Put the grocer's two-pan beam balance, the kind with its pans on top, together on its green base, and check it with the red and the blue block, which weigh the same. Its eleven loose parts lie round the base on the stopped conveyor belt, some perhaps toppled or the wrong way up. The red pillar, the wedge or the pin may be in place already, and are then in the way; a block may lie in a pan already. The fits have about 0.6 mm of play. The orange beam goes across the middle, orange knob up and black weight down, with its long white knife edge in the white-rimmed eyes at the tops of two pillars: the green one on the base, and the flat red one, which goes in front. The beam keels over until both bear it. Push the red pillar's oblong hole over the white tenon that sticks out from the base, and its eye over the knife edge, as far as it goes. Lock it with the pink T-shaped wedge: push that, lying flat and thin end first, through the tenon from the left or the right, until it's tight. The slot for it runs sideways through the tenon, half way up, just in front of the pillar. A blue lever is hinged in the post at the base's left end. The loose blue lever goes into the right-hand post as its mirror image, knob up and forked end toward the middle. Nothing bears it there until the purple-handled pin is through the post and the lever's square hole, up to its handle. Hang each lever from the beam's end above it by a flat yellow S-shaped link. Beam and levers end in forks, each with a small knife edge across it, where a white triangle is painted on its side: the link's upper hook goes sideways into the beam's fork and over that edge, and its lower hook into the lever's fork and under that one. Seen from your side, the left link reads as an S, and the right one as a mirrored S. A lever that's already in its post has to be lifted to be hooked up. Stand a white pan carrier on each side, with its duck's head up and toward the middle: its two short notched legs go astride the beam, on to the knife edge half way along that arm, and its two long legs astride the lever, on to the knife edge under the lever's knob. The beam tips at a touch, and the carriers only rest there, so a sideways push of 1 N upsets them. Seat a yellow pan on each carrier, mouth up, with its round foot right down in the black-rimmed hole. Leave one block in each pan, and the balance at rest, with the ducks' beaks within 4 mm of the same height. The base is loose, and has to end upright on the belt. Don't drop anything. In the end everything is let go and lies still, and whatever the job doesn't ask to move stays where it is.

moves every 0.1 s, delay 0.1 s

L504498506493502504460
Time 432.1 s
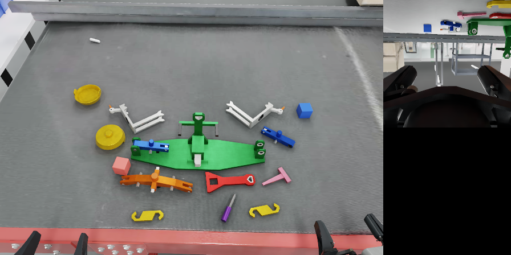C552 R578645307488518598401502487086 L438636296505507600400504504086

L508496513487505508460
L514492519482507508467
L518488523482509506486
L522489526482511506495
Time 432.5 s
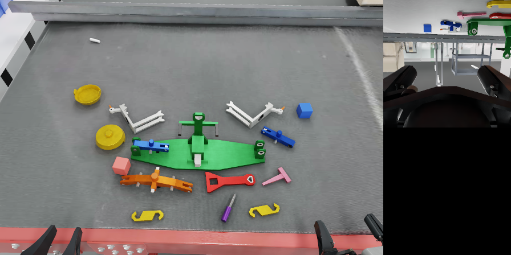C552 R578645307488518598401502487086 L441636301509526596401499510040

L525491528483512507500
L529493530484514508500
L531494532485515507500
L533498532486516505500
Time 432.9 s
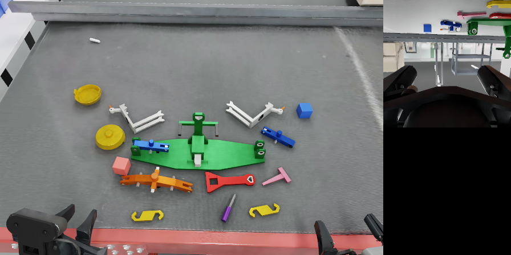C552 R578645307488518598401502487086 L449636312520549585404492527040

L534500532487516504500
L527500525490512502500
L526503524491510501500
L528508524490511500500
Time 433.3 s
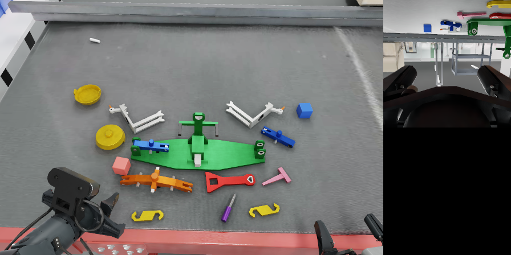C552 R578645307488518598401502487086 L456640320527561574409491540040

L531509525490512500500
L531512524490511500500
L529512520491510499500
L526511516492509499500
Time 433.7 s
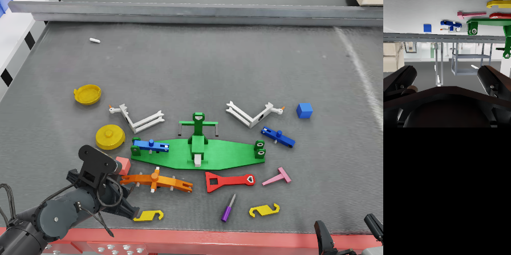C552 R578645307488518598401502487086 L462647330532571563414494550040

L523505511494507498500
L520502507496506497500
L517499504497505496500
L516497502497504496500
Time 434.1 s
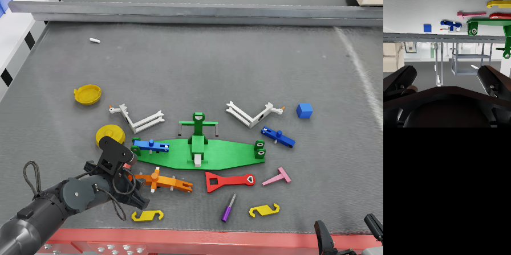C552 R578645307488518598401502487086 L466653335533575557417495555040

L515494501498503496500
L514492500498503496500
L514492500499503496500
L513492500499503496500
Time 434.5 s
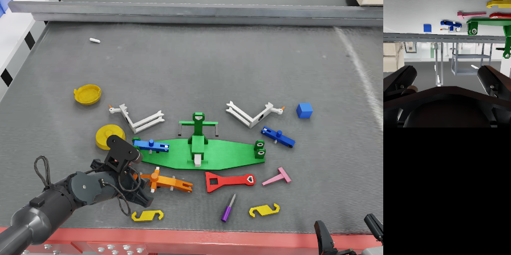C552 R578645307488518598401502487086 L467657337534577554418496557040

L514491500499503496500
L513488499499502495500
L512485498500502495500
L510484496500502495500
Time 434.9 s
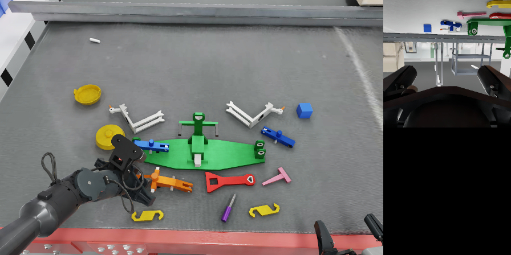C552 R578645307488518598401502487086 L468659338534578552419496558040

L510483495500501495500
L510483495500501495500
L510483495500501495500
L508485495501501496500
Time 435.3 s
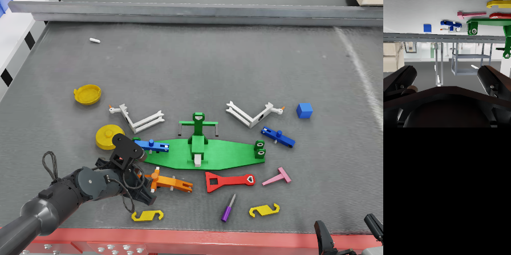C552 R578645307488518598401502487086 L469658338535578552419497559040

L506488496501501496500
L503493498
L501497499
hold
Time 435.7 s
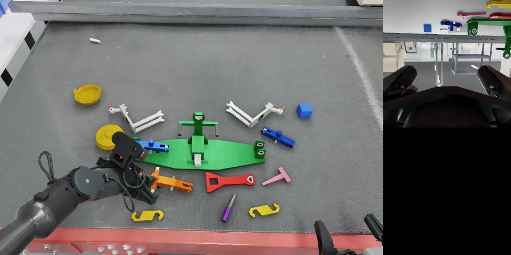C552 R578645307488518598401502487086 L471655337538576552420500560040

hold
hold
hold
L500507506500497501500
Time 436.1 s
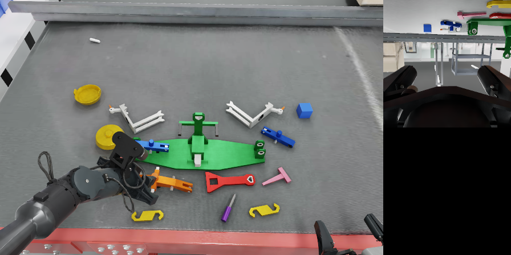C552 R578645307488518598401502487086 L471655337539576552420499560040

L502513511500495502500
L504519515500495502500
L507522516500498502500
L508522515
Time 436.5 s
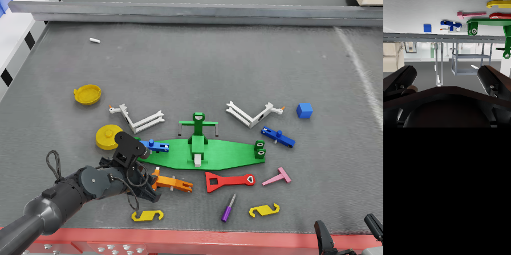C552 R578645307488518598401502487086 L472659340536577553417500556040

L510520515
L508515513
L506511510
L504506506
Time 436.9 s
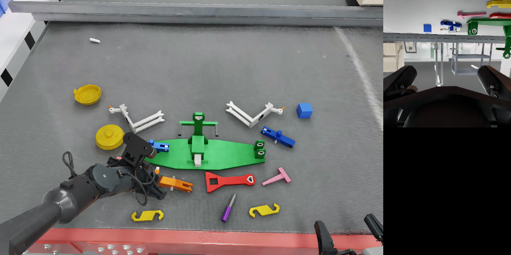C552 R578645307488518598401502487086 L474664344536577553418499557040

L503503503
L502502501
L502501501
L502501501
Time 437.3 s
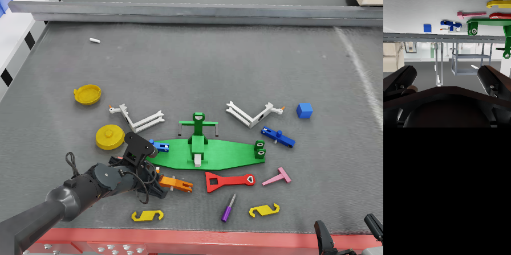C552 R578645307488518598401502487086 L474665344535577553417499556040

L502502501
hold
hold
L500501500500500501467
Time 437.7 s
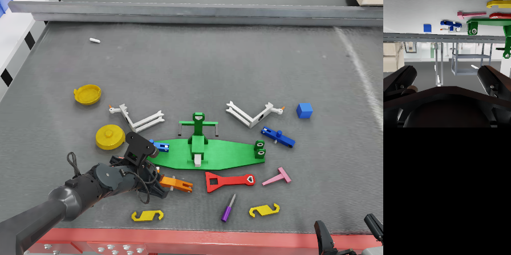C552 R578645307488518598401502487086 L475665345535577554418498557040

L500501500500500501467
L498501500500500501482
L497501500500500501489
L498501500500500501489
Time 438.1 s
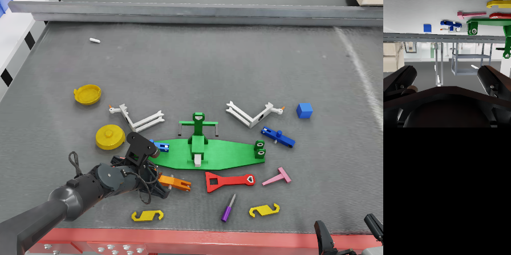C552 R578645307488518598401502487086 L475665345535577553418499557018

L498501500500500501489
L498494500501500500490
L499487499501499499490
L500476500
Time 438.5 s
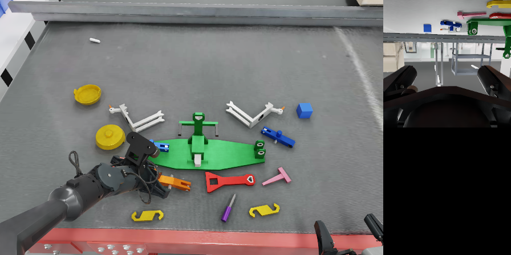C552 R578645307488518598401502487086 L475665344535577553417499556018

L501466500501501500490
L501468502
L501473504503499498490
L501481504503498498490
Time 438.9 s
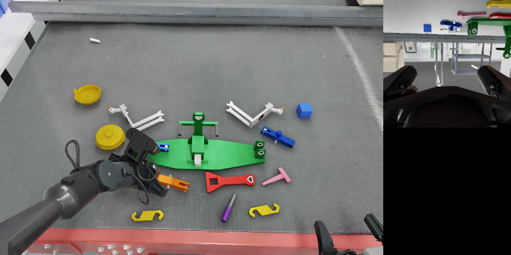C552 R578645307488518598401502487086 L474661343534580550418498558018

L501484504503498497490
L502483505504498497490
L502482506504499497490
L502485505504499497490
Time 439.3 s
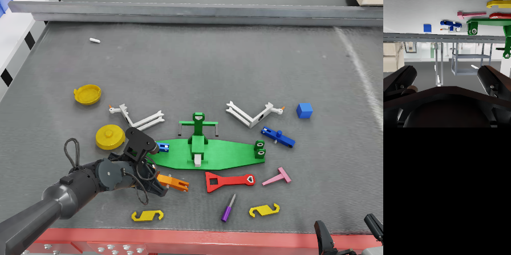C552 R578645307488518598401502487086 L474659344534579551418498558018

L501490504503499498490
L501495502
L500498501
hold
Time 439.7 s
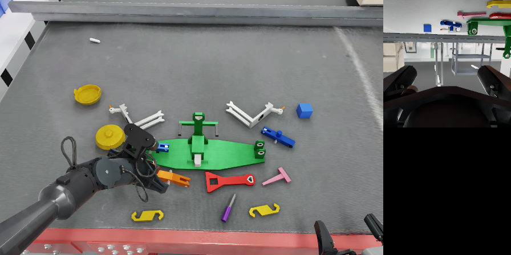C552 R578645307488518598401502487086 L475657344535577553418498557018

hold
hold
hold
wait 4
R496497503494497496460
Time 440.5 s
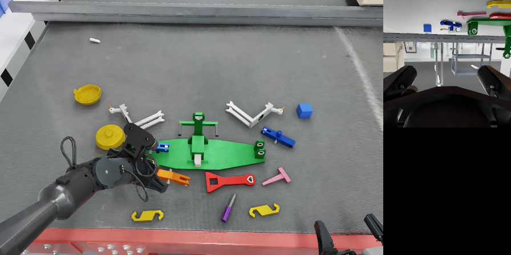C552 R578645307488518598401502487086 L475657345535577553418498557018

R493493506489494492460
R489488509485492489461
R489478512487490486480
R488477515488488486492
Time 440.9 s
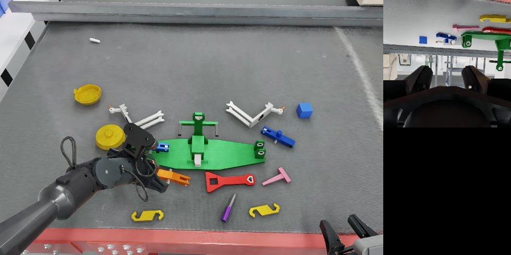C552 R574645309483538591403509478033 L475657345535577553418498557018

R487480516487487485500
R486482517487486486500
R485483518488484487500
R482482519489483489500
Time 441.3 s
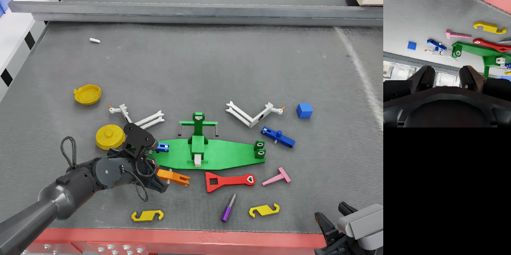C552 R570643312478554582409519463033 L475657345535577553418498557018

R481481519490482490500
R479483519490481491500
R478485518490481491500
R476487518490479492500
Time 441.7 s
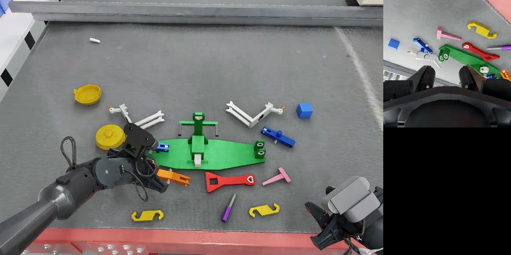C552 R565640318471566569421524444033 L475657345535577553418498557018

R474488517491479493500
R473489516491477494500
R472490515491477495500
R470491514492476497500
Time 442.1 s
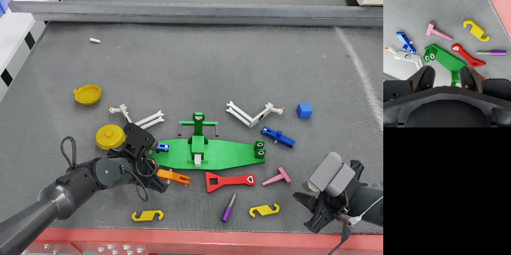C552 R558640325465577553438523425033 L475657345535577553418498557018

R469491513492475498500
R468493511492475500500
R467494509491474501500
R466497509491474501500
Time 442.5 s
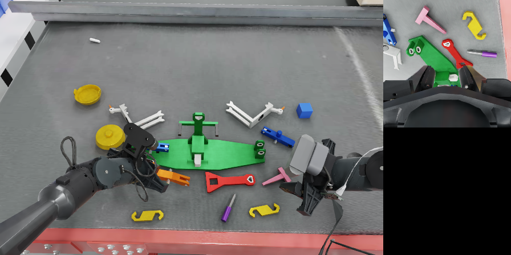C552 R551642331458583537459518411033 L475657345535577553418498557018

R466500509491474502500
R467505511492474502500
R468509511492474503500
R475501503494481504500
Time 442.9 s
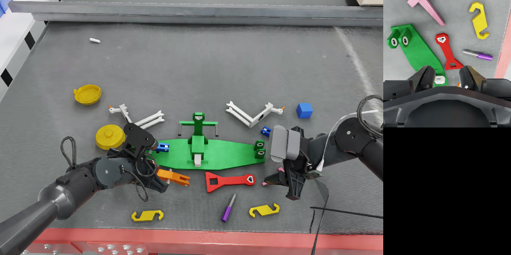C552 R543649339454587518482510402033 L475657345535577553418498557018

R478499500495484504500
R479497498495486505500
R479498498495486505500
R482493495496488505500
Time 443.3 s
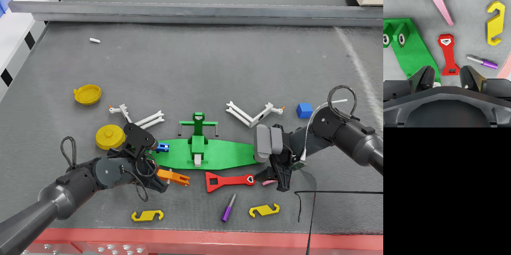C552 R539657344453588508494506400033 L475657345535577553418498557018

R484489492496489505500
R485486491497491505500
R485484490497491505500
R486483489497492505500
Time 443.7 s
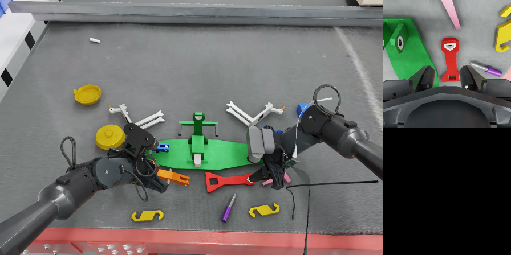C552 R537662346453588504500504400033 L475657345535577553418498557018

R486482489497492505500
R487481489497493505500
R487481489497493505500
R488480489497493506500
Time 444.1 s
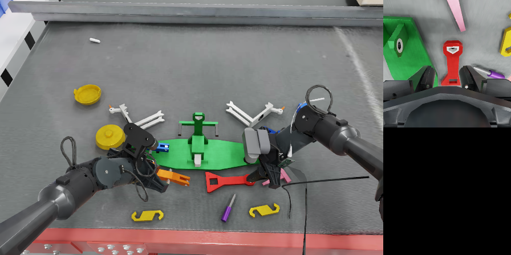C552 R536665347454589501502503400033 L475657345535577553418498557018

R489477487498493506500
R489474486498494506500
R489472485498495506500
R490472486498495506500
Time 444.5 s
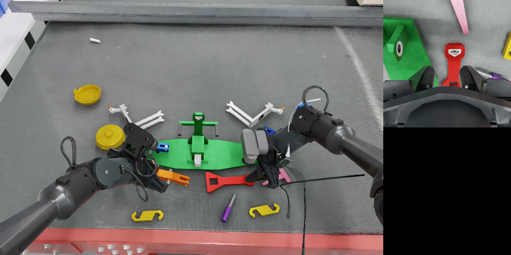C552 R536666348454589500504502400033 L475657345535577553418498557018

R490472486498495506500
R490472486498495506500
R491475486498496505500
R494481487498496503500
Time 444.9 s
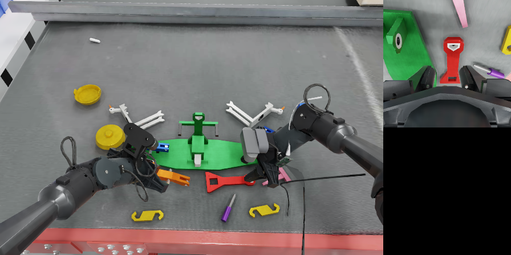C552 R534662347451587499506502400033 L475657345535577553418498557018

R497489490498497502500
R498496493
R499499496
hold
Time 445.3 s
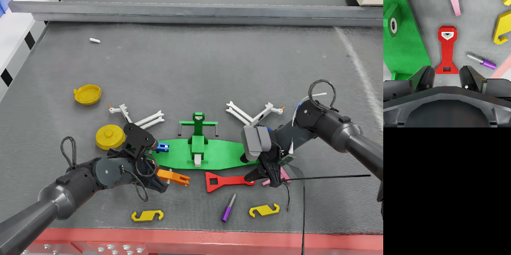C552 R533659344449586497508501400033 L475657345535577553418498557018

hold
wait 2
R501507501
R503513501500501499500
R504518502
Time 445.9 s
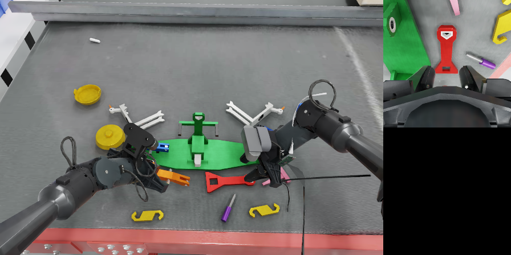C552 R533660344449586496509501400033 L475657345535577553418498557018

R505523503500503499500
R501525503
R497526502
R494525502
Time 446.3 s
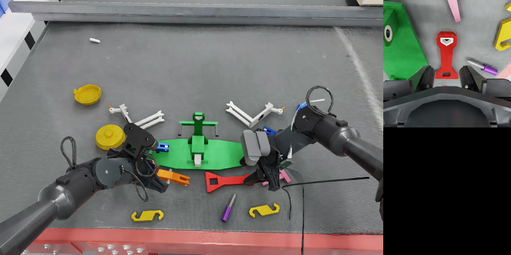C552 R533665344449586498507502400033 L475657345535577553418498557018

R492525502
R495519501
R499514500
R501510500
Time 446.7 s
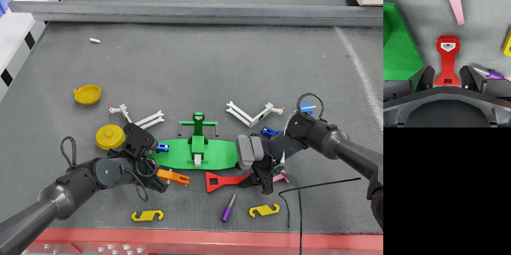C552 R531669345449586498507502400033 L475657345535577553418498557018

R502508500
R502508500
R502508500
R502507500
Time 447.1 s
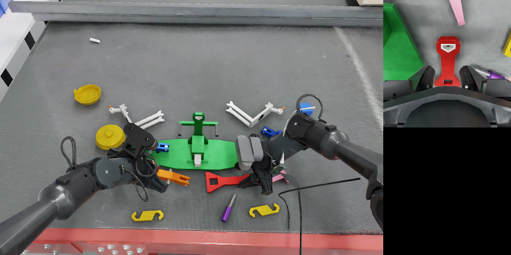C552 R531670345449586498506502400033 L475657345535577553418498557018

R502505500
R499506500
R496508500
R494510500
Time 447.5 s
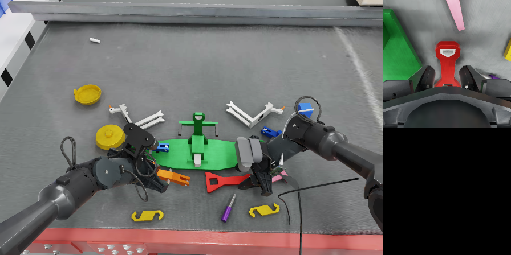C552 R531672345450586498506501400033 L475657345535577553418498557018

R493511500
R495507500
R497503500
R499502500
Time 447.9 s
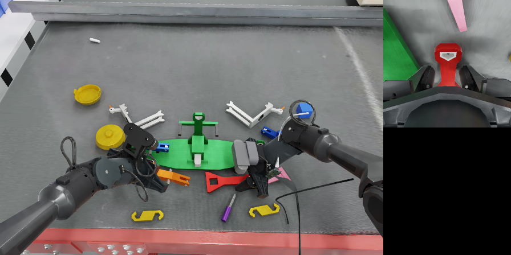C552 R529674345450586498506501400033 L475657345535577553418498557018

R499502499
R499502499500499500475
R499502499499499500475
R501501500500500500487
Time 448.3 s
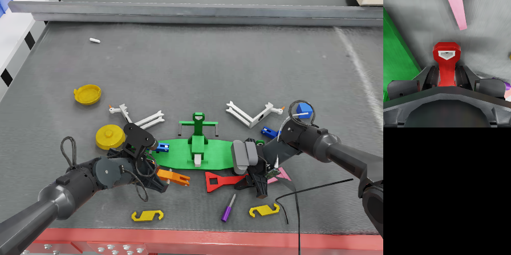C552 R529674344449586498506501400022 L475657345535577553418498557018

R501501500500500500487
R501501500500500500487
R501493501
R502485502501499499490
R501476501500500500490
R501468499
R500471499
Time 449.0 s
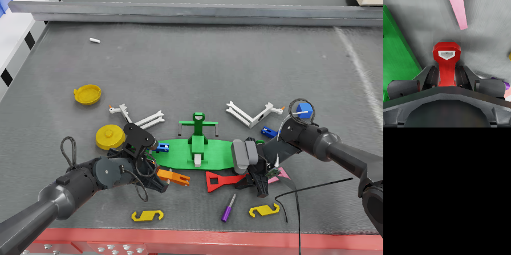C552 R529672344450587497507500400021 L475657345535577553418498557018

R499476500
R499482500
R500484501
R500485501
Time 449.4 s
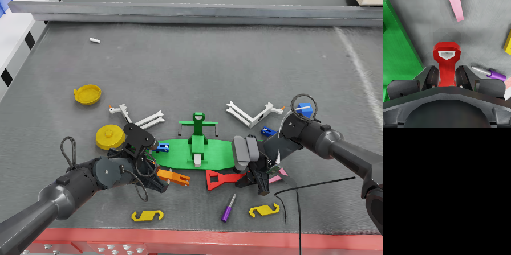C552 R529670344450587496506499400021 L475657345535577553418498557018

R500485501
R499487501
R500492501
R500496501
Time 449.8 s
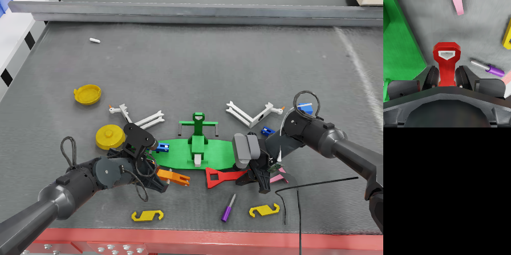C552 R529666344449586497507501400021 L475657345535577553418498557018

hold
hold
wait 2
R502497501500505501490
R503494502501509502490
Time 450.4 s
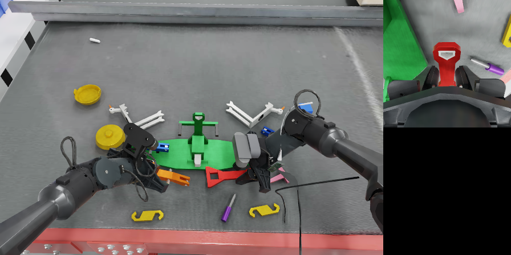C552 R529666344449586497507501400021 L475657345535577553418498557018

R504492503502513503490
R505492504503515503490
R510487505504520504490
R515483505504523505490
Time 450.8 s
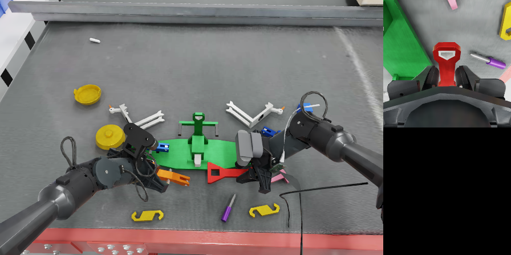C552 R530662344448585506494504400021 L475657345535577553418498557018

R520481504505525505490 L507487503500499499490
R523482504505525505490 L514474506501498499490
R519487504504520504490 L515471507
R520490505504518504490 L524473507502499500490
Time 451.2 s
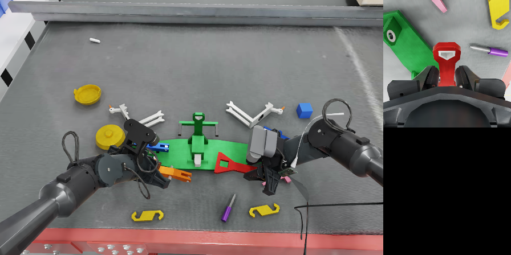C552 R536655343447582522472507404021 L477652346534576555416499554018

R522490505503518504490 L531477508
R525490505504519504490 L538479510501499500490
R528489505504520504490 L540481513
R530489505504520503490 L540483515501498500490
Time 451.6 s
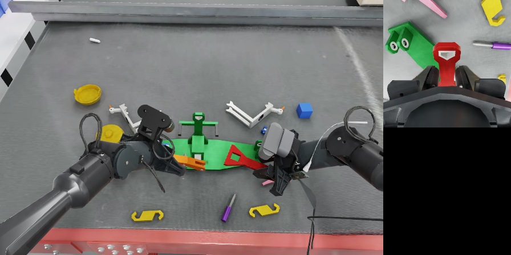C552 R542650342448579532456508410021 L487645350534576556415499553018

R530490505504520503490 L538483515501498500490
R535489504504522503490 L536484519501497501490
R541488504505524504490 L534485523
R533492506504519503490 L523488518
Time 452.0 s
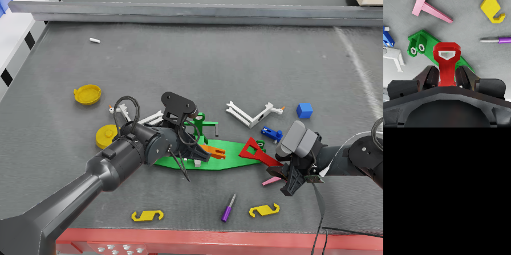C552 R551645341453576545439508421021 L499641356532577555413501549018

R535493505505520502490 L515492518502499502490
R539491504505522502490 L510493519
R535494506504519502490 L507492517502500501490
R538492506505520502490 L504490510503501501490
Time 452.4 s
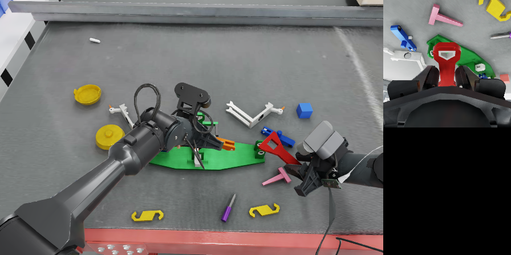C552 R561640339460572556424508435021 L504642362530578554412501547018

R543492505505522502490 L500489506504501501490
R536495506504519501490 L499488504504501501490
R538493506505521502490 L499488504504501501490
R542492505505523502490 L499488504504501501490
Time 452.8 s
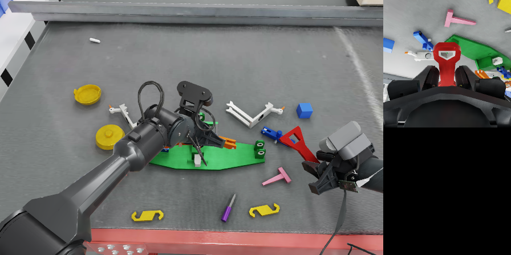C552 R569637338466569564415508447021 L504642362530579554412501547018

R546489503507526503490 L499490503504501501490
R544488503507526502490 L499493502503501501490
R535492505506520501490 L499494501
R531493505505518501490 L500495501
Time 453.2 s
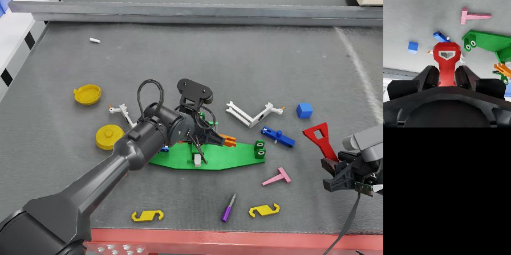C552 R578632336478564573405505468021 L504641363530578555412500548018

R528493504505517501490 L500495501
R528493504506518501490 L500496500
R524495507505515500490 L500497500
R522495508505514500490
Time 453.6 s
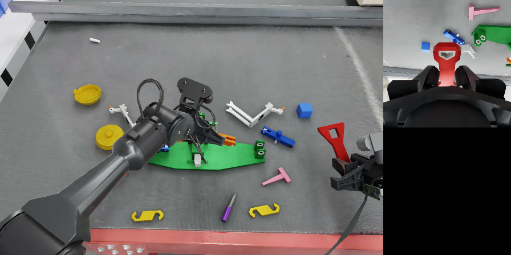C552 R582630334486562577402502480021 L504640363530577556412499548018

R520494508505514500490
R519493507506514500490
R517494509506512499490
R515494509506511499490
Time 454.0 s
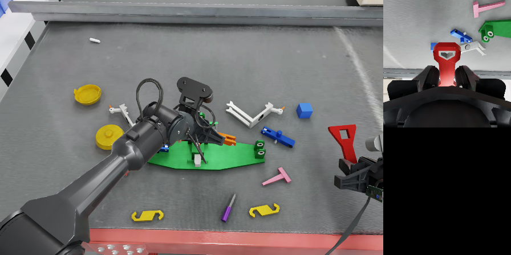C552 R584629332492561578400499491021 L504640363530577556412499548018

R513493508506512500490
R512493509506510499490
R512493512506507498490
R512494515506504496490
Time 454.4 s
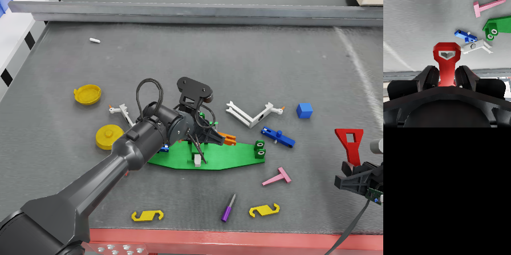C552 R585629330497562578400496500021 L504640363530577556412499548018

R511493516506503496490
R510493516506502495490
R510493516506502495490
R509494515506502496490
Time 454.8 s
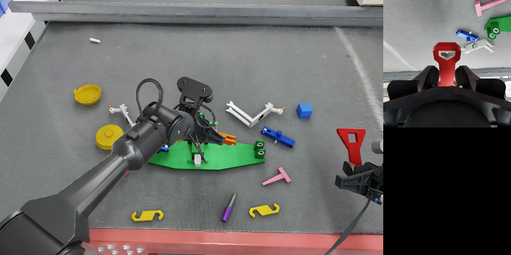C552 R586629330499561579400497501021 L504640363530577556412499548018

R507494513505502497490
R505494510505501498490
R503495506504501499490
R501496503
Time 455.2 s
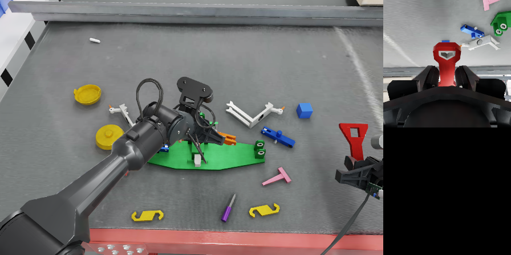C552 R587628334501558581400499502021 L504640363530577556412499548018

R500498501
hold
hold
hold
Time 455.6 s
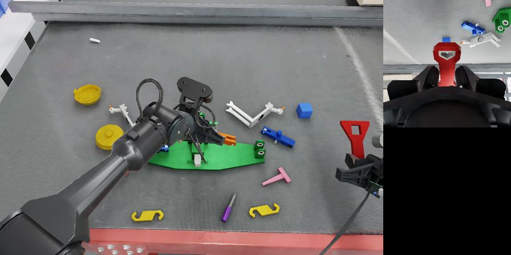C552 R588628334501557582400499503022 L504640363530577556412499548018

L500499503
L500499506
L500499507
L501500508
L500502509497500500490
L500503507497500500490
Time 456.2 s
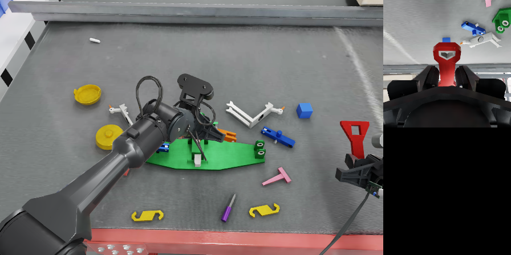C552 R588628334501557582400499503022 L504639366530576557413498549018

L501503503497500500490
L501503500
L502502499
L502502499
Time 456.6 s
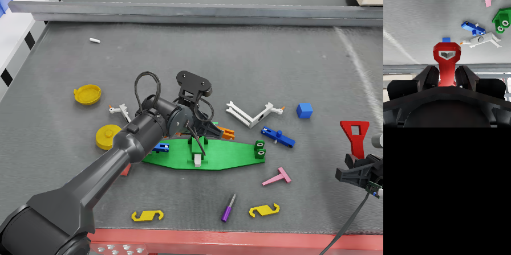C552 R588628334501557582400499503022 L503639367530577556413498549018

L502502499
L502502499
L501502499
hold
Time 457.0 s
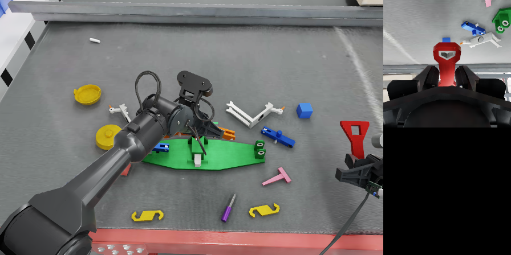C552 R588628334501557582400499503022 L503639367530578555413499549018

hold
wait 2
L501500500499500499490
hold
hold
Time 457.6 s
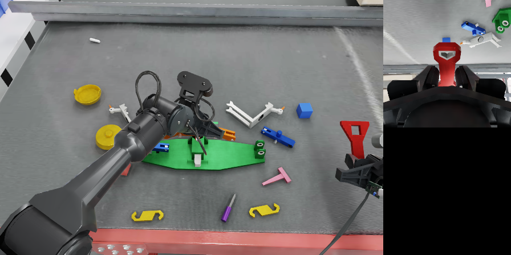C552 R588628334501557582400499503022 L504640367531578555413500549018

L500499502
L500498504
L500498505
L500499505
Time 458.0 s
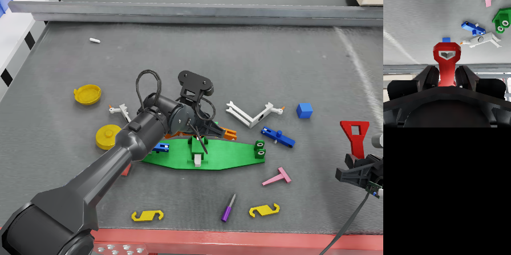C552 R588628334501557582400499503022 L504639367531578554413500549018

L500499505
L500499506501500499490
L500498506500499499490
L500497505499499499490
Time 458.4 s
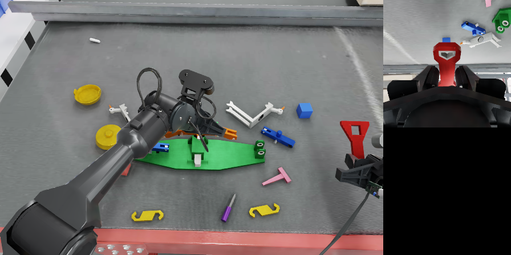C552 R588628334501557582400499503022 L504640368531578554413501549018

L500496503498500499490
L500497500496500499490
L500499500497500500490
L500500501
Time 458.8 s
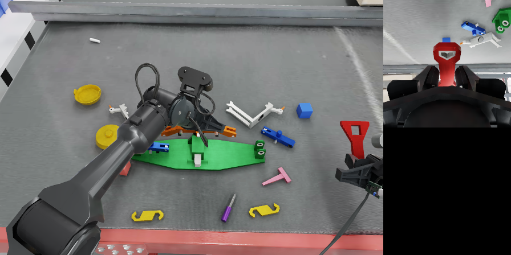C552 R588628334501557582400499503022 L504639369531580552413502549018

hold
hold
hold
hold
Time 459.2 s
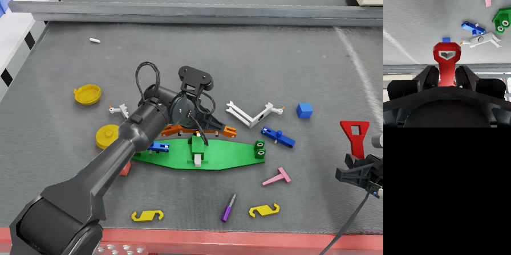C552 R588628334501557582400499503022 L504640369531580551413502549018

hold
R498498501499497496490
R495496502499494493490
R493494502499492491490
R493493503498491490490
R490493504498488486490
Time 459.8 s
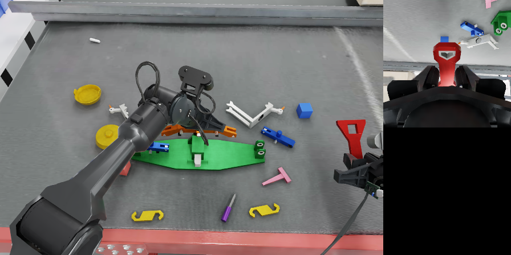C552 R586626334500557582400506496022 L504639369531580551413503548018

R487493505497486483490
R485495505497484481490
R485497505496484480490
R486499504496484480490
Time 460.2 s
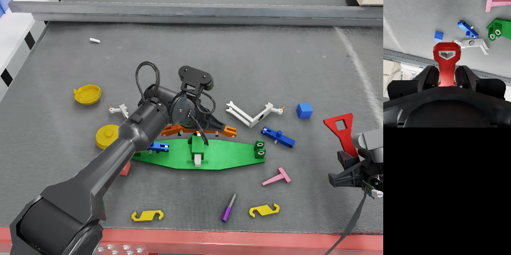C552 R581624335497558582405524479022 L504639369531580551413503548018

R486500504495484480490
R486502503495484480490
R486504503495484479490
R486506502496485479490
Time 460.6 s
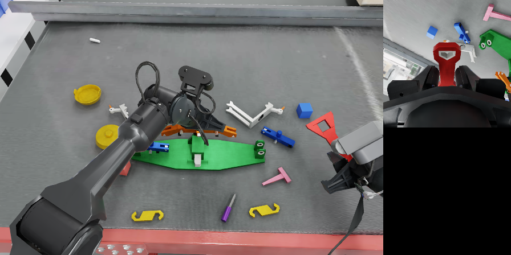C552 R576624336494561579418542461022 L504639369531580551413503548018

R487507501496485479490
R488508501495485479490
R488508501495485479490
R488509501495485478490
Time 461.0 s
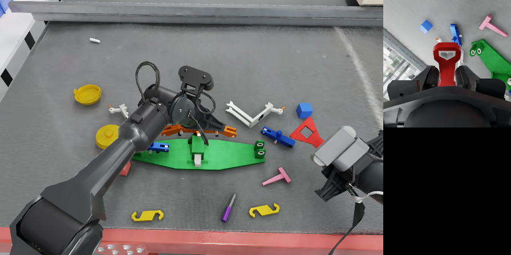C552 R570626336493564577437557447022 L504639369531580551413503549018

R489509500495485478490
R491510500496485478490
R492510500496486478490
R492511500496486477490
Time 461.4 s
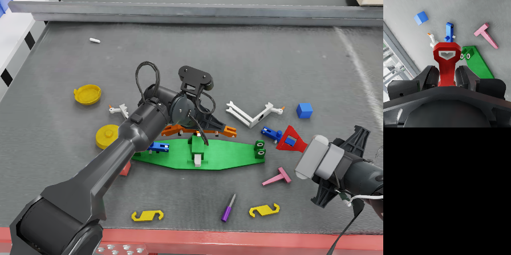C552 R565628336492567574460566436022 L504639369531580551413503549018

R493511499496486477490
R498508499497491483490
R500506499497492483490
R500506500497493484490
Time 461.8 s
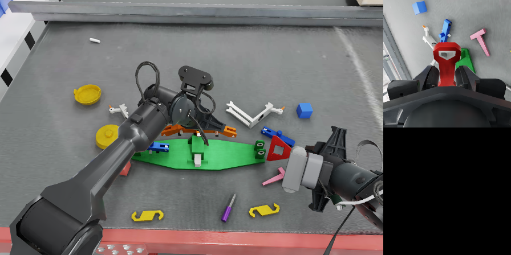C552 R561631336493569572481570431022 L504639369531580551413503548018

R500507500497492483490
R504505500498495487490
R505505499498496486490
R504505499498495485490
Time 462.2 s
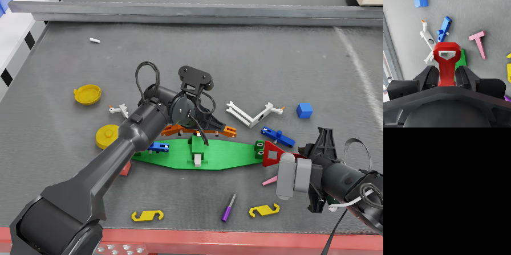C552 R559632336494570571495571430022 L504639369531580551413503548018

R503506499498494483490
R505505500498495485490
R508503500499498488490
R510501500499500491490
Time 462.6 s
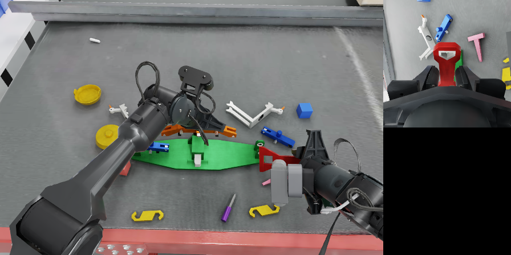C552 R556634335495571571508571430022 L504639369531580551413503548018

R511500500499502493490
R511501500498502493490
R512501499498502494490
R510501499499502495490
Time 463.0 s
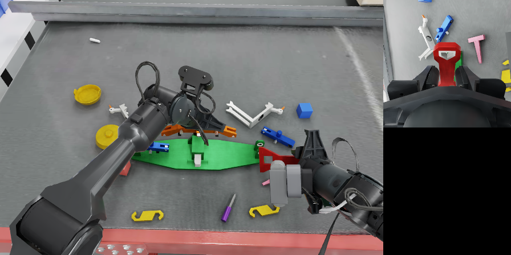C552 R557634336497571570510570429022 L504639369531580551413503548018

R507500499500501497490
R504500500
hold
hold
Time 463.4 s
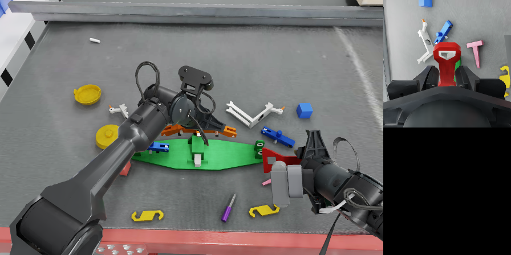C552 R559634336499571570512570429022 L504639369531580551413503548018

hold
R496503500499496493490
R492505500499491487490
R488506501499487482490
R487506503499485480490
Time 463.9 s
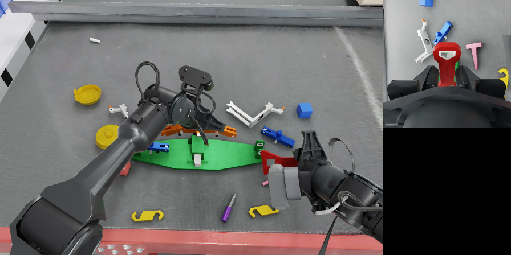C552 R557635335501571570523568430022 L504639369531580551413503548018

R486505504500485478490
R487504504501485478490
R487503505501485478490
R488502505501486477490
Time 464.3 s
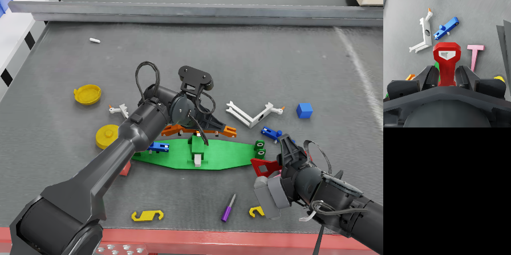C552 R551637337504570571552560439022 L504639369531580551413503548018

R488500506502486477490
R488499506503486477490
R487498508504487476490
R487496508504487476490
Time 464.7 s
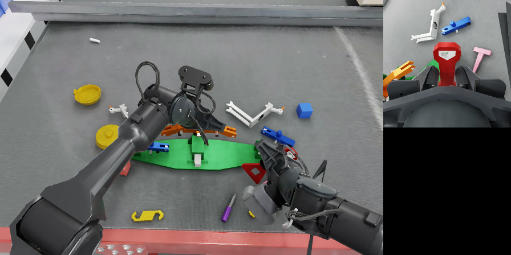C552 R545638338505567574571550450022 L504639369531580551413503548018

R486494509505488475490
R487493510506488475490
R486490511507489475490
R486488512508489475490
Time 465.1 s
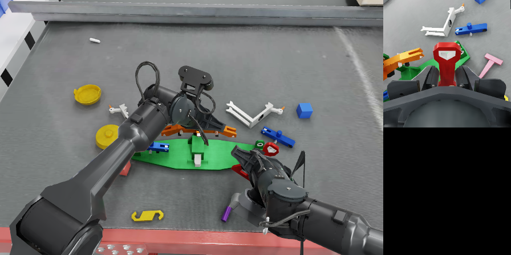C552 R537638341506562578587535465022 L504639369531580551413503548018

R484486513509490475490
R483484514510491475490
R481485514510492478490
R481485513509492480490
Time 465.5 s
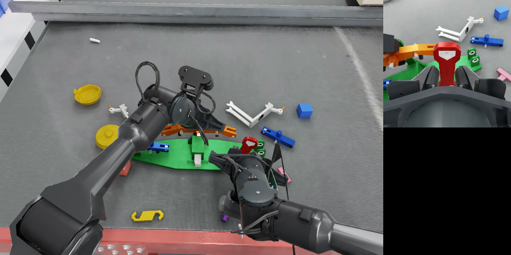C552 R525637345505554584597516483022 L504639369531580551413503548018

R481490510507493484490
R483493508506494486490
R492492505505497490490
R494492504505498492490
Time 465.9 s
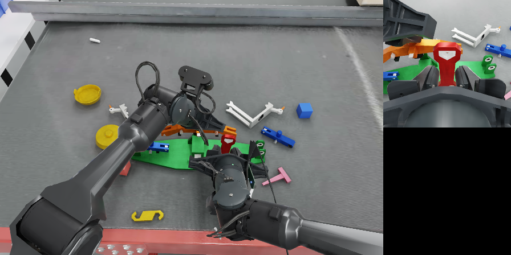C552 R517640346503552585599507492022 L504639369531580551413503548018

R495492504505498493490
R494492504504498494490
R499490503504499495490
R501488503504499495490
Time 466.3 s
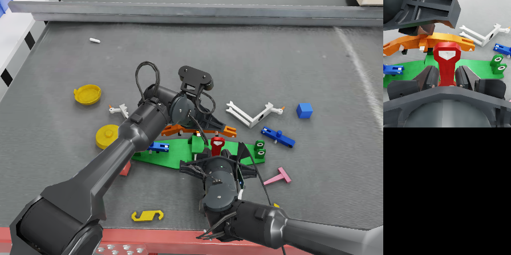C552 R512643347500552585600505497022 L504639369531580551413503548018

R502488503505500495490
R502488503505500495490
R502488503504500496490
R503488503504500496490
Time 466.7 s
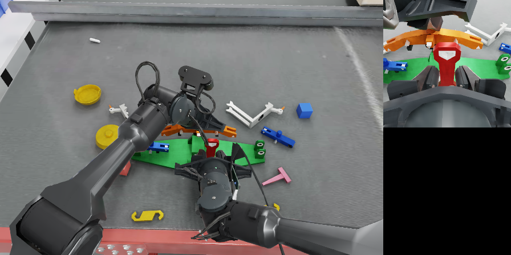C552 R510644347499553585600504499022 L504639369531580551413503548018

R503487502504500496490
R505487502505501496490
R507485502505501496490
R509484502505502497490
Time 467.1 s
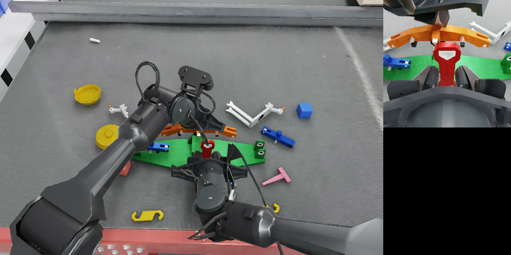C552 R508646347497553585600503501022 L504639369531580551413503548018

R510482502505502497490
R510482502505503497490
R511482503505503497490
R511483502505503497490
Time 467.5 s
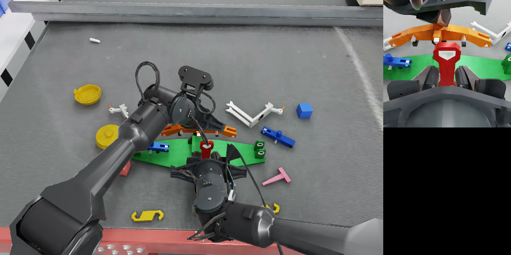C552 R508645347498553585600502501022 L504639369531580551413503548018

R509486502504502498490
R506490501503501499490
R503496500
hold
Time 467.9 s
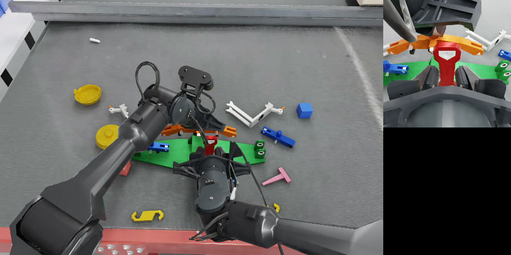C552 R510641348500549587600501500022 L504639369531580551413503548018

R501502499
R501502499
R501502499
hold
hold
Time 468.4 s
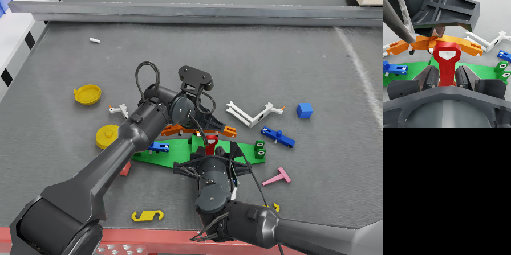C552 R510641348500549587600500500022 L504639369531580551413503548018

hold
hold
R497507500499501500490
R495514501
R493516501
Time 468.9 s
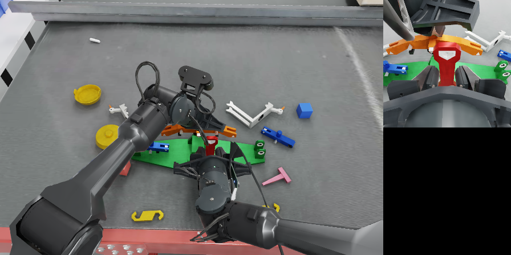C552 R510642347500549587600501500022 L504639369531580551413503548018

R492517501
R491515499500501501490
R489513498500502503490
R489509498501503503490
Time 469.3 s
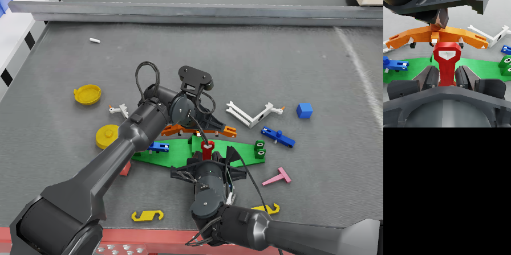C552 R508646347500550587600502499022 L504639369531580551413503548018

R489504498502503503490
R492504501502502501490
R494506503
R496507504501500498490
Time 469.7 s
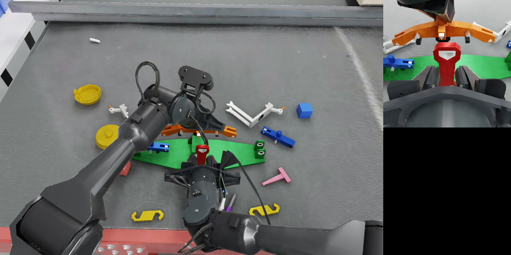C552 R505648346500548587600504498022 L504639369531580551413503548018

R497508504
R497507505499499498490
R496508505499498498490
R495508505499498498490
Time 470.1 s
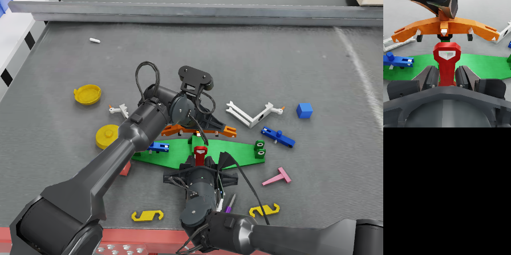C552 R504650346500548588600502499022 L504639369531580551413503548018

R496506504
R498504504
R499502504
R499502504
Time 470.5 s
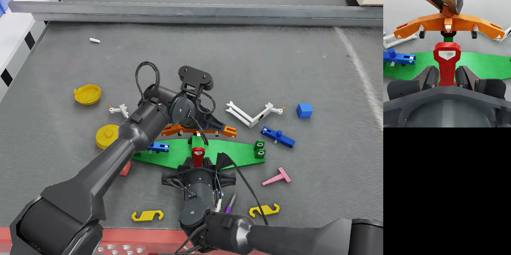C552 R503651346499549587600502500022 L504639369531580551413503548018

R499502504
R500502503
R501501502
hold
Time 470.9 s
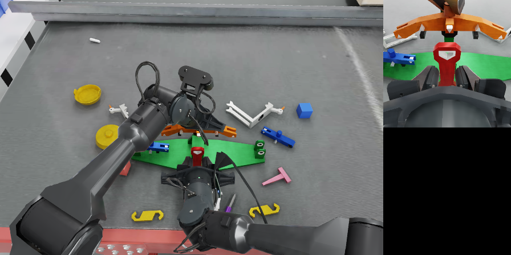C552 R503652347499549587600501500022 L504639369531580551413503548018

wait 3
R505497497500502500490
R509494495500504501490
R509494496500504500490
R508495496500503500490
R504497498
R500499500500500499490
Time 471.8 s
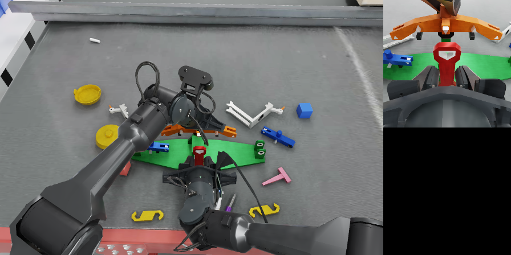C552 R504651347501549587600501499022 L504639369531580551413503548018

R498500501500499499490
R497501502500498499490
R498502502
R499502501
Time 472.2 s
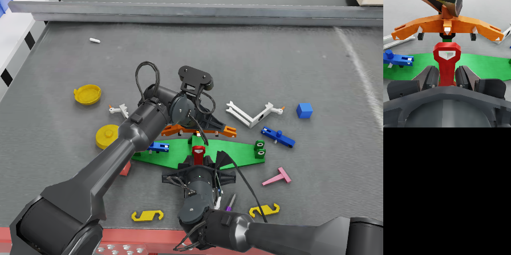C552 R503651348500549587600500500022 L504639369531580551413503548018

hold
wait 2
R501502499500501501490
R503505497500502502490
R503504497
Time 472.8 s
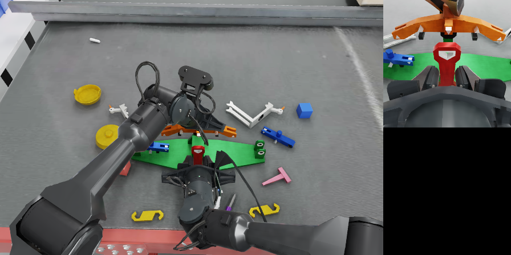C552 R503652348500549587600501500022 L504639369531580551413503548018

R502504497
R501502501
R501499505
R501499508
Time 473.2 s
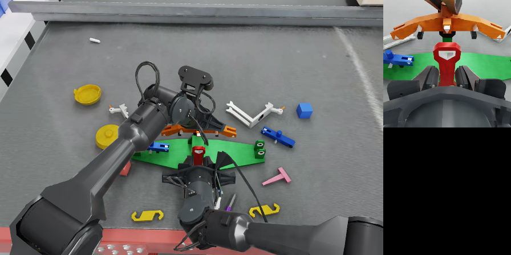C552 R503652348500549587600501499022 L504639369531580551413503548018

R501498509
R501499508
R500499508
R499499508
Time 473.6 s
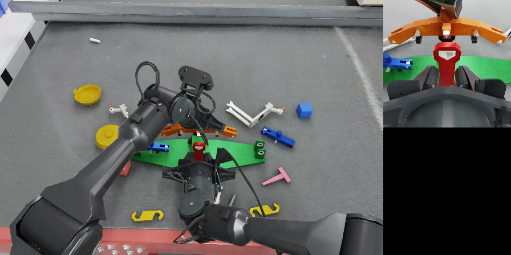C552 R503652351501549587600501499022 L504639369531580551413503548018

R499498508
R500499505500499500490
R500500503
hold
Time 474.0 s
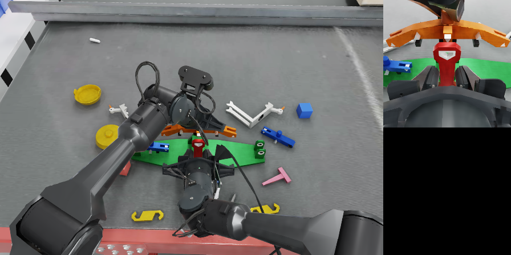C552 R503652353500549587600501499022 L504639369531580551413503548018

hold
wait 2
R500499501501501501490
R499498503502502502490
R499498504502502502490
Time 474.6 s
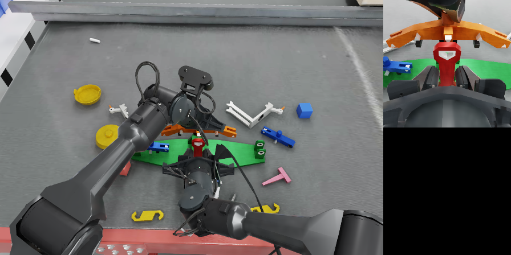C552 R503652354500549587600501499022 L504639369531580551413503548018

R499497505
R498497506
R498497506502500501490
R498497506
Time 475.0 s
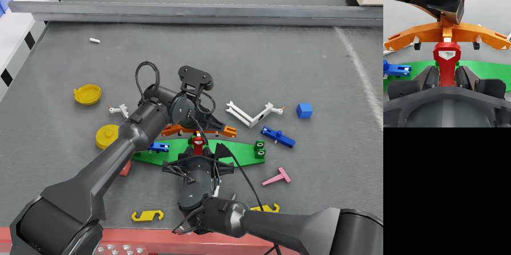C552 R503652355501548588600501498022 L504639369531580551413503548018

R497497506
R497498504
R497500503500499500490
R497500502 L500500499501500500490
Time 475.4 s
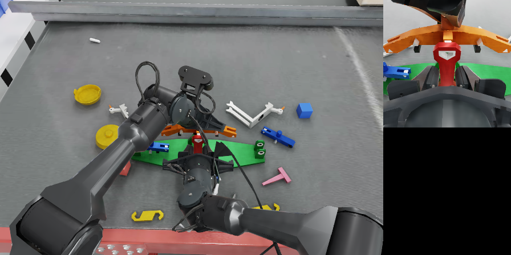C552 R503652356501547588600501498022 L504639369531580551413503548018

R497499501 L500499499502500500490
R497499501 L500500499
R497499501 L501500499503500500490
R497499502 L501501499
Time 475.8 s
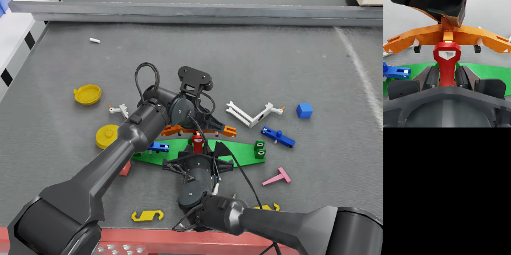C552 R503652356501547588600500499022 L504639369531579552413503548018

R498499502 L502501499
R498499503 L502501499502500500490
R498499503 L502502499
R498499503 L501502499502500500490
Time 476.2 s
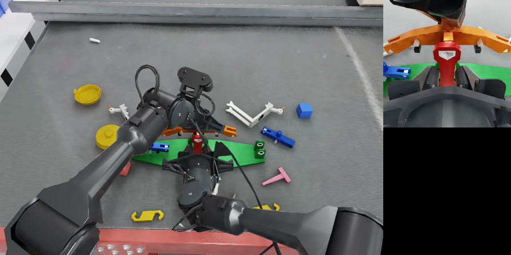C552 R503652356501547588600500499022 L504639369531578554412502548018

R498499504 L502502499
R498499504 L501503499
R498499504 L500505499
R498500503498500501490 L500504499
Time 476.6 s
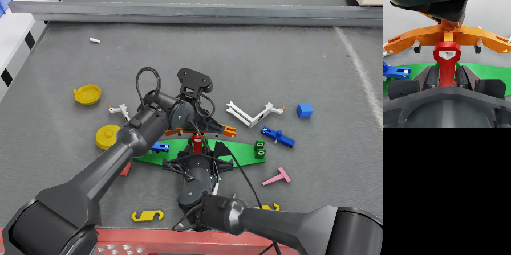C552 R503652356501547588600500499022 L504640369531577555412501548018

R499500503497500502490 L500504500
R498499504497499502490 L500504499
R497500503497499502490 L499503500
R497500500497499502490 L500502501
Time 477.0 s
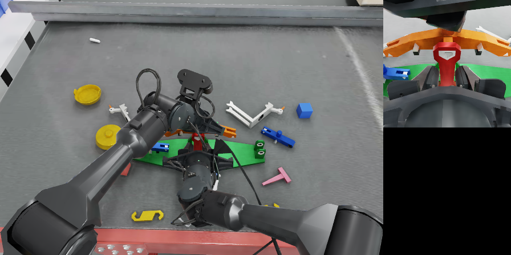C552 R503652358501549587600500498021 L504640369531578555412501548018

R497499500496499502490 L500502501
R497500501498499501490
R497500501
R498500501
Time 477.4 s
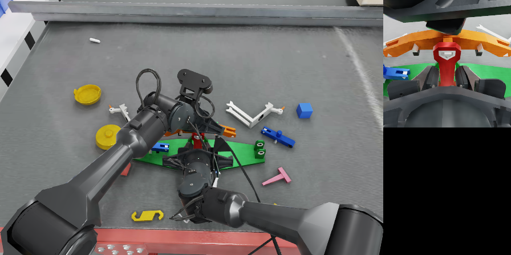C552 R503652358502551586600500498022 L504640369531577555412501548018

R497500500
R497500500
R498500500
R497500500
R497500500
R498500500
R498500500
R498500500
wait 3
R498500499
R498500498500499500514
R498500499500499500512
R499500499500499500509
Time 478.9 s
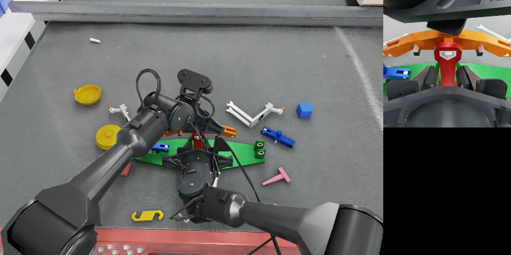C552 R502652358499551586600501500033 L504640369531577555413501548018

R502500498
R502500497
R502500497
R503499488500502499500
R505498478
R505499471
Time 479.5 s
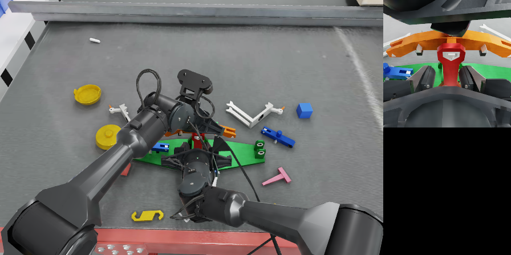C552 R502652355499551586600501500033 L504640369531577555413501548018

R505500468501503500500
R520501474497507506500
R536502479492512511500
R544500484490515515500
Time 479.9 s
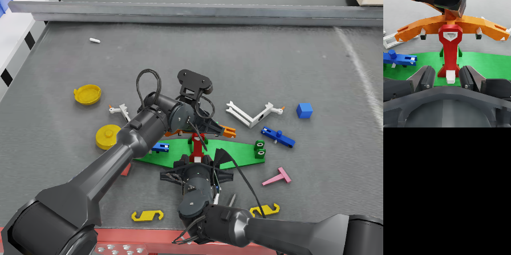C552 R505651347499553585600506498033 L504640369531577555413501548018

R545500485489517517500
R542500485490516519500
R539500485490516519500
R534500486491516520500
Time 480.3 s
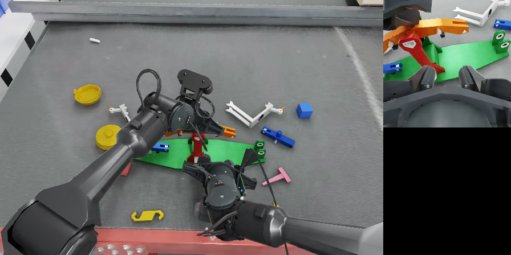C552 R518648344501561579595525480033 L504640369531577555413501548018

R531500487491515521500
R527500487492515522500
R524500488492514522500
R521499489493514523500
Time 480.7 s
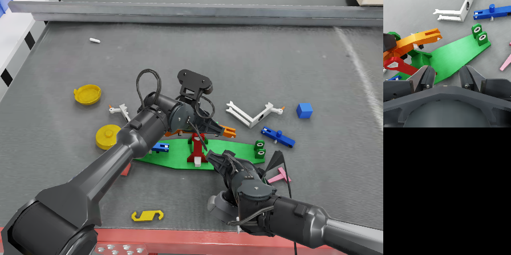C552 R527643341499566576582544463033 L504640369531577555413501548018

R519499489493514523500
R517499490493514523500
R515499491494514524500
R513499492494514524500
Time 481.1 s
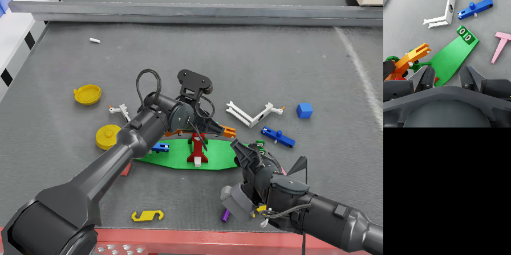C552 R536638339496568573563559449033 L504640369531577555413501548018

R512499493494513525500
R510499494495513525500
R508500495495513526500
R506500496495513526500
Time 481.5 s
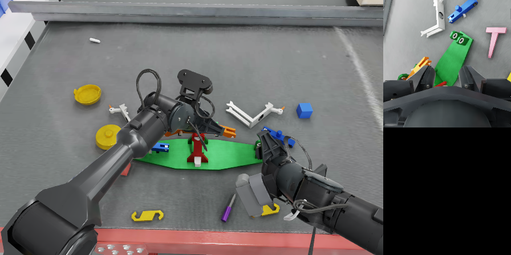C552 R543634338492568573539569439033 L504640369531577555413501548018

R505500497496513526500
R499503498496509520500
R492507500497504513500
R488509501497500508500
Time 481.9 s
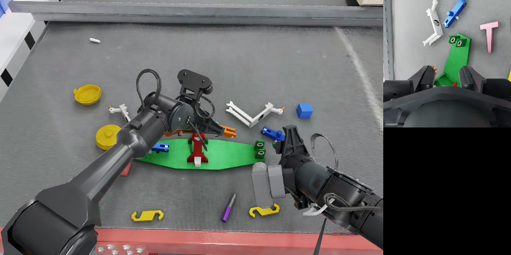C552 R547632337490568573518573434033 L504640369531577555413501548018

R487510501497499507500
R487510502497498506500
R487510502498498506500
R488508502498498505500
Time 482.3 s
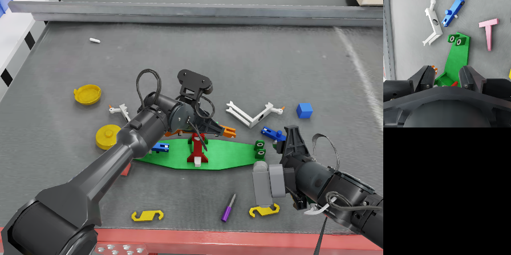C552 R546632337488568572515573434033 L504640369531577555413501548018

R492507501498499503500
R495505501
R498503501
hold
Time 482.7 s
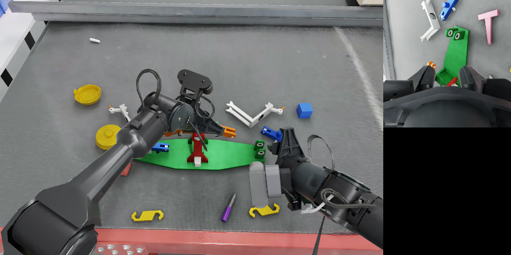C552 R544634337485569571515572432033 L504640369531577555413501548018

hold
hold
R505496500500505507500
R511493500499510513500
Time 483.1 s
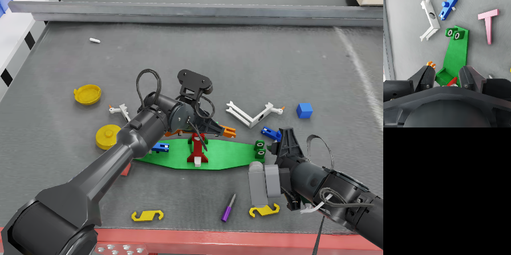C552 R544634338485569571513572432033 L504640369531577555413501548018

R515491500499514519500
R516489499500516521500
R516489500500516522500
R516490500500516522500
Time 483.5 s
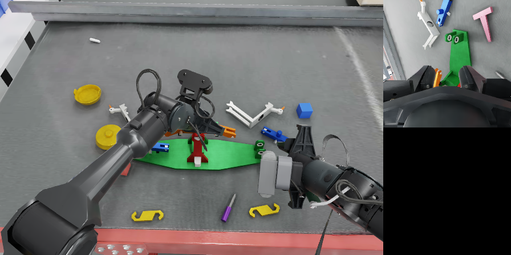C552 R550633338485568572487570430033 L504640369531577555413501548018

R516491501500516522500
R516492502500517522500
R516493503500517522500
R516493503500517522500
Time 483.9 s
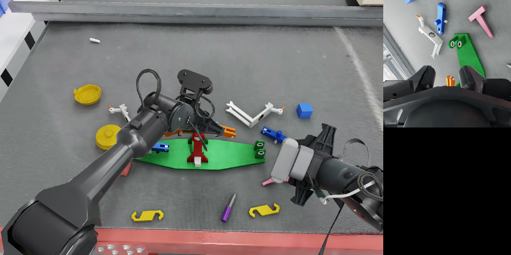C552 R556632339485567573459563434033 L504640369531577555413501548018

R516493504501517522500
R516493504501517522500
R517493504502517522500
R518493504502518522500
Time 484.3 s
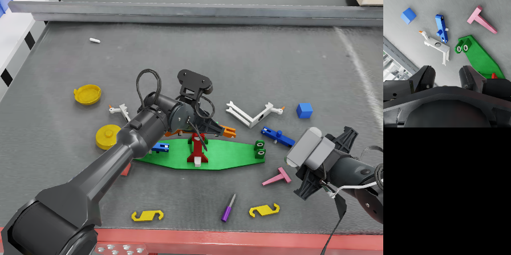C552 R563632340487566574434550443033 L504640369531577555413501548018

R518492504503518522500
R518491504504518522500
R519490504505518521500
R520489503506519521500
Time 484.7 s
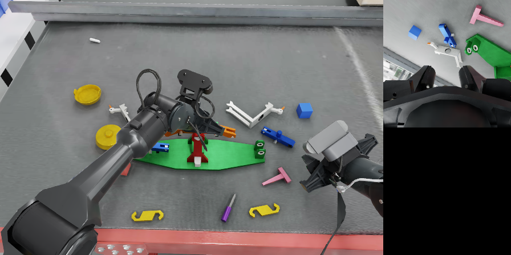C552 R570632341489565576415534459033 L504640369531577555413501548018

R521488501506519520500
R522487498506518520500
R523486494506518519500
R521486492506516517500
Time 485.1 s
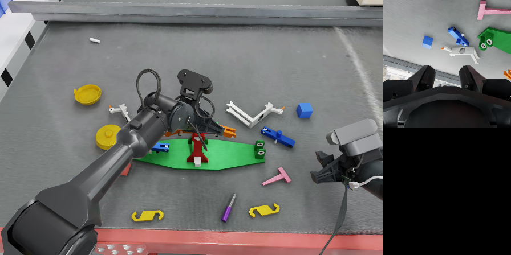C552 R579630340495561579403516482033 L504640369531577555413501548018

R514488493506511512500
R511491493505509510500
R508492492504508508500
R508492493504507508500
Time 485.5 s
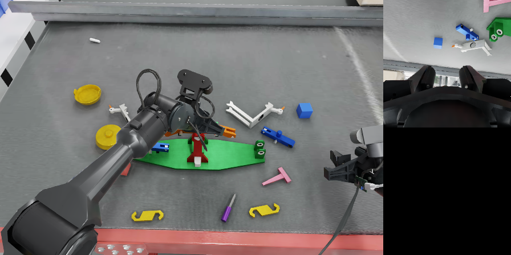C552 R584629338498559581401508492033 L504640369531577555413501548018

R506493495503506507500
R505494495503505505500
R503495495503504505500
R504495495503504505500
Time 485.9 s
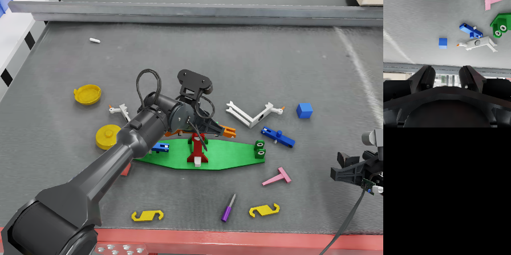C552 R586628335500558581400503498033 L504640369531577555413501548018

R504495495502504504500
R502495496502503504500
R500495498503502503500
R499495501503501502500
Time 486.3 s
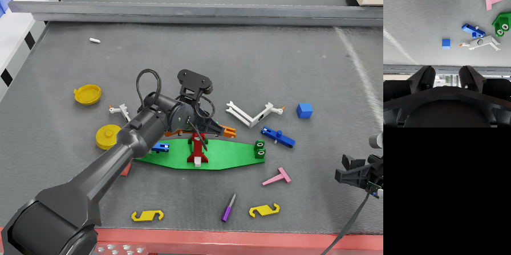C552 R588628333502559581400502501033 L504640369531577555413501548018

R498496502502501502500
R499495503503501502500
R498495503503500502500
R498495503
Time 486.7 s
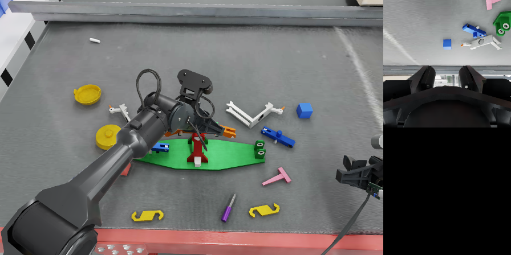C552 R588628333502559581400500502033 L504640369531577555413501548018

R498495502
R500496502
R500498501
hold
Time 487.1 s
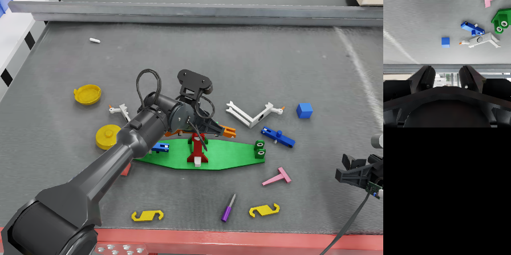C552 R587627334501557582400500501033 L504640369531577555413501548018

hold
hold
hold
L500500500500500500514
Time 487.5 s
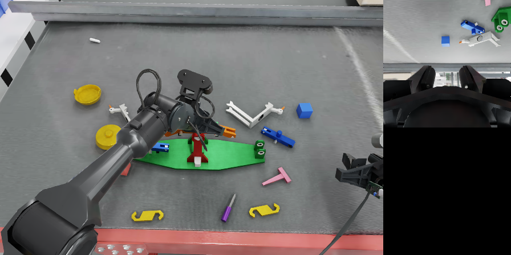C552 R587627334501557582400499501033 L504640369531577555413501548019

L500500500500500500512
L500500500500500500509
hold
hold
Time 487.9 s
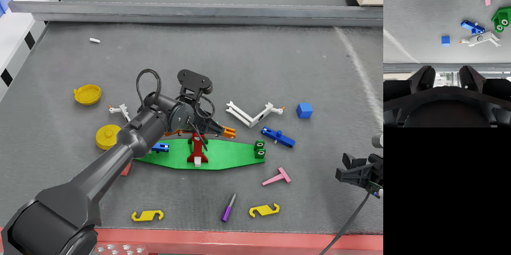C552 R587627334501557582400499502033 L504640369531577555412501548029

hold
L498492497
L496484495
L495478493
L495476492
L496484494
L498493496
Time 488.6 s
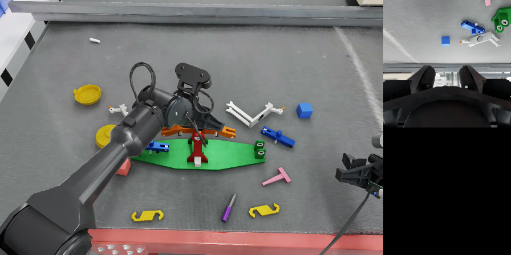C552 R587627334501557582400499502033 L503633368532577556412501548029

L499499498
L499501499
hold
R490511500497494498500 L490495493500499501500
R479522500494489496500 L481489486500497502500
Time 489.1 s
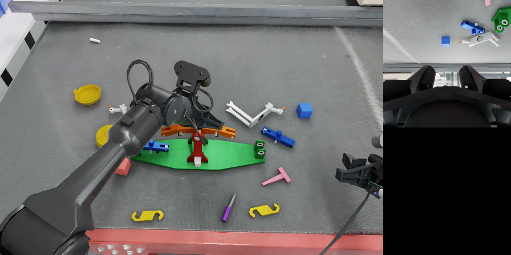C552 R587627334501557582400500501033 L503632367531577556412501548029

R476524501493487495500 L479488485500496502500
R476530505491487495500 L471492485502494501500
R478535509489487495500 L463498484503492502500
R479536510488488496500 L462501485504492501500
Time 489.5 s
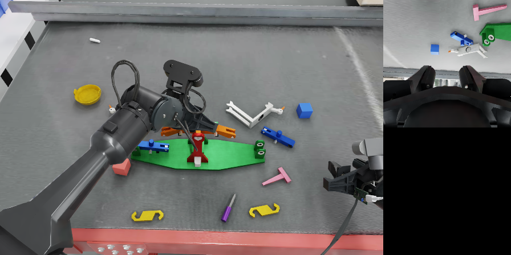C552 R580635334493563577401504487033 L496627359529576558410501544029

R479538510487489497500 L460502486505492501500
R479539511487490497500 L460505486505492501500
R479539511487490497500 L460509485504492502500
R480538511487490497500 L459511485504491502500
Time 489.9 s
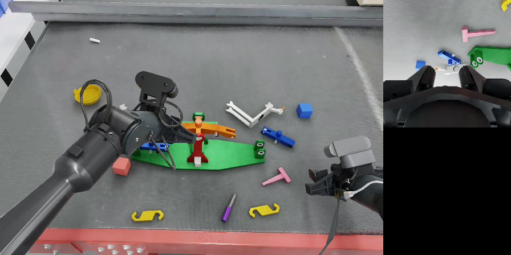C552 R574648337487574566403505476033 L483626352524573564407500535029

R481536511488491497500 L459513485504491502500
R482536511488491497500 L460514486504491502500
R484532509489493498500 L460514486504492502500
R486529507490493498500 L460514485504492502500
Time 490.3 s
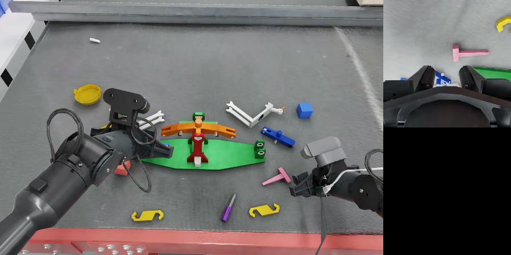C552 R569660340485582555406505467033 L471626344517570569403499525029

R487527505492494498500 L460514484503492502500
R490517502494495499500 L473513492502495502500
R493508500496497500500 L473513492502495502500
R495501498498498500500 L469513489502495502500
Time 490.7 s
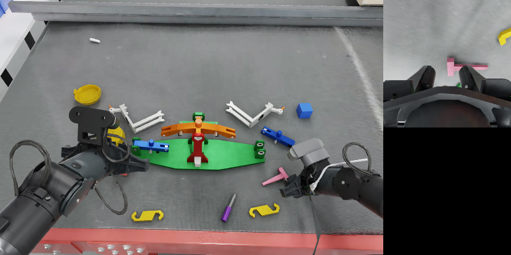C552 R567667342485586549407505463033 L460626338512566574401499517029

R495500497 L463514485502493502500
R496500496 L473514491501495502500
R496500496 L474514491501496502500
R497500496 L473514491501496502500
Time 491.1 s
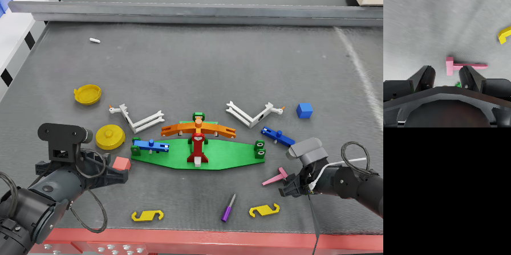C552 R566667342484586549407505463033 L450625331508562578400500509029

R498500497 L472514491501496502500
R499500497 L477514493500496502500
L487515499499498502500
L489514500499499502500
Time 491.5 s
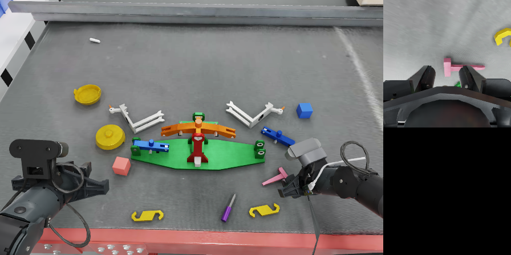C552 R566667341484586548408504462033 L442625326503559581400500503029

L490514501498499502500
L490513501
L491514502498499502500
L492515502498499502500
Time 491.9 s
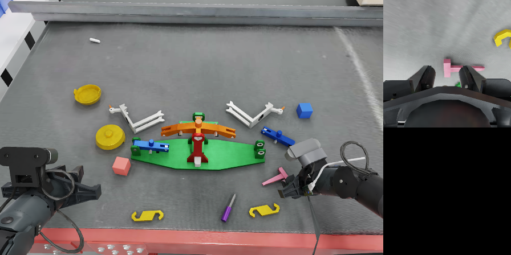C552 R566667341484586548408504462033 L439624323502557582400501502029

L492515502497500502500
L492514503497500502500
L493513504497500502500
L495515505497500501500
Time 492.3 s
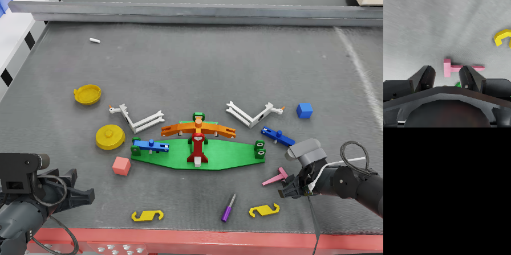C552 R566667341484586548408504462033 L436624322501555583400500501029

L497516507496500501500
L499516508496500501500
L499515508496500501500
L499515509496500501500
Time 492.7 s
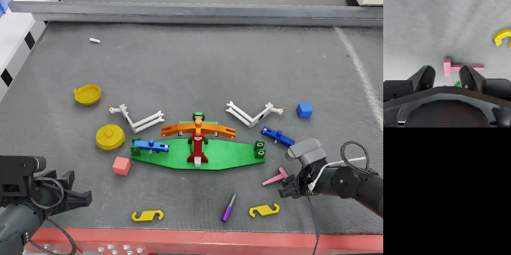C552 R566667341484586548408504462033 L436624321501555583400501501029

L499515509496500501500
L499514508496500501500
L500511506497500501500
L500507503
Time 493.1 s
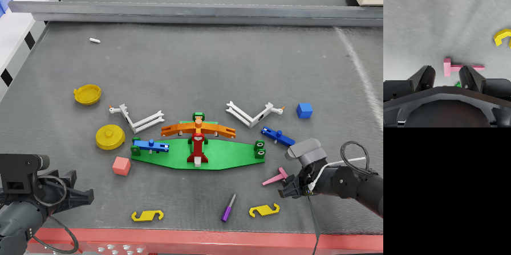C552 R566667341484586548408504462033 L436627323501558582400500501029

L499503501
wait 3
R499507504
R498513507
R498519510
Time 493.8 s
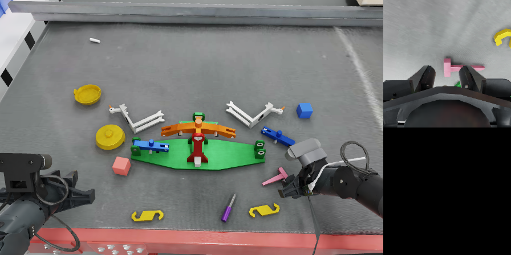C552 R566668342484586548408504462033 L436628323501558581400500501029

R497522512
R498519510
R498514508
R499508505
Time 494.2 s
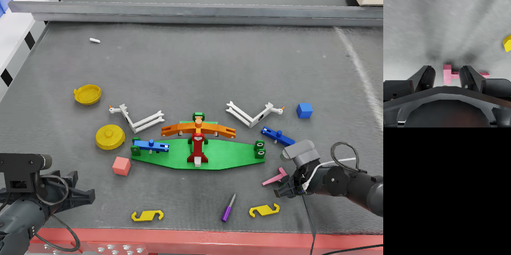C552 R565673345484587548408504461033 L436628323501558581400500501029

R499505503
R500504502
R500504502
R500504502
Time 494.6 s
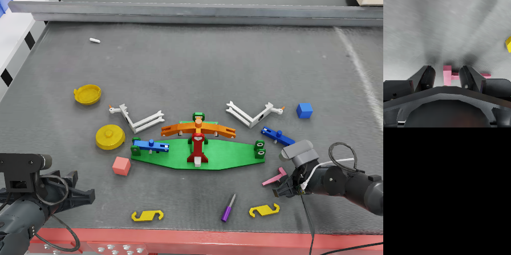C552 R565674345484586548408504461033 L436628323501558581400500501029

R500504501
R500503501
R500503500
R500503499499500500467
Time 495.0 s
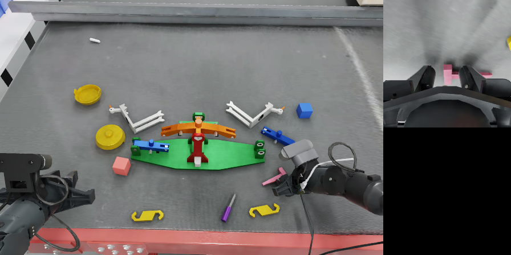C552 R564674346484586549408504462033 L436628323501558581400500501029

R500503499499500500467
R501503498499499500482
R502502498499500500490
R502502498499500500490
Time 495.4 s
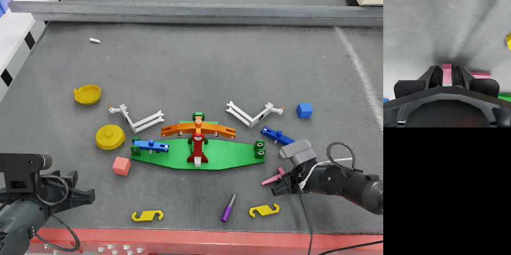C552 R564674346483586549408504461011 L436628323501558581400500501029

R502502498499501500490
R502502498
R502502498
R502495498
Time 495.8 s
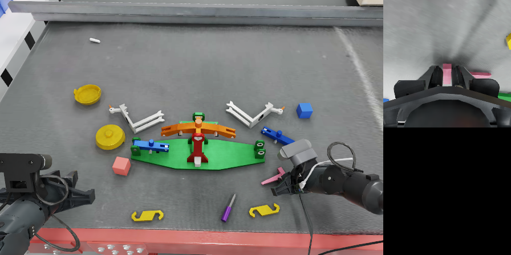C552 R564674346483586549408504461011 L436628323501558581400500501029

R501489498
R501478498
R500468498
R499470501
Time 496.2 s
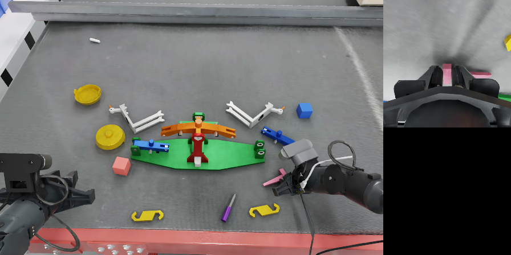C552 R565672344484588545408503461011 L436628323501558581400500501029

R498475505504500501490
R498482506505500501490
R498485506505499500490
R498485506505499500490
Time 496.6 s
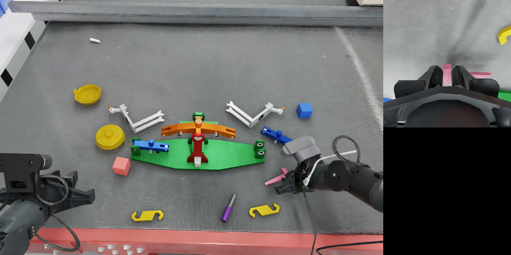C552 R565670344484588544408503462011 L436628323501558581400500501029

R498485506505499501490
R498487505504500501490
R498491504
R498496502
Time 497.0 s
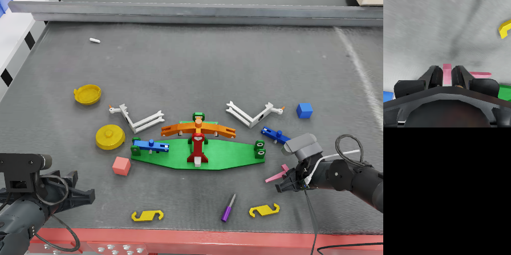C552 R564666345484586548408504461011 L436628323501558581400500501029

R498499501
hold
hold
R496491499501493498490 L504499500495497495500
R493481499502486497490 L508498499490494490500
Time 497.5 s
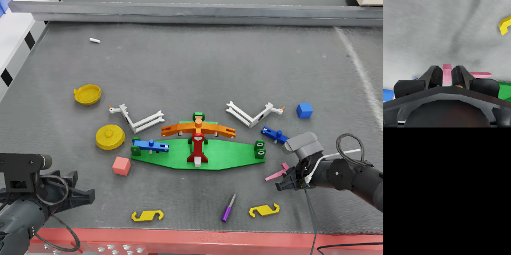C552 R564666345484586548408504461011 L436628323501559581400501500029

R484476496503480495490 L513499500486491485500
R477475494503477495490 L516501500484491484500
R471478492503477494490 L520503499484490483500
R466480490503476493490 L523504498484490483500
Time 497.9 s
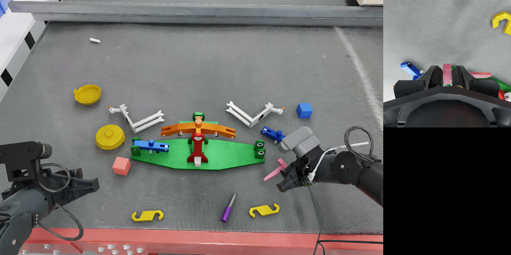C552 R558657344477585547420511441011 L440627323503569572402516489029

R462483489503477494490 L527504498484490482500
R461485488503478493490 L529504498483490482500
R473491491502485495490 L521503497488493487500
R472495491502485495490 L525503496487493486500
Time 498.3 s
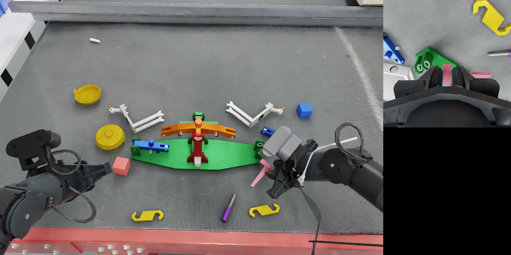C552 R546652340470585544437517424011 L447628324509578562408530476029

R468497491501483494490 L529503496486493485500
R474498493501486495490 L524502496488494488500
R472498492502484495490 L527503494487493487500
R469498491502482494490 L532503494486493485500
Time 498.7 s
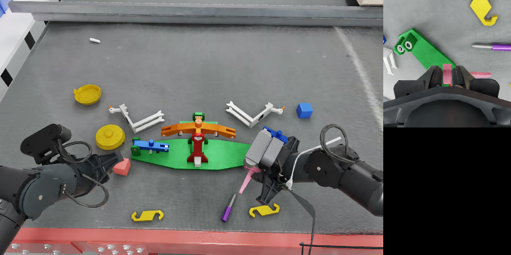C552 R537649337467585542450521416011 L454629325515582555414538466029

R465497490503479493490 L539503494483491482500
R464496489503478493490 L542503493482491481500
R470497491503479493490 L543503492481491481500
R475498492503480493490 L544502491481491481500
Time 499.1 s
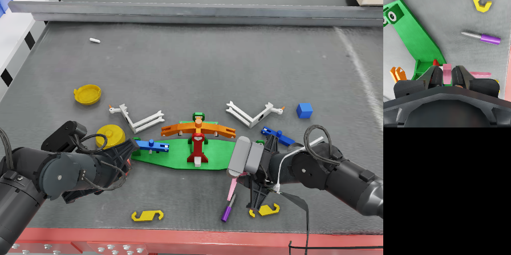C552 R526646334462585537471527408011 L466630327525586545426547452029

R483500494503482494490 L545501491481492480500
R488501496502484494490 L545501490481492480500
R494502498501490496490 L545501489480492480500
R496503498500495498490 L545500488480492480500
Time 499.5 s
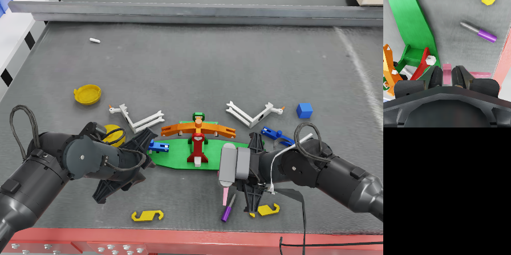C552 R522645333461585534490533406011 L479632328538586535442552437029

R497504498 L545499487479493479500
R497504498 L545498487479493479500
R498505499 L544499488480493479500
R498505499 L544499489480493479500
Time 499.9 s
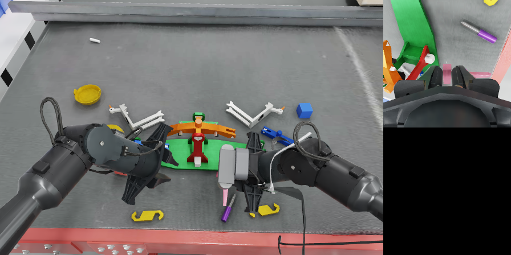C552 R522645332461585534491533406011 L491635329551582525459549423029

R498504499 L541502492481492479500
R499503499 L537503494482492480500
R499502499 L528499492486494484500
L523499491487495486500
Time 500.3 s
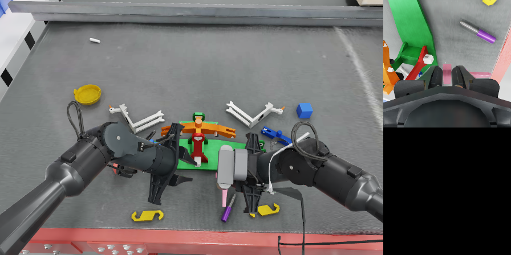C552 R522646332461586533492532406011 L500639332562576520476543413029

L520498490488496487500
L519498490488497487500
L516495489490498489500
L513493489491499490500
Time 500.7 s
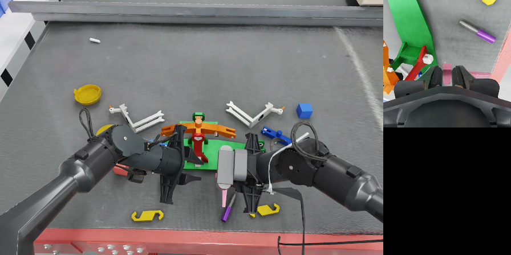C552 R522646332461586533492532406011 L504643334566573519485538409029

L511492489492499491500
L511492488493500491500
L511493488493500491500
L511492489493499491500
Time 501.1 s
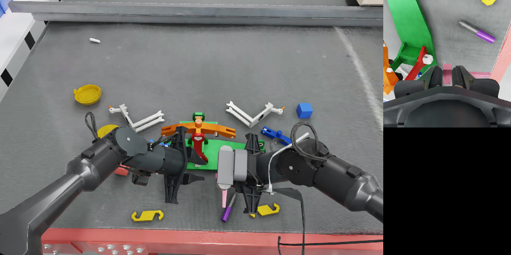C552 R522646332461586533492532406011 L505646335567571520489536407029

L510490488493500491500
L509487487494501492500
L508485485494502493500
L508484484495502493500
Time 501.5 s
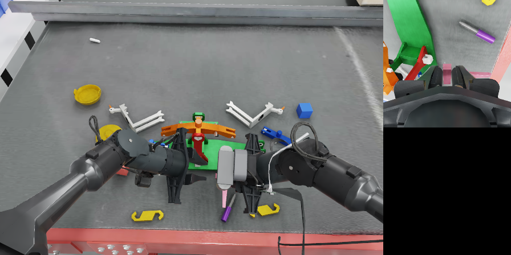C552 R522646332461586533492532406011 L506647336568570520491535407029

L507484484495502493500
L507484484495502493500
L506484486496503494500
L505487488497503496500
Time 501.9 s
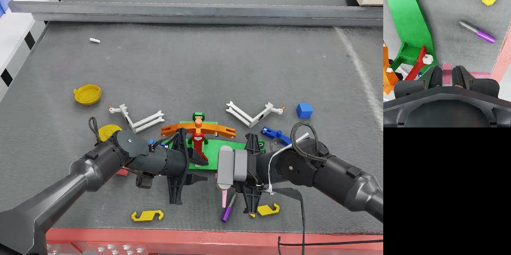C552 R522646332461586533492532406011 L507645335571568518493533406029

L503492491498502498500
L502496496
L501498499
hold
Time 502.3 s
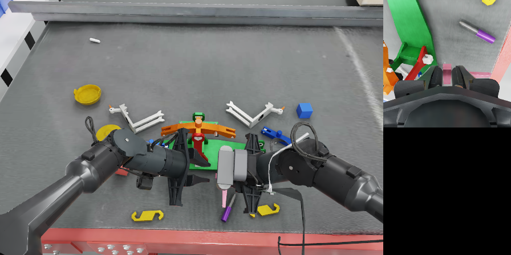C552 R522646332461586533492532406011 L508644333572567517492532406029

hold
hold
L505503501501501500500
L509506501
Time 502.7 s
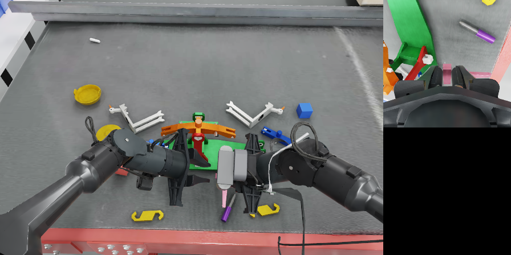C552 R522646332461586533492532406011 L508644333572567517493531405029

L511507502
L512509503
L511509503501501500500
L510509504
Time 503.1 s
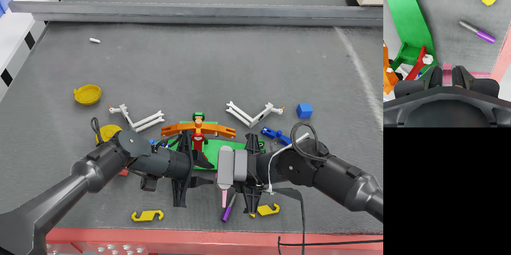C552 R522646332461586533492532406011 L510645333573567515492531405029

L510509503
L509508503502501500500
L508507503
L508507503
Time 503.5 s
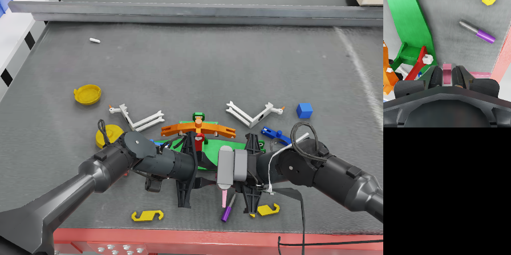C552 R522646332461586533492532406011 L512647333573566515492531405029

L507506503
L505505503
L504503502
L503503502
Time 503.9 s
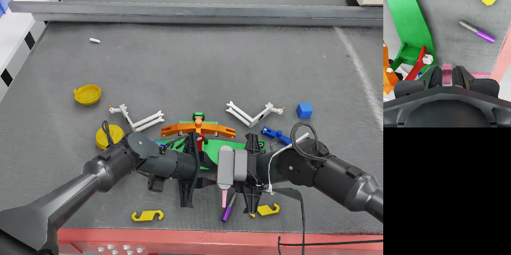C552 R522646332461586533492532406011 L513648334573566515492531405029

L503503502
L503503502
L502502501
hold
L500500500501500500472
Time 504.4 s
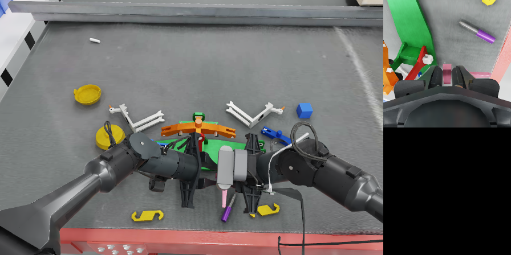C552 R522646332461586533492532406011 L514648334573566516491532406029

L500500500500500500472
L500500500500500500485
L500500500500500500490
L500500500500500500490
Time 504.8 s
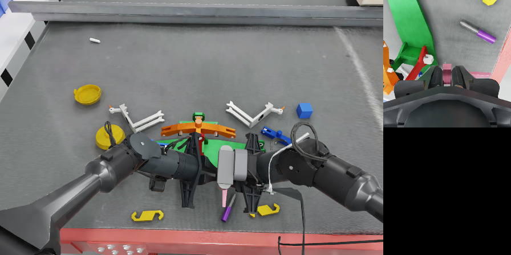C552 R522646332461586533491532406011 L514648334573566516491532406012

L500500500500500500490
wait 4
R500500499499499500514
R500500500499499500514
R500500500500500500511
hold
hold
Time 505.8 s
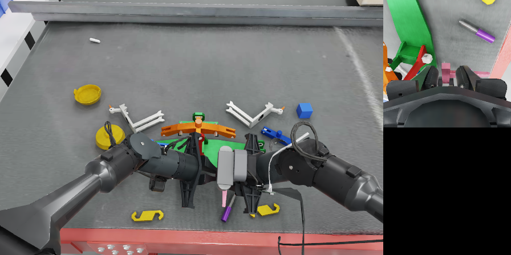C552 R521646332460586532492532406023 L514648334573566516491532406012

hold
R507488499
R513477496502502500500
R513473491501500500500
R512471490501500500500
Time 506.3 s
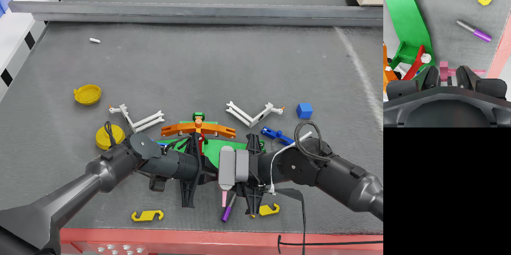C552 R523642330460586532492532405023 L514648334573566516491532406012

R508481493
R506489497
R504494500
R503495501
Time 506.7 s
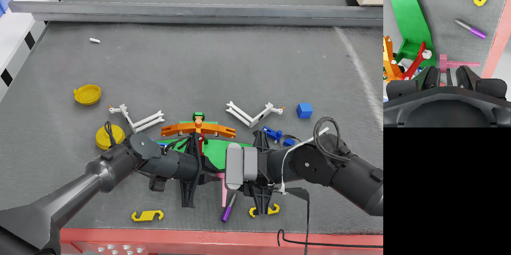C552 R524639328460586531493531405023 L514648334573566516491532406012

R503495502
R503495502
R502496502
R502497501
hold
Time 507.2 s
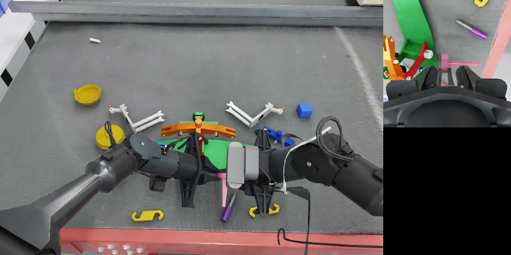C552 R525637328460586532492532406023 L514648334573566516491532406012

hold
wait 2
R503494499501506503500 L497501499503503502490
R507489497502513506500 L495502498506505504490
R515485498503519509500 L493503498509507506490
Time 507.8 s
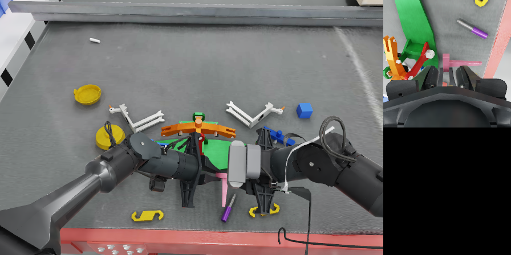C552 R526635328460585535486532406023 L514648334573566516490534406012

R521486500503521510500 L491504497510508507490
R525488502504521510500 L488506497513510510490
R529490504504521510500 L486507497516513512490
R533493505504521510500 L485508498518514513490
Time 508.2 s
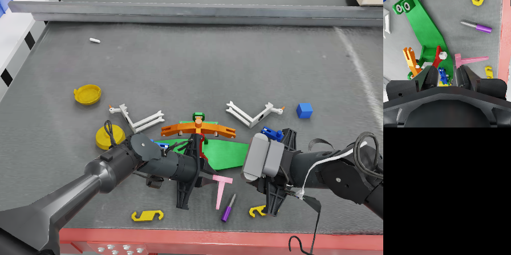C552 R536630328462579548458532415023 L511651333568572516474544414012

R535494506504521510500 L484508498519515513490
R538496508504521510500 L483508499519516514490
R540498509504521510500 L483507500519516514490
R542500509505520510500 L483507501519516514490
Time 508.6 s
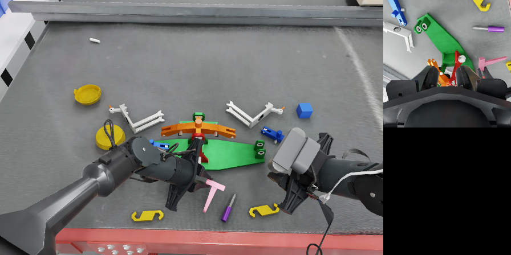C552 R550628329468574559436529429023 L507653332561577518454553429012

R542501509505520510500 L482506502519516514490
R526501508503513507500 L486504503514511510490
R526502509503514507500 L486503503514512511490
R532502510504516509500 L485504504516513512490
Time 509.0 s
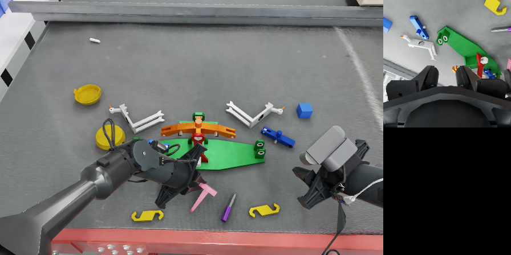C552 R559627330472570566423525441023 L504655332556580519441555442012

R525503509503513507500 L487503504514511510490
R527503509504514507500 L486503505514512510490
R531504510504516508500 L484503505516513512490
R538504509504520510500 L482503506518516514490
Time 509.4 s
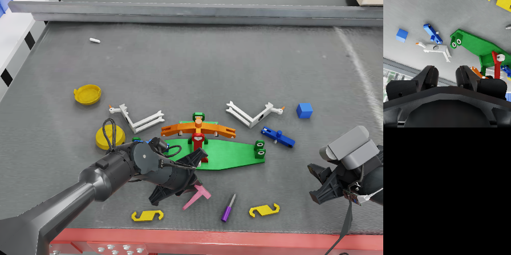C552 R569628332479566572412520456023 L501656332551583521428555457012

R538503509504521511500 L481503507519517515490
R535502508505521511500 L481502508519518515490
R533501507506521510500 L481501508520518515490
R527499506506520510500 L481501509520518515490
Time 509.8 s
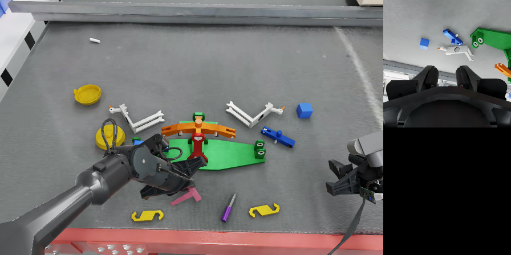C552 R581628333489562578403512478023 L497657332544586524415549480012

R522499505505519510500 L482501510519519516490
R517498505505517509500 L482500511519519516490
R514498504504515507500 L482499511519519516490
R509499505503510504500 L482499511519519516490
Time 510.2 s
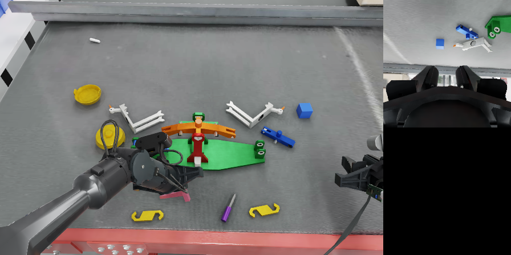C552 R587627332499559581400501498023 L492658332537589528407537505012

R504500506502505502500 L482499511519520516490
R502501507 L483499512518520517490
R501501507 L483499513518520517490
R501501507 L484498513518520517490
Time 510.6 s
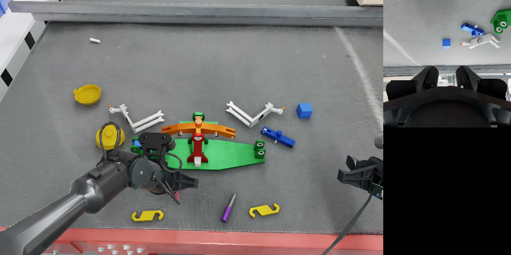C552 R587627332501559581400498503023 L488658333530590532406521528012

R501501507 L484498513518521517490
R501501507 L485498513517521517490
R500503505 L486498514517521517490
R500503503 L490497513514516512490
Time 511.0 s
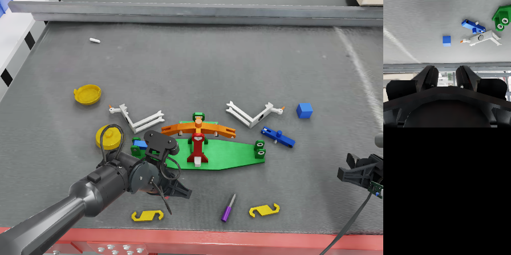C552 R588626334502557582400499503023 L483659334522590536414501550012

R500503501 L491496512513515512490
L490496512513516512490
L490496512513515512490
L490497513513516513490
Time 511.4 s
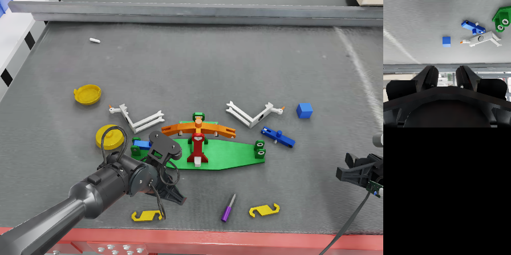C552 R588627334502557582400499503023 L481660335519590538421491561012

L490497514513517514490
L492497513512515512490
L495497511510511508490
L497497510508507505490
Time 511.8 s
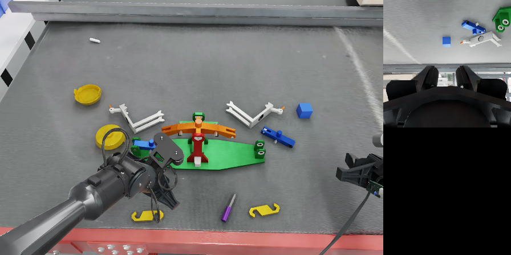C552 R588627334502557582400499503023 L479660336515590541431480569012

L498496509507505503490
L498496509507504503490
L498496509507504503490
L499496508506503502490
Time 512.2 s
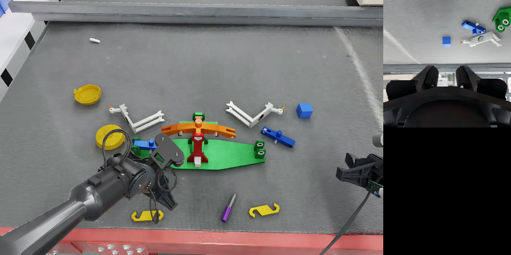C552 R588627334502557582400499503023 L479660337514589543433477571012

L499497505504501501490
L500498503
hold
hold
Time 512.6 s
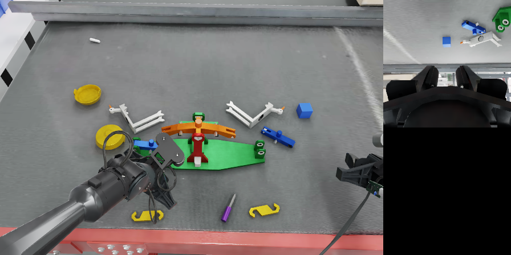C552 R588627334502557582400499503023 L478659338514588546435473571012

hold
L497502501501506505490
L494504503503512511490
L492506504505518515490
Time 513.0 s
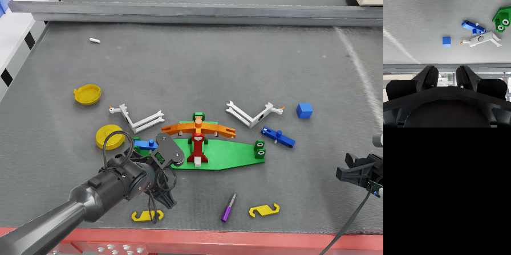C552 R588627334502557582400499503023 L478659339513588546438470573012

L492508504505520518490
L492509504505520518490
L493510504505520518490
L493511504504520518490
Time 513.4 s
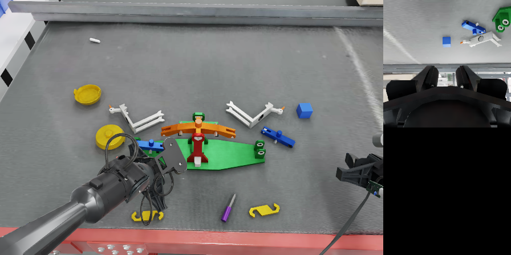C552 R588627334502557582400499503024 L475660340508586550462457582012

L493511504504520519490
L493510504503521519490
L493510504503521519490
L493511504503521519490
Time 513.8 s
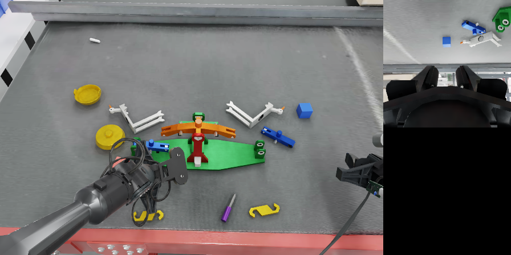C552 R588627334502557582400499503024 L473661342504585553493448585012

L493511504503520519490
L494511504503520519490
L495511504502520520490
L495511504502520520490
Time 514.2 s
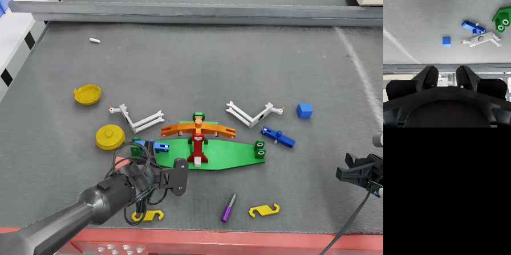C552 R588627334502557582400499503024 L473663343501583555518446582012

L495511504502520520490
L495510504502520520490
L495510504501520520490
L495510503501520520490
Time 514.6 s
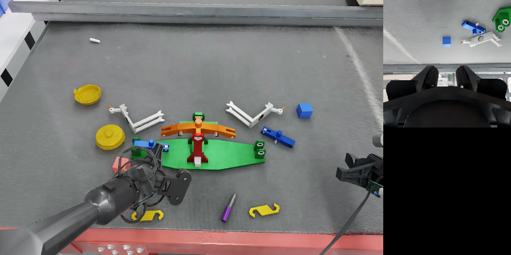C552 R588627334502557582400499503024 L472664345499582558545449573012

L495510503501519520490
L495509504502519521490
L495509504502519521490
L496509503501520521490
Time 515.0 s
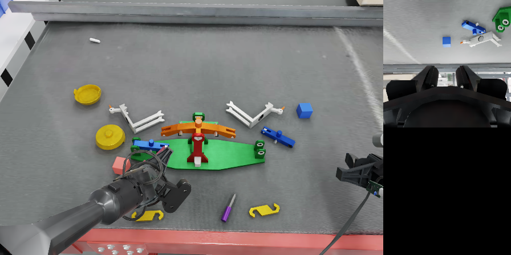C552 R588627334502557582400499503024 L473666347497580560568458559012

L496509503501519521490
L496508503501519521490
L496508504502519521490
L496507504502519522490
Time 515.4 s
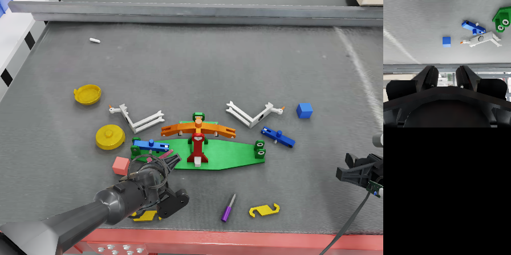C552 R588627334502557582400499503024 L474667348498578562586470541012

L496507504502519522490
L496506504502518521490
L496505504502516520490
L497504504502513517490
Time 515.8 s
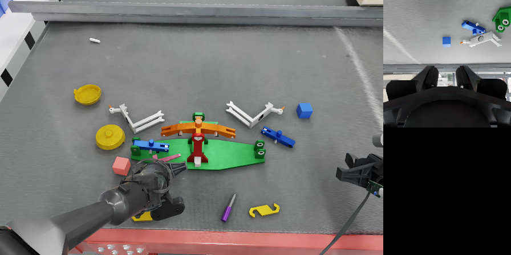C552 R588627334502557582400499503024 L476668349499577564597485520012

L497503503502511515490
L496502503501508512490
L496501503501506510490
L495501503501504509490
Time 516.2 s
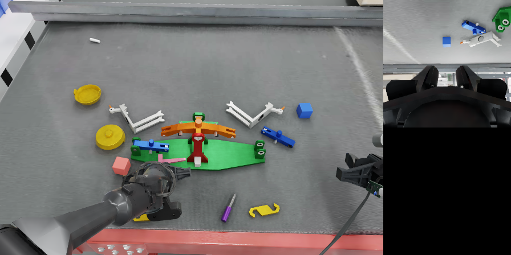C552 R588627334502557582400499503024 L478668350500576565600493507012

L495500504501503509490
L494500504501501508490
L493500504501500507490
L491500503501498506490
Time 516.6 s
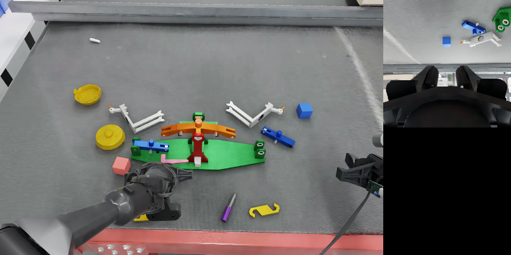C552 R588627334502557582400499503024 L479668350501576565600496503012

L490500503501498505490
L490500503501498505490
L490500503501498505490
L491501503500498504490
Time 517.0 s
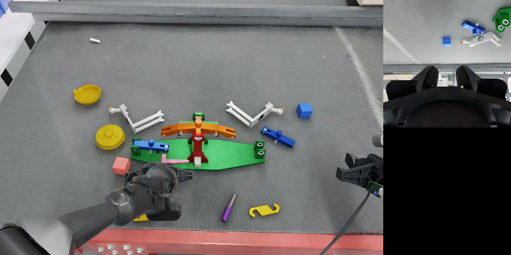C552 R588627334502557582400499503024 L479668350501576565600497502012

L492500502500498504490
L494500502500498503490
L496500501
L498500500
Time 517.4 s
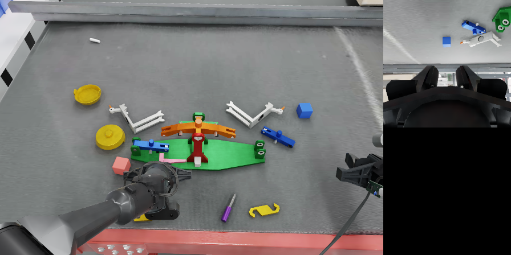C552 R588627334502557582400499503024 L478668350497575566600501503012

hold
hold
hold
L505500501500502499490
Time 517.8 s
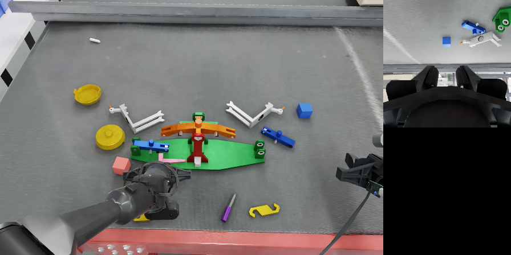C552 R588627334502557582400499503024 L477668350497576565600501504012

L509500502501503498490
L512501502501504498490
L511501502501503498490
L512501502501503498490
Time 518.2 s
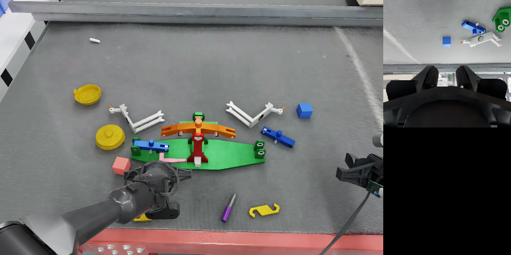C552 R588627334502557582400499503024 L478669351498575566600501503012

L513501502501503498490
L512500501500503498490
L507500500500501499490
L502500498499499499490
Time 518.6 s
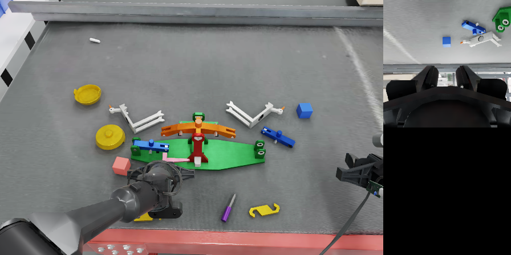C552 R588627334502557582400499503024 L480669352499575566600500502012

L501501497
L501501498
L502500499
L502500499
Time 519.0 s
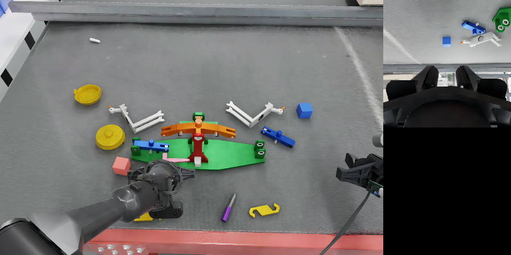C552 R588627334502557582400499503024 L480669351498576565600499503012

L502500499
L502500499
L502500499
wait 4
L503499500501501501490
L506498500
L507498501
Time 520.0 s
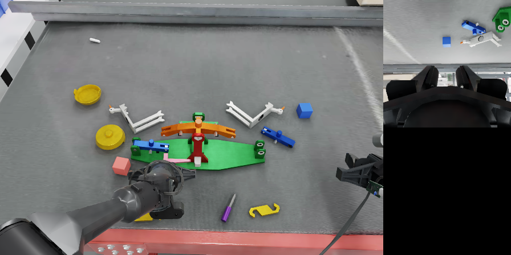C552 R588627334502557582400499503024 L481669351499576565600500502012

L507498502
L507498501
L507499501
L507498500
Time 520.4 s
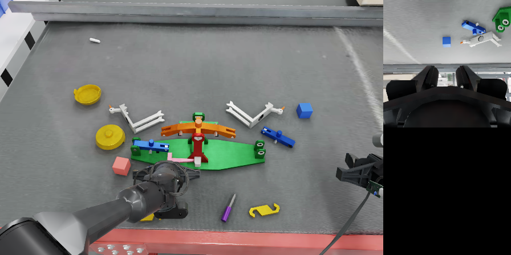C552 R588627334502557582400499503024 L484669351499575566600500502012

L507498501
L504500500
L502501500500499499490
hold
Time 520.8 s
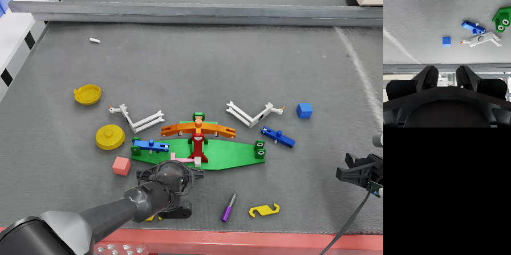C552 R588627334502557582400499503024 L486669351499576565600500502012

hold
hold
hold
L503499501
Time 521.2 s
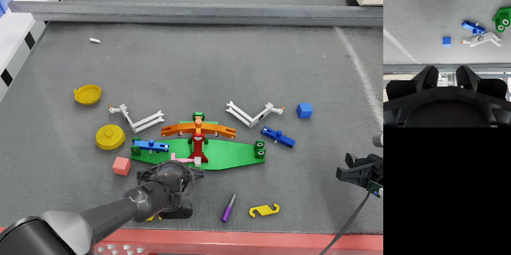C552 R588627334502557582400499503024 L486669351499576565600499503012

L506498501500502500490
L509498501
L510498501
L510498501
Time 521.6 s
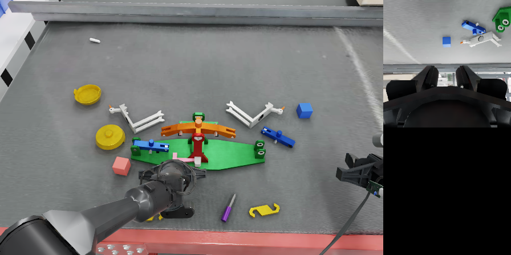C552 R588627334502557582400499503024 L488669352500576565600499502012

L510497501
L510497501
L511497501
L513496501501503498490
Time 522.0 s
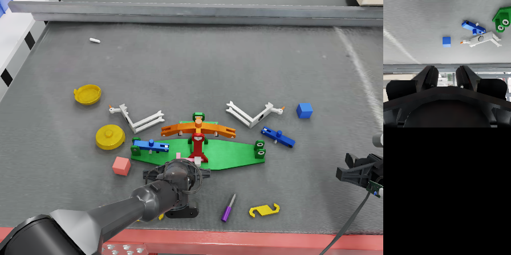C552 R588627334502557582400499503024 L490669352498576565600500503012

L514495501501504498490
L514495500501504497490
L515494500502504497490
L514494500502504497490
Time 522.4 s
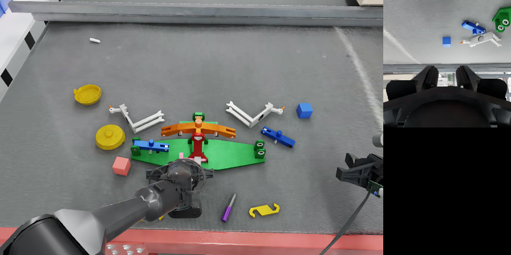C552 R588627334502557582400499503024 L491669352499576565600500502012

L516493500502504496490
L518492499502505497490
L515494499502505498490
L512496499501504499490
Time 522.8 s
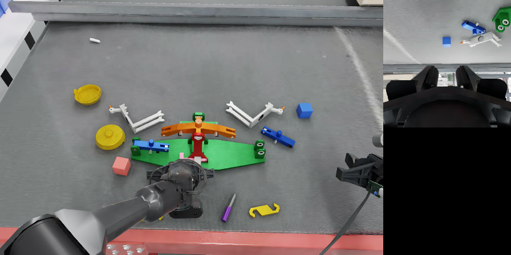C552 R588627334502557582400499503024 L492669352499576565600499503012

L512496499501504499490
L512496499501504499490
L512496499501504499490
L512496499501504498490
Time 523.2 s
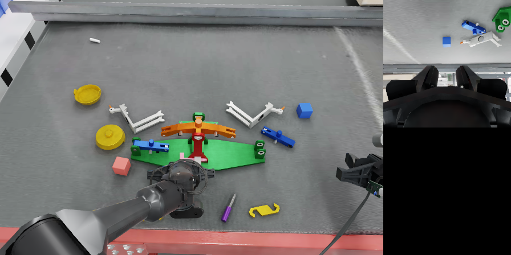C552 R588627334502557582400499503024 L492669352498576565600500503012

L512496499501504498490
L512496499501504498490
L512496499501504498490
L511496499501504498490
L510497499501503498490
L509497499501503498490
L509497499501503498490
L509497499501503499490
L508497499501503499490
L508497499501503499490
L508497499
L507498499
L507498499
L507498499
L507498499
L507498499
L507498499
L507498499
L507498499
L503499500500501499490
L499501500500500500490
L499501500500500500514
L500501500500500500510
L499501500500500500507
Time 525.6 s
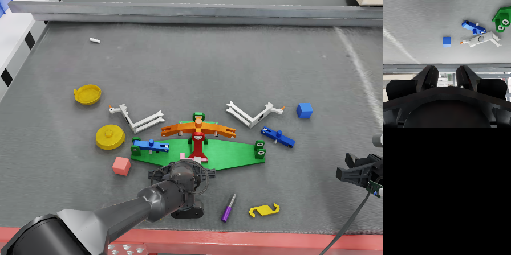C552 R588627334502557582400499503024 L494669351500576566600499501022

L494501501
L494501501
L494501501
L496495495
L497489489
L495484485
L494480481
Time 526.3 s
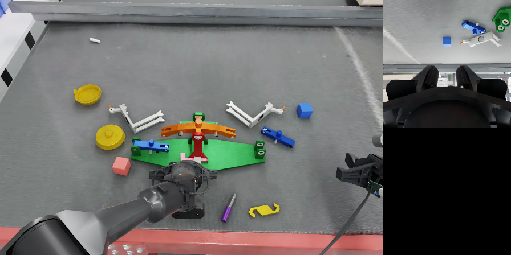C552 R588627334502557582400499503024 L494667350500575566600500500022

L493486485
L486495492499495502500
L473507500497491505500
L469510502497490506500
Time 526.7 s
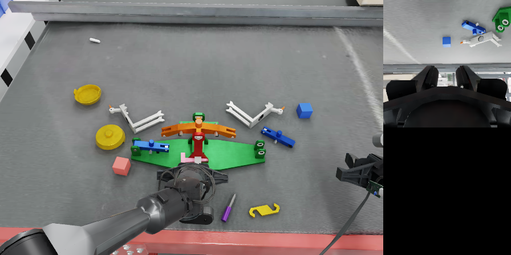C552 R588627334502557582400499503024 L501661346509573568600495493022

L468510502497490506500
L468510503497490506500
L472508503497491505500
L478505503498493503500
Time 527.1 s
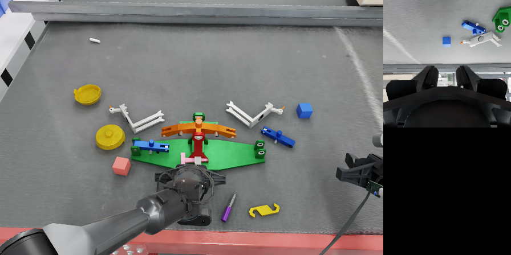C552 R588627334502557582400499503024 L497663346504575567600497497022

L487503501499496502500
L494501500
hold
hold
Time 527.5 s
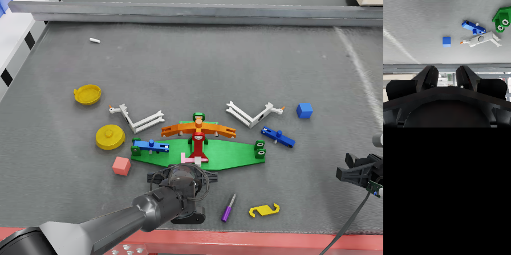C552 R588627334502557582400499503024 L493663346500575566600499501022

hold
hold
L505493499497494494523
L509485497494489489523
L512481495491485485512
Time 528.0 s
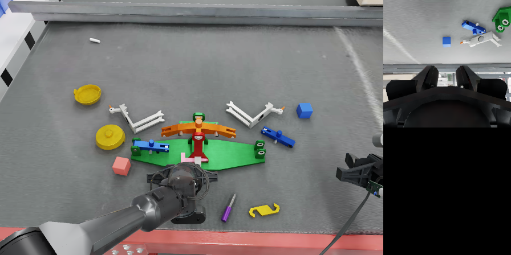C552 R588627334502557582400499503024 L494662346500577564600495507043

L515480492490484484500
L514487491491487487500
L514493492492490489500
L515496493494492491500
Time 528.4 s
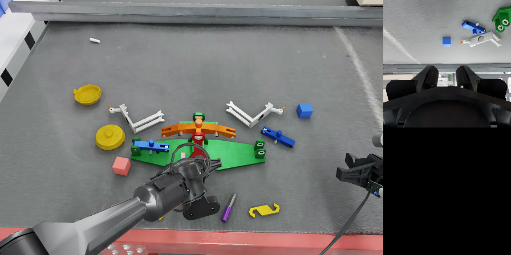C552 R588627334502557582400499503024 L496658344499583556595483526044

L516497494494492491500
L520496491492489489500
L524496489490486486500
L528496486489484484500
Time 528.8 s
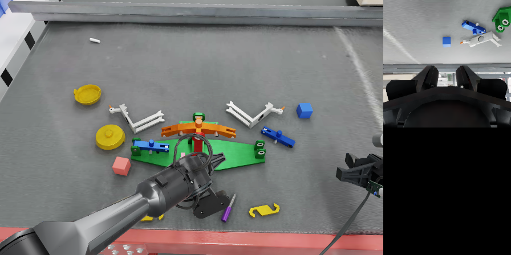C552 R588627334502557582400499503024 L500655341501587550589476540044

L531496485488483483500
L533497485488483483500
L534498484488483483500
L536499484488483483500
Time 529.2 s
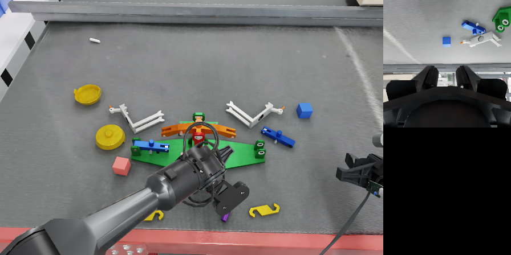C552 R588627334502557582400499503024 L507654337506591540574469560044

L537499484487483482500
L533500487489486484500
L529500489491488487500
L526500491493490488500
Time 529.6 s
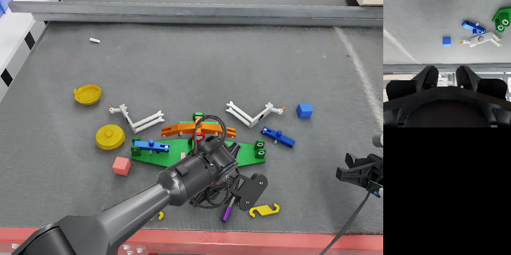C552 R588627334502557582400499503024 L515654334512594532557467575044

L526500491493491488500
L526500491494492488500
L527499491494492488500
L527499491493491488500
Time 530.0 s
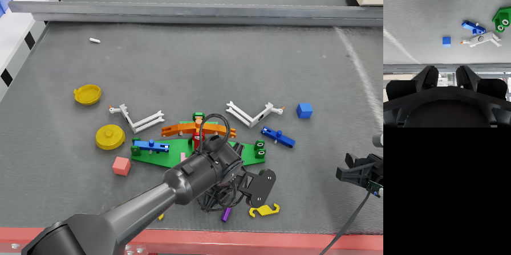C552 R588627334502557582400499503024 L520655331516595528546468583044

L528498492493491487500
L528499492493491487500
L527499492493491487500
L528498492494491487500
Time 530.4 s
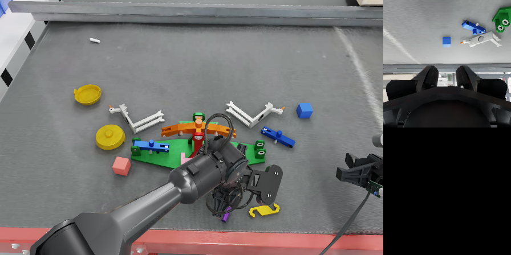C552 R588627334502557582400499503024 L524656329521595523534471589044

L529497493494491487500
L534498493493488484500
L538499492490485481500
L538502491489483480500
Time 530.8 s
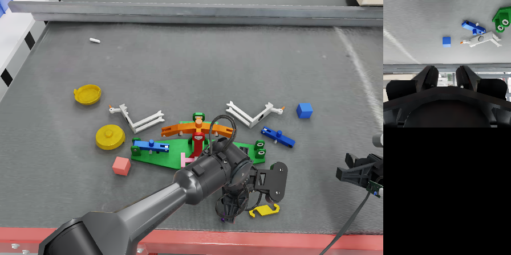C552 R588627334502557582400499503024 L530658327526595519520476595044

L536505491488482480500
L532507494488482481500
L528509495488482482500
L522505498492487486500
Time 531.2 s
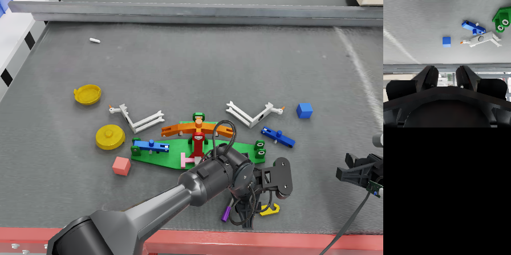C552 R588627334502557582400499503024 L536662325536592513499486599044

L519503500494489487500
L517501501495490488500
L516502502495490488500
L514500503496491490500
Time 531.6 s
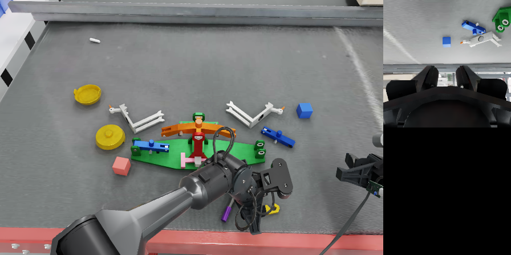C552 R588627334502557582400499503024 L539665323540591511489492599044

L513500503497492490500
L512500503497492490500
L512500503497492490500
L512498504497492491500
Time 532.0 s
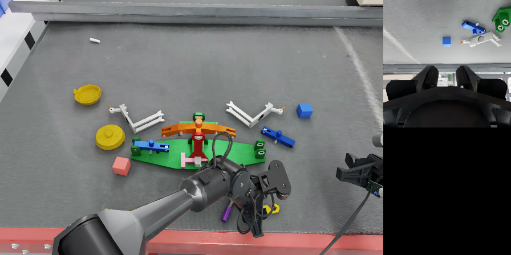C552 R588627334502557582400499503024 L539668322543590510484496599044

L511496505498494492500
L511494505499495493500
L511493505500496493500
L511493505500496493500
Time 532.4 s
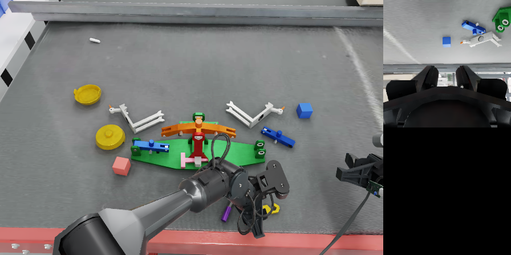C552 R588627334502557582400499503024 L539669322543590510481498598044

L510492505500496493500
L508494504501497494500
L505496502501498496500
L503497501
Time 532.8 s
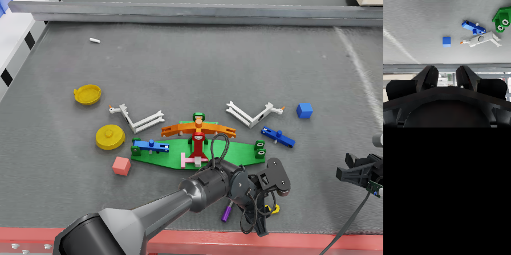C552 R588627334502557582400499503024 L542668323547587512478499598044

L501497501
L500497500
L500497500
L500498500
L500498500
L500498500
L500498500
hold
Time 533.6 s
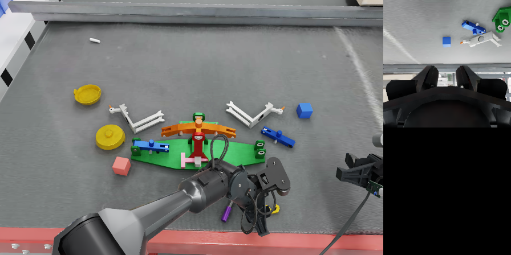C552 R588627334502557582400499503024 L542668323548587512477499597044

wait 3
L504507501
L508513503
L511518504
L513523504
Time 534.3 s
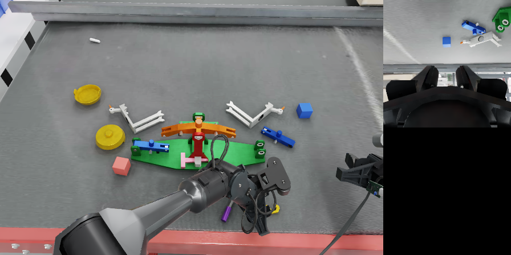C552 R588627334502557582400499503024 L543670325548587513477499597044

L512519502
L511513500
L508507499
L507503498
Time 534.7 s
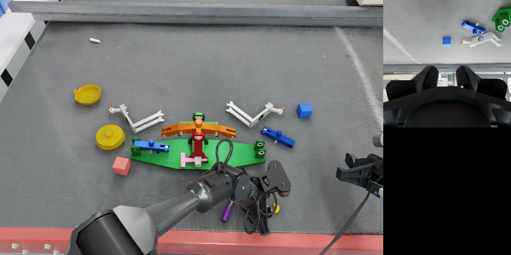C552 R588627334502557582400499503024 L544675326548587513477499597044

L506502498
L505501498
L505501498
L505502498
L504501498
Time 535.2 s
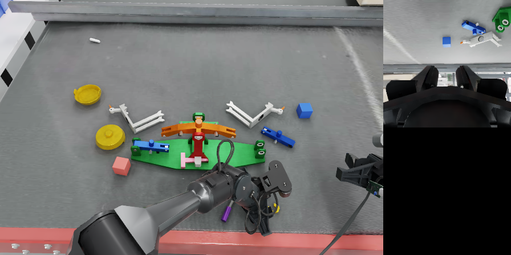C552 R588627334502557582400499503024 L545675326548587513477499597044

L502501498
L501501499500501500466
L500501499500500500466
L499501500500500501479
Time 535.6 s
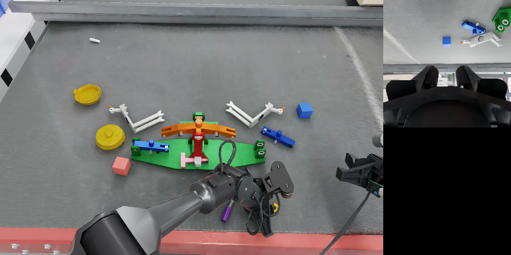C552 R588627334502557582400499503024 L546675325548587512478499597024

L499501500500500501487
L499501500499500500487
L499501500499500501487
L498495500
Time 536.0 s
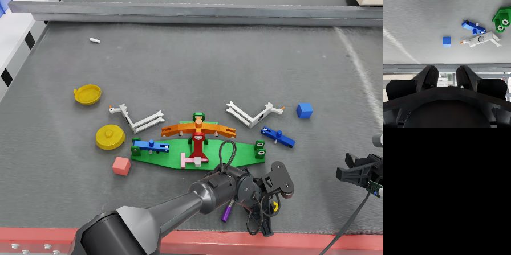C552 R588627334502557582400499503024 L546675325548587512478499597024

L496488499500501501490
L497478499
L499467500500500500490
L500470501
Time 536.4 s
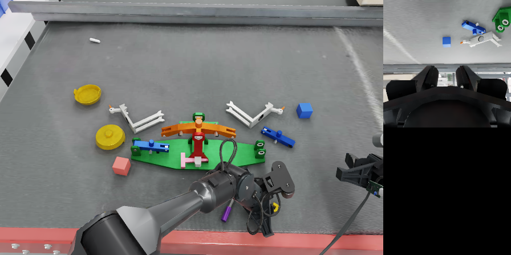C552 R588627334502557582400499503024 L546672325547588511478500598024

L499478501
L498488500
L498492500
L499492501
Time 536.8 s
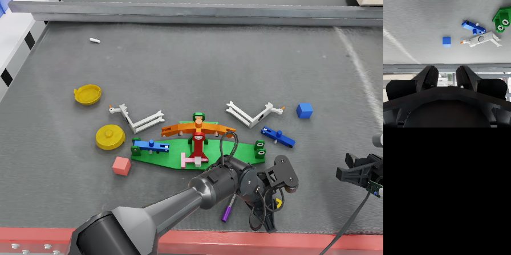C552 R588627334502557582400499503024 L546668325548587511478500597024

L499492501
L499493501
L499494501
L500497501
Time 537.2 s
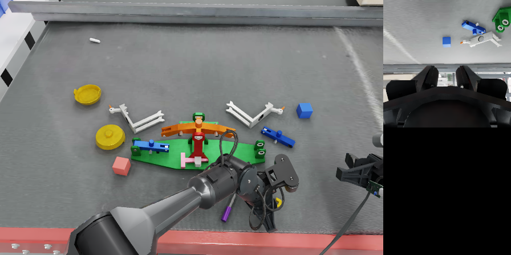C552 R588627334502557582400499503024 L546667325548587511478500598024

hold
hold
hold
L498501503503502501490
L496500505507505503490
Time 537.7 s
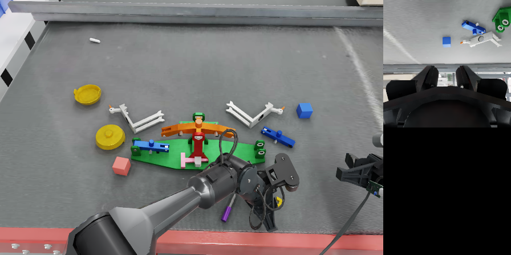C552 R588627334502557582400499503024 L546666325548587512478499598024

L496500507510508504490
L495500508511509505490
L495498510514512507490
L495495512517514508490
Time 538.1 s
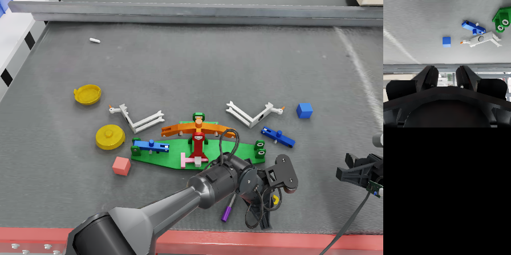C552 R588627334502557582400499503024 L544667328544589516487489598024

L495493514519516510490
L495492514520517511490
L495492512517515509490
L496494510514512508490
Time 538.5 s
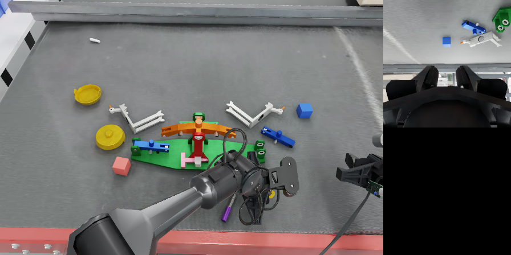C552 R588627334502557582400499503024 L541664333537589526507469595024

L497494509512510507490
L498493508512509506490
L499494508512509507490
L499494508512510507490
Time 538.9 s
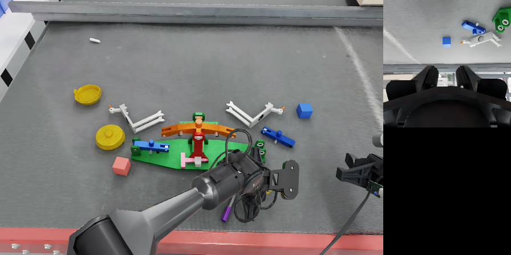C552 R588627334502557582400499503024 L540663335534589531516462591024

L498494509512510507490
L498495509512510507490
L498496510511509508490
L498497510511509508490
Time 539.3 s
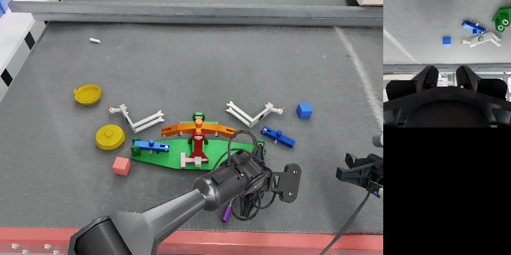C552 R588627334502557582400499503024 L539662337531588537527455585024

L499499510511509509490
L498502510511509510490
L498502510511510510490
L498503510511510510490
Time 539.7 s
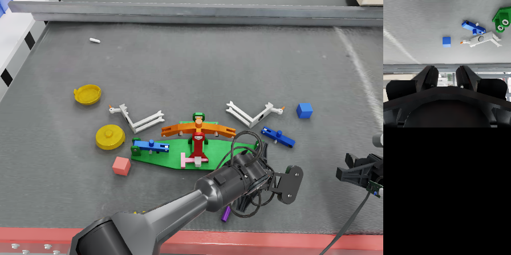C552 R588627334502557582400499503024 L538660340527586543539449577024

L498502510511509510490
L498501511511509510490
L499501508508507508490
L499501508508507508490
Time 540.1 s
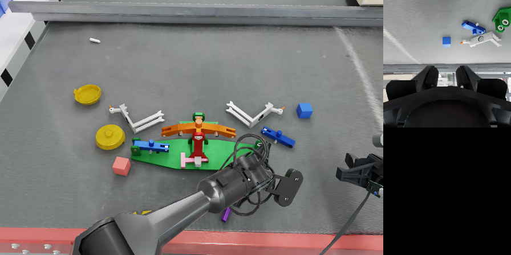C552 R588627334502557582400499503024 L538659343524585548548447570024

L499501509509507509490
L498501510511508511490
L498501511511509511490
L498502508508507509490
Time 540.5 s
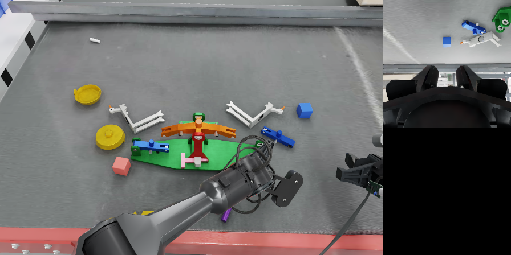C552 R588627334502557582400499503024 L537659345521583552556446563024

L499503506506505506490
L500503504504503504490
L500503504503502504490
L500503503503502503490
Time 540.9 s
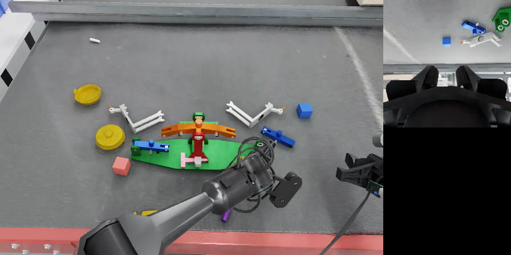C552 R588627334502557582400499503024 L537659345521582553559446561024

L500503503503502503490
L499503502503502503490
L500503501502501502490
L500502500
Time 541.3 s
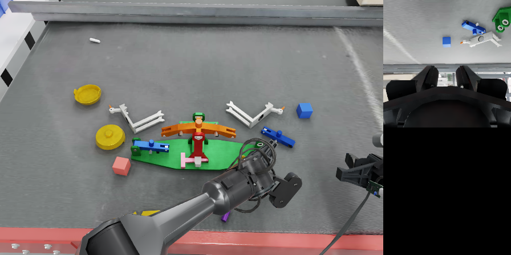C552 R588627334502557582400499503024 L537659346519581555561446558024

hold
hold
hold
hold
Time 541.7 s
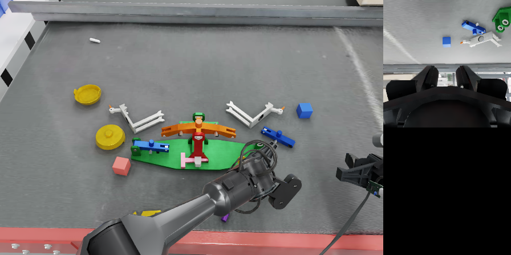C552 R588627334502557582400499503024 L537659346519581555562447558024

hold
L500499503502502503490
L499499506505504506490
L498498508507506508490
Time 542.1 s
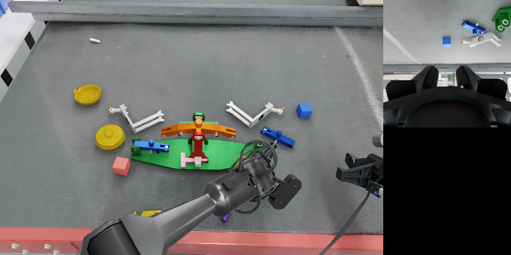C552 R588627334502557582400499503024 L537660347518581556563447556024

L498497510508507509490
L498496510508507510490
L498496510509507510490
L498495510509507510490
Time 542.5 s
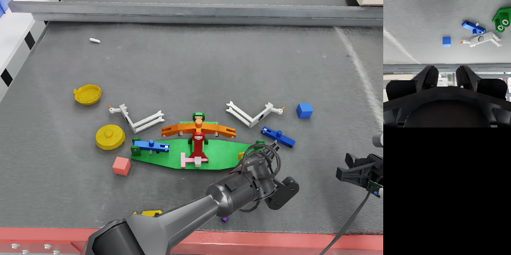C552 R588627334502557582400499503024 L536660349515578561572449547024

L497496510509506511490
L497496511508506511490
L497496511508506511490
L496496511508506512490
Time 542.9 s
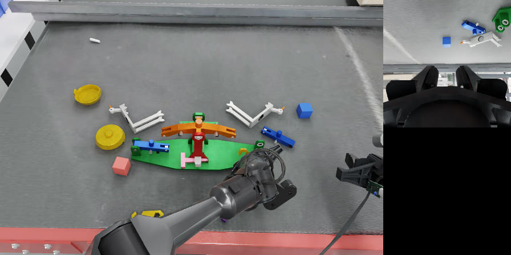C552 R588627334502557582400499503024 L536660352513574566580453537024

L495496511508505512490
L495495511509505513490
L494495511509505513490
L493495511509505513490
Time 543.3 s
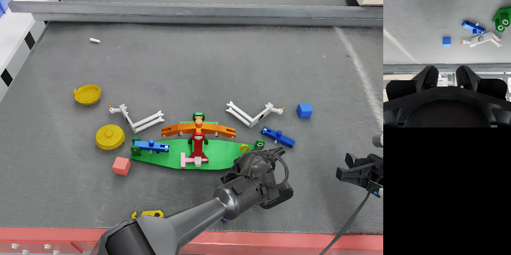C552 R588627334502557582400499503024 L536660355510571570587460528024

L493494511509504513490
L493493511509504513490
L493493511509504513490
L492492512509503514490
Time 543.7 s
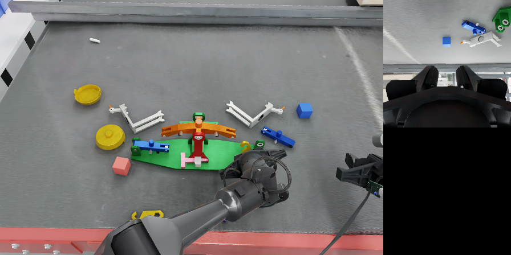C552 R588627334502557582400499503024 L536660358508566574593468519024

L492492512509503514490
L491490514511504517490
L491489515512505518490
L491488513510503516490
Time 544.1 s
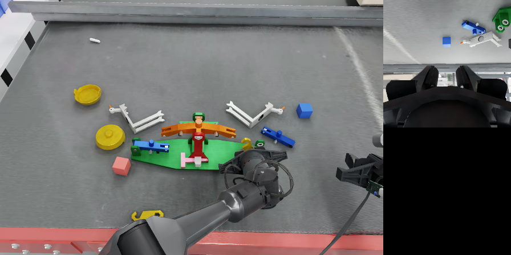C552 R588627334502557582400499503024 L536660361505561579597480509024

L491487512510503515490
L491485512510503515490
L490484512510503515490
L491484511509502514490
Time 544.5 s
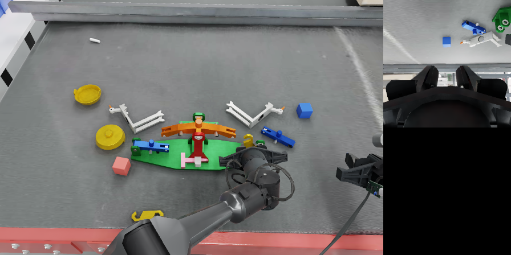C552 R588627334502557582400499503024 L537659363504556583600491501024

L491485509508501511490
L492486508507500509490
L491487506505499507490
L491489505504498506490
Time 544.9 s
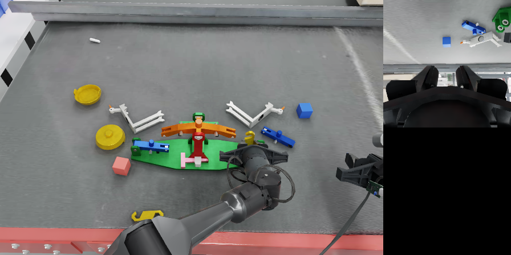C552 R588627334502557582400499503024 L537658365504553585600498496024

L491489505504498505490
L491489505504497504490
L491489504504497504490
L491490504503497503490
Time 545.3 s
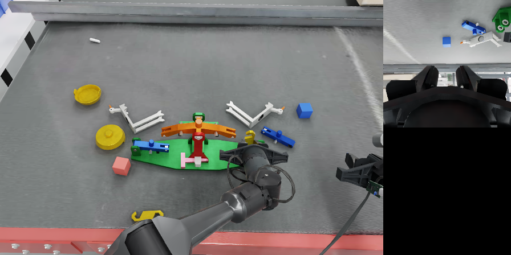C552 R588627334502557582400499503024 L536657365503552585600500496024

L493493502502498502490
L496495501
L498496501
L498497501
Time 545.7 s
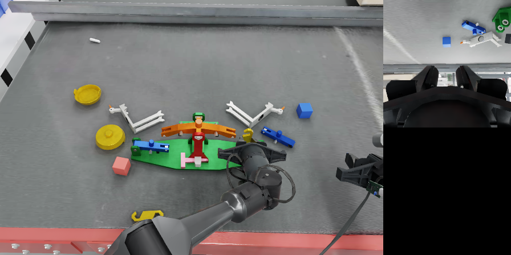C552 R588627334502557582400499503024 L535656366501551586600502498024

L499497500
L499497500
L499498500
hold
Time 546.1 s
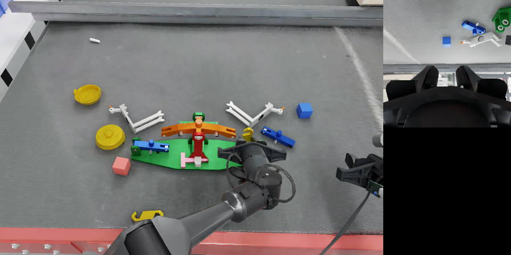C552 R588627334502557582400499503024 L535655366501550586600502498024

hold
L499502500
L499502500
hold
hold
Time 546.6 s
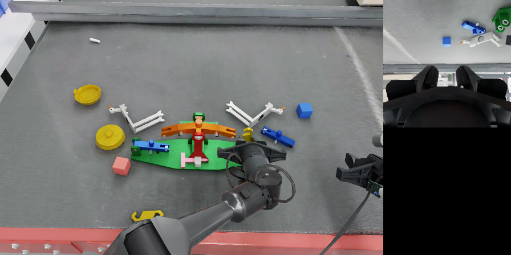C552 R588627334502557582400499503024 L535656366501551586600502498024

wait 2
L498502501
L496504502
L495504502
L495505503
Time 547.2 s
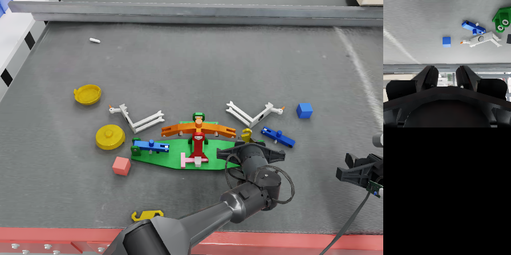C552 R588627334502557582400499503024 L534657365500551586600503498024

L495505503
L496505503
L498503502
L500502501
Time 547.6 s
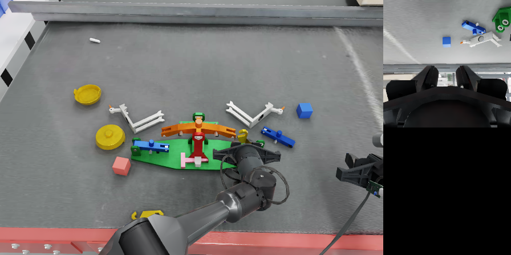C552 R588627334502557582400499503024 L531658366500551586600502499024

hold
hold
hold
hold
hold
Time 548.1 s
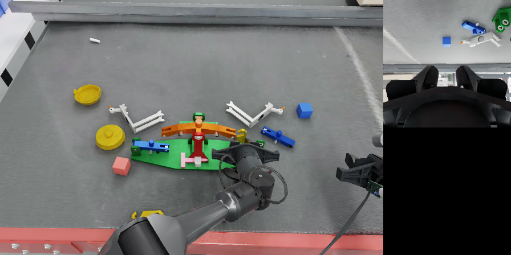C552 R588627334502557582400499503024 L532658366501550586600502498024

hold
hold
hold
L497501501
L494502501
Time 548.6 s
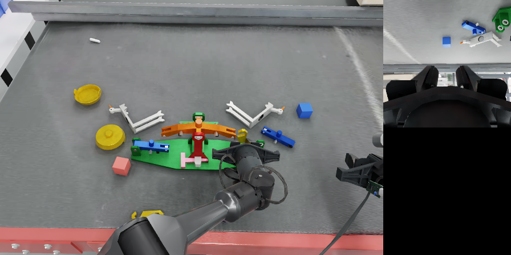C552 R588627334502557582400499503024 L532658366501551586600502498024

L491502501
L491501501
L490500501
L490500501500499500490
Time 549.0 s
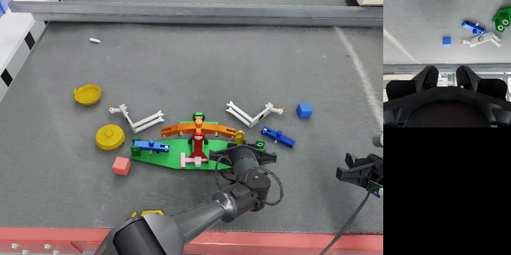C552 R588627334502557582400499503024 L529659366501551586600502497024

L490501501
L490501501
L489501502
L489502502
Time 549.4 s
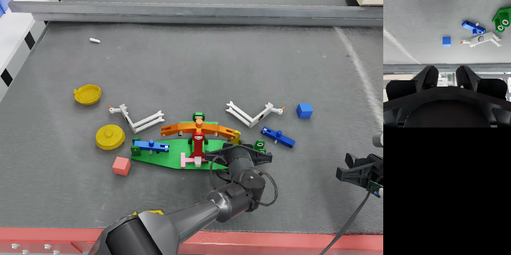C552 R588627334502557582400499503024 L527659366501551586600502497024

L492501501
L495501501
L498507500499499501490
L500513499
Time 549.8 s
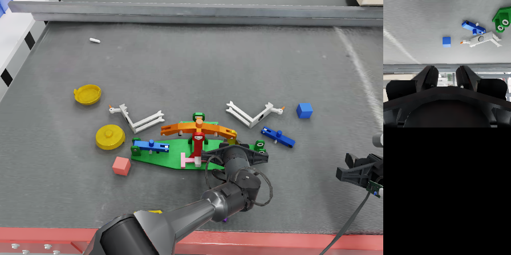C552 R588627334502557582400499503024 L525659366502551586600501497024

L499515500499499502490
L497517500498498502490
L496517501498498503490
L494516502499498503490
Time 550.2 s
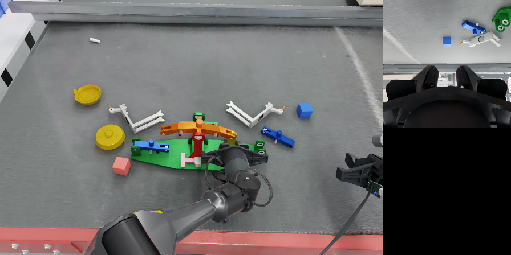C552 R588627334502557582400499503024 L525661366501551586600501498024

L497508502500499501490
L500501502501500500490
hold
L500502501
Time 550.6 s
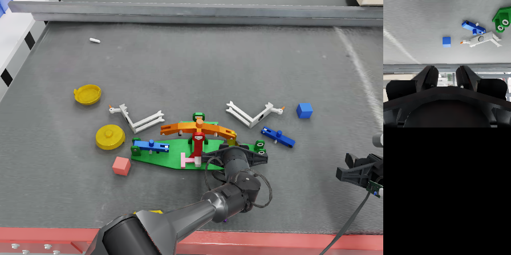C552 R588627334502557582400499503024 L525661366502550586600501498024

L499502501
L499503501
L499503501
L500503501
L500502501
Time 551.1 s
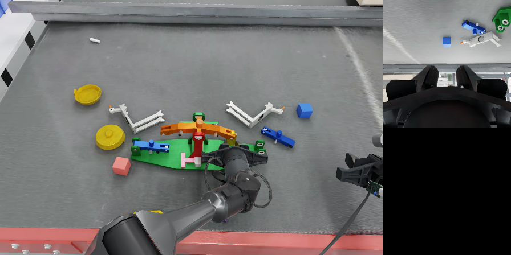C552 R588627334502557582400499503024 L525661366502550586600501498024

L500502501
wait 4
L500501500500500500514
L500501500500500500513
L500501500500500500510
hold
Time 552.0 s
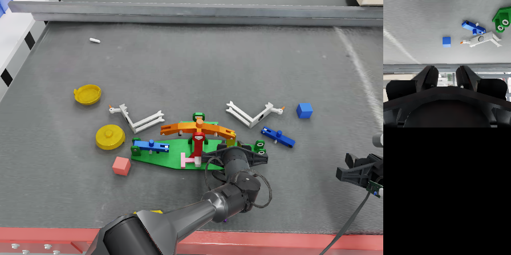C552 R588627334502557582400499503024 L525661366502550586600501497035

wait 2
L500497493
L500495488499500500500
L499494485
L501493485
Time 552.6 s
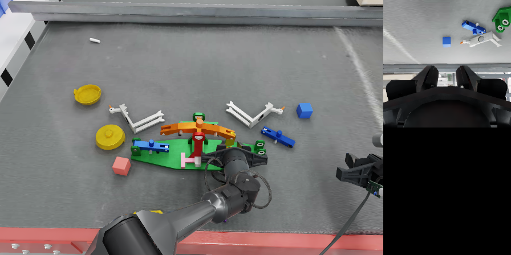C552 R588627334502557582400499503024 L525661365502551586600502496036

L498490482
L495488480
L494490484
L496494489
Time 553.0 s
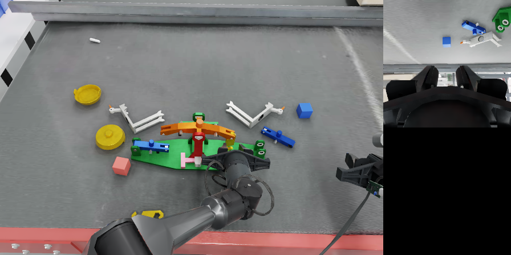C552 R588627334502557582400499503024 L526657361503550586600502495036

L496499493
L496501495
L497501495
L497501495
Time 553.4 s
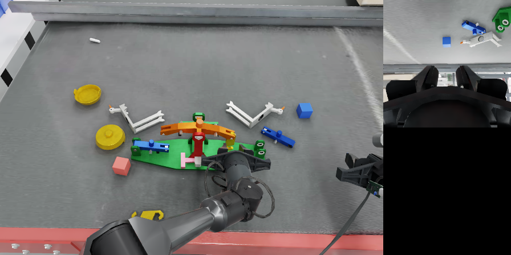C552 R588627334502557582400499503024 L525657360503550586600502496036

L498501496
L499501497
hold
hold
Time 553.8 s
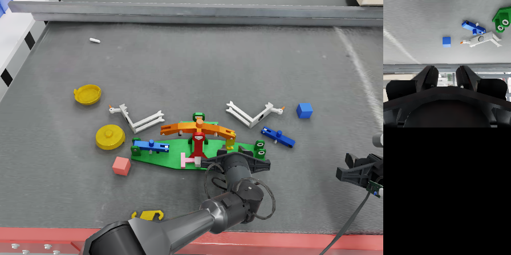C552 R588627334502557582400499503024 L525657359502551586600502497036

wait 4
L496501499497496493500
L491502498493493486500
L488501497490490481500
L487500496490489479500
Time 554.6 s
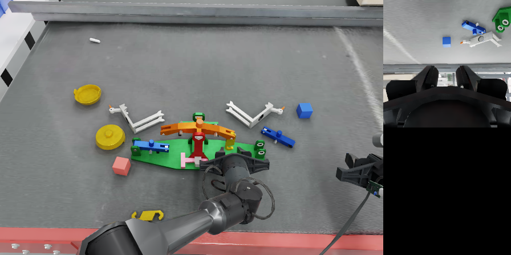C552 R588627334502557582400499503024 L523657357502555584600491504036

L487500497490488478500
L488500496490488478500
L490500495490488478500
L491499495490488478500
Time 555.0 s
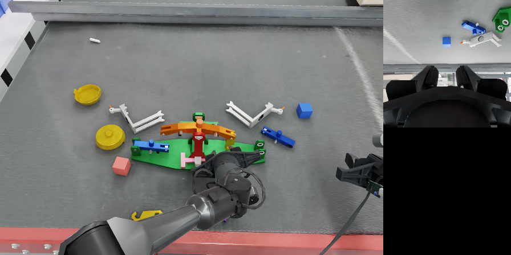C552 R588627334502557582400499503024 L517655355501561579593470522036

L491498495490487478500
L492498495490487478500
L492497495490487479500
L493497495491487479500
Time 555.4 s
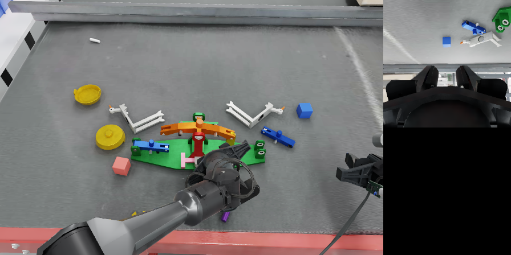C552 R588627334502557582400499503024 L513653353502567574580454540036

L493496496491486479500
L493495496491485478500
L493494496491485478500
L493494495491485479500
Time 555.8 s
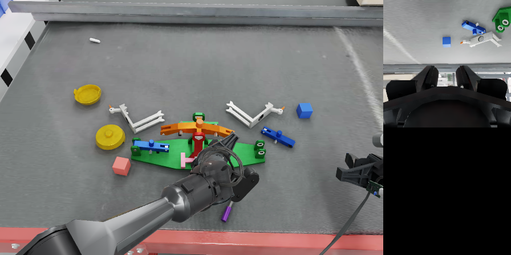C552 R588627334502557582400499503024 L508649350503573569557442558036

L493493495491485479500
L494493495491485479500
R485499501497498506500 L495493495491485480500
R470498501494497511500 L496493496491485480500
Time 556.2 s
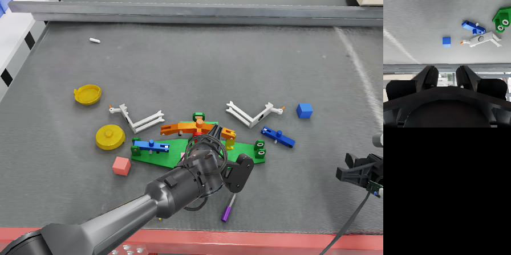C552 R587627334501558582400498502024 L504645348504577564537439570036

R469498501494498512500 L500496498494489484500
R467501500491499512500 L501494499494490483500
R464505500488500513500 L501492499494489482500
R470505500489500510500 L503494499495491484500
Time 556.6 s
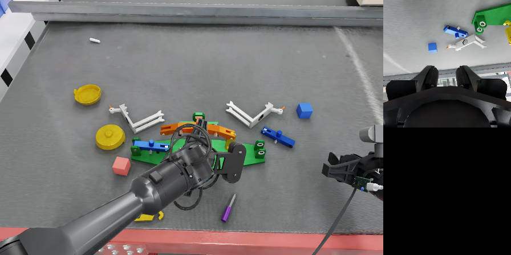C552 R575627334490565576401485500024 L501642345506580559517440578036

R469508500488502509500 L503493499495490484500
R466511499486503508500 L502493499494489483500
R470510499487503506500 L503494500494491484500
R471513498486505504500 L503493499494490483500
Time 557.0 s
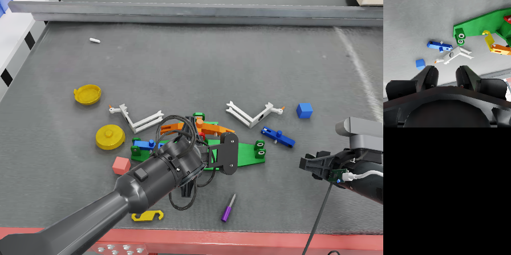C552 R563630333484574566403475505024 L498639342508583555499444583036

R469516498485505502500 L503493499494490483500
R472515497486506502500 L504493500495490483500
R473518496486507499500 L503493501496490483500
R473520496486508497500 L503493502496490483500
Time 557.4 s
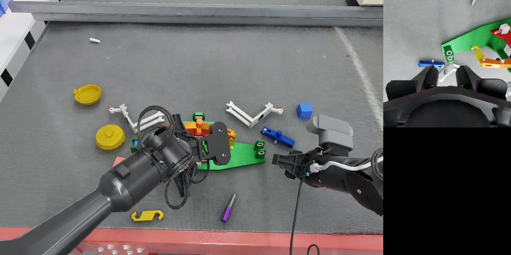C552 R552636333485583554405473514024 L495635340512585552482450585036

R475521496486509495500 L503494502495490483500
R476523495488510494500 L502495503496490483500
R478524494489510492500 L502495503496489482500
R478525493490510491500 L502495504496489482500
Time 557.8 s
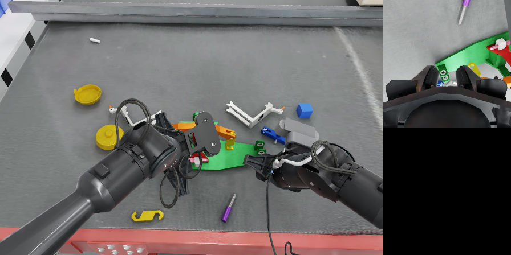C552 R538646331493591541406480528024 L491632338517585549464459584036

R490515494493507492500 L506497506498492485500
R492516494495508491500 L505497508499492485500
R491518493495508490500 L503497509499491484500
R487523493495510488500 L502496509499489482500
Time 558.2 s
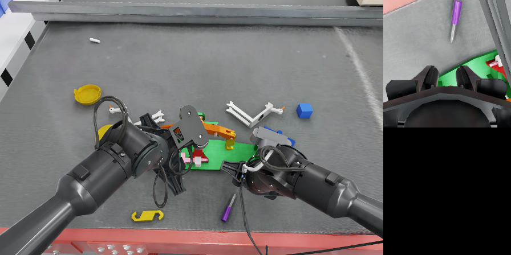C552 R531653330499593536407485535024 L488630336519585548454464581036

R487525492496510488500 L500494512500487480500
R489525492497509488500 L498493514501485479500
R496516493498508489500 L500494515502488481500
R506504495500505490500 L496494516503486480500
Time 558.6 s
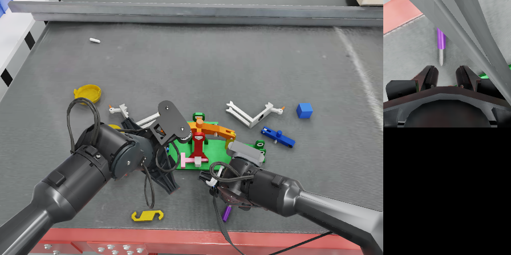C552 R521665328508595531410493543024 L482628335523584550438473573036

R514493497501503492500 L492494517504484478500
R518488498501502493500 L486494519505481477500
R519487499501502493500 L482494521506479477500
R519487498501502493500 L478495521508478477500
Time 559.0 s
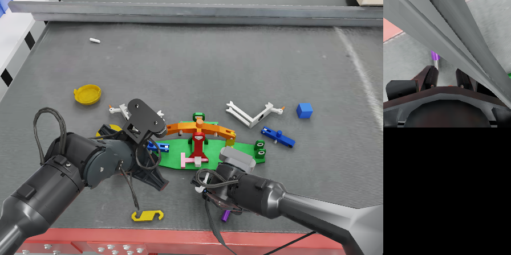C552 R520666328509595531410494544024 L474627335525579556422483560036

R519487498501501493500 L475495521510478478500
R516489498501501494500 L471496519511478480500
R513491498501501495500 L468495517511479482500
R509494498500501497500 L478495517510484485500
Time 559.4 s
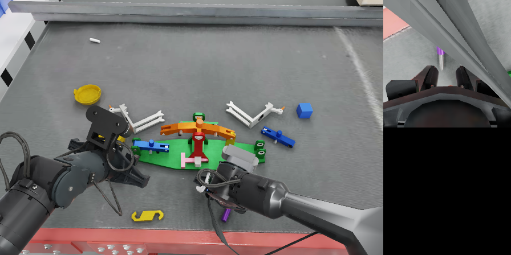C552 R523664328513594532410498544024 L462628334521572566408492539036

R505497498 L477495513510486488500
R502500499 L474496509510485489500
L473497508510486489500
L471497506510485491500
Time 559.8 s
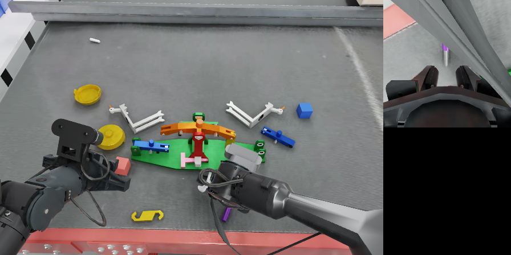C552 R524663328515594532411499545024 L452628330515568572403496524036

L472497505510487493500
L474496505510488494500
L481496509509491495500
L485495510509492495500
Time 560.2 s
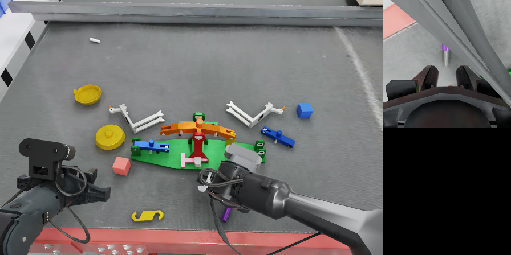C552 R524663328515594532411499545024 L442629324508564576401498512036

L488495511508493496500
L490495511508494496500
L492495513507495497500
L494496514507496497500
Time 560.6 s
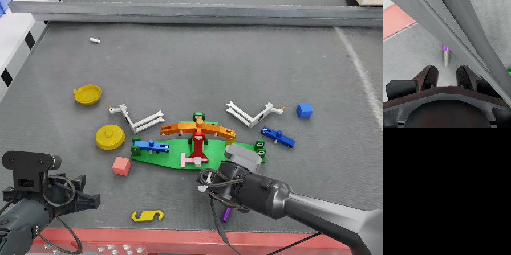C552 R524663328515594532411499545024 L439629321504562578400499506036

L495496515506497497500
L495497515506497497500
L494497515506497498500
L496497515505497497500
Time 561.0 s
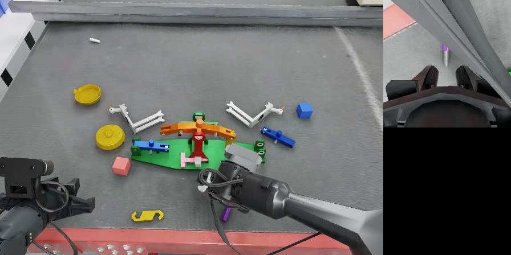C552 R524663328515594532411499545024 L436629319501561579400498503036

L499497517505498497500
L500497519505499497500
L501497520505499497500
L501497520505499497500
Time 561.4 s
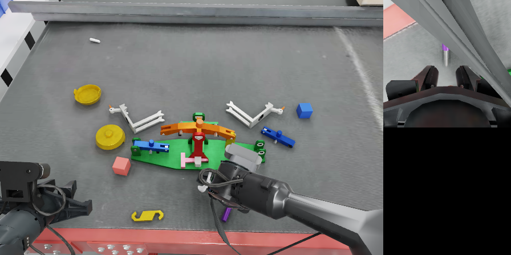C552 R524663328515594532411499545024 L435629318500561579400497502036

L502496520505499497500
L502496520505499497500
L502496519505499497500
L502495517505499497500
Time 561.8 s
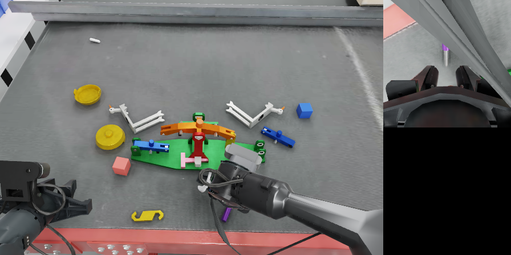C552 R524663328515594532411499545024 L435629319501560580400498502036

L501493513505499498500
L500493508504500499500
L500493505504500500500
L500495502
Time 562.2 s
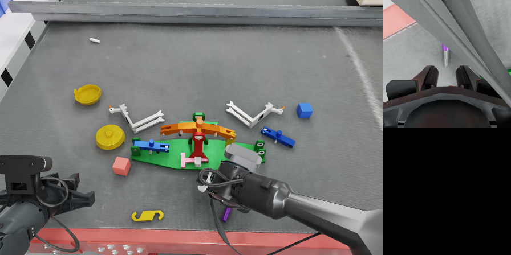C552 R524663328515594532411499545024 L435629323501559581400500501036

L500497501
hold
hold
R502511503
R504522506500501499500
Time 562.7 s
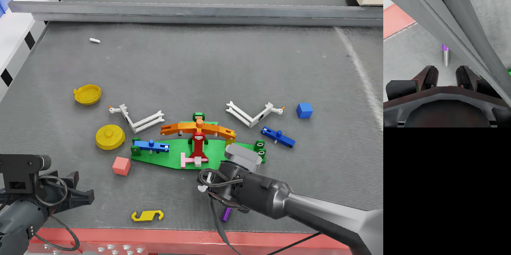C552 R524663327515594531410499545024 L435628323501558582400500501036

R506531509
R507533512
R506522510
R505513507
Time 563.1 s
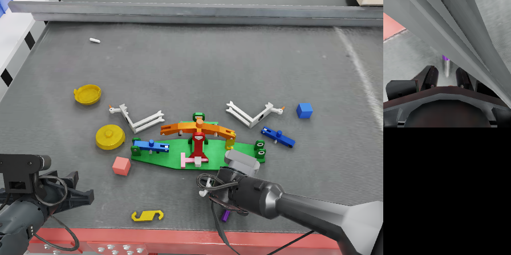C552 R526673330516594531411500545024 L435628323501558582400500501036

R503508506
R503505504
R503503503
R503502503
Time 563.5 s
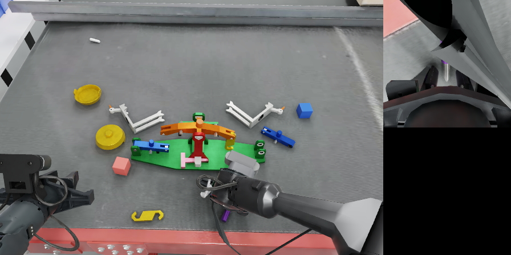C552 R526674330515594531410500545024 L435628323501558582400500501036

R503502502
R503502502
R503502502
R503502502
R503502501
R502502500500501500476
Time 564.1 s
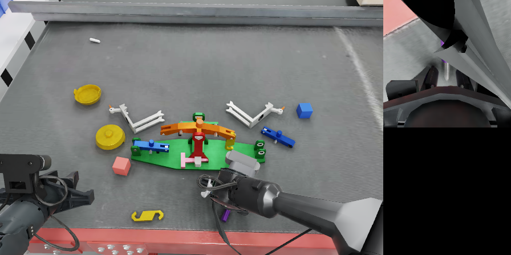C552 R526674331515594532411499545024 L435628323501558582400500501036

R502502500500501500476
R500501500500501500490
R500501499499501500493
R500501499499500500493
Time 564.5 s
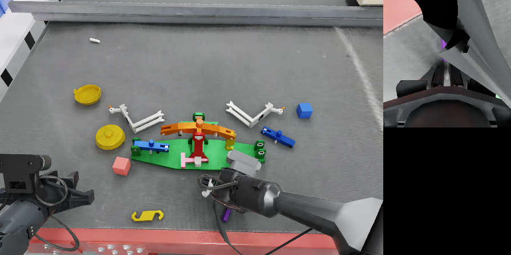C552 R527674331516593532411500546008 L435628323501558582400500501036

R499501499500500500493
R499501500
hold
R499493499
R497485500500500501493
R498476500
R500468500500500500493
R500471500
R499476501
R498483501
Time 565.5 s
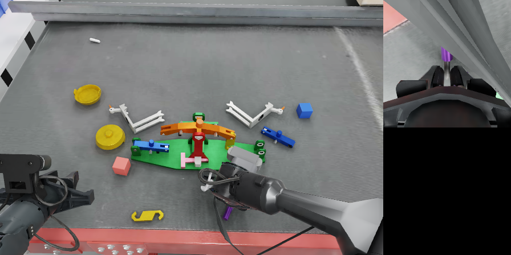C552 R527670331518594530411502546008 L435628323501558582400500501036

R497485501
R497485501
R497485501
R497488501
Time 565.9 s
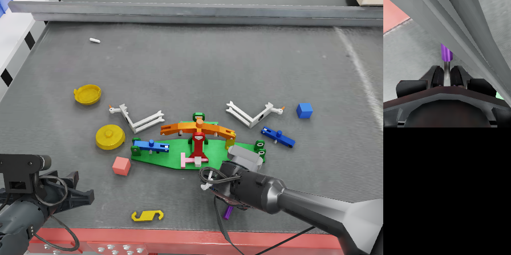C552 R527668331517594531411501546008 L435628323501558582400500501036

R498493501
R498497500
hold
hold
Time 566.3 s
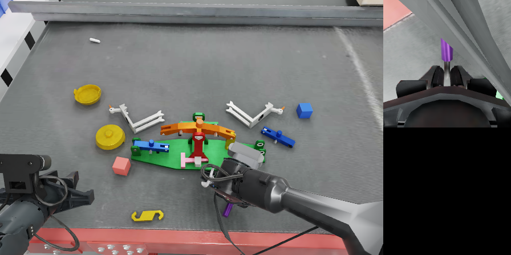C552 R527667331516594531411500546008 L435628323501558582400500501036

hold
R495498499501498504493 L502499502501502503495
R490497498501496508493 L503499504502505507495
R486497497501494511493 L504498506503507510500
R483498497502493513493 L504498508503508512500
R486496498502494513493 L506501509503511516500
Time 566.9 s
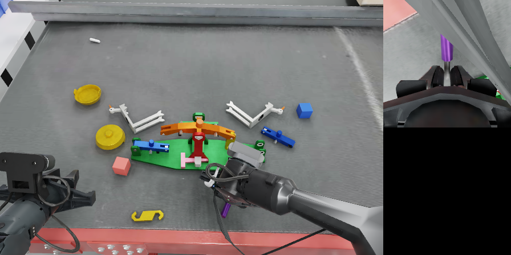C552 R524665330506594532410492542008 L436627324501556583401492507032

R489493499503495513493 L507503511504512519500
R490491500504496514493 L508502511505514520500
R490490500504496514493 L508502511506514521500
R491488501505496514493 L508503510506514521500
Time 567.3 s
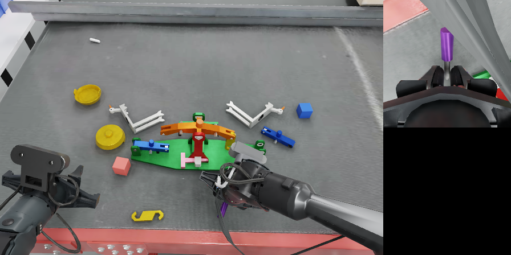C552 R522661329493594534410480537008 L438626327503551586406471520032

R491487502506497515493 L509504509506513520500
R492486502506497515493 L509503508506513521500
R492485503507497515493 L509503508506513521500
R493478503510497519493 L509503507507513520500
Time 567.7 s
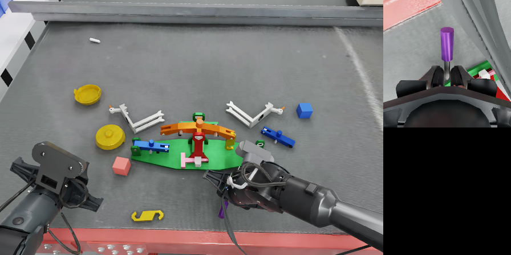C552 R521657328480591538412467533008 L441625330504546589419450530032

R494471504513498523493 L510503506507513519500
R494466506516499525493 L512504504507513519500
R493464508518499525493 L513504503506514520500
R490463513521499524493 L513504502507514520500
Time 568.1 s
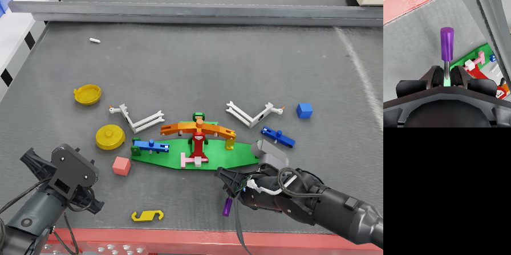C552 R522648327462580547420446526008 L444624332509541591436432536032

R487462518522500524493 L513504502507513520500
R478463525524499522493 L512504502508513520500
R471464530526498520493 L511504502508512520500
R466466536526500518493 L511505501508512520500
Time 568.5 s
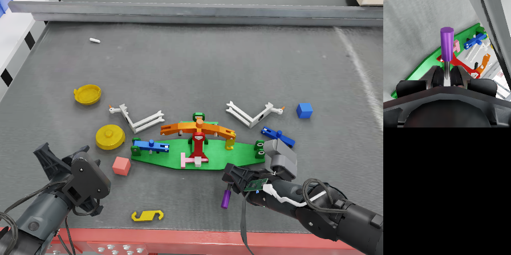C552 R518639331445558561433427509008 L448623333515535593462415538032

R464469540525503516493 L512505500507511519500
R473476534519505513493 L509505500505508513500
R486473534519509511493 L510505500505508512500
R495468533521511510493 L512505500506509513500
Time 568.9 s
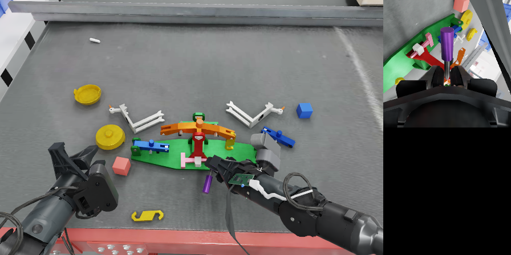C552 R510637337441545566439421500008 L451623333519532593481408535032

R504466530521512509493 L515505500507511515500
R511466526519512508493 L516505499507512516500
R511471520515510507493 L517505499508512516500
R508479515511508506493 L518505498508513516500
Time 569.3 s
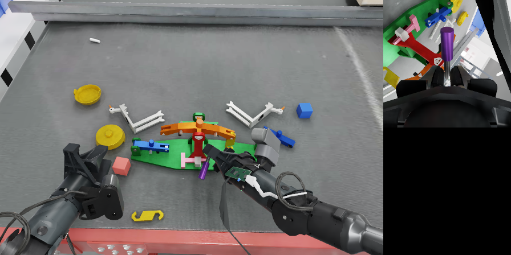C552 R510632342443533575442419493008 L456623333526528592503404529032

R506483512509506505493 L519506498508513516500
R506484511508506504493 L520506498508513516500
R505484511508505504493 L521505498509514515500
R505484511508505504493 L522504499509514515500
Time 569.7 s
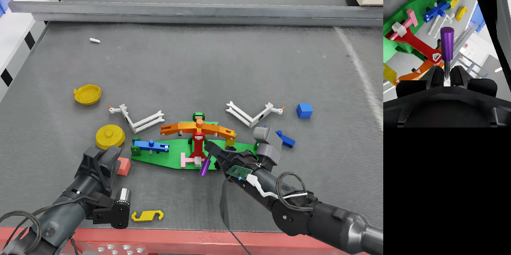C552 R510631343444532576443418493008 L462623333535525590526405517031

R504485510507505505493 L524504499509514514500
R503487508506504504493 L524504498509514514500
R502491507505503503493 L525503498510514514500
R501494504503502502493 L526502499510515513500
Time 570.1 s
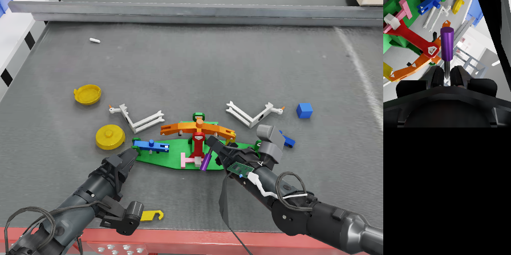C552 R511628345446527580445417491008 L470625332546524585544410501031

R501496502 L527502499510515512500
R500498501 L528502499510515511500
L530503498511516511500
L531504499511516511500
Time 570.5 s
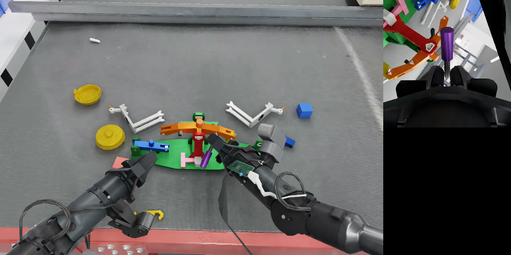C552 R511628345447525581446416490008 L481626332561523576557421479031

L533505498511517510500
L532505498510516509500
L522503499507511505500
L518503500505509504500
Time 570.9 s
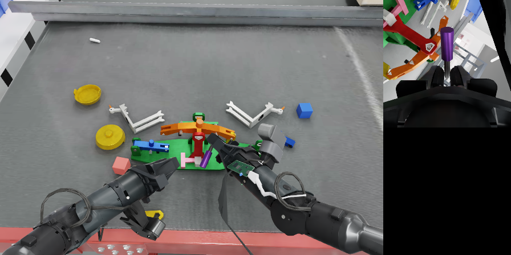C552 R511628345447525581446416490008 L491628331571524566560430461031

L515502500504507503500
L515502500504507502500
L512501500503505501500
L509501501502504500500
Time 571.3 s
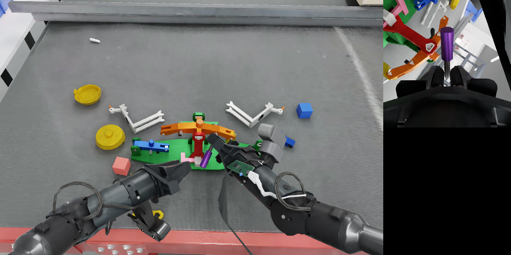C552 R511628345447525581446416490008 L496630331576525560559436451031

L507500501502502500500
L506500502502502500500
L506499502502502499500
L506499502501502499500
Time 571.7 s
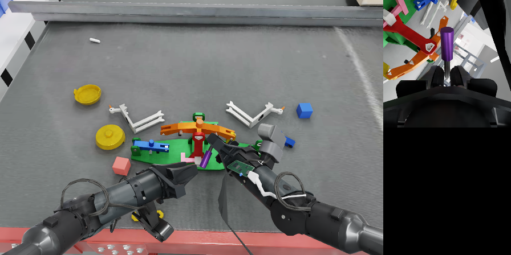C552 R511628345446525581446416490008 L499632330579526556558439446031

L505498502
L502497502
L499496503
L497495503500497498500
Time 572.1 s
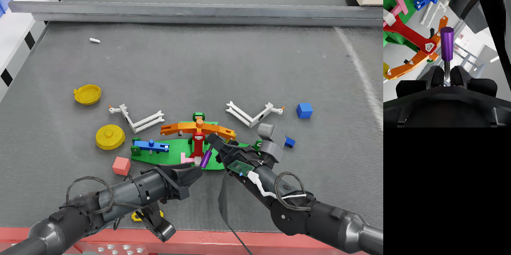C552 R511627345446525581446416490008 L501633330580526553557440444031

L497495503500497498500
L497495503500497497500
L497496503499497498500
L498496503499498498500
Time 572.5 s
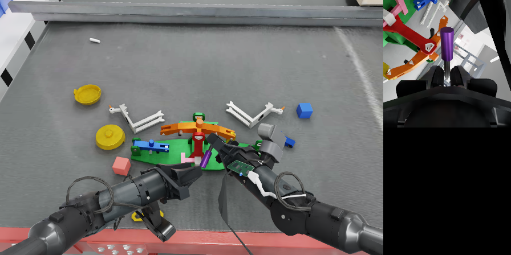C552 R511627345446525581446416490008 L501632330580525554557439444031

L498497501
L498498501
L499498501
hold
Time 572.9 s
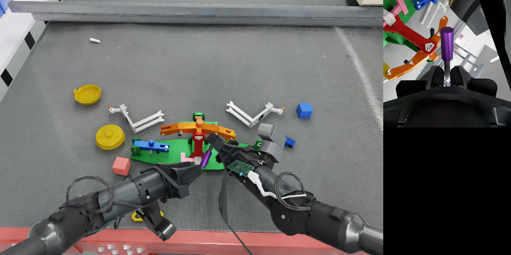C552 R511627345446525581446416490008 L501632331580525554557439445031

hold
hold
hold
hold
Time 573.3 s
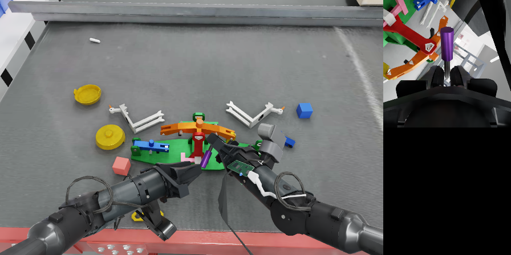C552 R511627345446525581446416490008 L501632331580525555556438445031

L505502503
L510503506501500500500
L511503506
L512506506
L511507506502500501500
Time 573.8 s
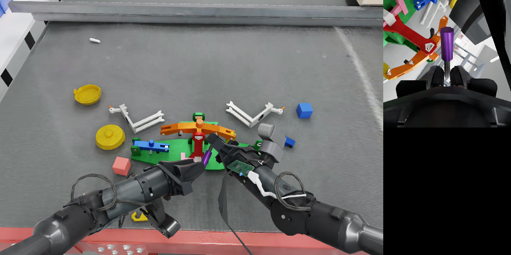C552 R511627345446525581446416490008 L503631332580523555556438445031

L511506505
L510506505
L509504503
L509504503
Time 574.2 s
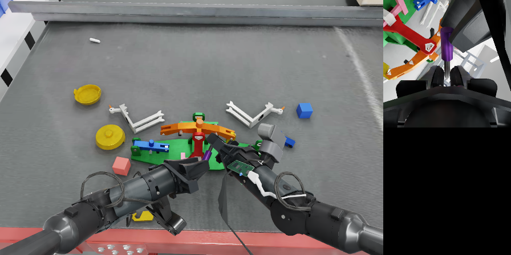C552 R511627345446525581446416490008 L505633334579523556557438445031

L509504503
L508503502
L505503501
L504502500
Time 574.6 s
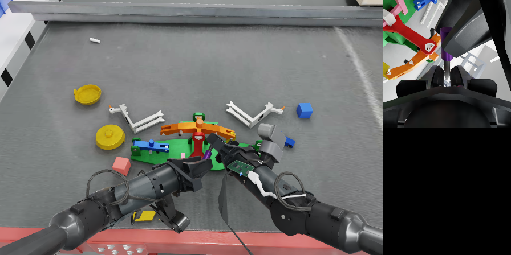C552 R511627345446525581446416490008 L506633335579523556557438445031

L504502499
L504502499
L503502499
L503501499
hold
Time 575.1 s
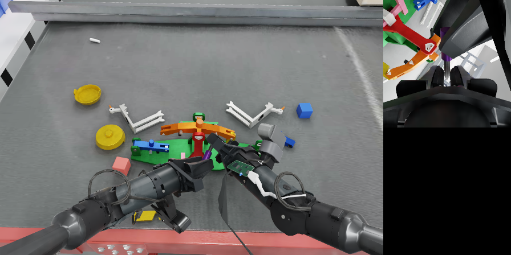C552 R511627345446525581446416490008 L507634335580524556557439445031

L501500499501501500469
L500500500500501500469
L500500500500501500484
L500499499500501500486
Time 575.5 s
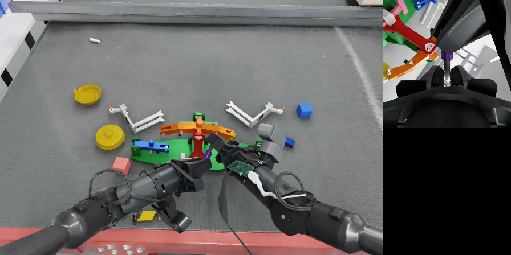C552 R511627345447525581446416490008 L507634335580524556557439444015

L500499499500501500487
L500499499500500500487
hold
hold
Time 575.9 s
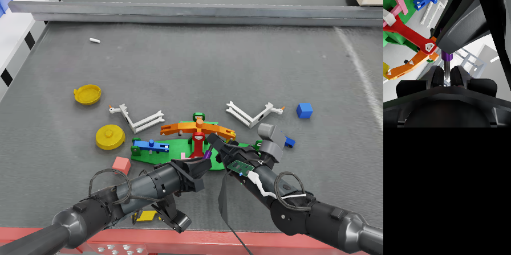C552 R511628346447525581446416490008 L507634335580524556557439444015

hold
hold
R500500499500500500514
R500500499500500500514
R500500500500500499511
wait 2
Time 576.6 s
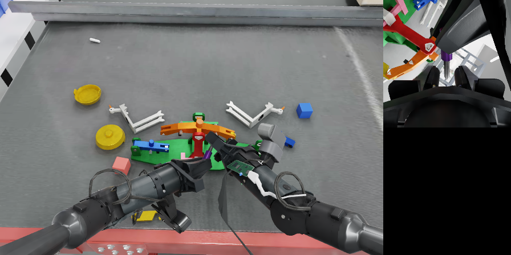C552 R511627346446525581445417489020 L507634335580524555557439444015

hold
R504499492
R506497487
R508496484499499500500
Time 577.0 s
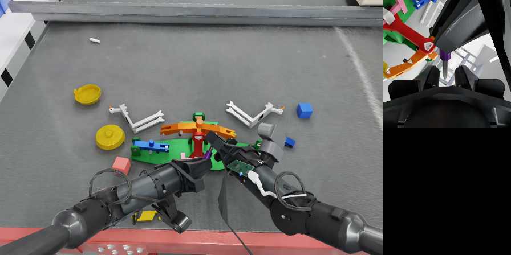C552 R512626344447524581446417489020 L507634335580524555557439444015

R508499486
R507501487
R506504489
R506505489
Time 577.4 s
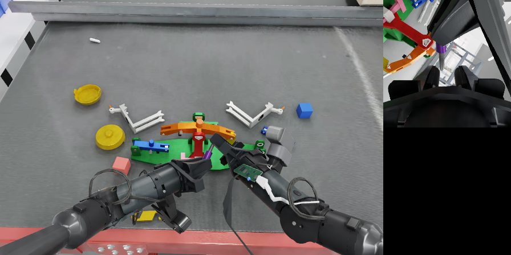C552 R514624341446523581447416489020 L507634335580524555557440444015

R506506490
R506506490
R506506490
R504507492
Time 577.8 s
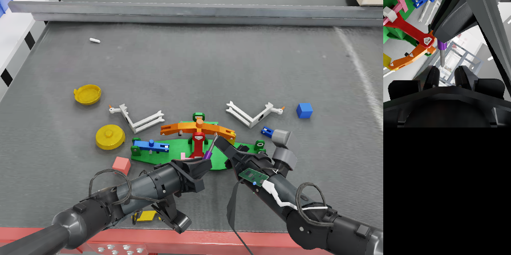C552 R516623339446523581447416488020 L507634335580524555557440444015

R502507495
R500508497
R500508497
R500508497
R500508497
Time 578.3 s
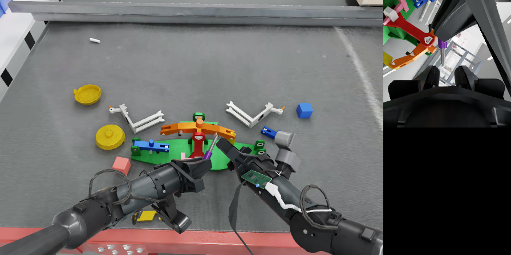C552 R517623338446523581447416489020 L507634335580524555557440444015

R500506497
R500504498
hold
hold
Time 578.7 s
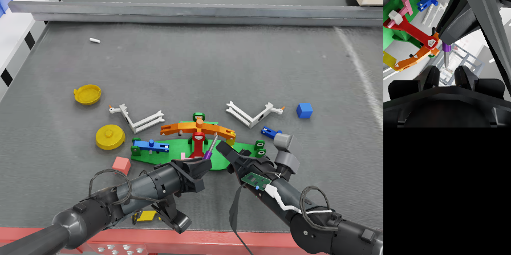C552 R517625338446525580446417489020 L507634335580524555557440444015

hold
hold
R513496498497500495514
R527492496495499491514
R535495501492496486507
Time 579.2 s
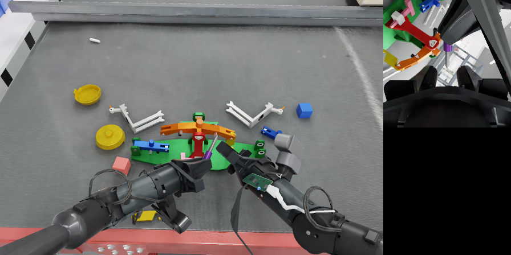C552 R520625336446530579442419491033 L507634335580524555557440444015

R535499509491494483500
R532509516488493482500
R530518520485494482500
R520516515488496488500
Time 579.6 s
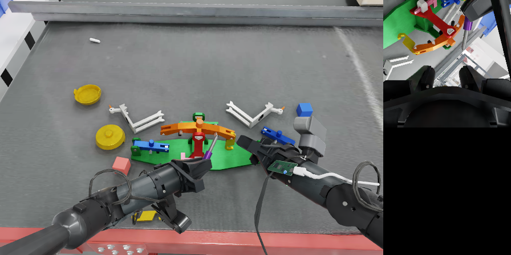C552 R531624341448546572429430493033 L507634335580524555557440444015

R520518517488496488500
R522518520489495487500
R527519525488494484500
R528520527488493482500
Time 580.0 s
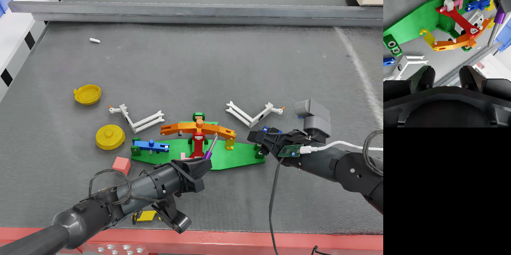C552 R539628348453560565418443495033 L507634335580524555557440444015

R529522527487493482500
R529523527487493481500
R519516517490495488500
R519517516491496488500
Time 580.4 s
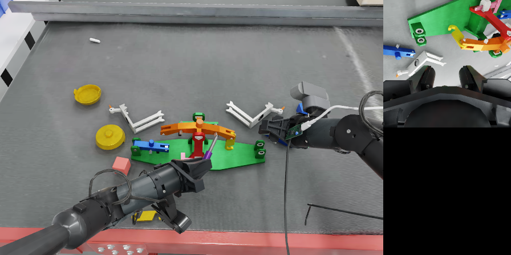C552 R548635357464576555408462492033 L507634335580524555557440444015

R521519519491496487500
R518516516492497490500
R516516514492497491500
R514515512492497492500
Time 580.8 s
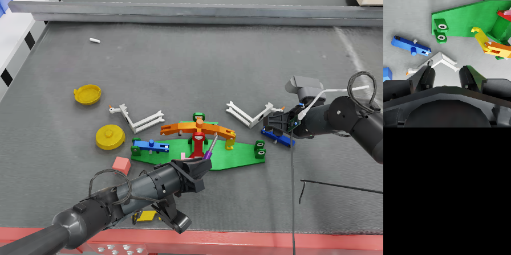C552 R553640363473583549404475489033 L507634335580524555557440444015

R515515513492497491500
R517516513493498491500
R518521515492498490500
R518524516492498490500
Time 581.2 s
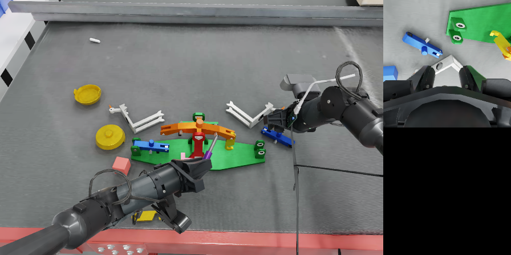C552 R557646370481588544402487485033 L507634335580524555557440444015

R517523515492498490500
R514517510493499492500
R510514506495499495500
R508511503496500497500
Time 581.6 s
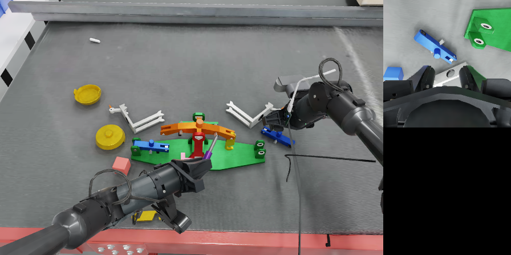C552 R561654376490592538402497482033 L507634335580524555557440444015

R506509501497500499500
R505506501
R505503501498501500500
R505502501
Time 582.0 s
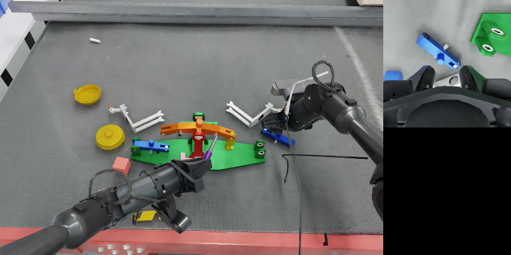C552 R562659377491593536402499480033 L507634335580524555557440444015

R505502501499502499500
R505502501
R504500500
R502497499
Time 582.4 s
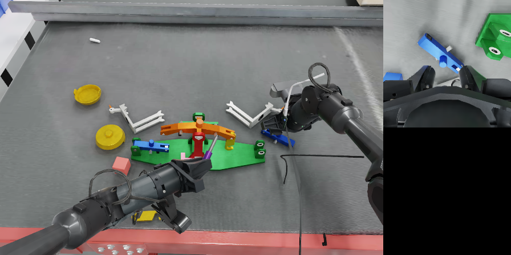C552 R563661378493593535402501479033 L507634335580524555557440444015

R502495498
R502494497
R502493497
R502493497
R502494497
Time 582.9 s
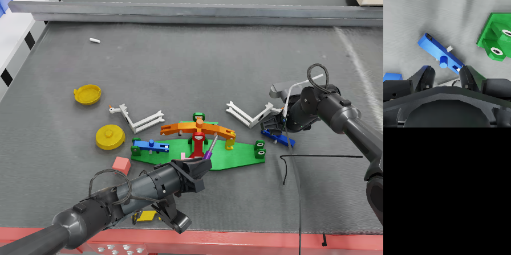C552 R563662379493593536402501480033 L507634335580524555557440444015

R501495497
R501495497
R500495498
R499497499
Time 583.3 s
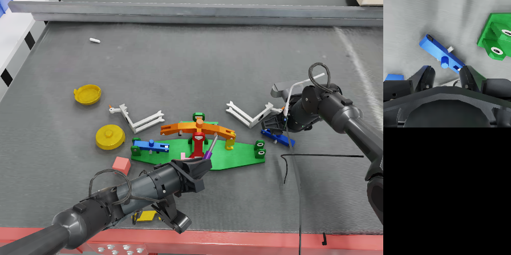C552 R564661378494593535402500481033 L507634335580524555557440444015

hold
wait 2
R501506503
R503511506
R502522510
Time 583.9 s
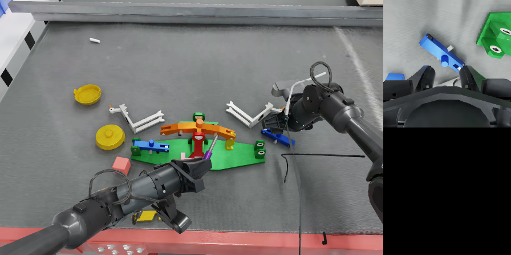C552 R564660378493593535402499482033 L507634335580524555557440444015

R500530514
R499527512
R499520508
R499513506
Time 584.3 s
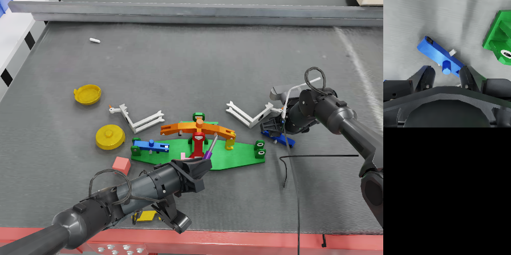C552 R564668381493594534402499483033 L507634335580524555557440444015

R499508505
R499507504
R500506503
R500505503
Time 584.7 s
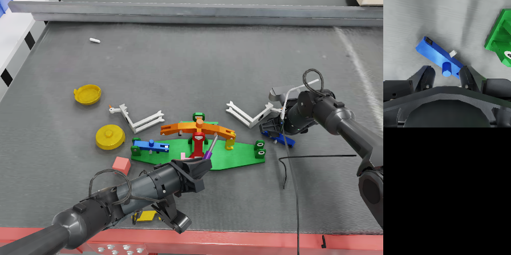C552 R564669381493594535401499483033 L507634335580524555557440444015

R499504503
R499504503
R500504502
R500503501
R500501500500499500467
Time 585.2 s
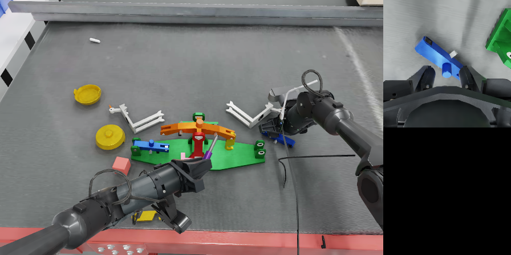C552 R564669382493593535402500482033 L507634335580524555557440444015

R500501500500500500467
R500501499500500500481
R500501499500500500487
R500500500500500500487
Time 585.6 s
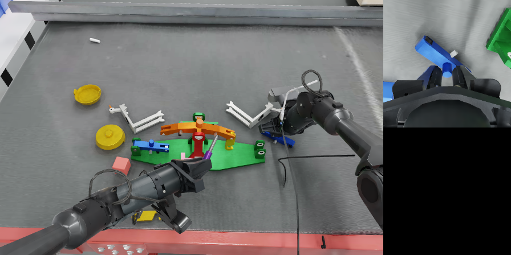C552 R564670382493593535402500481014 L507634335580524555557440444015

R500500499500500500487
R500493498
R501486496
R500477498
R500467499
R500470501
R500477500
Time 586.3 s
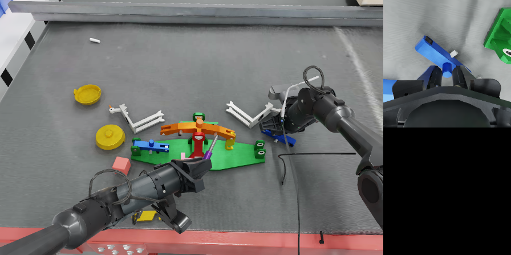C552 R563665382493594534402500481014 L507634335580524555557440444015

R500486499
R501490499
R501490499
R500490499
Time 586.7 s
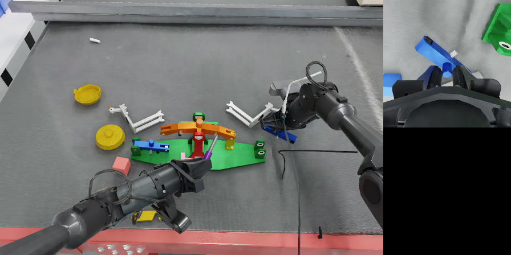C552 R563664382493594534402500481014 L507634335580524555557440444015

R500491500
R500493501
R501496501
hold
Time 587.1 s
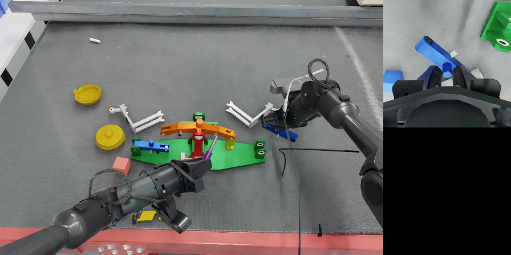C552 R563661382493593535402500481014 L507634335580524555557440444015

hold
hold
R495492496499493500490 L494495503498497498490
R491483491499485500490 L488490506496494495490
R481480482498479499490 L484487509494491493490
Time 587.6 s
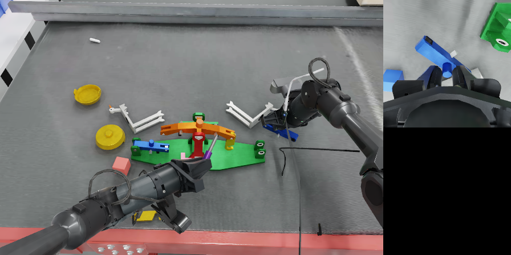C552 R563660381491594534403500476014 L507633335579523556557439445015

R472482475498477500490 L481486510493489493490
R477490480498483500490 L485491509494492495490
R472495477498482500490 L480489510492489493490
R467497474498481500490 L474485511490486490490
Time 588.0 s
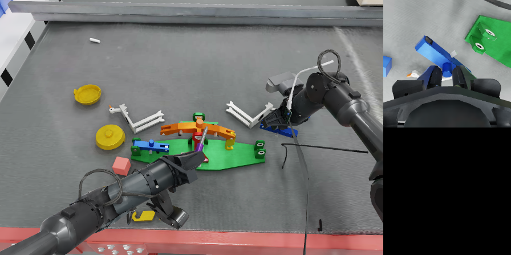C552 R558652375485593532410500457014 L502628337575521563557432454015

R473500479498485500490 L478488509492488492490
R472502481498485501490 L475487508491487490490
R471505483498483501490 L471487507489486488490
R473509486498483500490 L465485506487484486490
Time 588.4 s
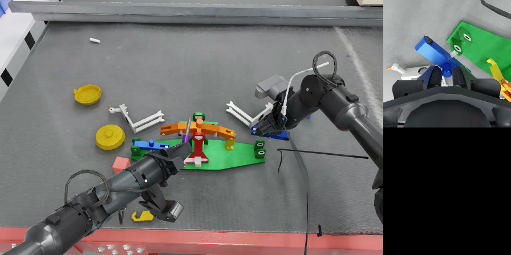C552 R550650370480593530418501443014 L494623338567519571555423468015

R476510489498483500490 L463484505487483484490
R482510492498489500490 L463487502487483484490
R488510494497493501490 L463489500487483483490
R492510495497497501490 L464492499487484483490
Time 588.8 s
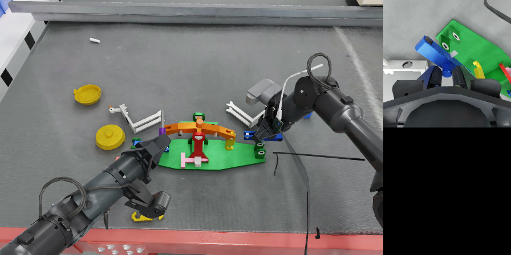C552 R545650368477593528426502432014 L482617338556517581544411488015

R493510495497498501490 L465495498487485482490
R493510495497499501490 L466497497487485482490
R494510495497499501490 L467499496488485482490
R495508497497499501490 L468501496488486482490
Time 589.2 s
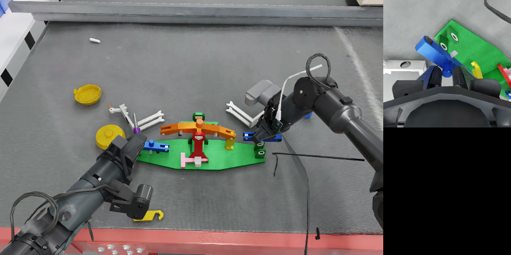C552 R545651367477593527427501432014 L471613335544516588526404504015

R496506498 L469504496488486482490
R497505499 L471506497487487482490
R499503499 L473507498487487482490
L475509499487487481490
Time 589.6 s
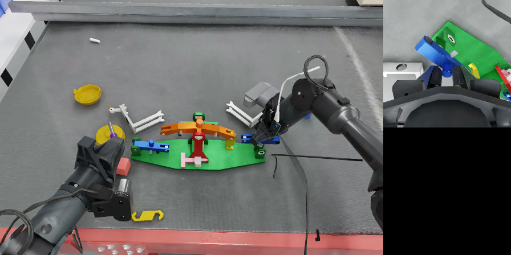C552 R544652367476594526427500432014 L462613332533518593503402517015

L476510500488487482490
L481510501489489484490
L485510503491491487490
L488509504492493488490
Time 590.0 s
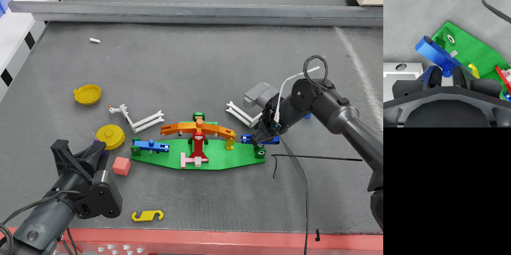C552 R544652367476594526427500431014 L455614330524521595481405526015

L489509504493493489490
L487508504491492486490
L485508505490490484490
L484510506489489482490
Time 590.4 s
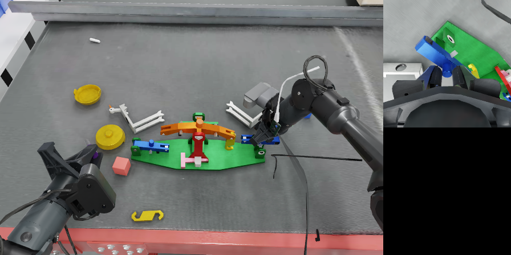C552 R544652367476594525427500431014 L451616330519526595463413531015

L484510507489488482490
L485509507489488482490
L486509508489488482490
L486509508490489485490
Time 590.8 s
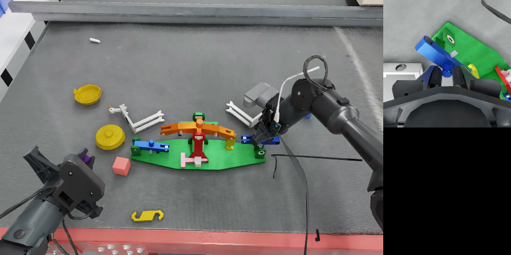C552 R544652367476594525427500431014 L446619329512534593438429534015

L486510509490489487490
L486512509490488487490
L486513508489488485490
L487514507489487485490
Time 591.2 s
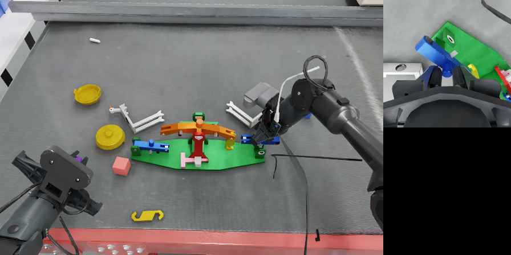C552 R544652367476594525427500431014 L442621329507540591423445531015

L487514507489487485490
L487514505489487484490
L487513503489487485490
L489512502491489487490
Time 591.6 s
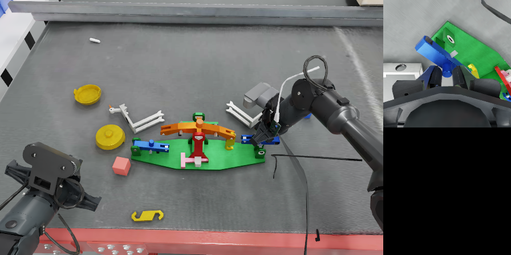C552 R544652367476594525427500431014 L439624328503548588409465522015

L491510502492491489490
L492508502494493491490
L493506502495493492490
L493505500495493492490
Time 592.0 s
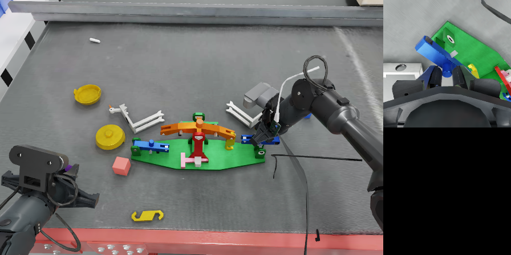C552 R544652367476594525427500431014 L437626326503553585403481515015

L492504499495492492490
L492504498495492492490
L493504497496493492490
L493504497496493492490
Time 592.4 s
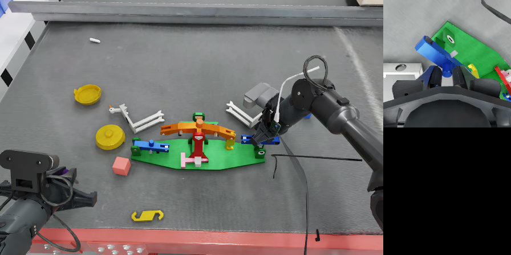C552 R544652367476594525427500431014 L437627324502556583400494507015

L494504499497495494490
L495505501497496498490
L495505503497498501490
L495506504497499503490
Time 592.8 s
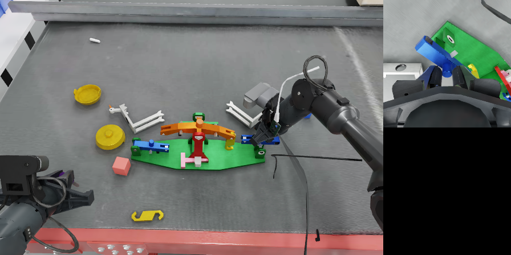C552 R544652367476594525427500431014 L436626322503556583400504501015

L495506505498501505490
L495505505498500505490
L496505505498500504490
L497503505499500503490
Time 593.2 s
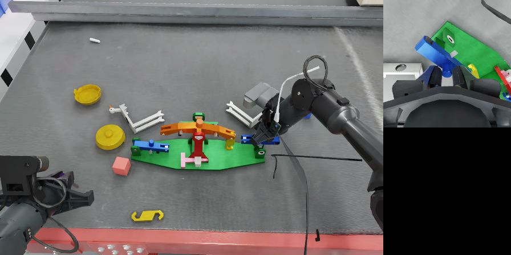C552 R544652367476594525427500431014 L436627322501557582400501501015

L498502503
L499500502
hold
L500498501
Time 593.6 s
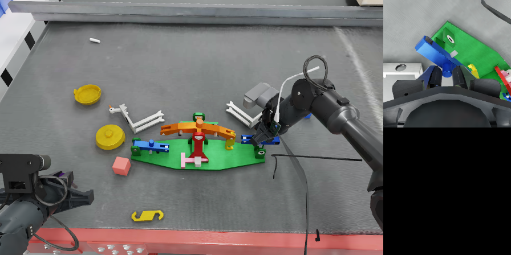C552 R544652367476594525427500431014 L435628323501558582400500501015

hold
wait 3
R500503498500500498490
R500505496500499497490
R498504497501500498490
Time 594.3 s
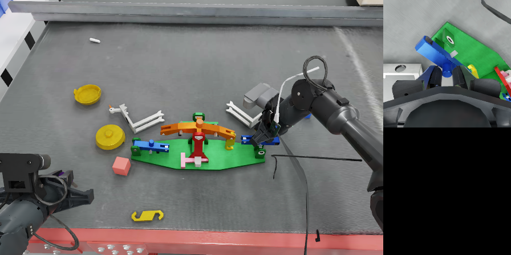C552 R544653366476594524428499431014 L435628323501558582400500501015

R496500501503500499490
R496496505504501499490
R496496507504501500490
R496498507503501501490
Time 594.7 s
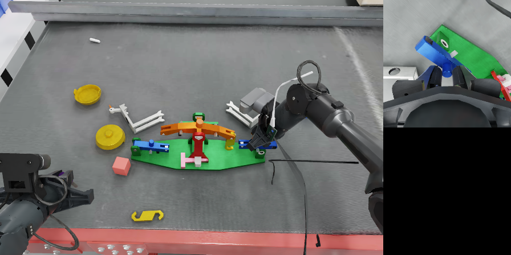C552 R542655365476594524428499431014 L435628323501558582400500501015

R497499508502501501490
R498499508
R499498507
R499496506
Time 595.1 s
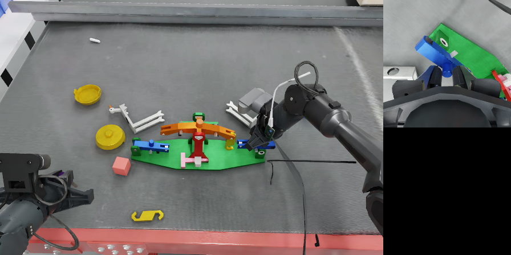C552 R542656365476594524428499431014 L435628323501558582400500501015

R499495505
R499495505
R499495505
R499496505
R499497504
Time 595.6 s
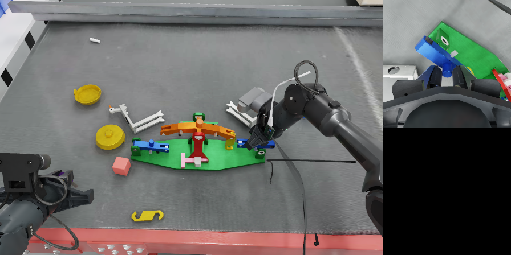C552 R542655366476594525428500431014 L435628323501558582400500501015

R500499502
hold
hold
hold
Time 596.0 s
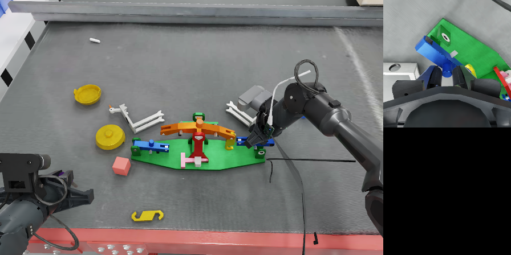C552 R541654367476594526427500431014 L435628323501558582400500501015

hold
R502501498
R503501496500500498490
R500501498
R497500501
R494499502501500499490
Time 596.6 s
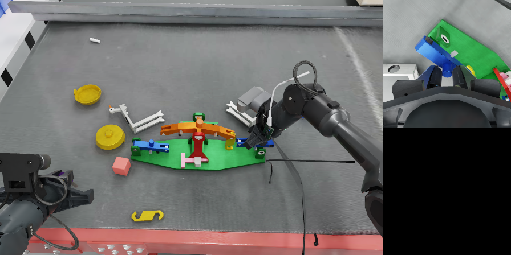C552 R541655366477594525427501431014 L435628323501558582400500501015

R493499502
R492499501501500501490
R491498502501500502490
R494498501502500505490
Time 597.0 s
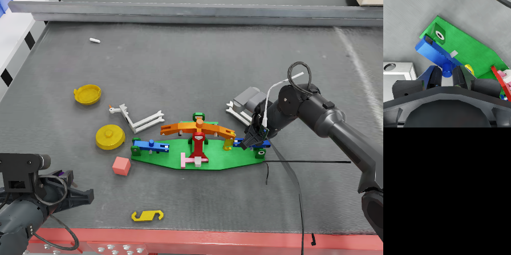C552 R538655366476594526427501431014 L435628323501558582400500501015

R497498500502500507490
R497500499501499510490
R499500498501499512490
R500500498501500513490
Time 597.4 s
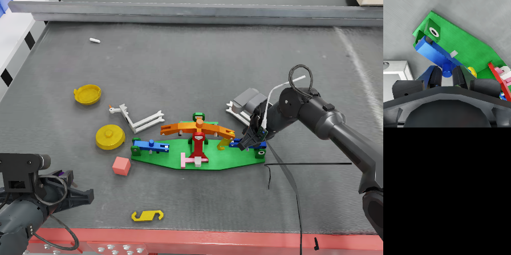C552 R537656367468591526428495431014 L435628323501558582400500501015

R500501497500500513490
R500502495499500514490
R499502494499499514490
R499502497499500510490
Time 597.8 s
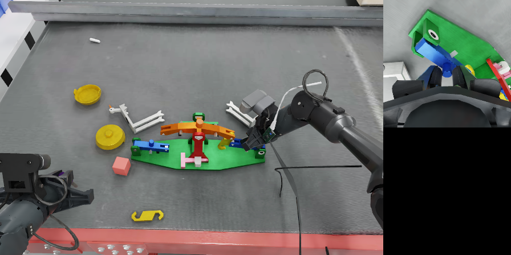C552 R537658367457586527429486431014 L435628323501558582400500501015

R498502499500500505490
R497501500
R498500499
R497500499
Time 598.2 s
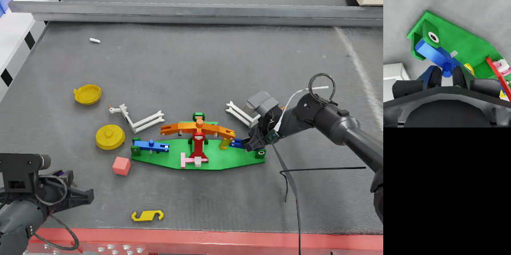C552 R537659367454585527429484431014 L435628323501558582400500501015

R497500499
R497500499
R497500499
R498500499
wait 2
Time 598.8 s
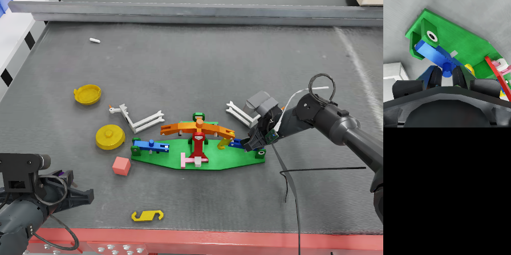C552 R536658367453584527430483431014 L435628323501558582400500501015

hold
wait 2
R502501499
R503501500
R502501500
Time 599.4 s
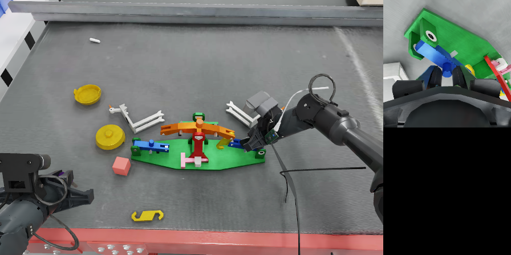C552 R537659367453584527430483431014 L435628323501558582400500501015

R501500500
hold
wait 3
L503496500501506506490
L506491500501511512490
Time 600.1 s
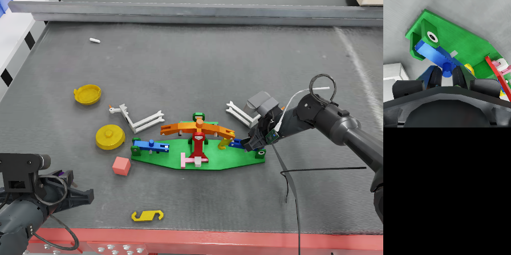C552 R537659367453584527430483431014 L435627323501557582400498503015

L508489499501512514490
L508492498501510511490
L508495497500509510490
L508495497500509510490
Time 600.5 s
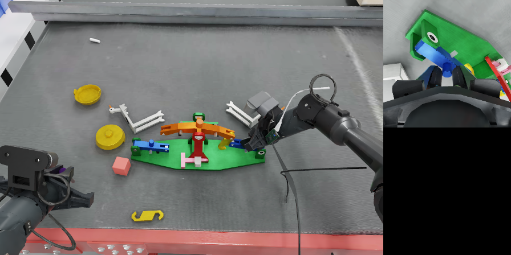C552 R537659367453584527430483431014 L437624324503556583402484514015

L513493497501511513490
L517492496501513516490
L521492496501514519490
L523492495501514519490
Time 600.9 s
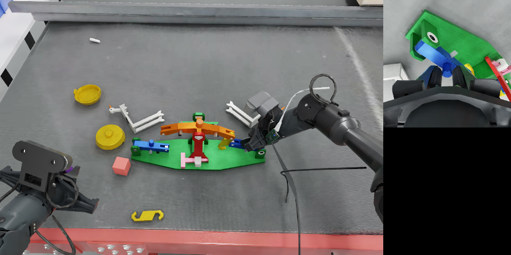C552 R537659367453584527430483431014 L442622324505556583410467528015

L525495495501514519490
L525497496501513520490
L526500497501513521490
L527502497501512521490
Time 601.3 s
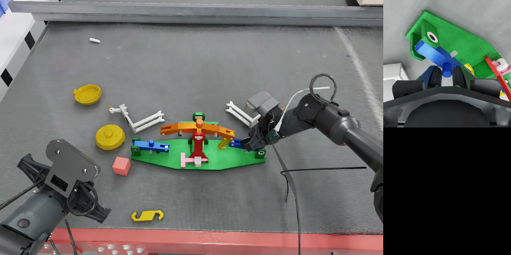C552 R537659367453584527430483431014 L451619323508555583426448542015

L527504498501512522490
L527504498501511523490
L528505499502510523490
L528505500502510524490
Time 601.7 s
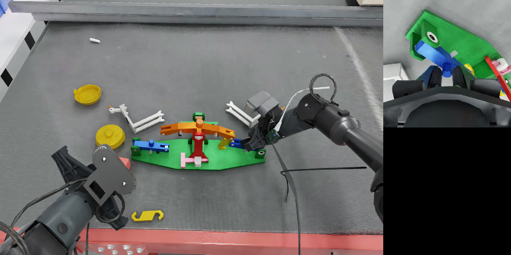C552 R537659367453584527430482431014 L463619322511556582448433553015

L528506501503509524490
L527506501504510525490
L528507501505510525490
L527507502505509525490
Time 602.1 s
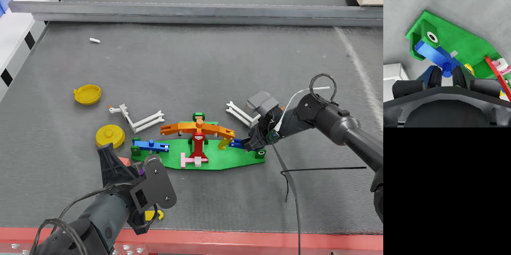C552 R537659367453584527430482431014 L477621323513557581473424558015

L528507503506509525490
L527507504506509526490
L526507505507509526490
L525508505507508525490
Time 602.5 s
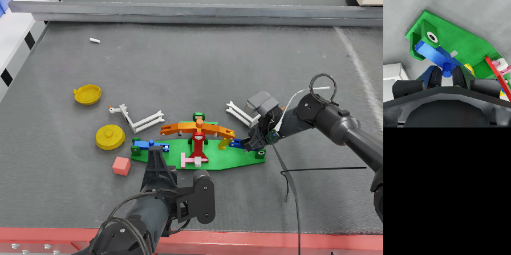C552 R537659367453584527430482431014 L492625323515559580500419559015

L511503505507503519490
L510502505507503518490
L513502506507504520490
L506499506507503517490
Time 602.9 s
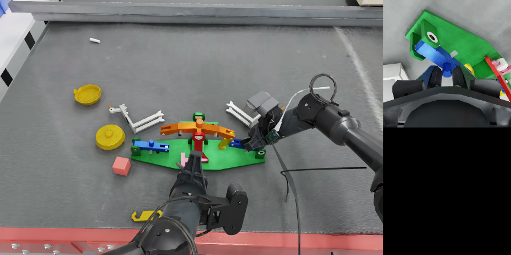C552 R537659367453584527430482431014 L505631324515560578523421556015

L508500507508504518490
L512501508508505519490
L506497507508503516490
L508498507508504517490
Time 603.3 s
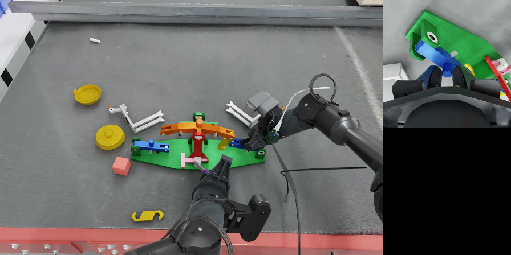C552 R537659367453584527430482431014 L513635325516561578539424552015

L512498508508505519490
L518500509509507522490
L518502509509508523490
L515501509509508523490
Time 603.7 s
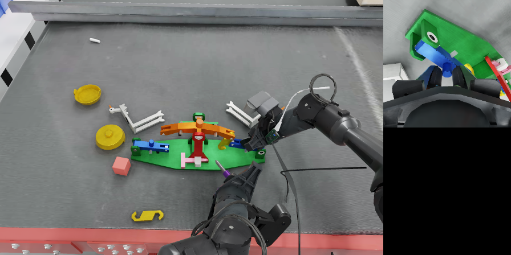C552 R537659367453584527430482431014 L525641327517562577559432543015

L513499511509508523490
L510496512509508523490
L508494512508508523490
L505495512507508523490
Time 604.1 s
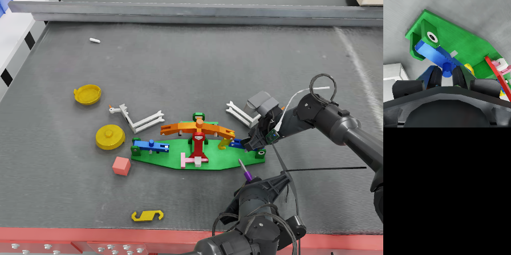C552 R537659367453584527430482431014 L537648331517564575581448526015

L503496513507507522490
L502499513506508522490
L500499512505507520490
L493493511504503515490
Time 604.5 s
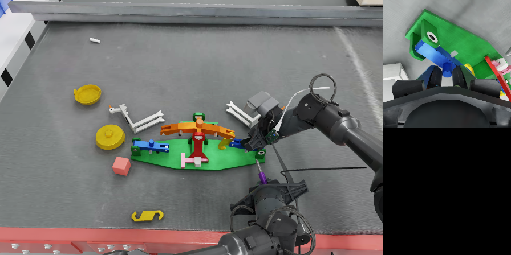C552 R537659367453584527430482431014 L544656333516566573592464512015

L490489510504502512490
L488486510504501511490
L488485510504501510490
L486482509504500509490
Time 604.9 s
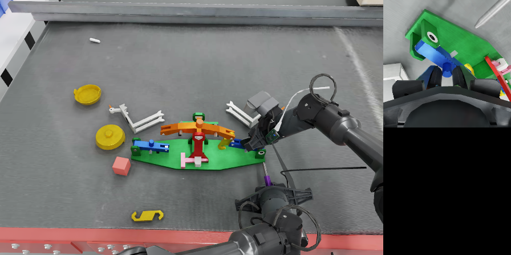C552 R537659367453584527430482431014 L547661334515569571597475503015

L485481508504499507490
L485479508504498505490
L486479508504498505490
L487479508504498505490
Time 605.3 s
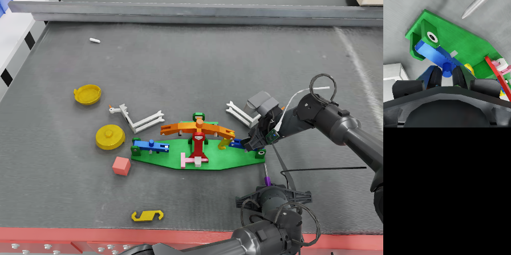C552 R537659367453584527430482431014 L547665335515570569598481498015

L487479507504498505490
L486476506504497503490
L485474506504496502490
L485471506504495501490
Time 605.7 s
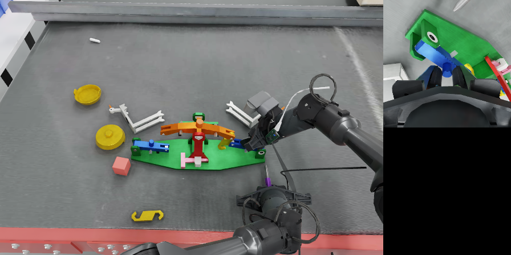C552 R537659367453584527430482431014 L548667336515571569599484496015

L484470506504495501490
L484470505504495501490
L484471505504495501490
L484473505504495501490
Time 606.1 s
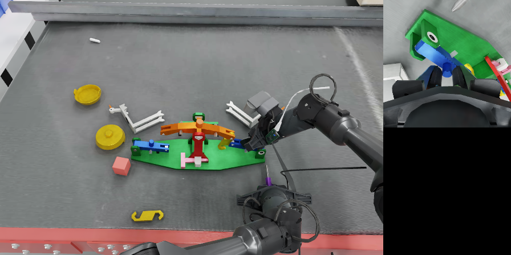C552 R537659367453584527430482431014 L548665336515571569598483496015

L486479504504495501490
L490488503503497502490
L493497502
L497501501
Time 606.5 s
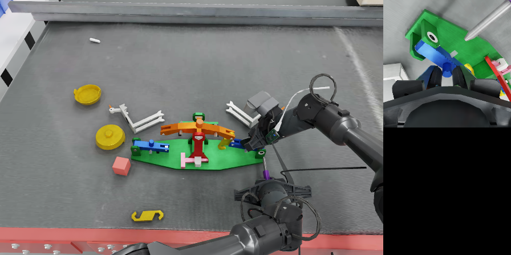C552 R537659367453584527430482431014 L545659337512569572599484499015

L499502500
hold
hold
L503507503
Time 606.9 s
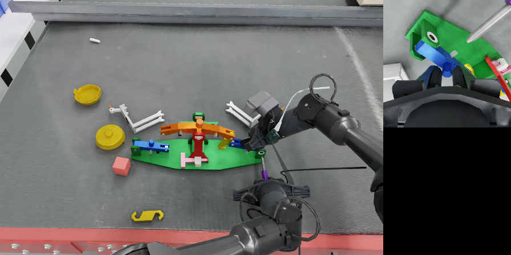C552 R537659367453584527430482431014 L544659337511569572599484499015

L507514505499501500490
L507515508
L507514510500501500490
L505508512
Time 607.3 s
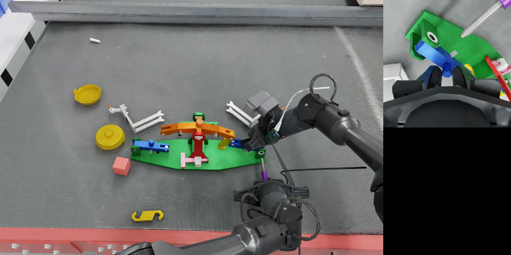C552 R537659367453584527430482431014 L545663338510569572599486500015

L504503512502500499490
L505503511
L506505509
L506506508
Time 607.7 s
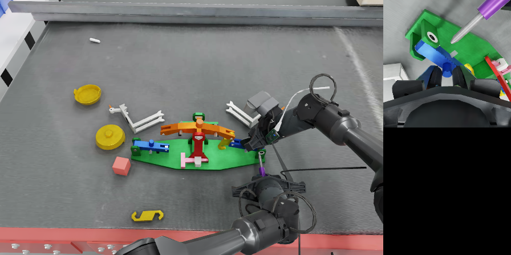C552 R537659367453584527430482431014 L544664342509568573599486501015

L507508505
L508508504499502498490
L508508504
L507506503
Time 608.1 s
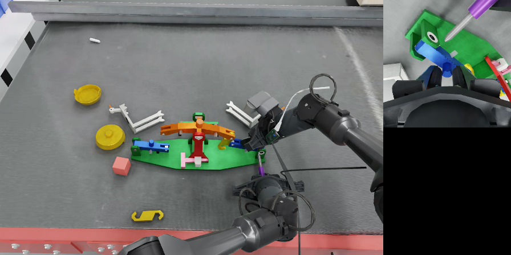C552 R537659367453584527430482431014 L545666343509568573599486501015

L506504502
L506502501
L506501501
L505500500
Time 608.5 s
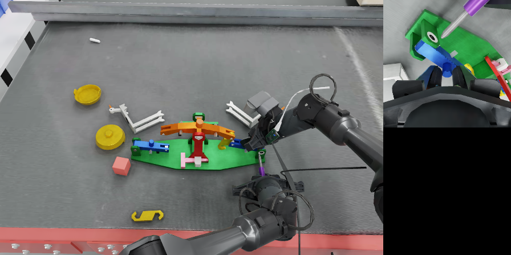C552 R537659367453584527430482431014 L545667344510568572599486500015

L505500500
L504500500
L503500500
hold
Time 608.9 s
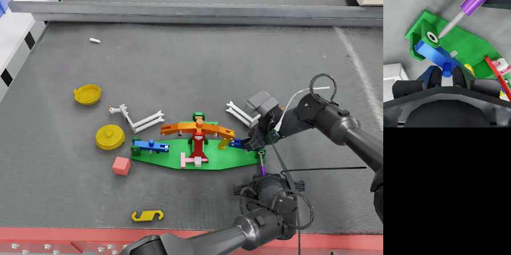C552 R537659367453584527430482431014 L546667344511568573599484500015

hold
hold
hold
L499500500499499501490
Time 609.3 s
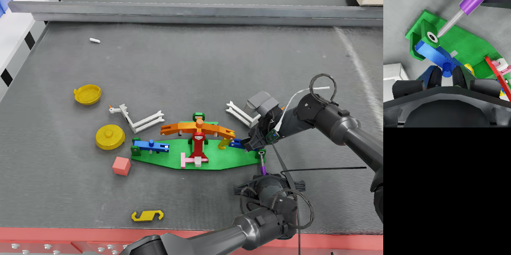C552 R537659367453584527430482431014 L546667344511568572599484499015

L498500500498499502490
L497500502
L496500504
L496500506
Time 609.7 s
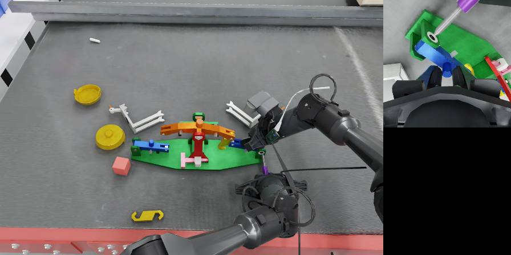C552 R537659367453584527430482431014 L547667344512569571599484499015

L497501507
L497500507
L498500506500499500490
L499500504
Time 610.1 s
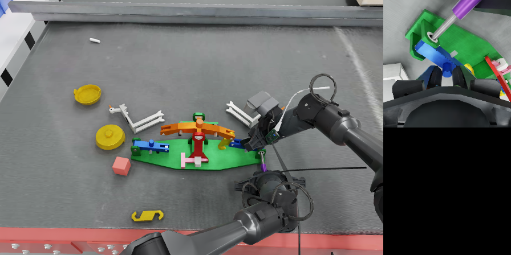C552 R537659367453584527430482431014 L547667347511570571599485500015

L501501502
hold
hold
hold
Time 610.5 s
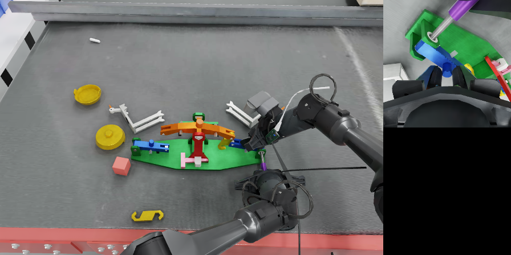C552 R537659367453584527430482431014 L547668347511569571599485500015

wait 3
L499498502
L500497505501500499490
L501497507
L502497508
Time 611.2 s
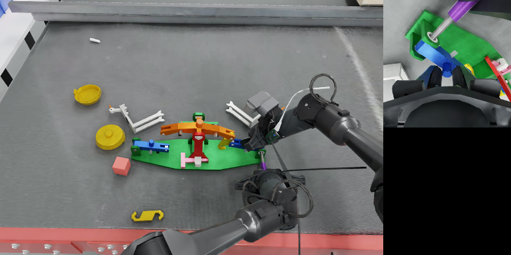C552 R537659367453584527430482431014 L547668348511570571599485500015

L501499507
L500500505500501500490
L500499502
L500499502
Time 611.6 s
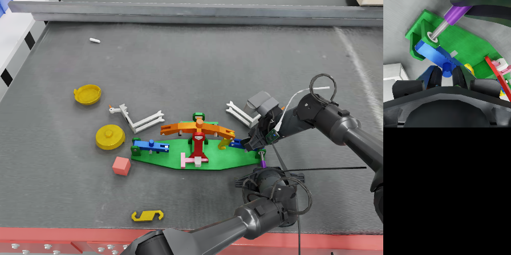C552 R537659367453584527430482431014 L547668349511570571599485500015

hold
hold
hold
hold
hold
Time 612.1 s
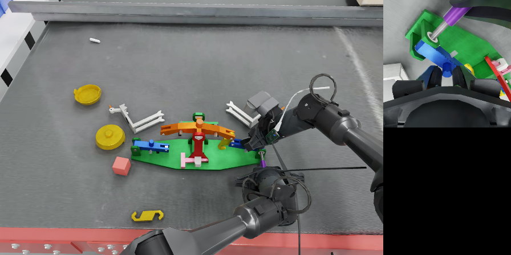C552 R537659367453584527430482431014 L547668349511570571599485499015

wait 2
L501498503
L501497506
L501497508
L501497509501500500490
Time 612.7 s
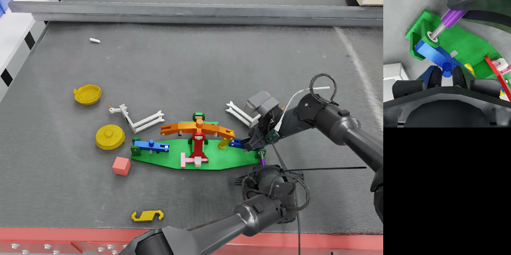C552 R537659367453584527430483431014 L547668351511570571599484500015

L501497509
L501496509
L501496509
L501495508501500500490
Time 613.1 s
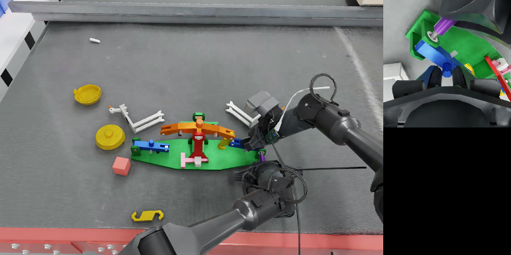C552 R537658367453584527430483431014 L547668354511569571599484500015

L501495509
L501495509501500499490
L500493508502500499490
L499492507
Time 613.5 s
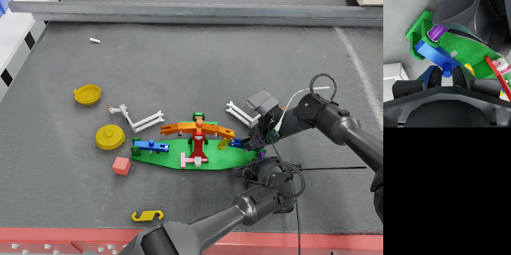C552 R537658367453584527430483431014 L547668356511570571599484500015

L498492509
L497491511503500500490
L496493510
L495496509502499500490
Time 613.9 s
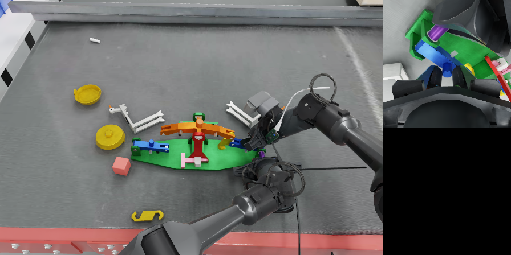C552 R537658367453584527430483431014 L547668356511570571599484500015

L494498508
L495497508
L495497508
L495497508
L495497508
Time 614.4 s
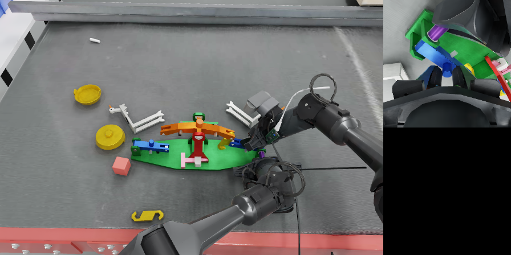C552 R537658367453584527430483431014 L547668356511570571599484500015

L495497508
L495497508
L495497508
L495498507
L495498507
L495498506
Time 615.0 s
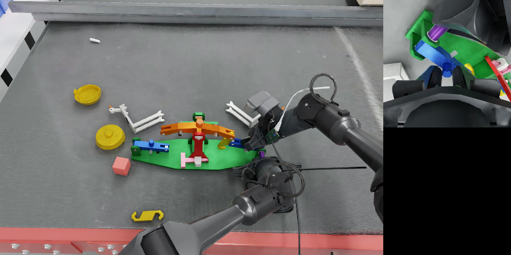C552 R537658367453584527430483431014 L547668356512569571599484499015

L496498506
L496498505
L496498505
L496498505
L496498504
L496498504
L496498504
L496498504
L496498504
L496498504
L496498504
L498500502
L500501500499500500490
L500501500499500500514
L499501501500500500510
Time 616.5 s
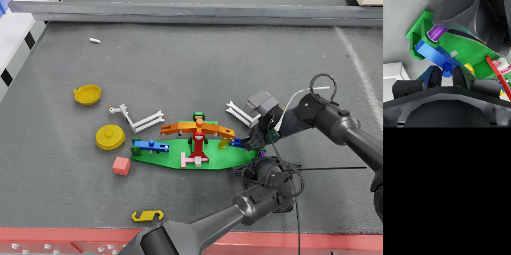C552 R537658367453584528430483431014 L547668357512569572599484499016

L500500501500500500507
L504502492
L504504489
L504505488
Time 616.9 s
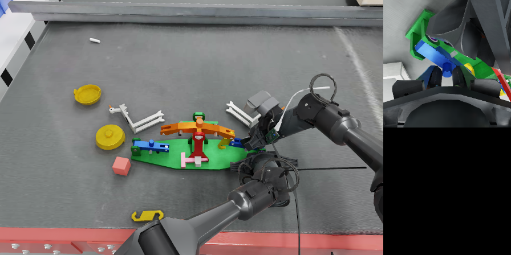C552 R537658367453584528430483431014 L546667360512567573598483499025

L503503481497500502500
L502502474497500502500
R499501500500501496490 L500501470498500502500
R497503501500501493490 L501502466498500503500
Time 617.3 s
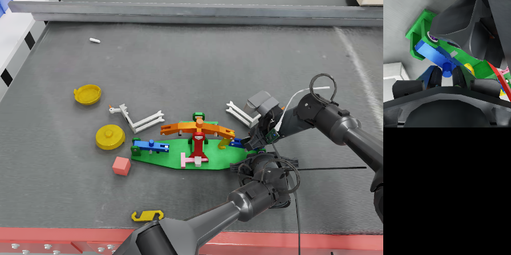C552 R537659367453584527429483431014 L545665357512568573598482500025

R498503502500501490490 L500503468497495497500
R499503503501501488490 L499504471496491491500
R500503504501500488490 L496505473495487486500
R500503504502500488490 L494505474495486484500
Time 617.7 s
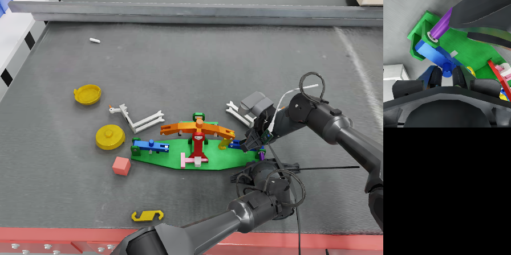C552 R536660367463589527427491432014 L542664351509568572596476511025

R501502505502500488490 L493501475497486482500
R501502505502500487490 L494498476498487481500
R501502503501500492490 L492497477498488481500
R501501501500500496490 L489498477497488481500
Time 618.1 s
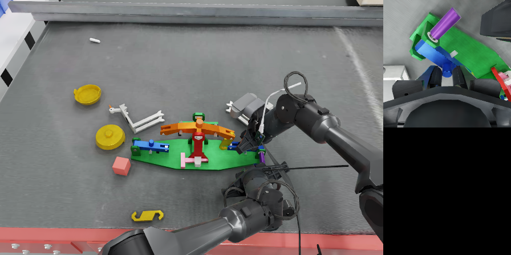C552 R536661367473592527427499432014 L536663346507567574586458530025

L483499479497487481500
L479499481497486481500
L476499482497486482500
L473500483497485483500
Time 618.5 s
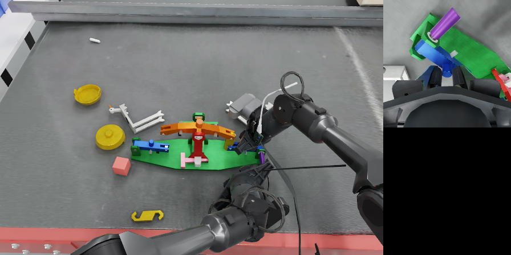C552 R536661367473593527427499431014 L527659342509566575568441543025

R502500502501500496490 L470500484498485483500
R502500503502500493490 L467501485498484483500
R502500503502500492490 L464501486498484483500
R502500503502500492490 L463501487497485484500
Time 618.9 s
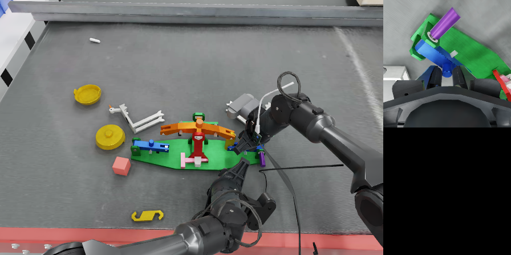C552 R536662367478594527427502432014 L515655338509563577545429554025

R502500503502499492490 L462501488497485484500
R503500503501499492490 L462502488497485484500
R503499503501499494490 L476506491497490490500
R502499502501500497490 L478508491497491492500
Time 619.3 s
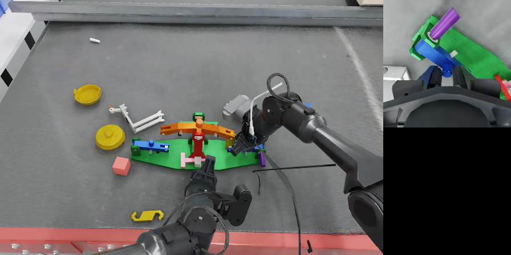C552 R535662367484595527427507432014 L502651335508562578520422559025

R501499501501500500490 L478509492497491493500
R501500501500500501490 L477509491496491493500
L486511493497494496500
L488512494497495498500
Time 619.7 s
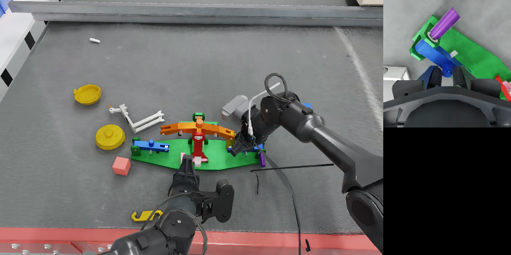C552 R535662367484595526427507432014 L495648333508561579506421560025

L490514494496495498500
L490514494496496498500
L492514494496496499500
L493515495496496500500
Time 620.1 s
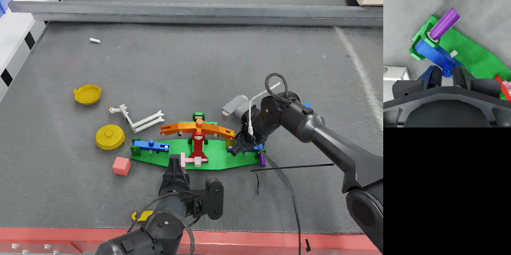C552 R535662367484595526427507432014 L491646333508560579498421561025

L494516495496497500500
L493517495496497500500
L494517494496497500500
L496517495496497502500
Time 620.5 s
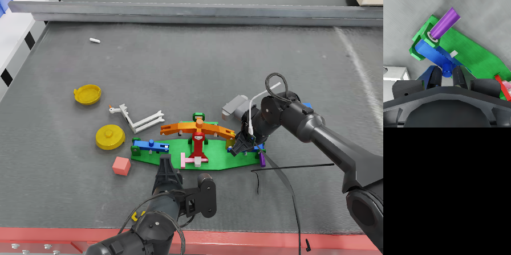C552 R535662367484595526427506432014 L488646332508560579492421561025

L500517496497499503500
L502517496497499504500
L502518496496500504500
L502518497496500504500
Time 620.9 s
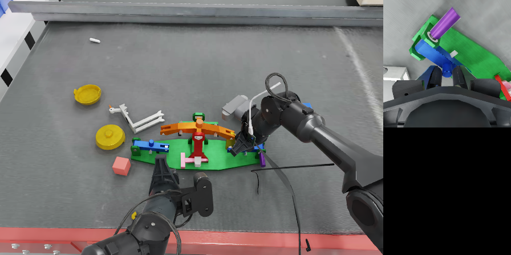C552 R535662367484595526427506432014 L487645332508560580490421560025

L502518497496500505500
L502517497497500504500
L502514497497500503500
L501508497
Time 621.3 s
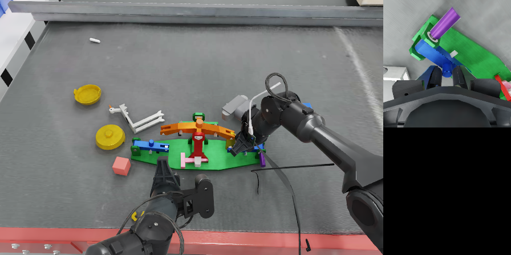C552 R535662367484595526427506432014 L488649332506562578493422562025

L500503498
hold
hold
hold
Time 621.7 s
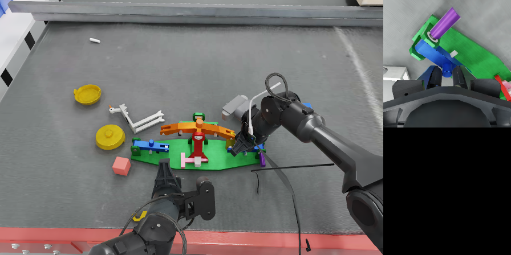C552 R535662367484595526427506432014 L488650331506563578492423563025

hold
L486496499500495495500
L471493497499490488500
L461488496498486482500
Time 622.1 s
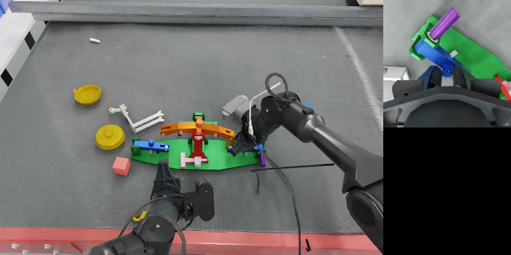C552 R535662367484595526427506432014 L485650330505563577489423563025

L459485496497484478500
L463485496497485477500
L465487496497486477500
L468487497497487476500
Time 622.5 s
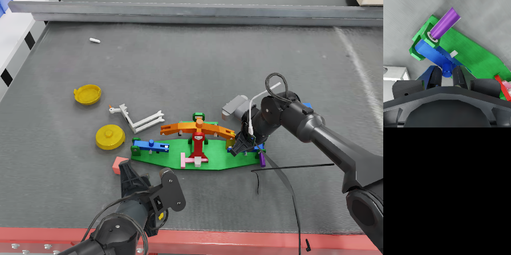C552 R535662367484595526427506432014 L470645328503563577461430559025

L471486497497487476500
L480488498498490479500
L487490500499493482500
L492491501500495484500
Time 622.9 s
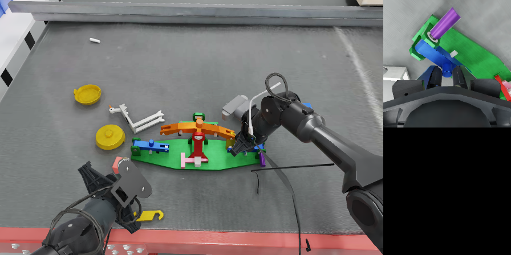C552 R535662367484595526427506432014 L459642327502565576438441551025

L494490502501496485500
L495489503502496485500
L496488504502497485500
L497487505503497484500
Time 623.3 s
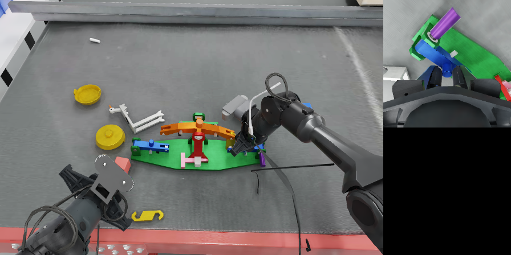C552 R535662367484595526427506432014 L453640326502565576427449546025

L497485506504497484500
L498483508505496484500
L498481510506496484500
L497479512507495484500
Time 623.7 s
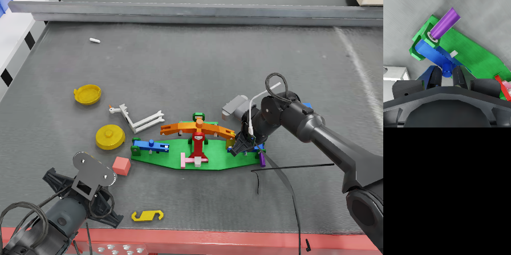C552 R535662367484595526427506432014 L448639325503566575418459540025

L497476513509494483500
L491472513510491481500
L487469514510488480500
L491471514510491483500
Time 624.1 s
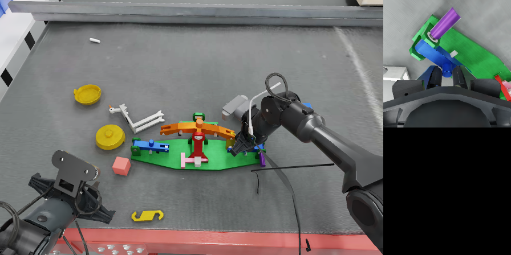C552 R535662367484595526427506432014 L443637324503566575409471529025

L492472512510491484500
L491474510510490485500
L490474510510490485500
L494476512510493489500
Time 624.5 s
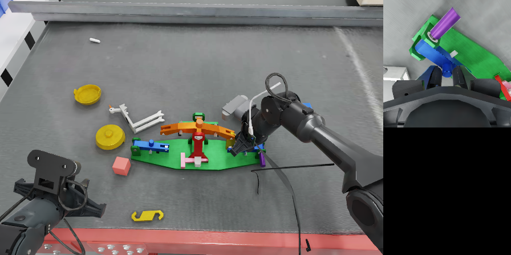C552 R535662367484595526427506432014 L439635323503565576403483518025

L496476511510493490500
L496476511510492490500
L494476511510491489500
L495477512510492490500
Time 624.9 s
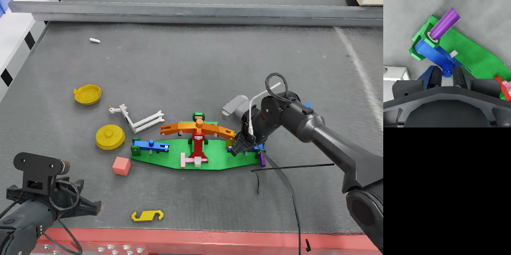C552 R535662367484595526427506432014 L437634321502565576401490512025

L495477511510493491500
L496476510510492490500
L497476510510493490500
L499478512510494492500
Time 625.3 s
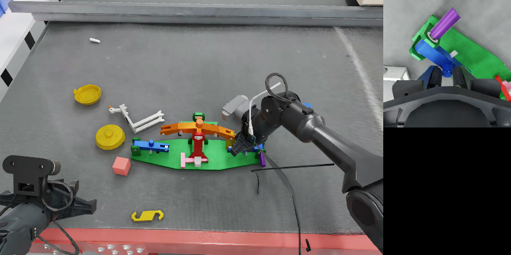C552 R535662367484595526427506432014 L436632320501565576400495505025

L499479514510496494500
L500480515511497495500
L500480515511499497500
L500480515511499497500
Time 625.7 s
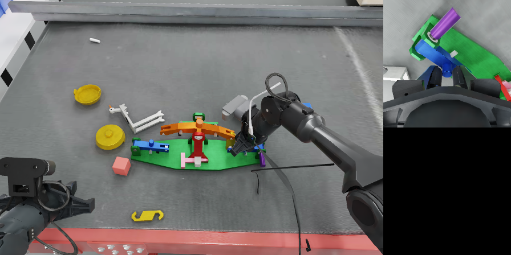C552 R535662367484595526427506432014 L435632319501565576400498503025

L501480516511499497500
L500481515510499498500
L500484513508499498500
L500490509506499499500
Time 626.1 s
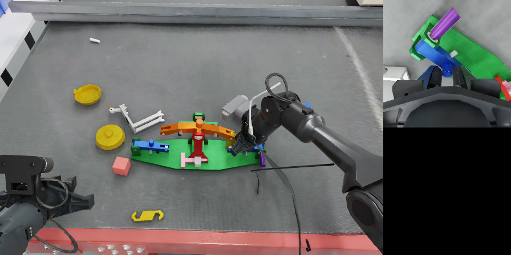C552 R535662367484595526427506432014 L436628322502560580400499502025

L500494506504499499500
L500498504
L499500502
hold
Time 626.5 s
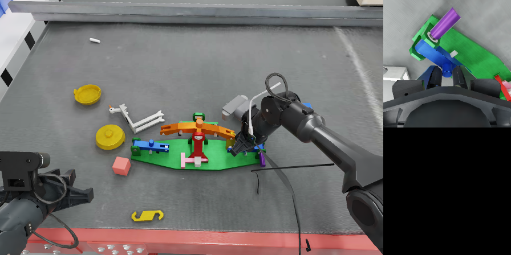C552 R535662367484595526427506432014 L435627323501558582400501501025

hold
hold
R500500500500500500514
R500500500500500500510
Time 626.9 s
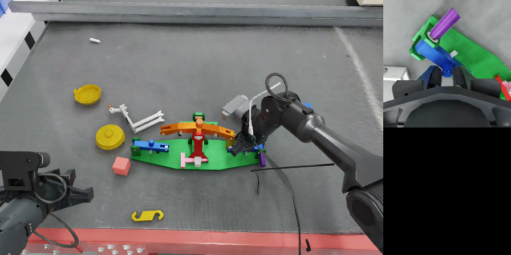C552 R535662367484595526427506432019 L435627323501558582400500501025

R500500500500500500507
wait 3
R500489499
R501478498502500500500
R502474496501500500500
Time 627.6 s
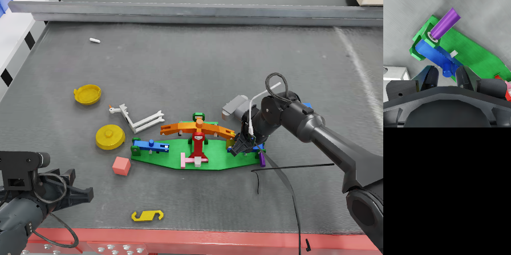C552 R535661367484595526427506431023 L435627323501558582400500501024

R502474495500500500500
R502482496
R502489497
R501494499
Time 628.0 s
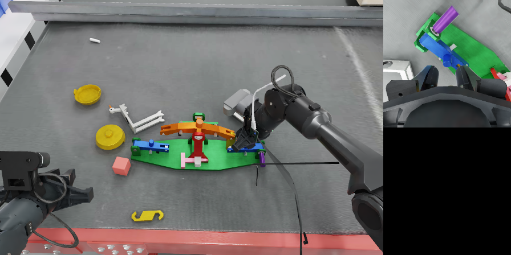C552 R536656366483595526428506431023 L435627323501558582400500501024

R501494499
R500494499
R500495499
R500495500
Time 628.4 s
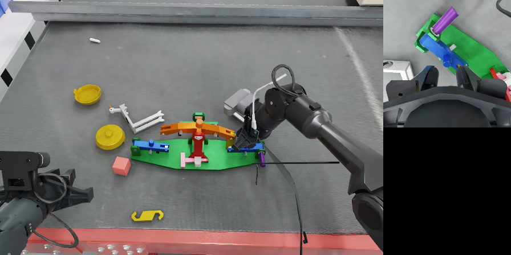C552 R536656366483595526428506431023 L435627323501558582400500501024

R500496500
R500498500
hold
hold
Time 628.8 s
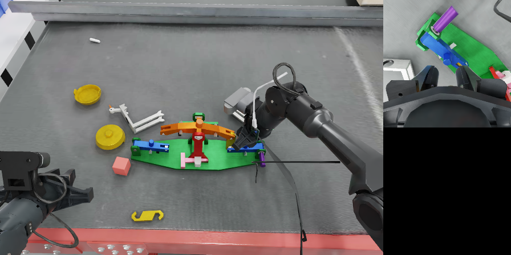C552 R536655366483595526428506431023 L435627323501558582400500501024

hold
R508490493501501501477
R516479486502502503477
R526475482505504505490
R532478482508506506500
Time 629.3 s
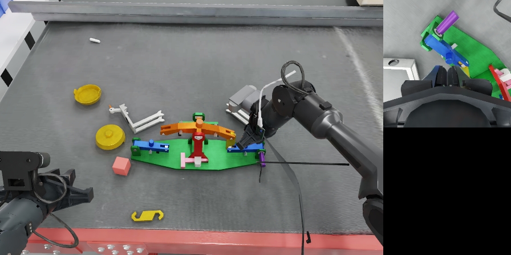C552 R542647362482593531425507434000 L435627323501558582400500501024

R531484485509506506500
R531489486511507507500
R531493484512509508500
R527496486511508508500
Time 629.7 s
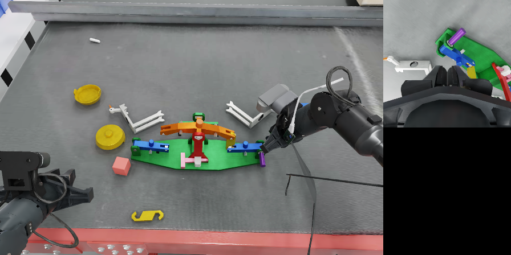C552 R554641355478588543419508442000 L435627323501558582400500501024

R524503485513510509500
R522509484515512510500
R513522482517514510500
R505531483518514510500
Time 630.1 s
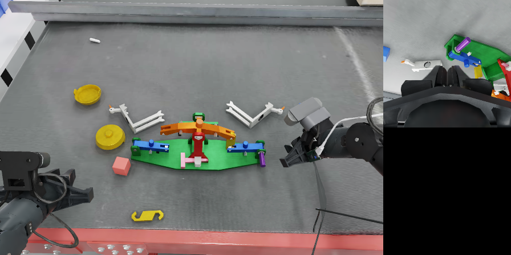C552 R560642348476579556412507452000 L435627323501558582400500501024

R494536488517513509500
R486538492517511508500
R486528497513508506500
R493520501509507503500
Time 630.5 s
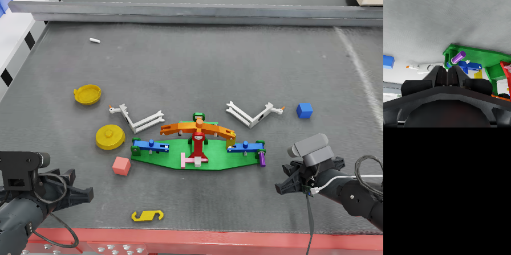C552 R557654341476567570407506463000 L435627323501558582400500501024

R499516504506506500500
R495519504506505500500
R491525502507505500500
R488528502507505501500
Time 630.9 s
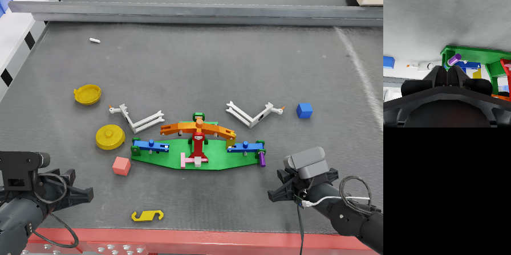C552 R555657341477561576405504468000 L435627323501558582400500501024

R487526502508505501500
R487521505508504502500
R488517507508504502500
R493512506506503501500
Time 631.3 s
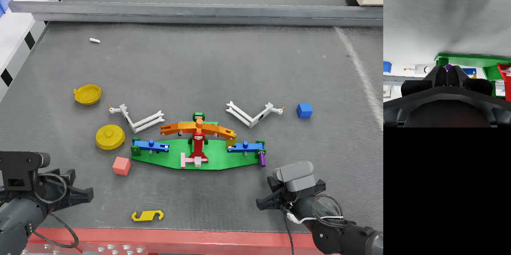C552 R551663340479555580404502473000 L435627323501558582400500501024

R493510507505502500500
R494509508504502500500
R494509509504502500500
R496506511504501500500
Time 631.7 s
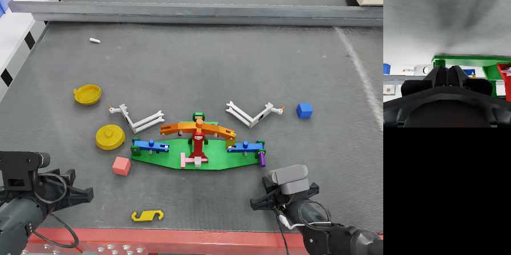C552 R548665341479553582403500475000 L435627323501558582400500501024

R496503513505501500500
R496502514505501500500
R495501515505500499500
R495501513504499498500
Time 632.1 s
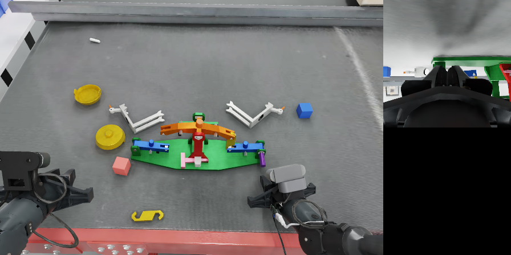C552 R548666343480552583403498477000 L435627323501558582400500501024

R496501510504499498500
R498502508504499498500
R499502506504499498500
R499502506504499497500
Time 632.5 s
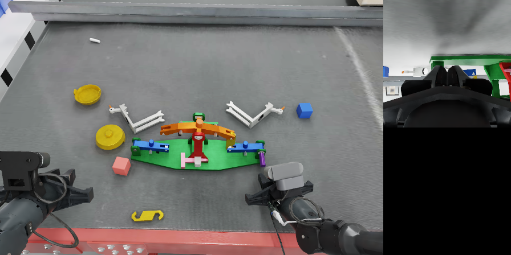C552 R546666344479552583403497477000 L435627323501558582400500501024

R500501506504499497500
R500500505503499498500
R499499504
R500499503
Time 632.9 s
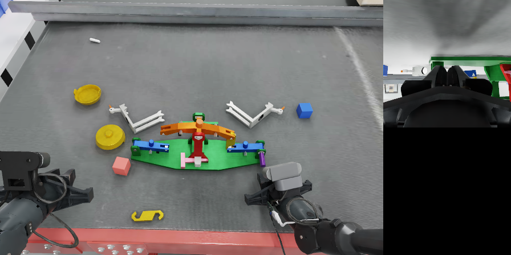C552 R546666345479550584403500476000 L435627323501558582400500501024

R500499502
hold
hold
hold
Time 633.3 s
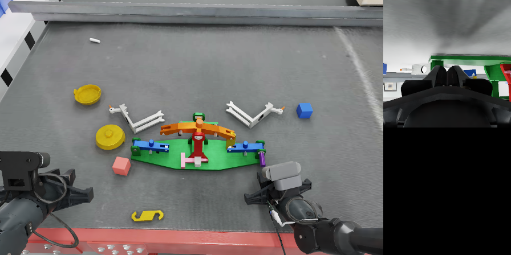C552 R546666345479550584403500476000 L435627323501558582400500501024

hold
R501500503
R501499507
R501499509500501500500
R500500509
R500502505
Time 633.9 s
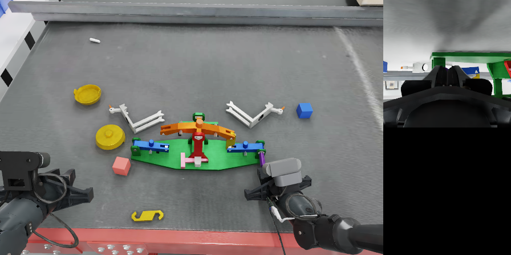C552 R547665349480548585403500477000 L435627323501558582400500501024

R500502501
R499503498
R499503498
R499502498
R499502498
R499502498
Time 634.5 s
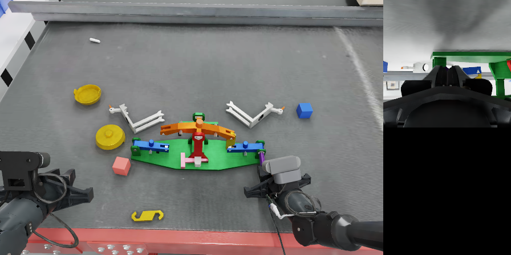C552 R547666349480549585403500477000 L435627323501558582400500501024

hold
R500499501
R500498503501500500500
R500498505
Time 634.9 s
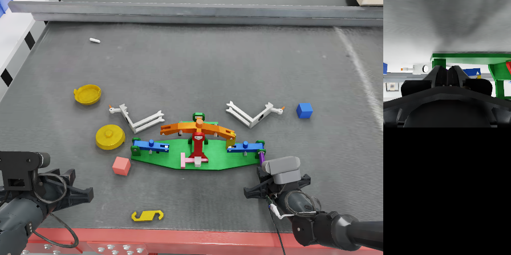C552 R547666349480550584403500477000 L435627323501558582400500501024

R500498507
R501498507
R502499507
R501500505
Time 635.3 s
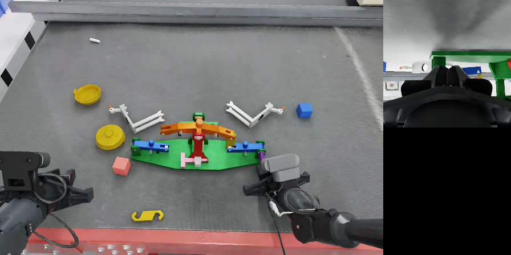C552 R546665350479549585403500476000 L435627323501558582400500501024

R501500504
R502498499
R501497494501501501500
R501496491
R502496491502501501500
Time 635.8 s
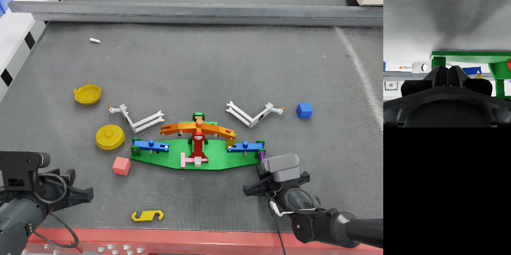C552 R546666350480549585403500476000 L435627323501558582400500501024

R502497491
R501499492501501500500
R501500491
R501500491500501501500
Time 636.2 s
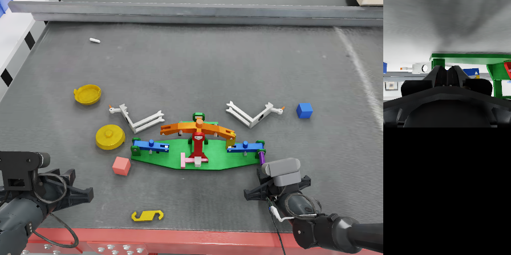C552 R546666347480549584403500477000 L435627323501558582400500501024

R501500492
R502498495
R502497497
R502497498
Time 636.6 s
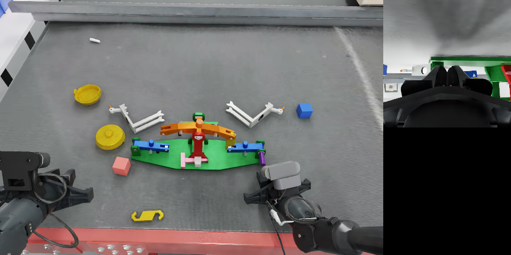C552 R546667346479550584403500476000 L435627323501558582400500501024

R502497498
R502497498
R502498498
R501498499
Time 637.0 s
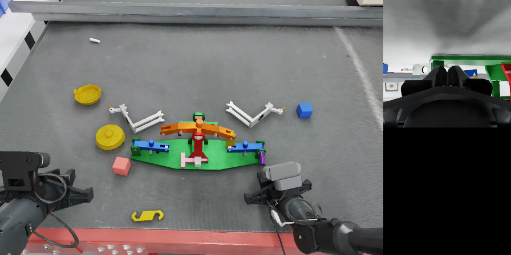C552 R547666345480549585403500477000 L435627323501558582400500501024

hold
hold
hold
hold
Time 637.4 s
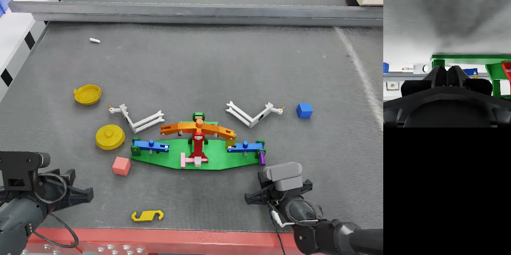C552 R547666345480549585403500477000 L435627323501558582400500501024

R506487498499500502500 L500500495495497498520
R512474496498500505500 L500499490491493495520
R513474495497499505500 L500498490490492494511
R517475496497500503500 L500497491491491493500
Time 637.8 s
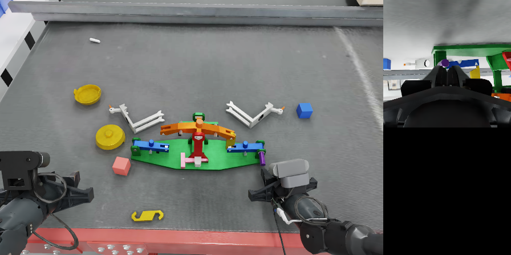C552 R549658345478548585403494478000 L435627321499563577400504496044

R520474497496500502500 L501498492491490493500
R523469499497501501500 L501500492490489492500
R517476501 L500501495492492495500
R520479500497501499500 L500502495492492495500
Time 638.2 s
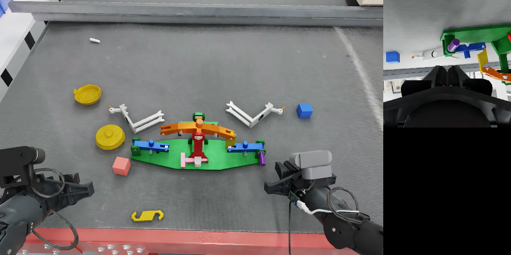C552 R556649344478548585403489481000 L436626319497569572402512485044

R526480499495503498500 L501504494491491494500
R532476499495504498500 L502504493490489493500
R522483500496503498500 L501504494492492495500
R524486496495503497500 L501505494492492495500
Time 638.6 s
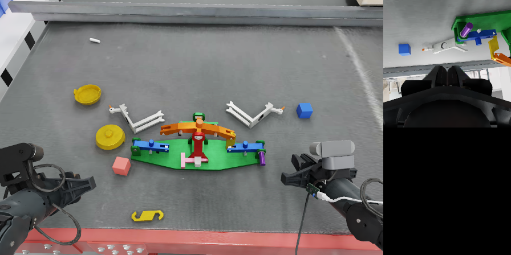C552 R564641344482550584402489485000 L438627318496575566405518475044

R528486493495505496500 L502507494491491494500
R535482491494506495500 L504508493489489492500
R525488494495505497500 L503507494491492495500
R525488491495506497500 L504508494491491494500
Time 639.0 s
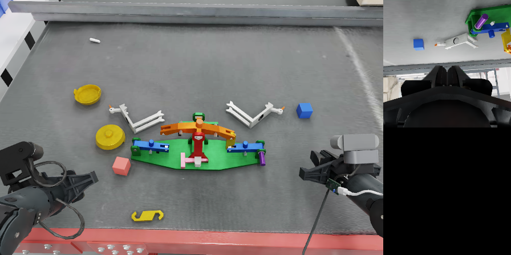C552 R574634341489553584401493491000 L439629317496580560410523464044

R528487487495507496500 L506511493489490493500
R531486485495507496500 L507512493488489492500
R531485482496508496500 L510515491486487490500
R529486479496507496500 L512518490485486488500
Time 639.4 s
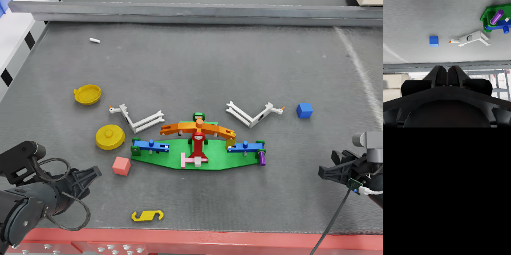C552 R583629337497555584400497498000 L441631317497585553416527453044

R519492485497505498500 L515521490483484487500
R510498493497502498500 L517523489482484486500
R503503500497501500500 L514521490484486488500
R501504502497500501500 L511517489486488490500
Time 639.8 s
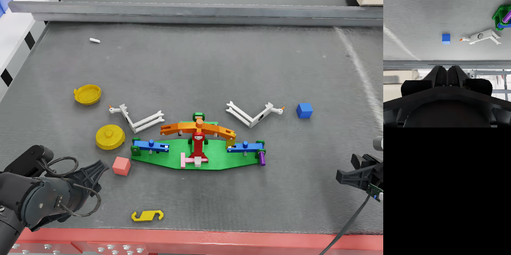C552 R587626333502554584400500502000 L447637316503591541430531436044

R501504502496500501500 L509515490487490492500
R501504503497500501500 L508514489487490492500
R501504503497501501500 L508514489487490492500
R501504503 L509514488487491492500
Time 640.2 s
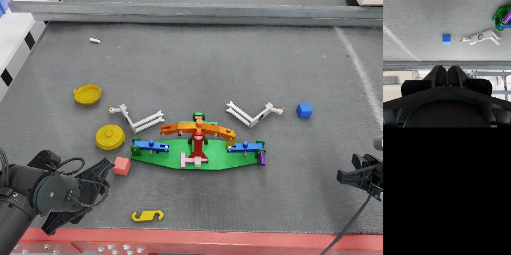C552 R587626333502555583400500502000 L450641316508594534439532427044

R500504502 L509514488487491492500
R500502501 L510513488487491492500
L509514487487491492500
L510514487487491492500
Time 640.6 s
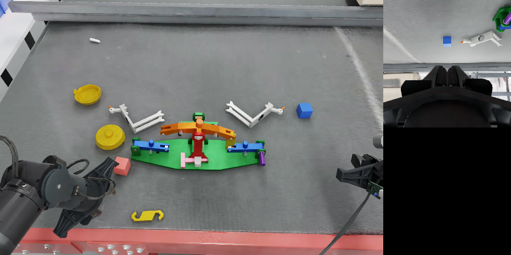C552 R588627334502557582400499503000 L453645316513595528448531420044

L510515486486491492500
L510516486486491492500
L510515486486491491500
L511514486486491491500
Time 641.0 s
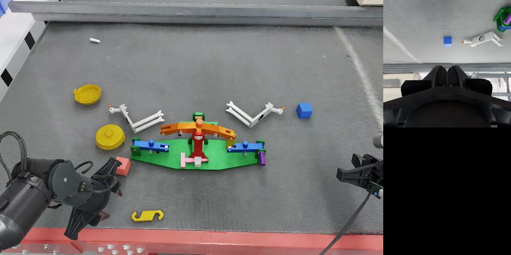C552 R588627334503557582400500503000 L456649316519596521458527413044

L511514485486491491500
L512514485486491491500
L515517486484489488500
L518520488482486485500
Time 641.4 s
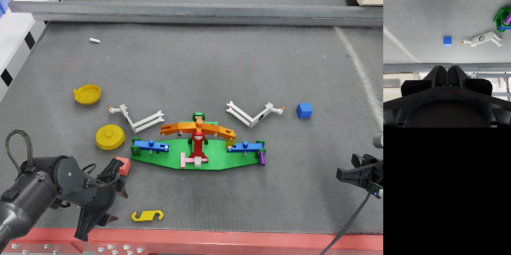C552 R588627334502557582400500503000 L459653316525596516469523408044

L519522491481484484500
L519520493482484484500
L515513491485488487500
L513510490486490488500
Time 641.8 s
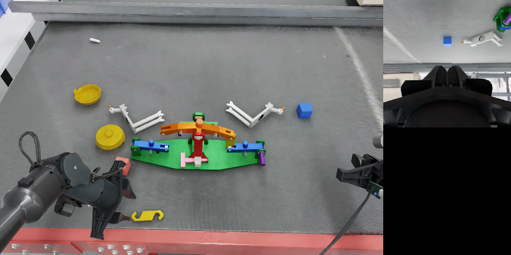C552 R588627334502557582400500503000 L463661319536593510487516402044

L512508489487491489500
L511508489487492489500
L510504487489494490500
L510502487490495491500
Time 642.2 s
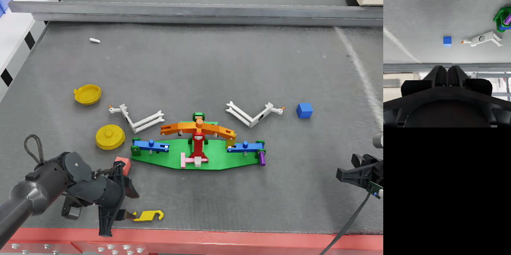C552 R588627334502557582400500503000 L464665321541591509498511401044

L509501487490495492500
L509502487490495492500
L509502488490495491500
L509500487491496492500
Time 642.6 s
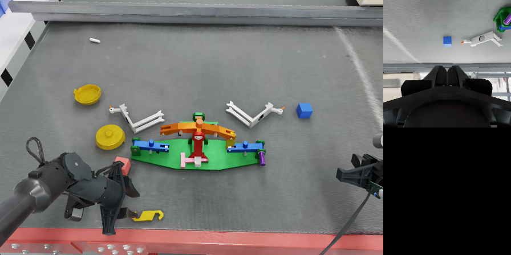C552 R588627334502557582400500503000 L464667323543590509504509400044

L509497485492498493500
L509494483493500494500
L509493482493500494500
L510494482492500494500
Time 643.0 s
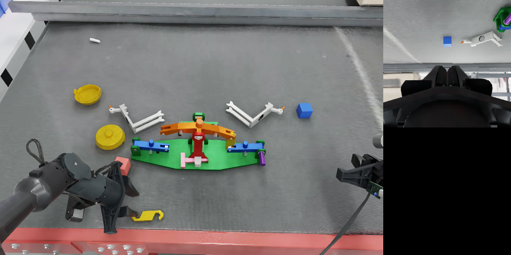C552 R588627334502557582400500503000 L464668324544589510507508401044

L510493482492501494500
L509493483493501494500
L506494486494501496500
L504496490496501497500
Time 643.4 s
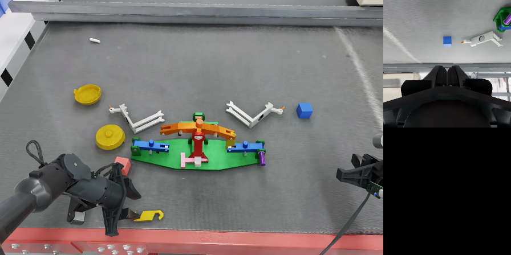C552 R588627334502557582400500503000 L466667321547588506507503400044

L502497494
L501498497
hold
hold
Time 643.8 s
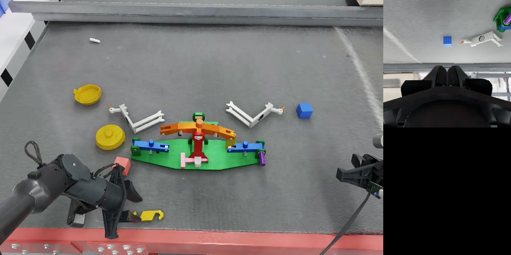C552 R588627334502557582400500503000 L467666319549587504506501400044

hold
hold
L505508500
L509516501
L512522502
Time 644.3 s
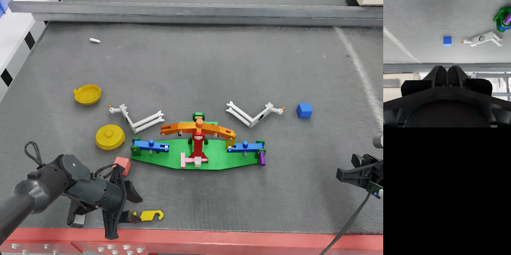C552 R588627334502557582400500503000 L468667319549587504507501400044

L514527503
L511522503
L508516502
L504510502
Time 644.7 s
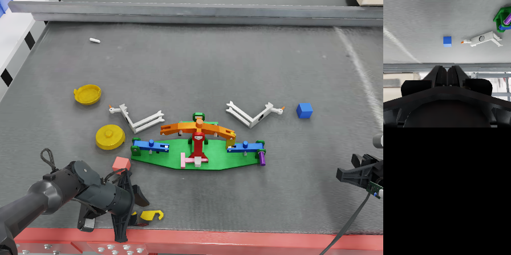C552 R588627334502557582400500503000 L471673320549587504508501400044

L503507501
L502506501
L501505500
L501505500
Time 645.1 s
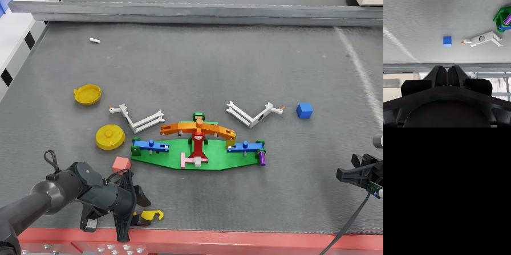C552 R588627334502557582400500503000 L471674320549587505508501400044

L501505500
L501504500
L500502500
L500501500500500500466
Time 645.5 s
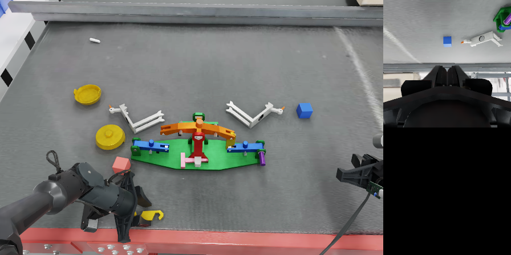C552 R588627334502557582400500503000 L472675320549587505507501400044

L500501500500500500466
L500501500500500500479
L499501500500500500487
L499501500500500500487
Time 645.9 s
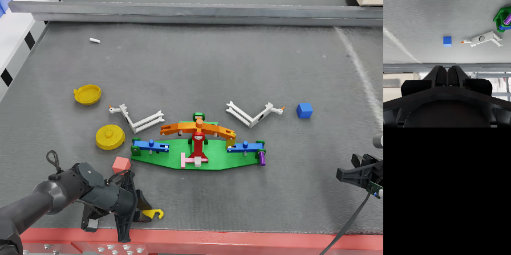C552 R588627334502557582400500503000 L472675320549587505507502400024

L500501500500500500487
L500493501
L500485503501500500490
L500476501
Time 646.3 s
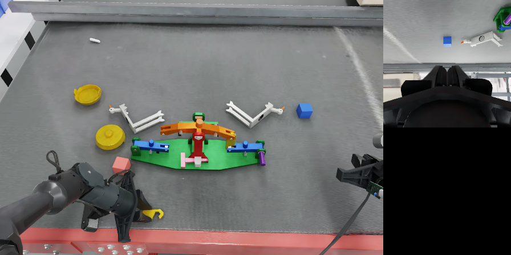C552 R588627334502557582400500503000 L472675320549587505508501400024

L500467499500500500490
L500472498
L500481499
L500489500
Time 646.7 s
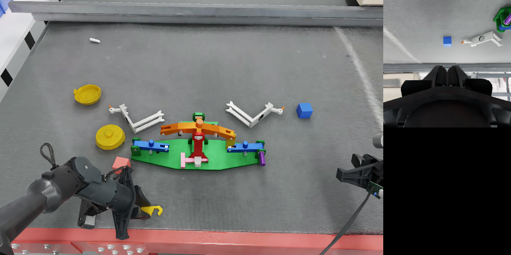C552 R588627334502557582400500503000 L472669320549587504508500400024

L500491501
L500491502
L500491502
L500492501
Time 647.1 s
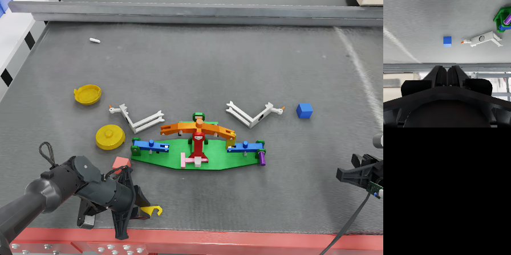C552 R588627334502557582400500503000 L472668320549587504508501400024

L500495501
L500498500
hold
hold
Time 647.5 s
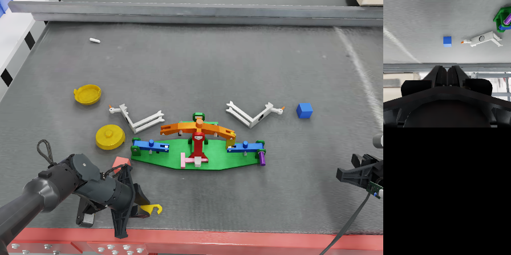C552 R588627334502557582400500503000 L472666320549587505507501400024

hold
L502499505504501500490
L505497511509503500490
L507495515513505500490
L507494519515505499490
L510491523519507500490
L511489526522508500490
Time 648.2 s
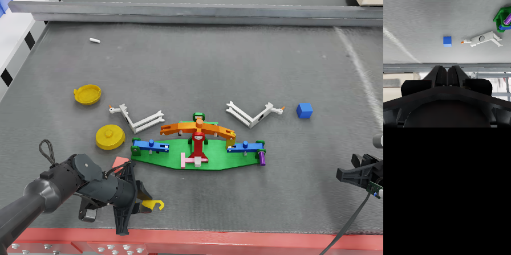C552 R588627334502557582400500503000 L473665324549586512500514401024

L512488527525510502490
L512487527526510502490
L512487526526510504490
L510487526525510505490
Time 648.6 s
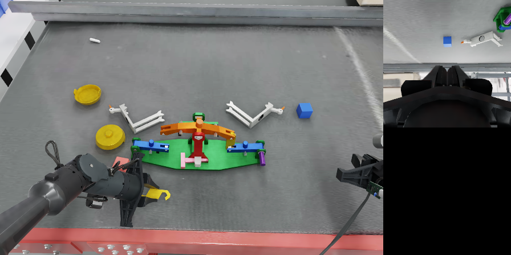C552 R588627334502557582400500503000 L477662331549583526487537408024

L509487525525510506490
L508486525526509507490
L507485526527509508490
L506485527527508509490
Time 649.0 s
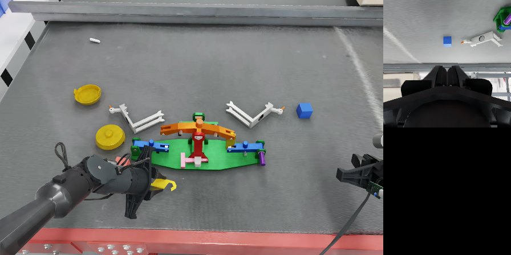C552 R588627334502557582400500503000 L481659336548579538472555422024

L505486526527508510490
L504486526526508512490
L502489525526507514490
L501491525525507515490
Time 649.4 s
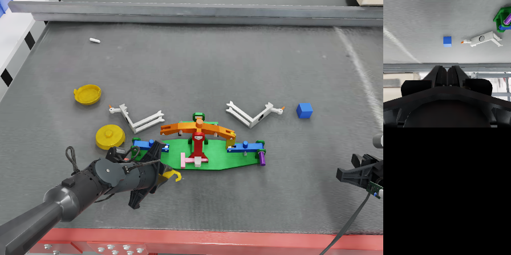C552 R588627334502557582400500503000 L484657342546573550457568440024

L499492523522505514490
L497493521519503512490
L496493519517502511490
L495493518516502511490
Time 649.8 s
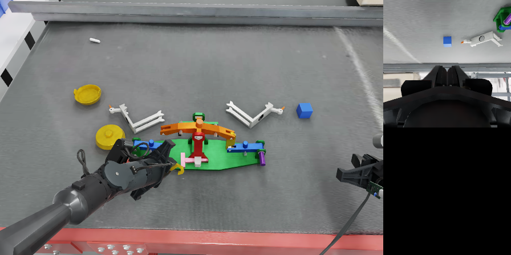C552 R588627334502557582400500503000 L486655346542569559445571456024

L495491520518502513490
L495488522520501515490
L495487524523502518490
L494485525524502521490
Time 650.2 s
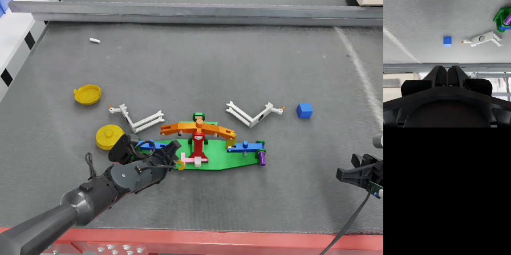C552 R588627334502557582400500503000 L487655349537565567434568470024

L493486523522503521490
L493485521520503520490
L492485519518502518490
L492485518517502517490
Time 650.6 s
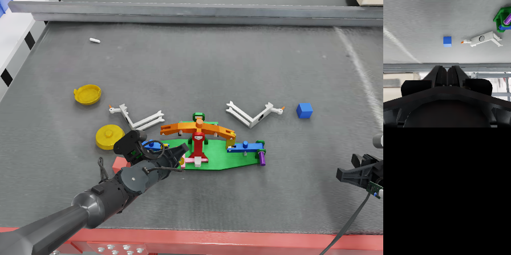C552 R588627334502557582400500503000 L487654352531562572422560482024

L491484519518502520490
L491483521520502523490
L490482522521501526490
L489482522521500527490
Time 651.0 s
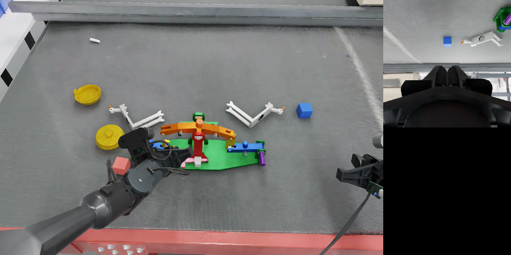C552 R588627334502557582400500503000 L487654355525559577411546494024

L488482521520500527490
L488482519519499527490
L489483517516499525490
L490484515514499524490
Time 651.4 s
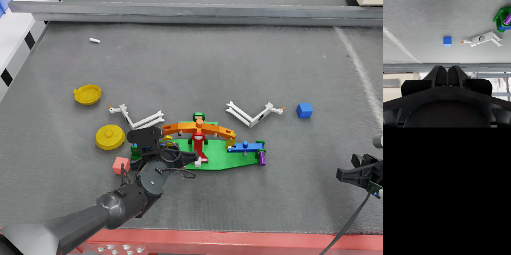C552 R588627334502557582400500503000 L486654358514555583403524501024

L490486512512498521490
L491487511511498519490
L491487509509498515490
L492487509508498513490
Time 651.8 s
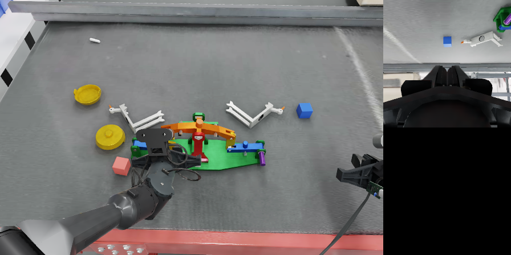C552 R588627334502557582400500503000 L485656358507554584400509503024

L492485509508498510490
L492483509508498508490
L492482509508498507490
L492481509509498507490
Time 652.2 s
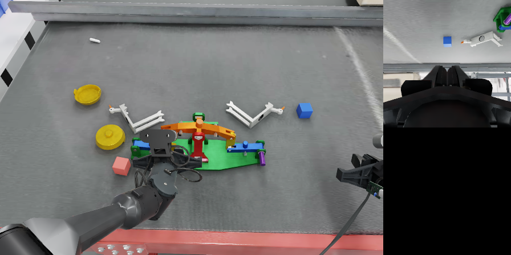C552 R588627334502557582400500503000 L485657358505555583400505502024

L492481509509498507490
L492482509509498506490
L493484508507499506490
L495488506505499504490
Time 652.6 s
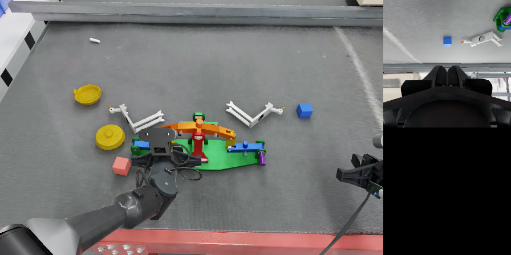C552 R588627334502557582400500503000 L484654360502552586400502501024

L497492503503500503490
L498495502
L499497501
L499498500
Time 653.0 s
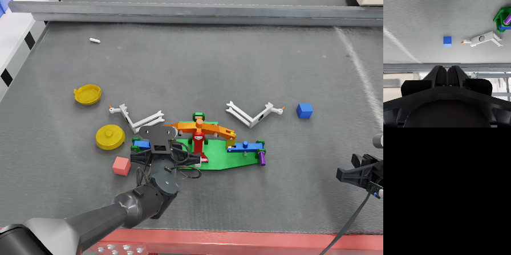C552 R588627334502557582400500503000 L483653361500550587400498501024

hold
hold
hold
hold
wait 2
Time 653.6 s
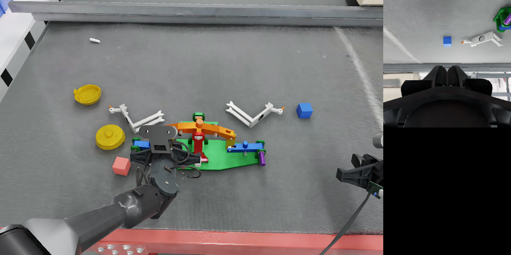C552 R588627334502557582400500503000 L483652361501550587400499502024

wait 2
L497508497500499501490
L496514494500498503490
L495517492500498504490
L498516493500499503490
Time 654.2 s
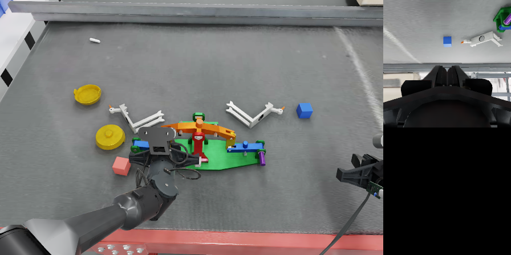C552 R588627334502557582400500503000 L482653360498549587400497500024

L502516496
L505515499499500500490
L505514500
L506513501499501499490
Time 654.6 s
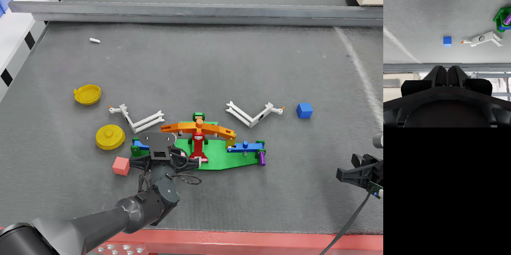C552 R588627334502557582400500503000 L482656359498549587400496500024

L507511503500501498490
L508510504500501497490
L507509504499501497490
L505507503
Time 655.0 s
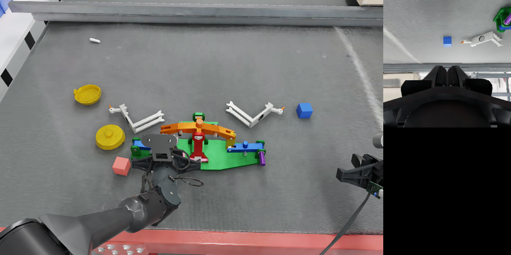C552 R588627334502557582400500503000 L484658360500548588400499501024

L503506502
L501506501
L501505501
L501505501
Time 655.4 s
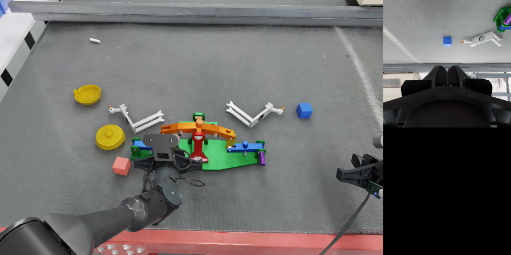C552 R588627334502557582400500503000 L485658360502548588400500502024

L501505501
L500504501
L500503501
hold
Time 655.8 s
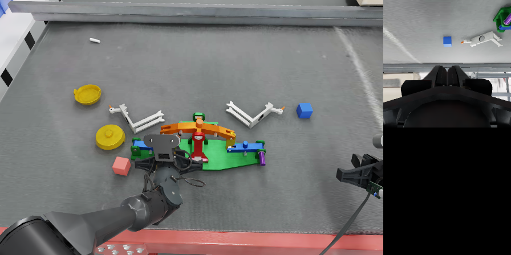C552 R588627334502557582400500503000 L485660360502549587400500502024

hold
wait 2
L500501502
L501503504
L502505507
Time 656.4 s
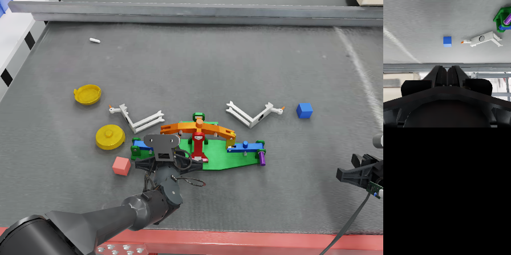C552 R588627334502557582400500503000 L485660361501549587400500501024

L502505508
L502503509
L502502510501501501490
L502500510
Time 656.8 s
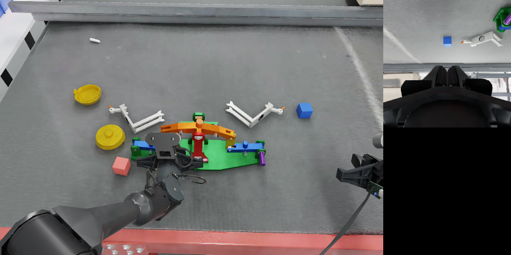C552 R588627334502557582400500503000 L486662364501549587400500501024

L502499511
L502499507
L501498504
L497496501
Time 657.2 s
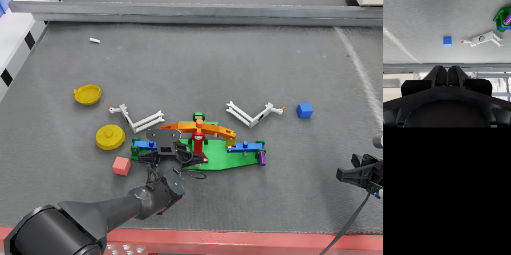C552 R588627334502557582400500503000 L485663367501549587400500501024

L494493500501500500490
L492493500
L491494500
L490495499
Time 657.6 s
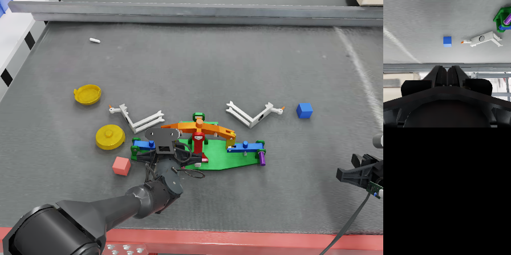C552 R588627334502557582400500503000 L484663367501549587400500501024

L489495499
L487494500502499500490
L487493501
L486493501502498500490
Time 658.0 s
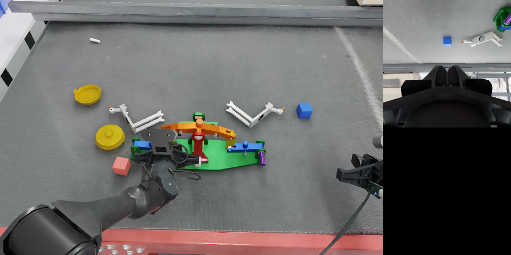C552 R588627334502557582400500503000 L482663366502550587400500502024

L486492501502498500490
L490496501501499501490
L495500501
L496499501
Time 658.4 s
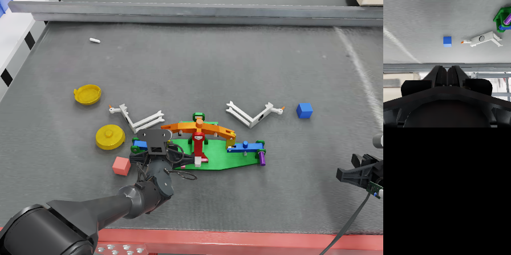C552 R588627334502557582400500503000 L480664367502550587400500502024

L496499501
L494492501502499497490
L491486502503498493490
L490484502503498490490
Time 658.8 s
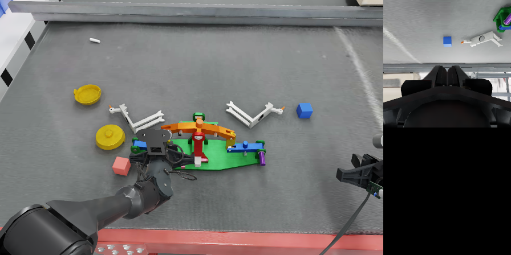C552 R588627334502557582400500503000 L480664367503550587400503502024

L490483502503498489490
L491482503503498486490
L491482504504498484490
L491481504504498482490
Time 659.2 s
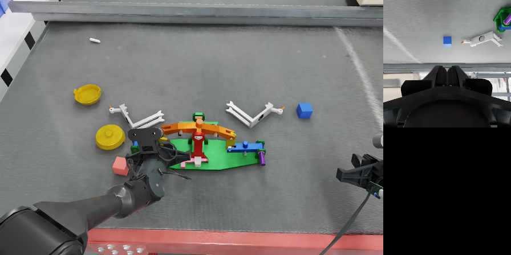C552 R588627334502557582400500503000 L479662367510549587402519501024

L491480505505499481490
L492482505505498487490
L493483505505498492490
L493480505505498494490
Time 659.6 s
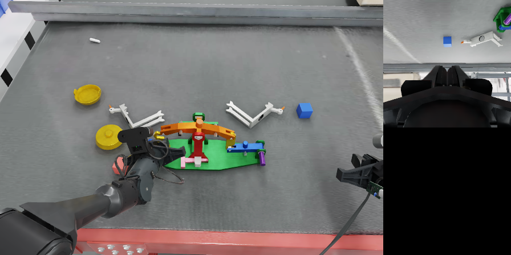C552 R588627334502557582400500503000 L478661367516548586405531501024

L493476505506498492490
L494474505506498494490
L496474505506498497490
L497474505506498499490
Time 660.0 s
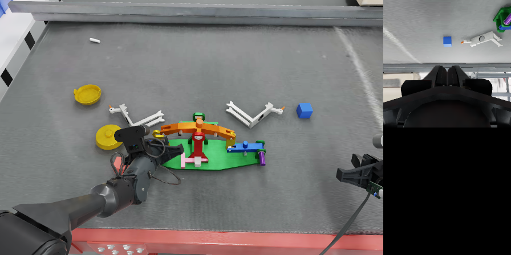C552 R588627334502557582400500503000 L478659367519547586407536501024

L497475504506498500490
L497481504505498499490
L497486504503498499490
L497491503
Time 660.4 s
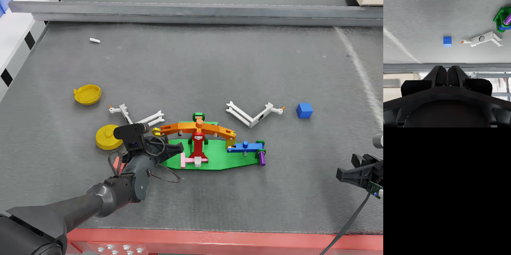C552 R588627334502557582400500503000 L478657367519547586406534502024

L498493502501499499490
L497494502
L497493502
L498493502
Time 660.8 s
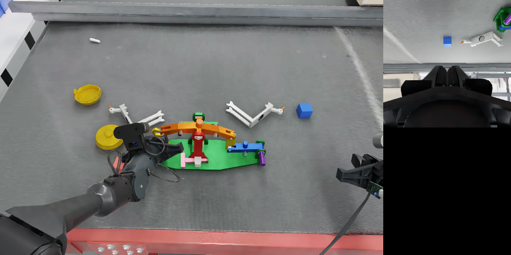C552 R588627334502557582400500503000 L478657367519547586406534502024

L498493502
L498493502
L498492502
L498493502
L498493502
L498493502
L498494502
L498494502
L498495502
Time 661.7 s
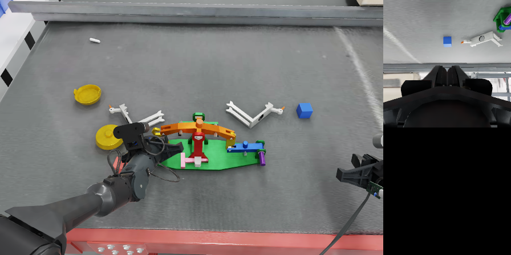C552 R588627334502557582400500503000 L477657367519547586406534502024

L499496502
L499496501
L499496501
L499497501
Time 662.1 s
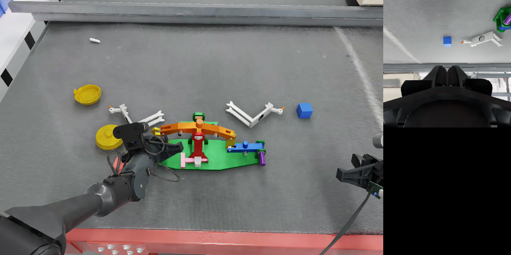C552 R588627334502557582400500503000 L477657367519547586406535502024

L500497501
L500498501
L500498501
L500498501
L500498501
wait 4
L504500499500501505490
L507501497499502510490
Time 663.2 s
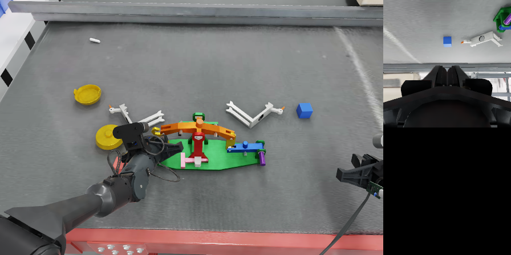C552 R588627334502557582400500503000 L477656367519546587406534502024

L508501497499502514490
L509501498499502516490
L511502497499503517490
L513503497499503517490
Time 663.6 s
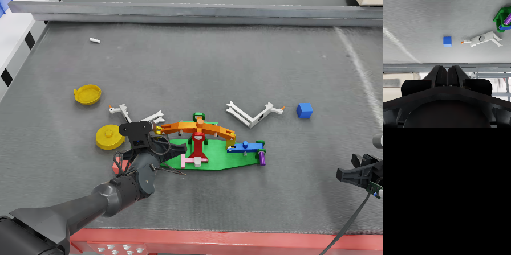C552 R588627334502557582400500503000 L478655367511548587402519502024

L516504497499504517490
L518506497499505517490
L516506498498506512490
L515507498498506507490
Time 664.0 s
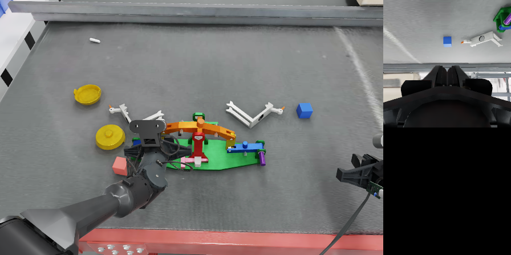C552 R588627334502557582400500503000 L479654366501549587400502501024

L514511497497507503490
L512515496497507501490
L511517496496506500490
L511518496496506500490
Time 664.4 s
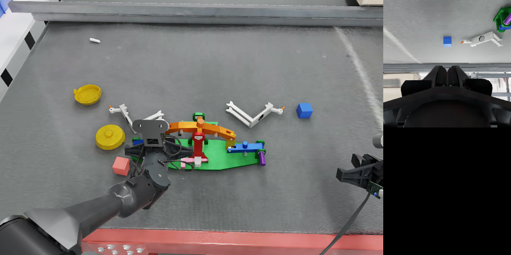C552 R588627334502557582400500503000 L479654366501548588400500501024

L511519496496506500490
L510520496496506500490
L511520496496506501490
L512521496496506502490
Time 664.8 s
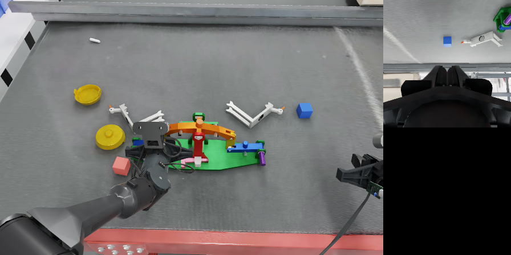C552 R588627334502557582400500503000 L479656366501548588400500501024

L508516498497503501490
L503511501498500501490
L503510501
L504510500497502500490
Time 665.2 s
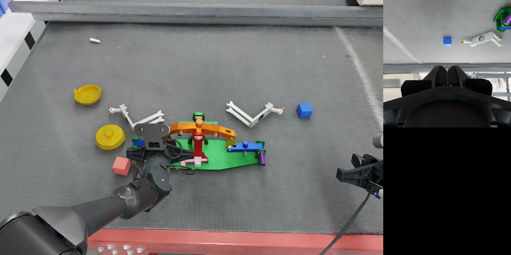C552 R588627334502557582400500503000 L479657366500547588400500500024

L505510500497503500490
L505511501497503501490
L505511501497503501490
L505510500497503500490
L504509500498503500490
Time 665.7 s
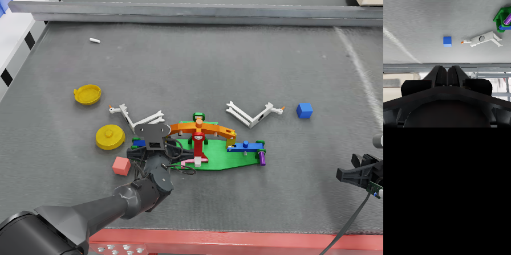C552 R588627334502557582400500503000 L479658366499548588400499500024

L504506500498503500490
L503505500
L503502500
L503501499
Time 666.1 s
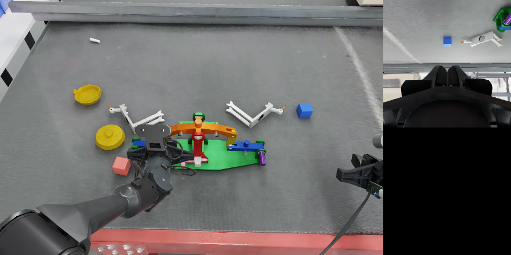C552 R588627334502557582400500503000 L480659367501549587400499502024

L502500499
L502500499
L502500499
hold
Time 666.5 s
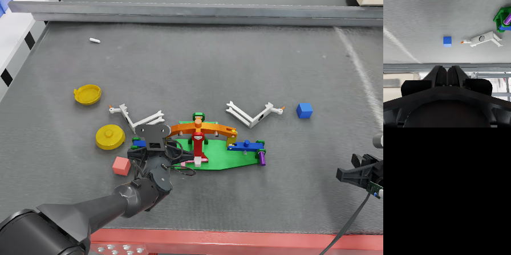C552 R588627334502557582400500503000 L480659367501550587400499502024

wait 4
L501500500500500500514
L501500500500500500512
L500500500500500500508
L499505497
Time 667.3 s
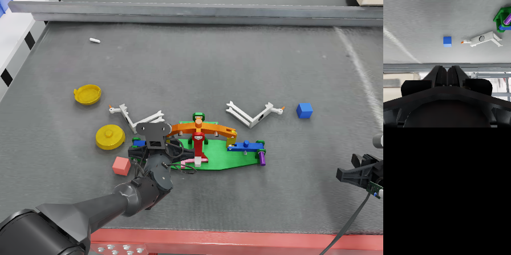C552 R588627334502557582400500503000 L480658368502548588400500502034

L498505497
L498505497
L495497490500499501500
L494489483
L496487483
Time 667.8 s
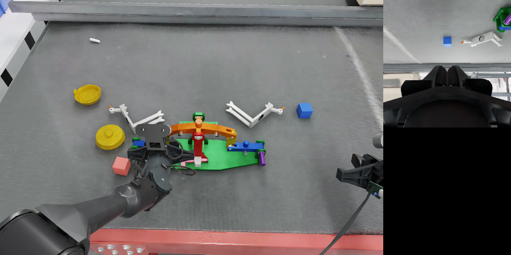C552 R588627334502557582400500503000 L479658365501549587400499502034

L500488486
L502494488
L502498488499500500500
L502499488
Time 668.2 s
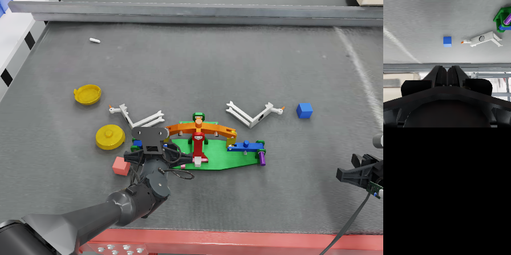C552 R588627334502557582400500503000 L479655361501549587400499501034

L502499490
L502499493
L502499496
L502499497
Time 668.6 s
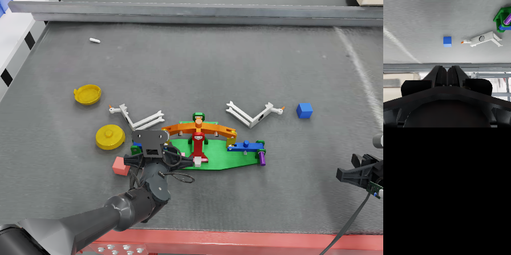C552 R588627334502557582400500503000 L479655360501549587400499501034

L502499497
L502499497
L501499498
hold
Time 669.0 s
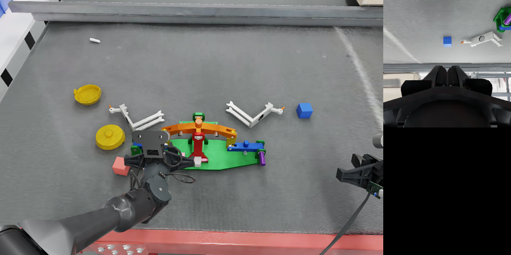C552 R588627334502557582400500503000 L480655359501549587400499501034

hold
hold
R489491503499494499532 L497484496501504495500
R478481507497488498532 L493466493503507491500
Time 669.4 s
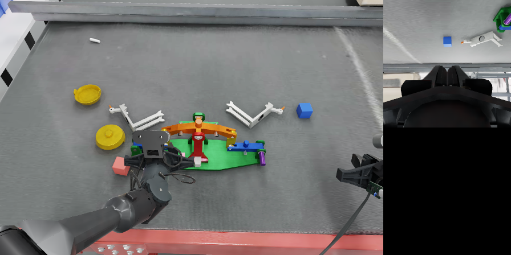C552 R587626334502557582400500502009 L480654359501549587400500502034

R471483518497485497522 L490458489504510489500
R470490526497485498500 L486458488503509490500
R472498531497486499500 L487465486502509491500
R473503532497487499500 L482471484500509494500
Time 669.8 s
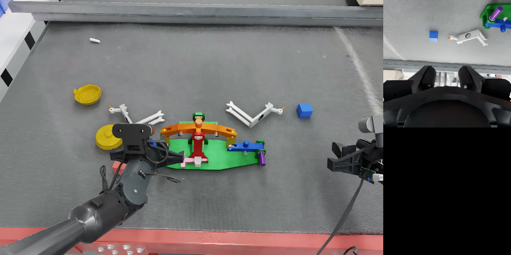C552 R578622341490560580401503486031 L475638355515542589401511511034

R473503532497487500500 L478476482499509496500
R473503531498488500500 L476480481498508499500
R474502531498488500500 L470488480496505501500
R474502529498488500500 L466495480494502503500
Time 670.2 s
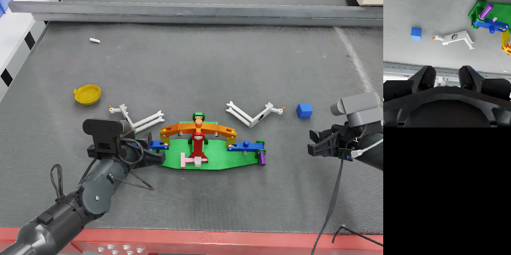C552 R570625352481564574404504472031 L468628348524540588403514520034

R474502529498488500500 L463499480492500503500
R481500517499491501500 L475503488493499502500
R480499516499491501500 L475506486492497502500
R478498519498490501500 L472509483491494502500
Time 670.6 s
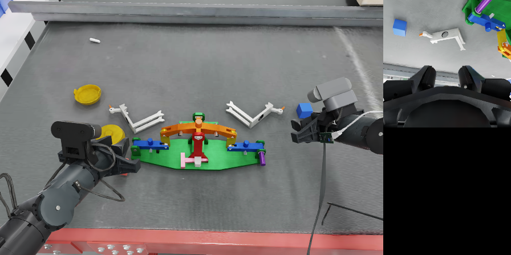C552 R564628361474566570408504462031 L458625341524545586403511521034

R474498524498489501500 L464510479490492502500
R480497514499492502500 L473509488492493501500
R480498515499492502500 L473509487493493502500
R478499519499491501500 L471509485494492503500
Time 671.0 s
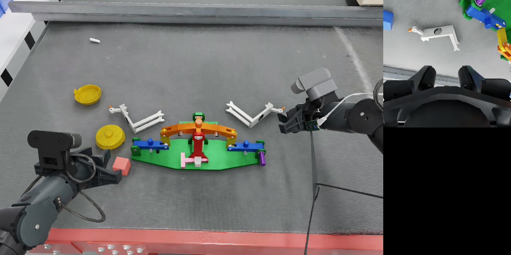C552 R558631369469569566412504453031 L449625334517551584401508515034

R475499524499489501500 L467510481493491504500
R475503525498489501500 L469510482494491504500
R475504524498490501500 L473510484494492503500
R476505524498490501500 L475510485494492503500
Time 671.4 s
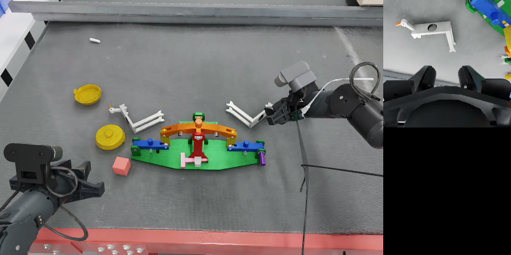C552 R551638381464572560417505444031 L440625326507554584400501507034

R481497513499492502500 L483510492495494501500
R482497512499493502500 L490510499496496499500
R482498512499493502500 L496510504496497498500
R481498514499493502500 L498509506496498497500
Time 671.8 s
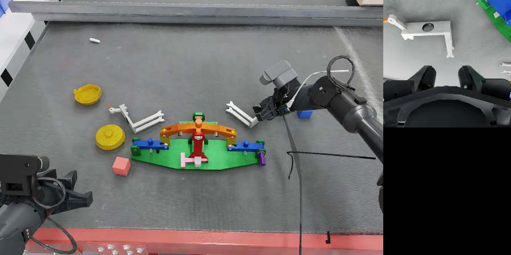C552 R546647390461575554421504438031 L435626322502555583400498503034

R484495508499494502500 L499509506496498497500
R487492504500496503500 L499508506497498498500
R489488500501497502500 L500507506497499498500
R490485499502497502500 L500505505498499498500
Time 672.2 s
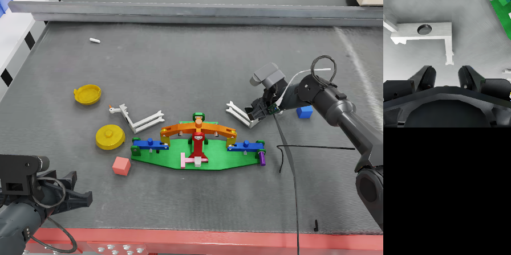C552 R544654394460577550423502436031 L435627322501557582400499503034

R490482498502497503500 L500501504
R492479498503497502500 L500498503
R493477498503498502500 L501497502
R493476498503498503500 L501498501
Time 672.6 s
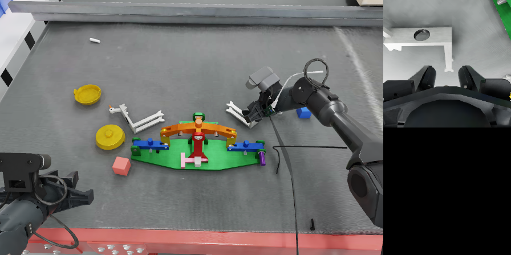C552 R542658395460578549424502435031 L435628323502558581400500502034

R493476498503498503500
R493476498503498503500
R493473496503498503500
R493470495504498503500
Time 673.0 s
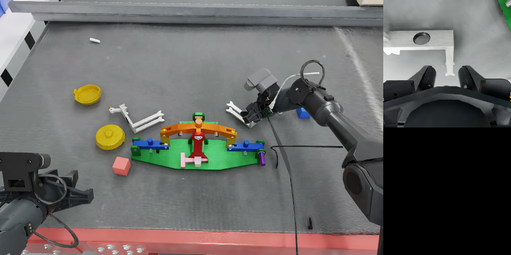C552 R542661397460578548424501435031 L435628323502558582400500502034

R493467494504498503500
R494466494504498503500
R494466494504498503500
R494466493504499503500
R495469493503499503500
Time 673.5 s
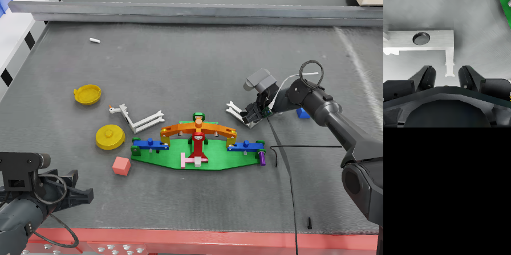C552 R542659397460578548425502434031 L435628323502558582400500502034

R495474494503499503500
R497486496
R499497498
R500503498
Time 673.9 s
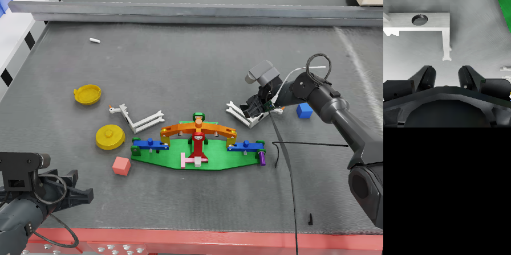C552 R540652396457575550425502434031 L435628323501558582400500502034

R500504499
R500502500
hold
hold
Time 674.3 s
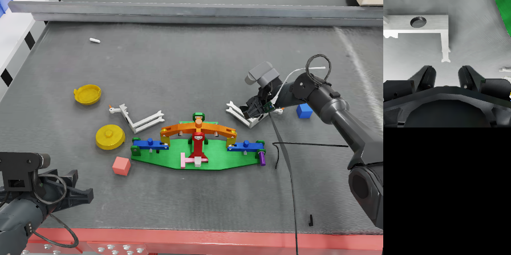C552 R540653395457575550425501434031 L435628323501558582400500502034

R503508501
R506517501
R508524502
R511527504
R506528511
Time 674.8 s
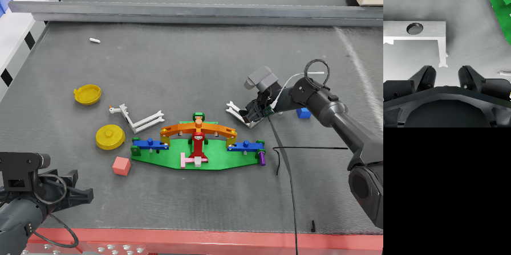C552 R540657394456575549426501432031 L435628323501558582400500502034

R500530517
R494530520
R490527521
R492517516
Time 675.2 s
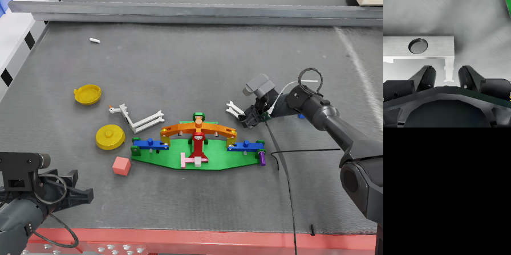C552 R539668400457576549426501433031 L435628323501558582400500502034

R493510511
R497505508
R499501507
R500500505
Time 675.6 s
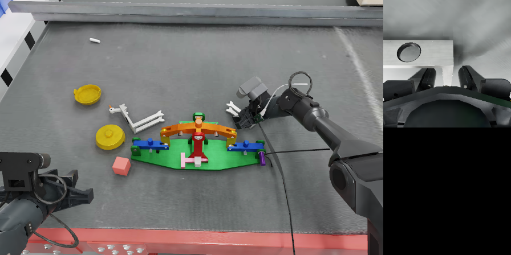C552 R537671401456576548426501433031 L435628323501558582400500502034

R501499504
R501499504
R501499504
R501499504
R501500503
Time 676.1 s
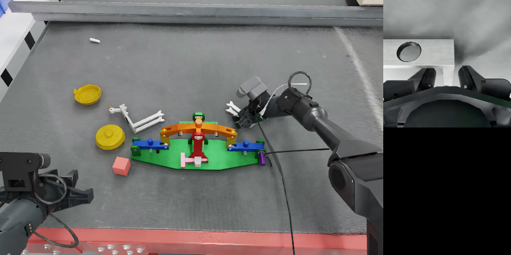C552 R537671401456575549426501433031 L435628323501558582400500502034

R501500502
R501500501500500499469
R501500500500500499469
R501500500500500499483
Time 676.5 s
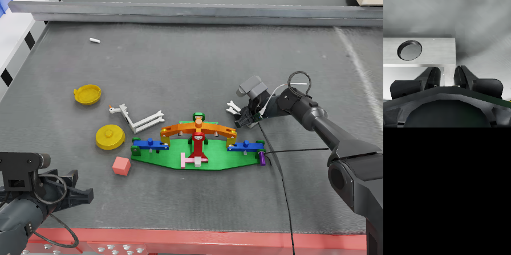C552 R537670402457575550425501434012 L435628323501558582400500502034

R500500499500500500489
R500500499500500500489
R500500500500500500489
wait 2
R499492498
R499484497500499500490
R500476498
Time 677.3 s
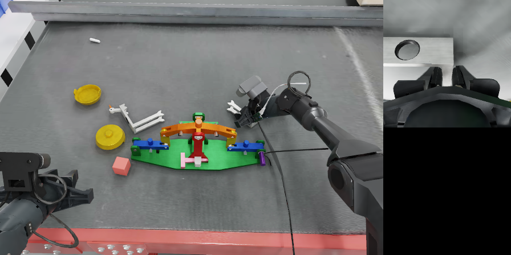C552 R537670402457576550425501434012 L435628323501558582400500502034

R500468499
R499470501
R500475502
R500483501
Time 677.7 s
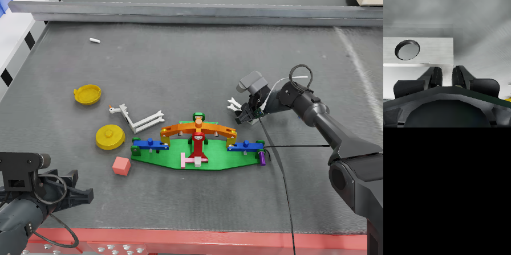C552 R537665401457577548425500433012 L435628323501558582400500502034

R500488500
R501488501
R500488501
R501489501
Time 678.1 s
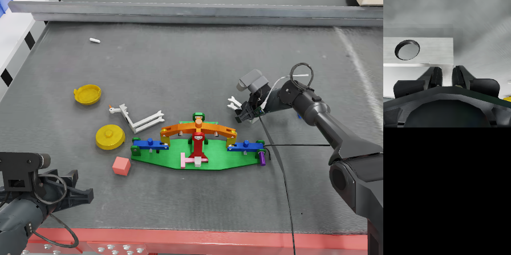C552 R537665401457577548426500433012 L435628323501558582400500502034

R501492501
R501495501
R501498501
hold
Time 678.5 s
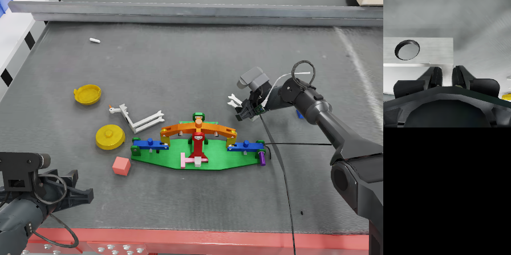C552 R537662401457576549426501433012 L435628323501558582400500502034

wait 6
R500499499501498497490
R500497499502495494490
R500495498503492491490
R499494497504491489490
R499491493504488486490
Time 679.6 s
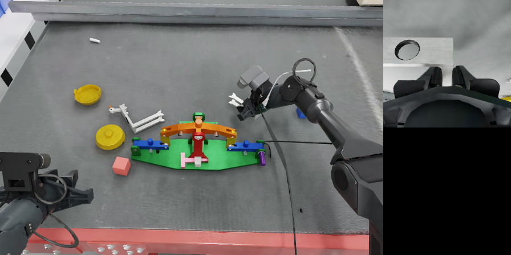C552 R539661402459577549430508429012 L435628323501558582400500502034

R499488489505485483490
R499487483505483481490
R499488479504482480490
R501490476504482479490
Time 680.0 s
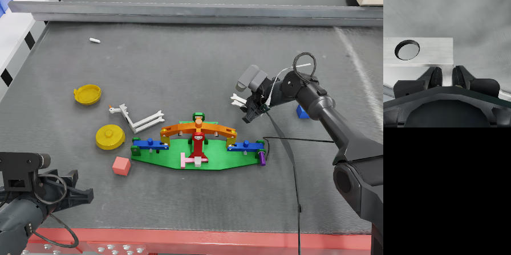C552 R540655397466581547447525419012 L435628323501558582400500502034

R502492473503482479490
R503493472503482479490
R503492471504482479490
R504492470504482478490
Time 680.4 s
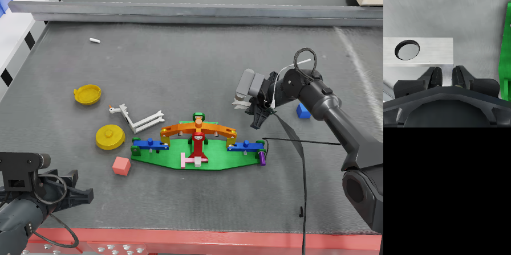C552 R541650390473584546467537413012 L435628323501558582400500502034

R504493470504482478490
R504495471503482478490
R505496472503482477490
R504500477502484480490
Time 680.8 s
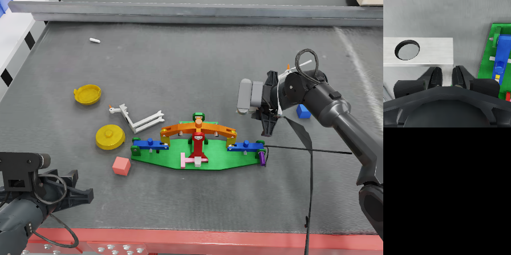C552 R543644380480586547493547412012 L435628323501558582400500502034

R504504483502487483490
R504506487501489485490
R504508488501490486490
R504508489501490485490
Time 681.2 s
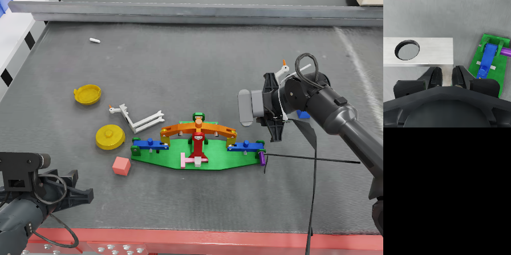C552 R544641375485586549510550414012 L435628323501558582400500502034

R503508490501490485490
R503508491501489485490
R504509492501490485490
R504511494500492488490
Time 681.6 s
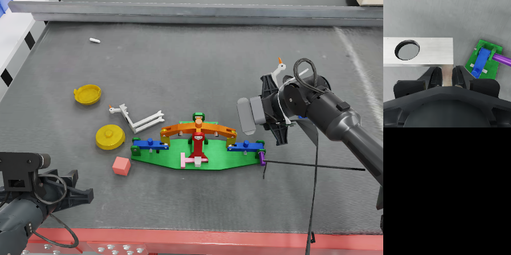C552 R544638372489585551523552418012 L435628323501558582400500502034

R503511496500492488490
R503511496501492487490
R502510496502490485490
R502509496502490485490
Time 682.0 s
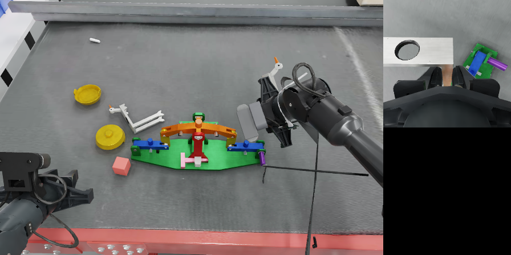C552 R544638369492585552533552421012 L435628323501558582400500502034

R501509498502489484490
R501510499502489484490
R502512501501492487490
R503513502500495490490
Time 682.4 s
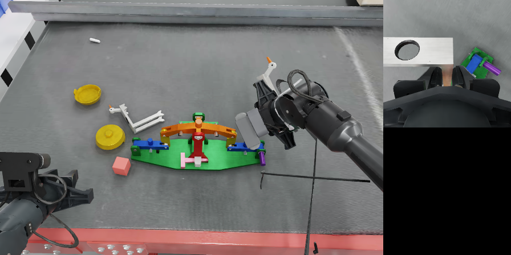C552 R544636367495584554545550426012 L435628323501558582400500502034

R503513503500497493490
R503513504500497494490
R503513504500497494490
R502513504500498494490
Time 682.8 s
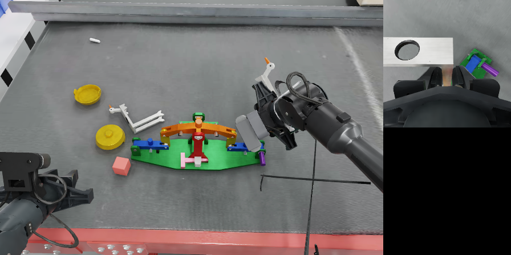C552 R544637367496584555547550427012 L435628323501558582400500502034

R502512504499498495490
R501510503499499496490
R500508502
R500504501
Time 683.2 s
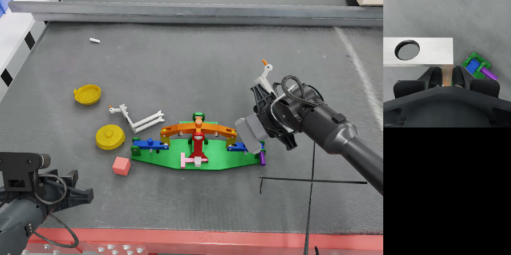C552 R545639368498584555551548428012 L435628323501558582400500502034

hold
hold
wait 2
R500499498501497497490
R499499496502494494490
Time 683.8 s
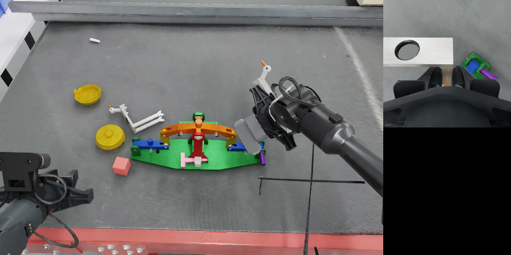C552 R545639368499584555551547428012 L435628323501558582400500502034

R499499496502492491490
R499496496503491490490
R499494497504491490490
R499493497504491490490
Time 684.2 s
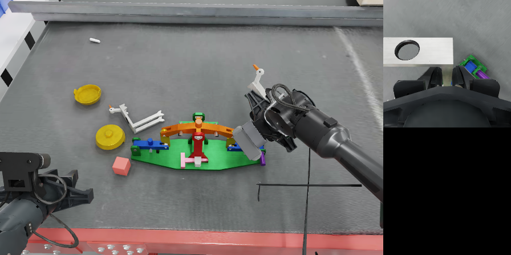C552 R544641367502583556562543434012 L435628323501558582400500502034

R500494497504491490490
R500494498503491490490
R500495498503491490490
R500495498504491490490
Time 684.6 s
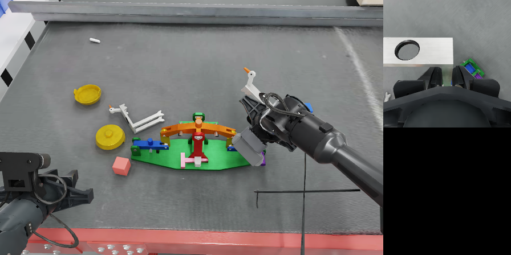C552 R543641367504581559572538442012 L435628323501558582400500502034

R500496498504491490490
R500496499504491490490
R501496500504491489490
R501496500503491489490
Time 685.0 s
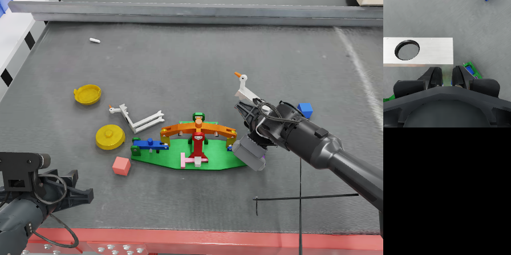C552 R542641366506578562581532451012 L435628323501558582400500502034

R501497500503491489490
R501498500503490489490
R501500500503490488490
R502500501503491488490
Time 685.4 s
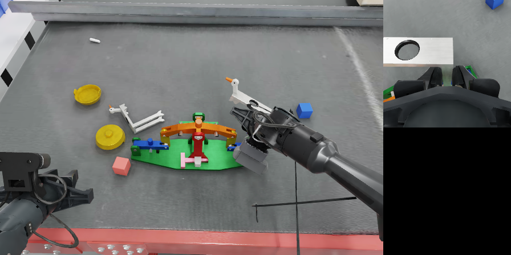C552 R541642366507576564589525461012 L435628323501558582400500502034

R501501501504488485490
R501503501505485482490
R501505501505485481490
R502504501504486482490
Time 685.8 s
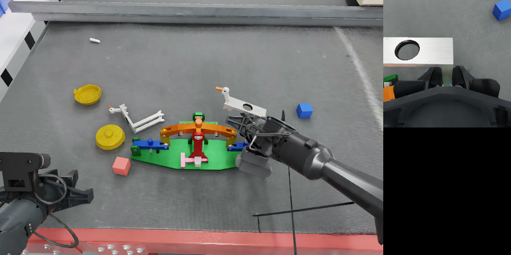C552 R540645367507572569596513476012 L435628323501558582400500502034

R503501501504489484490
R503500501504490486490
R503498500504492489490
R503495499504493491490
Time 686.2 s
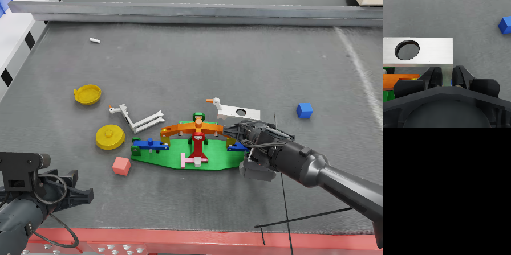C552 R538646367506568573599502490012 L435628323501558582400500502034

R503492498503495494490
R503489498504496495490
R503488498504497496490
R503488498504497497490
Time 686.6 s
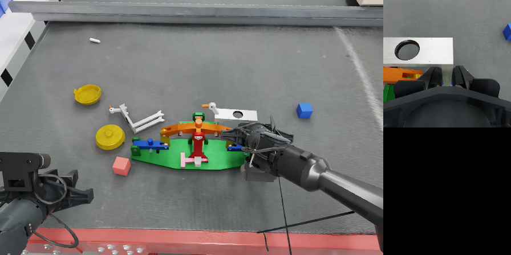C552 R537645366503566575600501496012 L435628323501558582400500502034

R504490499503499498490
R506492499502500498490
R507494500502501497490
R508494500501501497490
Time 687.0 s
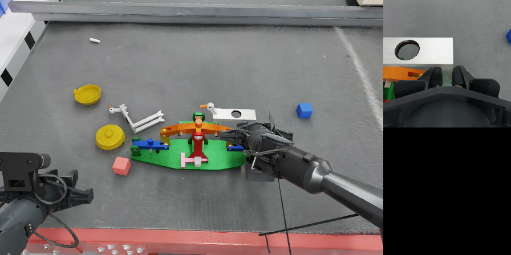C552 R536644366500565576600501498012 L435628323501558582400500502034

R508495500501502497490
R508495500501502497490
R507495499501502497490
R507496500
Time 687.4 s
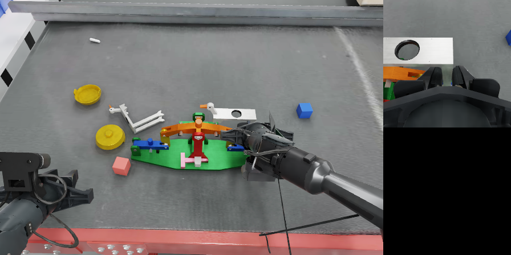C552 R537643366501564576600501499012 L435628323501558582400500502034

R505498500
R502499500
hold
hold
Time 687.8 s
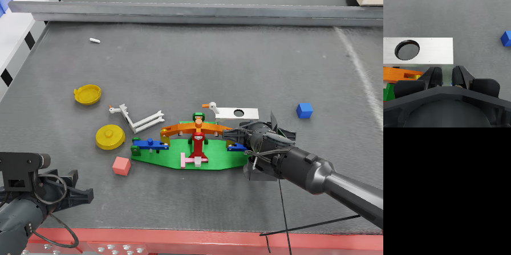C552 R538643366503564576600499497012 L435628323501558582400500502034

hold
R499499497500501502490
R500498494500502503490
R500498493500502503490
R501500495
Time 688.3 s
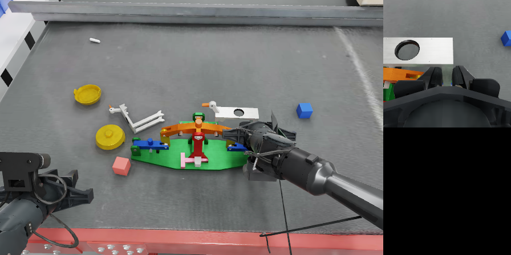C552 R538641365502564577600501496012 L435628323501558582400500502034

R501502497
R499506499
R498509500499499499490
R497511501499498499490
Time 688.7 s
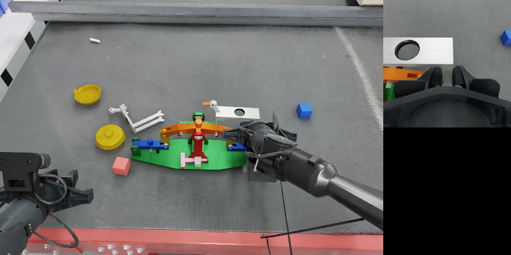C552 R538641365502563577600502495012 L435628323501558582400500502034

R496513501498497498490
R497512501498498499490
R497511501
R497510501
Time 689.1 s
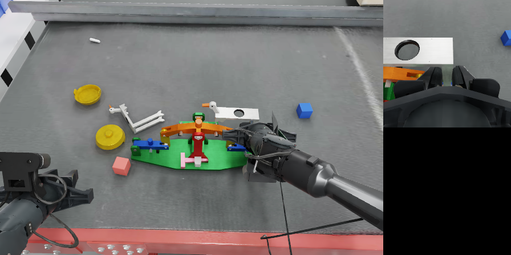C552 R537642365502563577600501496012 L435628323501558582400500502034

R497509500
R497510500
R498508500
R499505500
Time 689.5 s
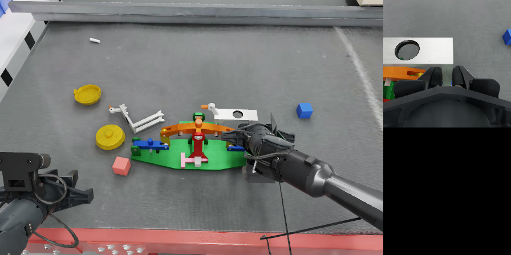C552 R537644365502564577600501497012 L435628323501558582400500502034

hold
hold
hold
R500503500
R500506500
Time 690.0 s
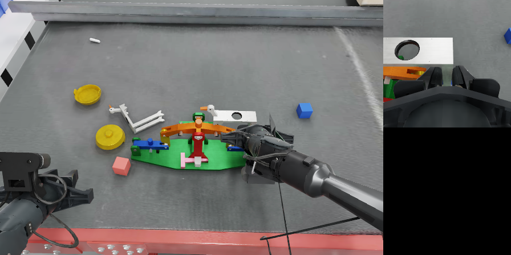C552 R537644365502564576600500498012 L435628323501558582400500502034

R500509500
R500510500
R500510500
R501510500
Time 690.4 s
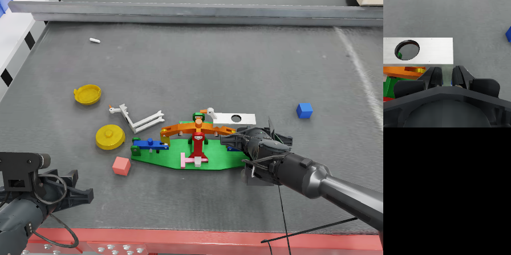C552 R537647365501565576600500498012 L435628323501558582400500502034

R501506500
R501503500
hold
hold
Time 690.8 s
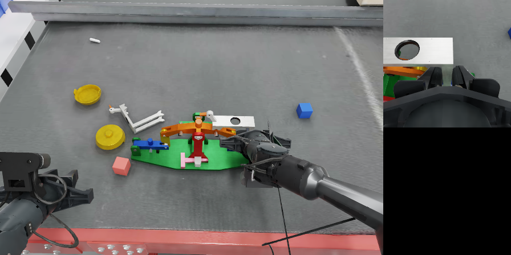C552 R536649365501564577600500499012 L435628323501558582400500502034

R502500500
R502500500
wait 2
R501502500
R501504500
R502506500
R502507499
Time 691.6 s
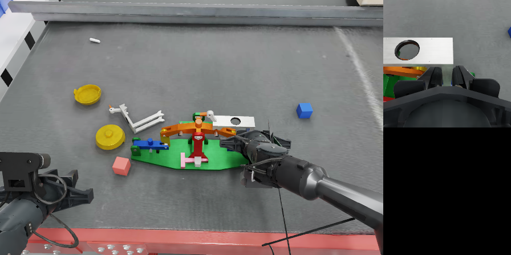C552 R537650365501564576600501498012 L435628323501558582400500502034

R502507499499501499490
R502507500
R502507500
R503507500
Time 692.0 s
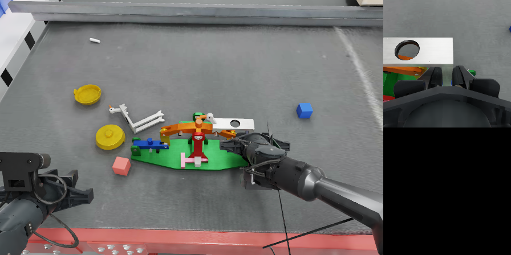C552 R537652365501565576600501498012 L435628323501558582400500502034

R504508500500501499490
R504508500
R501506500
R499505500
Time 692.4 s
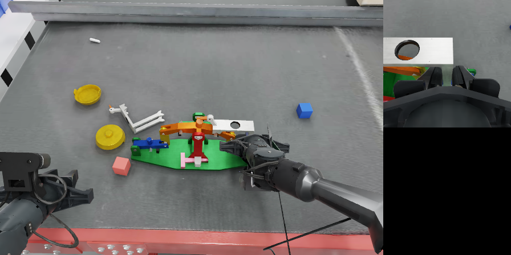C552 R537654365501564576600501497012 L435628323501558582400500502034

R500503500
hold
hold
R502500500
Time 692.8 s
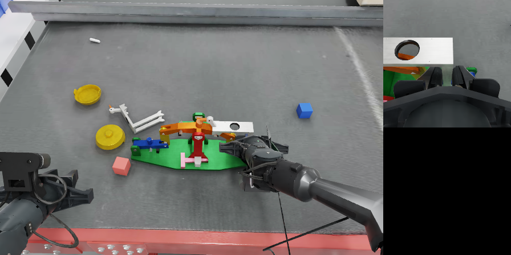C552 R537655365502565576600500497012 L435628323501558582400500502034

R502499500
R502499500
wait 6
R502500500500499499514
R503500500500499500510
R502500500500499500507
hold
R499492492
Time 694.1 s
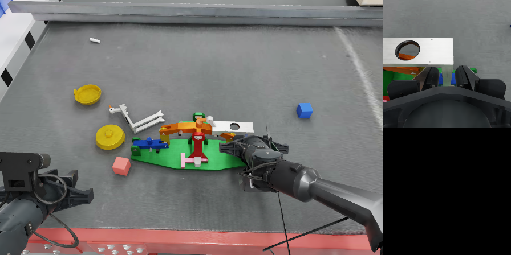C552 R537655365502565576600500498022 L435628323501558582400500502034

R497483485501498501500
R497484483
R497490484499499501500
R499497487
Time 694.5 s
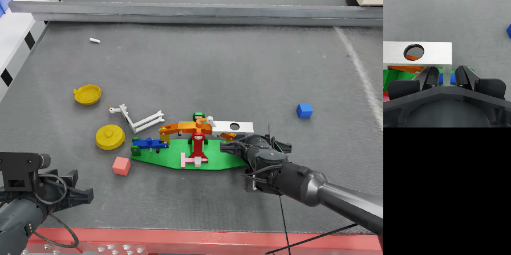C552 R536649362501563578600500499022 L435628323501558582400500502034

R500500488
R500501490
R499502493
R499503496
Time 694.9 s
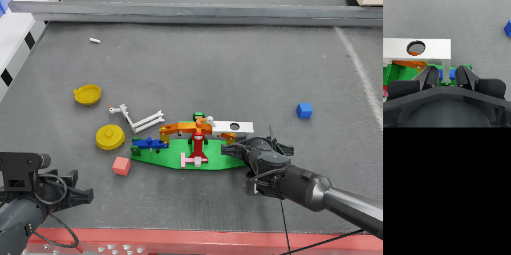C552 R537648360502564577600500498022 L435628323501558582400500502034

R499503497
R499503497
R498503497
R498503498
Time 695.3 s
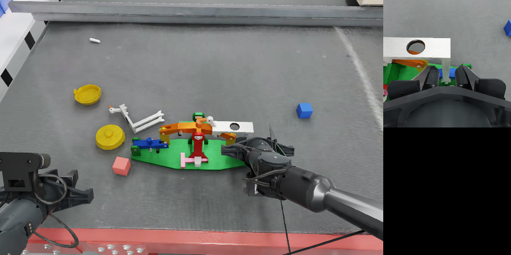C552 R537649359502564577600500498022 L435628323501558582400500502034

R498502498
R498501499
hold
R498500500
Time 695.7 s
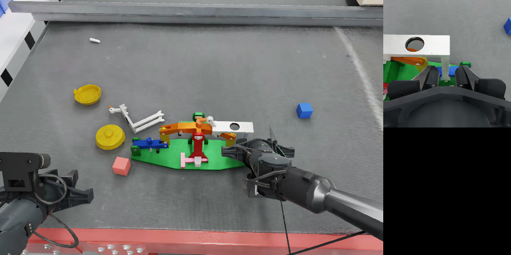C552 R537649359502565576600500498022 L435628323501558582400500502034

hold
hold
hold
hold
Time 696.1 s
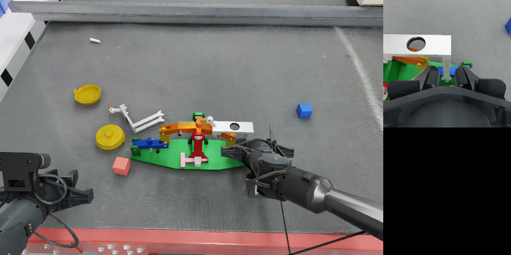C552 R537649359501565576600500499022 L435628323501558582400500502034

hold
R505494497500505507500 L502490502499497501493
R510488493501509514500 L505480504498495502493
R514484488501511518500 L506481518496490502500
R517484486501512519500 L506489531495486502500
R516488488500510516500 L504496533495486501500
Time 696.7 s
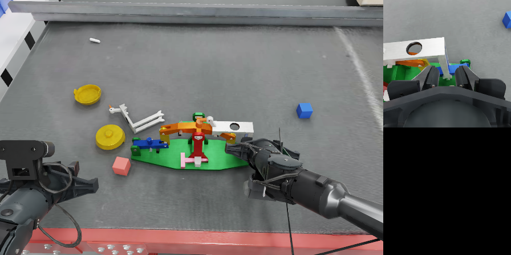C552 R540644355498564577598515490022 L439622328496560580400499495028

R516490488500510515500 L502500536496486501500
R516491487499510515500 L500501538496486502500
R515492486499509515500 L500501538496485502500
R515493485500509515500 L499501538497485503500
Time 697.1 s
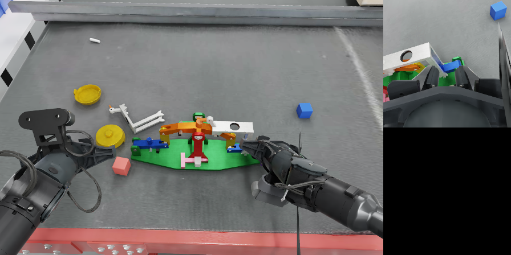C552 R546639350497563577593530479022 L442624342486564576402501482028

R515495483500509516500 L497501537497485503500
R513496484500509516500 L496499536498486503500
R512497484499509516500 L495500535498486503500
R512499484499509516500 L495501535498486503500
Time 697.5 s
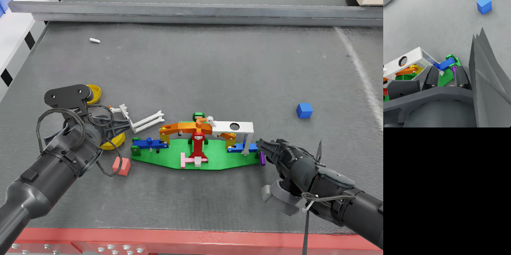C552 R552636344495562578585543471022 L445627356478567571405502469028

R512500483499509517500 L495501535497486503500
R507502489499506512500 L491496521498489503500
R505503490499506512500 L490497519498490503500
R505503489500506513500 L491499521498489502500
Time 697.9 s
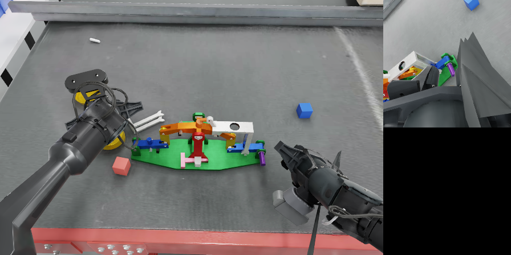C552 R556635339494562579577553464022 L447632368473570567408501461028

R507504486500507515500 L492502527498488501500
R504504490499505512500 L490499518498489501500
R503505490499505513500 L489501516498490501500
R504505489499506514500 L488502518498490501500
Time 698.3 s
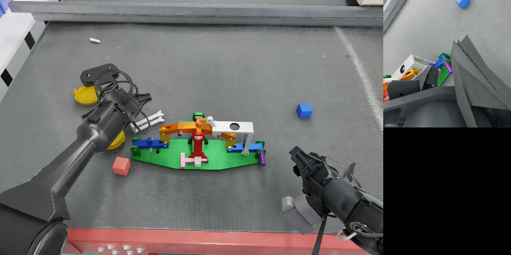C552 R560634334493560579567562459022 L450640379470573562411502455028

R505506487499507516500 L488504522498490501500
R501506492499505513500 L486497513499491502500
R501507492499506514500 L484499510499492502500
R501507490499507516500 L484501510499493502500
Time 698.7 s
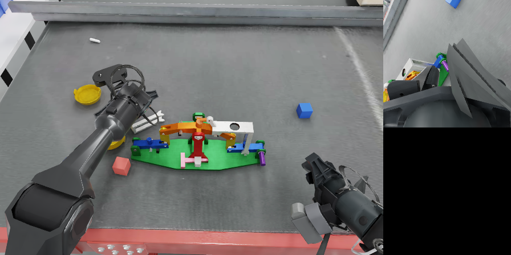C552 R564634329492559580556569454021 L451649387469576558413502451028

R502507489499507517500 L484502512500493501500
R503509488499509520500 L484493504500494502500
R504510487499510522500 L483481498501495503500
R503510487499512524500 L483470494503495503500
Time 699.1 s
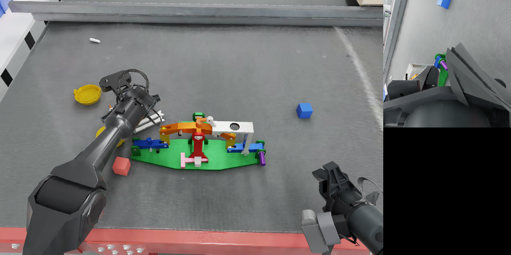C552 R569636323491558581537578449021 L451659391469578554414501449028

R501509489498512525500 L482465494503495503500
R499508493498512526500 L483466493503495503500
R499508495497513526500 L483466493503496503500
R498507499498513526500 L485469494503496503500
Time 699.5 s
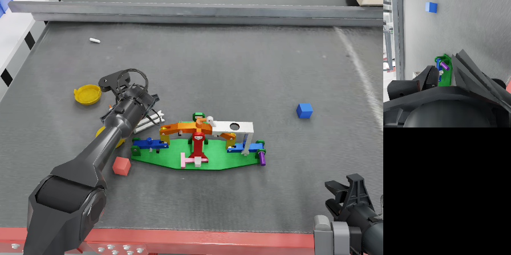C552 R572638317490557582510582444021 L450657391468578554415501448028

R496504503498513526500 L489476496503497502500
R495499508498513526500 L492487497
R494494512499513526500 L496496499
R494491516500514527500
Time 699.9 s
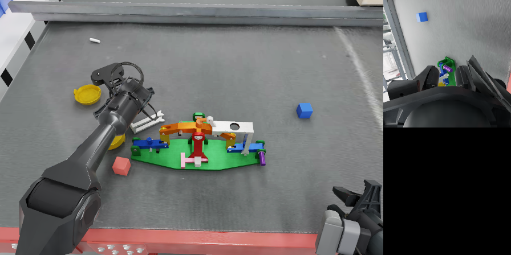C552 R574639316491557581482579442021 L447650390465575556416502446028

R493488519500514527500 L500503499
R494485523501515527500 L500503499
R494487526500515526500 L501502500
R496487529500515526500
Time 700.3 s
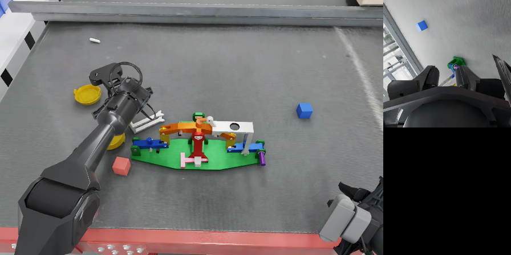C552 R575636319492557582455571447021 L447650390465575555416501445028

R497486532500516526500
R498485534500516526500
R499485535501516527500
R501485536502516526500
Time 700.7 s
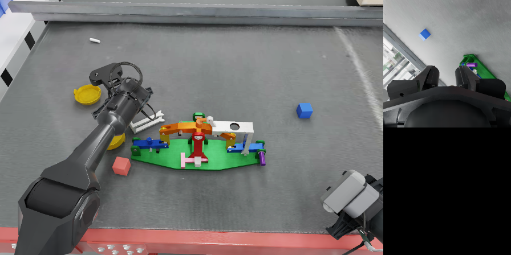C552 R577634325495559581432557454021 L447650390465575555416501445028

R503486536503517526500
R506485536504518526500
R508485535505518526500
R510486531505518525500
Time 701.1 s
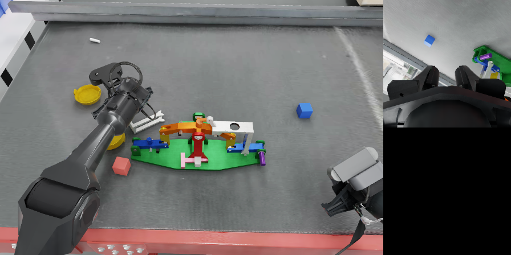C552 R579632331497560580414539467021 L447650390465575556416501445028

R512485528506518525500
R513486521506518524500
R514488517506518523500
R510490515505513517500
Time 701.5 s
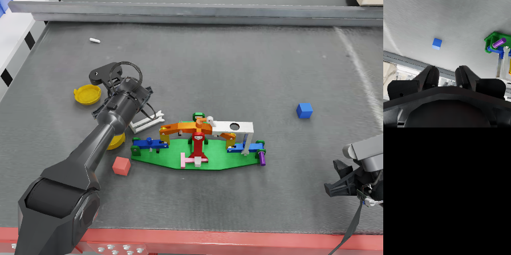C552 R583629334499559580403520484021 L447650390465575556416501445028

R508491511505511515500
R507492509505510513500
R507491508505510513500
R506491509505508511500
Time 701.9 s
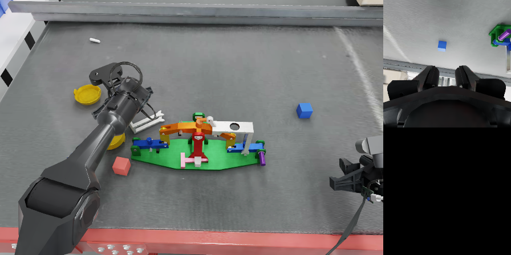C552 R586629333501560580401511493021 L447650390465575555416501445028

R505492508505507510500
R504492507506507510500
R504492506506507510500
R504494507505506509500
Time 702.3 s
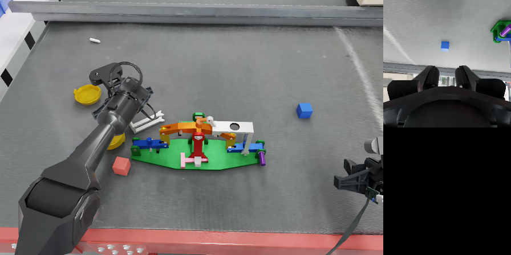C552 R587628331502559580400506498021 L447650390465575555416501445028

R503495509504505508500
R502495511504504506500
R502495512504503505500
R502495513505503505500
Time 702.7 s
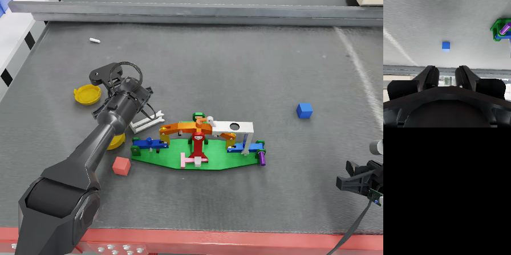C552 R587628330502560580400504500021 L447650390465575555416501445028

R502495513505503505500
R502495512505503504500
R502496510503502502500
R501498506
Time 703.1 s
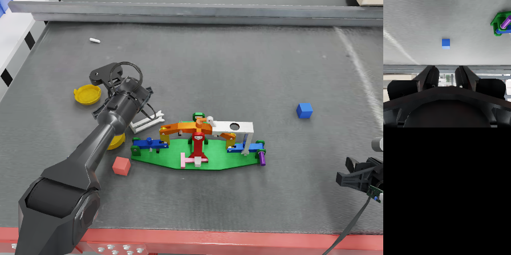C552 R587627333502558582400500502021 L447650390465575555416501445028

R501498503
R500497502
R500497501
R500498501
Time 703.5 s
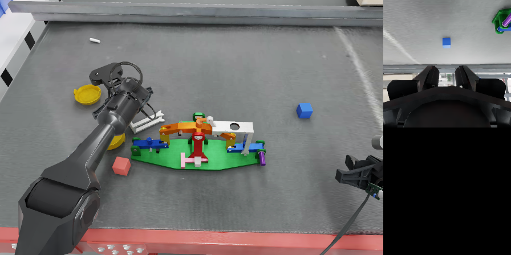C552 R587627333502557582400499503021 L447650390465575555416501445028

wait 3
L503508499
L506515499499501500500
L509521499
L510524500
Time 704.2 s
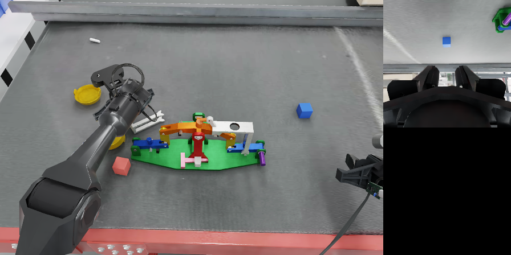C552 R588627333502557582400499503021 L448653389465576555416500446028

L511525500
L510525501
L504524506
L497523511
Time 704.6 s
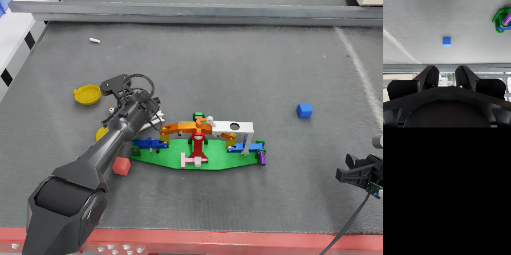C552 R588627333502557582400499503021 L452661390465576555416500446028

L491522515
L488520518
L485517519
L485516519
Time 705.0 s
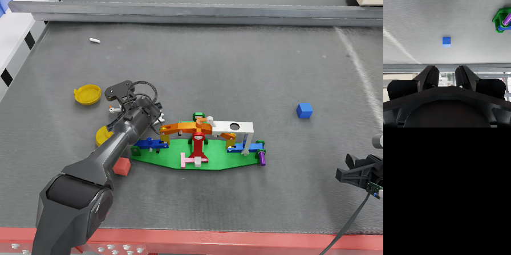C552 R588627333502557582400499503021 L450669394465577554416500446028

L488511515
L491506511
L494501506
L497497504
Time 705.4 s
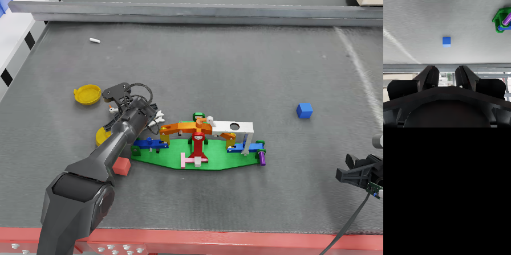C552 R588627333502557582400499503021 L447674397465576554416499446028

L498495503
L497495503
L497496502
L497496502
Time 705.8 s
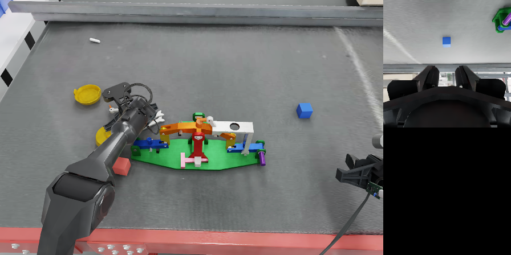C552 R588627333502557582400499503021 L447673397465576554416500446028

L498497502
L498497501
L498497501501499500473
L499498500500500500473
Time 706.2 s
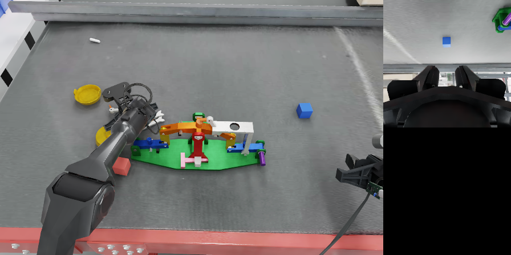C552 R588627333502557582400499503021 L447673397465576555416500446014

L500498500500500500487
L500498500500500500494
L500498500500500500494
L500498500500500500494
L500498500
hold
L499490499501499500494
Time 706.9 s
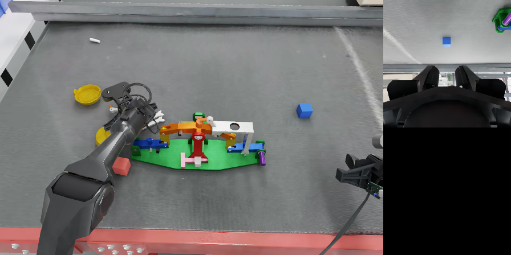C552 R588627333502557582400499503021 L447673397465576555416500446007

L498483498
L499474499
L500468500
L500475500
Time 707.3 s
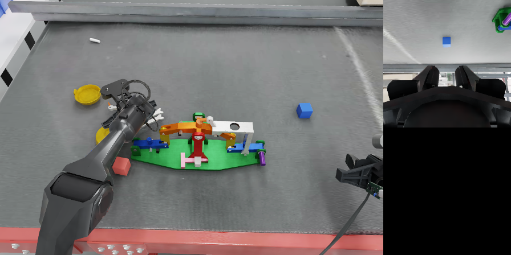C552 R588627333502557582400499503021 L446668398464576555416500446007

L500486499
L500494499
L500498499
L501497500
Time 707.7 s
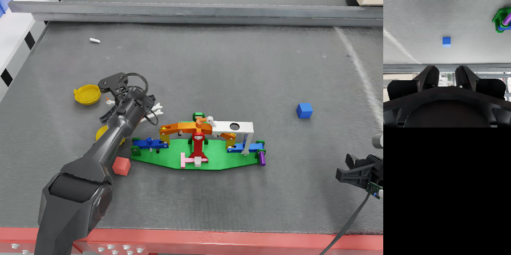C552 R588627333502557582400499503021 L446665398464576555416500446007

L501497500
L500497500
L500498500
hold
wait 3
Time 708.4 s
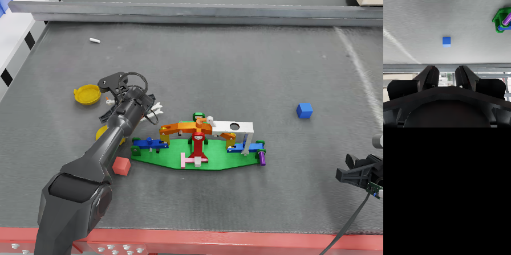C552 R588627333502557582400499503021 L446664398464576555416500445007

hold
L502496502501505501494
L504492504502509503494
L506489507503512504494
L506488509504513504494
L508483510505517506494
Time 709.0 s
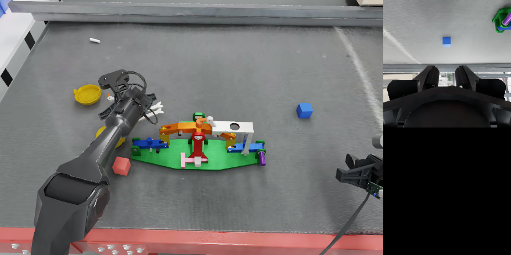C552 R588627333502557582400499503021 L448661399468574559411498454007

L510478511507521507494
L512474511508523509494
L513471511510524509494
L514471509510523509494
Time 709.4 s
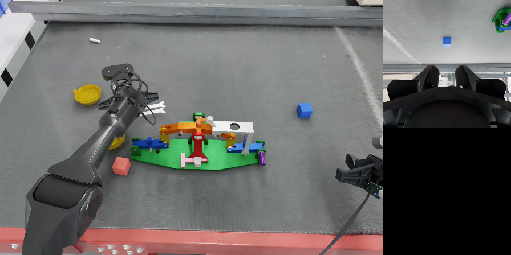C552 R588627333502557582400499503021 L450654401477568569403493475007

L515472508511523510494
L516473507511523510494
L518474507512523510494
L518474505512523510494
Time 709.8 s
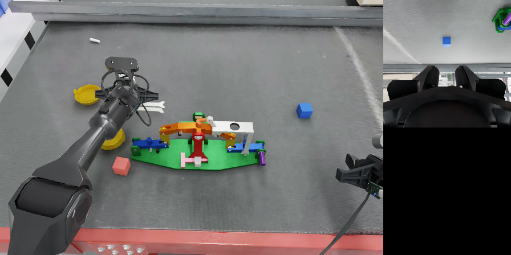C552 R588627333502557582400499503021 L453646403487560579401483497007

L519474504513522510494
L520475502513522510494
L521476501514521509494
L521476500514521509494
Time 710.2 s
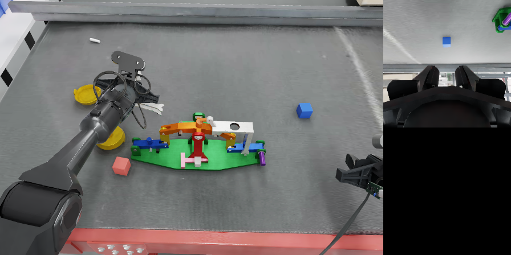C552 R587627333502557582400499503021 L457640403499552586406469517007

L521477499515520509494
L519480499513518508494
L518483499512515506494
L516485499511513506494
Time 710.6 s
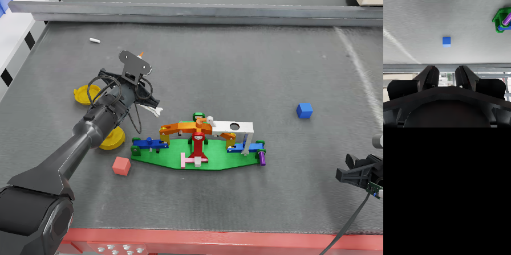C552 R587627333502557582400499503021 L461635402509543590417453531007

L515486498510512505494
L517484496512515506494
L519483493514517507494
L521483491515517505494
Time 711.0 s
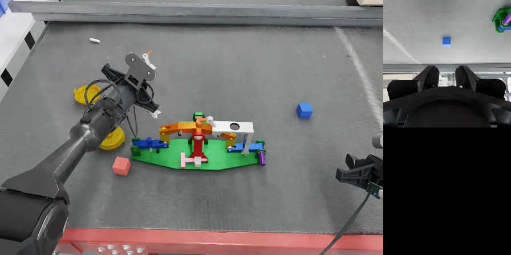C552 R587627333502557582400499503021 L464632400517537591428441537007

L521483490514515501494
L520484489515514501494
L519485488516515502494
L518485486517515504494
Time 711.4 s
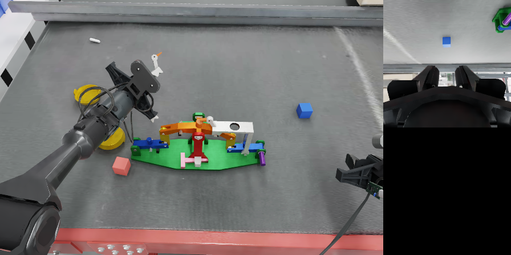C552 R587627333502557582400499503021 L468630396528529591443428541007

L518486485517515504494
L517488483518514505494
L516489482519514505494
L514491481518513504494
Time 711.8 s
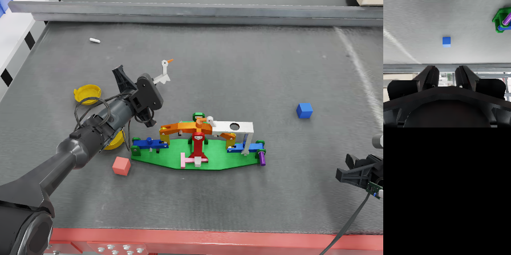C552 R587627333502557582400499503021 L473629390540521589462416537007

L512491482518512502494
L511492482517510501494
L509493482516509500494
L508494483515508499494
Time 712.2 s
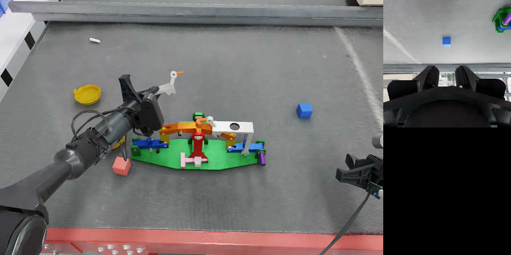C552 R587627333502557582400499503021 L476629383550514585478407528007

L506495484514507498494
L505495484513506498494
L504494484513506499494
L503494485512506499494
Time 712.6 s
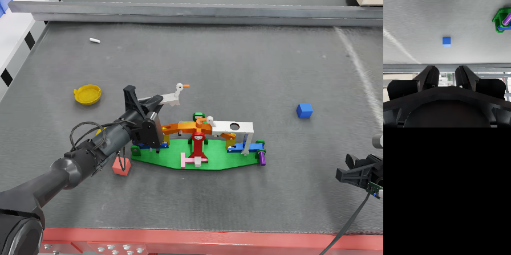C552 R587627333502557582400499503021 L479630377557509582489402519007

L503493486511505499494
L502493491508503496494
L501493493507503496494
L501494494506502495494
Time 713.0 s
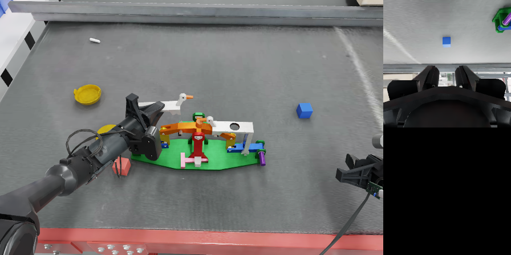C552 R587627333502557582400499503021 L480630372562508578499401510007

L501495494506503496494
L500494497505501494494
L500494498504501493494
L500494497504501493494
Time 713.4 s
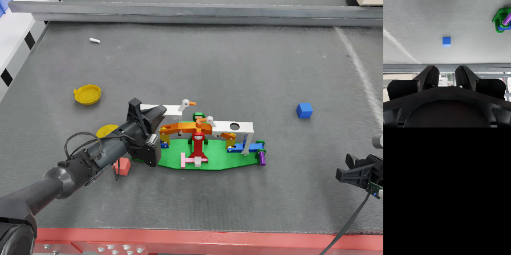C552 R587627333502557582400499503021 L481630369564507576505400506007

L500495496504502494494
L500495497504502494494
L500495500503501492494
L499494502501499490494
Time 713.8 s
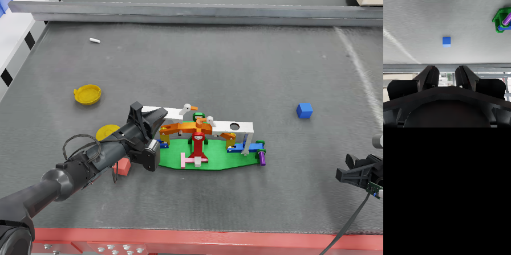C552 R587627333502557582400499503021 L482630367567508574509400502007

L498494504500499490494
L497495505500498489494
L497495505500498489494
L497495505500498489494
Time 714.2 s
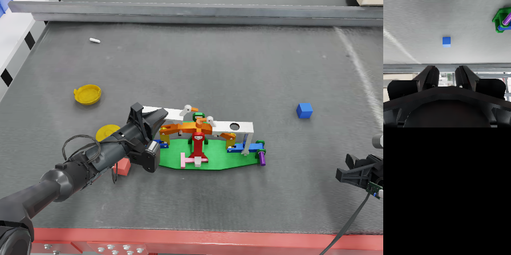C552 R587627333502557582400499503021 L482629367567506574508400500007

L497496505499498490494
L497499505499498493494
L498500504499498495494
L499500502499499497494
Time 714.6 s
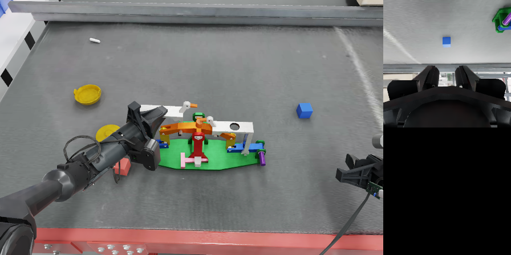C552 R587627333502557582400499503021 L482629368566502575502400501007

hold
hold
hold
L502500502499501500494
L504501505499502499494
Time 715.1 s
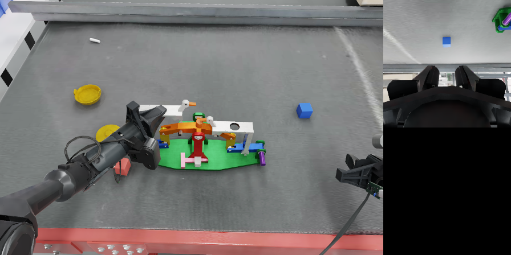C552 R587627333502557582400499503021 L482629368566501575500400501007

L504504505498502499494
L503506504
L503506502499501501494
L503505501
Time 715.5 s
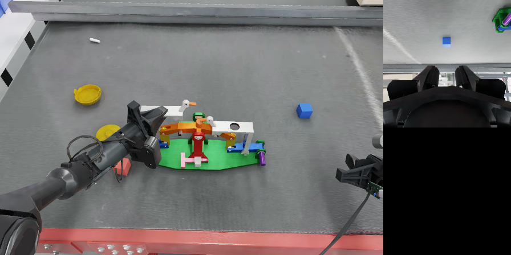C552 R587627333502557582400499503021 L482631370566502575498400505007

L502502499
L501500498
L501499497
L501499498
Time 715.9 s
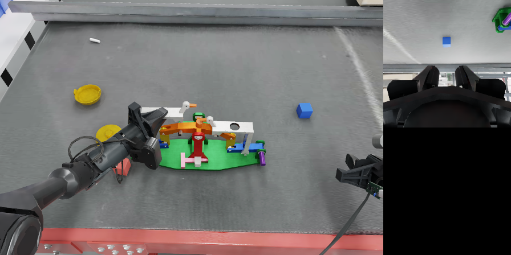C552 R587627333502557582400499503021 L482632369566503575498400506007

L501498498
L501498499
L501498499
L501498499
L501498499
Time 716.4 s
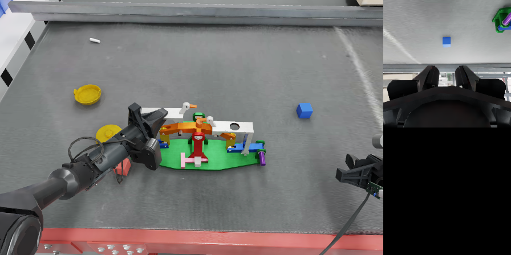C552 R587627333502557582400499503021 L482633369566503575499400505007

L501498499
L501498499
hold
hold
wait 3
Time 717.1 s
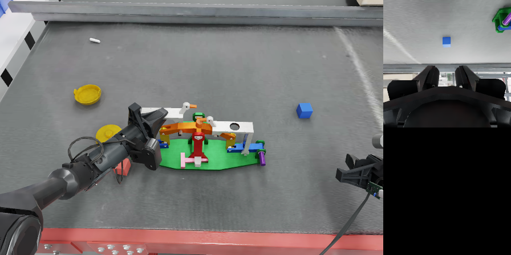C552 R587627333502557582400499503021 L482632369566503575499400504007

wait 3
L500503500501500499494
L501506500
L501510500
L500514501
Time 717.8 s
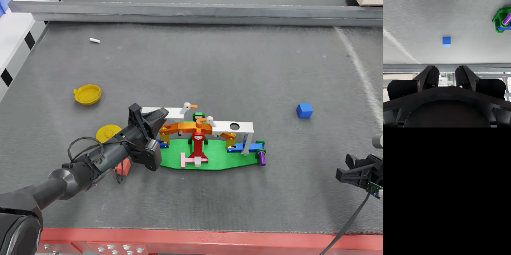C552 R587627333502557582400499503021 L483632369567501574499400502007

L500516502
L500516502
L500512502
L500509502
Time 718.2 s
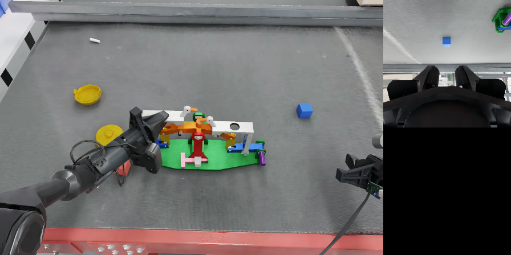C552 R587627333502557582400499503021 L482635369567501574499400502007

L500507501
L500506501
L501508501
L501510501499500499494
L501511500
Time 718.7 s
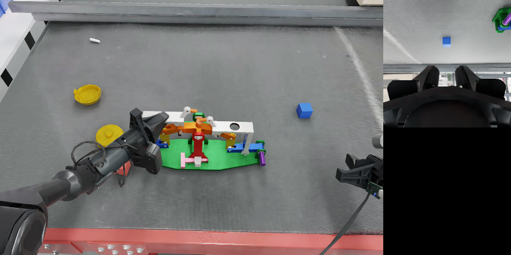C552 R587627333502557582400499503021 L483636369567501574499400502007

L501511500
L500510500
L500510500
L500510500
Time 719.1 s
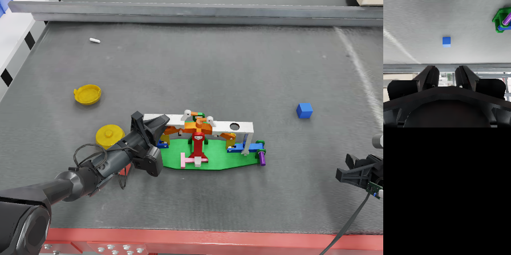C552 R587627333502557582400499503021 L483638369567501574499400502007

L500511500
L500511500
L499511500
L499508501
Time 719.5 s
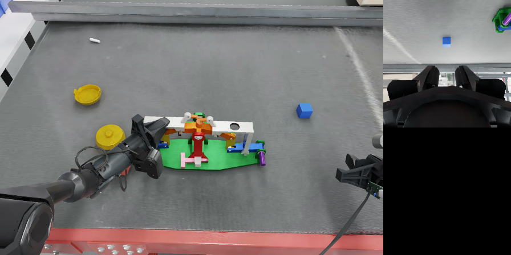C552 R587627333502557582400499503021 L483641368567501574499400502007

L499506502
L499505502
L499505502
L499505502
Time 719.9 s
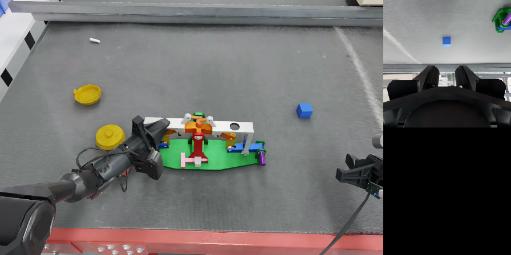C552 R587627333502557582400499503021 L483641368567500574499400502007

L499504502
L499504502
L499503502
L499502501
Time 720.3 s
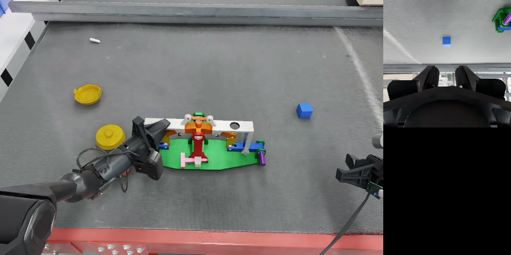C552 R587627333502557582400499503021 L483642369568501574499400502007

hold
hold
hold
L499500501499499499514
L499500501499499499510
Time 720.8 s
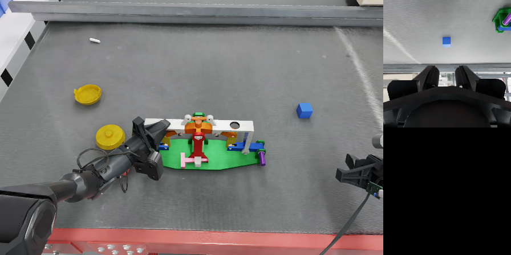C552 R587627333502557582400499503021 L483642369567501574499400502010

L499500501500499500507
hold
hold
hold
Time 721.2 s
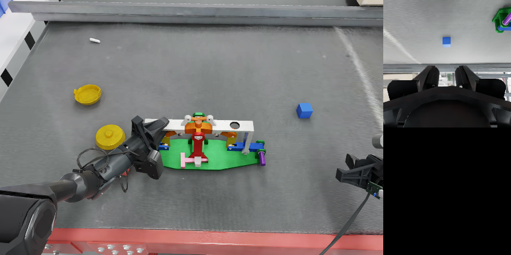C552 R587627333502557582400499503021 L482642369567500575497400503017

hold
hold
L498499493
L496497487
L494495484501500500500
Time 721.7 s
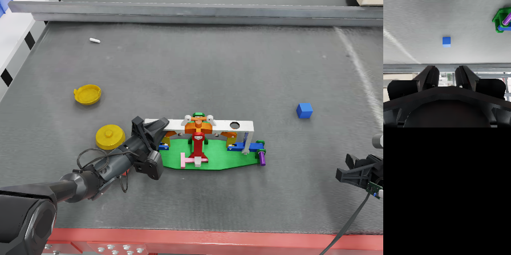C552 R587627333502557582400499503021 L482643368567501575499400503017

L495493488
L497495489
L498496490
L498496489501501498500
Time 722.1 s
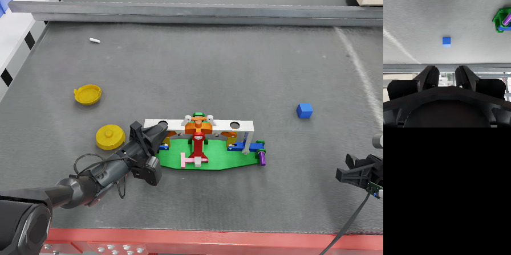C552 R587627333502557582400499503021 L481643365566503575500400504017

L499495488
L500494487502501498500
L500494487502502497500
L500492490502502497500
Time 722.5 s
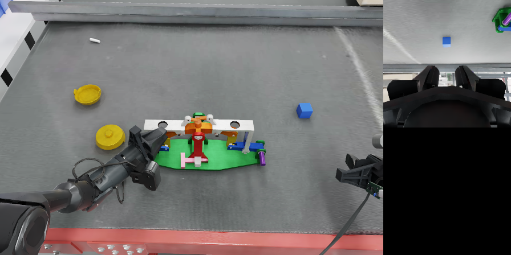C552 R587627333502557582400499503021 L481644362566504575501400505017

L501492492503502497500
L502492493503502497500
L502491494503502497500
L501491494503502497500
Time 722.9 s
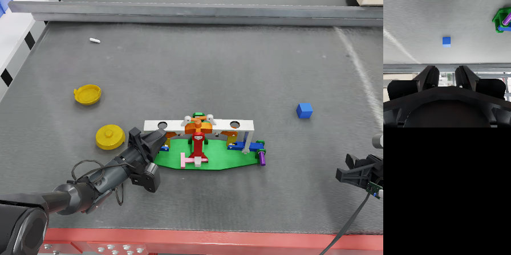C552 R587627333502557582400499503021 L481644362566504575501400505017

L501492494502502497500
L502492495503502497500
L502491496503502496500
L502491496503502496500
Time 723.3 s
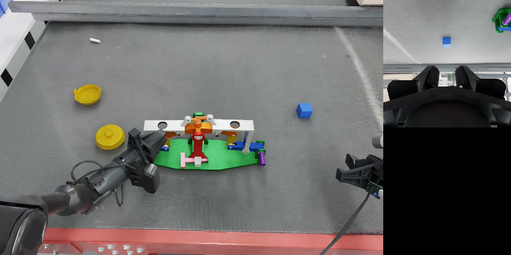C552 R587627333502557582400499503021 L481644361566505575501400505017

L502491496503502497500
L503491497503502497500
L503490498503502496500
L503489498504502496500
L503489498504502497500
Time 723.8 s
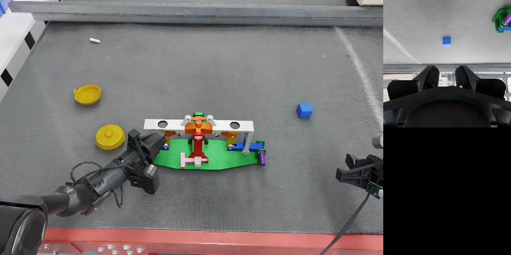C552 R587627333502557582400499503021 L480645361566505575501400506017

L503489498504502497500
L503489498504502497500
L503489498504502497500
L503489498504501496500
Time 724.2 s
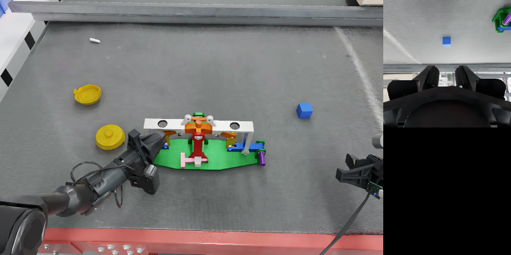C552 R587627333502557582400499503021 L481645360566505575501400506017

L502489498504501496500
L502489499504501496500
L501489499504501496500
L502485498504502495507
L503480497505503494507
L505471494505505492500
L507462490506507490500
L507445485505509487500
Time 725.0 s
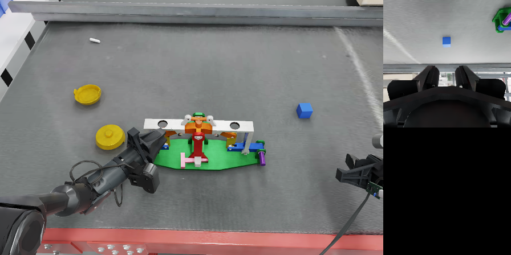C552 R587627333502557582400499503021 L481640360568502574497400505023

L507431480505511484500
L496423485506507482500
L486422492507503482500
L473428504508496482500
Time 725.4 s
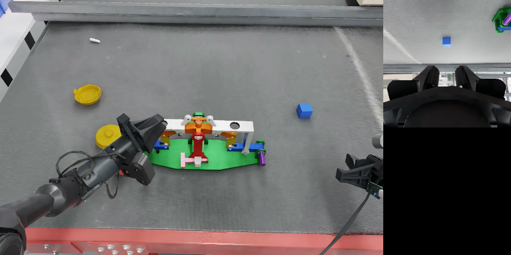C552 R587627333502557582400499503021 L480621358570490571485401502023

L464433512509491482500
L457441519509487483500
L452445525509485483500
L455456527506486484500
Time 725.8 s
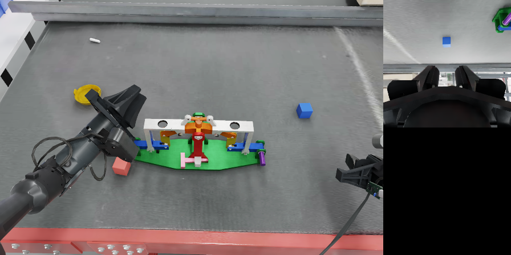C552 R587627333502557582400499503021 L467602363558474577471405489023

L461465528503487485500
L465474529500488487500
L475489524497491491500
L473492530492491488500
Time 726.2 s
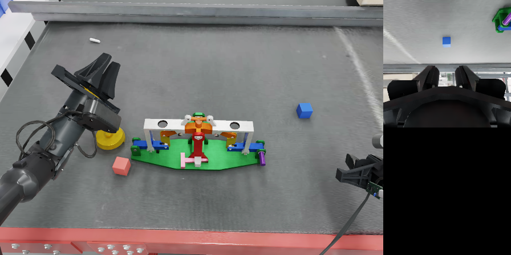C552 R587627333502557582400499503021 L457587369544458579459412476023

L468491537488491484500
L458495537484487482500
L450506535479483482500
L446521532474480484500
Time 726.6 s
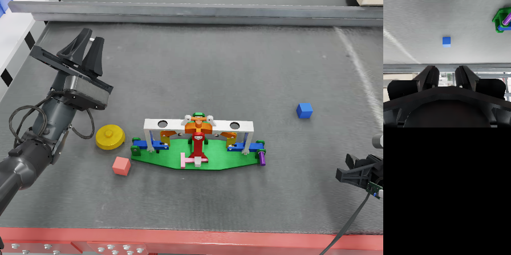C552 R587627333502557582400499503021 L448578373532450581446420473023

L444526528473479485500
L446532525472480486500
L448538525471482487500
L455547530470484488500
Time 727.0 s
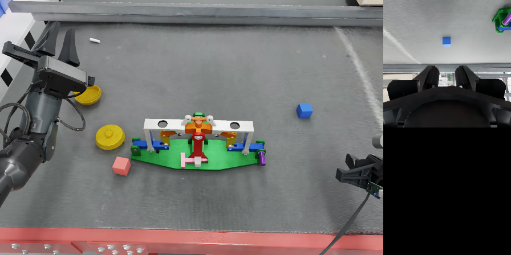C552 R587627333502557582400499503021 L432579377508459591437427473023

L461552533469487489500
L473547528473491492500
L482553532473494493500
L486557536473495493500
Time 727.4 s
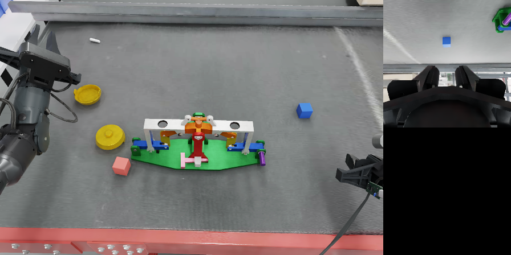C552 R587627333502557582400499503021 L422585383494472596431432475023

L489558537473496494500
L492560537473498493500
L496560537473499493500
L499558535475500493500
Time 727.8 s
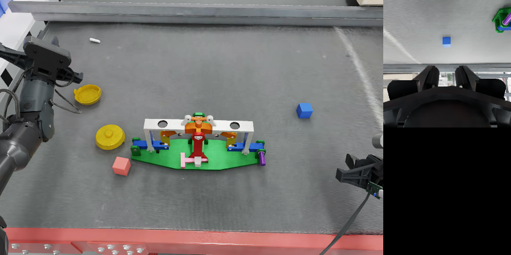C552 R587627333502557582400499503021 L417596393488487598425436482023

L501558534475501491500
L503558532476502491500
L505555530477502490500
L506551524478502489500
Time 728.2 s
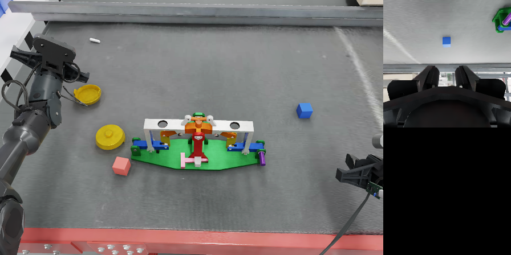C552 R587627333502557582400499503021 L415609404486501599419443489023

L507548520479502489500
L509544517480502488500
L510542515481502488500
L512546515480503486500
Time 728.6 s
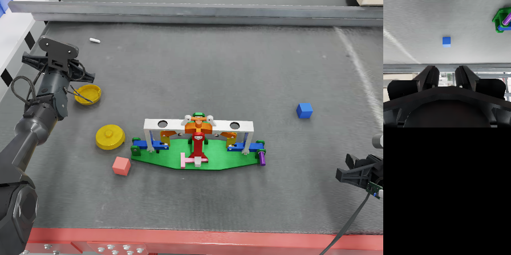C552 R587627333502557582400499503021 L414620412485512598411455492023

L514550515479504485500
L516548512479505487500
L517550508479506487500
L518550505479506486500
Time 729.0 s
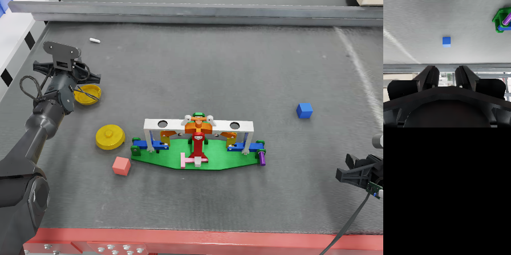C552 R587627333502557582400499503021 L414633418487524596405470495023

L519543502481507488500
L519539499482507489500
L519532497483508490500
L518527495484508491500
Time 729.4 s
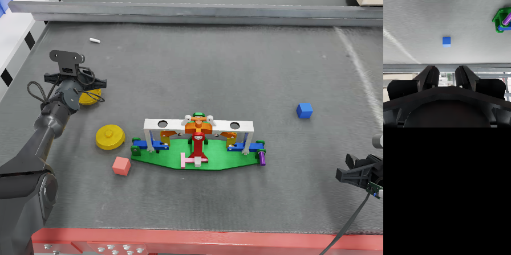C552 R587627333502557582400499503021 L416645421491534594401484496023

L518521493485507492500
L517518492486507493500
L517515491487507494500
L516514491487508496500
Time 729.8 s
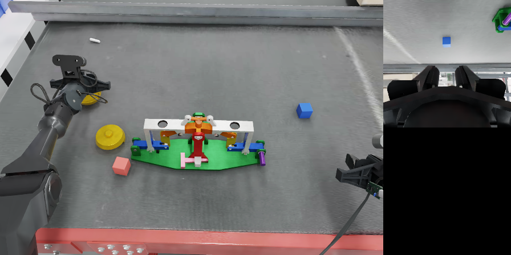C552 R587627333502557582400499503021 L417650422494539592400493496023

L516514490488508496500
L516513490488508496500
L517513490488508496500
L518511490488509497500
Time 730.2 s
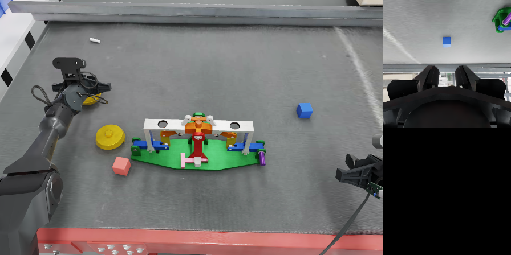C552 R587627333502557582400499503021 L417654422495541591400497496023

L518508489488509498500
L517505489489508499500
L516503489490508499500
L516502489490509500500
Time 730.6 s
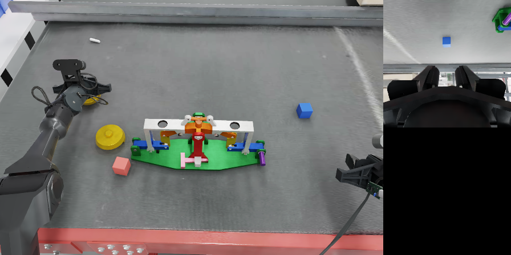C552 R587627333502557582400499503021 L417655422495542591400500495023

L516502489490509501500
L515503489491508501500
L513504490492507500500
L511506491493506500500
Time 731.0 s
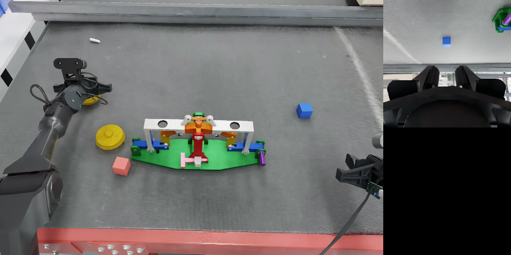C552 R587627333502557582400499503021 L418653421498544590400499499023

L510510492493505499500
L508512494493503498500
L506511495495502498500
L503507497497501498500
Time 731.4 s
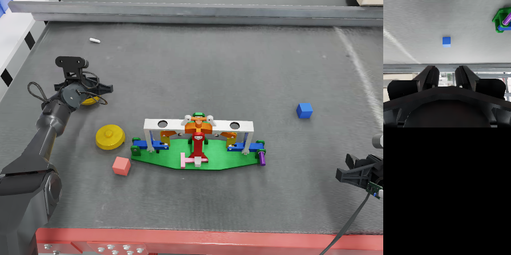C552 R587627333502557582400499503021 L421655420502549587400499503023

L501504499
hold
hold
hold
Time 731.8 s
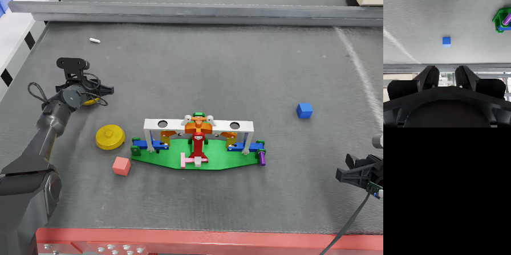C552 R587627333502557582400499503021 L421656419503549587400499503023

L499510500
L497519499
L496526498499499500500
L494529499
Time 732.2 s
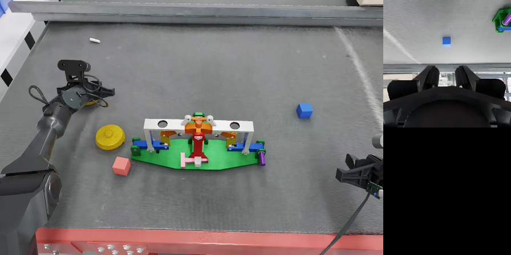C552 R587627333502557582400499503021 L422659419504549587400500505023

L495526506
L497521513
L499516517
L500512517
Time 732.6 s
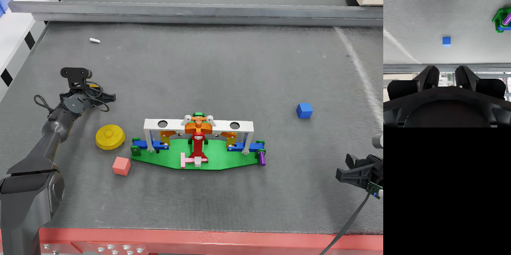C552 R587627333502557582400499503021 L420665422502549587400500502023

L502509513
L502508509
L503505505
L503502503
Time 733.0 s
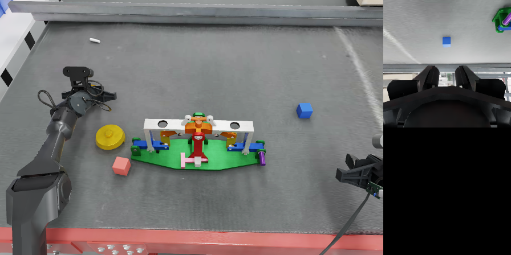C552 R587627333502557582400499503021 L419668425502550586400500502023

L503500502
L503499502
L503500501
L503500501
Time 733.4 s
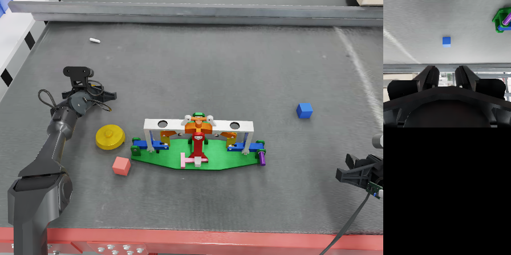C552 R587627333502557582400499503021 L419668425502551586400500502023

L503500501
L503500501
L502500501501500500477
L500499501501500500477
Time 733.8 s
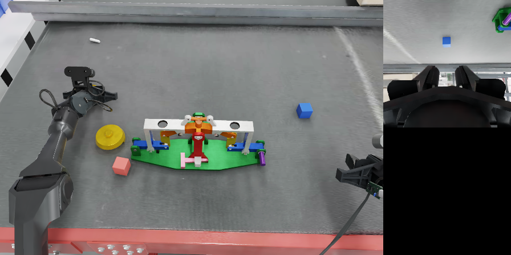C552 R587627333502557582400499503021 L420669425502551586400500503011

L499499500501500500490
hold
hold
hold
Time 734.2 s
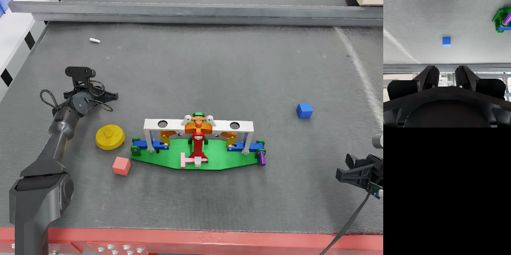C552 R587627333502557582400499503021 L420669425502550586400500503004

hold
hold
L498489500501500500498
L498479501502499500498
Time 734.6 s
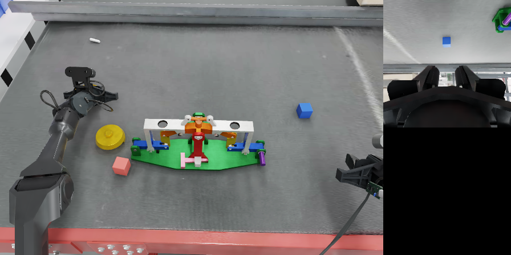C552 R587627333502557582400499503021 L420668425502550587400500503004

L499473500
L499467499500500500498
L500469499
L500476500
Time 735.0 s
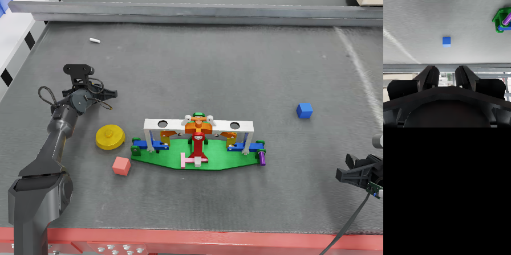C552 R587627333502557582400499503021 L421664425503551586400501502004

L499483500
L498488501
L498488501
L499488501
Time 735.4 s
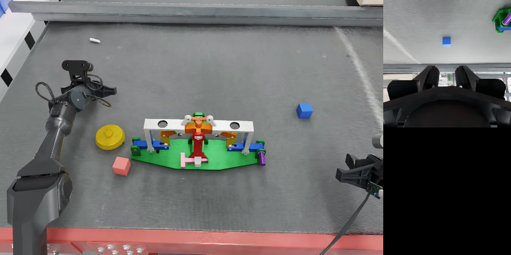C552 R587627333502557582400499503021 L421663425503551586400501503004

L498489501
L498492501
L499495501
L499498500
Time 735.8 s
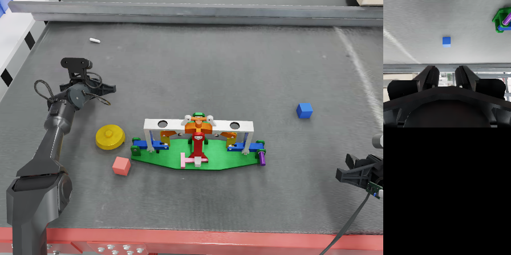C552 R587627333502557582400499503021 L420660425502550587400500503004

hold
hold
hold
hold
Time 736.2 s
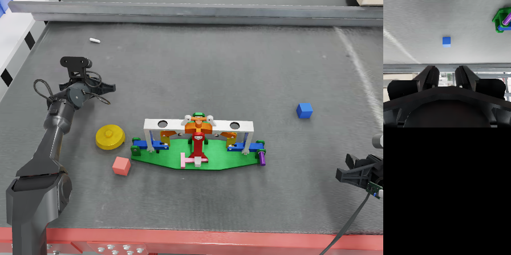C552 R587627333502557582400499503021 L420660425502550587400500503004

L500502500
L508490492499502500498
L516479484498505500498
L524473477498507499498
L531471474498509499498
L535477474498509499498
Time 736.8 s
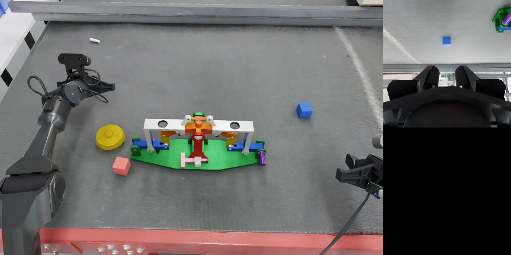C552 R587627333502557582400499503021 L424651419506552585400500507004

L538485473498510499498
L539491472497510498498
L540493471497511498498
L539493471497511498498
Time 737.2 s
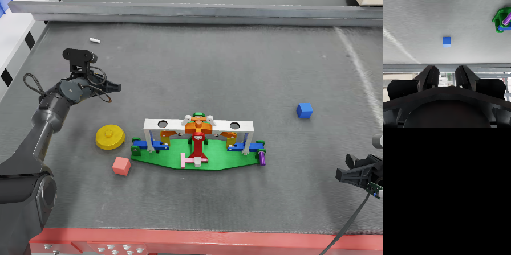C552 R587627333502557582400499503021 L435644410515553584401501517004

L540494471497511498498
L541496470496511498498
L532503478496509498498
L533505477495509498498
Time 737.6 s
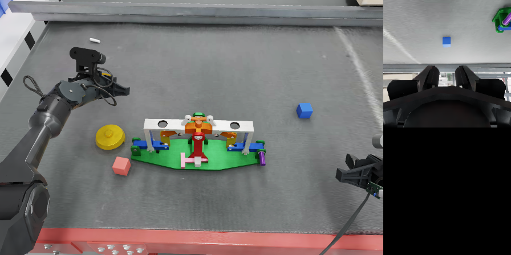C552 R587627333502557582400499503021 L445637402523552582404501526004

L535506475494510497498
L540506470494512497498
L534508477494510497498
L535509476494510498498
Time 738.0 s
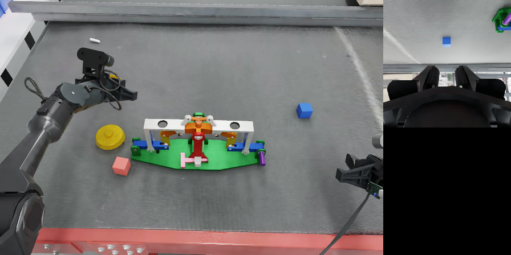C552 R587627333502557582400499503021 L453634395530552580406501534004

L537510473494510498498
L541510468493512498498
L534512476494510497498
L535513475493510497498
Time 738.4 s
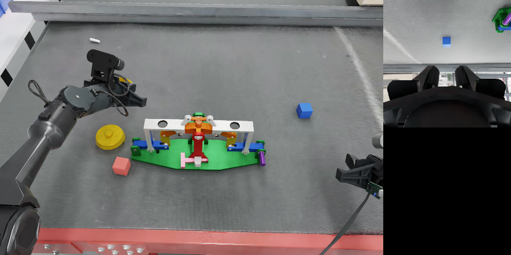C552 R587627333502557582400499503021 L462630388536553577409501542004

L537514473493511497498
L542514468492512498498
L536515474493511498498
L535515474493511498498
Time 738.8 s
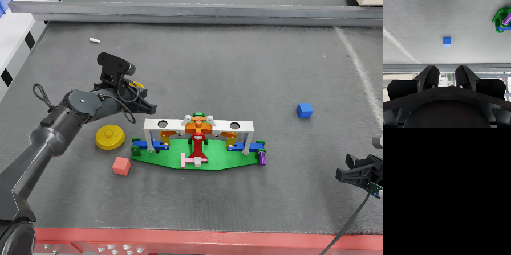C552 R587627333502557582400499503021 L471628380543553573413501550004

L536516471493511498498
L539516469493512498498
L535517473493510498498
L531517477494509498498
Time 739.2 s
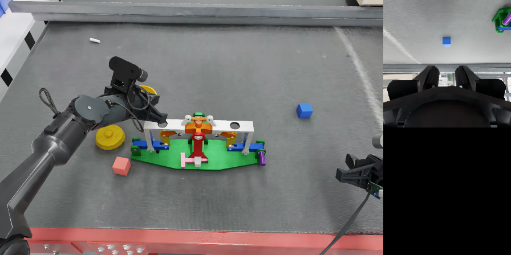C552 R587627333502557582400499503021 L479626373548552570417501556004

L527518480494508498498
L525518483494508499498
L523518485494507499498
L520518488494505499498
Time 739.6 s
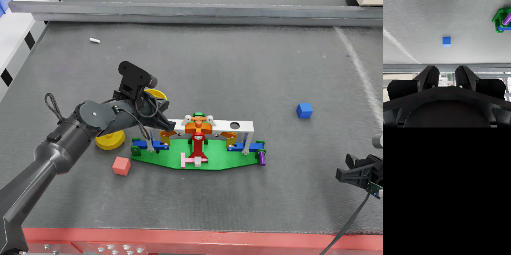C552 R587627333502557582400499503021 L484624368552552568420500560004

L518520489494505499498
L516521491495504499498
L516521492495504499498
L516521492495504499498
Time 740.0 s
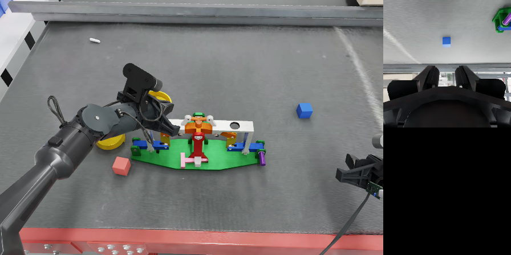C552 R587627333502557582400499503021 L486624366553551568422499562004

L515522493496504499498
L513524494497504499498
L512524496496503499498
L511523497495503499498
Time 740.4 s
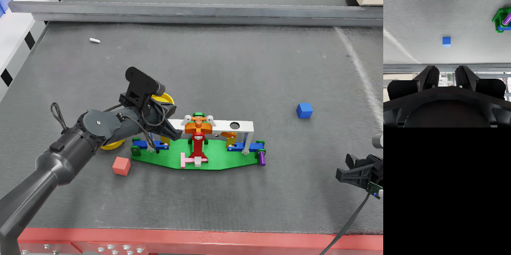C552 R587627333502557582400499503021 L487624365553548569422496563004

L512522497493503498498
L512522497493503498498
L512523497493503499498
L510522497493503499498
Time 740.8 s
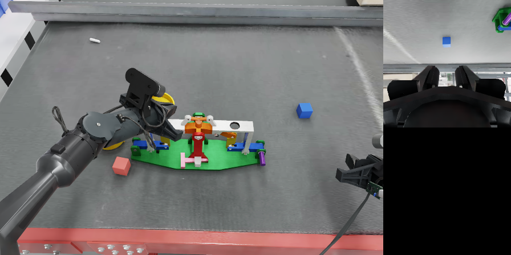C552 R587627333502557582400499503021 L488624365554548569422497563004

L507519498494503500498
L504512498496502500498
L502504498
hold
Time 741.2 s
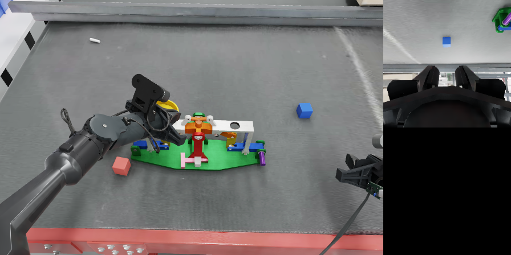C552 R587627333502557582400499503021 L490629364555551566423500564004

hold
hold
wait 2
L500497499502500499498
L500494498503500499498
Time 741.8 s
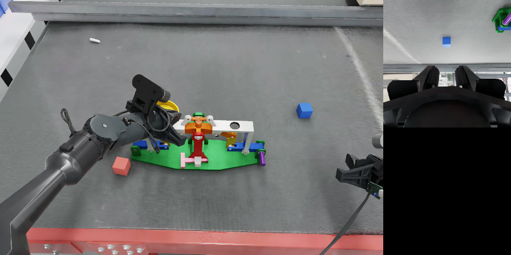C552 R587627333502557582400499503021 L490629364556551565424501564004

L499496499503500499498
L498497500503499499498
L498500501
L498503502501499499498
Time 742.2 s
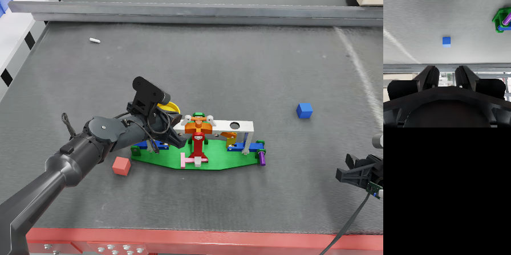C552 R587627333502557582400499503021 L490630363557550566424501565004

L499504502500499500498
L499506502
L499507502498499500498
L499507502
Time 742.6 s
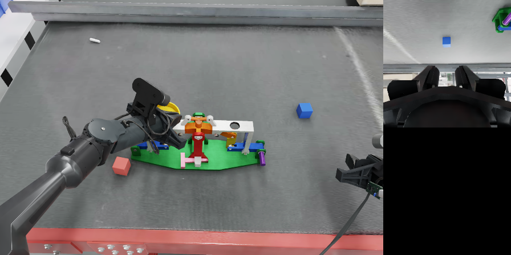C552 R587627333502557582400499503021 L490631363557550566424501565004

L499505502
L499503501
L499502501
L499502501
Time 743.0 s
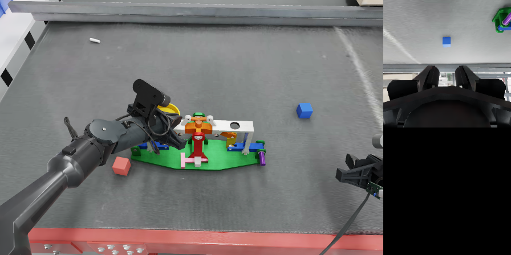C552 R587627333502557582400499503021 L490632364557550566424501565004

L499502501
L499501501
hold
hold
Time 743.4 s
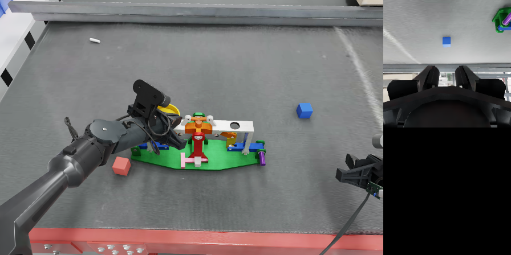C552 R587627333502557582400499503021 L490632364556551565424502565004

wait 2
L499500501501499501498
L498501501
L498501502
L499502501
L499502501
hold
L499503500
L500504499
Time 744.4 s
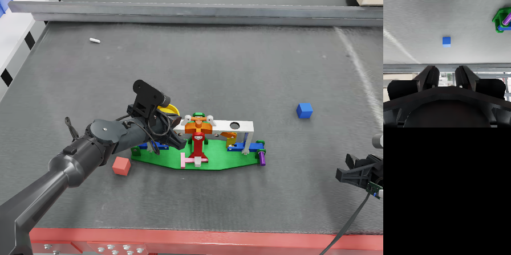C552 R587627333502557582400499503021 L490633364556551566423500564004

L501506498500501500498
L501507498
L502508498
L502509497
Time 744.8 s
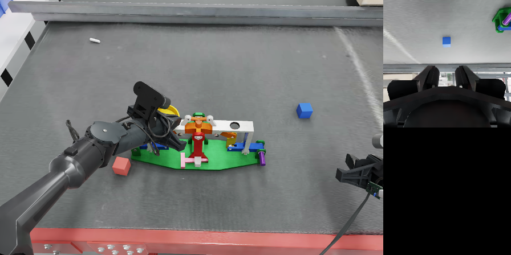C552 R587627333502557582400499503021 L490634364556550566424500565004

L502509497499501499498
L503509497
L501508499499500499498
L499506501499499500498
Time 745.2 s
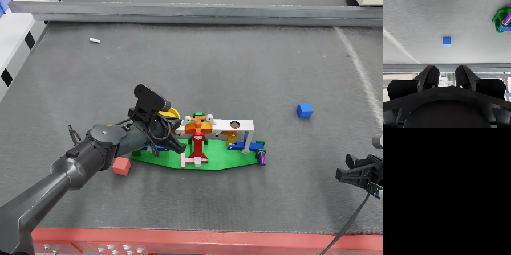C552 R587627333502557582400499503021 L490636364556550566424500565004

L499505501
L500504500
L500504500
L500504500
L500504500
L500504500
L500504500
L500503500
L500503500
L500502500
L500502500
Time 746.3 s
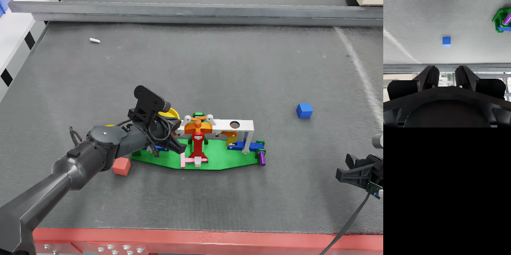C552 R587627333502557582400499503021 L490637364556550566423500564004

hold
hold
L501500499500500500514
L501500499500500500507
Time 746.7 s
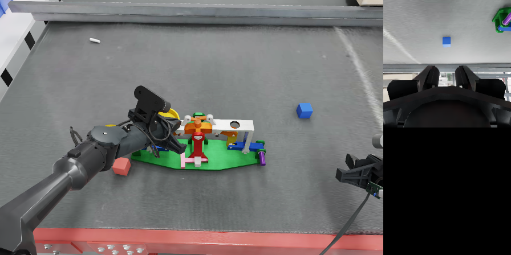C552 R587627333502557582400499503021 L490637364555550566423500564006

hold
hold
hold
hold
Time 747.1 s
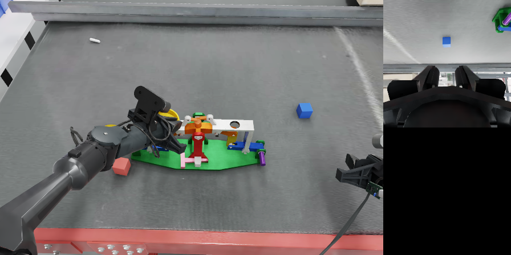C552 R587627333502557582400499503021 L490637364555551566423500564010

hold
L495488497501499500500
L488478495502498499500
L489478493
L493482492501500500500
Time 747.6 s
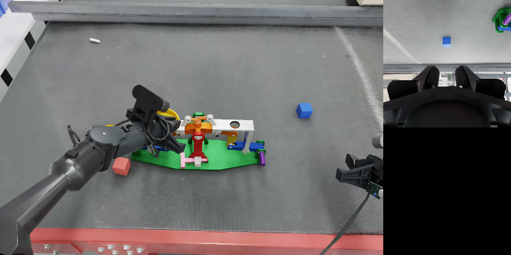C552 R587627333502557582400499503021 L488633363554550568422500563010

L496488492499501500500
L498492493
L498494495
L499494498
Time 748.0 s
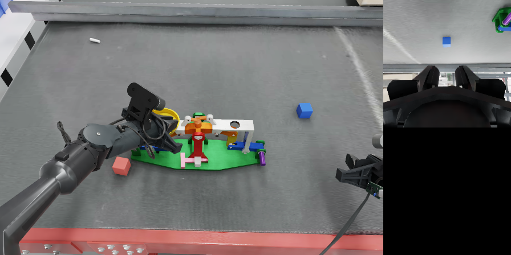C552 R587627333502557582400499503021 L488632361555551566423501564010

L498495500
L498496500
L498496500
L498496500
L499496500
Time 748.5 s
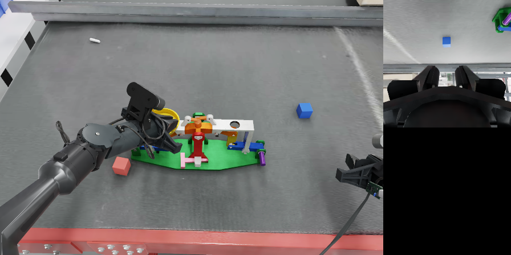C552 R587627333502557582400499503021 L488631361555551566423501564010

L499498500
hold
hold
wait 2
L498491501503504507533
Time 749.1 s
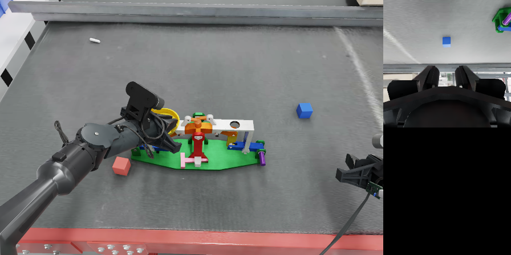C552 R587627333502557582400499503021 L487631361555551566423501564010

L496483502505507513533
L493484504505510518520
L491490505504510520500
L488494505504510521500
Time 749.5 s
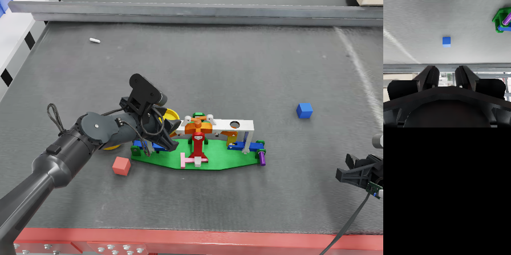C552 R587627333502557582400499503021 L486626360554557562432486572042

L486498506505511522500
L485500507505511522500
L483501508505511522500
L482503510505511522500
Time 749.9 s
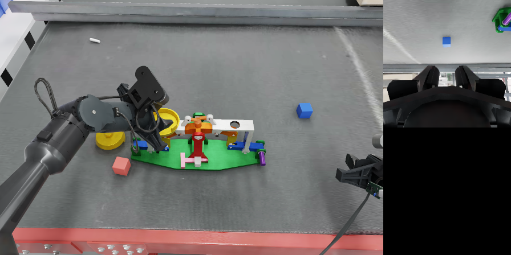C552 R587627333502557582400499503021 L481625360547568556449470580042

L481505511506511522500
L480507511506511522500
L479508512506511522500
L478509513506511522500
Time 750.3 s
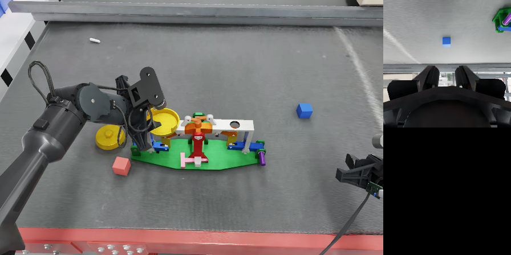C552 R587627333502557582400499503021 L475626360538577551470458586042

L477510514506511522500
L476512514506512522500
L475513515506512523500
L474514515506512523500
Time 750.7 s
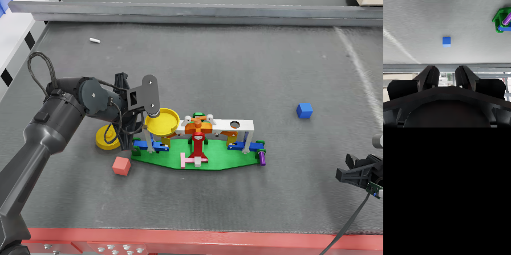C552 R587627333502557582400499503021 L467629362526584549494451587042

L474514516506512523500
L474517515505512523500
L473519515505513524500
L477517514504511521500
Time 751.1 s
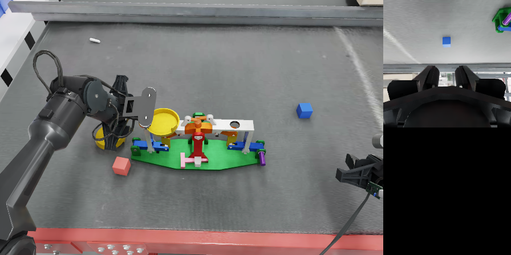C552 R587627333502557582400499503021 L459634364513587547518451585042

L480514513504509517500
L483513513504507515500
L485511513505507514500
L485511514505507514500
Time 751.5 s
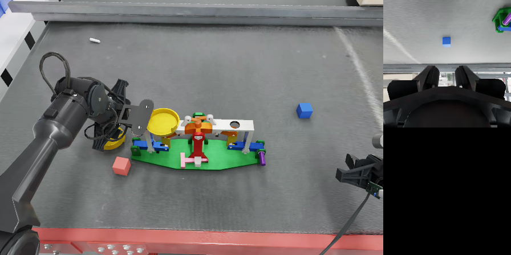C552 R587627333502557582400499503021 L454638365503588547533455583042

L486511514505508514500
L486511514505508514500
L486511514505508514500
L486510514505508514500
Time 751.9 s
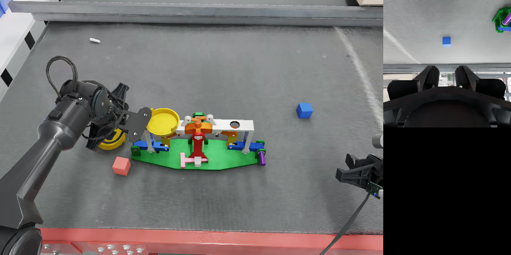C552 R587627333502557582400499503021 L450641367496588548545459579042

L487510514505509514500
L488510514505509514500
L489510514505509515500
L486512515506511518500
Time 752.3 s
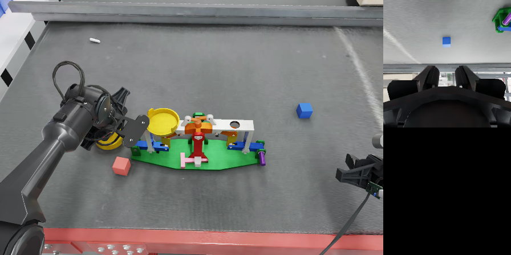C552 R587627333502557582400499503021 L446644369490586549555464575042

L484515517506514522500
L485517518506516524500
L486517518506517525500
L489517516505516524500
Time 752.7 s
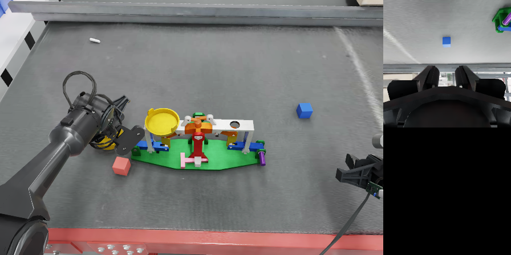C552 R587627333502557582400499503021 L440649371479582553570475567042

L492515515505514521500
L496511513504512516500
L498509512504510514500
L499507510504510513500
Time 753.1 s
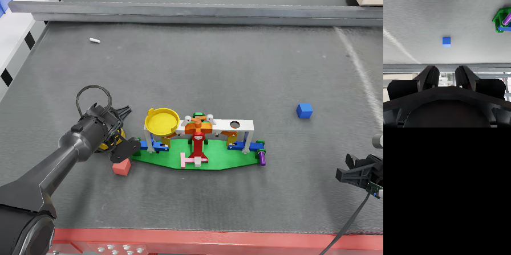C552 R587627333502557582400499503021 L437654374471578556580487559042

L500507509504509512500
L501506508503508511500
L502506508503508510500
L502507508503509510500
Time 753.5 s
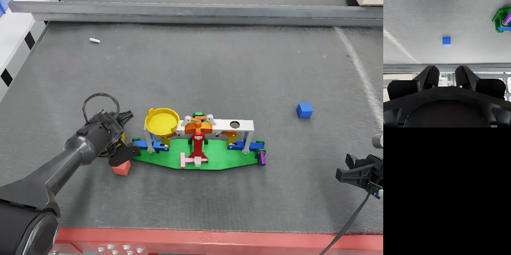C552 R587627333502557582400499503021 L436656375468574559584493555042

L502506508502508510500
L502504506502507508500
L503501505502506506500
L503500504502505505500
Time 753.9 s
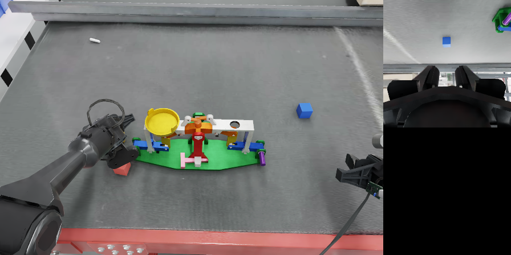C552 R587627333502557582400499503021 L436658375467572560586497552042

L503499504501505505500
L503499504501504505500
L502500503501504504500
L501500502501503503500
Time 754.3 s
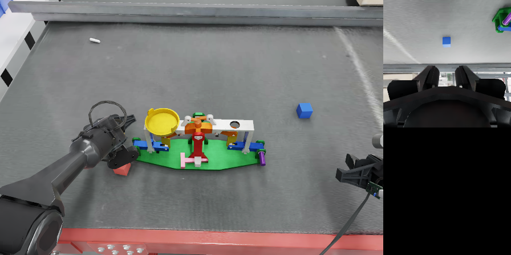C552 R587627333502557582400499503021 L436658376466571562587499549042

hold
hold
hold
hold
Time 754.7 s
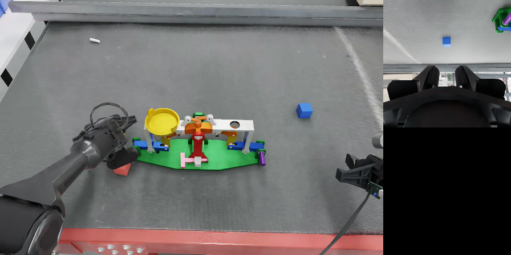C552 R587627333502557582400499503021 L436658377466570563588500547042

L504509500
L508518501499500500500
L504523508
L497523514
L493514514
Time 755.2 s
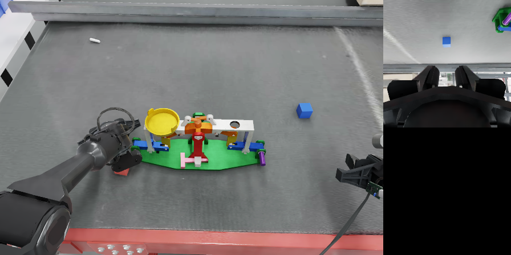C552 R587627333502557582400499503021 L439666378467571562589501546042

L493505512
L492498507
L494498504
L494498502
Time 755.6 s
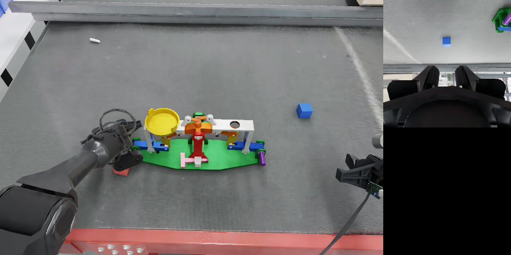C552 R587627333502557582400499503021 L438667380468571563589500546042

L494498502
L494498502
L494498502
L495498501
L497498500
L499499500500499500466
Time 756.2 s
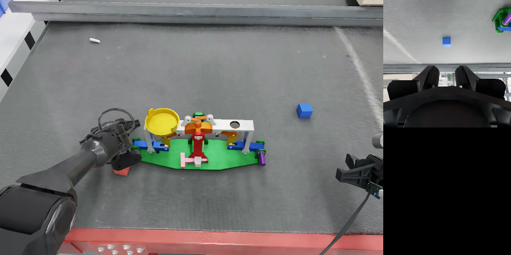C552 R587627333502557582400499503021 L437667381467571563589500546042

L499499500500499500466
L500499500501500500480
L500499500500500500488
L500499500500500500488
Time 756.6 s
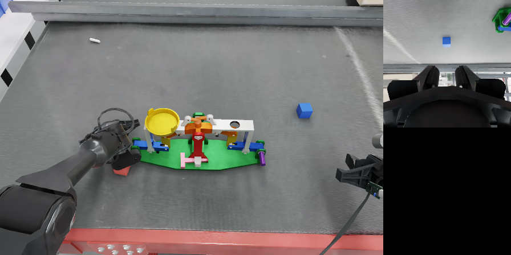C552 R587627333502557582400499503021 L437667381467571563588500547022

L500499500500500501488
L501493500
L501487499501501500490
L500476499
L499465500501500500490
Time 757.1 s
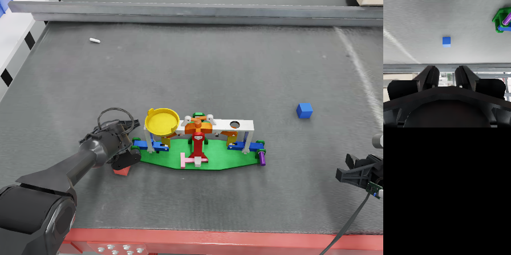C552 R587627333502557582400499503021 L437666381467571562589501546022

L498469500
L499479500
L500489500
L501492500
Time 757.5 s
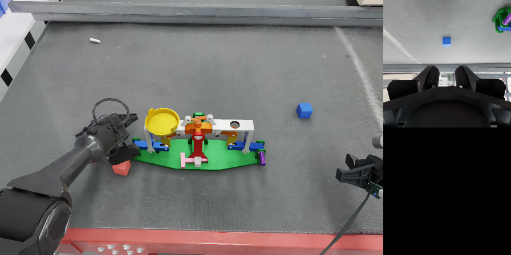C552 R587627333502557582400499503021 L436660381466571562588501547022

L501492501
L500492501
L500493501
L500494501
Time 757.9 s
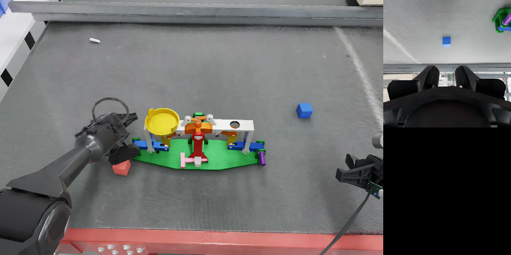C552 R587627333502557582400499503021 L436659381466571562588501547022

L501497501
hold
hold
hold
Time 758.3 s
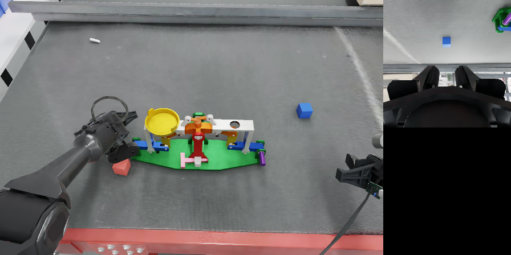C552 R587627333502557582400499503021 L436658381466570563588500547022

L512495492502500493490
L524490484505501486490
L523492486505501487490
L528488485506503484490
L530485482507503482490
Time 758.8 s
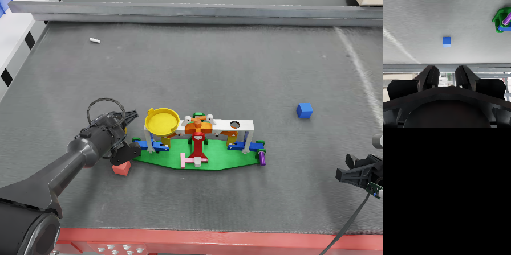C552 R587627333502557582400499503021 L440654377473570566587488547022

L526487483506503484490
L527484481507503482490
L527483477507503481490
L526485478506503482490
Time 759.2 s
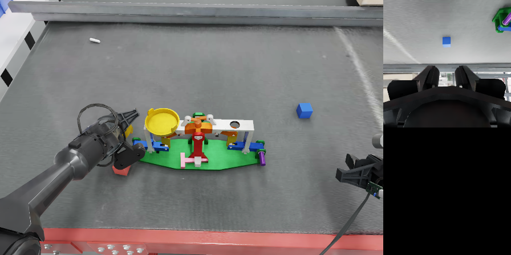C552 R587627333502557582400499503021 L446647370485567572584471545022

L527483476506503481490
L527483473507503479490
L525485474506503480490
L525486472506503479490
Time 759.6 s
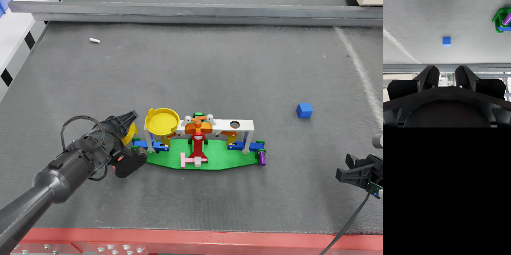C552 R587627333502557582400499503021 L451638361496562578578454541022

L525486470506504479490
L524489472505504480490
L524490470505504478490
L523491468505505476490
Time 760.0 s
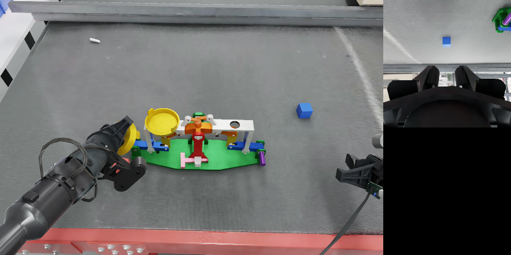C552 R587627333502557582400499503021 L454632351506556583570439536022

L522494471504504478490
L521496470504505478490
L520498467504505477490
L519501476503505481490
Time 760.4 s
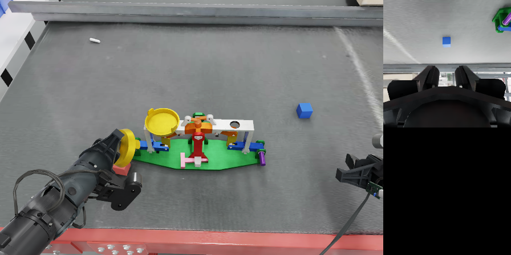C552 R587627333502557582400499503021 L456628339516547586559425530022

L523506482501505477490
L526510484499506473490
L531509493498506472490
L533505503497505473490
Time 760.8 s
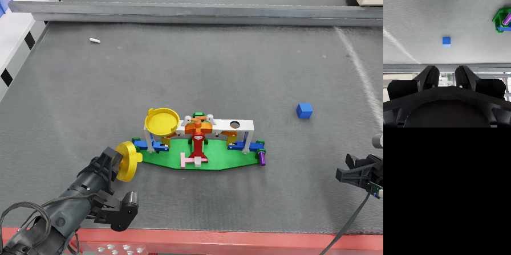C552 R587627333502557582400499503021 L460629332527541587544414527022

L534502511497505476490
L534504514495504476490
L541504520495506475490
L548501525496508474490
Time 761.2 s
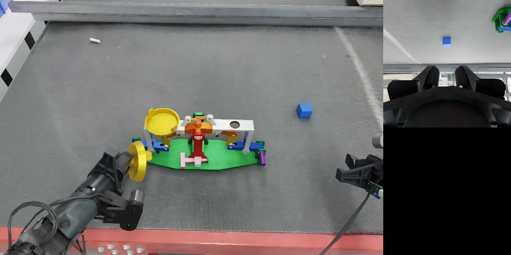C552 R587627333502557582400499503021 L467629335536537586529408528022

L550499526497509474490
R496500507504502503500 L552498525497509474490
R493501515508503506500 L553498524497509474490
R492501518510504507500 L549498522497508475490
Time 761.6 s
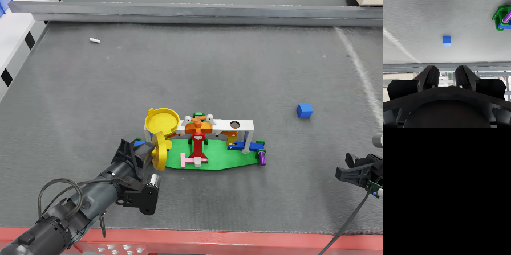C552 R587626335502554584400496505021 L480630342549532581515405528022

R489501517512504511500 L545498519497507476490
R486499515514504514500 L543497516497507476490
R486497511513502514500 L537496513497506478490
R487497508511501513500 L531495510498505480490
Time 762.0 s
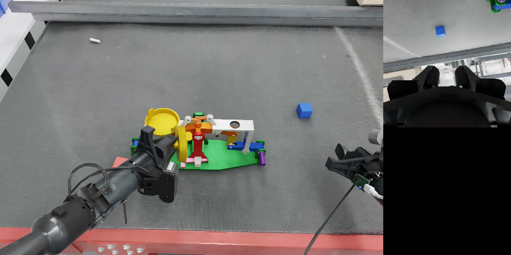C552 R583627340499544590402480509021 L491632347558527577503405531022

R488497505509500511500 L525494507499504482490
R488498504508499511500 L523493506499503482490
R482498502509497515500 L520492505499502483490
R476498502510494518500 L518491505499502484490
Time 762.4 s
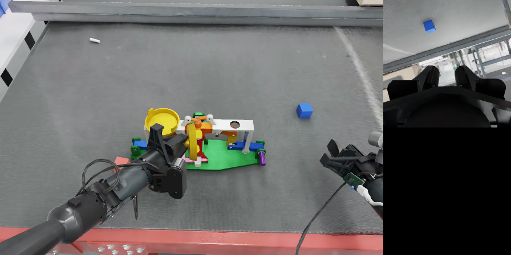C552 R578627342493535594407463507021 L496633349562524574497406533022

R470499501509491521500 L516491505500502485490
R465499500507488522500 L516491505500502485490
R461499499505486522500 L516491504500502484490
R459500498503486522500 L516490503500502484490
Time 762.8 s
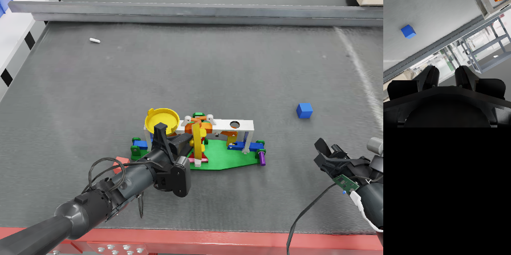C552 R568627342477525594419441496021 L498634349564522573494406534022

R458499499500486522500 L517490503500502483490
R458498500499485521500 L517489503500502483490
R457499500497484520500 L517489503499503484490
R456499499496484519500 L517489502499503484490
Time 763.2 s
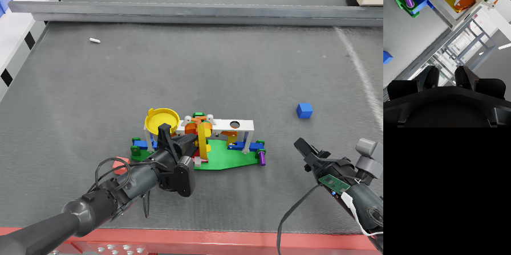C552 R556628342461521589434425489021 L501634350567520572490407535022

R455499499495483518500 L519488501499504483490
R458499500494484516500 L521489498500505484490
R470497500496488512500 L518488498501504485490
R474497499497490509500 L519486496501505484490
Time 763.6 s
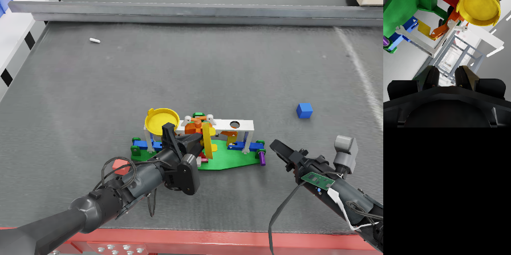C552 R543629342443520579451414486021 L505634350569517570485408537022

R477497499497492508500 L519484495500505483490
R479497500497492507500 L519483494500505482490
R483496500498494506500 L517483495500505483490
R486495499499495505500 L515483495500504484490
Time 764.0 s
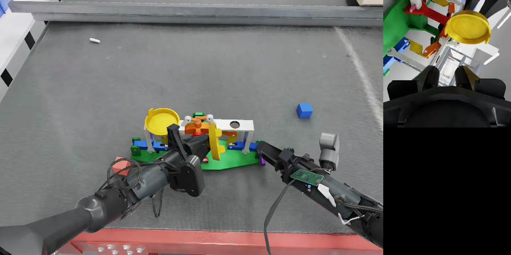C552 R536631342435521573458410488021 L509633348573513567481410538022

R488495499499496505500 L512483496500504485490
R490495499500496504500 L511483495501504486490
R491495500500496504500 L511483495501504486490
R491494499500497503500 L511484495501503486490
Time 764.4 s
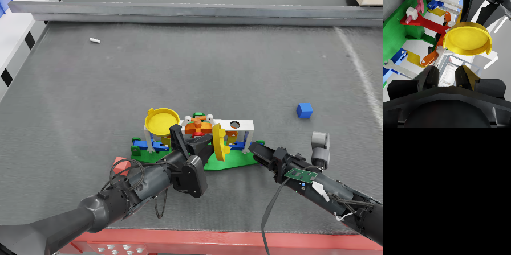C552 R532632341430521569462408489021 L511631347575510565478411539022

R491494499500497503500 L511484495501503486490
R494493499501498503500 L509485497501503487490
R497493500 L506487499500502488490
R499492500 L505488500500501488490
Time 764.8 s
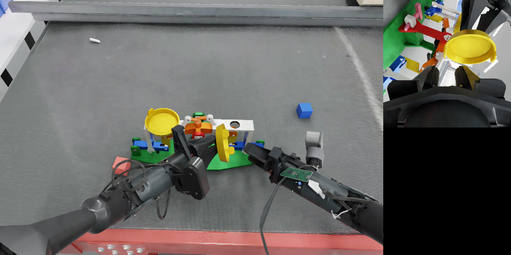C552 R531633341428521567464407490021 L512631346577508564477411539022

R500491500 L505488500500501488490
R500490499503500501500 L505488500501501489490
R500491499503500501500 L505488500500501489490
R500492499 L504488500501501490490
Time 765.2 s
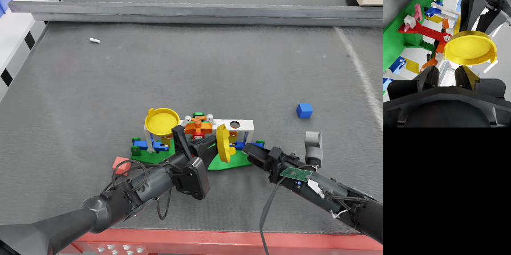C552 R530633341428521566464407490021 L513631346577507563475412540022

R500492499 L503488500501500492490
R501493500 L501489500502500494490
R501495500 L501492499502500496490
R501498500 L500496499
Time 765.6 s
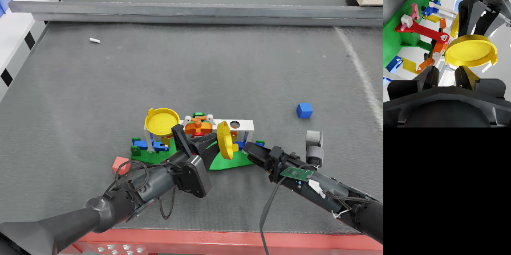C552 R530631341428519567465407488021 L514628346577500564468414539022

hold
hold
hold
hold
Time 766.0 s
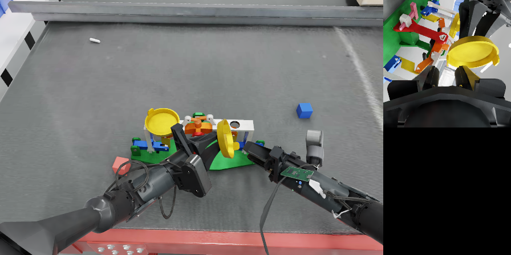C552 R530631341428519567465407488021 L514627346577499563467414538022

hold
hold
hold
hold
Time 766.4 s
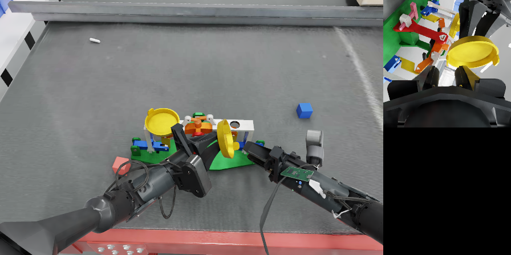C552 R530631341428519567465407488021 L514627346577499563468413538022

hold
R496501505
R493501510501501500500
R494501511
R494503512
R494505511
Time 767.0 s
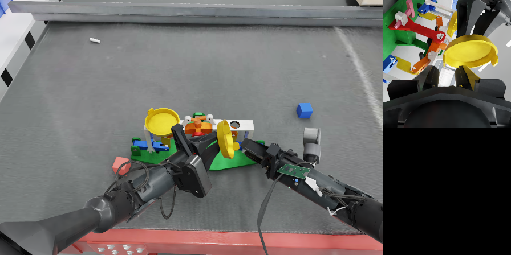C552 R528630343428517567465407486021 L514627346577499563468413538022

R493505510
R494506509
R494506509
R496506507
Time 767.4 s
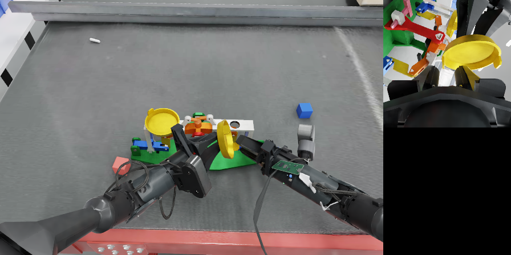C552 R526630345428517567466407486021 L514627346577499563468413538022

R496505507
R496505507
R497504506
R498504504
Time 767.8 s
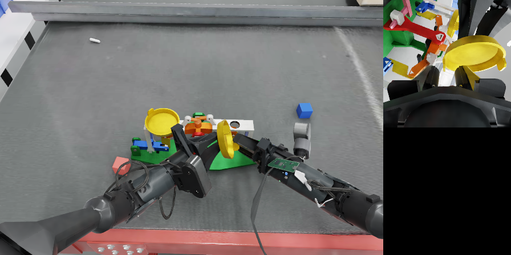C552 R525631347428517567465407486021 L514627346577499563468413538022

R499503502
R499503502
R499503502
R500503502
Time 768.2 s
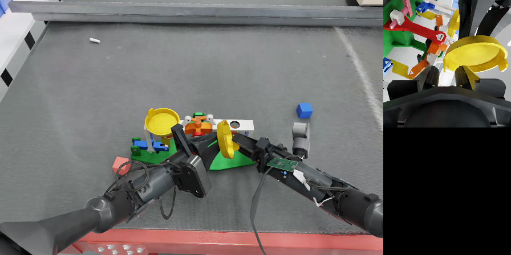C552 R525631347428517567465407487021 L514627346577499563468413538022

R500503502
R500502501
R500501500499500499479
R500500500500500499479
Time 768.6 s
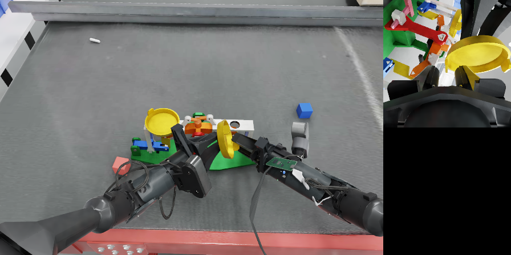C552 R525632348429518568464407487008 L514627346577499563468413538022

R500500500500500500492
hold
hold
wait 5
L500500500500500500514
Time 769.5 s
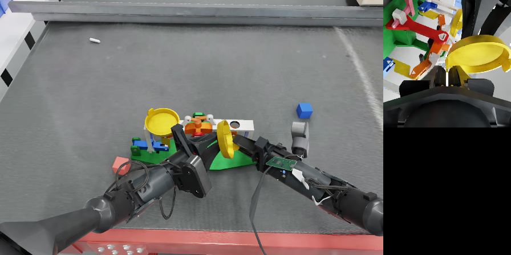C552 R525632348429518568464408488003 L514627346577499563468413538022

L500500500500500500514
L500500500500500500510
hold
hold
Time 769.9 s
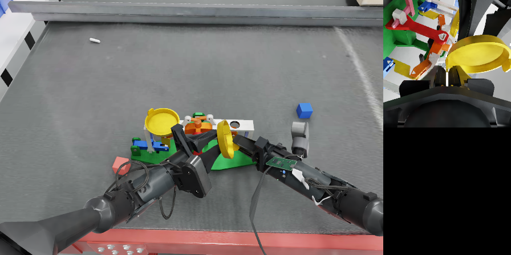C552 R525632348429519568464408488003 L514627346577499563468413538034

hold
L494499496
L488498492
L485496490501500501500
L487495492
L489497493
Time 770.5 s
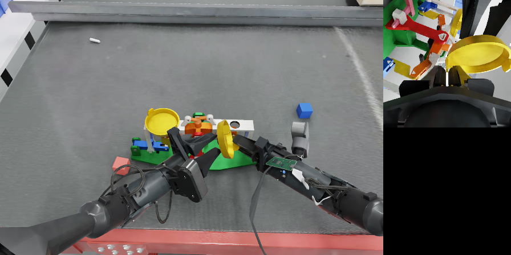C552 R525632348429519568464408488003 L511627343577499564468413538034

L490500494
L491502494
L491503494499501500500
L491503494
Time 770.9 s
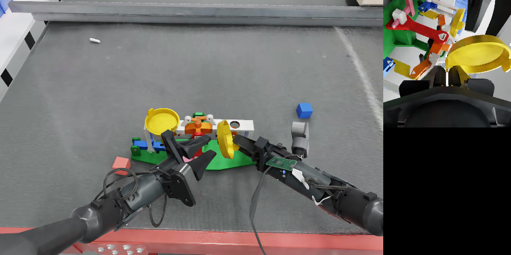C552 R525632348429519568464408488003 L508627341577499563468413538034

L491503494
L494502495
L496501497
L497501499
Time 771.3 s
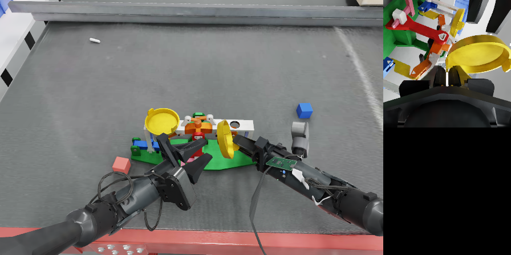C552 R525632348429519568464408488003 L507627340578499563468413538034

L498502500
L498502499
L498502499
L498502500
L499501500
hold
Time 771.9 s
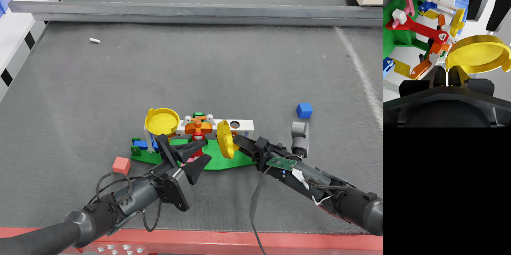C552 R525632348429519568464408488003 L506628339578500563468413539034

hold
hold
R503494511503503494498 L492497496494495497500
R507489523507507488498 L485495491488490495500
R510484532510509482498 L476489491484486493500
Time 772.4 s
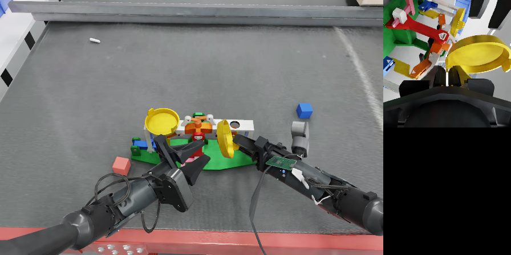C552 R525631350431520569460409486003 L504626338575500566465416540034

R513482536511511479498 L472485491482484492500
R514483535509511479498 L469480493482484492500
R515484533507511479498 L468479494483485492500
R512488523504508485498 L477487497487490494500
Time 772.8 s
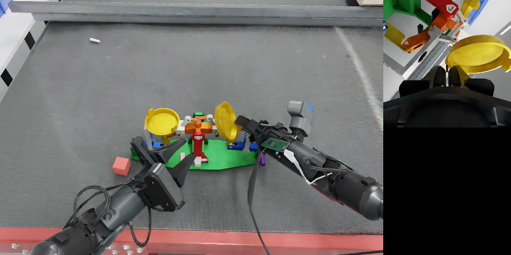C552 R528626361443525578440423481003 L494617334563503578449427545034

R512488520504507485498 L476489498487490495500
R512486519503507484498 L474488499487490496500
R511486518503507485498 L474487500488490496500
R512484518502508485498 L471486501487489495500
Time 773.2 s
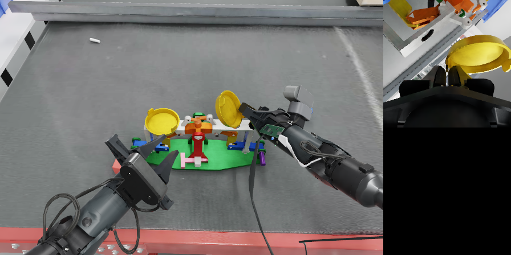C552 R531623368453530583427434482003 L486611332554508584439436546034

R513484518501508484498 L466487501486487495500
R511487514500507487498 L473493502488490496500
R511488510500505487498 L478499502489491497500
R510489507500504486498 L481503503490493497500
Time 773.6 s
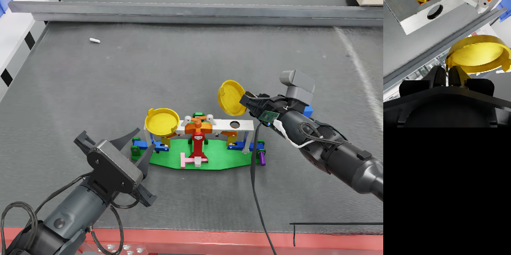C552 R534621373463536585418444488003 L475606330544514589428446544034

R510488507501503484498 L480504503489492497500
R511487507501503482498 L479503503489492496500
R513486507499503479498 L479505503489492497500
R515486507497504476498 L479508503490493498500
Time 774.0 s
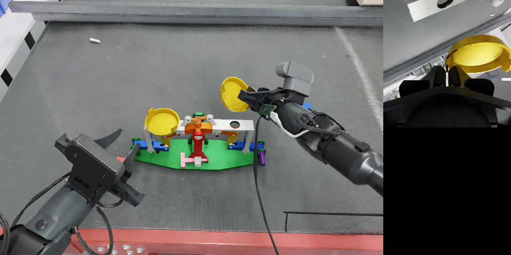C552 R536619376471542586410457491003 L468605329537519591421455541034

R515489503494503476498 L474516503488491498500
R514492499492502477498 L468522502485489497500
R512494497493501483498 L473521502487491498500
R509498494491500484498 L474527502486492498500
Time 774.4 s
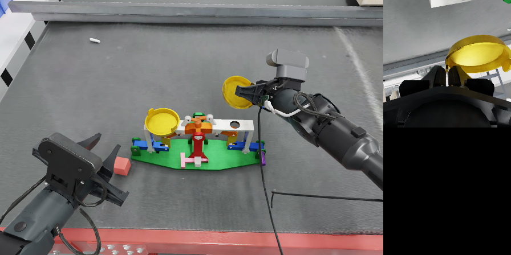C552 R538619377482554582403477494003 L458607328526527593413465535034

R507500492490500484498 L473533501485491497500
R507499492491499486498 L478532501486493498500
R506500490490498486498 L477535500485492496500
R505501488490497487498 L477536500485491495500
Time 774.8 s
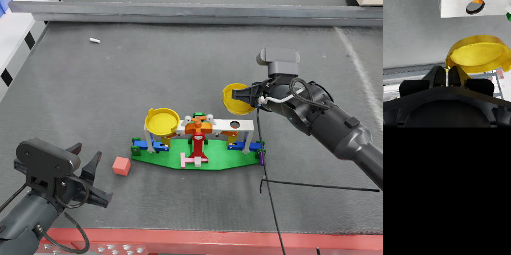C552 R538621375487565575401488493003 L449613327519535592407475528034

R505499489491498489498 L481533500486492496500
R504499489493497490498 L483531500486493496500
R505499490494498491498 L485528500487493496500
R505498490494498492498 L486528499488493497500
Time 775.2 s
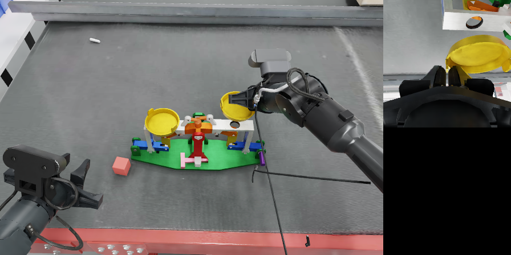C552 R537624373489573568401495489003 L442619325511542590403485519034

R506497491495498493498 L489526499488494497500
R507495493497499494498 L491524499489495497500
R508493494499500495498 L492521500489495498500
R509492495500501496498 L492520500489495498500
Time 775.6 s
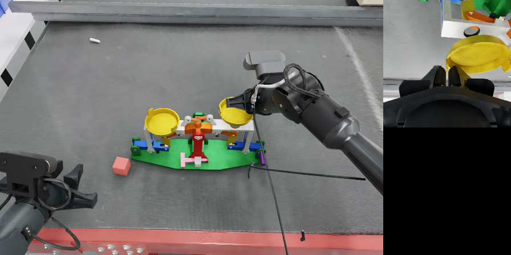C552 R536625372490576564401497487003 L439623324507547588401493512034

R509491495501501496498 L492519500489495498500
R510491496501501496498 L494517501490497499500
R510491496501501496498 L494514501490496498500
R509491496501501496498 L494512501489494498500
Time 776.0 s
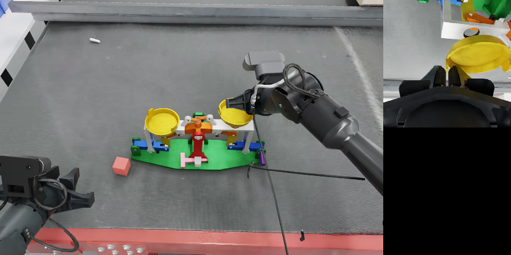C552 R536625371490577563401498487003 L437625323504551586400499506034

R507491497501501497498 L496512502490496499500
R505492498 L497512503492498501500
R502495499 L500513504493501502500
L500513504494502503500
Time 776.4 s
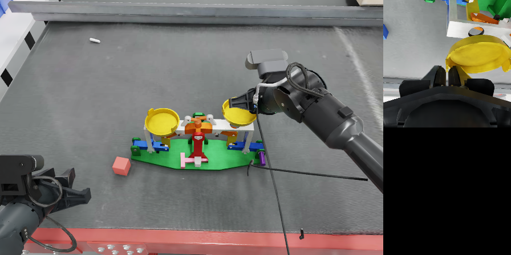C552 R538623370493576564401501488003 L435624322501553585400502500034

L500513504494502503500
L500513504494502503500
L500510503495501503500
L500506502497501502500
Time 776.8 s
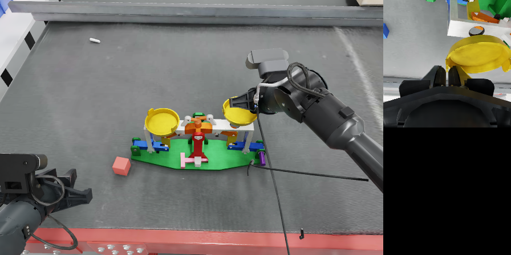C552 R538623370493576564401501488003 L435627323502557582400501501034

L500502501
hold
hold
hold
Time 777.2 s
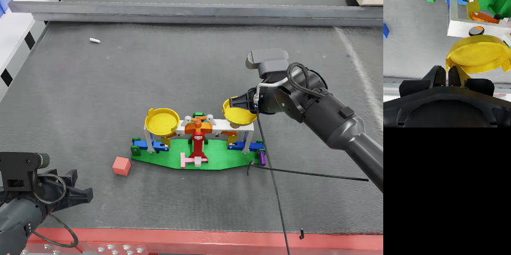C552 R538623370493576564401501488003 L435627323501558582400500501034

R498503500501499501498
R497505500501499502498
R496504500502499503498
R495502499502499503498
R495503499502499503498
R494506500501499503498
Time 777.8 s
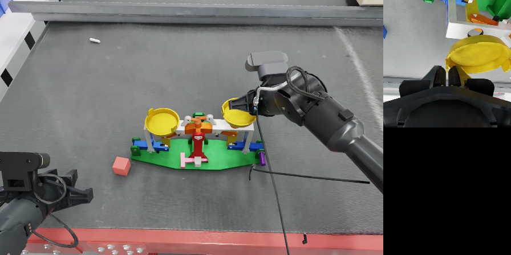C552 R537624370491575565401500487003 L435627323501558582400500502034

R495509501
R497511502500499501498
R497512502
R498512503500499500498
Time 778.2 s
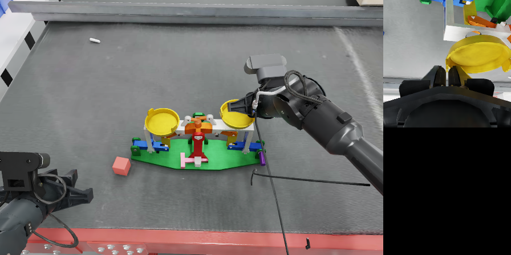C552 R536626370490575565401499486003 L435627323501558582400500502034

R498512503
R498513504499499499498
R498512503
R498510503
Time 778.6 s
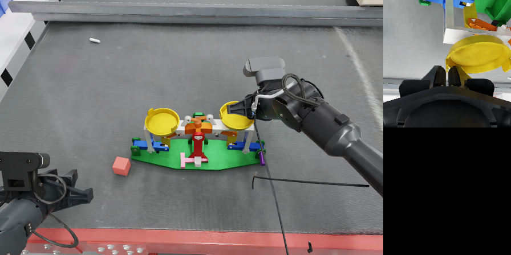C552 R536628370490575565401499486003 L435627323501558582400500502034

R499508502
R499507502
R499507502
R498507502
R499507502
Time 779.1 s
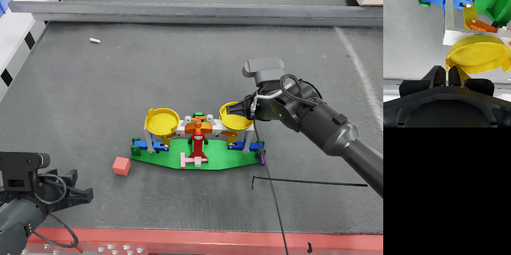C552 R536629371490575565401499485003 L435627323501558582400500502034

R499505501
R500502500
hold
hold
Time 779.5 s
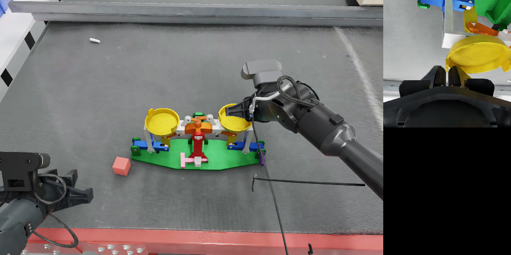C552 R536630371490576565401500485003 L435627323501558582400500502034

hold
R500502500
R501504499499499499498
R501505500
R501506500499500499498
R501507500
R501509500
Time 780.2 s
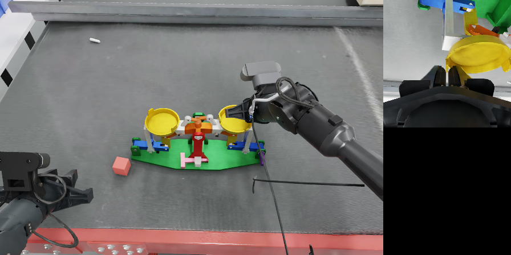C552 R536632371490576564401500484003 L435627323501558582400500502034

R502509501
R502508501
R501507501
R499505500
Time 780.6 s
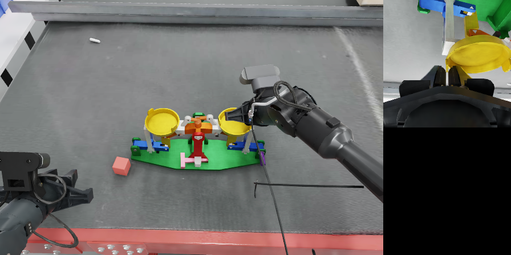C552 R536634371490576564401501484003 L435627323501558582400500502034

R499503500
R500503500
R501503500
R501503500
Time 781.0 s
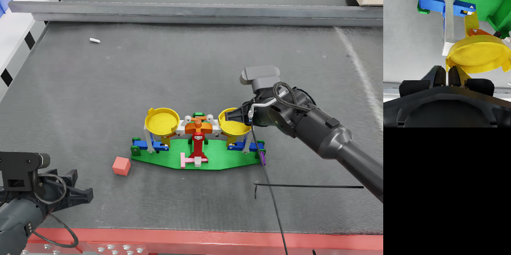C552 R536634371490576564401500485003 L435627323501558582400500502034

R500503500
R500503500
R501503500
R501502500
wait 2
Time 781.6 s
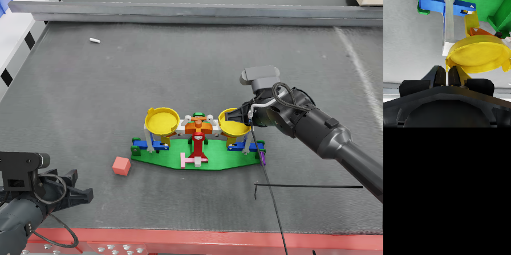C552 R536634371490576564401500485003 L435627323501558582400500502034

hold
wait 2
R500500500500500500514
R500501500500500500508
hold
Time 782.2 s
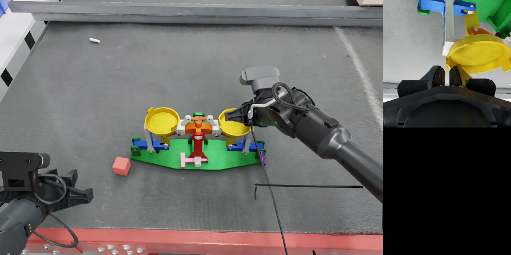C552 R536634371491576564401500485012 L435627323501558582400500502034

hold
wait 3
R500487495501499501500
R500474491
R501474490
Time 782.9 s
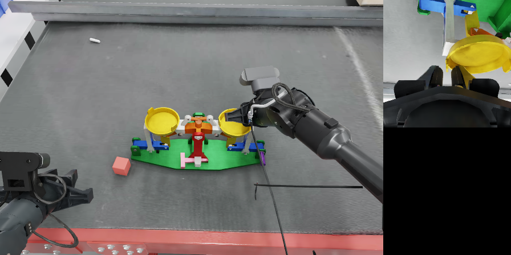C552 R536634370491576564401501484011 L435627323501558582400500502034

R502476489500501501500
R501484492
R500490494
R499492496
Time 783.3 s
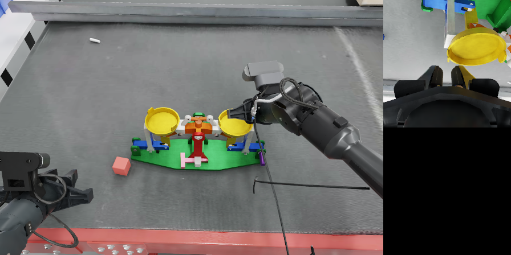C552 R537629369491576564401501485011 L435627323501558582400500502034

R499492497
R499492497
R500491497
R500492498
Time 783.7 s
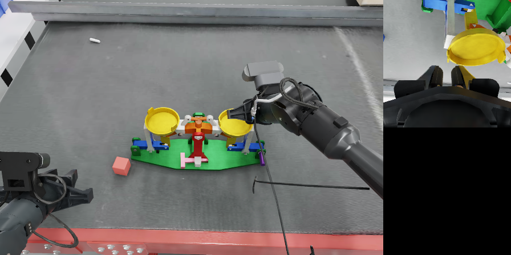C552 R537629368491576564401501485011 L435627323501558582400500502034

R499495499
hold
hold
hold
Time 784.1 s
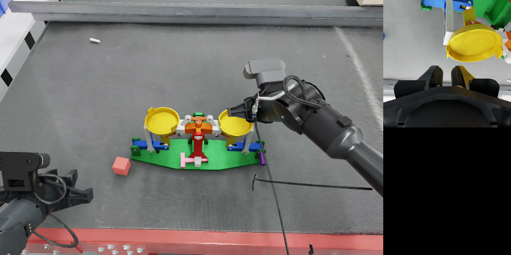C552 R537627368490576564401500485011 L435627323501558582400500502034

hold
R509492492502502499500 L508504504496503499522
R518484484504504498500 L516508509491506499522
R527486479505505498500 L519517518490508500512
R533492479505504498500 L519526523491507500500
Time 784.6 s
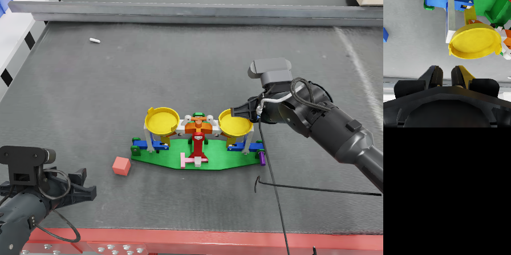C552 R540622364492573567401500488011 L438629326505563578400499507055

R534499480504504498500 L517530526492507500500
R534504482504503498500 L516530528494506499500
R535508483504502497500 L514529529495505499500
R535511484503501497500 L514529528495504499500
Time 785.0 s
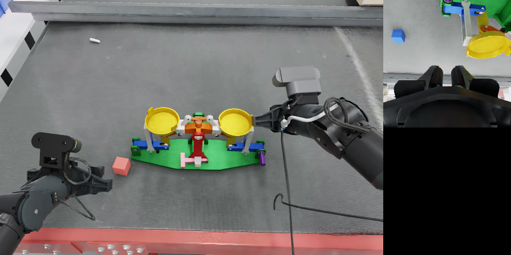C552 R551621356494571570400500492011 L443641335510571570401499516056

R525510490502501497500 L510519519497503499500
R524511490502501498500 L509518518498502499500
R525513487502501499500 L510521520498502499500
R530515484502501499500 L511526524497503499500
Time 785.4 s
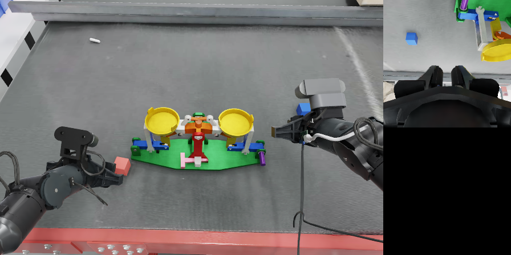C552 R560622350496568573400501494011 L445650342513575565402499520056

R521513490 L508517516
R522513489502501500500 L507514514
R526513487502502500500 L506515514500500498500
R530514484503502500500 L506517515
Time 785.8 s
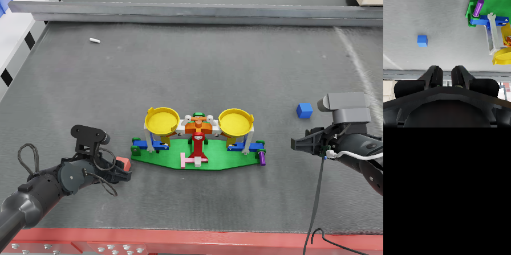C552 R569623345497565576400500496011 L447660348514577562403500523056

R531514484503502500500 L505509510
R528513486503502500500 L503499504
R524512489503502500500 L502492500
R519512493 L502490499
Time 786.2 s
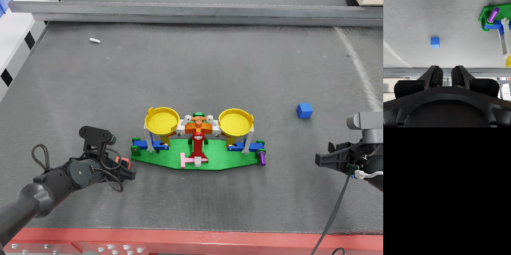C552 R579624338499562579400500499011 L448664351514578561403499524056

R516511496502501500500 L502490498
R513510498502501500500 L502490498
R510509500 L502491498
R509509501501502501500 L501493498
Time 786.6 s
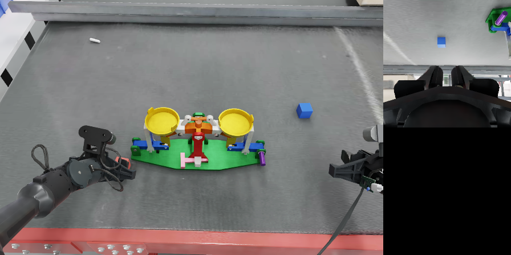C552 R584625334500559581400501500011 L448663351514577562403500523056

R508509502501502501500 L501495498
R508509503501502502500 L501499498
R509509503501502502500 L500501498
R508509504501502502500 L500502498
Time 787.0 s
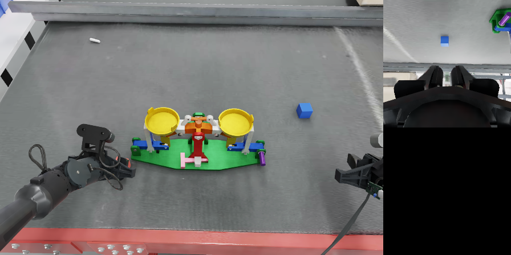C552 R586625332501557582400501501011 L448662351515576563403501522056

R506509506 L500501498
R504509507
R503508508499502503500
R502508508499502503500
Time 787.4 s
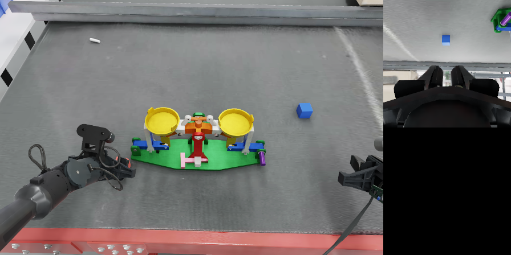C552 R587625331502556583400502501011 L449662351515576563403501523056

R502509508499502503500
R502509508499502503500
R502509508
R502508506
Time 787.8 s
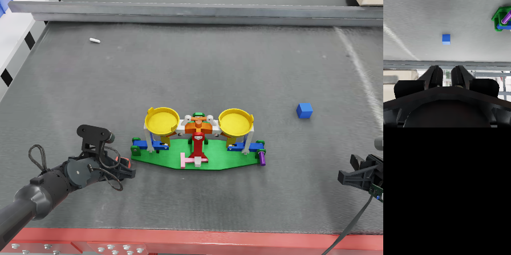C552 R587626333502556583400501501011 L449662351515577562403501522056

R501505503
R500502501
hold
hold
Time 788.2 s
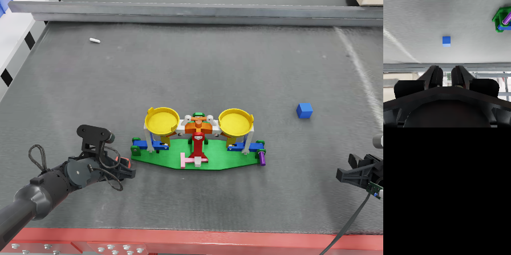C552 R588627333502557582400499503011 L449662351515577562403501522056

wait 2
L498506505500499501500
L496511510500497502500
L498520517500497502500
L501523523
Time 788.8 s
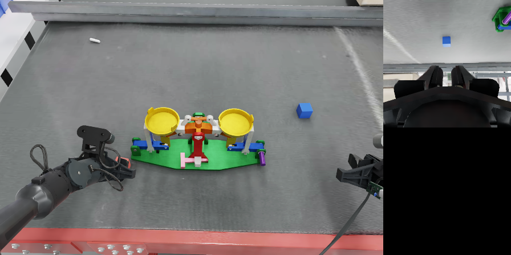C552 R588627333502557582400499503011 L448665352513578561402501520056

L503517521
L503509517
L502504513
L502501510
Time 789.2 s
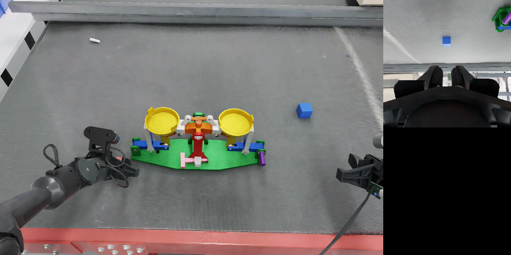C552 R588627333502557582400499503011 L448671356513578561402500520056

L501499507
L501498506
L501498506
L501498506
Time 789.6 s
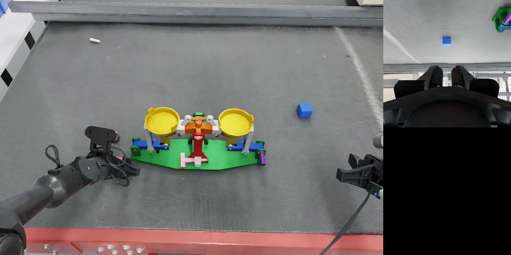C552 R588627333502557582400499503011 L448671356513578561402500520056

L501498506
L501498504
L500499503
L500499501500500500464
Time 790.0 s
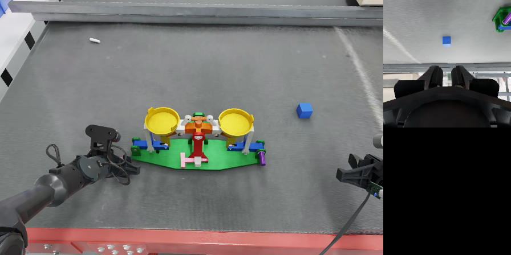C552 R588627333502557582400499503011 L448671357512577562402499520049

L500500501500500500464
L500500500500500500478
L500500499500500500485
L500500499500500500485
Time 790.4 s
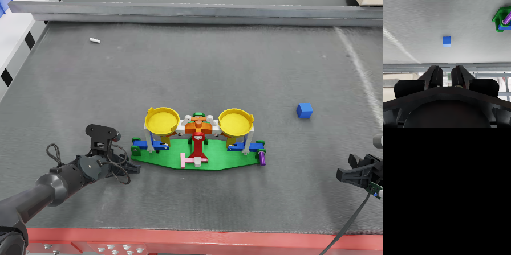C552 R588627333502557582400499503011 L449670358512577563402500520035

L500500499499500500485
L500493500500500500490
L500486500501501500490
L501476500
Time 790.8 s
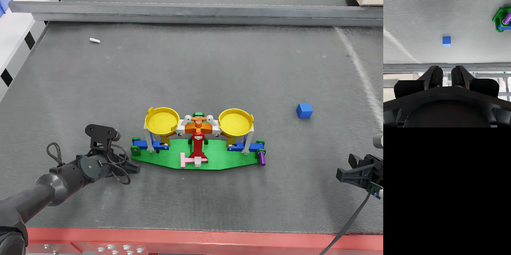C552 R588627333502557582400499503011 L448670358512577562402499520035

L502467500
L500473500
L499483499
L500492499
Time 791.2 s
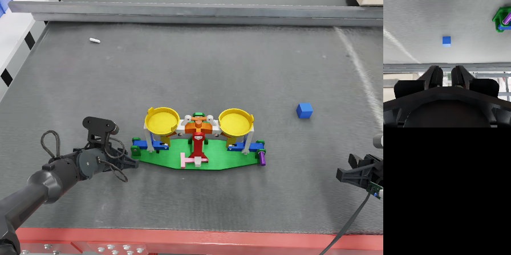C552 R588627333502557582400499503011 L449663358512577562402499521035

L500494500
L500494500
L500494501
L500495501
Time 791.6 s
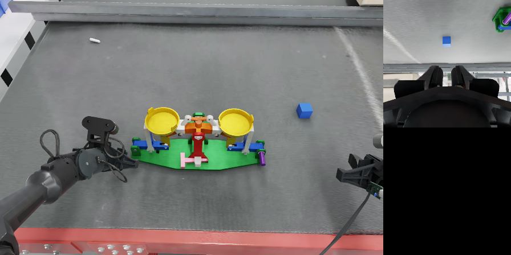C552 R588627333502557582400499503011 L449663358512577562402499520035

L500497501
L500498500
hold
hold
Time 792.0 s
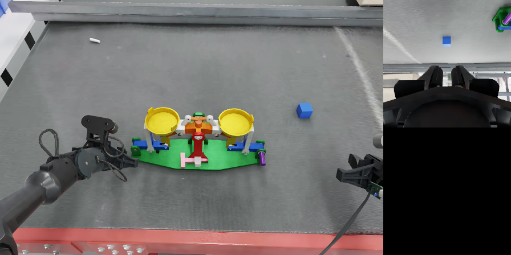C552 R588627333502557582400499503011 L449662358512577563402499520035

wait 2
L504482502499501500490
L508464504499502500490
L515447506500504500490
L519441506501504500490
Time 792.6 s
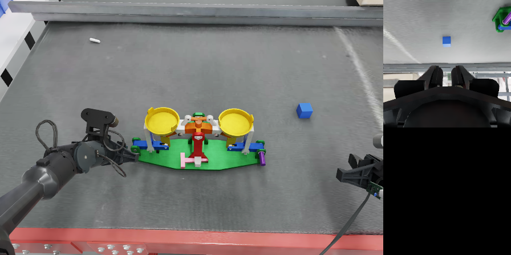C552 R588627333502557582400499503011 L451652360514577562403499522036

L524445507499504500490
L527450507498503500490
L531452508498503500490
L534455510498503500490
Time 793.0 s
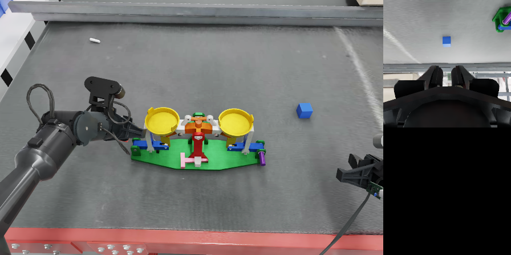C552 R588627333502557582400499503011 L460632363517576563404499527036

L540463512498504501490
L544470513498505501490
L540487512498504501490
L532501509498503501490
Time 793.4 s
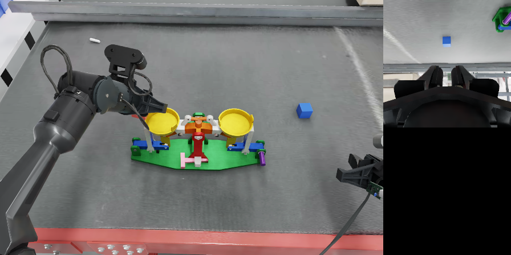C552 R588627333502557582400499503011 L475620369521577561405500532036

L520508507
L513511505499502501490
L509510504
L508509503500502500490
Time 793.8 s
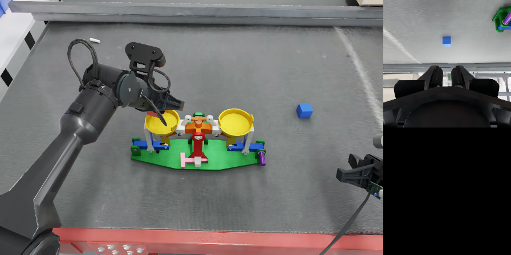C552 R588627333502557582400499503011 L479624370521579558406500534036

L507507504
L505507504
L504508503501502500490
L504509503
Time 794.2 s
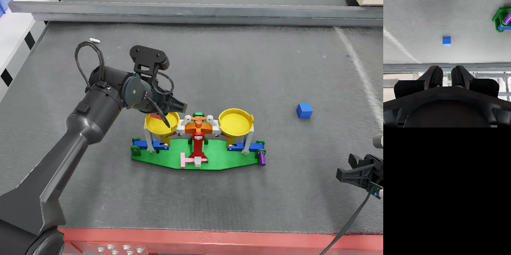C552 R588627333502557582400499503011 L480626371521579558406500534036

L504510502
L503508502
L503504502
L503501502
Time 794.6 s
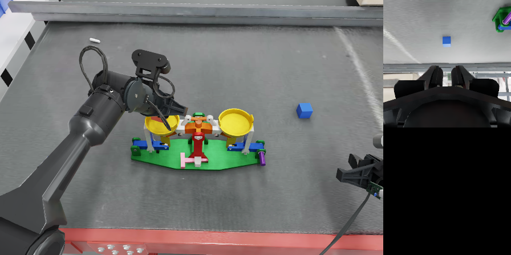C552 R588627333502557582400499503011 L481629371521579557406500535036

L503500501
L503500501
L503500501
L502500501
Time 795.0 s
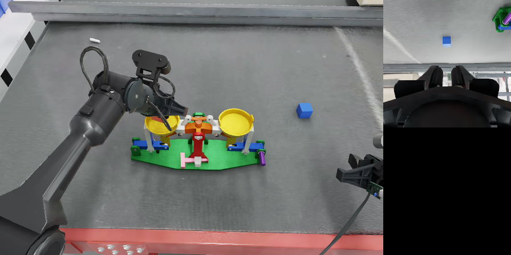C552 R588627333502557582400499503011 L481629371521579558406499535036

hold
hold
hold
hold
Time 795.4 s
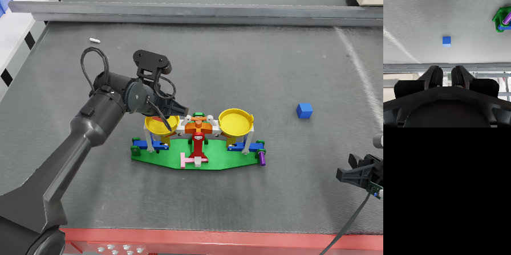C552 R588627333502557582400499503011 L481629371522578558407499536036

hold
L500506499500502499490
L501513499500503498490
L500511499
L498503501
L496496502
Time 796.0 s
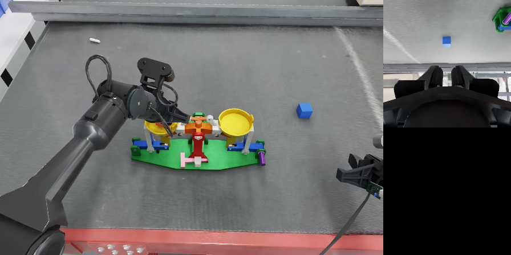C552 R588627333502557582400499503011 L483634370525579556408501540036

L496494502
L496494501
L496495501
L497495500
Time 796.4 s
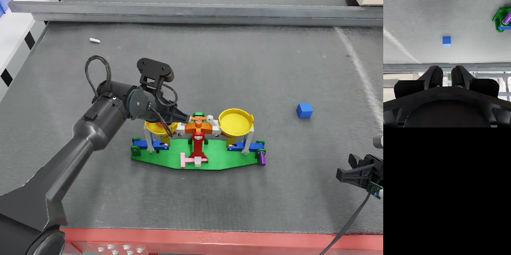C552 R588627333502557582400499503011 L483634371525579557408501539036

L497496500
L499502500
L500508500
L500510500
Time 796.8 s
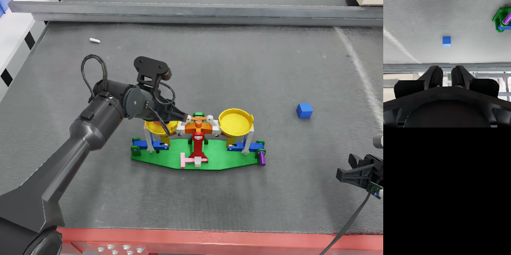C552 R588627333502557582400499503011 L481633371525578557408501538036

L500509501
L501508501500500501490
L502508501
L501506500
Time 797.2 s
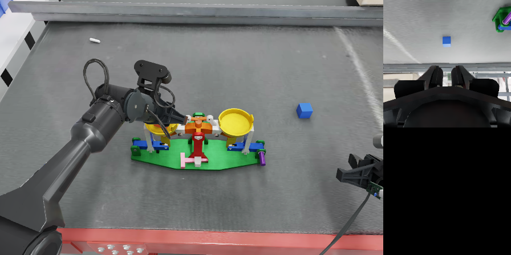C552 R588627333502557582400499503011 L481635371525578558408501538036

L500505500
L500503500500500501514
L500503500500500501509
L500503500500500501506
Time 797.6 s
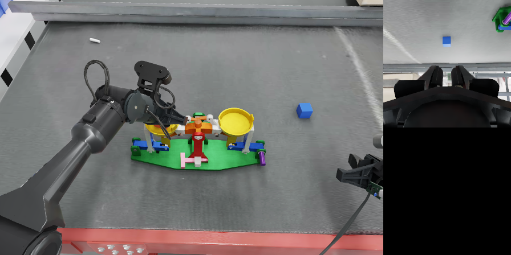C552 R588627333502557582400499503011 L481636371525578558408501538045

L500503500
L500503499
L500503499
L499495497
L498485494
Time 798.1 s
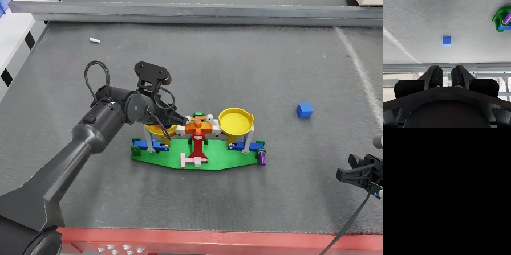C552 R588627333502557582400499503011 L481636371524578558408501538045

L497479492
L497476490
L498483492
L499491495
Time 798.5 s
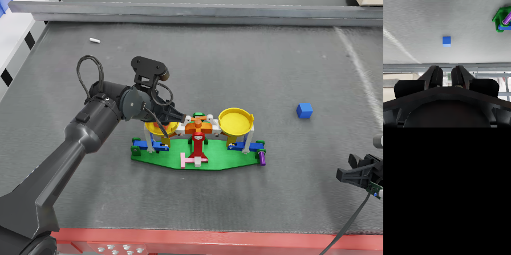C552 R588627333502557582400499503011 L480629369525577558408500538045

L500497498
L501500499
L501499499
hold
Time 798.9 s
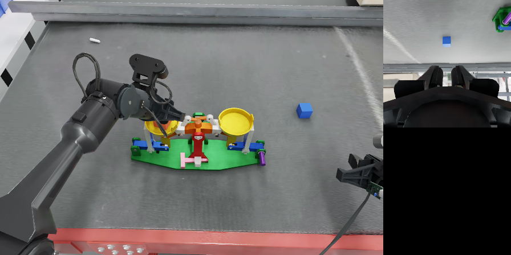C552 R588627333502557582400499503011 L480629369524577558408500538045

hold
hold
L500502500
L500502500
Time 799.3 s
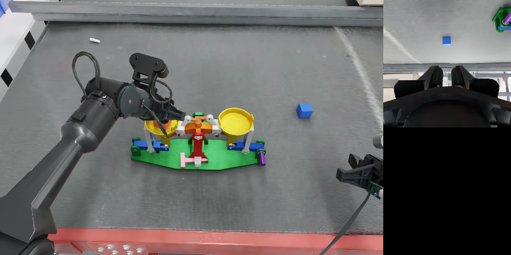C552 R588627333502557582400499503011 L480628368524578558408500538045

L500502500
R500490508498500500540 L492494491500498500500
R500481517495500500540 L483487483500496500500
R500485529495500500531 L474486476502494500500
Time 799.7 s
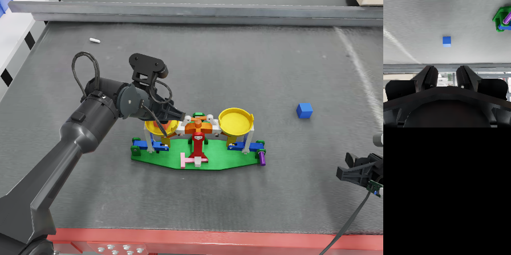C552 R588625336502558581400499503044 L479627366524578558407501537045

R501494537496500500511 L469488474504493500500
R502504539497500500500 L468493477506492499500
R502507541497500500500 L466500479506491499500
R502505543498500499500 L465504478507491499500
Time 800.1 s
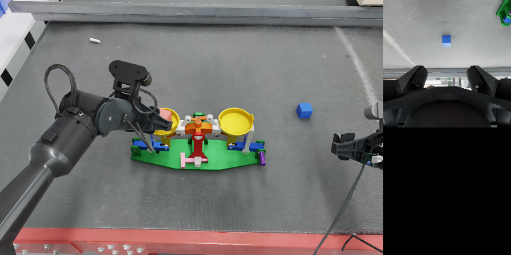C552 R588626348502564577400499503055 L471623356520575563405499530045

R502503540 L466506479506492499500
R502502539500501499500 L466508479506492499500
R502502539500501500500 L466509478506492499500
R501501538500500500500 L467510479506492499500
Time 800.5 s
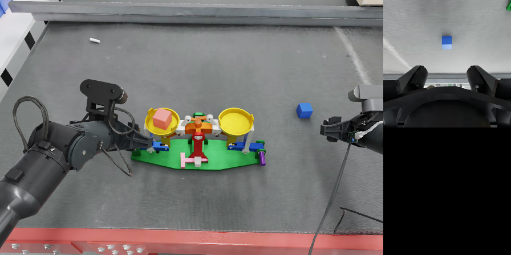C552 R588631362503568573400499504055 L460624346515571569402499522045

R501503537499500500500 L467510478506492499500
R501504537499500499500 L467509478506492499500
R501504535499500499500 L467510478506492499500
R502506534499500500500 L469510479506493500500
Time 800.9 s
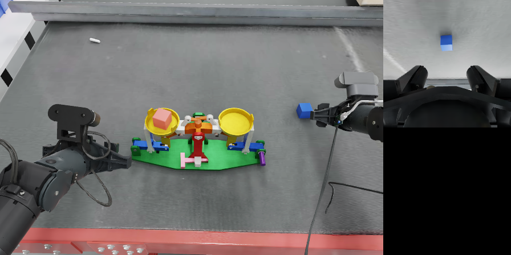C552 R588638376503571570400500504055 L450625336509566575401499513045

R502507532499500500500 L470510480505494500500
R502508532499500500500 L471510481505494500500
R501500522 L479509489503496500500
R501500520500500500500 L483509491502497500500
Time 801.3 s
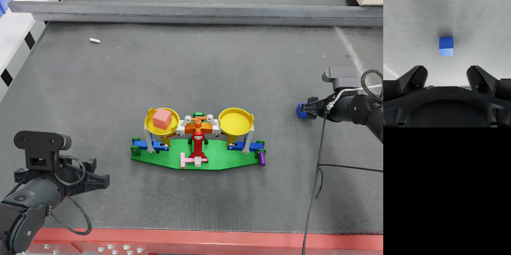C552 R588648387503575566400500505055 L441626328504561579400499505045

R501500521500500500500 L484509492502497499500
R501501522 L484509491502497499500
R501497517501500500500 L487509494
R500494512 L492508499
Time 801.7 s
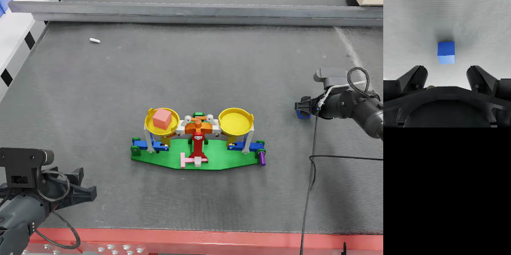C552 R589657395503578563400500505055 L436625322502558582400500502045

R500489509503500500500 L496509504
R500485507503500500500 L498510506
R500482507504500500500 L499511506
R499479506504500500500 L499511506
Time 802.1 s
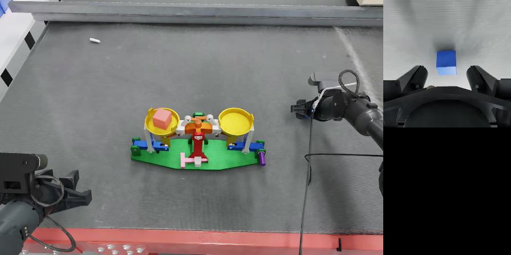C552 R589663398503580561400500505055 L436625322502557582400499503045

R499477504505500500500 L499511507
R499476504505500500500 L499509506
R499476504505500500500 L500507505
R499475505505500500500 L500504503
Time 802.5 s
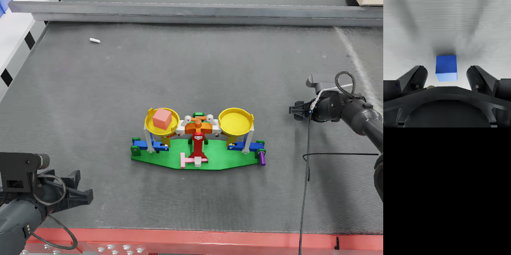C552 R589667399503580559400500505055 L436627323502558581400500502045

R498472504506500499500 L500502502
R498469503506500499500
R499467502506500499500
R499466501506499499500
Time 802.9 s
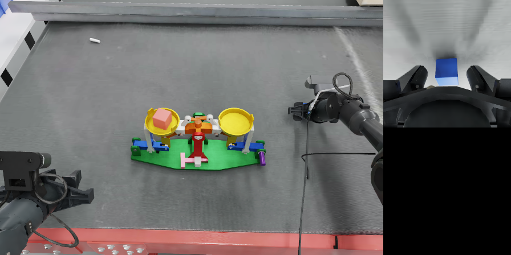C552 R589668400503581559400499506055 L436628323502558581400500502045

R499466500506499499500
R499466500506499499500
R499469500505499499500
R499475500504500499500
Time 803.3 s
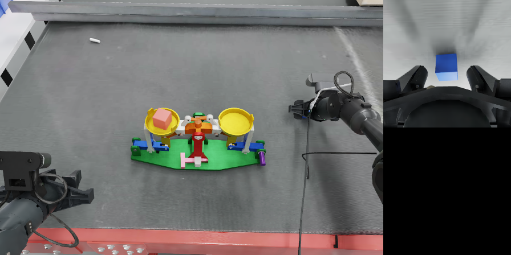C552 R589664400503579562400499506055 L436628323502558581400500502045

R499486499
R500495499
hold
R500502499
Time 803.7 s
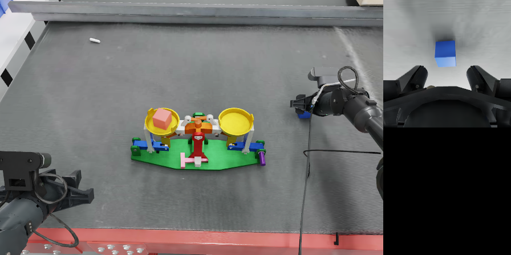C552 R589660400503577563400500505055 L436628323502558581400500502045

hold
hold
R501508507
R501515513500499501500
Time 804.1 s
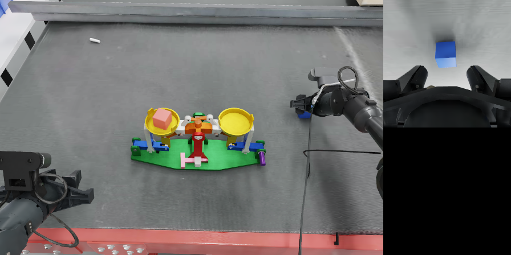C552 R589660400503577563400500506055 L436628323502558581400500502045

R501522518
R500528520
R500522516
R500514512
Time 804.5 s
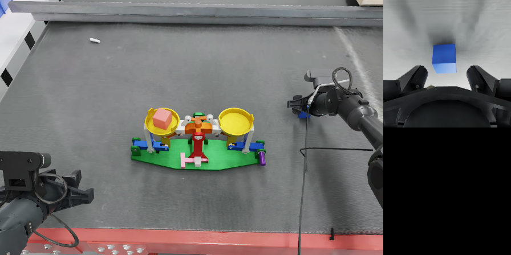C552 R589667405503578562400500505055 L436628323502558581400500502045

R500506507
R500501505
R499500504
R499501504
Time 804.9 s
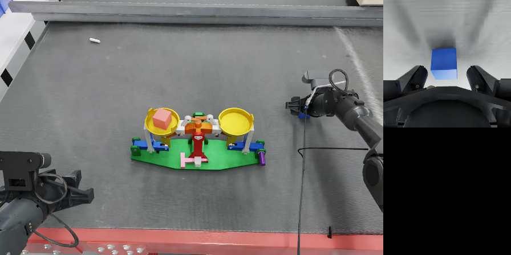C552 R589668406503578562400500504055 L436628323502558581400500502045

R500501504
R500501503
R500501502
hold
R501501501501500500465
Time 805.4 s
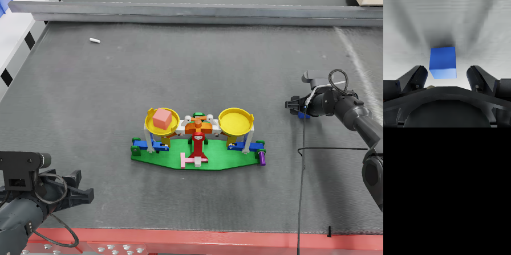C552 R588668407502578563400499504055 L436628323502558581400500502045

R501501500501500500465
R501501500500500500478
R501502499499500500485
R501501498499500500485
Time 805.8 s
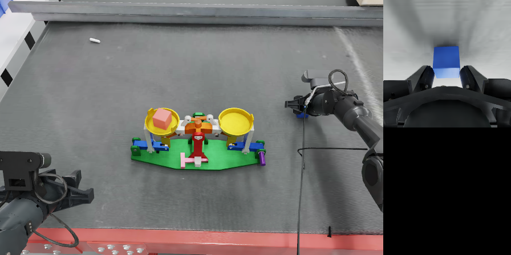C552 R588668407502577564400499504035 L436628323502558581400500502045

R501501498499500500485
R501494497
R501486496
R501477497
R501468498
R501470501
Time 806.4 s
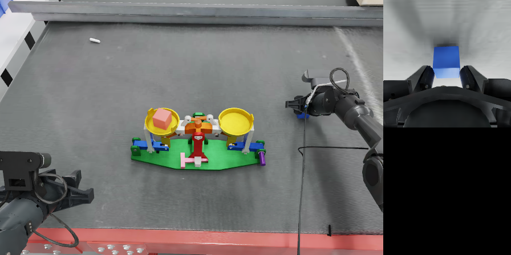C552 R588666406502579562400499504035 L436628323502558581400500502045

R500477501
R500485501
R500490500
R500490500
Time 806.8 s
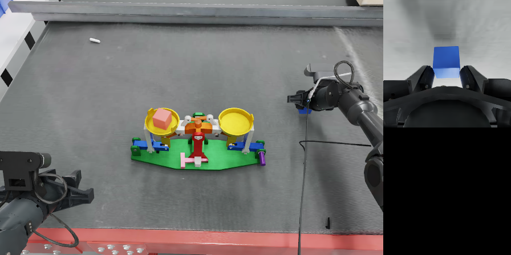C552 R588663407501578562400499504035 L436628323502558581400500502045

R501490500
R500491500
R500492501
R500495501
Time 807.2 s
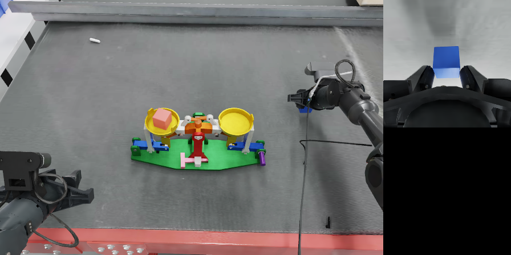C552 R588660407501578563400499504035 L436628323502558581400500502045

R501499500
hold
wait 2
R492486496500498500490
R483471492500495500490
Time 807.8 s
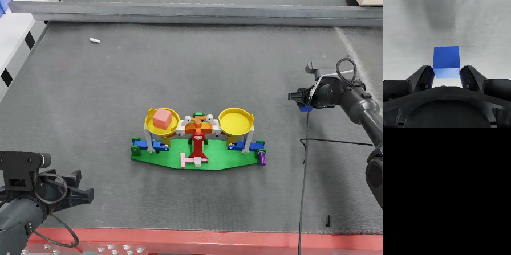C552 R588658406501578563400499503035 L436628323502558581400500502045

R470464483499490501490
R459461478498486501490
R449465475498482501490
R445471472497480501490
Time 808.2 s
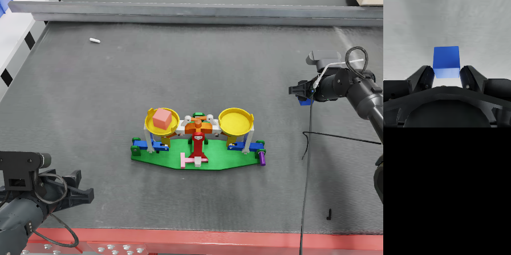C552 R580645401494577563400499493035 L436628323502558581400500502045

R448480473496481500490
R453486475496483500490
R458490478496485501490
R459491479497485501490
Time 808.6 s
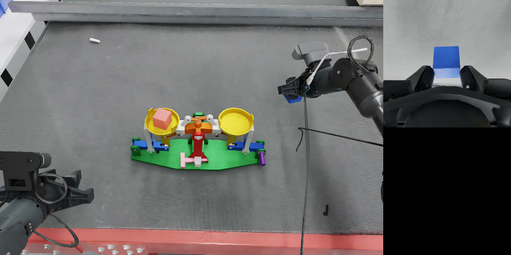C552 R566635393483578560403499474035 L436628323502558581400500502045

R458491479497485501490
R458491479497485501490
R457492478497484502490
R455493478497483502490
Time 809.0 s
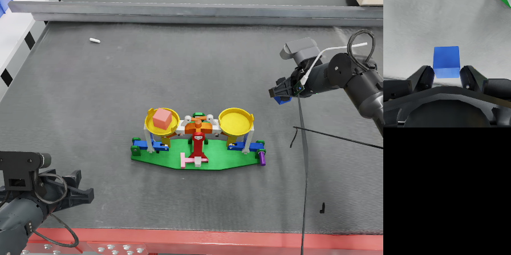C552 R556629386474578557408499460035 L436628323502558581400500502045

R455492478497483502490
R454493478497483501490
R453494477497483501490
R454495477497483502490
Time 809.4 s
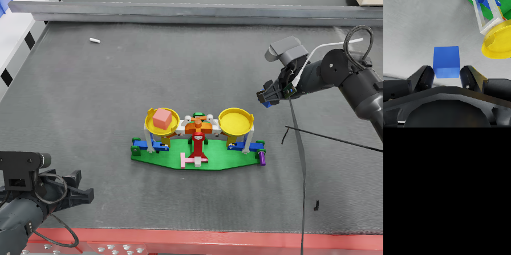C552 R544624379465578552416499445035 L436628323502558581400500502045

R457498477497484502490
R462502479497486501490
R467504482497488501490
R474507486497491501490
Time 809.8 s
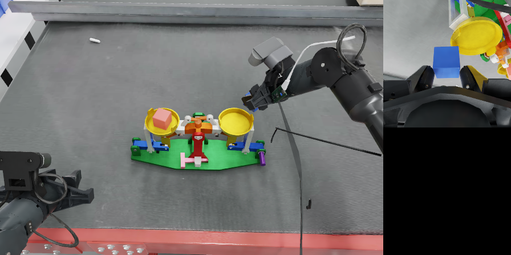C552 R534621372459578547425500434035 L436628323502558581400500502045

R477509488497492501490
R478511490497492501490
R479513491497493502490
R480514491497493502490
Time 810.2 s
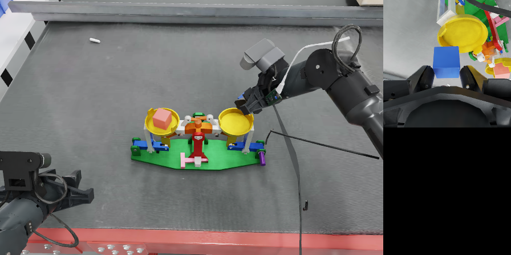C552 R530620369456578545429501429035 L436628323502558581400500502045

R484513494497495502490
R486514496498496502490
R487516497498497502490
R487518497498496502490
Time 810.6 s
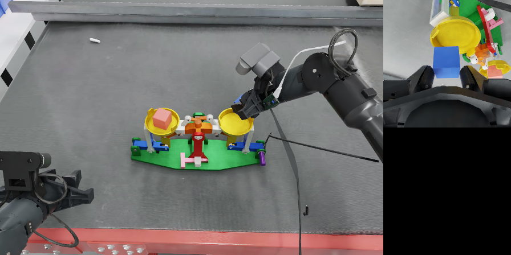C552 R528621368455578544431502427035 L436628323502558581400500502045

R487517498498497502490
R488514498497497502490
R489512499497498502490
R490511499497498502490
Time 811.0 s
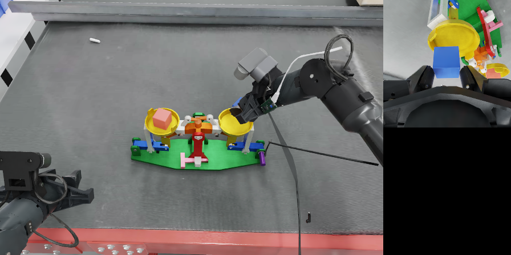C552 R528623367455577544432503426035 L436628323502558581400500502045

R490511499497498502490
R490511498497498502490
R492510499497498502490
R494509500497499501490
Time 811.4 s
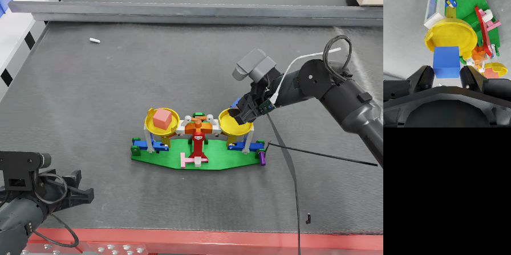C552 R526623367453577543434501425035 L436628323502558581400500502045

R497507501
R499505501
hold
hold
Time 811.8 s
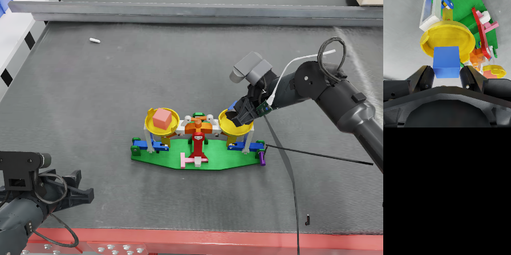C552 R525626367453578542434500425035 L436628323502558581400500502045

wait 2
R500505500
R499512500
R499511500
R500508500
R500507500
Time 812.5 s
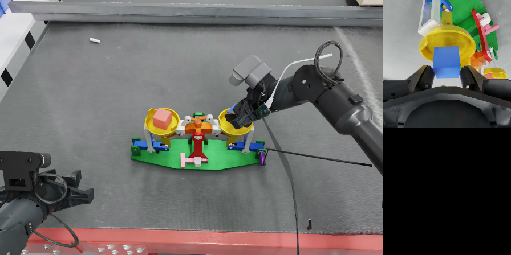C552 R525628367453578541433499425035 L436628323502558581400500502045

R500509500
R500509499
R500507499
R501505500
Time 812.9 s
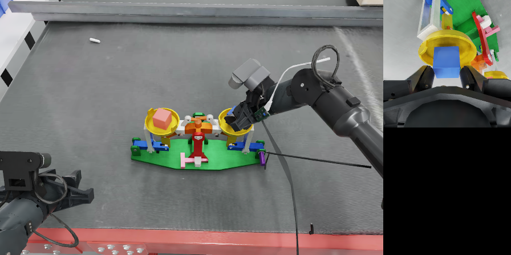C552 R525631367453578541433499425035 L436628323502558581400500502045

R502504500501501500490
R501504500
R500504500
R500503499500500500514
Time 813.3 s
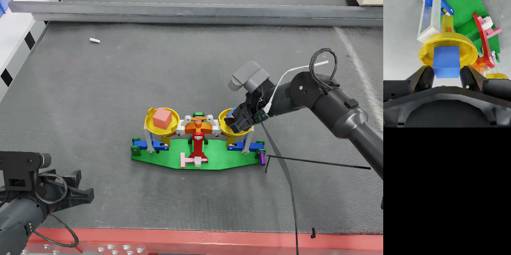C552 R525632367453578542433499426035 L436628323502558581400500502045

R500501499500499500509
R500501498500499500506
hold
R500501498
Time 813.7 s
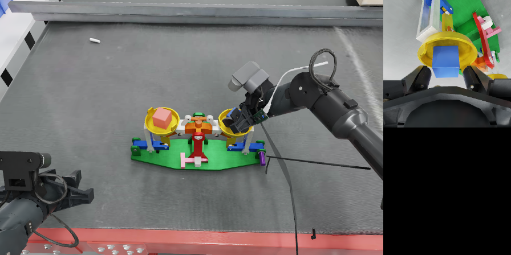C552 R525632367452577542433499426045 L436628323502558581400500502045

R501501499
R505489497500501499500
R510478494
R508476492
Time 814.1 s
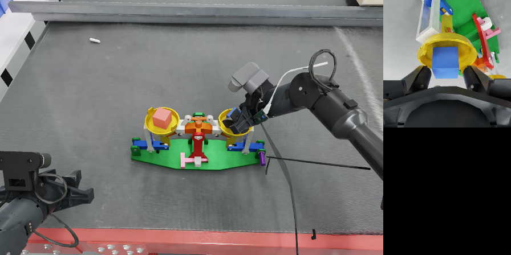C552 R525631366453578541434499425045 L436628323502558581400500502045

R506477492501500500500
R505485496
R505493498
R505495500
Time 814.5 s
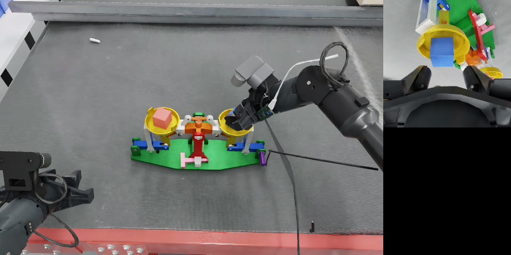C552 R525626365452577541434499425045 L436628323502558581400500502045

R505496500
R505496500
R505496500
R504496501
R503497501
R502499501
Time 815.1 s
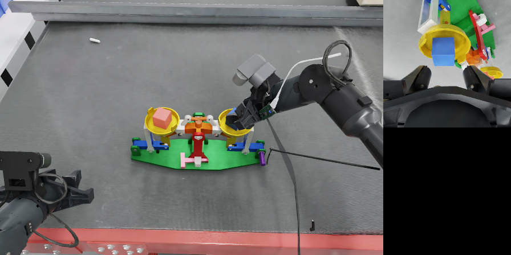C552 R526625365452577542434499425045 L436628323502558581400500502045

hold
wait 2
R510493493500503500500
R521485487500507500500
R532486482502513501500
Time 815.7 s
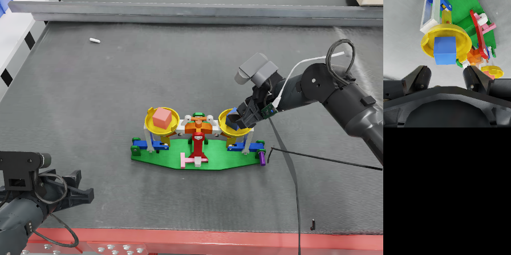C552 R529622363453577544432500427045 L436628323502558581400500502045

R539493482504516501500
R533500487504515501500
R533505490505515501500
R535509489505516501500
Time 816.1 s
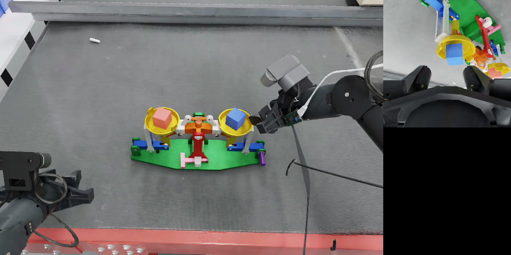C552 R541619357460575554421501439045 L436628323502558581400500502045

R532510491505515501500
R534511491505515501500
R536512491505516500500
R532512493505514500500
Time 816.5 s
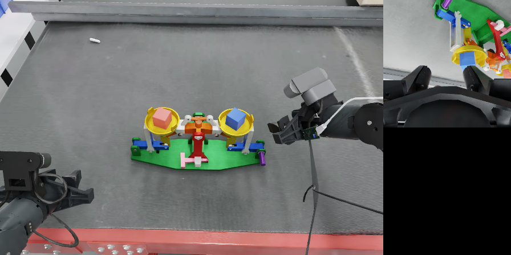C552 R552620351468571563411502454045 L436628323502558581400500502045

R533513491505515500500
R536513490506515500500
R533513491505514500500
R534512490505514500500
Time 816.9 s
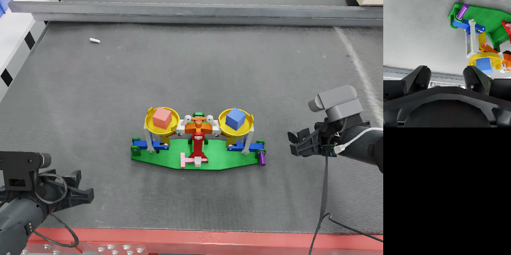C552 R564622345480567572404502471045 L436628323502558581400500502045

R535512488505515500500
R534512489505514500500
R533512490505513500500
R531511491505512500500
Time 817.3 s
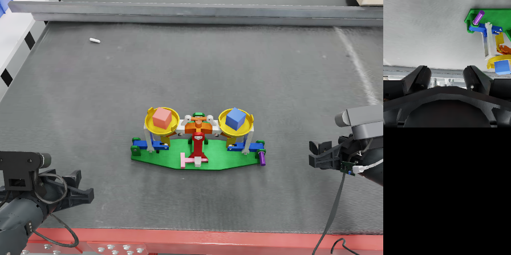C552 R574624339489563577401500485045 L436628323502558581400500502045

R528511493504511499500
R523510496503509499500
R519509499502506499500
R516508501502505498500
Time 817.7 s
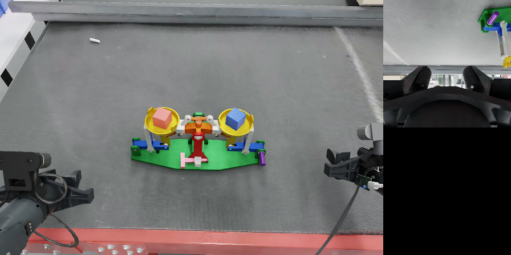C552 R581625335497559580400499496045 L436628323502558581400500502045

R514508502502503498500
R511508503501503499500
R511508504
R510508504500502499500
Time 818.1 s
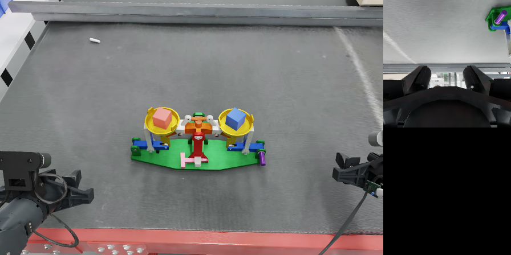C552 R585625333499557582400499500045 L436628323502558581400500502045

R510509504500502498500
R509509504
R507509506
R505508508
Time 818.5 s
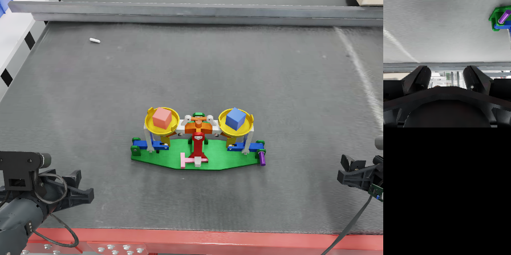C552 R587625331501556583400499502045 L436628323502558581400500502045

R504509509
R504509509
R504509509
R504509509
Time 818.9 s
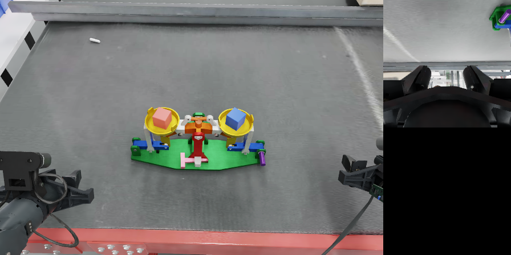C552 R587624332501556583400499502045 L436628323502558581400500502045

R503509508
R502508506
R501505503
hold
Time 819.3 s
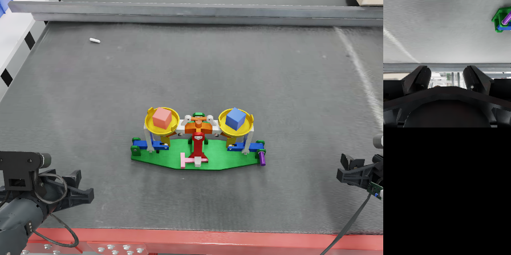C552 R588627333501557582400500502045 L436628323502558581400500502045

hold
hold
hold
hold
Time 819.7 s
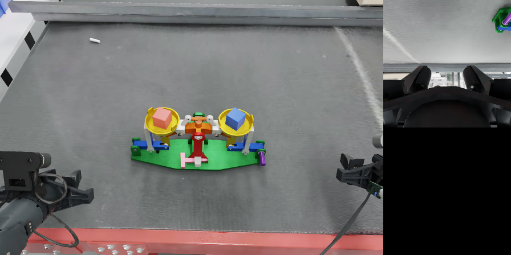C552 R588627334501557582400500502045 L436628323502558581400500502045

hold
hold
hold
hold
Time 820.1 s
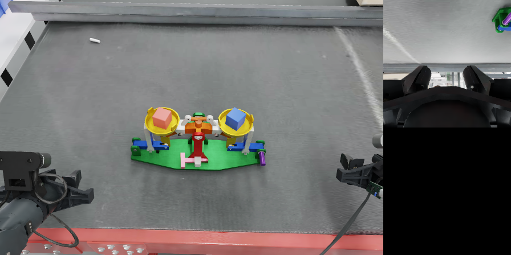C552 R588627334501557582400500502045 L436628323502558581400500502045

hold
hold
hold
hold
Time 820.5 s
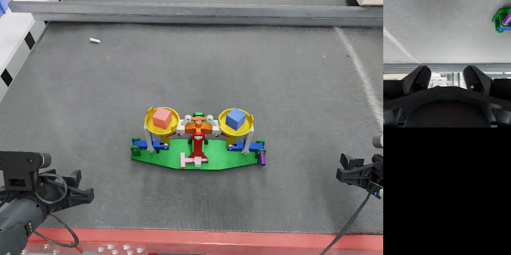C552 R588627334501557582400500502045 L436628323502558581400500502045

done
